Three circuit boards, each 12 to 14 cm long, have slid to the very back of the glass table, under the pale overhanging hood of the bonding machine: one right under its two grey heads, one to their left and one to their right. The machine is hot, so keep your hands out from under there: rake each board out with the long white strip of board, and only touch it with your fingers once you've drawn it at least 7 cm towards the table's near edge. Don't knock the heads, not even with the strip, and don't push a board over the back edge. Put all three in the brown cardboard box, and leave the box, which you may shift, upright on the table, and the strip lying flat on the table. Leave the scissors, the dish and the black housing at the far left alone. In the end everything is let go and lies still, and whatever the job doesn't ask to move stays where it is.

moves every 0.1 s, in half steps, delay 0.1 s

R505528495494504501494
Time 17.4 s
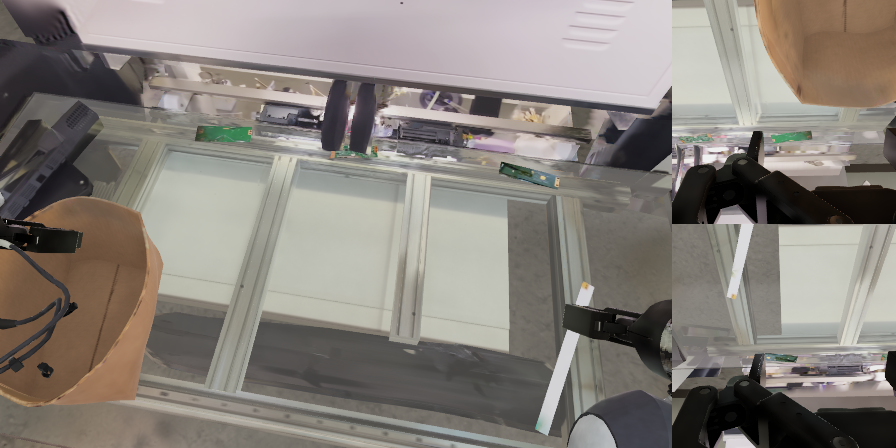C559 R583640298508587548401500517088e540597153 L405643329509588546402501518088e387597179

R513556492488508502494
R519572491484510503490
R517566495486510502495
R515564494486510502490
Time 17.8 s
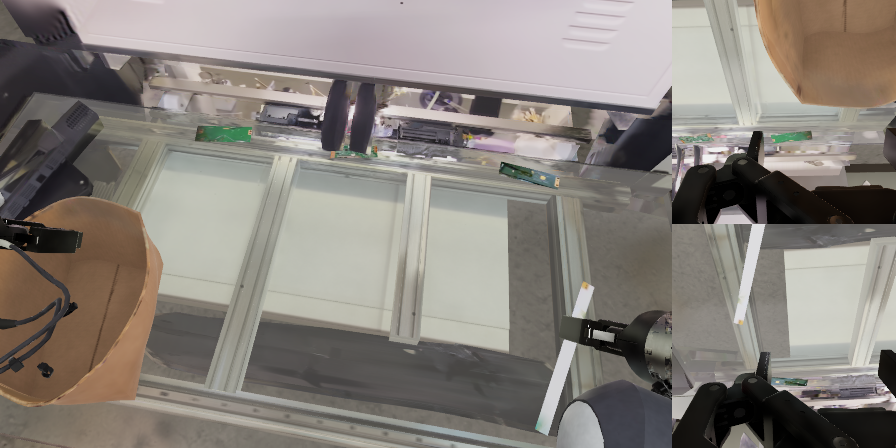C559 R585652296508592539403499523078e539594157 L405643329509588546402501518088e387597179

R515566494486510502495
R517566491486508502488
R517564493486508502493
R517564493486510504488
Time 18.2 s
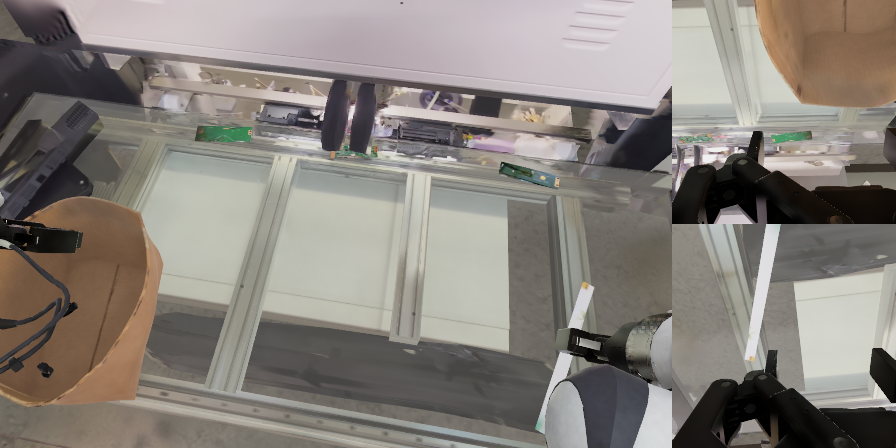C559 R588666293508595529404499529067e539587164 L405643329509588546402501518088e387597179

R517566493486510504495
R517566493486508504490
R517566491486508504494
R515566494486510504489
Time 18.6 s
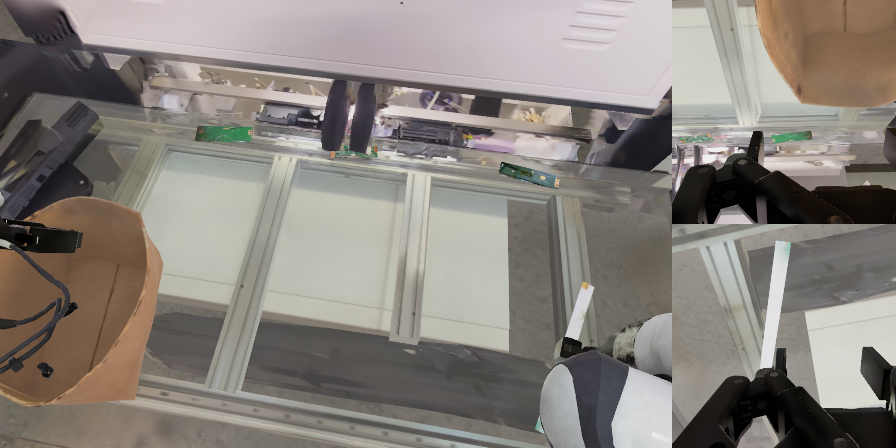C559 R592680291506598518407499536055e541580175 L405643329509588546402501518088e387597179

R517566493486510504494
R517566493486508504490
R517564493486508504494
R515564494489508506492
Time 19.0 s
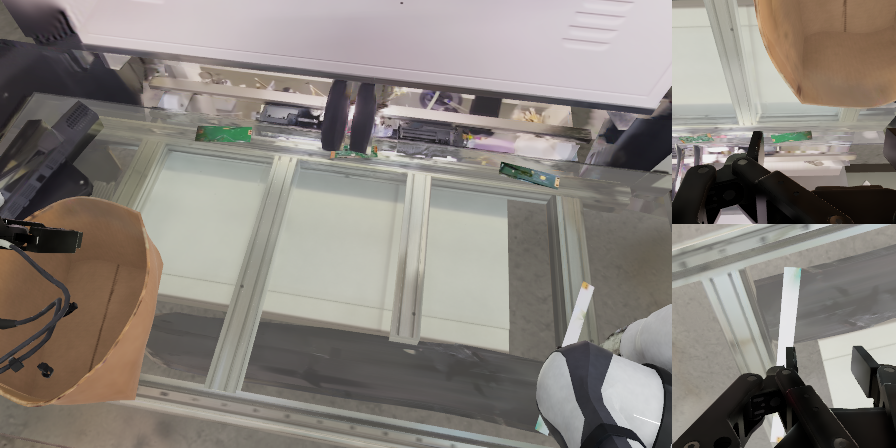C559 R594694289503600507409500542043e546574190 L405643329509588546402501518088e387597179

R513564494491508506495
R513566492494508503494
R511566492496506501500
R507568491498504500495
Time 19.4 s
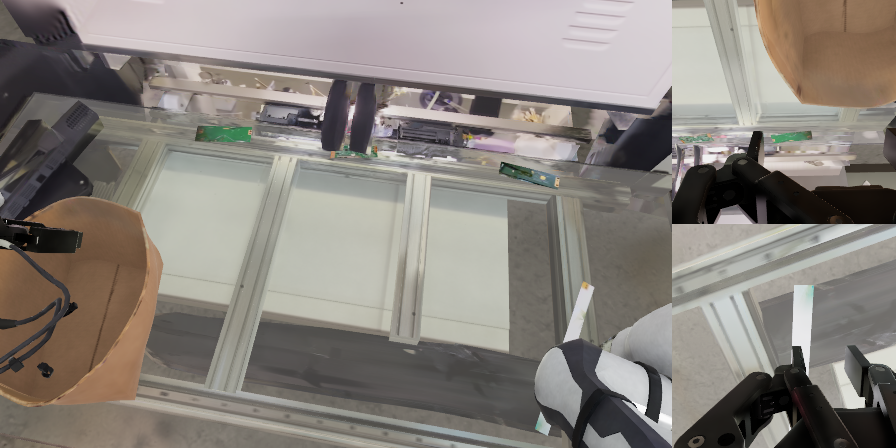C559 R597708287500600501412500547035e553570205 L405643329509588546402501518088e387597179

R506568489498504500500
R505562491
R503552491
R501540494504500499500
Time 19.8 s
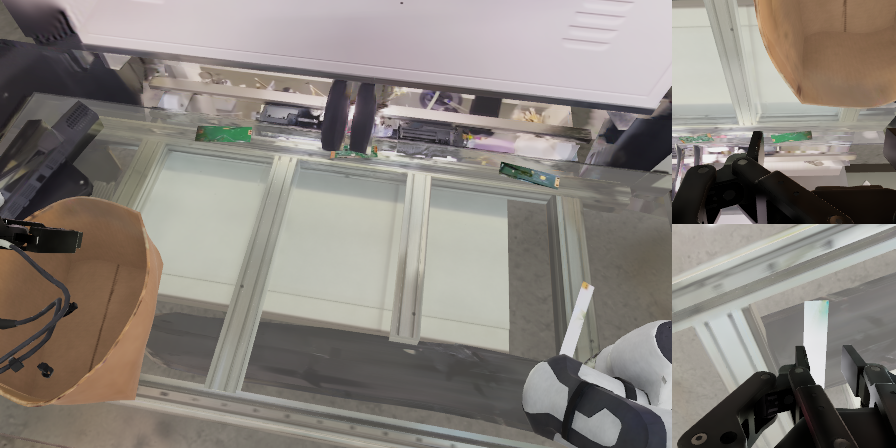C559 R598722285500600499413500549031e559570218 L405643329509588546402501518088e387597179

R499522496
R500518498
R500518498
R500524498
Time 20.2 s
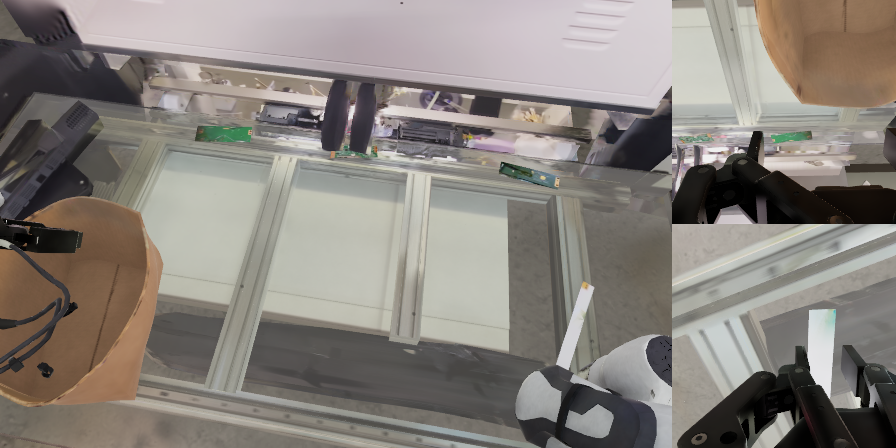C559 R598727283500600501413500549031e562571223 L405643329509588546402501518088e387597179

R500520498502500498500
R500514498
R499514496
R502516498
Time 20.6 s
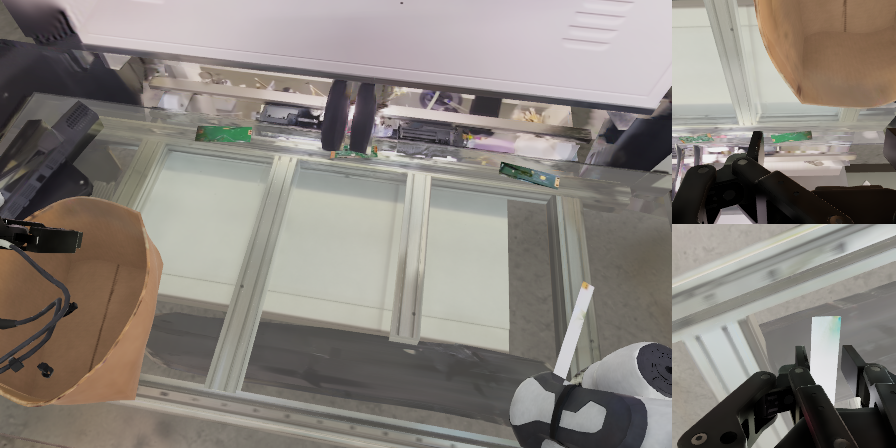C559 R597730283501600501413500549031e564572228 L405643329509588546402501518088e387597179

R502516500502500500500
R500508500
hold
hold
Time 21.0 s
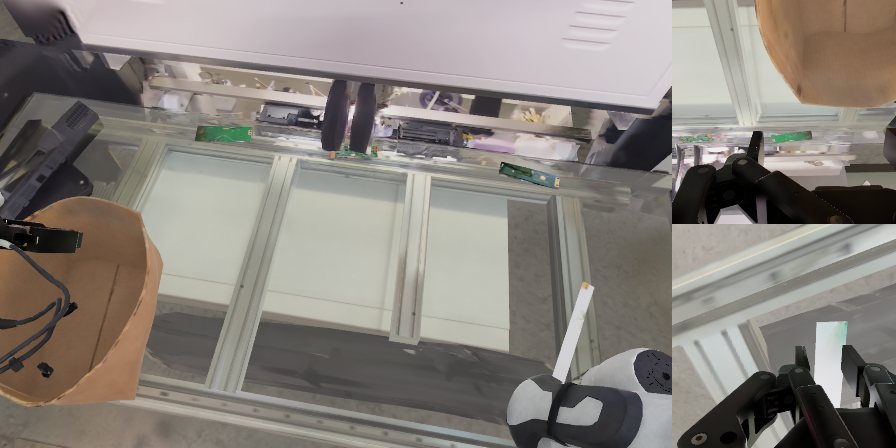C559 R598733282501600502413500549031e565573231 L405643329509588546402501518088e387597179

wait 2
R494502499
R492504499
R490506500
R490506500
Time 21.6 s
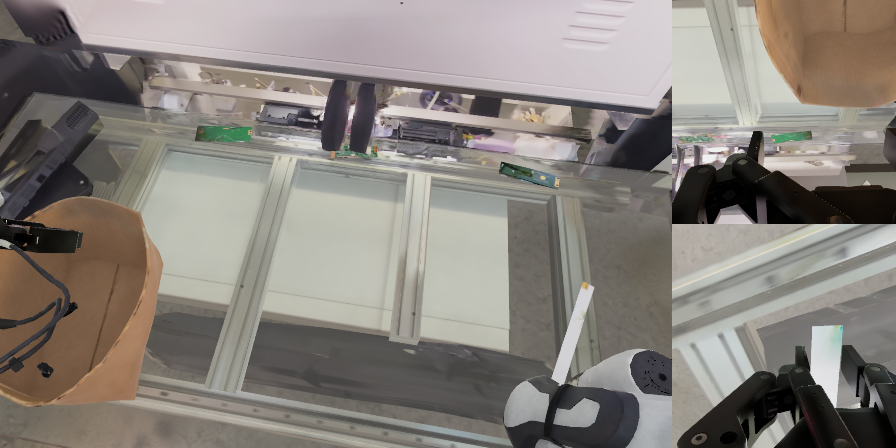C559 R596733282501600502413500549031e565573231 L405643329509588546402501518088e387597179

R494508501
R498506502
R500506502
R500504502
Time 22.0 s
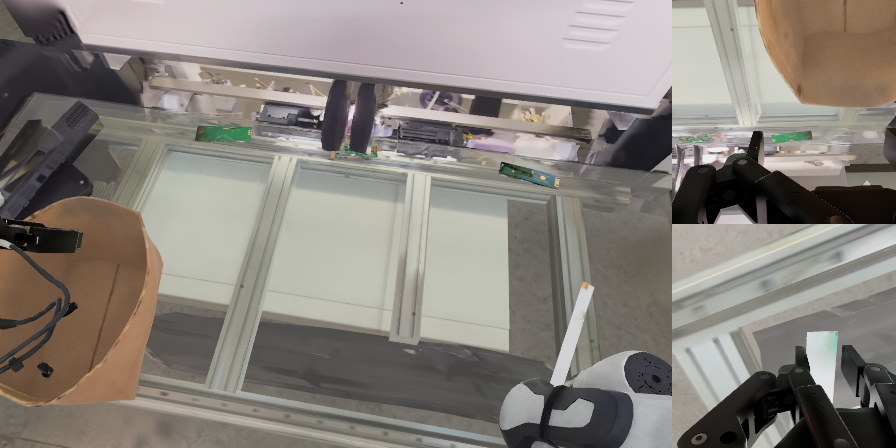C559 R595734282501600502413500549031e565573232 L405643329509588546402501518088e387597179

R500504502
R502506502
R500506502
R500506502
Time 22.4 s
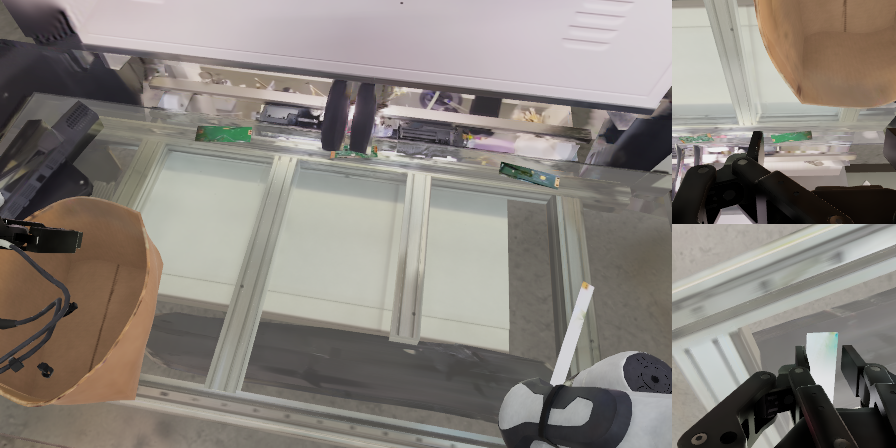C559 R595734282501600502413500549031e565573232 L405643329509588546402501518088e387597179

R500504502
R502506502
R502506502
R502506502
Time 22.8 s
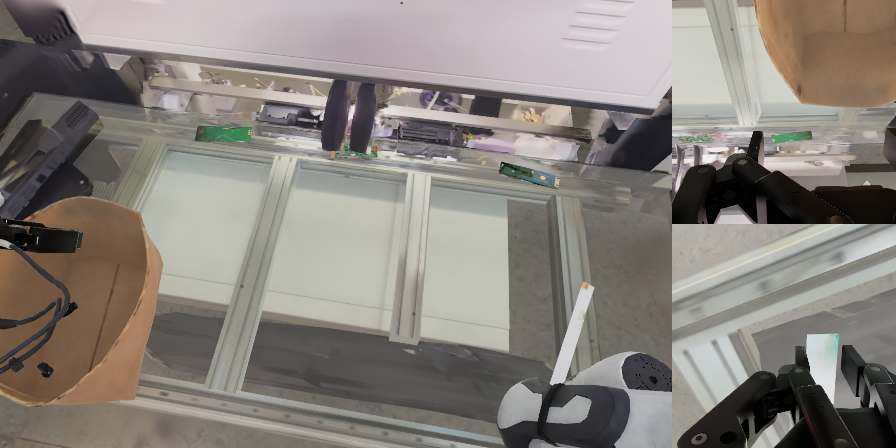C559 R595735282501600502413500549031e565573233 L405643329509588546402501518088e387597179

R500500500
hold
hold
hold
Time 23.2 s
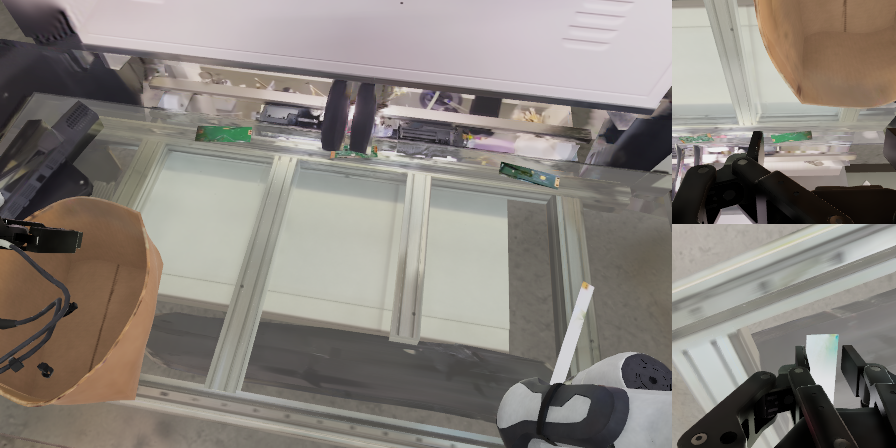C559 R595735282501600502413500549031e565573233 L405643329509588546402501518088e387597179

R499498496
R497498494
R497498494500500500469
R498500498500500500469
R500500500500500500472
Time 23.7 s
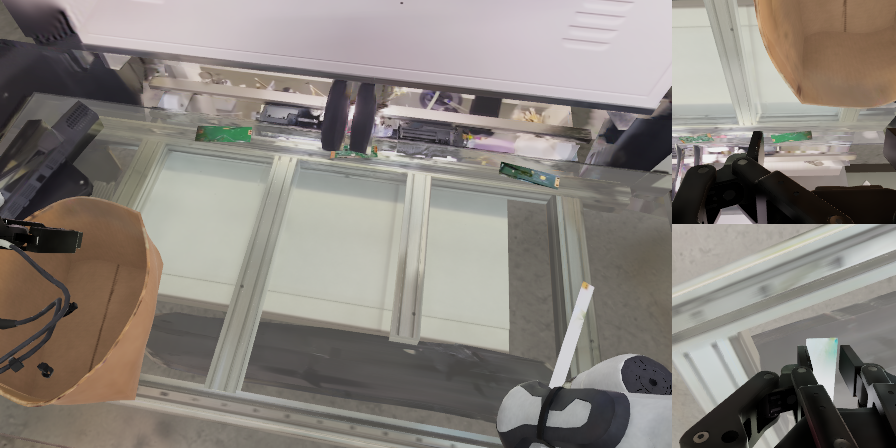C559 R595735281501600502413500549025e565573232 L405643329509588546402501518088e387597179

R500500500500500500478
R500500500500500500478
R500500500500500500478
R500496500
R500490500
R500480498
R500474498
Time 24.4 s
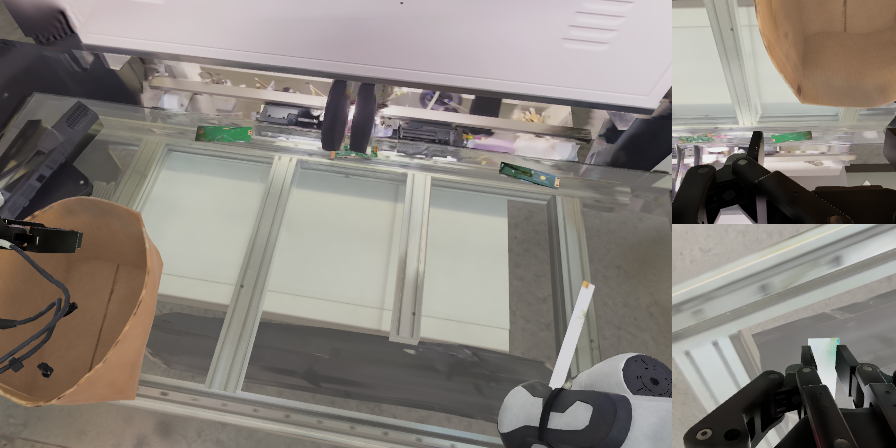C559 R595733282501600502413500549022e564573231 L405643329509588546402501518088e387597179

R500484498
R502496498
R502504498
hold
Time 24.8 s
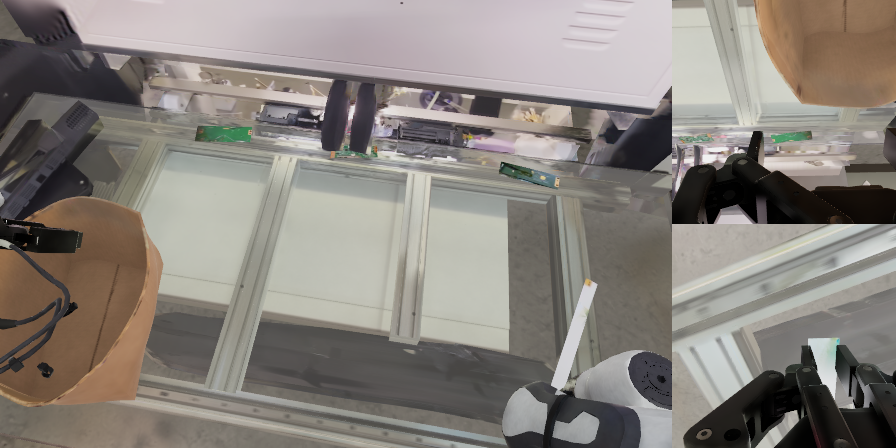C559 R595731281501600502413500549022e563571226 L405643329509588546402501518088e387597179

hold
hold
R500502500500500500479
R500500500500500500489
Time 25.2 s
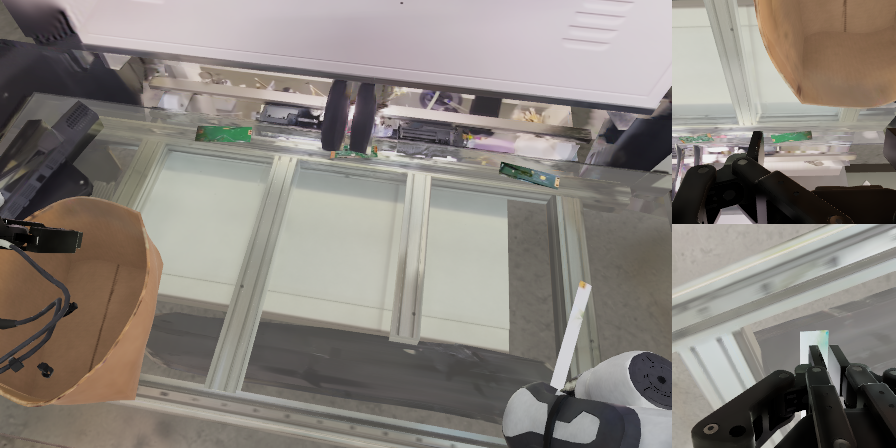C559 R595731281501600502413500549006e563572226 L405643329509588546402501518088e387597179

hold
hold
hold
R504504501500498500530
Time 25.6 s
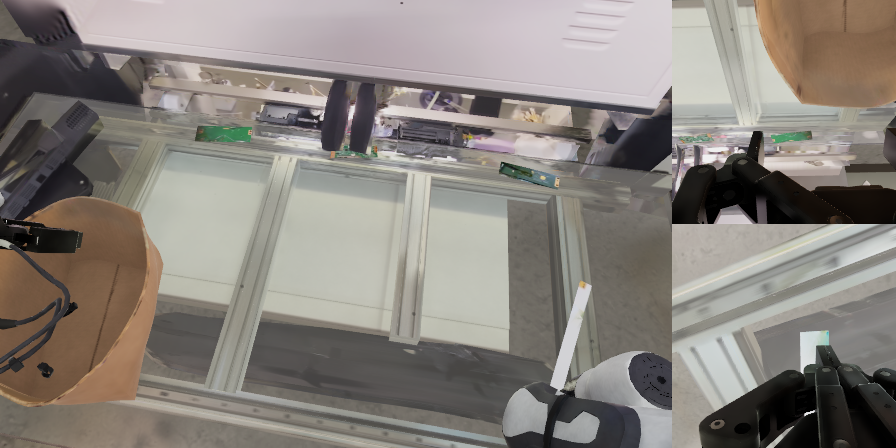C559 R595731281501600502413500549000e563572227 L405643329509588546402501518088e387597179

R508508501500498500530
R510514500498498500526
R508510499498498500517
R504504501500498500509
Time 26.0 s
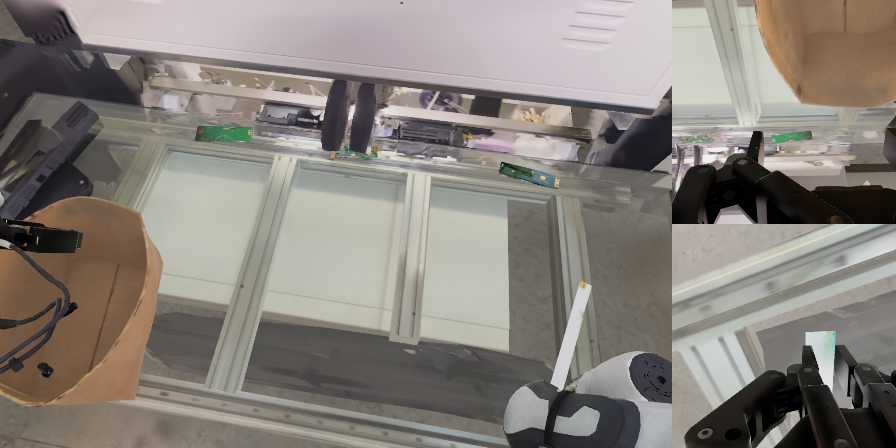C559 R596732281501600501412500548025e564572229 L405643329509588546402501518088e387597179

hold
hold
hold
hold
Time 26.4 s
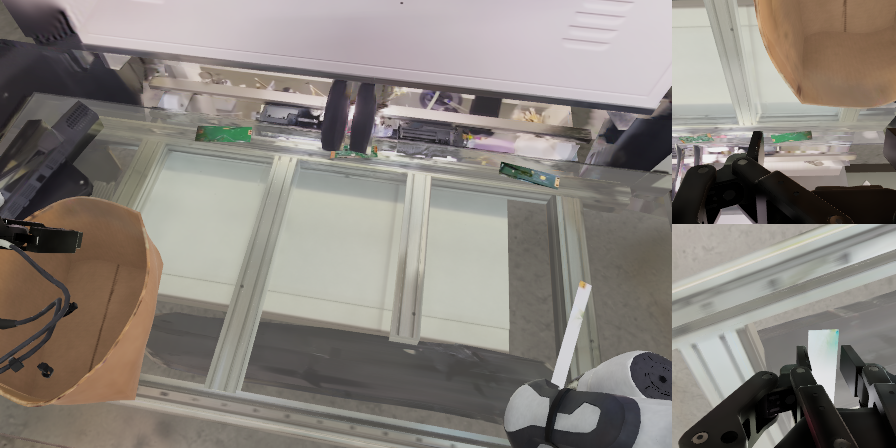C559 R596733281501600502412500547029e564572230 L405643329509588546402501518088e387597179

R500502498
R500504498
R500506498
R500506500
R500504502
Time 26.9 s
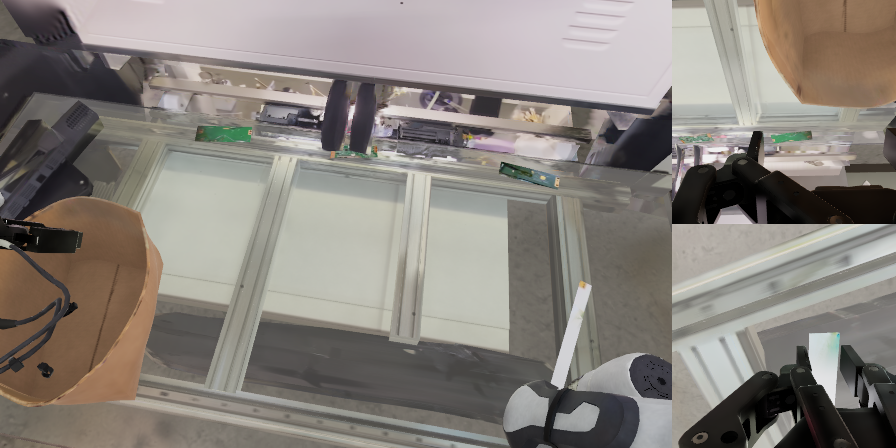C559 R596733281501600502412500547029e565573230 L405643329509588546402501518088e387597179

hold
R500502502
R500504500
R500504502
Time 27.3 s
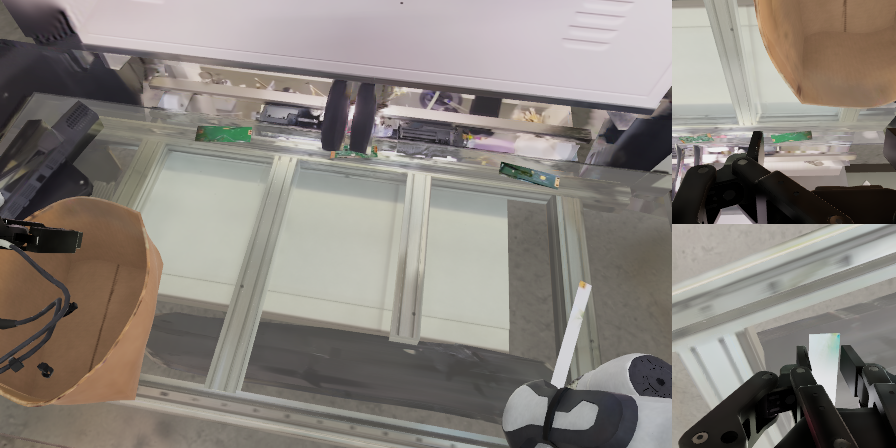C559 R596734281501600502412500547029e565573231 L405643329509588546402501518088e387597179

R500504502
hold
R500504500
hold
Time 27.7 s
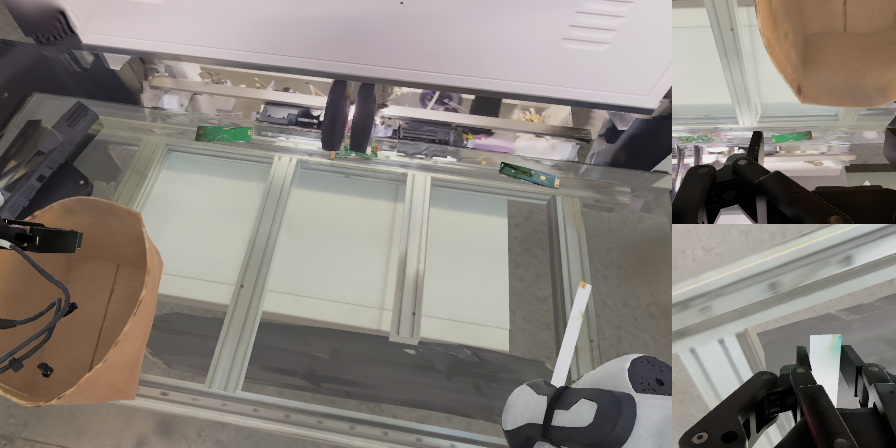C559 R596734281501600502412500547029e565573232 L405643329509588546402501518088e387597179

hold
R500502502
R500504502
R500504502
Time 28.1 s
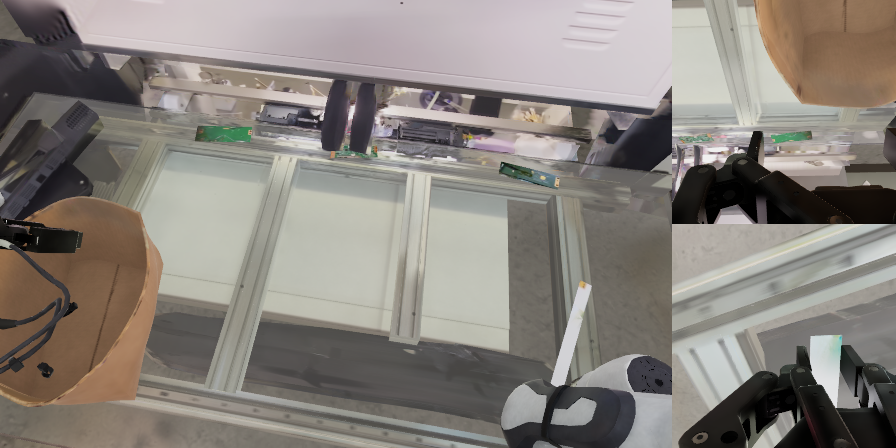C559 R596735281501600502412500547029e565573233 L405643329509588546402501518088e387597179

hold
R500504500
R500504500
R500506500
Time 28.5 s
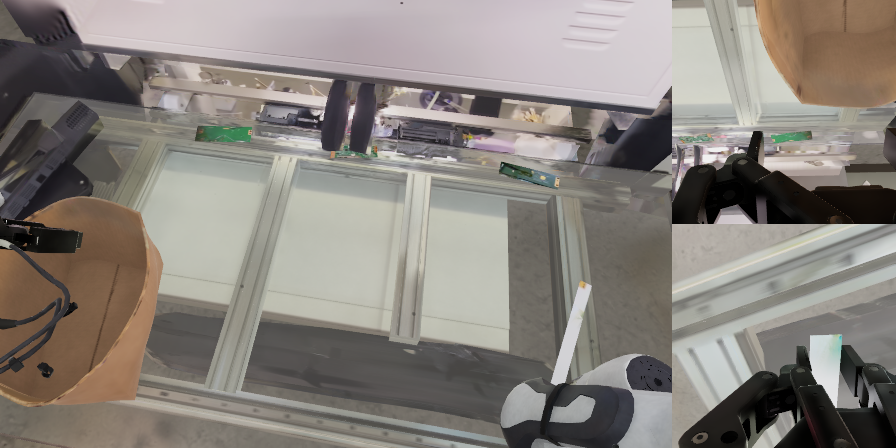C559 R596735281501600502412500547029e566573233 L405643329509588546402501518088e387597179

R500500500
hold
hold
hold
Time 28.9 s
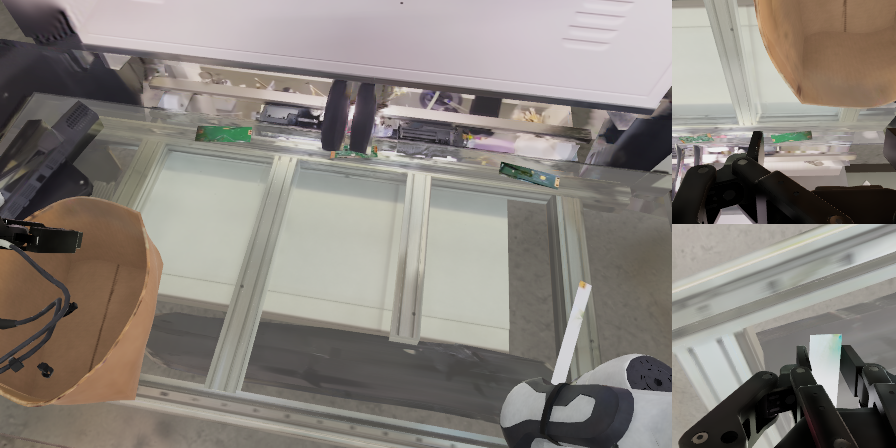C559 R596735281501600502412500547029e566573233 L405643329509588546402501518088e387597179

R500500500500500500471
R500500500500500500471
R500500498500500500474
R500500498500500500478
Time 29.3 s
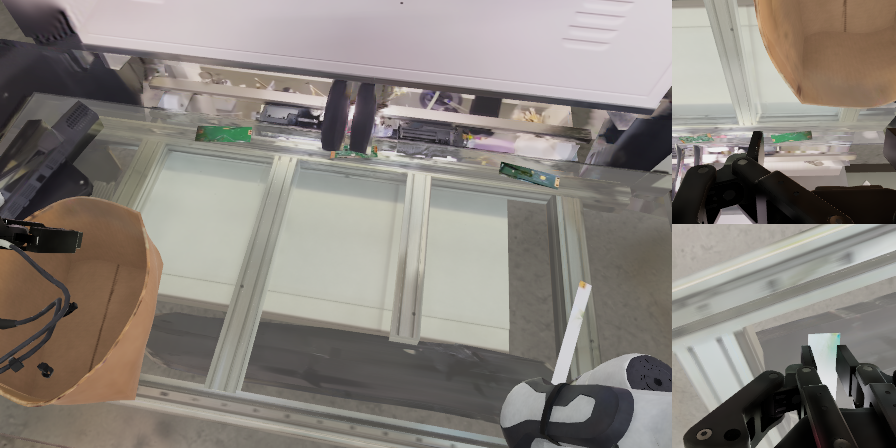C559 R596735281501600502412500547022e566573233 L405643329509588546402501518088e387597179

R500500498500500500478
R500500498500500500478
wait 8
R500496498
R500490498
R500482498
R498472502
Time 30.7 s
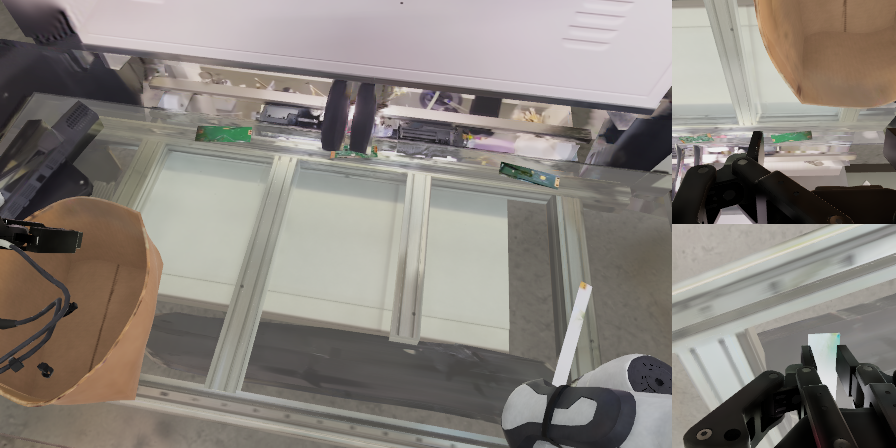C559 R597734281501600502412500547022e565573232 L405643329509588546402501518088e387597179

R511480529500498500490
R523490553500494500490
R530500572500494500490
R526500571500494500490
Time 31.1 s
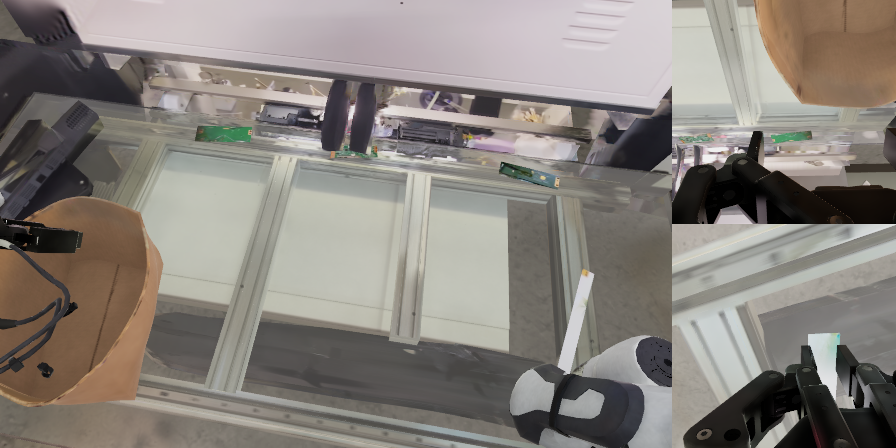C559 R600731288501600502411500545022e565573231 L405643329509588546402501518088e387597179

R525496565500494500490
R527496565500494502490
R527498567500494502490
R525498569502494502490
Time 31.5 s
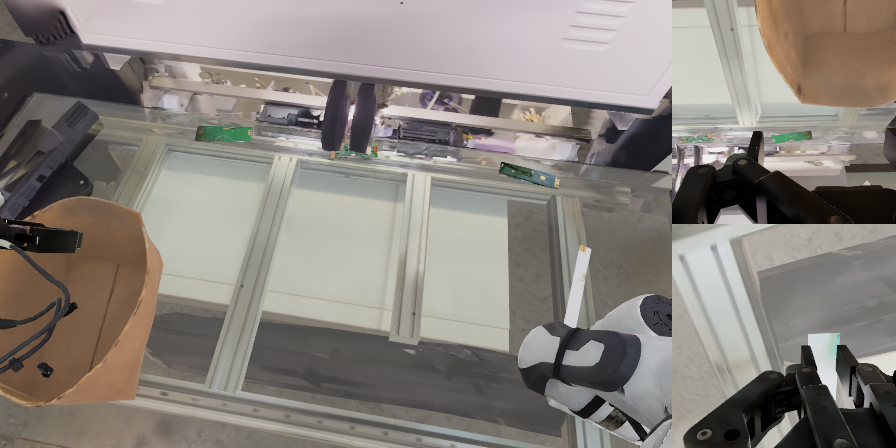C559 R605731301501600501409500541022e567576240 L405643329509588546402501518088e387597179

R525498567502494500490
R525498567500494500490
R527500567500492500490
R527498569500492500490
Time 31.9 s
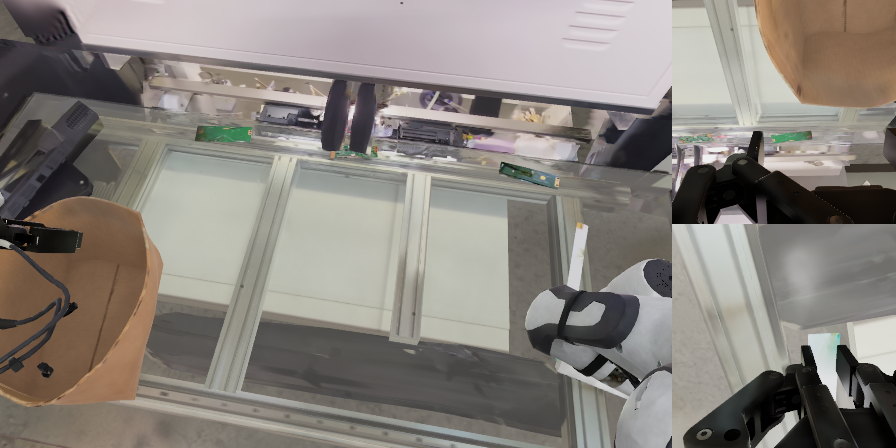C559 R611731314501600502407500537022e570580248 L405643329509588546402501518088e387597179

R527498567500494502490
R525498567500494502490
R525498569500494502490
R523500567500494500490
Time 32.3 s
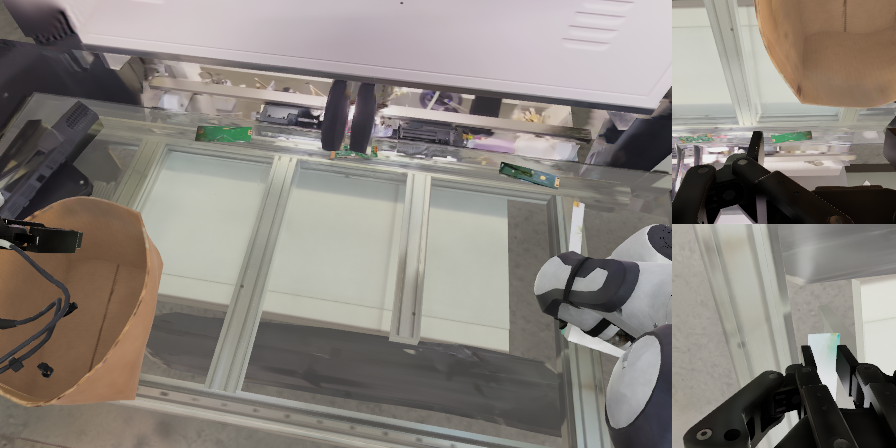C559 R617731327501600501405500532022e573585255 L405643329509588546402501518088e387597179

R523500569502494502490
R525498569502494502490
R527498567500494502490
R525498569500492500490
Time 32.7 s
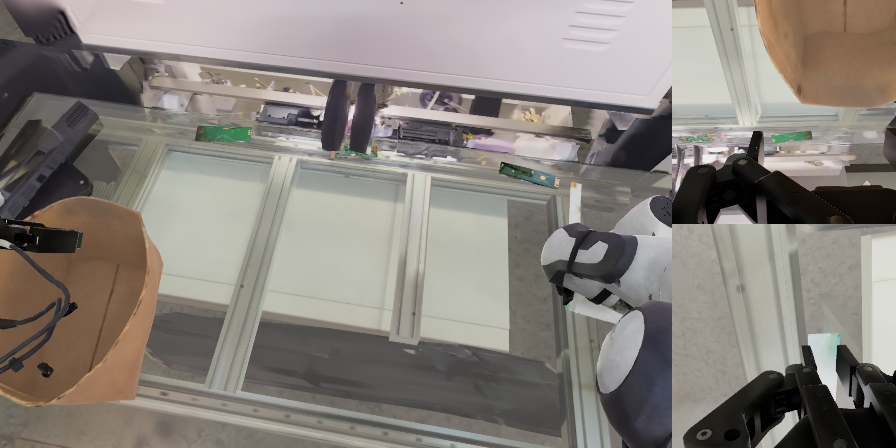C559 R622732341501600502404500528022e577591262 L405643329509588546402501518088e387597179

R523500569500492500490
R525502567500494502490
R524500563500494502490
R521498555
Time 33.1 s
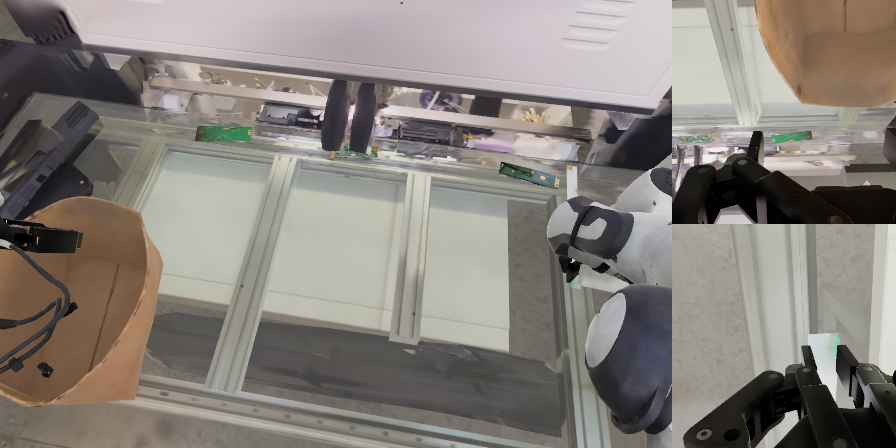C559 R628733354501600501403500523022e580598269 L405643329509588546402501518088e387597179

R513498544502496500490
R504496526
R504496522
R506496523
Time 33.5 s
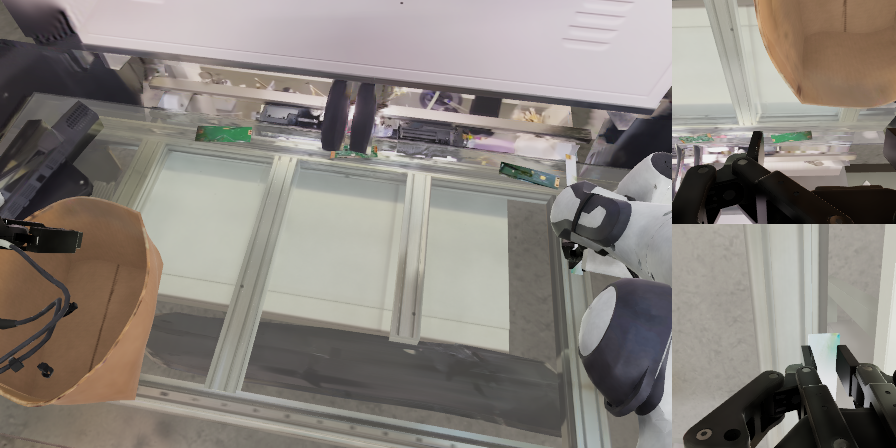C559 R631734360501600502402501521022e582604273 L405643329509588546402501518088e387597179

R508496527500498502490
R505498521
R503494518
R503494518502498502490
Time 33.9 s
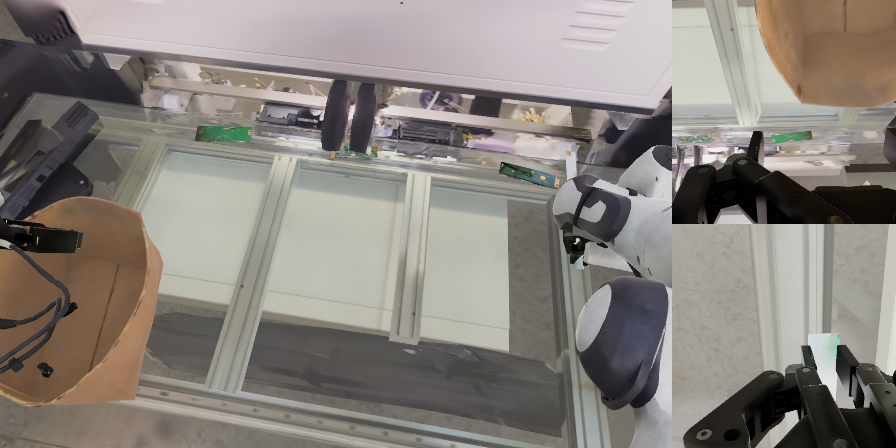C559 R632734364501600501402500521022e583607274 L405643329509588546402501518088e387597179

R503496520
R503498520502498502490
R500496514
R497494509
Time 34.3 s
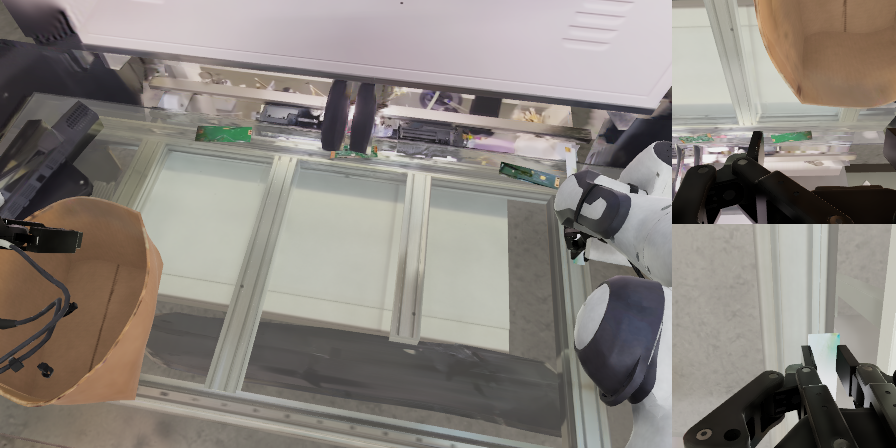C559 R633734367501600502402500520022e583609275 L405643329509588546402501518088e387597179

R497494505
R497494505
R498494502
hold
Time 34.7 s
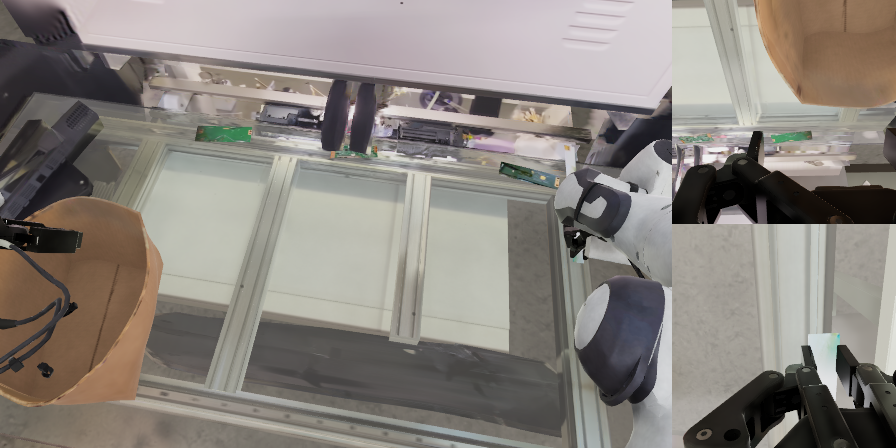C559 R633734367500600502402500519022e584609275 L405643329509588546402501518088e387597179

hold
hold
hold
hold
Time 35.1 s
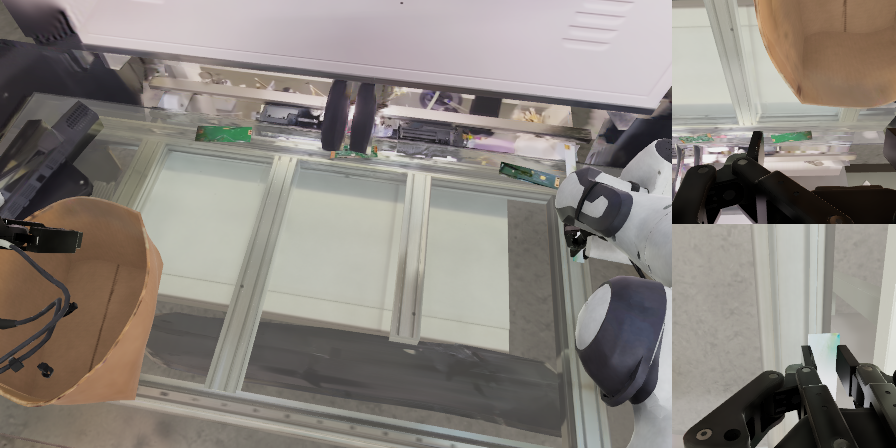C559 R633733367500600502402499519022e584609275 L405643329509588546402501518088e387597179

hold
R500504500
R500506500
R500508500
R500510502
R500508502
R500508502
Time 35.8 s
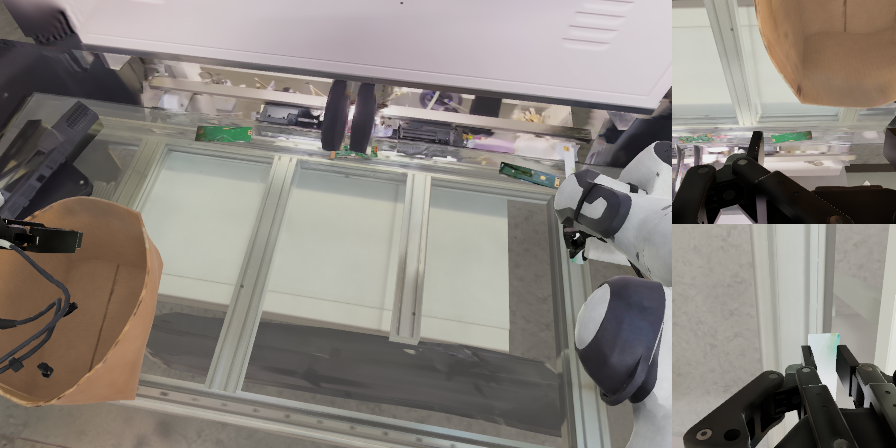C559 R633735367500600502402499519022e584609275 L405643329509588546402501518088e387597179

R500506502
R500508502
R500510502
R500512502
R500500500
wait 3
R498500500498498500490
R498498502496496501490
R496498503496490499490
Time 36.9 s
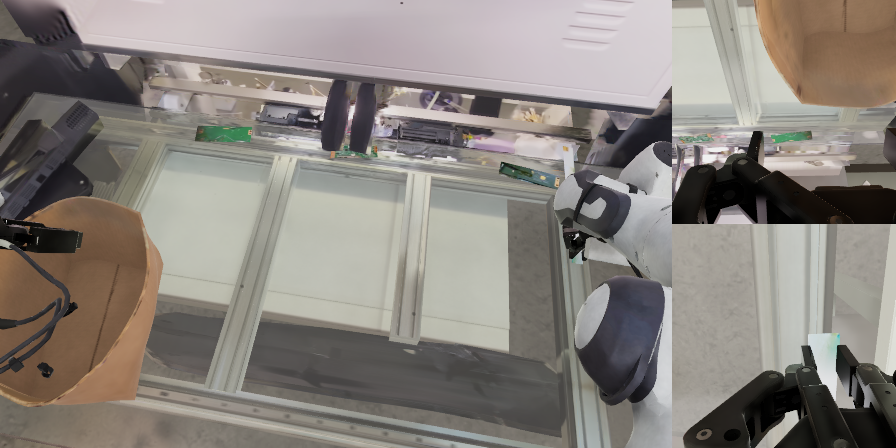C559 R633735367500600502402499519022e584609275 L405643329509588546402501518088e387597179

R496500503498486498490
R490504502500476500490
R488502502500466500490
R486500502500464500490
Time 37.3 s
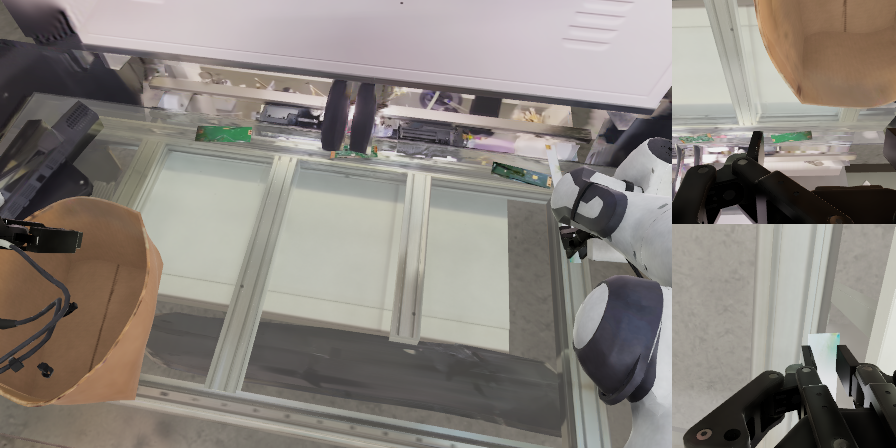C559 R631735368500600500400500503022e584609276 L405643329509588546402501518088e387597179

R486498502500464500490
R486500502500464500490
R488500502500464500490
R486500502500464498490
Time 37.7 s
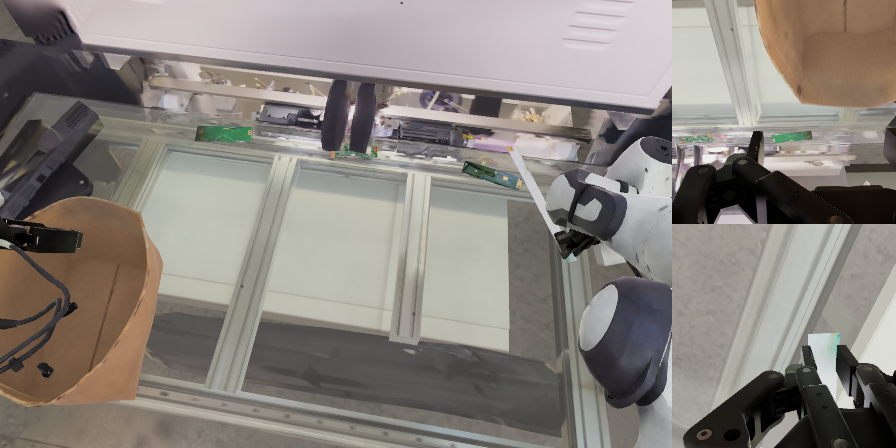C559 R628735368499600500403499476022e585609275 L405643329509588546402501518088e387597179

R486498502500464498490
R486500500500464500490
R486500500500464500490
R488500502500464500490
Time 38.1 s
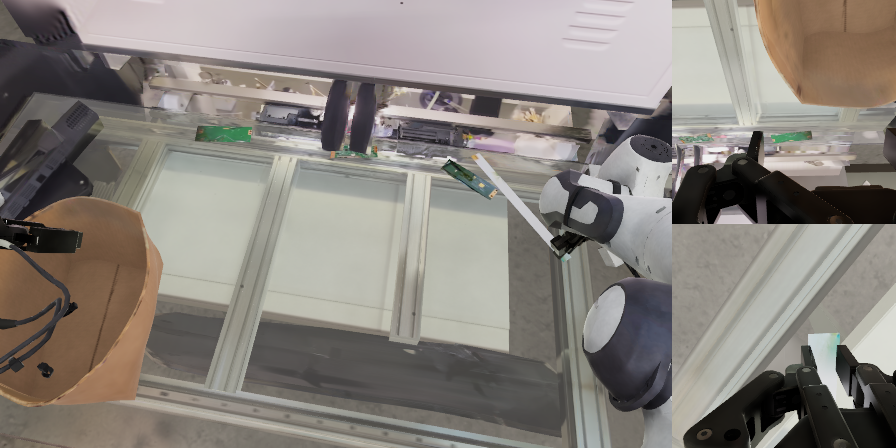C559 R625735369500600500413500450022e585609274 L405643329509588546402501518088e387597179

R484500503500464500490
R486500502500464500490
R488500500500464500490
R486498502500464500490
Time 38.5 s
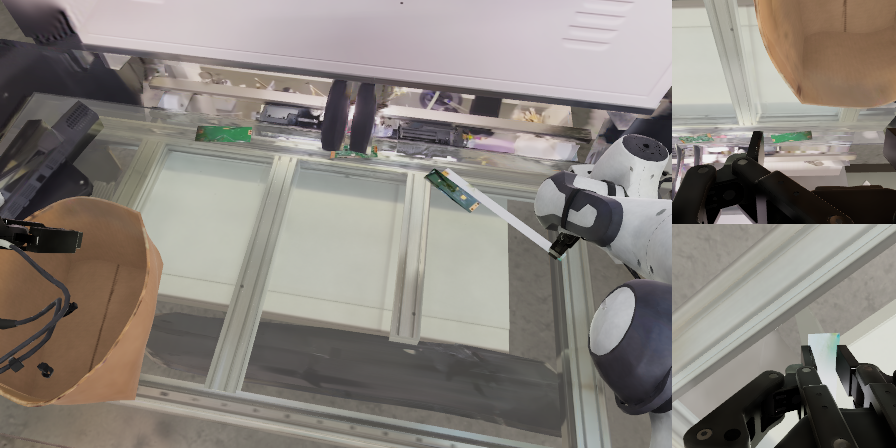C559 R622735369500600500430499428022e586608274 L405643329509588546402501518088e387597179

R486498502500464498490
R486500502500464498490
R486500500500464500490
R488500500500464500490
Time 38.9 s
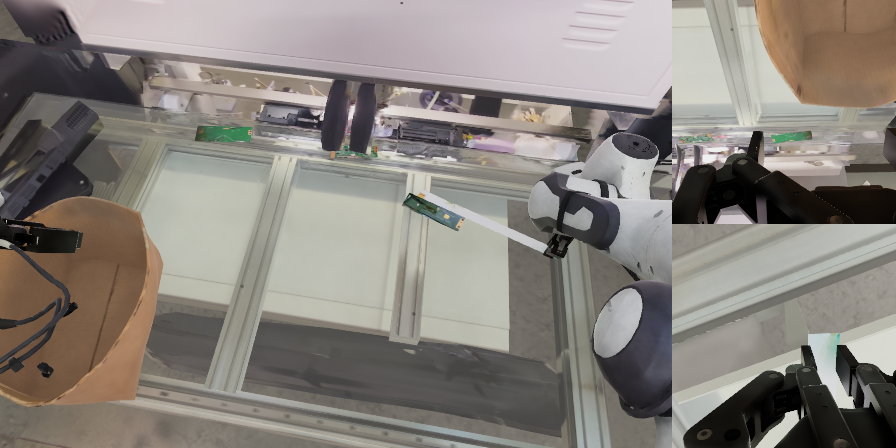C559 R618735370500600499453500412022e586608273 L405643329509588546402501518088e387597179

R488500502500464500490
R484500503500464500490
R486500502500464500490
R490500500500464498490
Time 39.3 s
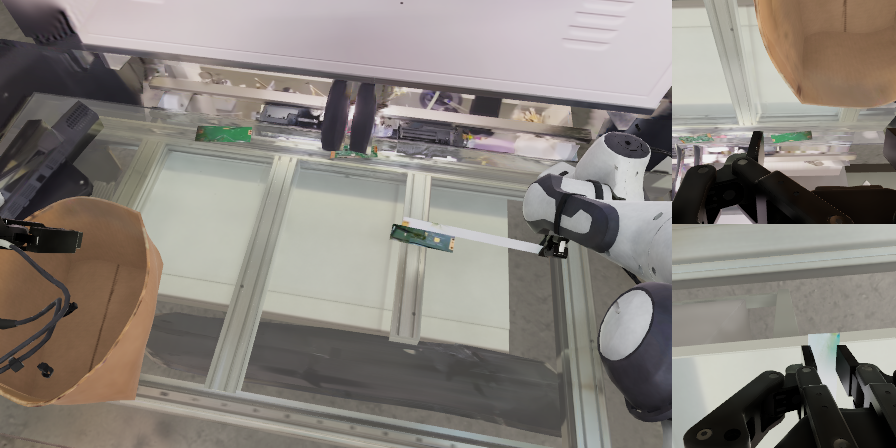C559 R615735371500600499479500402022e587608273 L405643329509588546402501518088e387597179

R488500502500464498490
R488500502500474500490
R494500501500484500490
R502488498500498500490
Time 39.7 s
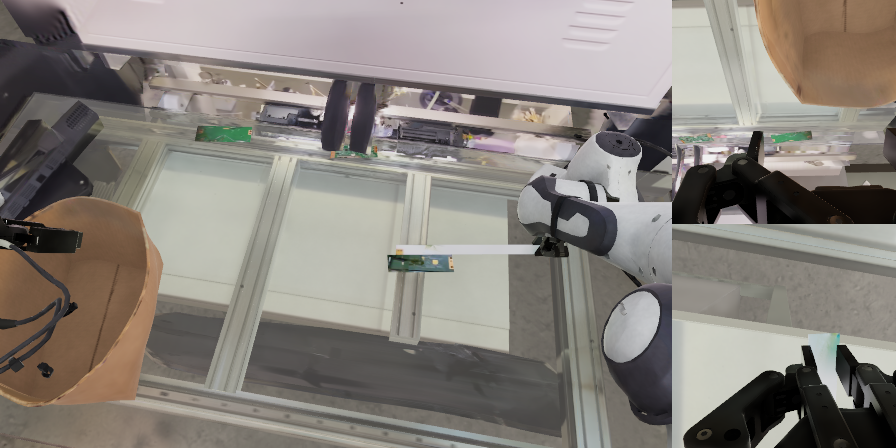C559 R613734371501600500501500400022e588607272 L405643329509588546402501518088e387597179

R500476500500510500490
R500478498500508500490
R498492498
R498506498
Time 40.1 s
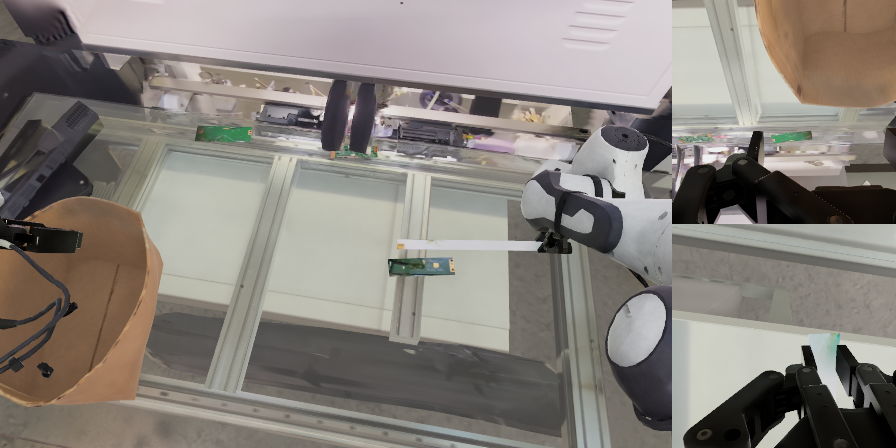C559 R613731371501600500498500400022e587606271 L405643329509588546402501518088e387597179

hold
hold
hold
R475498510500514500490
R450498518500530500490
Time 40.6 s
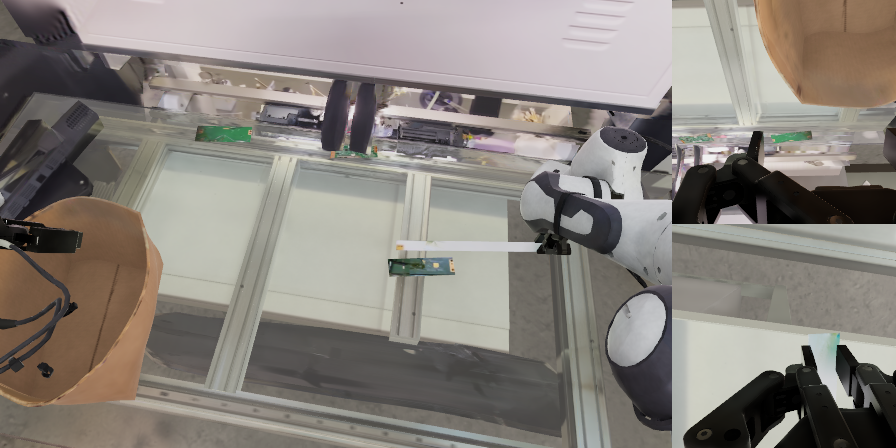C559 R612731371501600500496500400022e587606271 L405643329509588546402501518088e387597179

R433498523500534500490
R438496518500534500490
R446496517500534500490
R444498517500534498490
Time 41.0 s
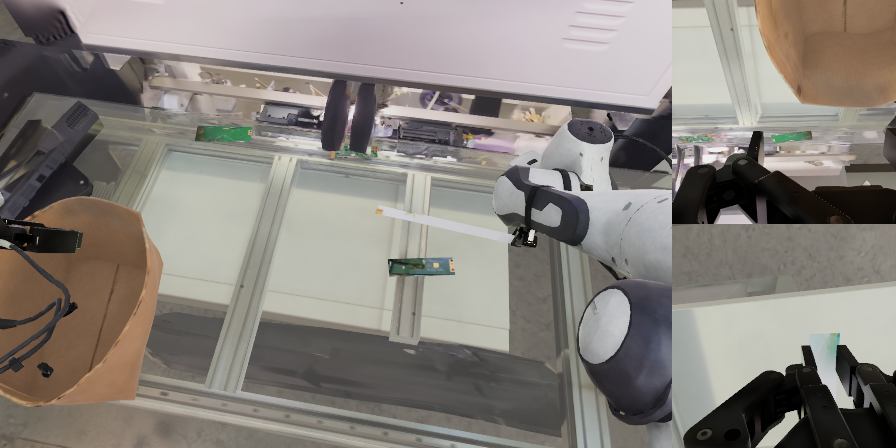C559 R599731375500600500471500404022e581605274 L405643329509588546402501518088e387597179

R440500520500534498490
R440498520500534500490
R444498519500534500490
R444502519498534500490
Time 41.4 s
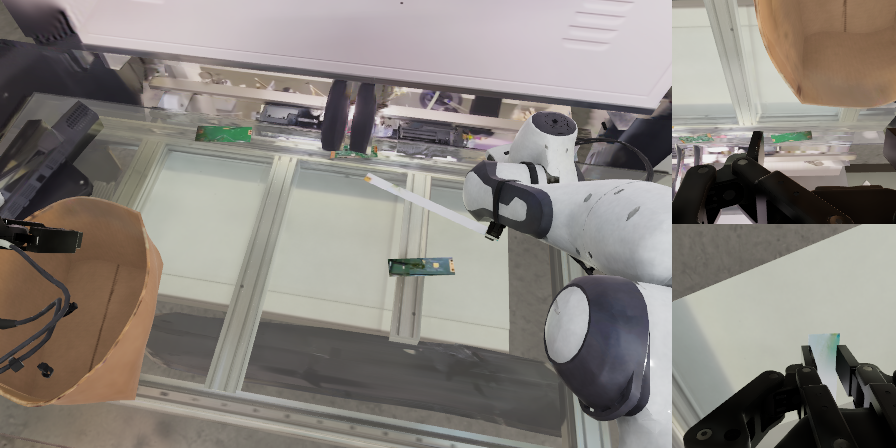C559 R586731380500600500447500415022e574606277 L405643329509588546402501518088e387597179

R440504520498534500490
R443502521500534500490
R445500521500534498490
R443502521500534498490
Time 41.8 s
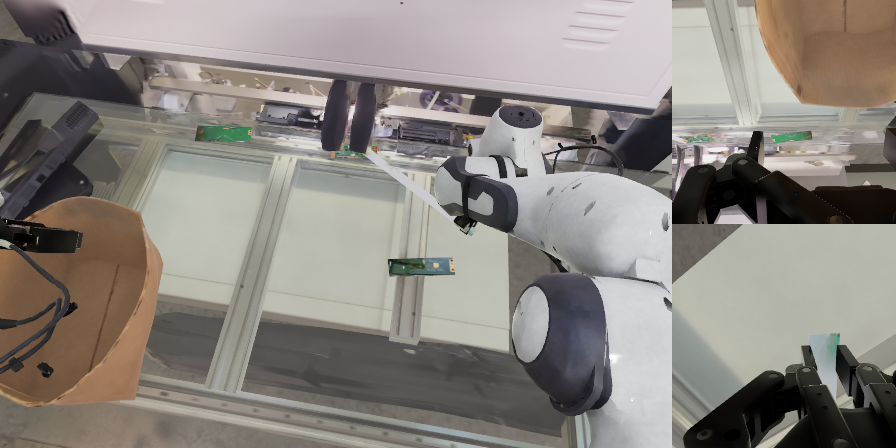C559 R573731384499600500427500432022e568607280 L405643329509588546402501518088e387597179

R441504522498534498490
R442506519500534500490
R450504518500530500490
R458504515500526500490
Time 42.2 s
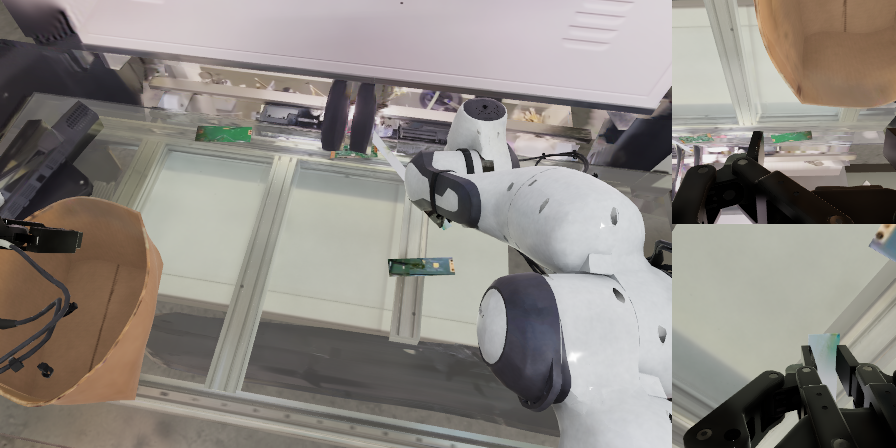C559 R560732388500600500412500452022e561610282 L405643329509588546402501518088e387597179

R468502513500522498490
R483500509500510498490
R487500506500508500490
R487502506498512500490
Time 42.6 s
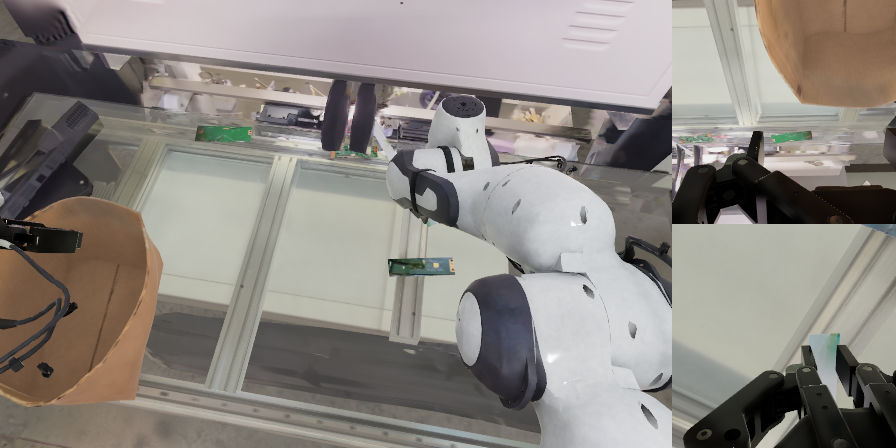C559 R553732390500600500407500464022e557612284 L405643329509588546402501518088e387597179

R483504507498510500490
R483502507500508500490
R489500506500508500490
R491500506500508498490
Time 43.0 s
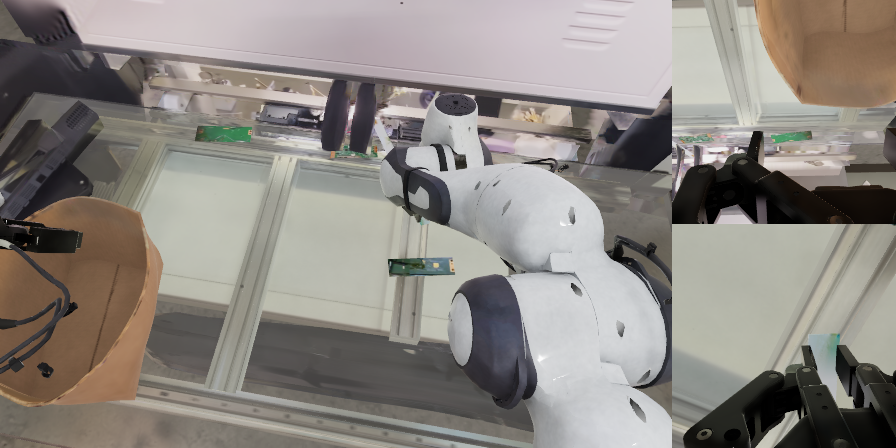C559 R550732391500600500404499471022e555613285 L405643329509588546402501518088e387597179

R486502504500508498490
R486502504500506500490
R496500503
R503500504
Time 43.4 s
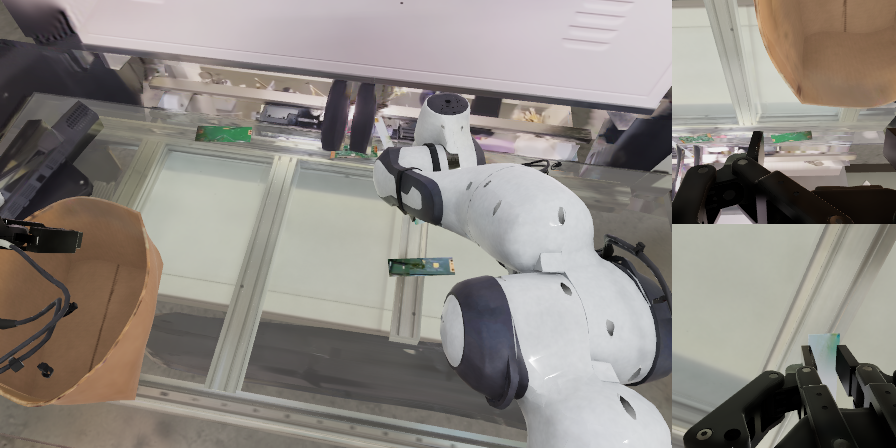C559 R548733392500600500403500476022e554614285 L405643329509588546402501518088e387597179

hold
hold
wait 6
R500506498498500498490
R500512498496500499490
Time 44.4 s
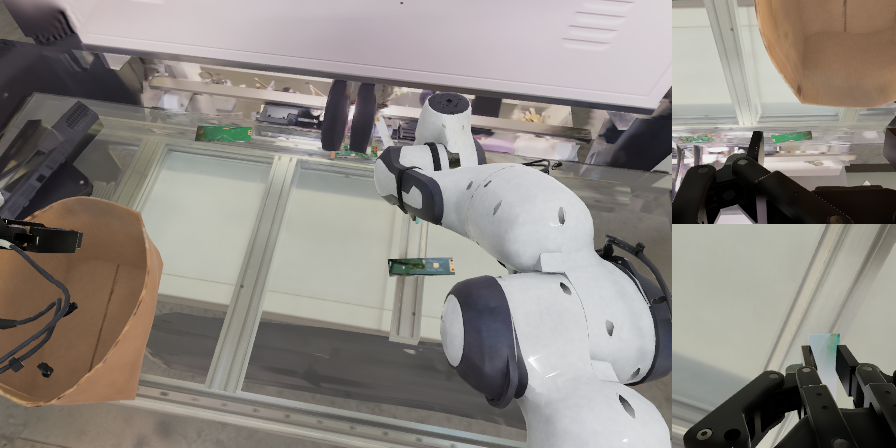C559 R548733392500600499403500476022e554614285 L405643329509588546402501518088e387597179

R500512502
R500506502500496500490
R500502498500490500490
R500502498500488500490
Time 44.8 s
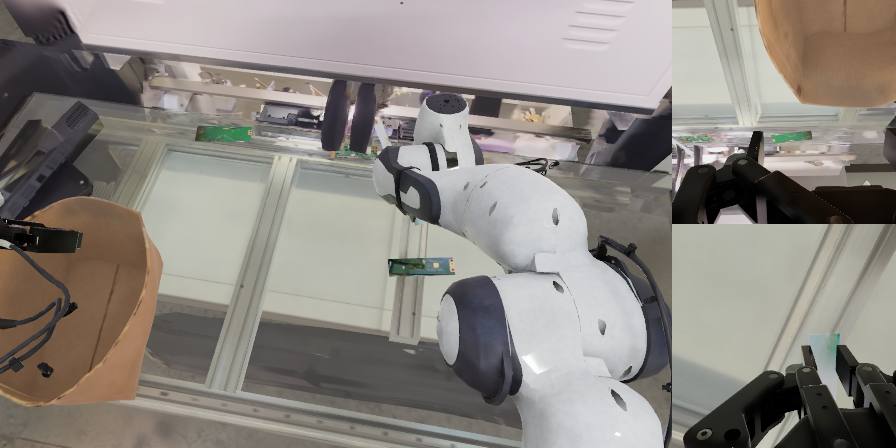C559 R548734392500600498404500473022e553616286 L405643329509588546402501518088e387597179

R500502498500478500490
R498502498500468500490
R496502499500466500490
R496502501500466500490
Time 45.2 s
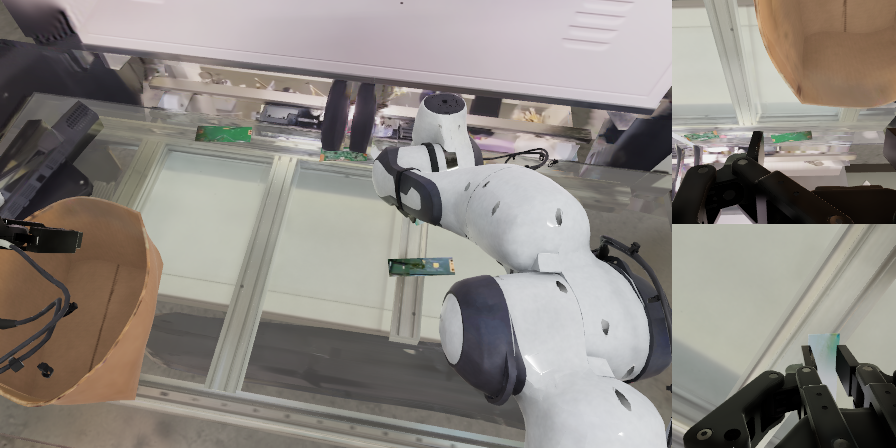C559 R547734392501600498411500455022e554616286 L405643329509588546402501518088e387597179

R496502501498466500490
R498502500498466500490
R498502500500466500490
R496502501500466500490
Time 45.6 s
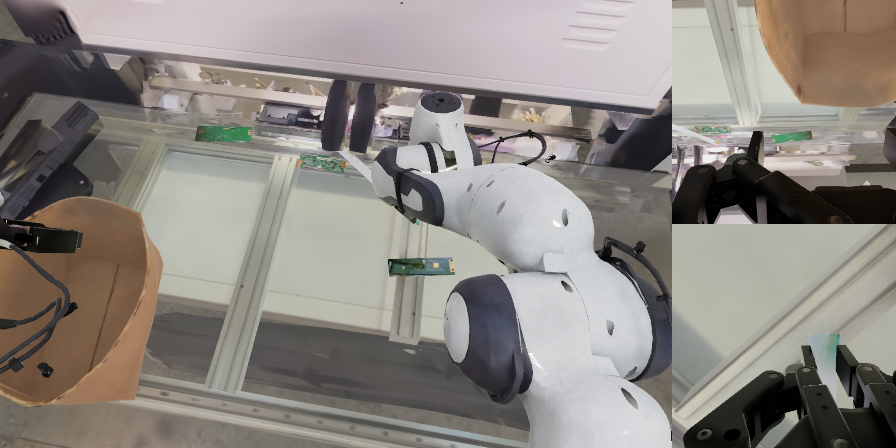C559 R547734392502600497425500434022e555617286 L405643329509588546402501518088e387597179

R496502499500466500490
R496502499500466500490
R496502501500466500490
R496502501500466500490
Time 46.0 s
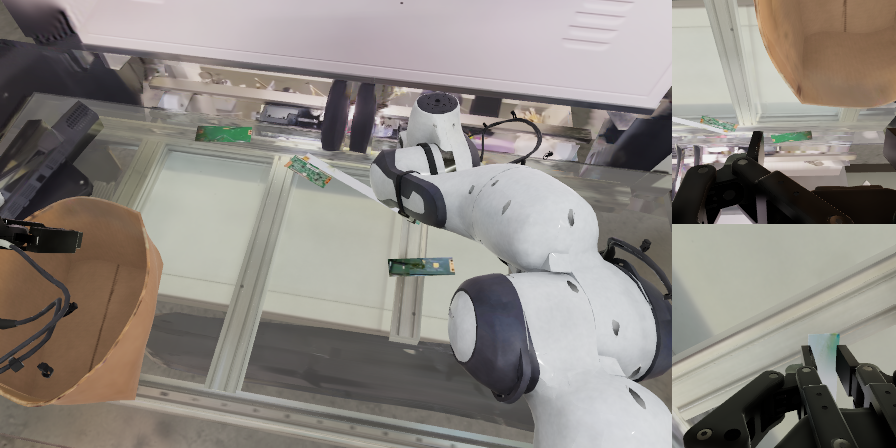C559 R546734392503600498445500416022e556617286 L405643329509588546402501518088e387597179

R496502501500466500490
R496502501500466500490
R496502501500466502490
R496502501500466502490
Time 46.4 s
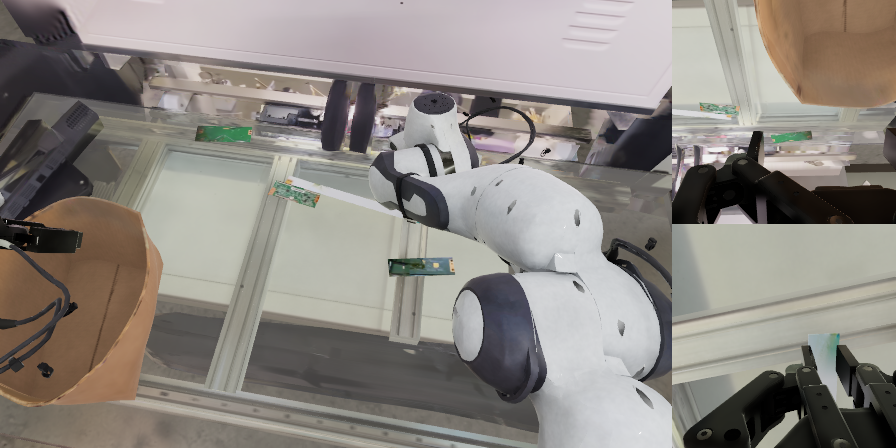C559 R545734393504600498469499405022e557617286 L405643329509588546402501518088e387597179

R496502501500466500490
R496502499502464500490
R496502499502474500490
R500502498500484500490
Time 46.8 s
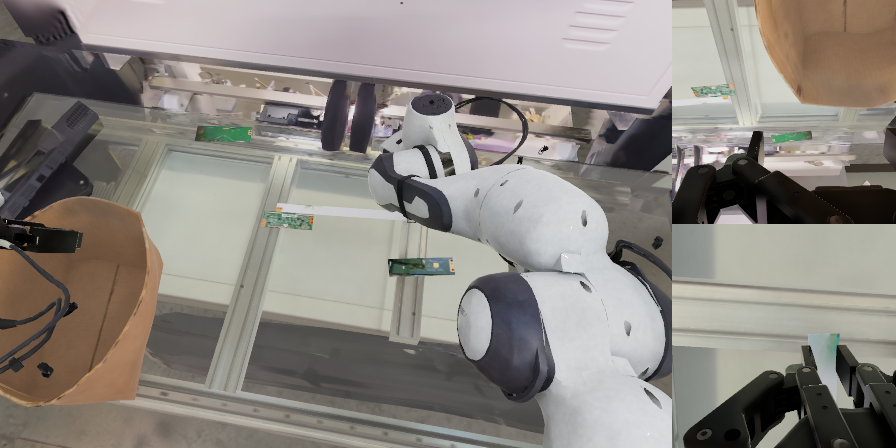C559 R544734393504600499494500400022e559617286 L405643329509588546402501518088e387597179

R500500498500504500490
R498500498500522500490
R498500498500528500490
R500500498500528500490
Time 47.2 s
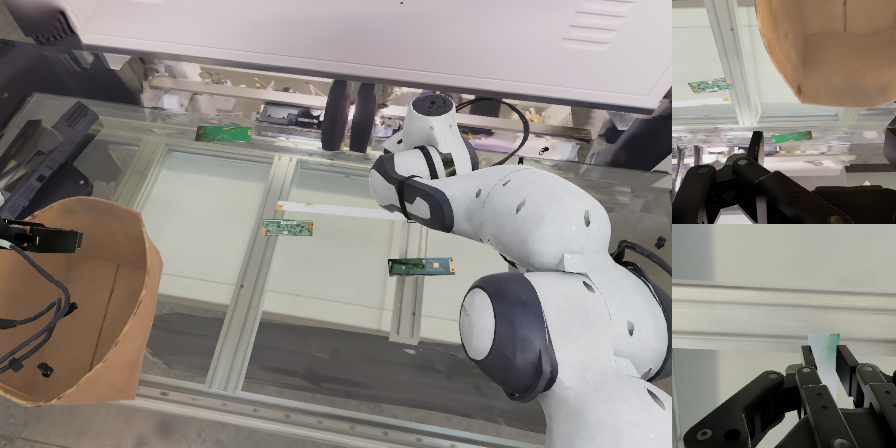C559 R544734393504600499487500401022e559617286 L405643329509588546402501518088e387597179

R500500498500516500490
hold
hold
hold
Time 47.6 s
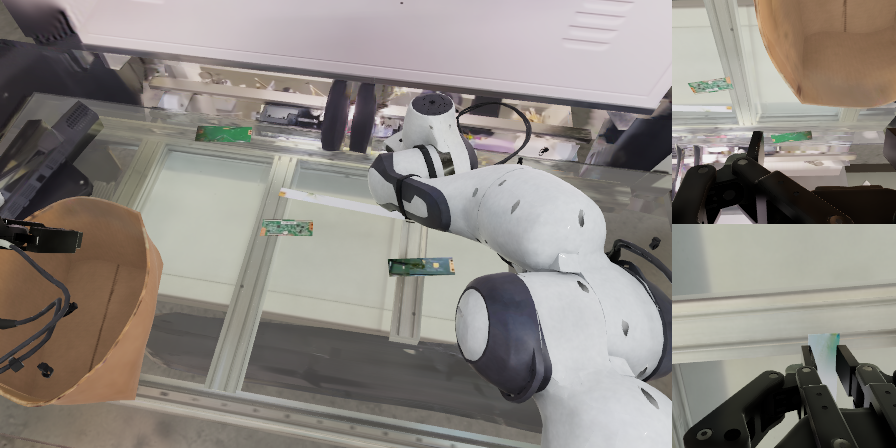C559 R544734393504600499478500403022e558617286 L405643329509588546402501518088e387597180

R500500498500500500524 L515516518496510501500
R500500498500500502524 L532530537492522501500
R500500498500500502524 L543538552490526502493
R500498500500500502516 L539532552492524501493
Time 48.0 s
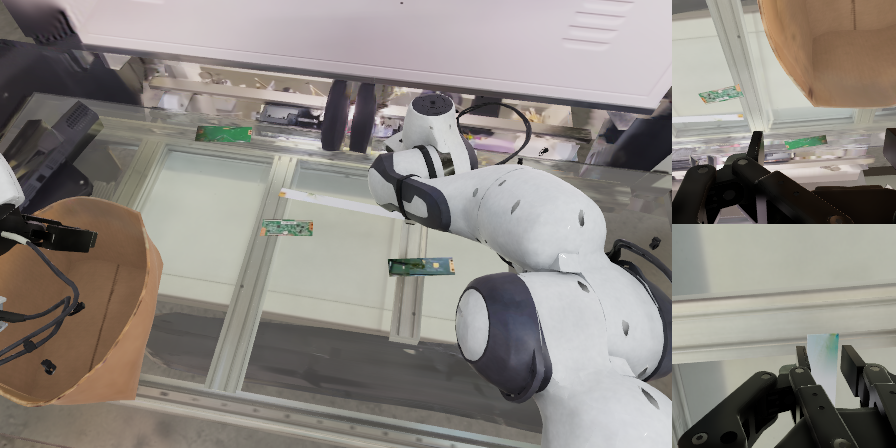C559 R544734392503600499478500403034e558616286 L409648333512590542404500528087e385592186

R502468498500500500507 L528526538494520501492
R503440495500502500500 L523522531496516501500
R508422489 L523520529496516501500
R505452491 L515514520496510501500
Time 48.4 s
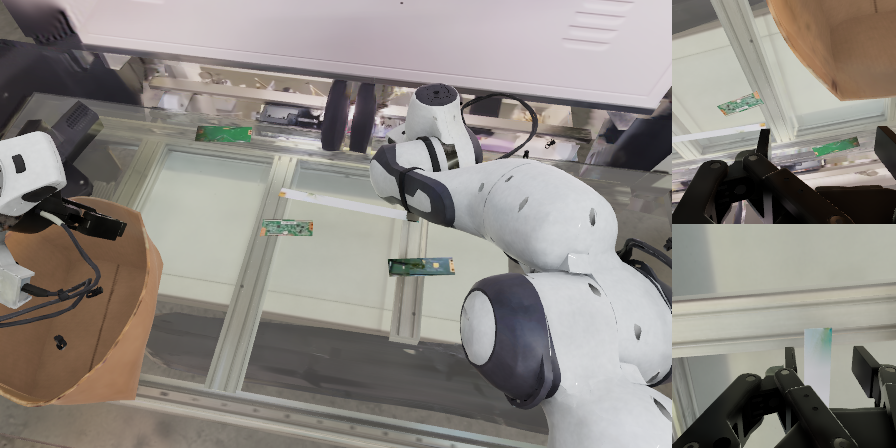C559 R545726392504600499477500403046e558612284 L416653341516592536409500541078e382582200

R515466481501506504500 L516516522496510501500
R525462470501512504500 L520516525496514503500
R536442462501512504500 L527524532494516501500
R516464475500506502500 L516514524496510501500
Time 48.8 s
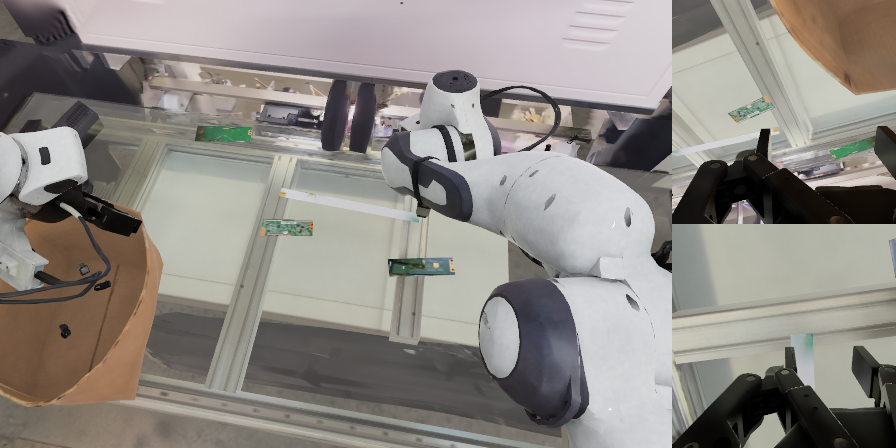C559 R550716388502600499471500404046e560604279 L420657345518593532413500550078e382578209

R518484471501508504500 L521518527496514503493
R530488463501514504500 L528526534494522503493
R551470449503518504500 L540540548492524503492
R544468448503518504500 L539536554493524505500
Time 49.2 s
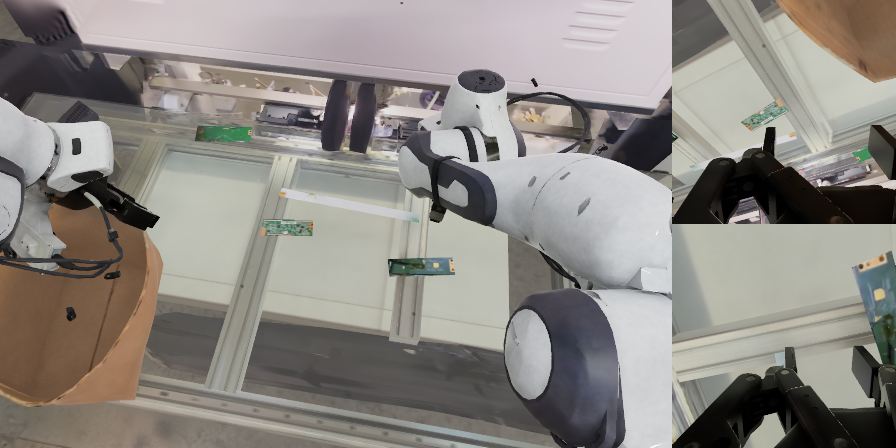C559 R556711381500600499463499407046e563596272 L425663352520595526421500561070e384574221

R536478450503516504500 L536532545493524505494
R541482453503516504500 L536532545493526505500
R545476452503516504500 L536534547495526505493
R543476451503516504500 L536534547495524505500
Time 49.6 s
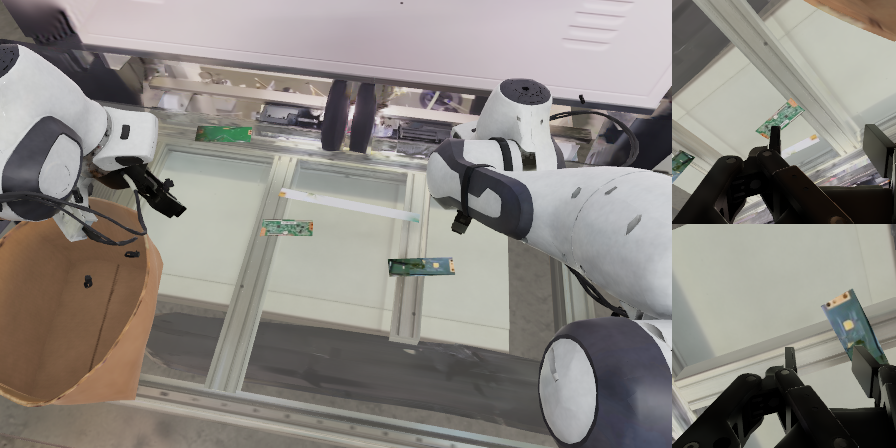C559 R565705370497600501452500413046e564587262 L433670361520596518434500575064e392571240

R541476451503516504500 L536534547495524505494
R541476453503516504500 L538534547493524505500
R543476453503516504500 L538534547495524507493
R543476453503516504500 L536534547495524507500
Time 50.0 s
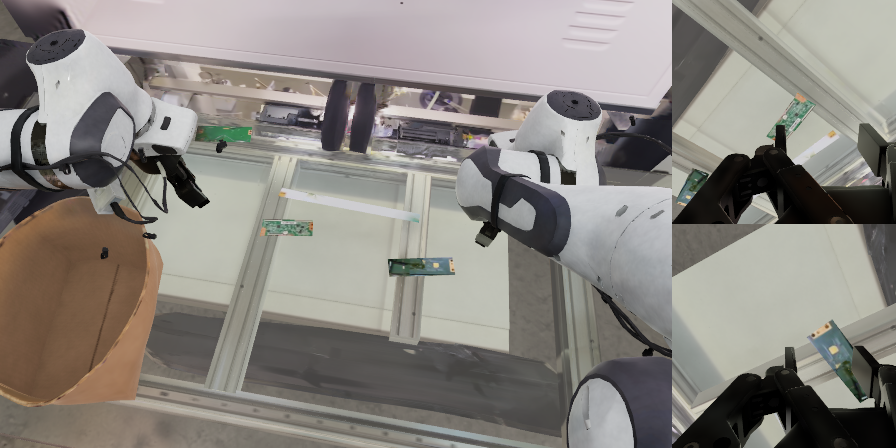C559 R574700360495600503441499419046e564581252 L441678371518598511449500586057e404572255

R543478451505516503500 L536534545495524507495
R541478453505516503500 L536534547495524507500
R541476451505516503500 L536532549497524507494
R543476453503516504500 L536534547497524507500
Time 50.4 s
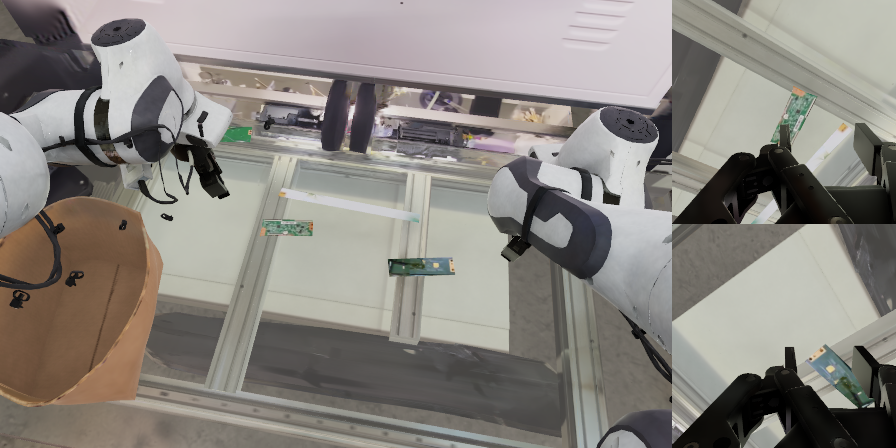C559 R583695350494600506431500428046e563576242 L448685380513599505465500594051e417577268

R543476453503516504500 L534534547497524507494
R541476453503516504500 L538534547497524509500
R541474453504516501500 L538534547497524509494
R543474451504516501500 L536534547497524509500
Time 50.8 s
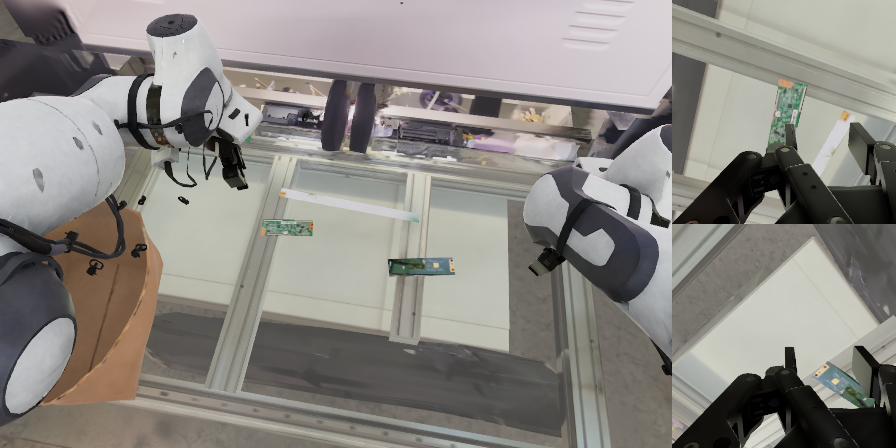C559 R593690340492599509422500437046e561573233 L456693389508600502483500599043e427585279

R543478451503516504500 L534534547497524509494
R543478453503514504500 L534534547499524508500
R543476453502514502500 L536536545499524508495
R541474453504516501500 L531540544499524506500
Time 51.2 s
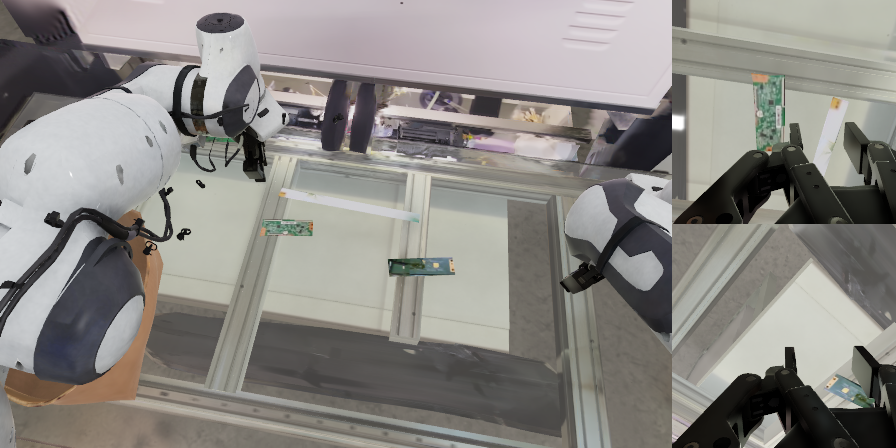C559 R602685329492599512415500447046e558571225 L463701399502600500502500600037e434595289

R541474451505516503500 L529546540499520504495
R543476453505516503500 L526550536501518504500
R524486472502508502500 L521556529500514502500
R503496493 L518558525500512500500
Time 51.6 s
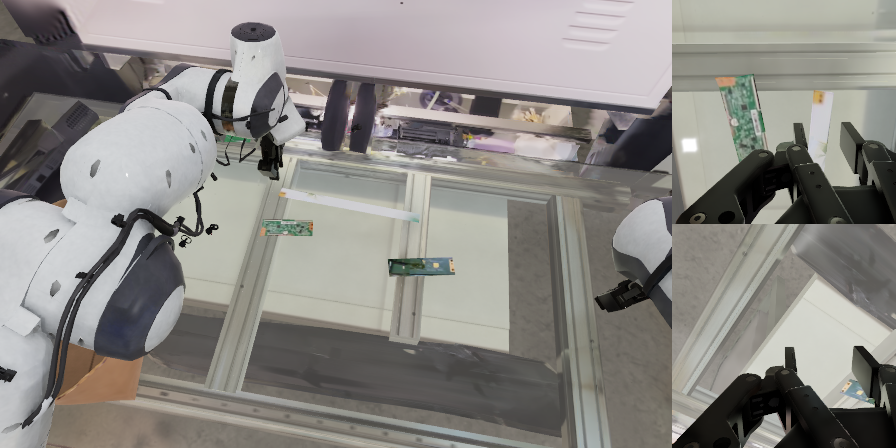C559 R611680320492598516410500457046e555570217 L469711406499600500517500599031e438606297

R493502507 L509558519500508498500
R501500504 L508550511
R504500501 L507538505500502498500
L507520503
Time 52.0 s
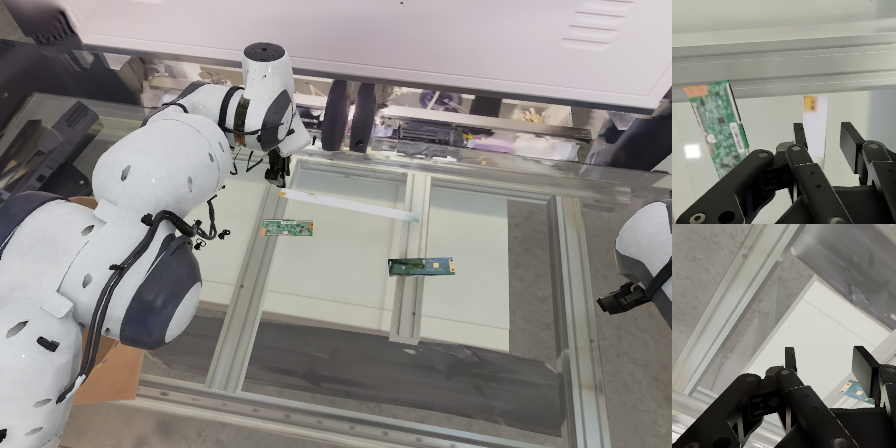C559 R611680319492598516410500457046e555570217 L471722409499600500521500598031e439614302

L503516504
L500518502499502496500
L502524502
L500520502
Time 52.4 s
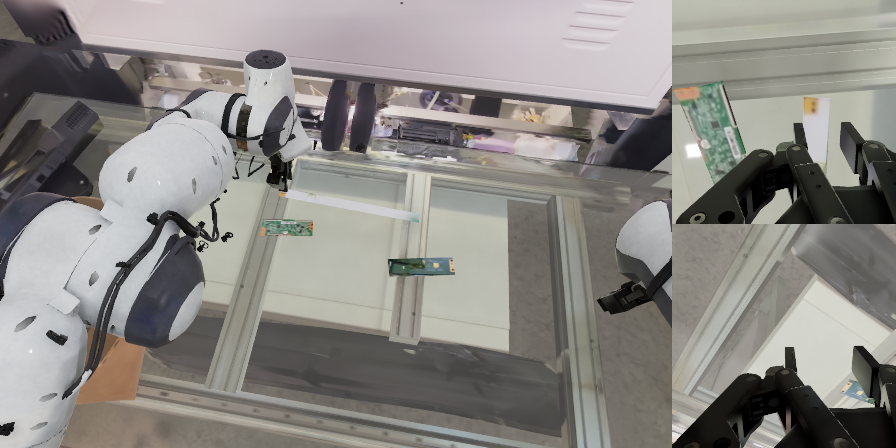C559 R611680320492598516410500457046e555570217 L472726409500600500522500597031e439616303

L502514502
L502512502
L500516502500500498500
L502516502
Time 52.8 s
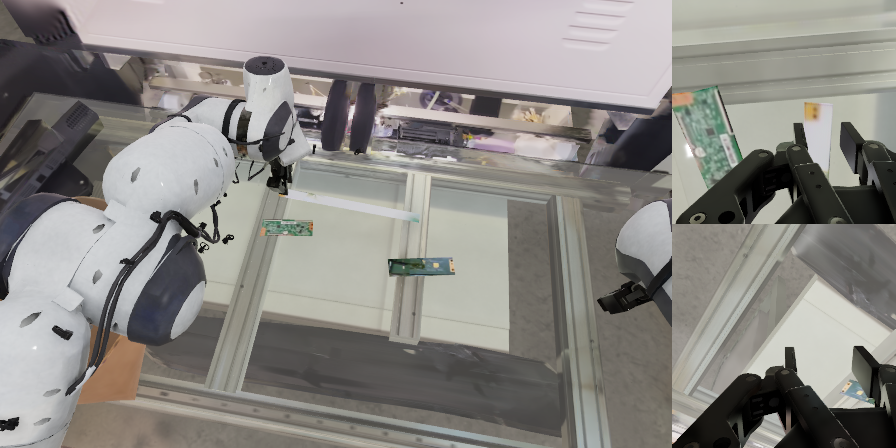C559 R611680320492598516410500457046e555570217 L472730409501600499523500597031e439618304

L502508502
hold
hold
hold
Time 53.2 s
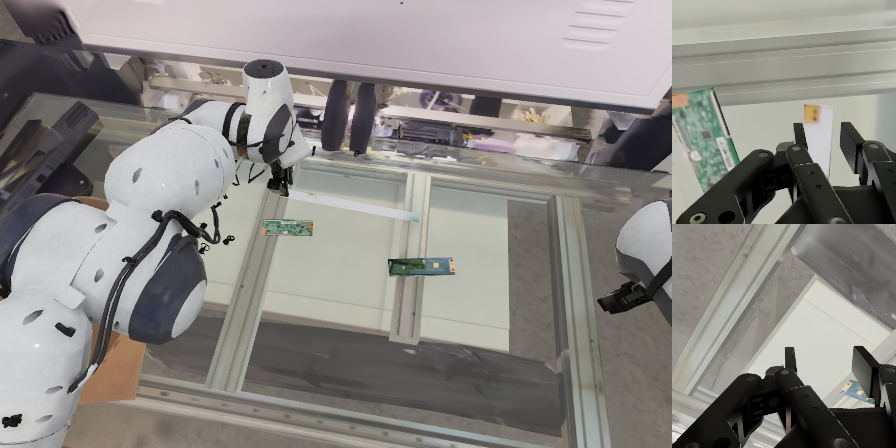C559 R611680320492598516410500457046e555570217 L472731409502600499523500597031e439619304

hold
L500504498
L500506498
L500508498
L500506500
L500506500
L500504502
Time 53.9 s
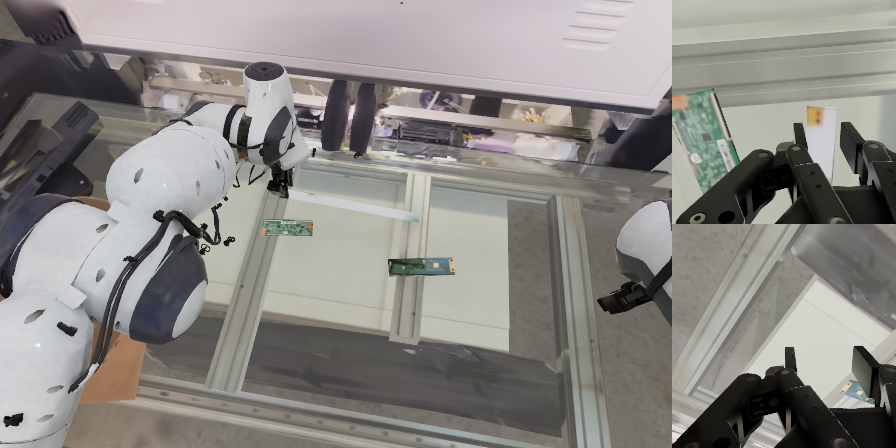C559 R611680320492598516410500457046e555570217 L472732409502600499523501597031e439619304

L500504502
L500504502
L500504500
L500504500
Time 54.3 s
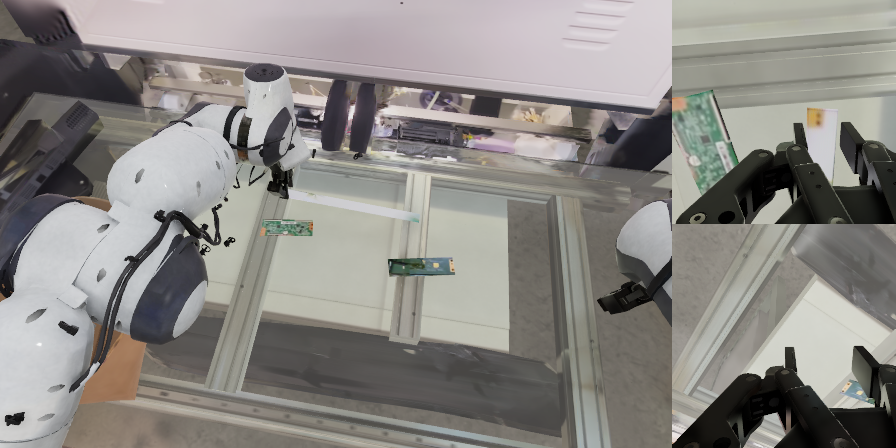C559 R611680320492598516410500457046e555570217 L472733409502600499523501597031e439619305

L500504500
L500504502
L500506502
L500504502
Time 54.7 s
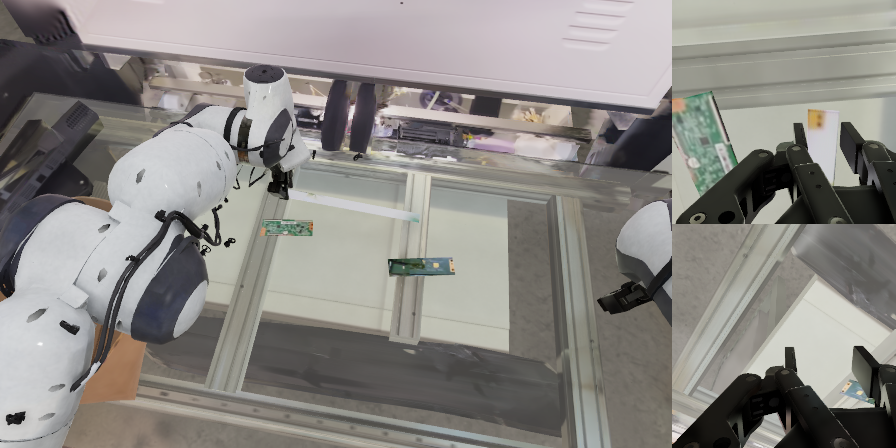C559 R611680320492598516410500457046e555570217 L472734409502600499523501597031e439620305

L500504502
L502504500
L502504500
L500504502
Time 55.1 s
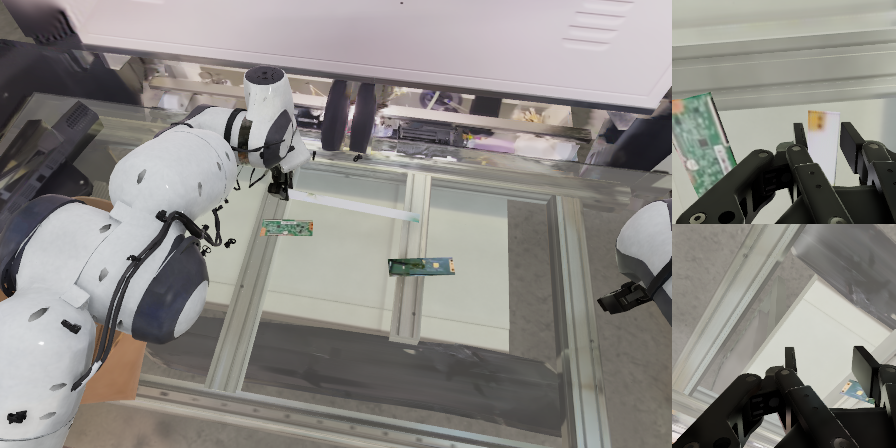C559 R611680320492598516410500457046e555570217 L472734409502600499523501597031e439620305

L500504502
L500504502
L500504502
L500504502
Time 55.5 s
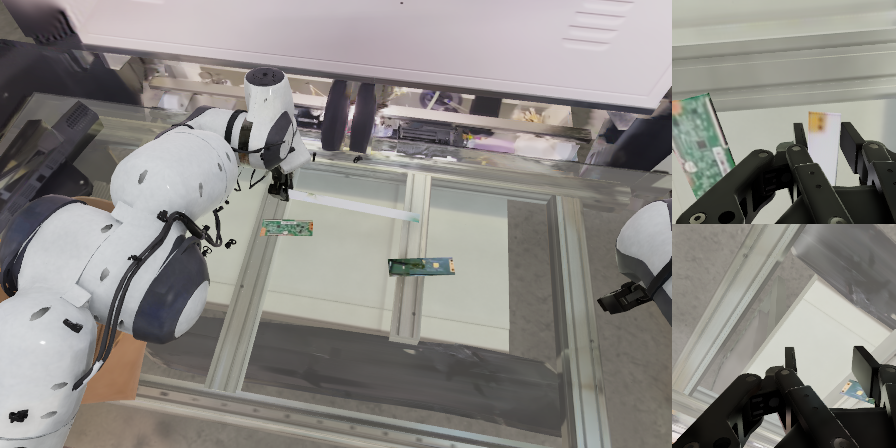C559 R611680320492598516410500457046e555570217 L472735409502600499523501597031e439621305

L500504500
L500506500
L500508500
L502508500
L500500500
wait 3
L500500500500500500469
L500500500500500500469
L500500498500500500472
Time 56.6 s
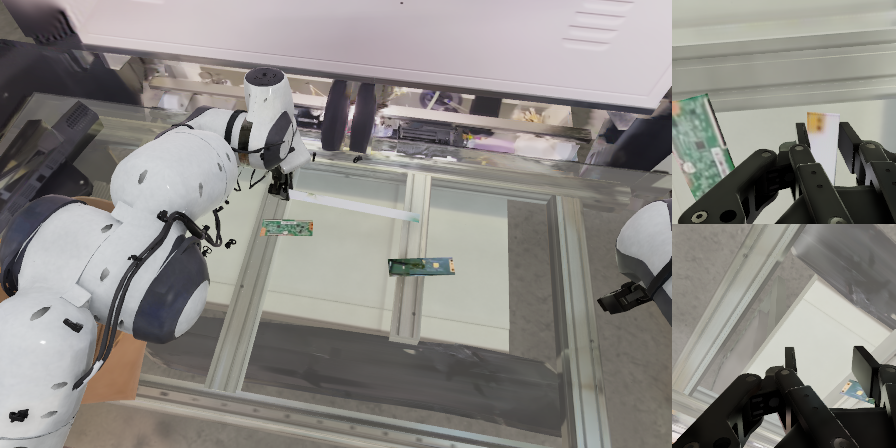C559 R611680320492598516410500457046e555570217 L472735409502600499523500597026e439621305

L500502498500500500477
L500502498500500500477
L500502500500500500477
hold
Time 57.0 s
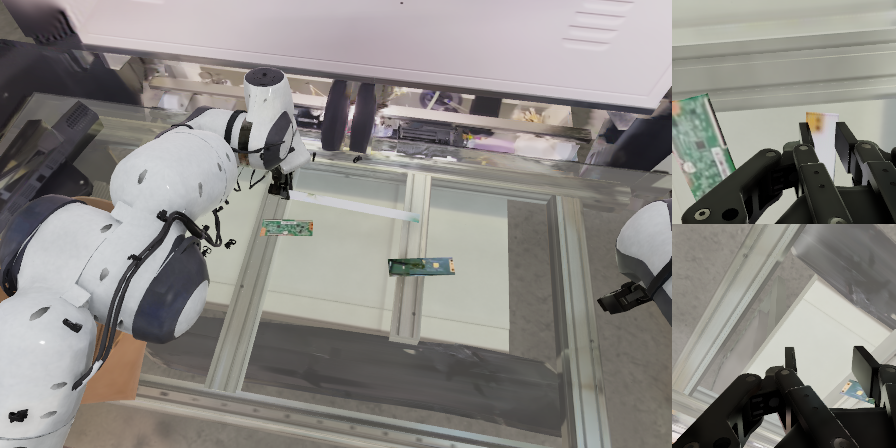C559 R611680320492598516410500457046e555570217 L472735409502600499523500597023e439620305

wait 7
L500496500
L500492500
L500482500
L500472500
L470478505500488500490
L442490507500476500490
L427498512500472500490
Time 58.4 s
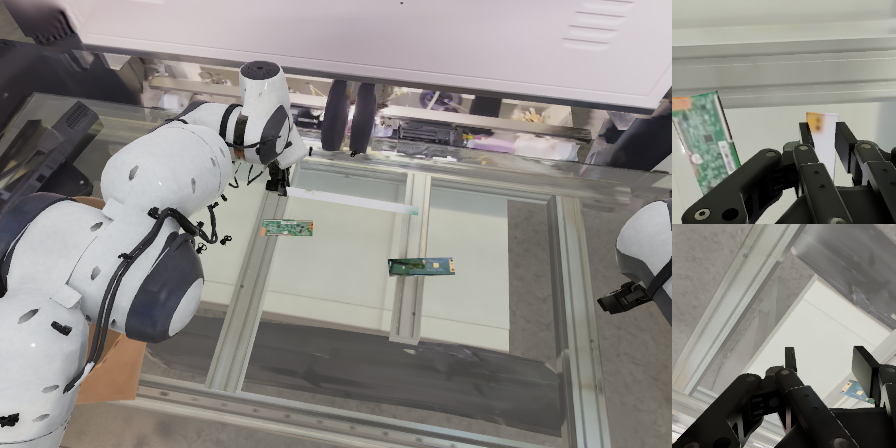C559 R611680320492598516410500457046e555570217 L468732409502600499516501599023e438618304

L437494510500474500490
L443492509500474502490
L439494510502472500490
L435496512502474500490
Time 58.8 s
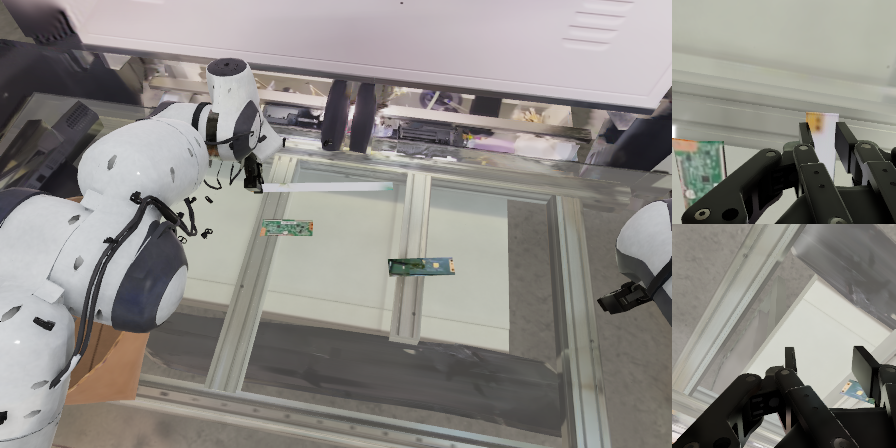C559 R611680320492598516410500457046e555570217 L454732411501600499496501600023e433615305

L435494511500474500490
L437494510500472500490
L439494510500474500490
L437496510502474500490
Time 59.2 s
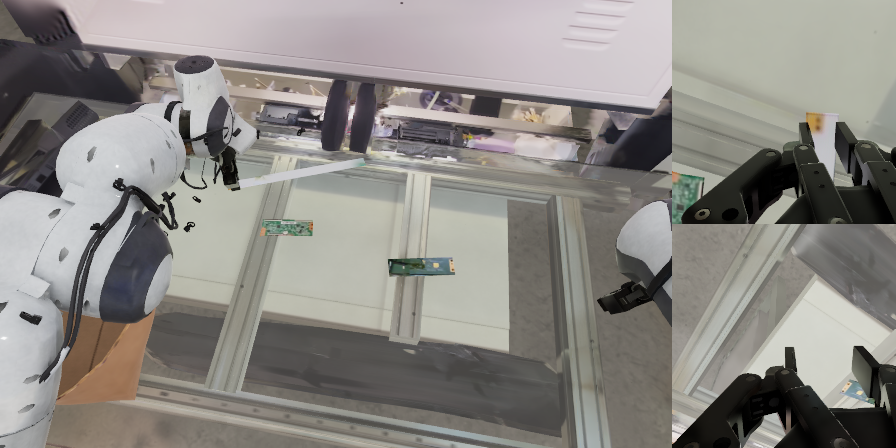C559 R611680320492598516410500457046e555570217 L440732413501600499476501597023e429614306

L437496512502472500490
L437496510502472500490
L437496512500474500490
L439496512500474500490
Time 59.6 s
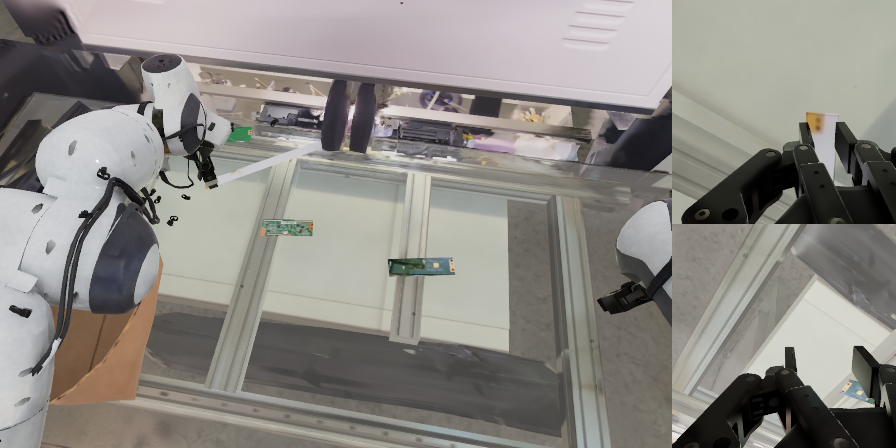C559 R611680320492598516410500457046e555570217 L426732415501600500456500590023e425614308

L437498512500474500490
L437500514500474500490
L437500514500472500490
L437498514502472500490
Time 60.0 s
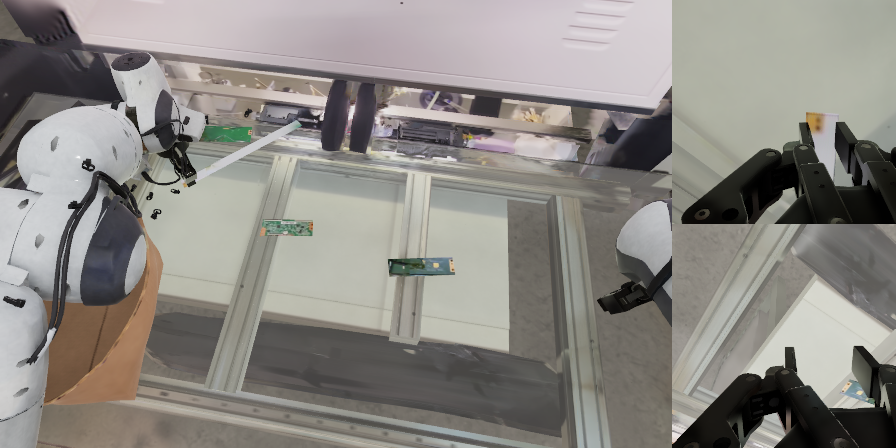C559 R611680320492598516410500457046e555570217 L412732417501600500439501579023e421614309

L437498514502474500490
L437500514500474500490
L437502514500474500490
L465498512500486500490
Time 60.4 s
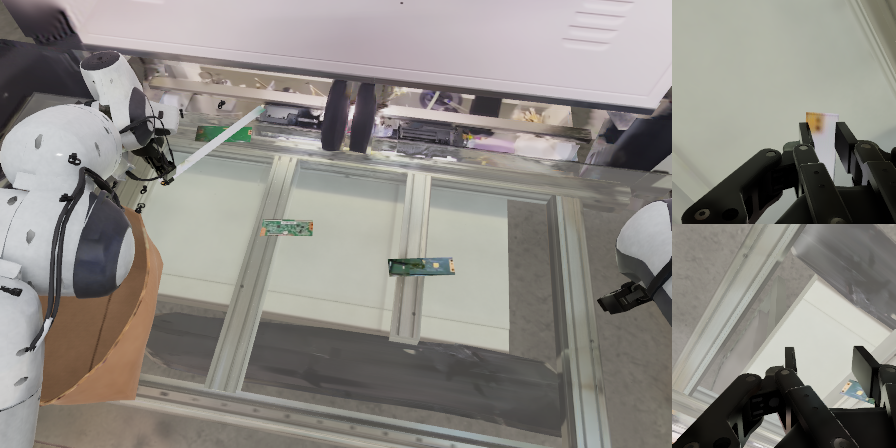C559 R611680320492598516410500457046e555570217 L398733419501600501424501565023e416616311

L469496511500488500490
L469496511500484502490
L457500511500482502490
L477500508500490500490
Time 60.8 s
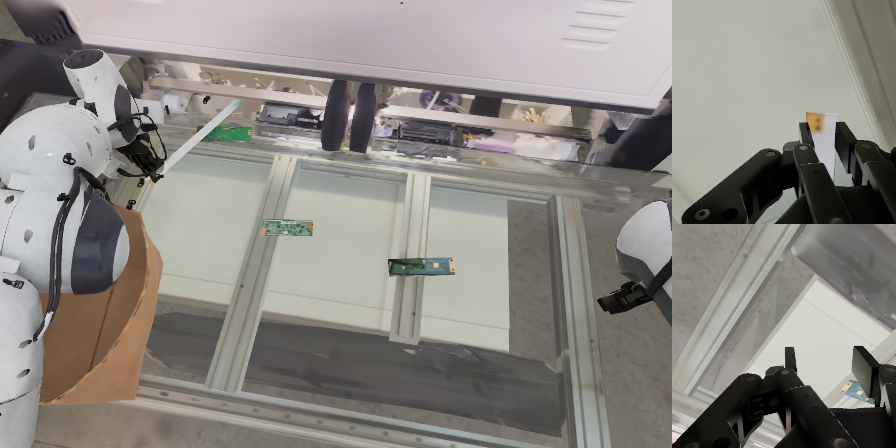C559 R611680320492598516410500457046e555570217 L390733420501600501417500556023e413618313

L487496508500494500490
L485496506502492500490
L479498505502492500490
L481498507500494500490
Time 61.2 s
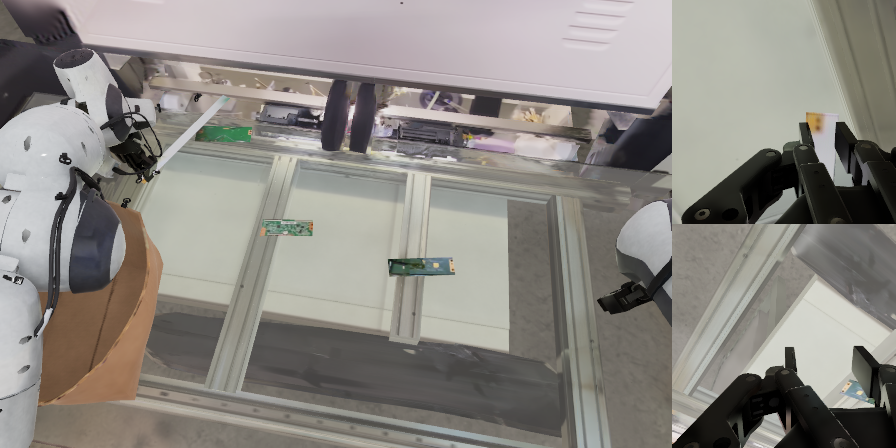C559 R611680320492598516410500457046e555570217 L386733421501600501414500551023e411620313

L487498508500494500490
L487498508500494500490
L485498506502494500490
L487496506500494500490
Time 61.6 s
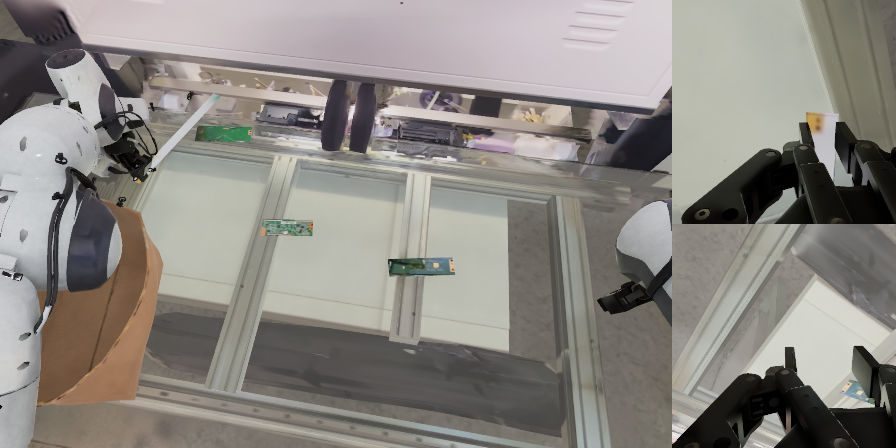C559 R611680320492598516410500457046e555570217 L382733421501600501412501547023e410621314

L495496507
L499496506
L501496504
L501496504
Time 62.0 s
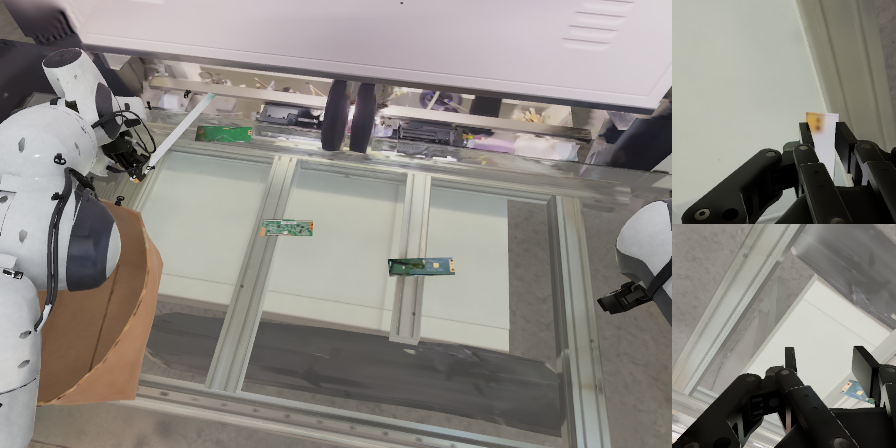C559 R611680320492598516410500457046e555570217 L381733421501600501411501545023e409621314

L501496504
hold
hold
hold
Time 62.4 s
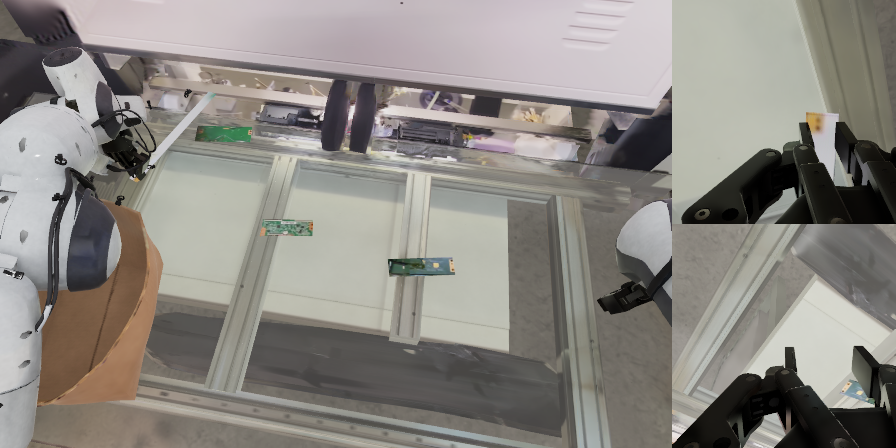C559 R611680320492598516410500457046e555570217 L381733422501600501411501545023e409622314

hold
L500506500
L500512500498500502490
L498512500
L498504502
L498502498500504500490
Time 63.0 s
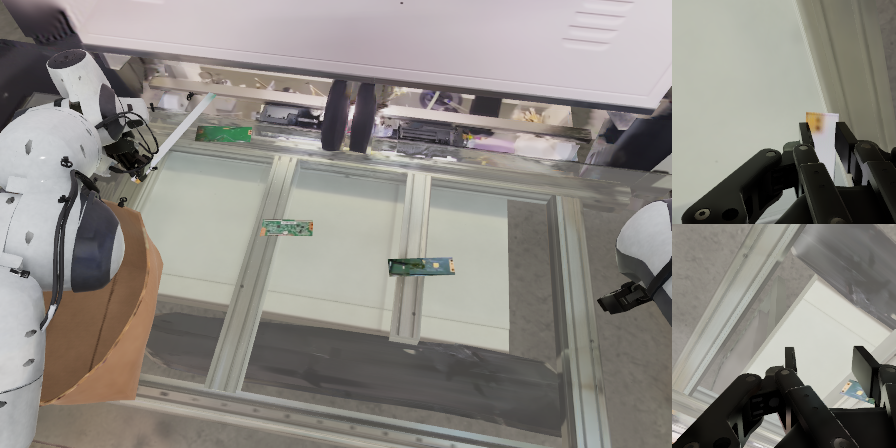C559 R611680320492598516410500457046e555570217 L381735422500600500411500545023e410623315

L500500498500510500490
L500500500498514500490
L500500500498524500490
L500500500500534500490
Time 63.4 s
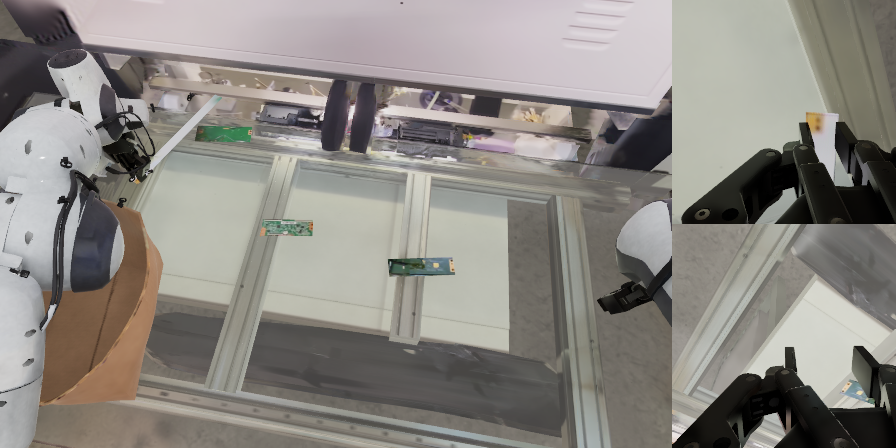C559 R611680320492598516410500457046e555570217 L381735422500600500415500553023e409623315

L498502500500538500490
L500500498500538500490
L500500498500538500490
L500500498500538500490
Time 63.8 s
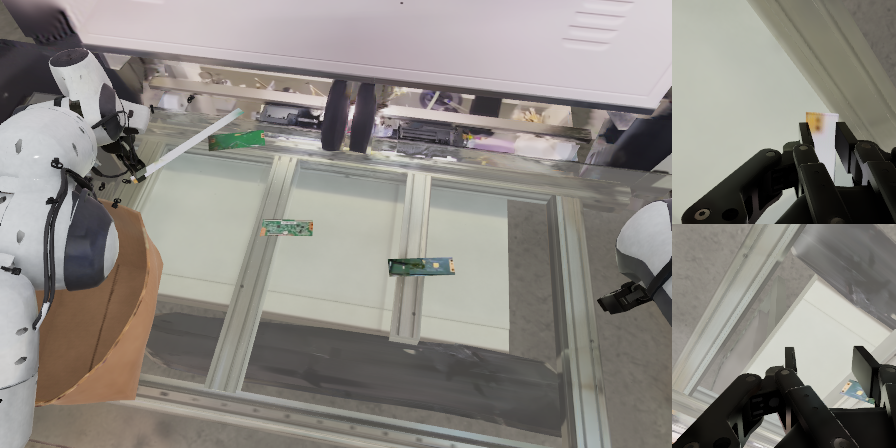C559 R611680320492598516410500457046e555570217 L381735422499600499433500574023e408623315

L500500498500536500490
L502500498500536500490
L502500500500538500490
L500500498500538500490
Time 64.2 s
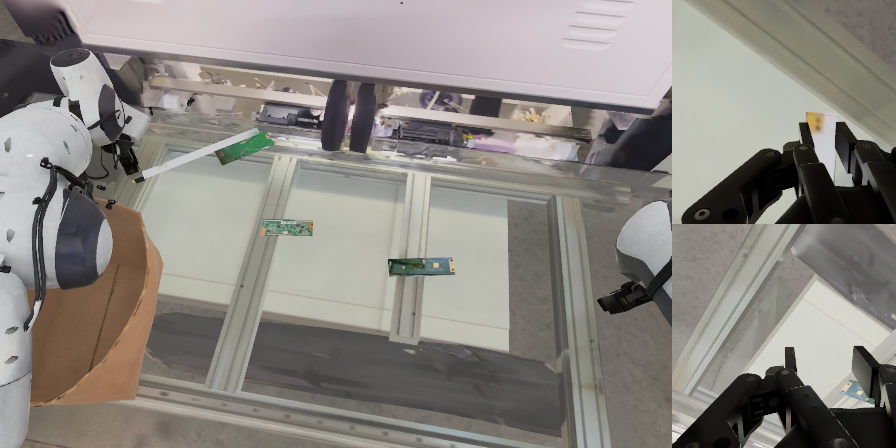C559 R611680320492598516410500457046e555570217 L381735422499600499457500590023e406622315

L500500498500538500490
L500500500500538500490
L502500500500526500490
L502500500500516500490
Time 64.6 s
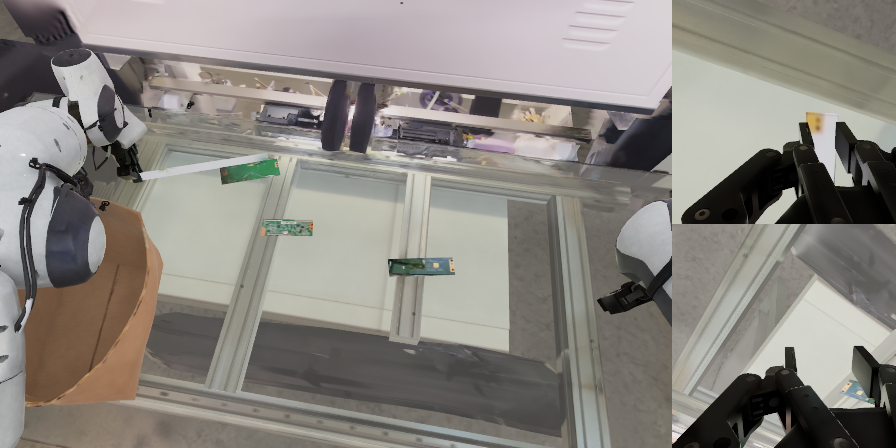C559 R611680320492598516410500457046e555570217 L381735422498600499482500598023e404622315

L502500500500496498490
L502498498500478498490
L500498498500474500490
L502498500500474500490
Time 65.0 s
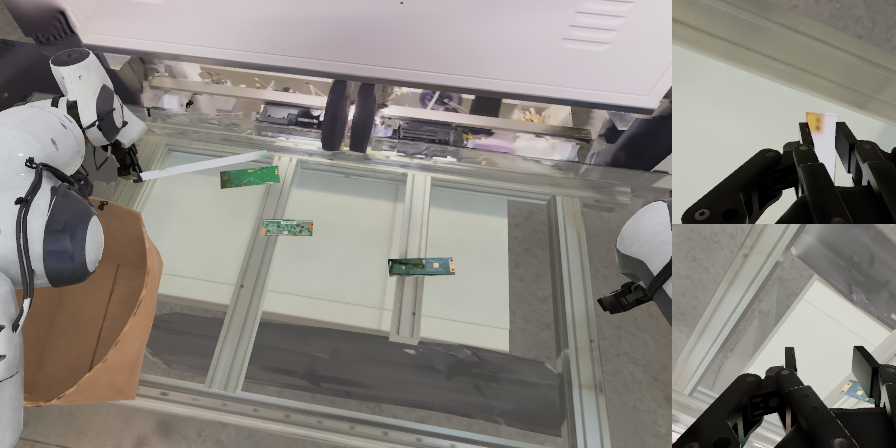C559 R611680320492598516410500457046e555570217 L381735422499600499476501597023e404622315

L502500500500486500490
hold
hold
hold
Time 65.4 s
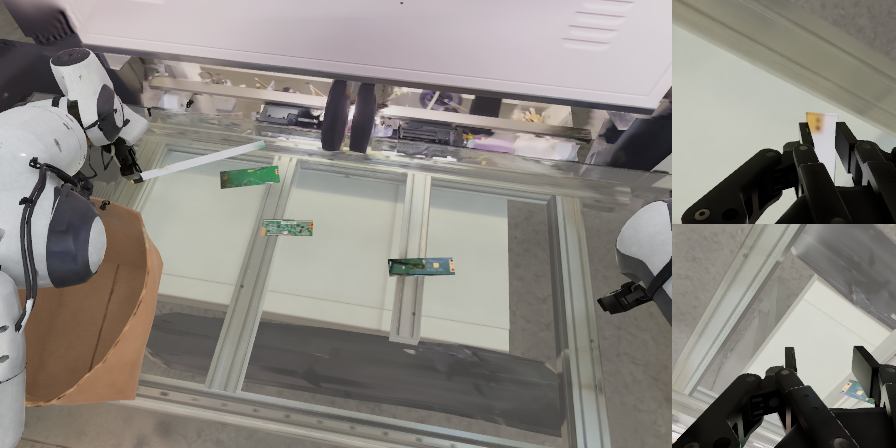C559 R611680320492598516410500457046e555570217 L381735422498600499467501594023e405622315

hold
L502500502502500500523
L502500502502500498523
L502500500502500498523
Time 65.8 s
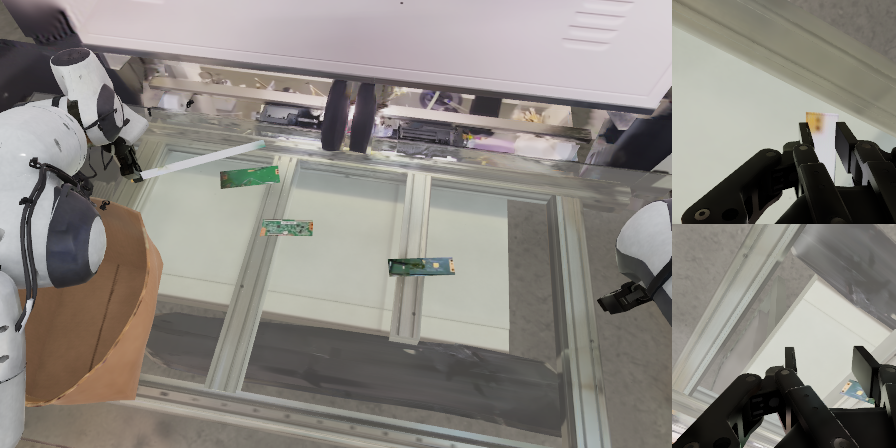C559 R611680320492598516410500457046e555570217 L381735422499600499467500595027e405622315

L500498498500500500515
L512460498500500500506
L526424500
L546438497500504500500
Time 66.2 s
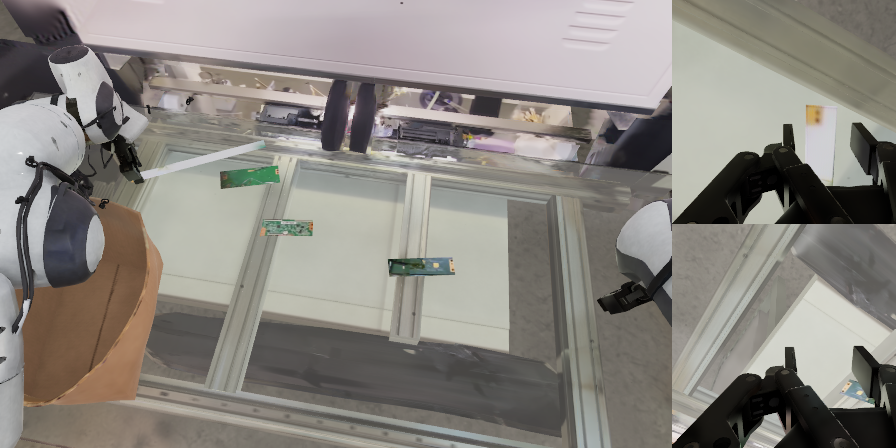C559 R611680320492598516410500457046e555570217 L383730422499600500468500595047e405620314

L558482495500506500500
L566520497500506500500
L563508502
L559496503500504500500
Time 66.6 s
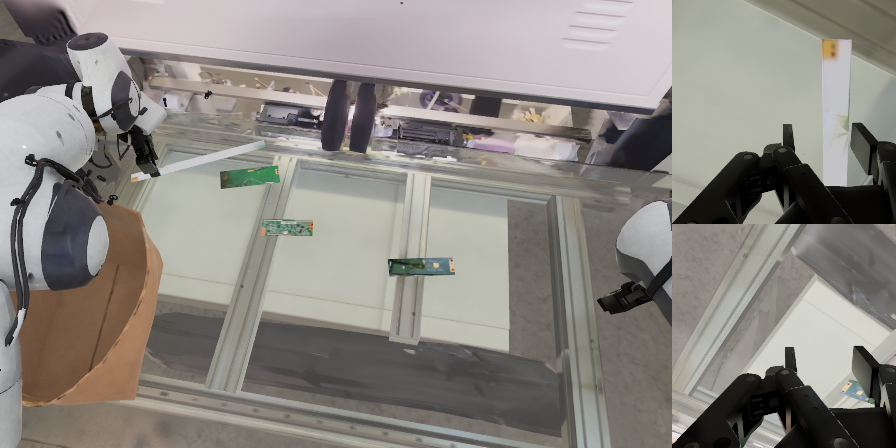C559 R611680320492598516410500457046e555570217 L396726422500600500472500596047e410615311

L561500500500506500500
L561504500500506500506
L561504500500504502506
L561502500500504502505
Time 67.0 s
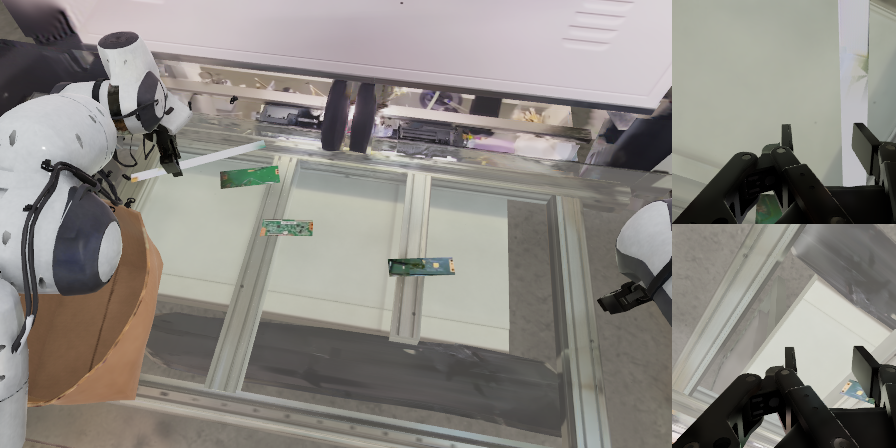C559 R611680320492598516410500457046e555570217 L409726422500600500476500597051e414615311

L563504502500504500500
L561504504500504500500
L559504503500506500500
L561502502
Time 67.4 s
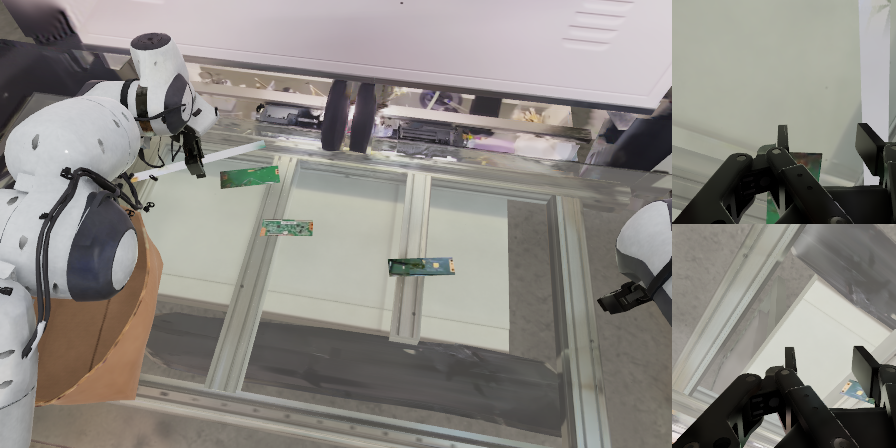C559 R611680320492598516410500457046e555570217 L423726422500600500480500598054e419616310

L563502502500504500500
L561504502500506500505
L561504502500506500505
L533502503
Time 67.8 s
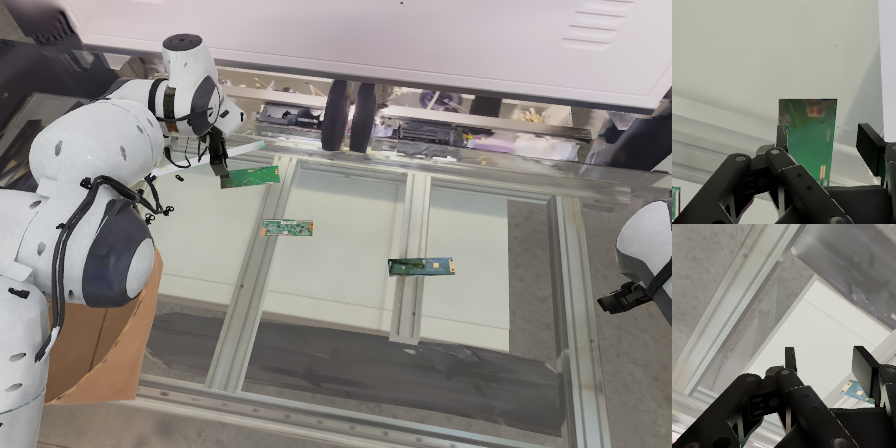C559 R611680320492598516410500457046e555570217 L437727422500600500484500599057e423618310

L529504503
L529508503500502500500
L541508502
L523506502
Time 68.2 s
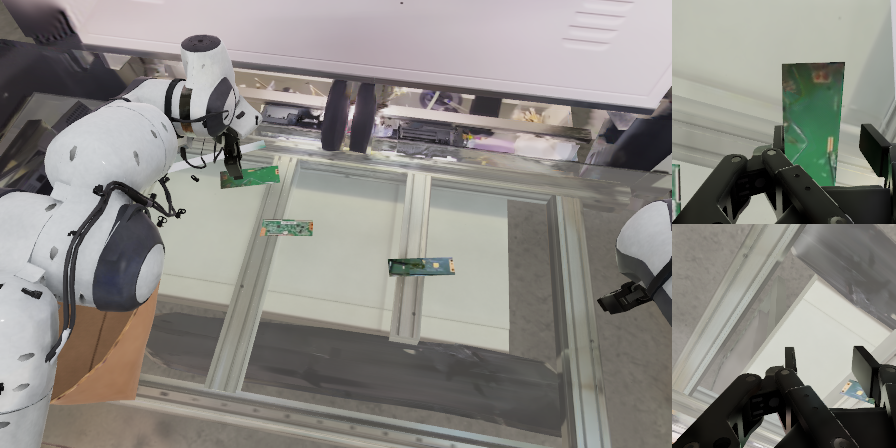C559 R611680320492598516410500457046e555570217 L444727422500600500486500599059e425620311

L507510503
L500518502500502500500
L506522501
L507516503
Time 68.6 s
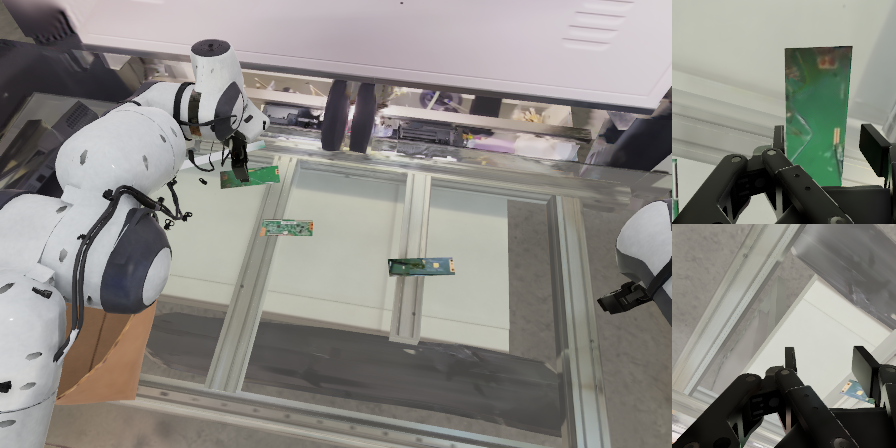C559 R611680320492598516410500457046e555570217 L447730421500600500487500599059e426622311

L503512504
L505514503
L505516503
L505512503
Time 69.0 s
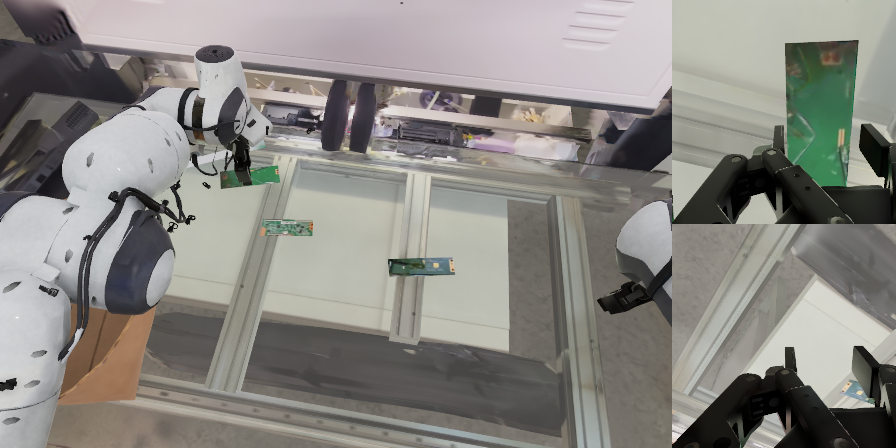C559 R611680320492598516410500457046e555570217 L448733421500600500487500599059e427624312

L501504504
hold
hold
hold
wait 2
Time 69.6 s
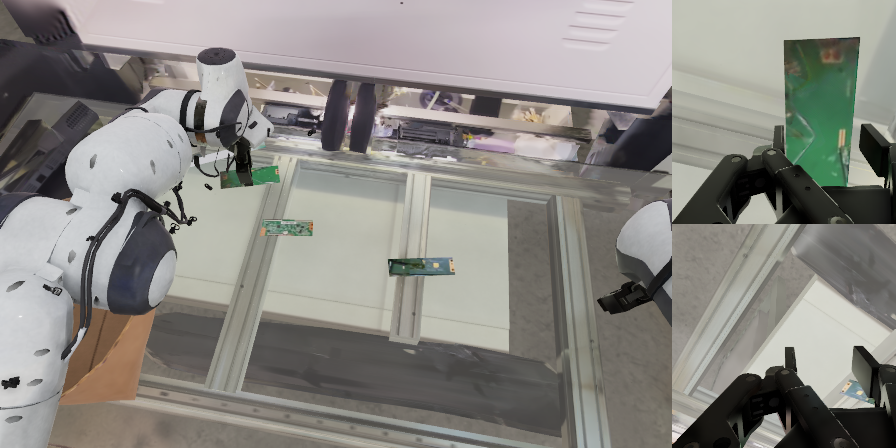C559 R611680320492598516410500457046e555570217 L448734422500600500487500599059e427625312

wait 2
L500504498
L501506496
L502508498
L500506500
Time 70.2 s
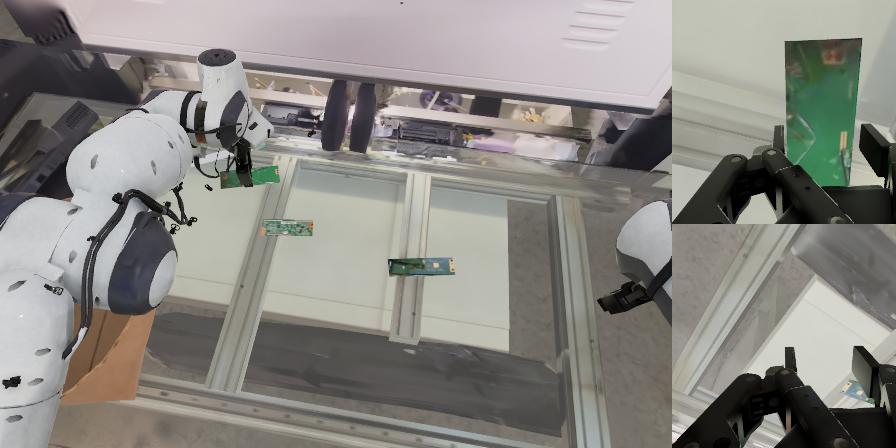C559 R611680320492598516410500457046e555570217 L448735422500600500487500599059e427625312

L500506500
L500504500
L500504500
L500504500
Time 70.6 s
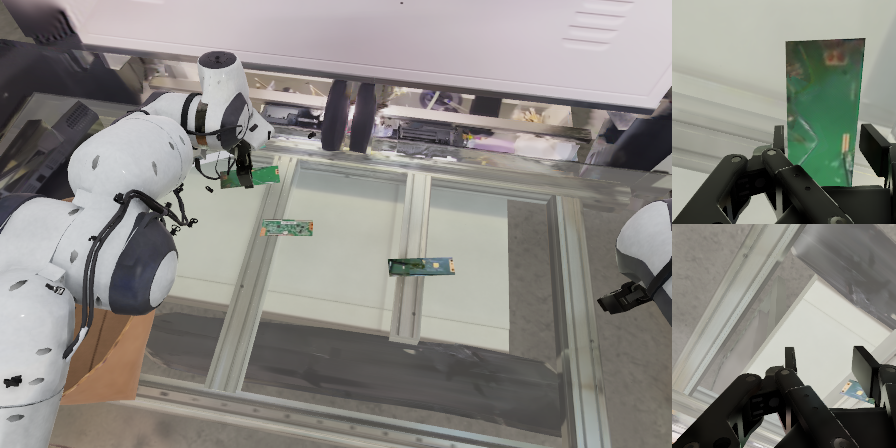C559 R611680320492598516410500457046e555570217 L448736421500600500487500599059e427626312

L500506500
L500506500
L500506500
L500508500
L500510500
L500510500
L500500500
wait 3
L498500498
L494498499
L496498499500500500460
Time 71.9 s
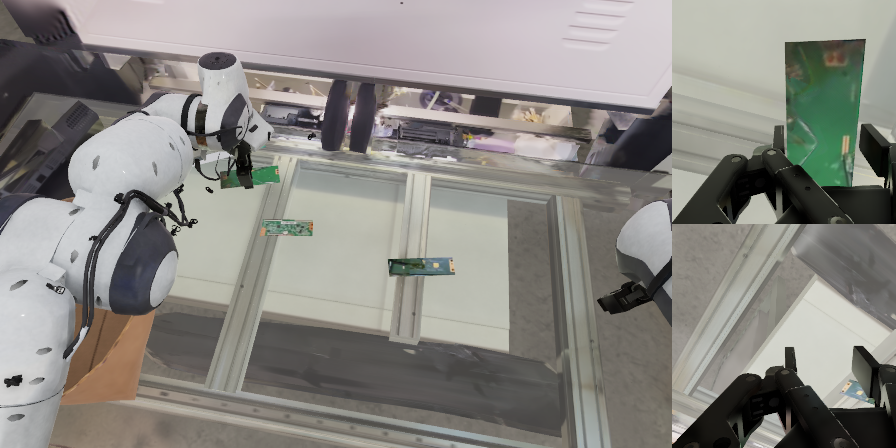C559 R611680320492598516410500457046e555570217 L448736422500600500487500599059e427626312

L498498498500500500460
L502500500500500500460
L500502498500500500460
L500502498500500500460
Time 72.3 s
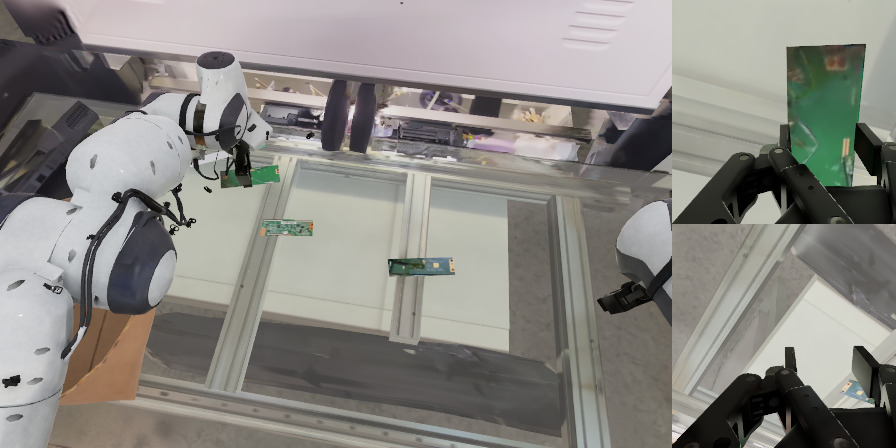C559 R611680320492598516410500457046e555570217 L447736422500600500487500599051e426625312

L500502498500500500460
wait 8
L500494498
L500486498
L500456500
L500428502
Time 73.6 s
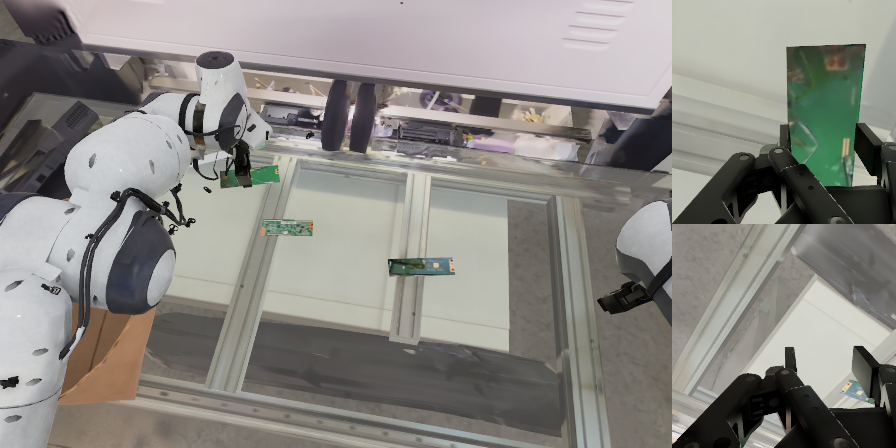C559 R611680320492598516410500457046e555570217 L447734421500600500487500599051e426623311

L482416475498516500490
L463426447498532500490
L455430434500536500490
L458426438502536500490
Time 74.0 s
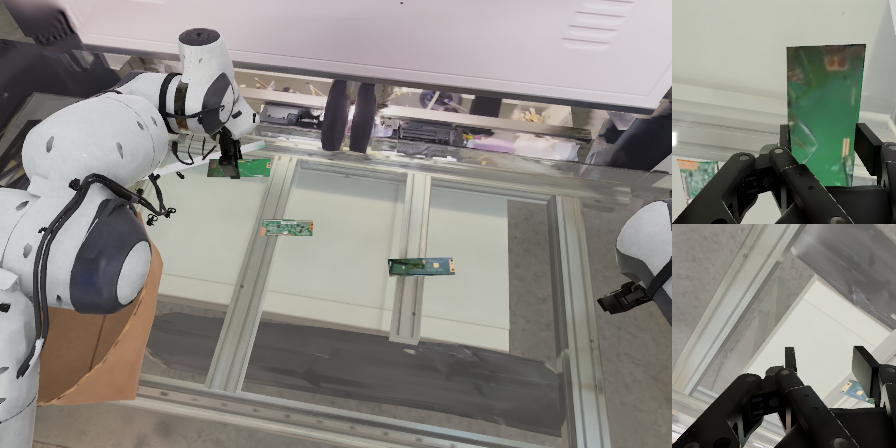C559 R611680320492598516410500457046e555570217 L443719415500600499503501600051e423610305

L462426439502538500490
L460430440500538498490
L458430440500536498490
L458428442500536500490
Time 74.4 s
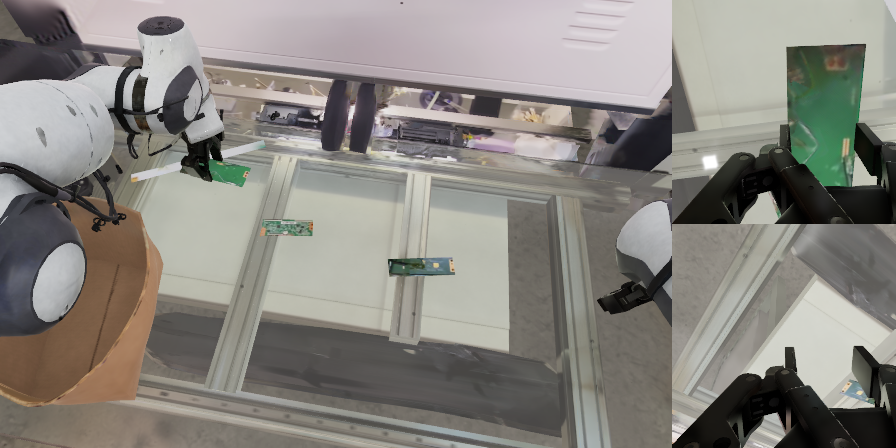C559 R611680320492598516410500457046e555570217 L434704402500600500531500595051e417592293

L460426440500536500490
L460428438500536500490
L455434436500536500490
L455438434500536500490
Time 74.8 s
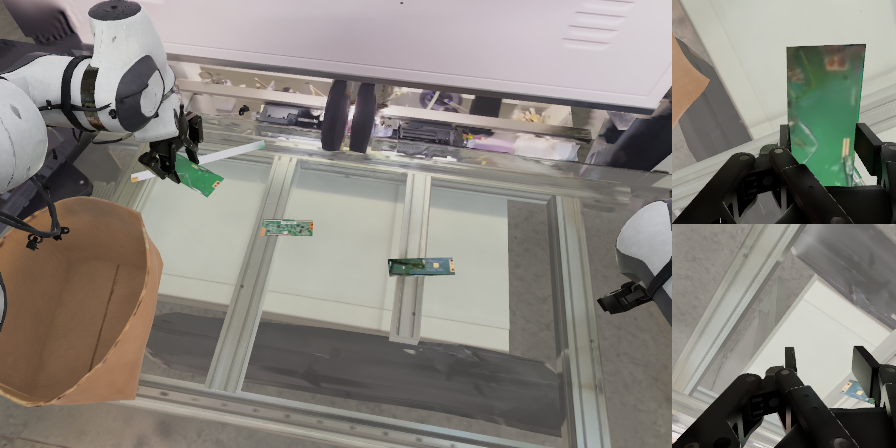C559 R611680320492598516410500457046e555570217 L426689390500600500556501583051e411581279

L460450442500530498490
L463460447500526498490
L464472451500524500490
L463474449502524500490
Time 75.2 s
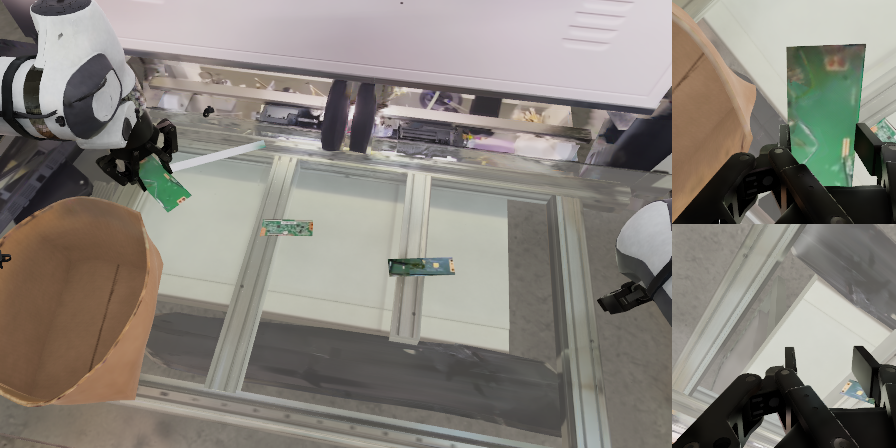C559 R611680320492598516410500457046e555570217 L417679377500600499573501568051e406574265

L463476445502524500490
L460478444500524500490
L461484446500522500490
L461488446500522500490
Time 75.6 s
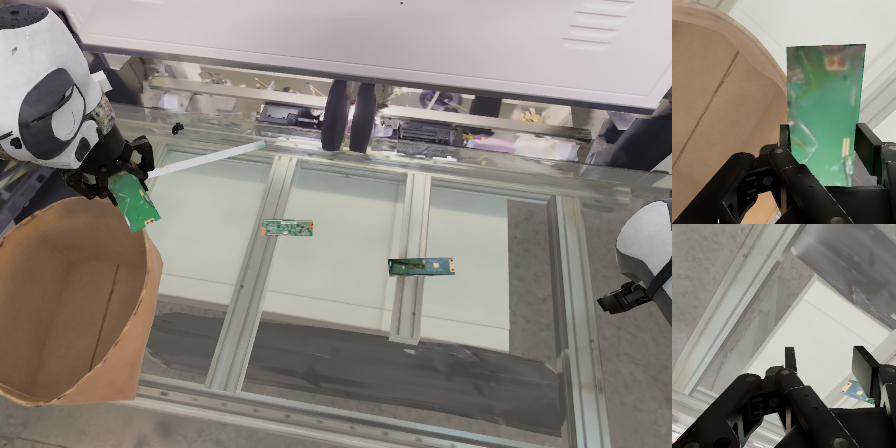C559 R611680320492598516410500457046e555570217 L410675366500600499584501554051e403571253

L459492444500522500490
L459494444502520500490
L460496444502520498490
L460498444502520498490
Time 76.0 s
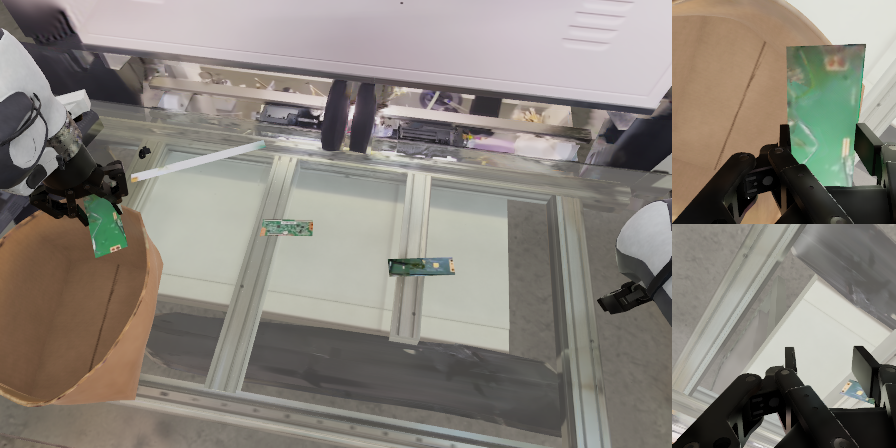C559 R611680320492598516410500457046e555570217 L401674354500600499592501539051e400570241

L460496444500520500490
L459496446500520500490
L460498444500520500490e458512438
L459502444502520500490e429520435
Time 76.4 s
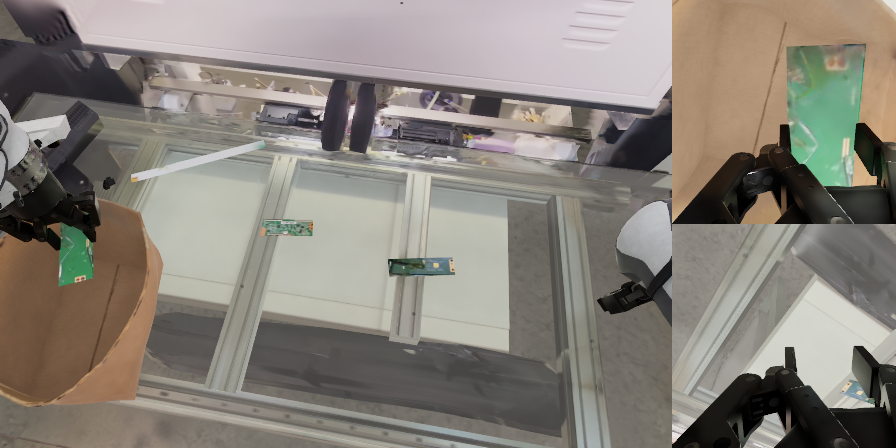C559 R611680320492598516410500457046e555570217 L393674342500600499597501525051e396571228

L463512445502520500490
L463520447500520498490
L466534455500516500490e412538457
L472544462500514500490
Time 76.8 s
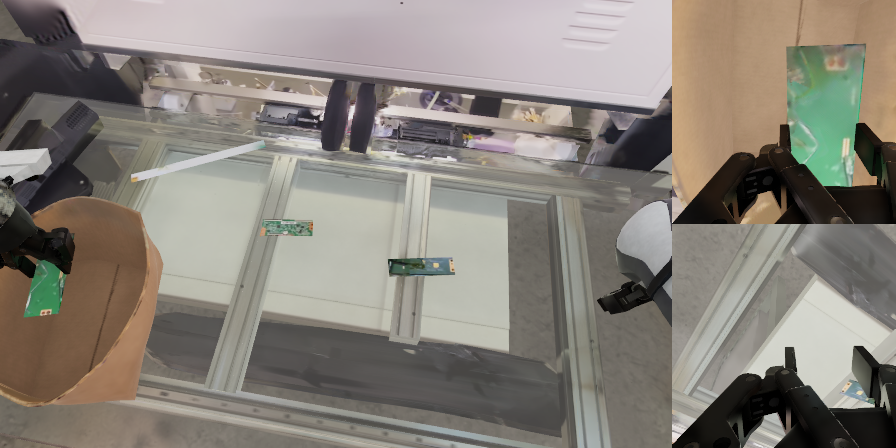C559 R611680320492598516410500457046e555570217 L385678330500600499600500510051e382576217

L479554471502510500490
L483558481502508500490e463518496
L491564491e464512514
L495566497
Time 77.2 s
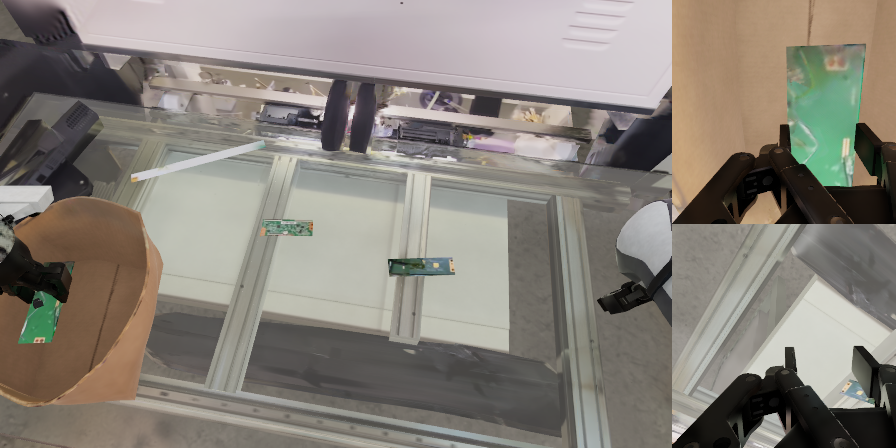C559 R611680320492598516410500457046e555570217 L381690324499600500600501502051e372580214

L494568503
L495568505e484494549
L497568507e474500555
L497566505
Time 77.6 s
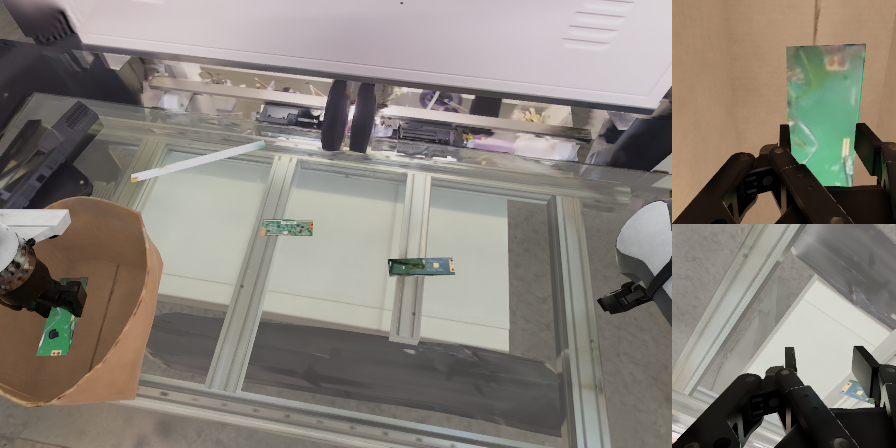C559 R611680320492598516410500457046e555570217 L381705324499600500600501502051e370579222

L492568503
L495570505e505488578
L499540506e479506544
L495534507
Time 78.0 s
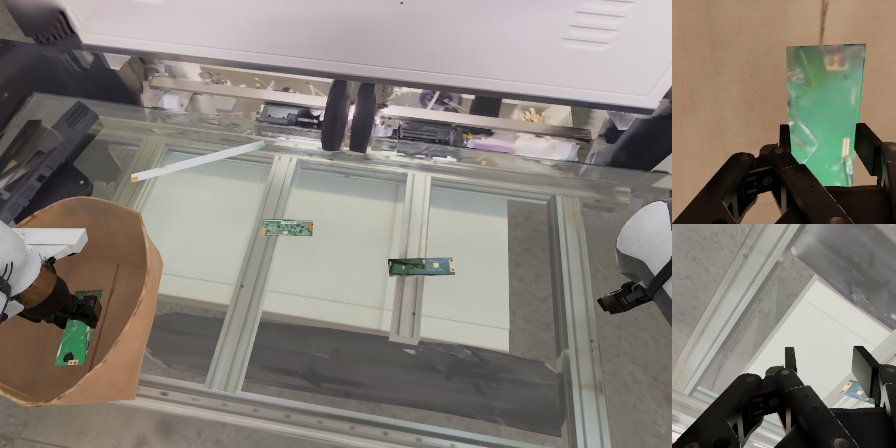C559 R611680320492598516410500457046e555570217 L382718323499600500600501502051e369577235

L488536504
L492546503e492504552
L499522506e471516523
L495516505
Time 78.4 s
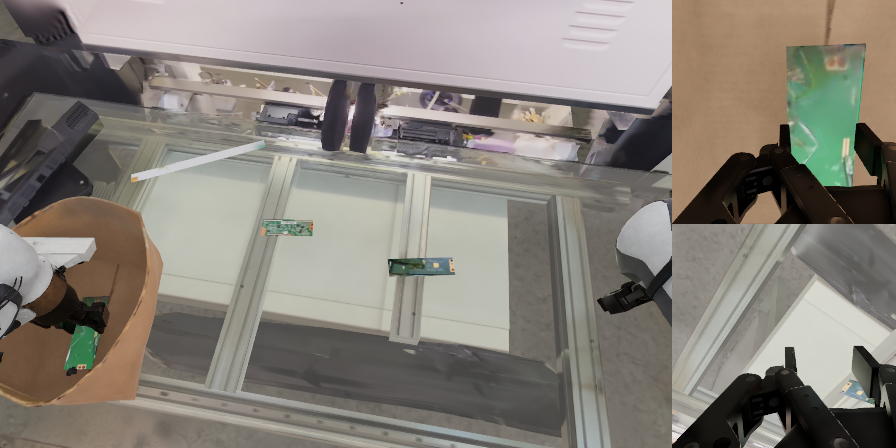C559 R611680320492598516410500457046e555570217 L382726324499600500600501502051e368578244

L488518502
L495522505e477514520
L495516507e472518513
L493516505
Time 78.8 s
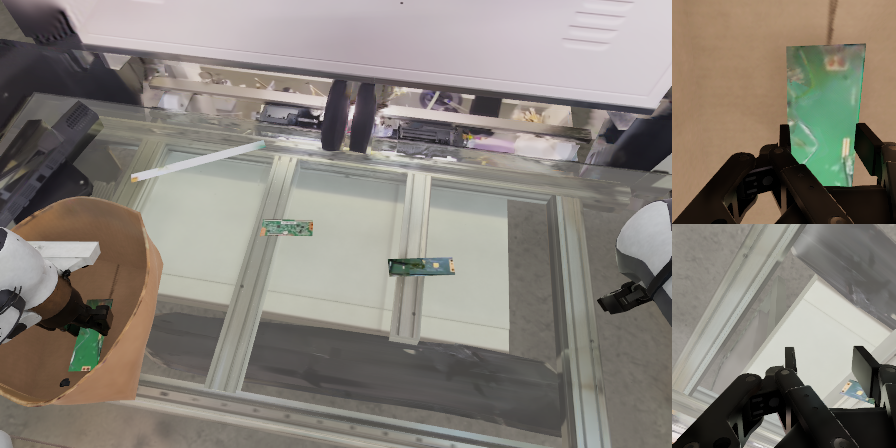C559 R611680320492598516410500457046e555570217 L382729324500600500600500502051e363581246

L490516502
L495514505
L495512505e479516507
L492508503500500500516e480514501
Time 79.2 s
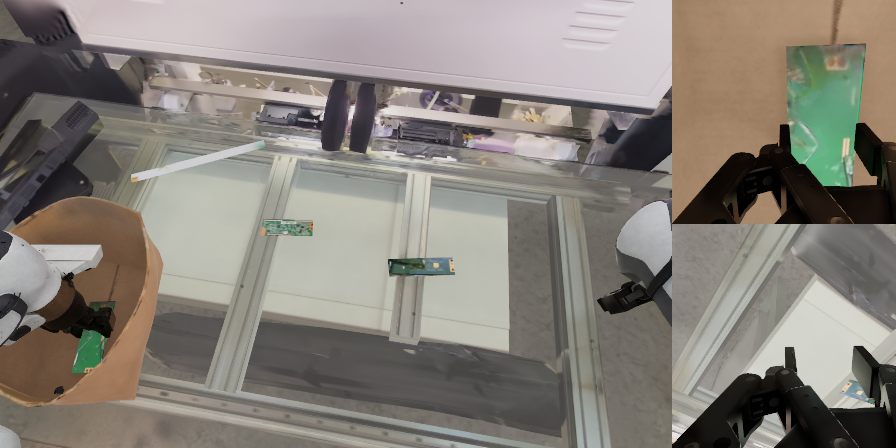C559 R611680320492598516410500457046e555570217 L382733324500600500600500502051e359583248

L492504503500500500516
L490500504500500500516
L495498505500500502510
L494498503
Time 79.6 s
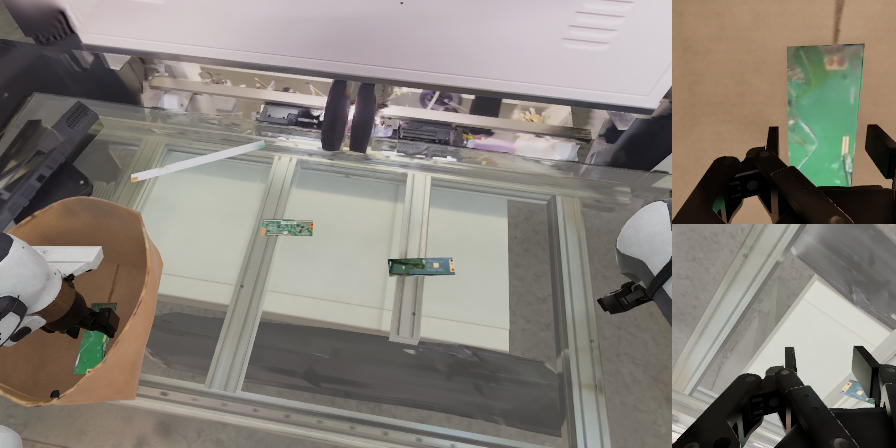C559 R611680320492598516410500457046e555570217 L382733324501600500600499501067e357585248

L492498503
L496500503
hold
hold
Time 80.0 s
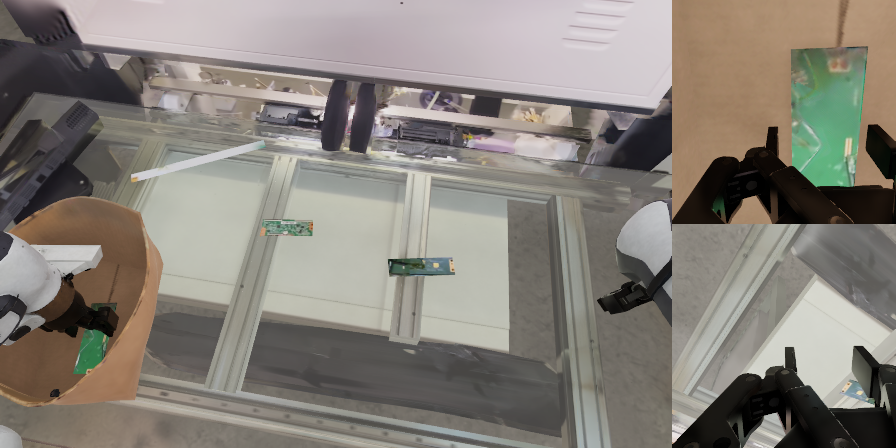C559 R611680320492598516410500457046e555570217 L381733324500600500600500501068e358584248

hold
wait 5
L498452500
L500404500
L497374492e489510354
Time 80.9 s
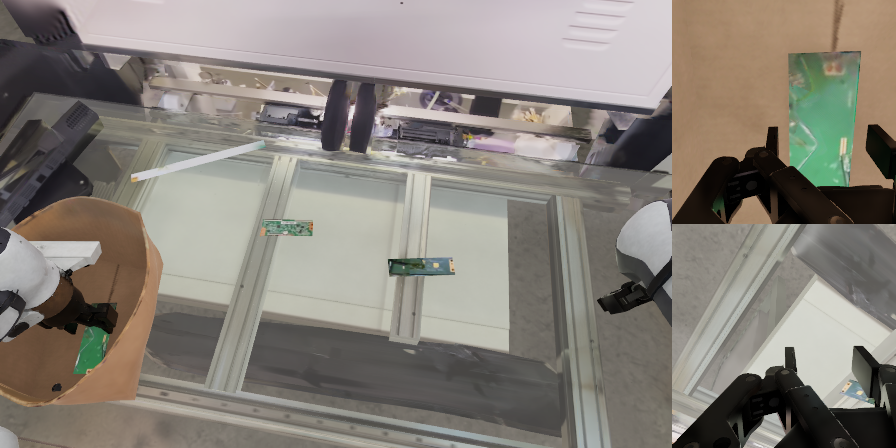C559 R611680320492598516410500457046e555570217 L381728325500600500600500502068e358584243

L500370490e453546348
L497368496
L497386494
L511390502498498502500e479534457
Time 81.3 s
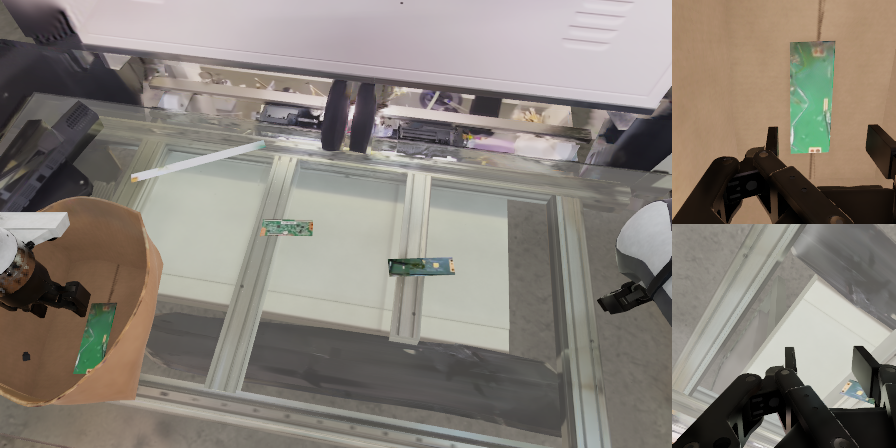C559 R611680320492598516410500457046e555570217 L380703324501600501600499502068e353591218

L513384508e471538470
L531396517500488498500
L549410530498480500500
L561442537498482502500
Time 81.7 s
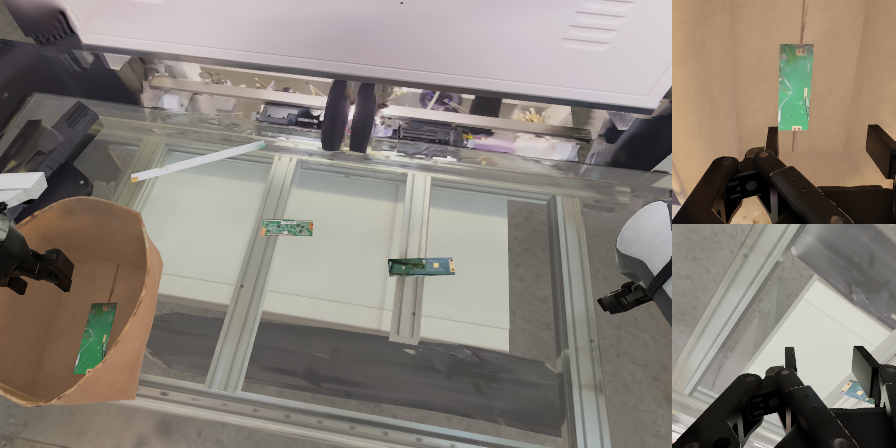C559 R611680320492598516410500457046e555570217 L385681327501600501600499508068e350595214

L555464538498482502500e513468557
L548488535500480498494e512476549
L552492536500480498495
L557498539500480500494
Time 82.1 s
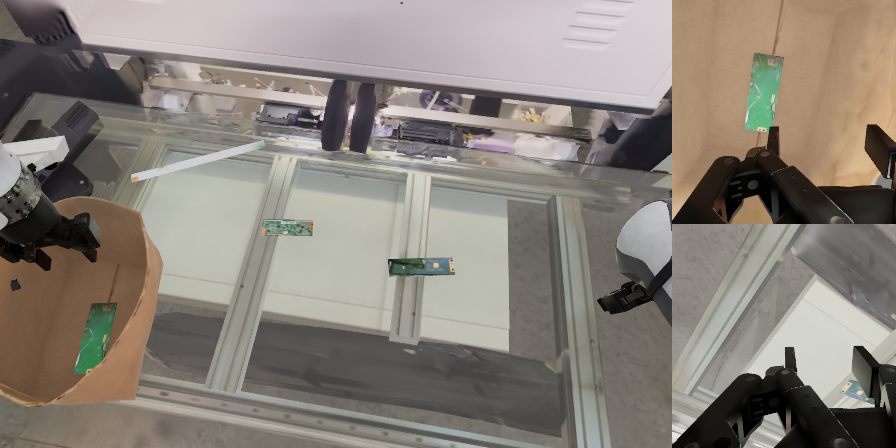C559 R611680320492598516410500457046e555570217 L397674335500600500598500522064e354588225

L557498539500480502500
L553498540500480500500
L553498540500480500500
L555500540500480500500
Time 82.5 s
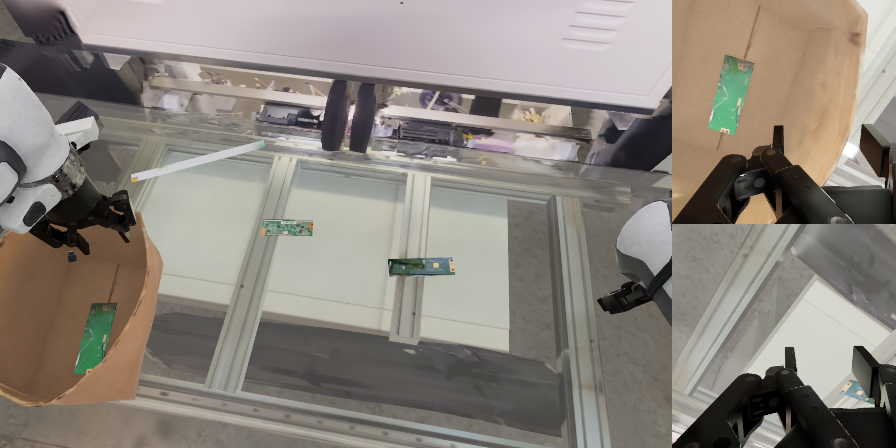C559 R611680320492598516410500457046e555570217 L409674343500600500593500537060e362581236

L557502537500480500500
L553506540500480500500
L553510540500478500500
L555516538500476500495
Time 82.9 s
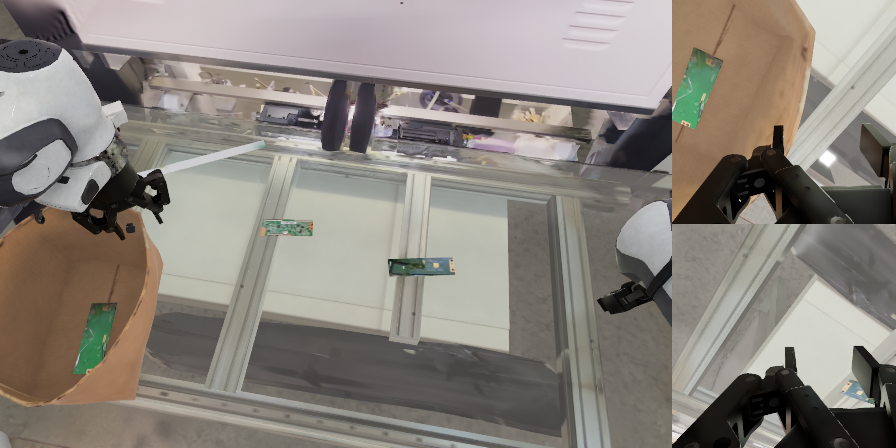C559 R611680320492598516410500457046e555570217 L421675351500600500586500550060e374576246

L555518538500476500495
L551522538500478500495
L549524539500476500500
L548530537500476500500
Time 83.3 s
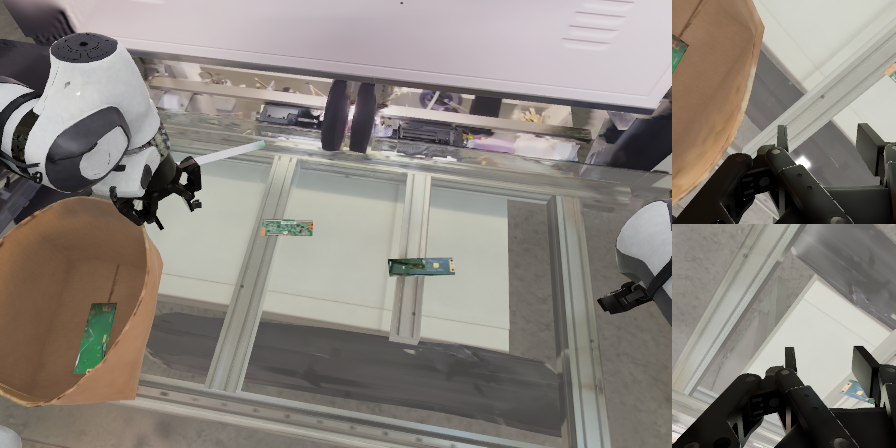C559 R611680320492598516410500457046e555570217 L433679358499600500576501565054e391573254

L548534535500476498500
L546538533500476498500
L544542533500476500500
L542544532500476500500
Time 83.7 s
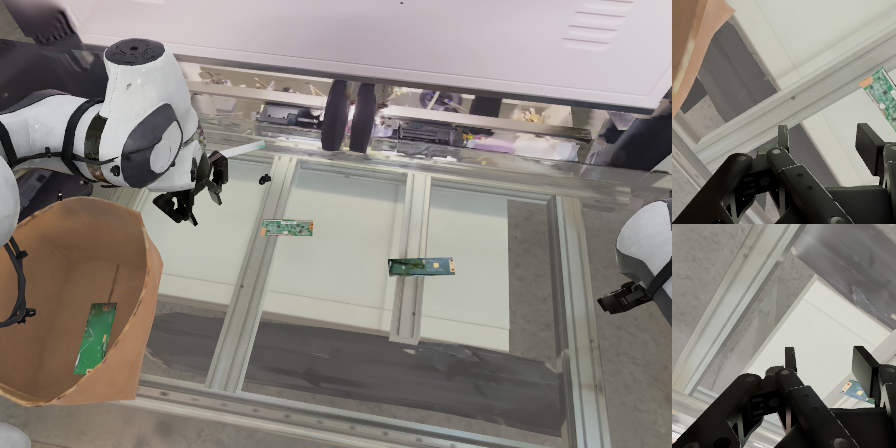C559 R611680320492598516410500457046e555570217 L443687365500600500563500578054e414574259

L541546530500476500500
L537546528500476498500
L539546528500474500500
L539548530500474500500
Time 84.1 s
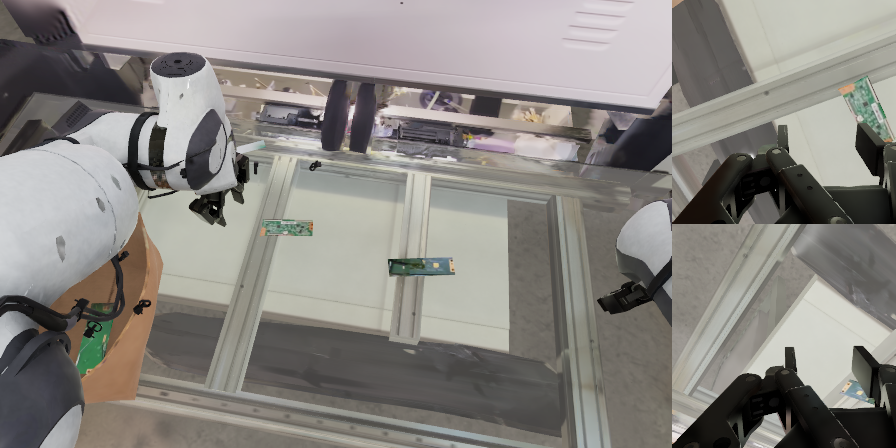C559 R611680320492598516410500457046e555570217 L451696371500600500547500588054e434580264

L541550530500476500500
L539548530500476498500
L537548530500476498500
L539548530500474500500
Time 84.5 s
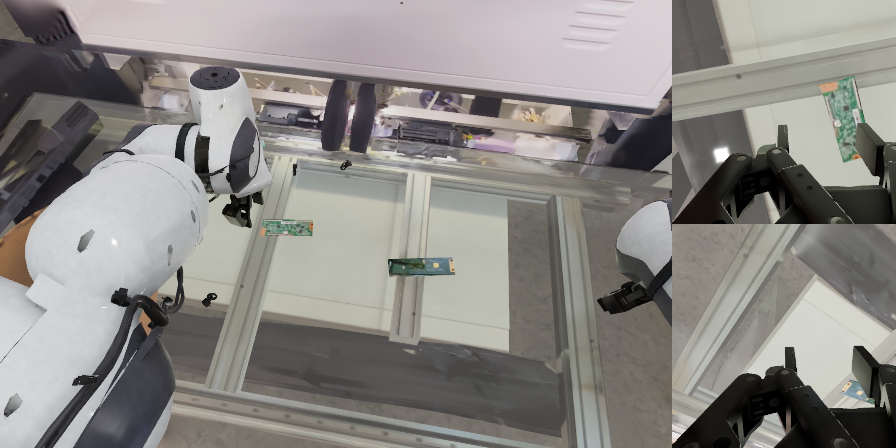C559 R611680320492598516410500457046e555570217 L460707376500600500530500595054e446589270

L539550530500474500500
L539550528500476500500e526542534
L535550527500478498500e520542535
L517528518500488498500
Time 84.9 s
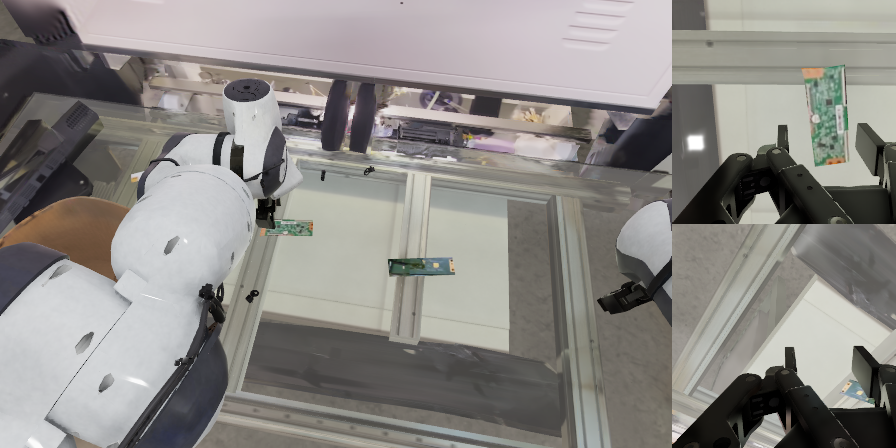C559 R611680320492598516410500457046e555570217 L469717382499600500512500599054e453598275

L512530512500492500500
L513534508500492500500
L514544512500492500500
L508526509
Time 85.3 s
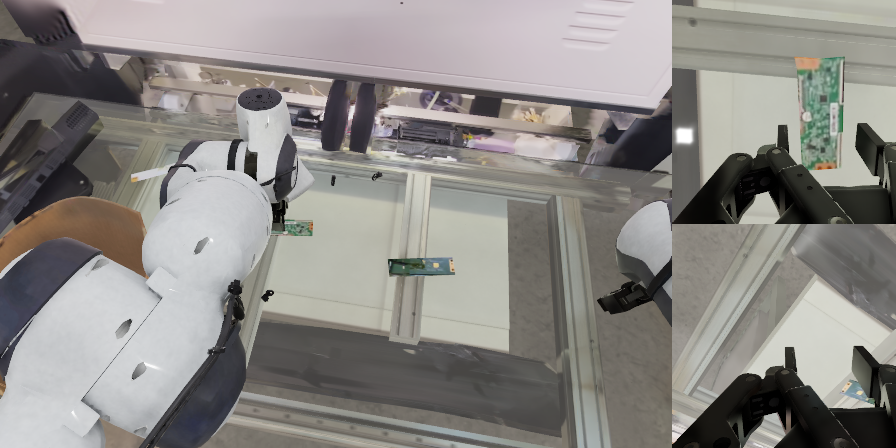C559 R611680320492598516410500457046e555570217 L472724384499600500505500600054e456604279

L501514504
L498514502498498498500
L500524502
L501520504
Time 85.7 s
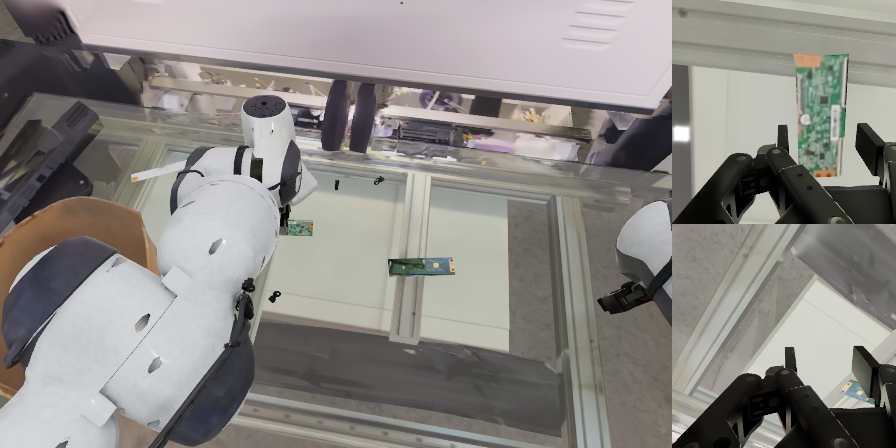C559 R611680320492598516410500457046e555570217 L473729385500600499504501600054e457607281

L501514504
L498514502502498500500
L498516502
L500518500e494504511
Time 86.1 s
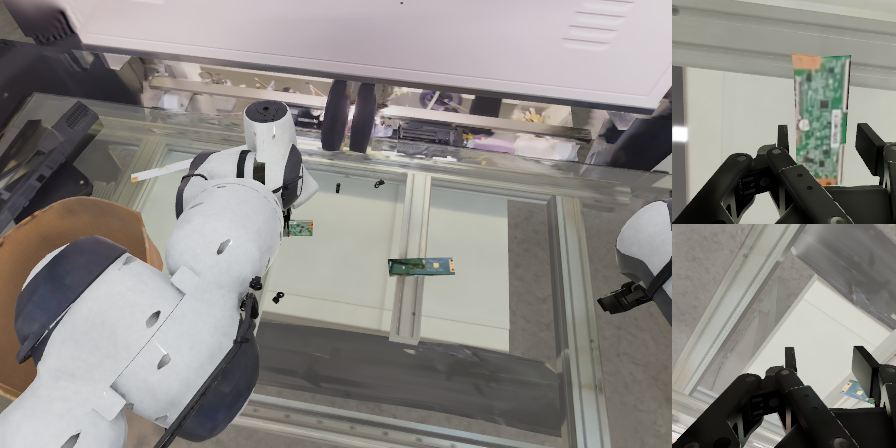C559 R611680320492598516410500457046e555570217 L473732385499600500503500600054e458609282

L500508500e491500509
L496502503
L498496500
hold
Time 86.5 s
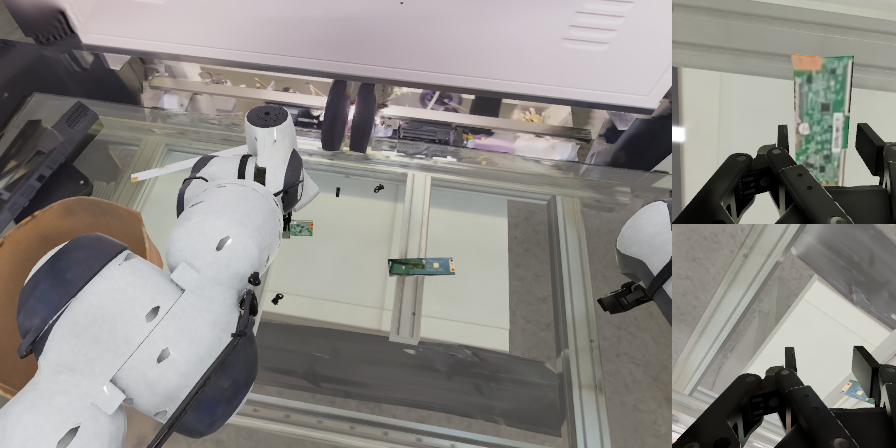C559 R611680320492598516410500457046e555570217 L473733385499600500503500600054e457609283

hold
hold
hold
hold
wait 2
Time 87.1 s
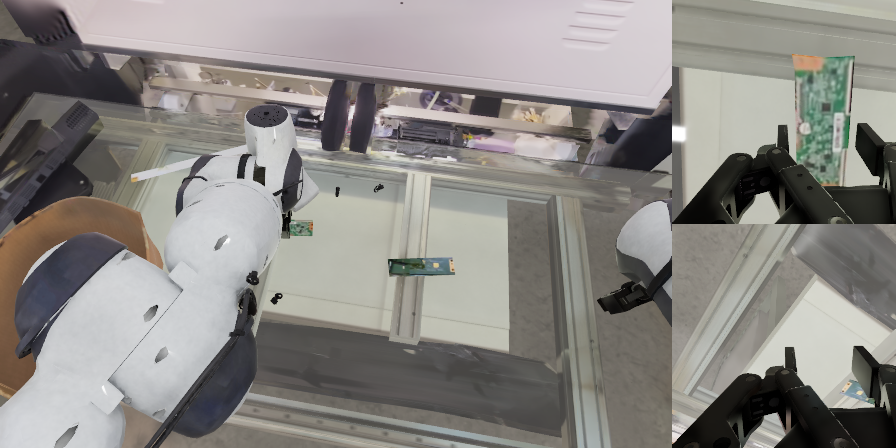C559 R611680320492598516410500457046e555570217 L473733385500600500503500600054e457609283

hold
L498504502500496500500
L499506504500490500500
L501508504500494500500
L503508504
L502508502
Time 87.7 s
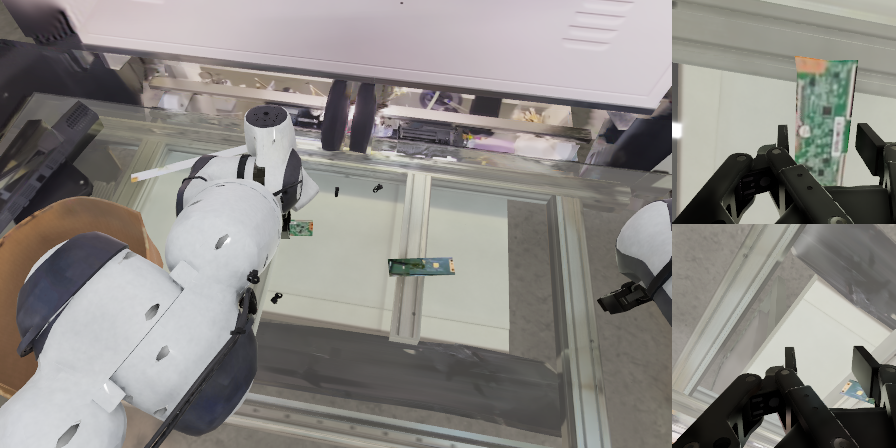C559 R611680320492598516410500457046e555570217 L473734385499600500498500600054e457610283

L501506504
L501506504
L503508504
L503508504
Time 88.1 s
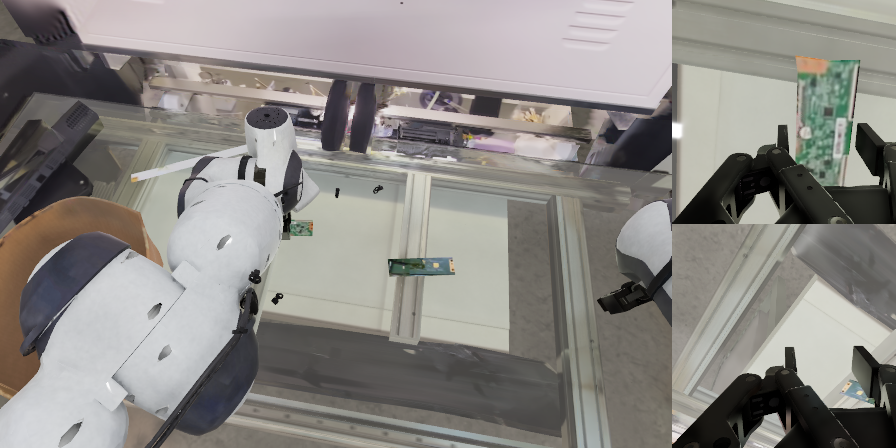C559 R611680320492598516410500457046e555570217 L473735385499600500499500600054e457610283

L503508504
L501506504
L500506502
L501506504
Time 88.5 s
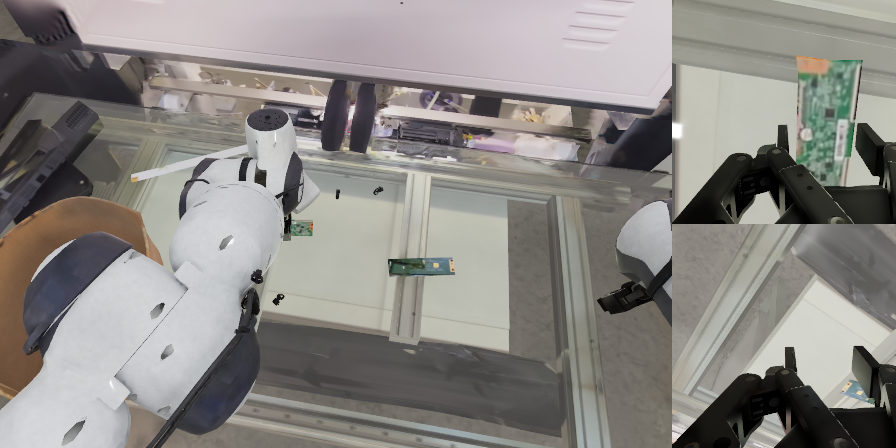C559 R611680320492598516410500457046e555570217 L473736385499600500499500600054e458611284

L501506504
L500508502
L500510502
L500512502
L500500500
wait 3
L498498500
L494498499
L496498501500500500460
L498498500500500500460
L502500502500500500460
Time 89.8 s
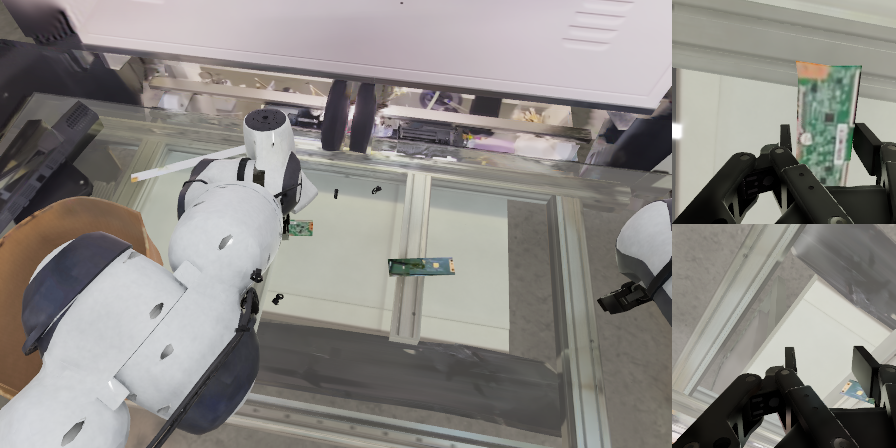C559 R611680320492598516410500457046e555570217 L472736385499600500499500600047e457610284

L500502500500500500460
L500502500500500500460
L500502500500500500460
hold
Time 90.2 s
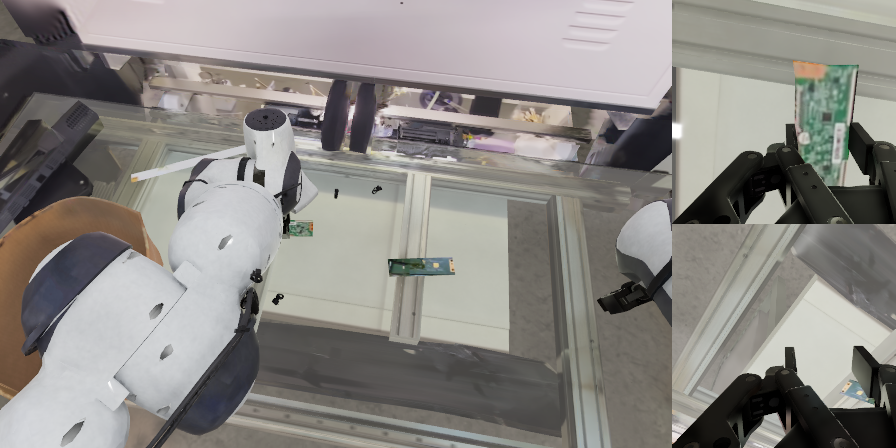C559 R611680320492598516410500457046e555570217 L472736385500600500499500600043e457610283

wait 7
L500492500
L500484500
L500456500
L500430498
L475414484498484500490
L450416468498468500490
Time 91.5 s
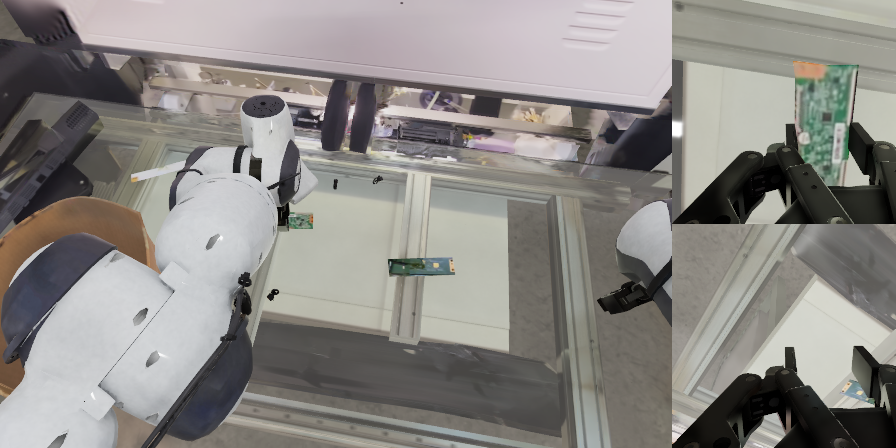C559 R611680320492598516410500457046e555570217 L472726385500600500496500600043e455605281

L437420460500464500490
L443418461500464502490
L445418462500464502490e444432454
L445418462498464502490e434432456
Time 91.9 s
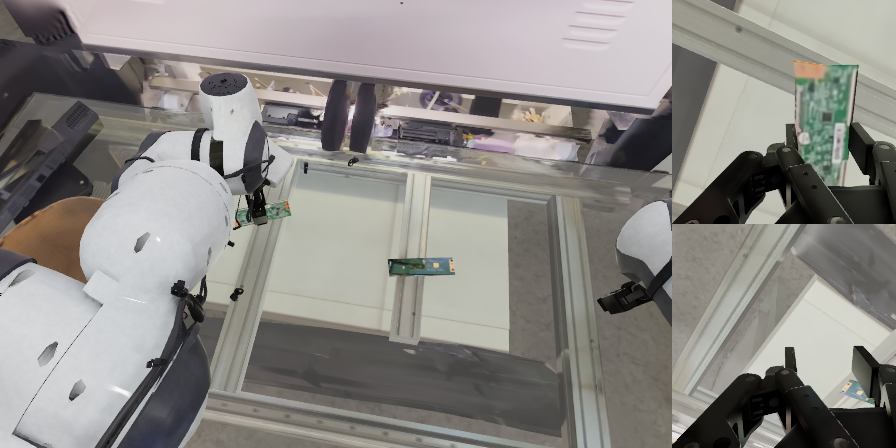C559 R611680320492598516410500457046e555570217 L460709379500600500470500595043e448592272

L441416461500464500490
L441418463500464500490
L445426458500464500490
L441428459498464502490
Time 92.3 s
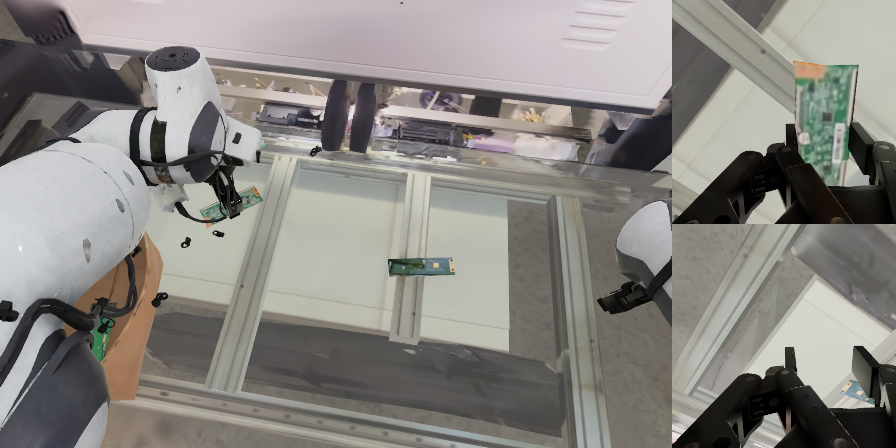C559 R611680320492598516410500457046e555570217 L448692372500600500444500583043e433580263

L436438458498466500490
L445456458496472501490e264474504
L461476470498482500490e293492513
L454466481504480499490e335506494
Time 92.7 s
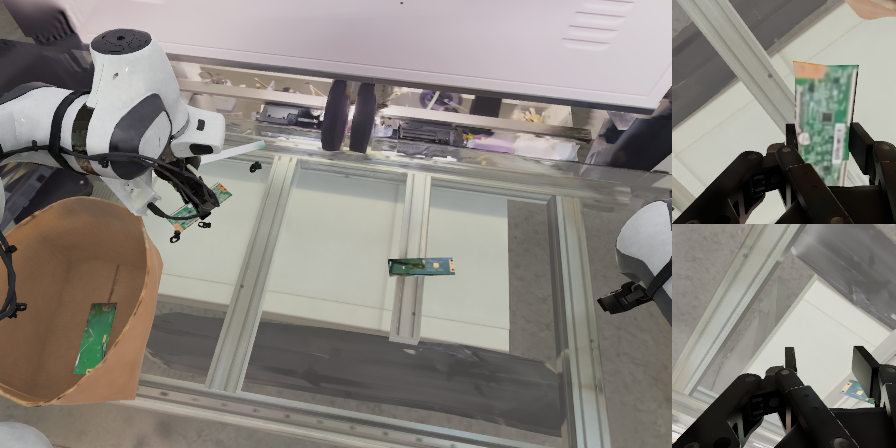C559 R611680320492598516410500457046e555570217 L438682364500600498428501569043e406573258

L445466470502476502490
L449480460501476504490
L448480464502476502490
L440482465500476500490
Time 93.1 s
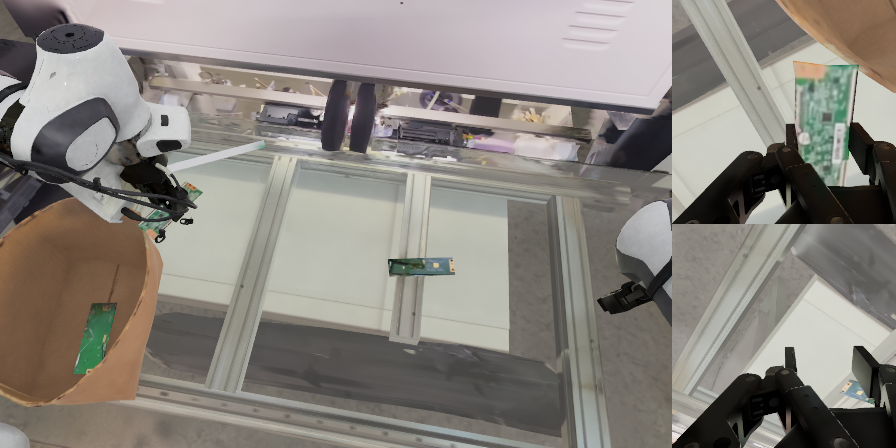C559 R611680320492598516410500457046e555570217 L427676359500600500417500555043e382574254

L437488464500478500490
L441492463500478502490
L441496463502478502490
L439498463502480500490
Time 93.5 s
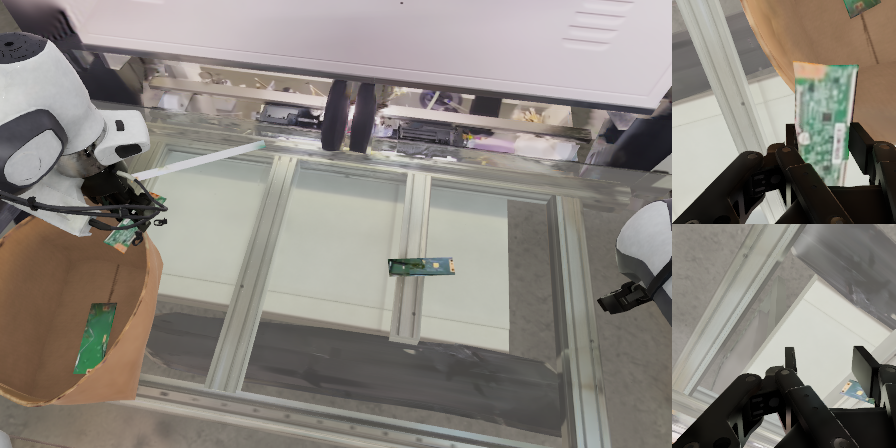C559 R611680320492598516410500457046e555570217 L414674351500600499408500540043e371577244

L439498463502480500490
L439496463500480502490
L439496463500480502490
L441500463502478502490
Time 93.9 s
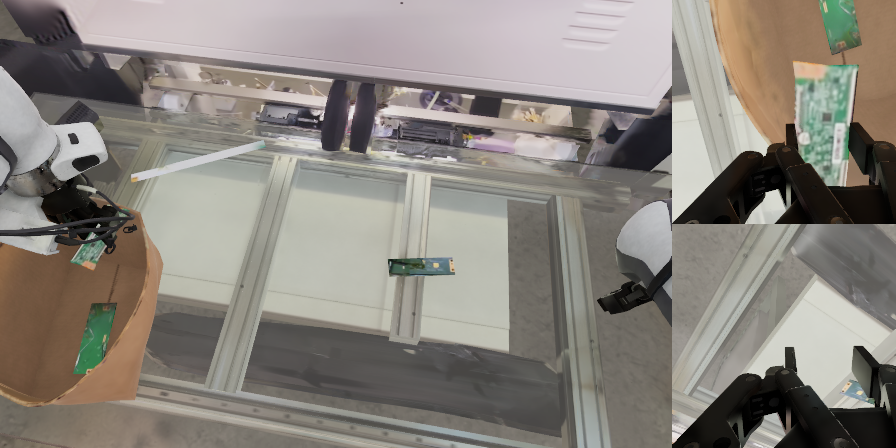C559 R611680320492598516410500457046e555570217 L402674344500600499403500525043e364580234

L439504463502478500490
L441514463502480500490
L444518467502482502490
L451534471502484502490e506506463
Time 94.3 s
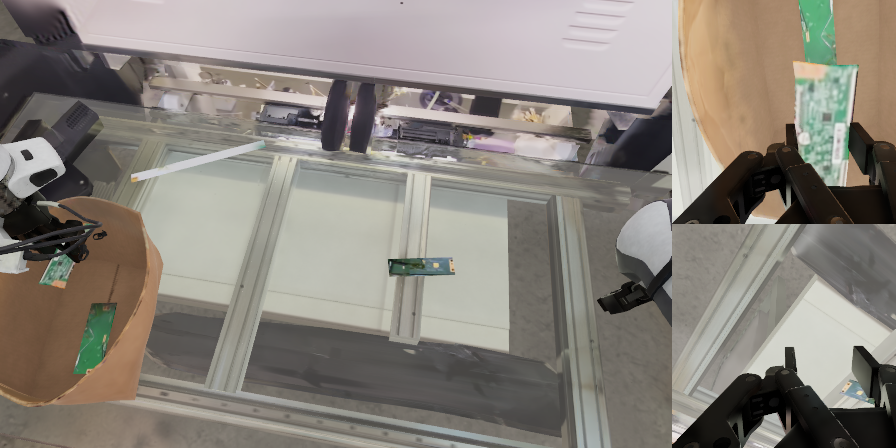C559 R611680320492598516410500457046e555570217 L389676336501600499400501510043e361583223

L457542474502484502490e510502472
L467554481500488502490
L474560488500492502490
L483566497
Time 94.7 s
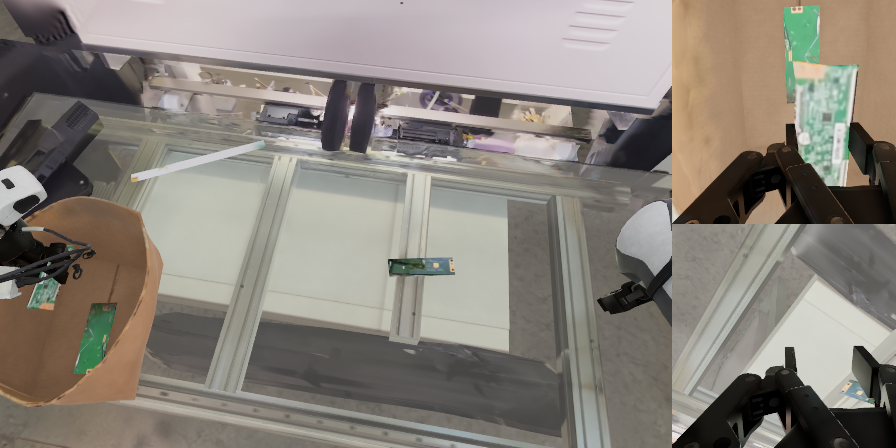C559 R611680320492598516410500457046e555570217 L382686331500600499400500500043e362583219

L490568500502496500490
L496568501
L496568503
L499568504
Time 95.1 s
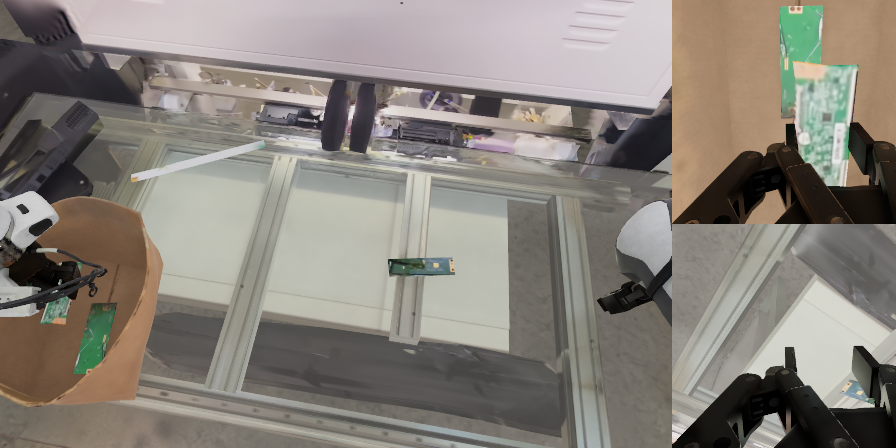C559 R611680320492598516410500457046e555570217 L380700330501600499400501497043e365581225

L501568504
L499568504
L499568504
L499564504e546484582
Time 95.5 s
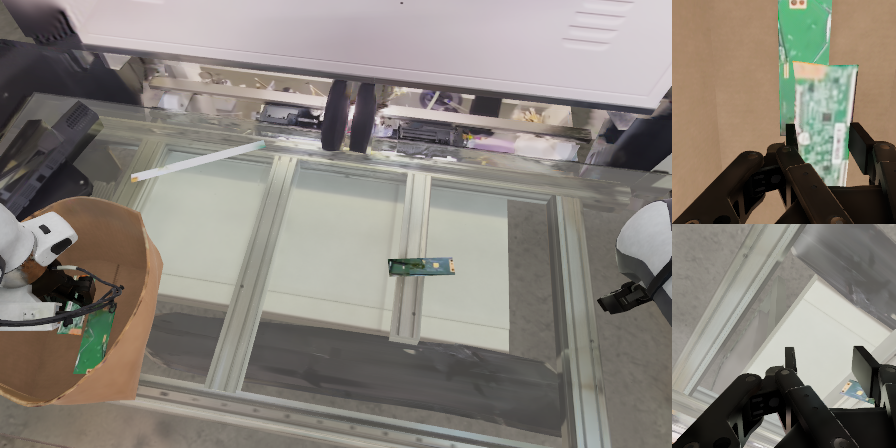C559 R611680320492598516410500457046e555570217 L380715330500600499400500497043e370577238

L503554504e544488574
L500542502
L502524502
L500520500
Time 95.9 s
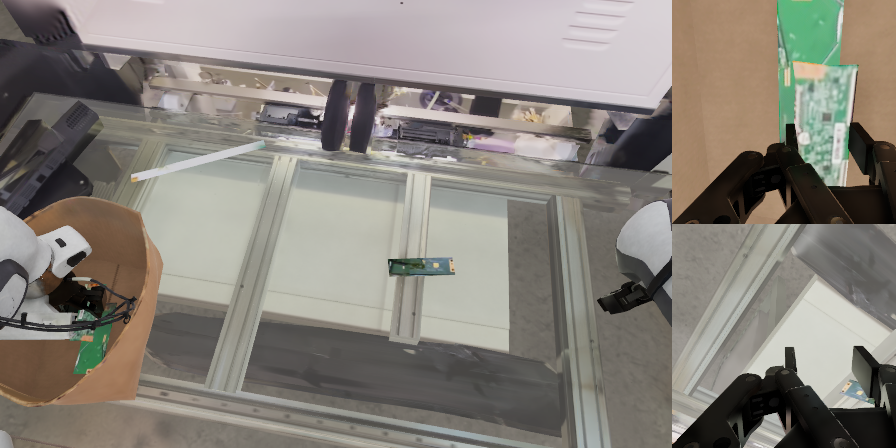C559 R611680320492598516410500457046e555570217 L380725331500600500400500497043e377575252

L500520500
L500522502
L498518502
L500516500
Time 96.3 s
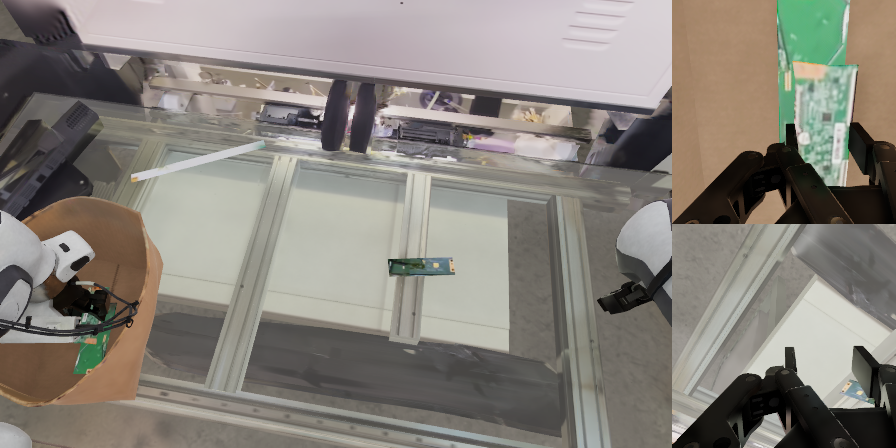C559 R611680320492598516410500457046e555570217 L380729331500600500400500497043e376576256

L504516499
L502516500
L502516502
L502510502500502500516
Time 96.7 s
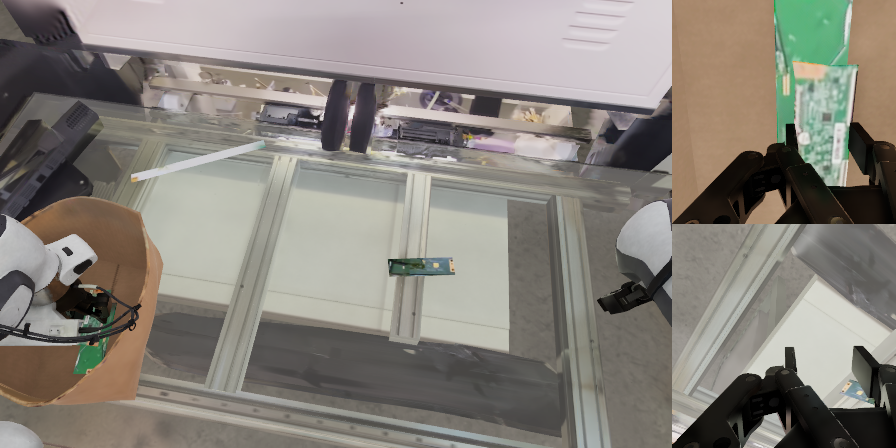C559 R611680320492598516410500457046e555570217 L379732330500600500400500497043e374578258

L502504502500502500516
L500502500500500500516
L502502498500500500510
hold
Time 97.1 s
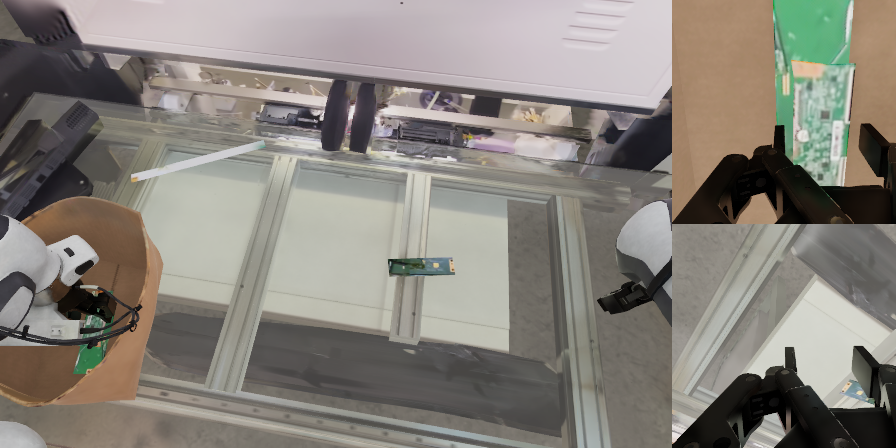C559 R611680320492598516410500457046e555570217 L379732331500600500400500498059e373578259

hold
hold
hold
hold
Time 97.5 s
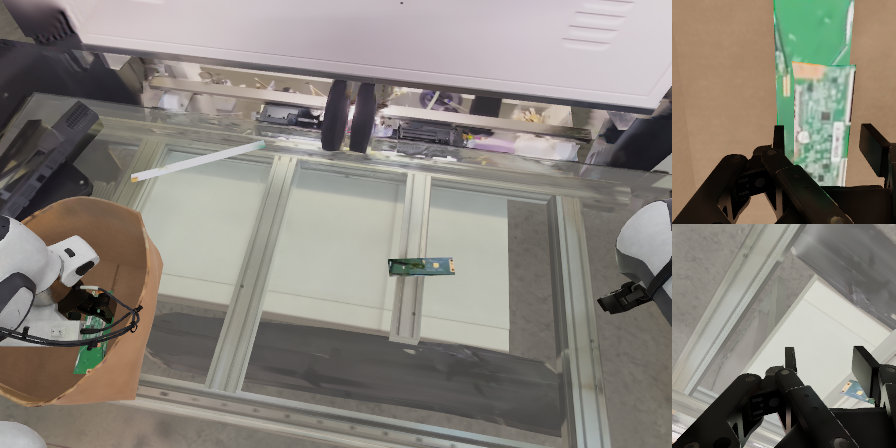C559 R611680320492598516410500457046e555570217 L380732331500600500400500498059e374578258

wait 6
L500452500
L500402500
L494366491e500480350
L498346490e459504322
L493316497e440522303
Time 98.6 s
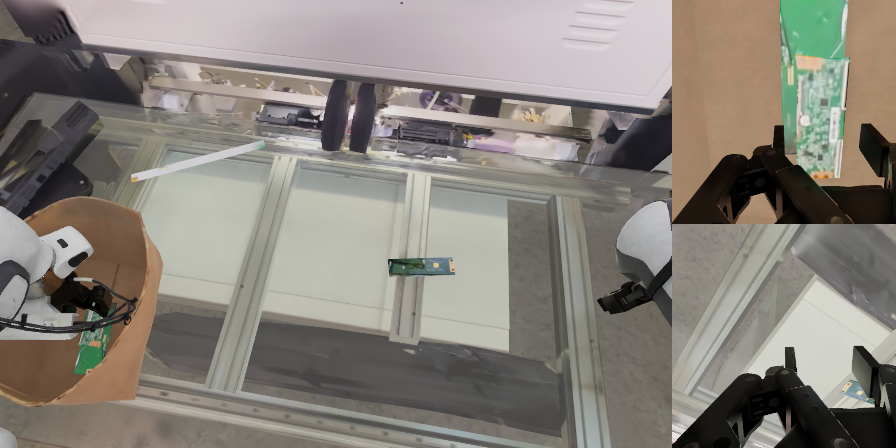C559 R611680320492598516410500457046e555570217 L381723331501600500400501498059e375576248

L480346499e460520340
L479346495501498508500e478524362
L501368492
L528390496496504501500
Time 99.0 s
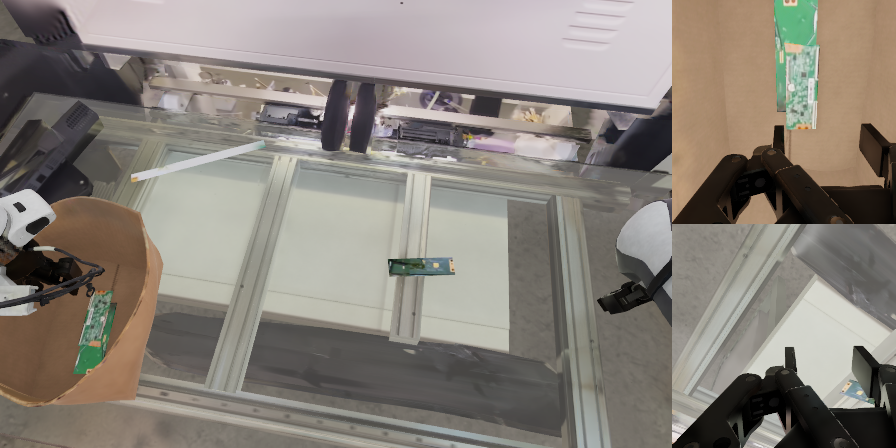C559 R611680320492598516410500457046e555570217 L379695331500600501400500498059e367580223

L552408506496512501500
L566420510498514500500
L576454508498514498500
L570476507498514500500
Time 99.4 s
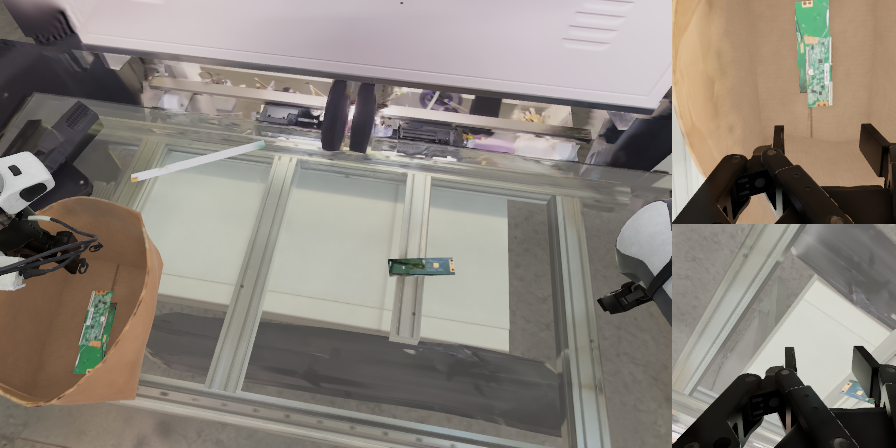C559 R611680320492598516410500457046e555570217 L390676333500600501400500506059e365582218

L568492509498516500500
L571496511498516500500
L573500513498514498495
L569502511498514500495
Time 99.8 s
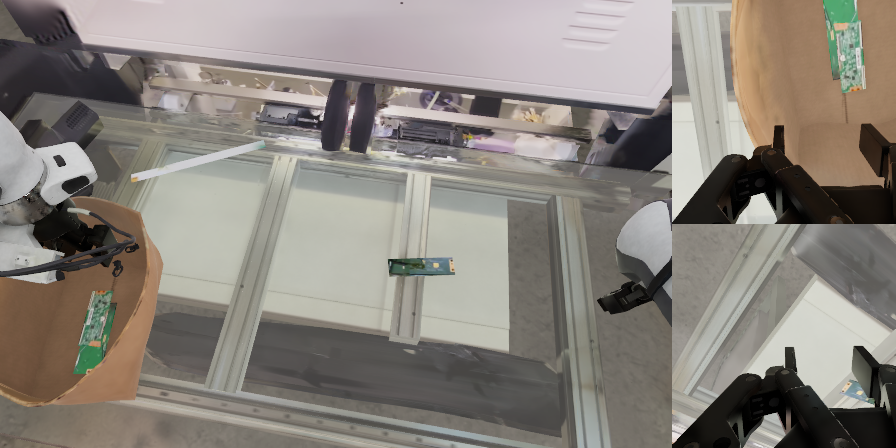C559 R611680320492598516410500457046e555570217 L404674335500600501401500517059e366580224

L569506511498516500500e530478538
L571506513498516500500
L571510513498516500500
L571510511498516500500
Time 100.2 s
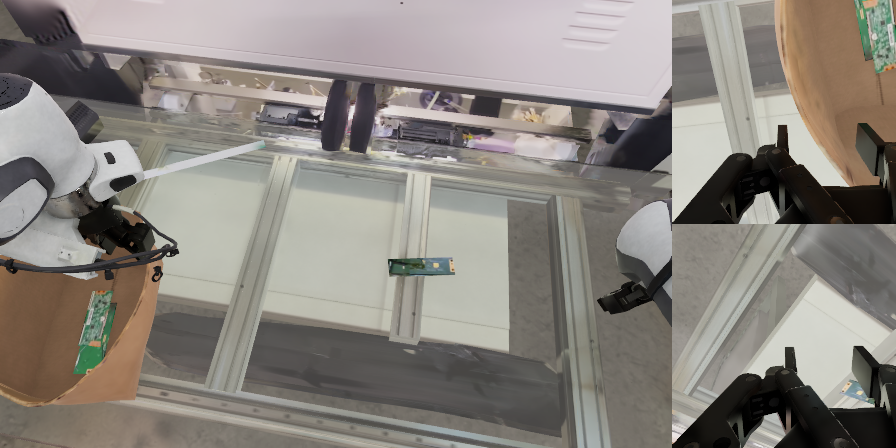C559 R611680320492598516410500457046e555570217 L419675338500600501404499528054e371577232

L571512511498516498500
L569514513498518498500
L567518512498518500500
L569520511498518500500
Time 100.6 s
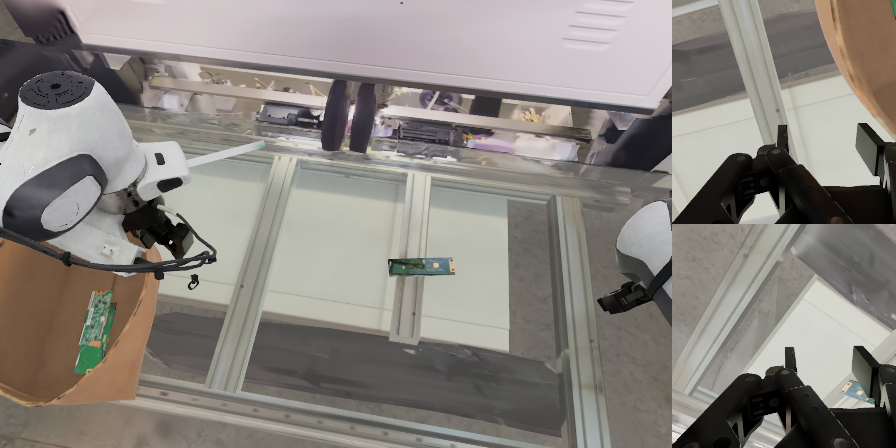C559 R611680320492598516410500457046e555570217 L433677340500600500408500540054e377574240

L569522511500518500500
L567524512500518500500
L566526510498518500500
L567528512498518498500
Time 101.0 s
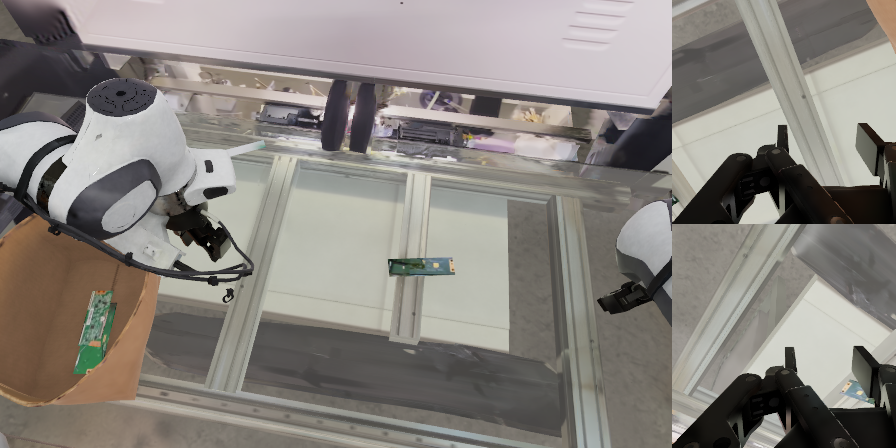C559 R611680320492598516410500457046e555570217 L447681343500600501415499552054e387572247

L567528513498518498500
L565530512498518500500
L565528512498518500500
L567528512498518500500
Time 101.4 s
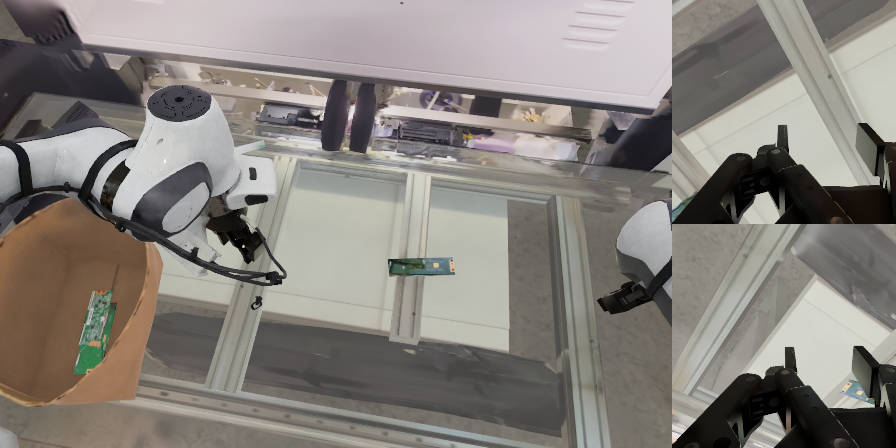C559 R611680320492598516410500457046e555570217 L460687345500600501423499564054e401571253

L567528512498518500500
L567528512498518500500
L566528510500518500500
L564530510500518498500
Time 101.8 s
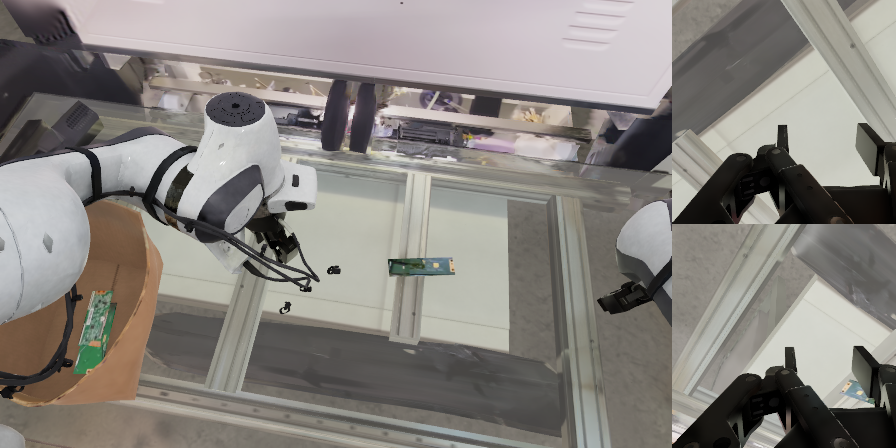C559 R611680320492598516410500457046e555570217 L474692348499600500432499573054e418573257

L564530510498518498500
L567530512498518500500
L569530511498518500500
L568528509498518500500
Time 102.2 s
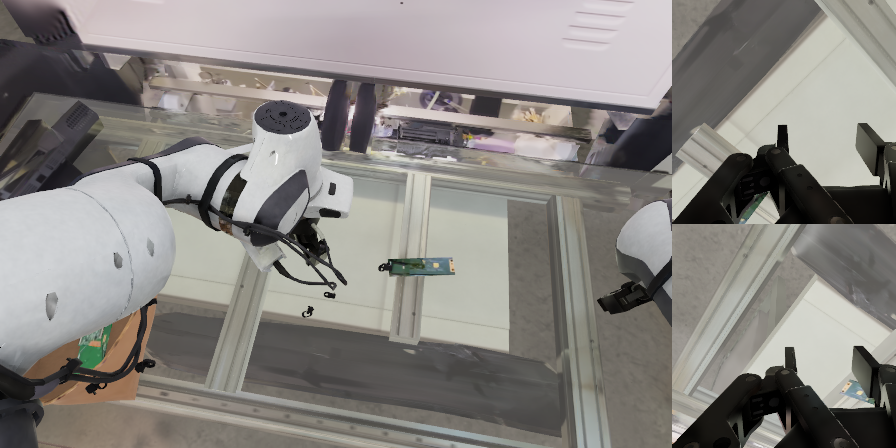C559 R611680320492598516410500457046e555570217 L487698351500600501443499582054e432578259

L564530510498518500500
L564530510498518500500e545532525
L566530508498518500500e541534528
L565530512498518500500
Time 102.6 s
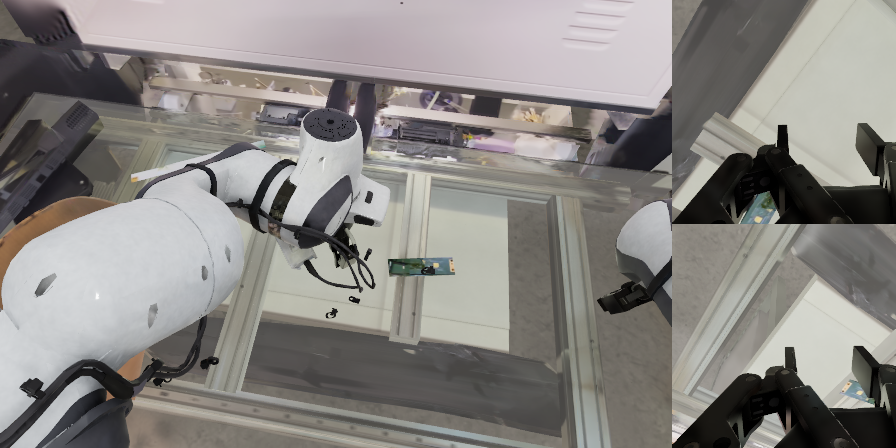C559 R611680320492598516410500457046e555570217 L501703353500600501454499589054e443584262

L566530510498518500500
L570532507496518499500
L566532510496518501500
L564530510498518500500
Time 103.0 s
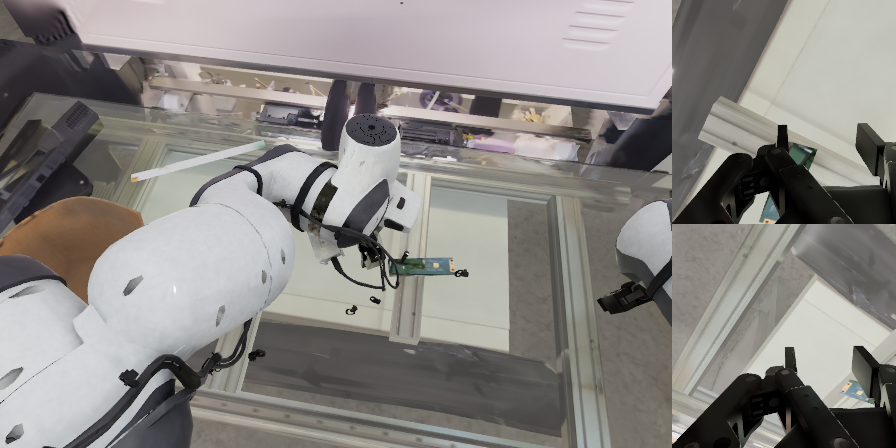C559 R611680320492598516410500457046e555570217 L514709355500600501467499594054e451592267

L568532507498518500500
L568532505498518498500
L566530510498518500500
L566532510498518500500
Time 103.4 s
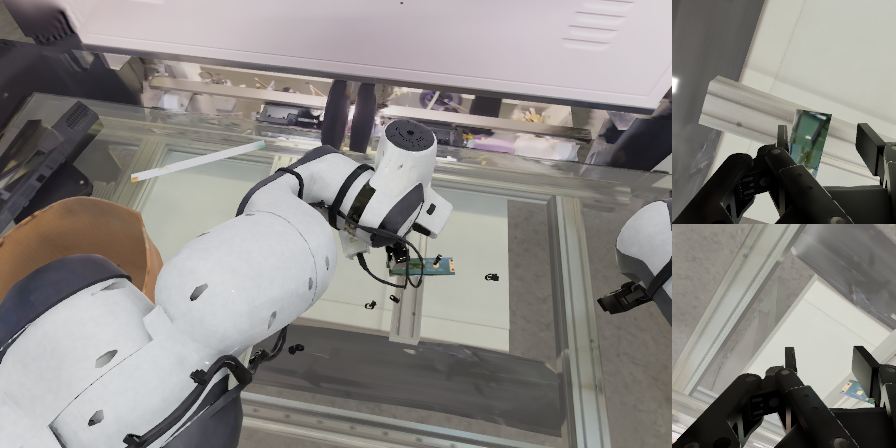C559 R611680320492598516410500457046e555570217 L528714358500600501480499598054e459602271

L566534508496518501500
L564536508496518501500
L537522504498510500500
L527528502498508500500
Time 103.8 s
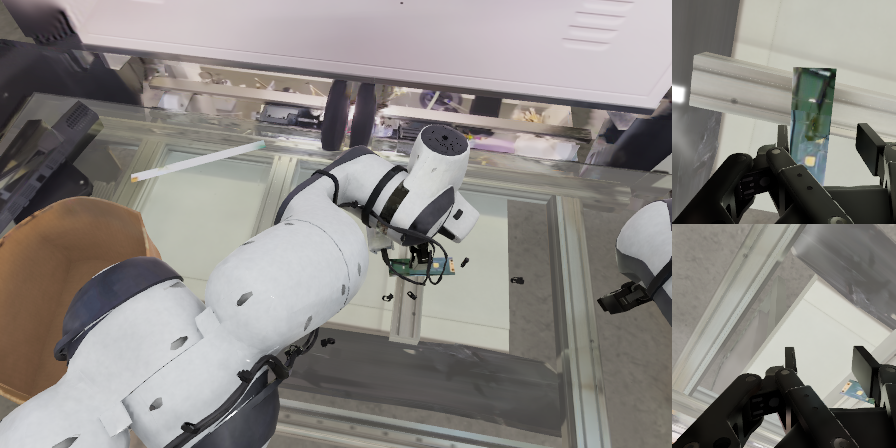C559 R611680320492598516410500457046e555570217 L540720360500600501492499600054e464613276

L524534498498508500500e505532519
L531544501498508500500
L518528499
L508518497
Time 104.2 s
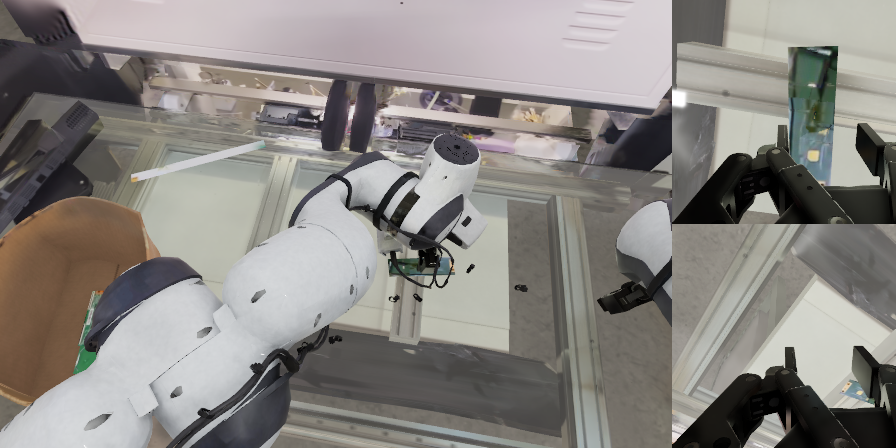C559 R611680320492598516410500457046e555570217 L545726361499600501497499600054e466620280

L505522491
L505530493
L507528495
L505520495
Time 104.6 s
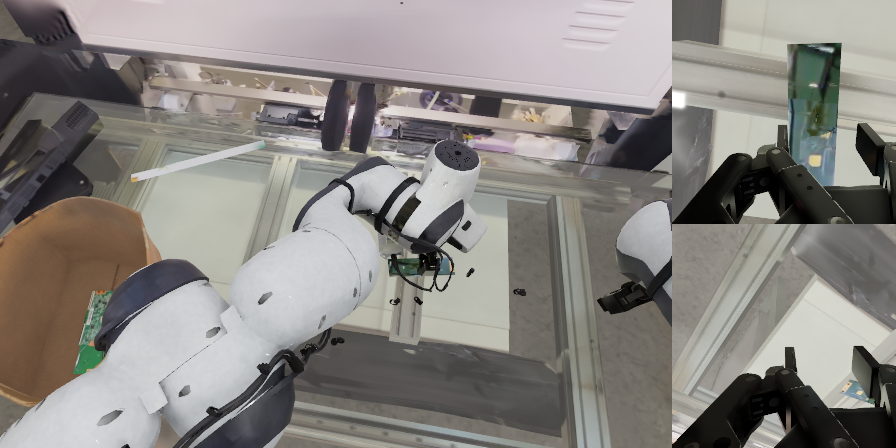C559 R611680320492598516410500457046e555570217 L545729361499600501497499600054e467622280

L505518495
L505522495498502498500
L505522495
L503516495
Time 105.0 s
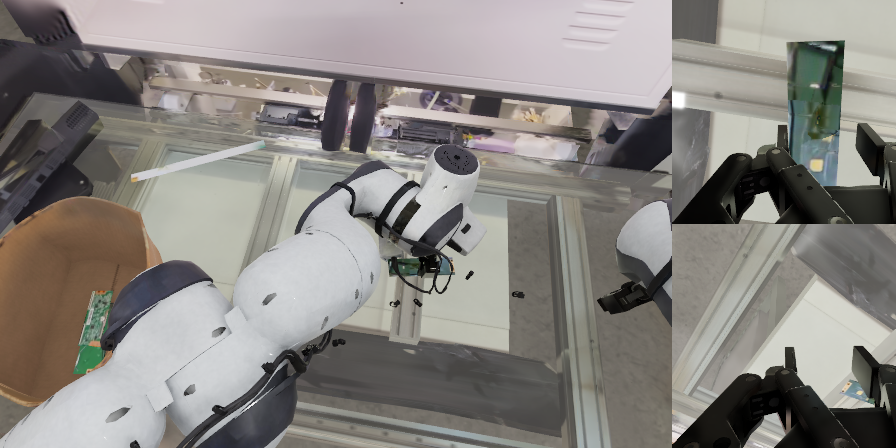C559 R611680320492598516410500457046e555570217 L546732361499600501498499600054e467624281

L503508495
L503506493
L503508493
L503508493
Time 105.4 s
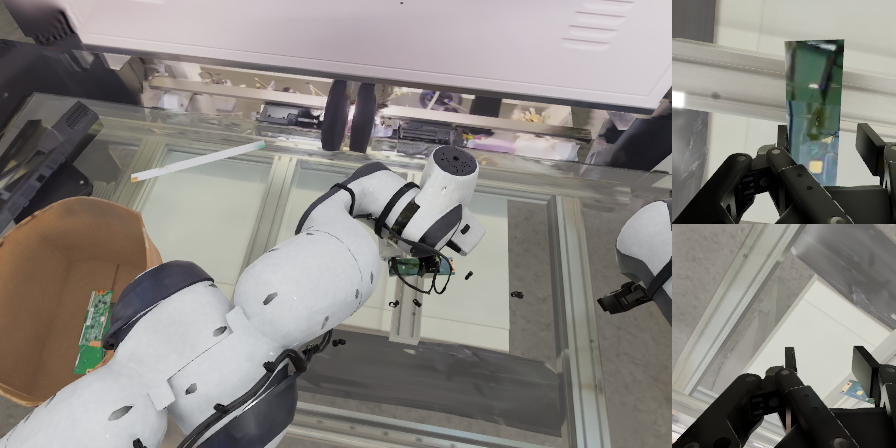C559 R611680320492598516410500457046e555570217 L546733362500600501498499600054e467625281

L503508493
L501504496
hold
hold
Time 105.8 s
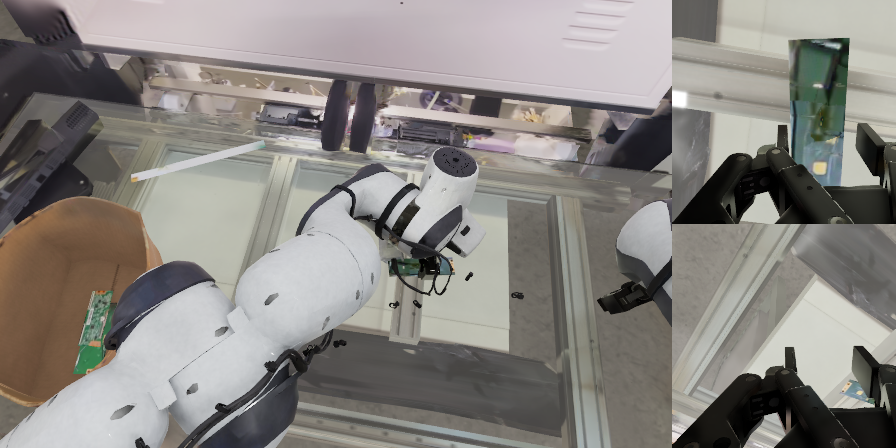C559 R611680320492598516410500457046e555570217 L546734361500600500498500600054e468625281

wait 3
L500502498500496500500
L500506498500490500500
L500508498500494500500
L500508500
L500506502
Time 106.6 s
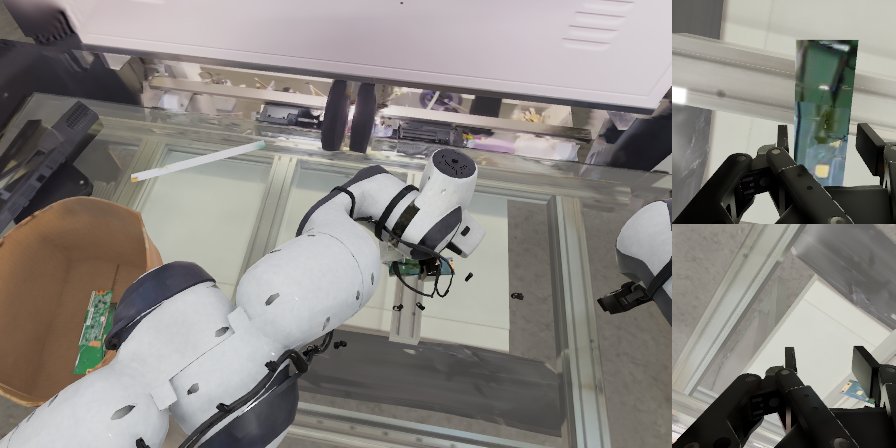C559 R611680320492598516410500457046e555570217 L546735360500600499495501600054e468625281

L502506502
L502506502
L502506502
L502506502
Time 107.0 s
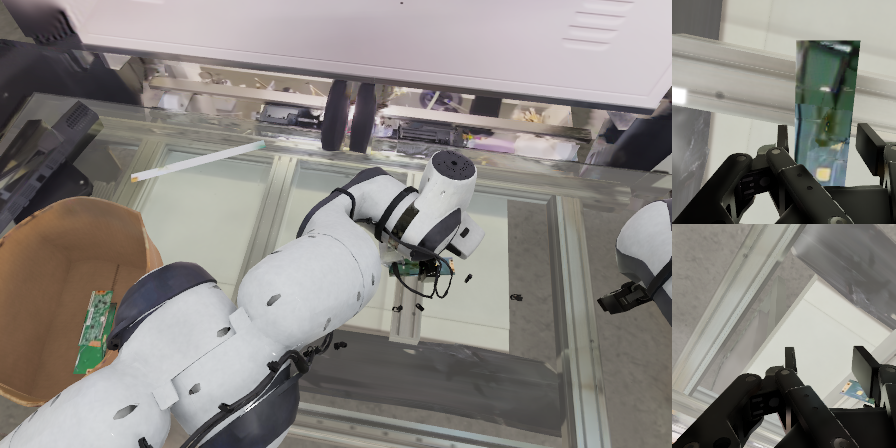C559 R611680320492598516410500457046e555570217 L546736360500600500495500600054e468626281

L502506502
L502506502
L502506502
L500506502
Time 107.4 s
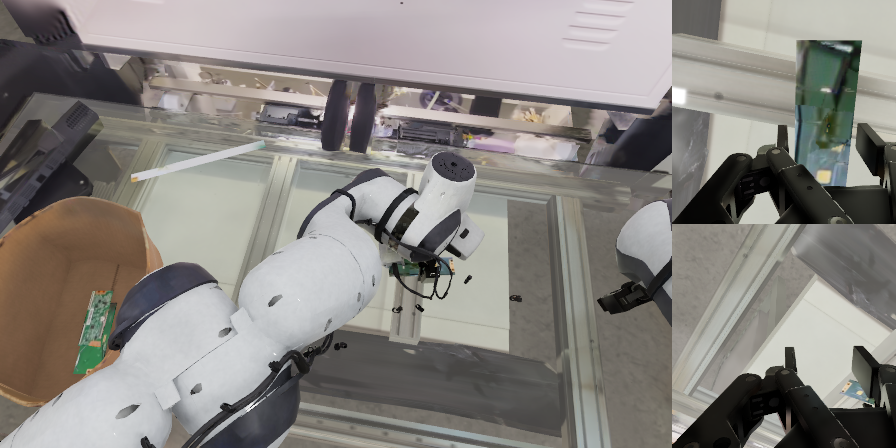C559 R611680320492598516410500457046e555570217 L546736360500600500495500600054e468626281

L500508502
L500510502
L500512502
L500500500
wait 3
L498498500
L494498499
L496498499500500500460
L498498500500500500460
L500500500500500500460
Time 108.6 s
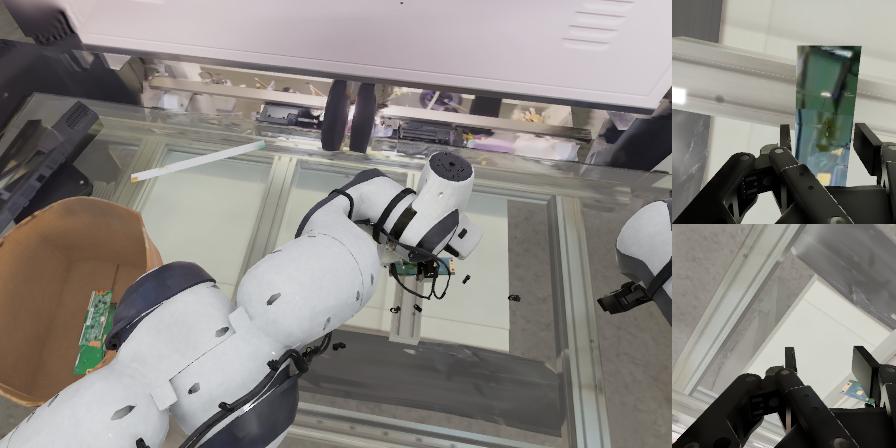C559 R611680320492598516410500457046e555570217 L545736360500600500495500600047e468625281

L500502500500500500460
L500502500500500500460
L500502500500500500460
hold
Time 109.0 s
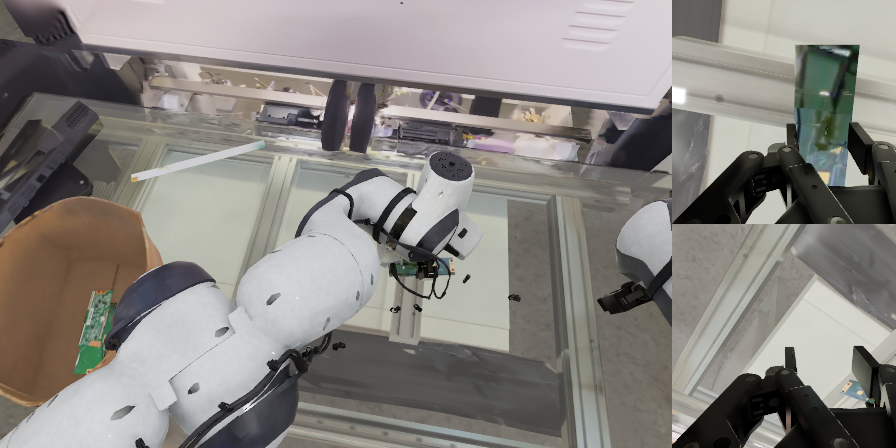C559 R611680320492598516410500457046e555570217 L545736360500600500495500600042e467625281

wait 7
L500492500
L500484500
L500456500
L498428500
L458416493500488502490
L419424485500474502490
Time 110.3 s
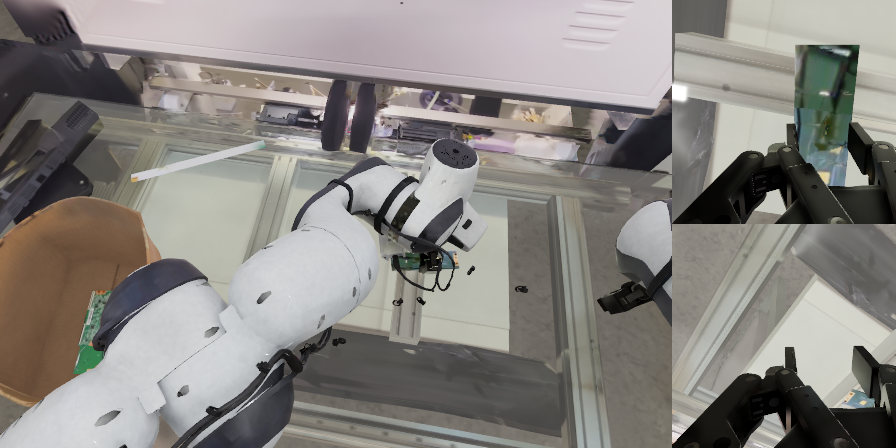C559 R611680320492598516410500457046e555570217 L545726360501600500493500600042e466619279

L399430480500470500490
L405428479500472500490
L410428480500472502490
L410428480502472502490
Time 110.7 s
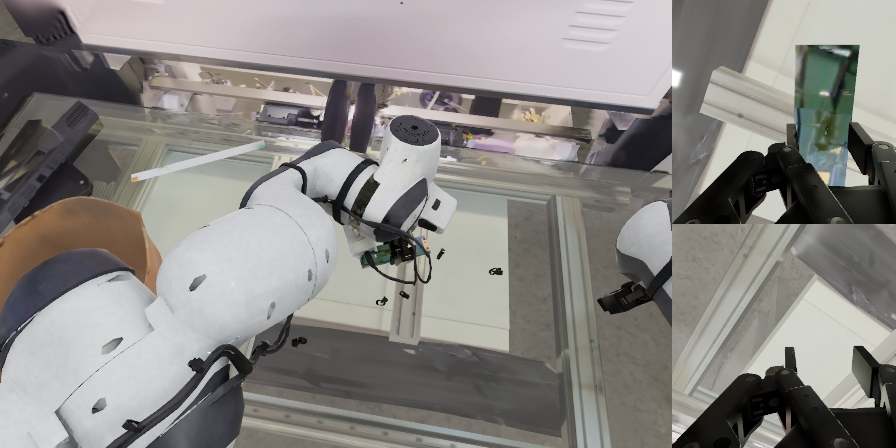C559 R611680320492598516410500457046e555570217 L526712357500600499472501596042e456599272

L408426480502472500490
L405428479500470500490e418428469
L406430481500470502490
L408428482502472502490
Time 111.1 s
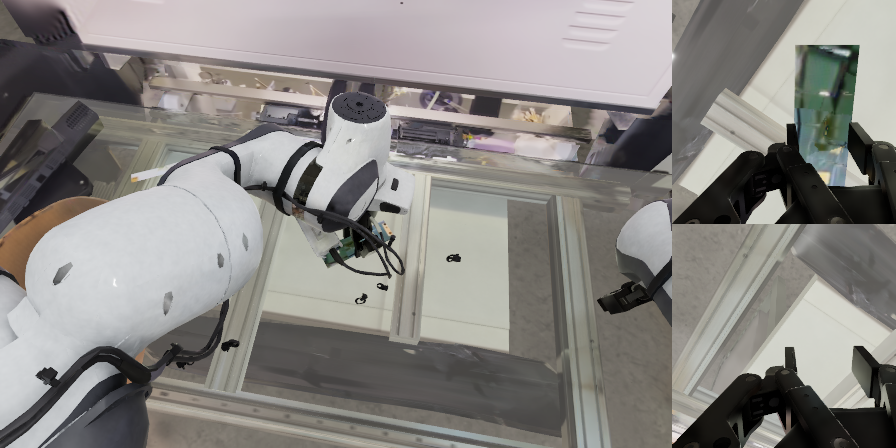C559 R611680320492598516410500457046e555570217 L507697354500600499451501587042e442585265

L416434481500474500490
L420442481500476500490
L429454485500480502490
L435462484502482502490
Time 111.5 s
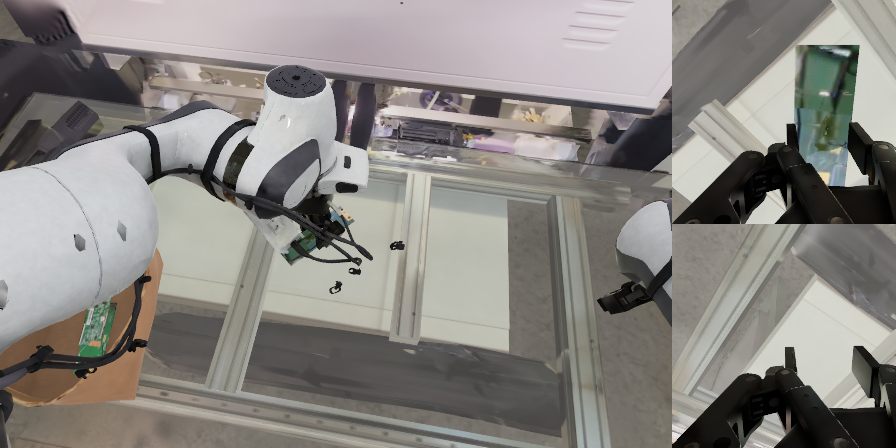C559 R611680320492598516410500457046e555570217 L489684351501600499435501576042e425576259

L437468486500484502490
L433472487500484502490
L433474487500482502490
L433476487502484500490
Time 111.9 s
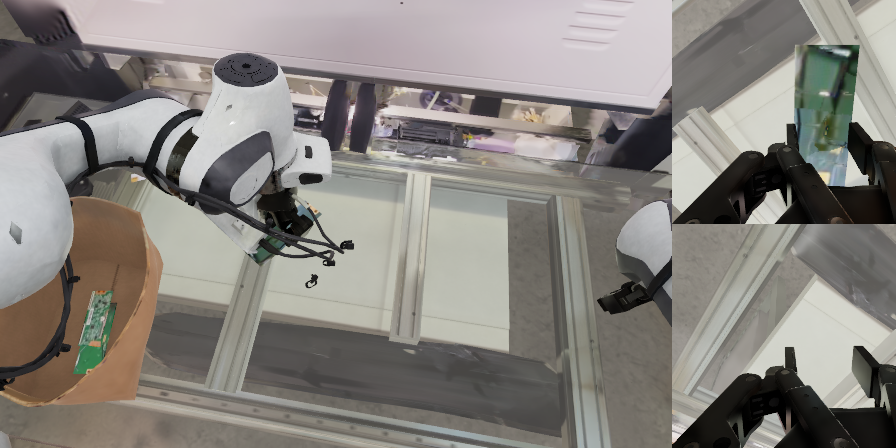C559 R611680320492598516410500457046e555570217 L476678348500600499425501566042e412572255

L431480485502484500490
L429484487500484502490
L429488485500486502490
L431490487500486502490
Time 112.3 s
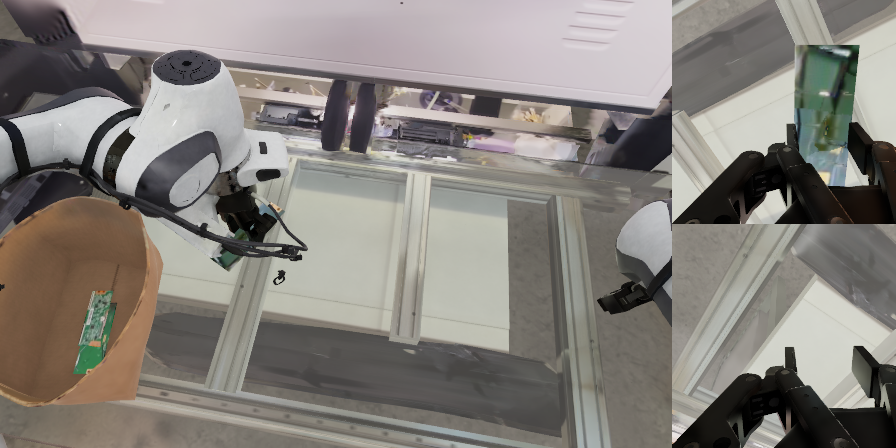C559 R611680320492598516410500457046e555570217 L462675346500600499418500557042e400571250

L427494485502484500490
L427496487502486500490
L429496487502486500490
L431496487500486502490e466504463
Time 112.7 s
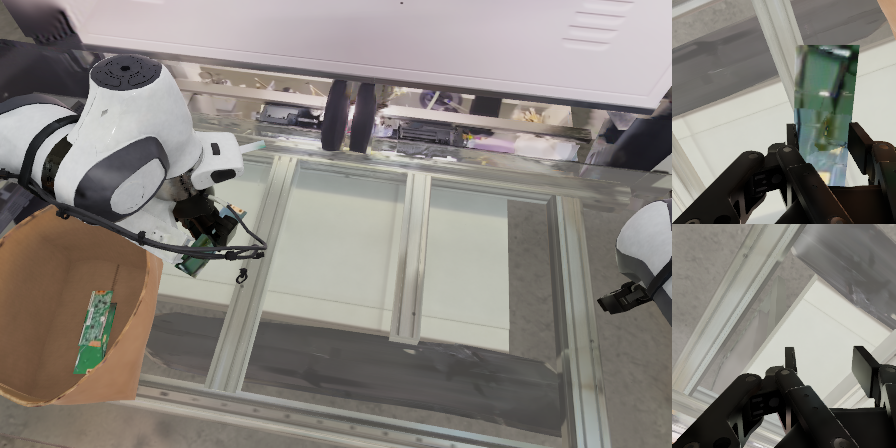C559 R611680320492598516410500457046e555570217 L447674343501600499412501547042e389571244

L429496487500486502490e470506462
L429496487502486502490
L429496485502486502490
L429496485502486502490
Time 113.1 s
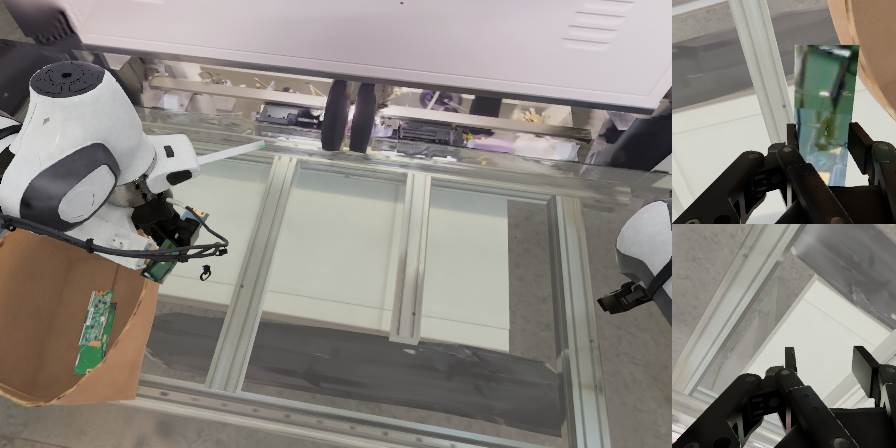C559 R611680320492598516410500457046e555570217 L433674340500600499407501537042e383572238

L429496487500486502490
L429496487500486500490
L429496487500486500490
L429496487502486502490
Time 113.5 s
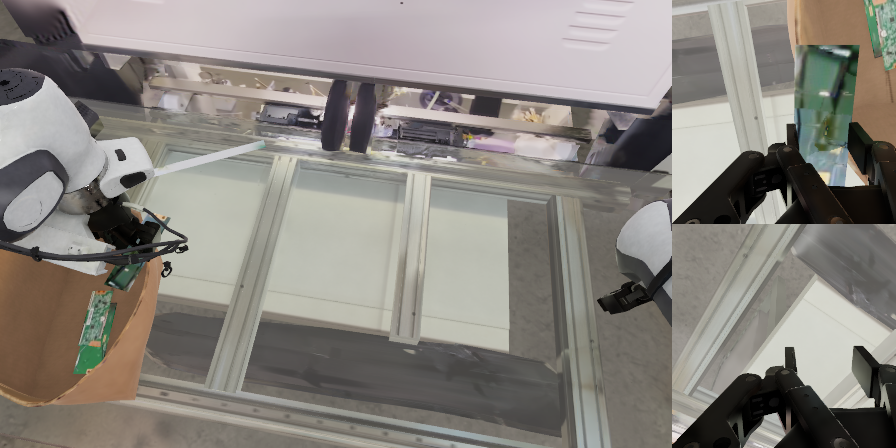C559 R611680320492598516410500457046e555570217 L418674338501600499404501527042e377575230

L429498485502486502490
L429496485502486502490
L427498485500486502490
L429498487500486502490
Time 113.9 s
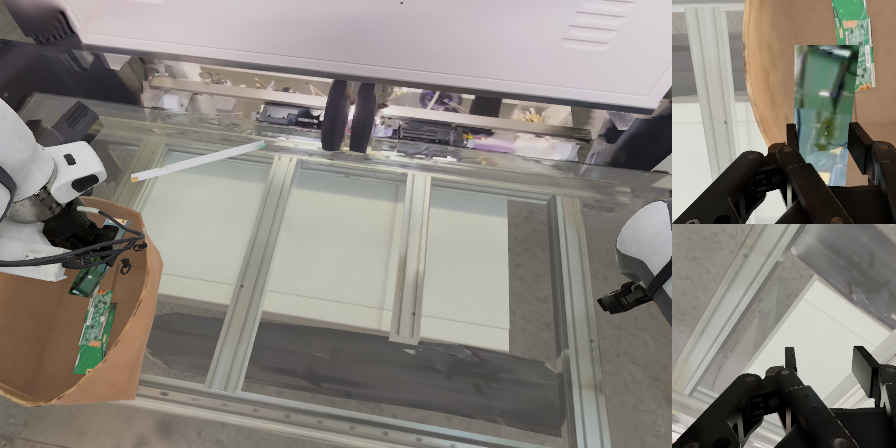C559 R611680320492598516410500457046e555570217 L404674335501600500401501516042e373577223

L431508489500486502490
L431514487502486502490
L437528488502486502490
L444536489502488500490e511498490
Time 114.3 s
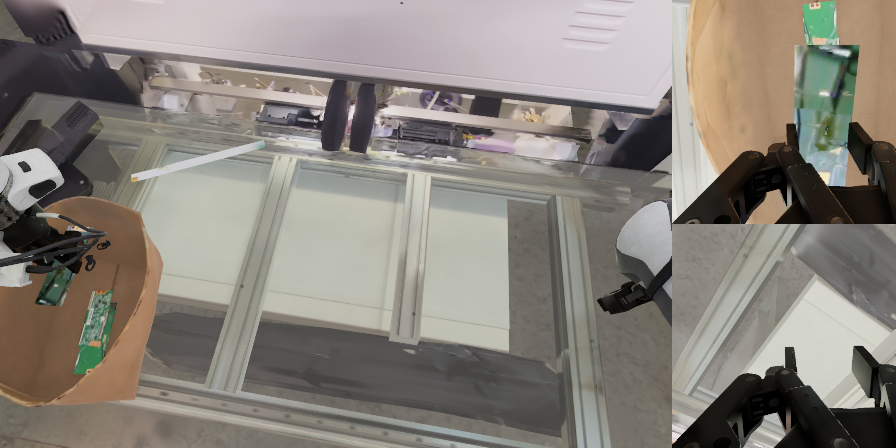C559 R611680320492598516410500457046e555570217 L390677332500600500400500505042e373578219

L456550493500492502490
L463558496500494502490
L478564500
L482566501502496502490
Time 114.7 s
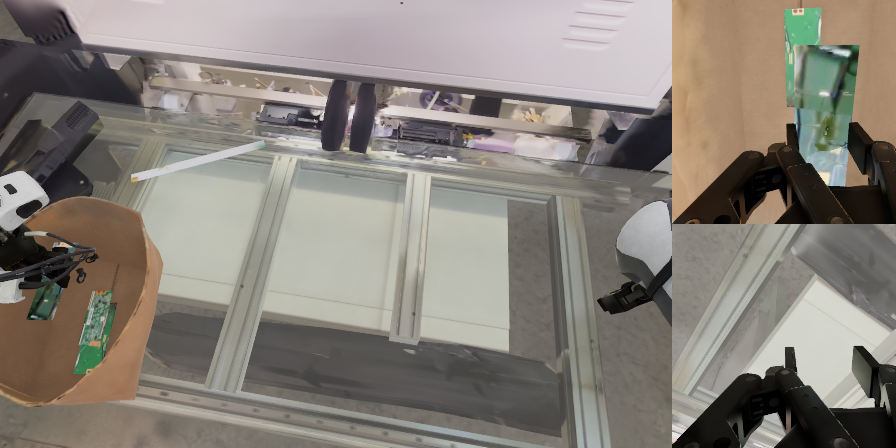C559 R611680320492598516410500457046e555570217 L381688330500600499400500499042e375577220

L490566502
L497568505
L499568504
L497568505
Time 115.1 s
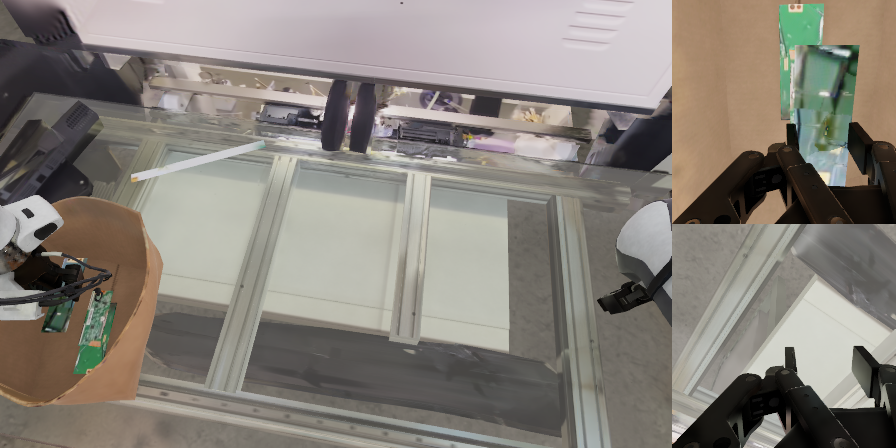C559 R611680320492598516410500457046e555570217 L380703330500600500400500498042e379574230

L498568502
L499568504
L501564504
L501554504
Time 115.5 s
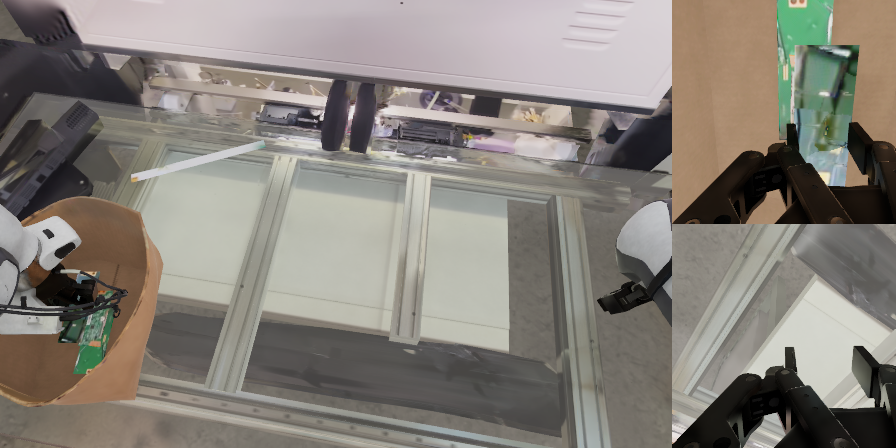C559 R611680320492598516410500457046e555570217 L380717330500600500400500497042e386572245

L501540504
L500520502
L500518502
L500520502
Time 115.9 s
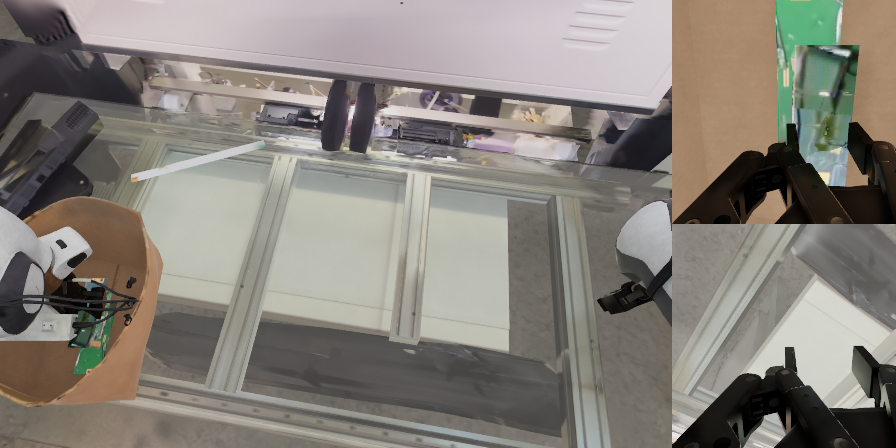C559 R611680320492598516410500457046e555570217 L380725330499600500400499497042e397572258

L500524502
L505518503
L503512504
L498512502
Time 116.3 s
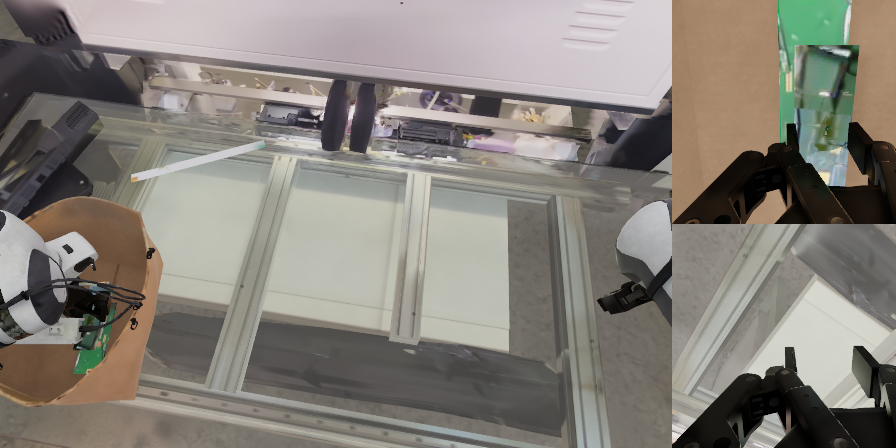C559 R611680320492598516410500457046e555570217 L380729330499600500400499497042e407574264

L502514502
L505514503
L503508504
L503502504500502498516
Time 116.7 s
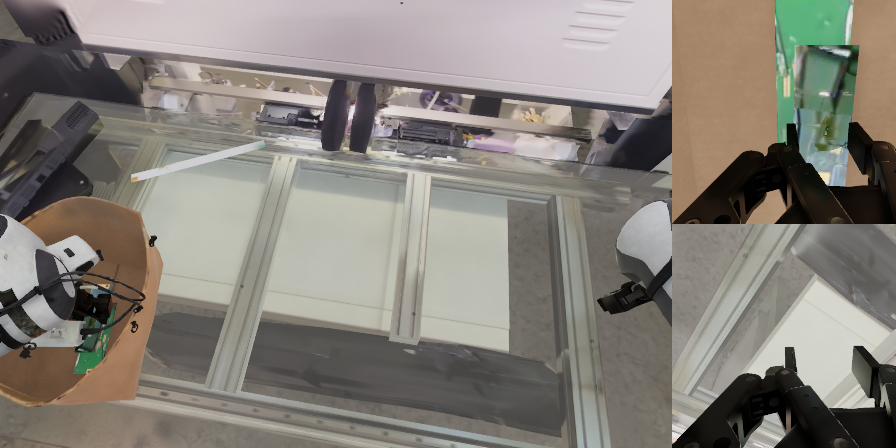C559 R611680320492598516410500457046e555570217 L379732330499600500400499497042e410576268

L502498502500502498516
L502498502500500498516
L502498502500500498510
L504498501
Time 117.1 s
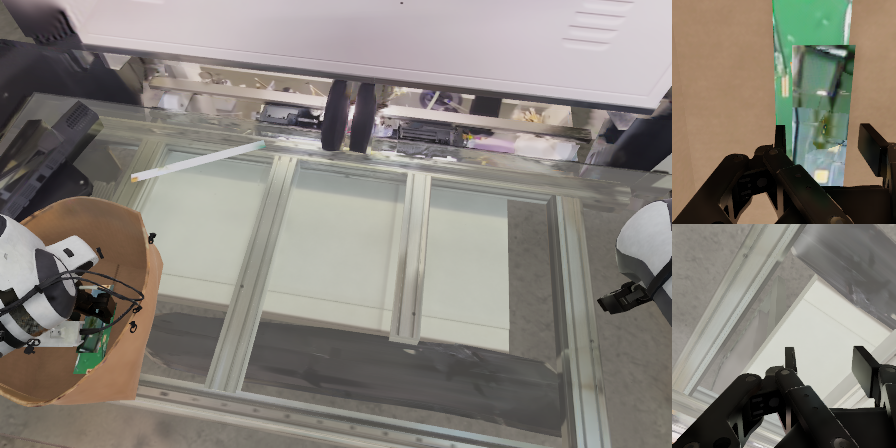C559 R611680320492598516410500457046e555570217 L379732330499600500400499498057e410576269

hold
hold
hold
hold
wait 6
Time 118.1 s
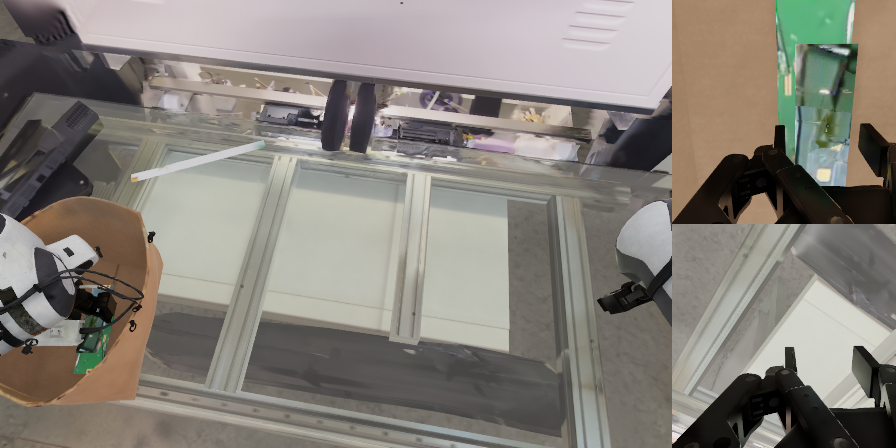C559 R611680320492598516410500457046e555570217 L380732330500600500400500498058e408575267

L500452500
L500406500
L503370493e287482295
L490350489e304504280
L479330493501498508500e348524284
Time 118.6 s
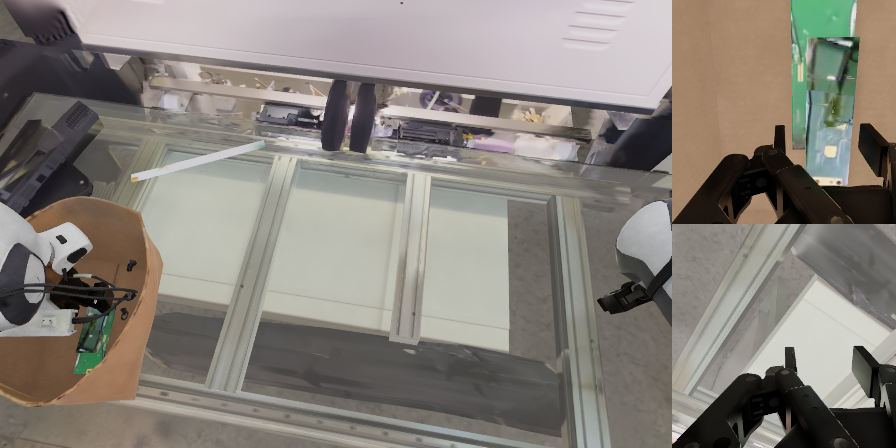C559 R611680320492598516410500457046e555570217 L383721331504600499400504499058e392573251

L469320497502498512500e393536304
L471336495502498510500e442536355
L497380494
L512404502
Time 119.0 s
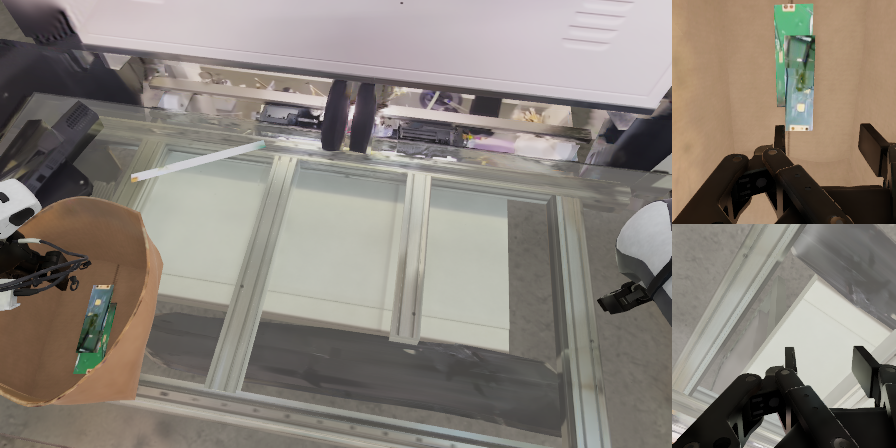C559 R611680320492598516410500457046e555570217 L379688330500600501400500498058e372579218

L506392501
L501430494
L503486493
L506516501
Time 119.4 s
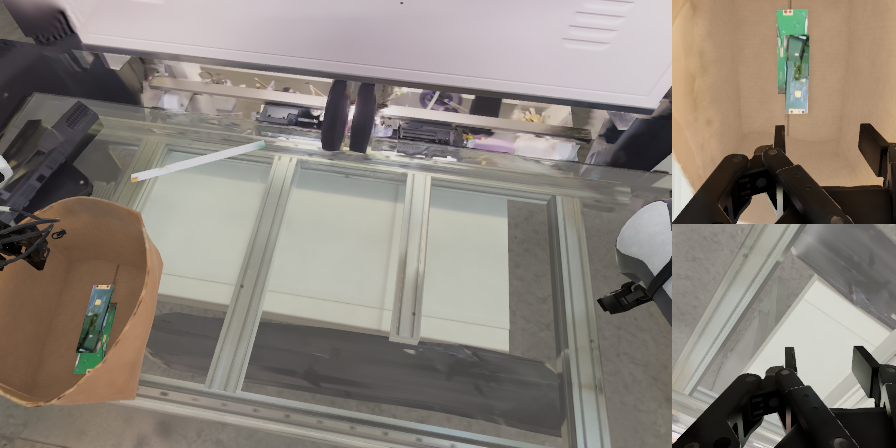C559 R611680320492598516410500457046e555570217 L379671330500600500400500498058e371581212

L505506505
hold
hold
hold
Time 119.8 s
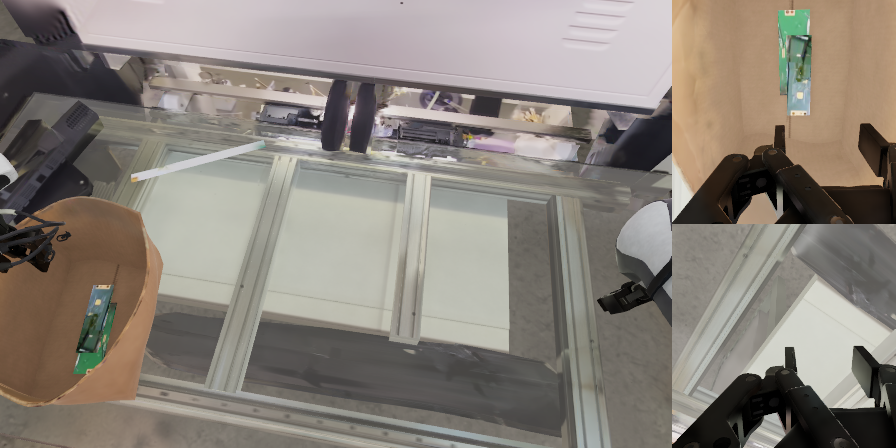C559 R611680320492598516410500457046e555570217 L380672330500600500400500498058e372581213

hold
hold
hold
hold
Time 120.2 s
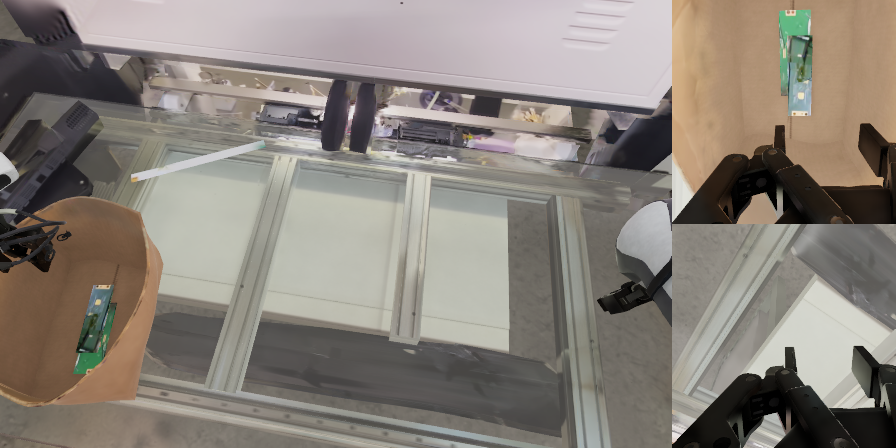C559 R611680320492598516410500457046e555570217 L380672331500600500400500498058e372580213

hold
hold
hold
hold
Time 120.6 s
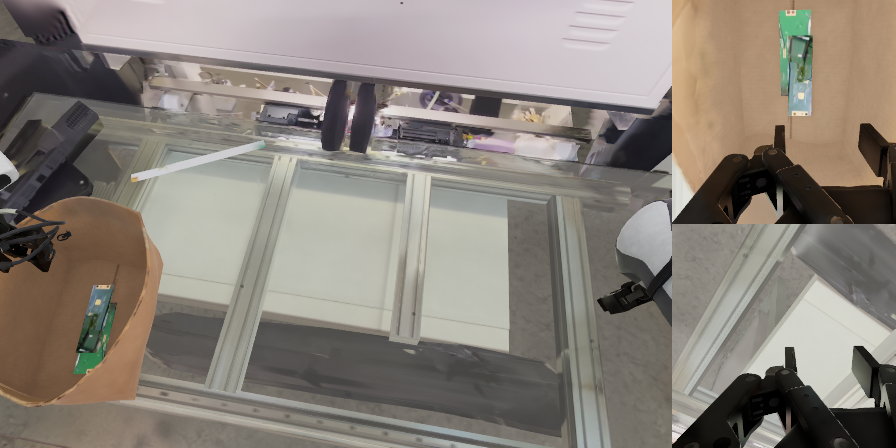C559 R611680320492598516410500457046e555570217 L380672331500600500400500498058e372580213

hold
hold
hold
hold
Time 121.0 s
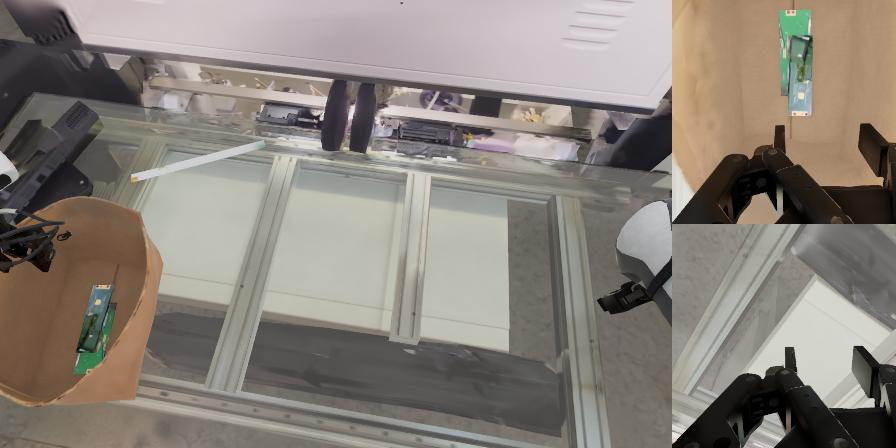C559 R611680320492598516410500457046e555570217 L380672331500600500400500498058e372580213

hold
hold
hold
hold
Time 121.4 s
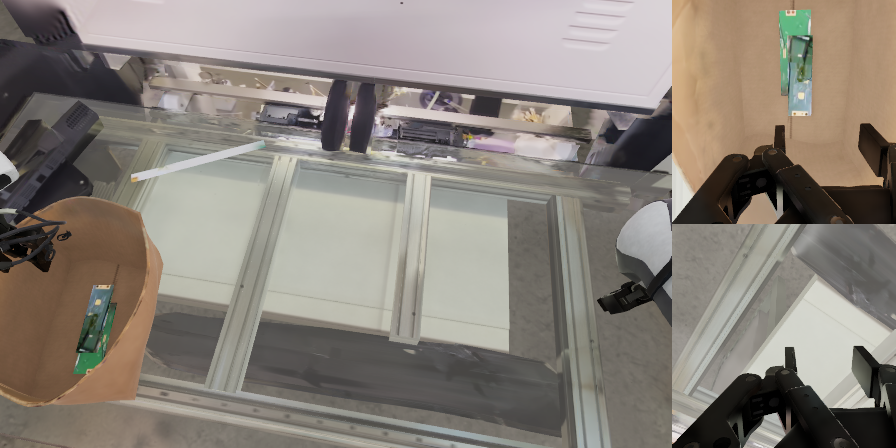C559 R611680320492598516410500457046e555570217 L380672331500600500400500498058e372580213

done
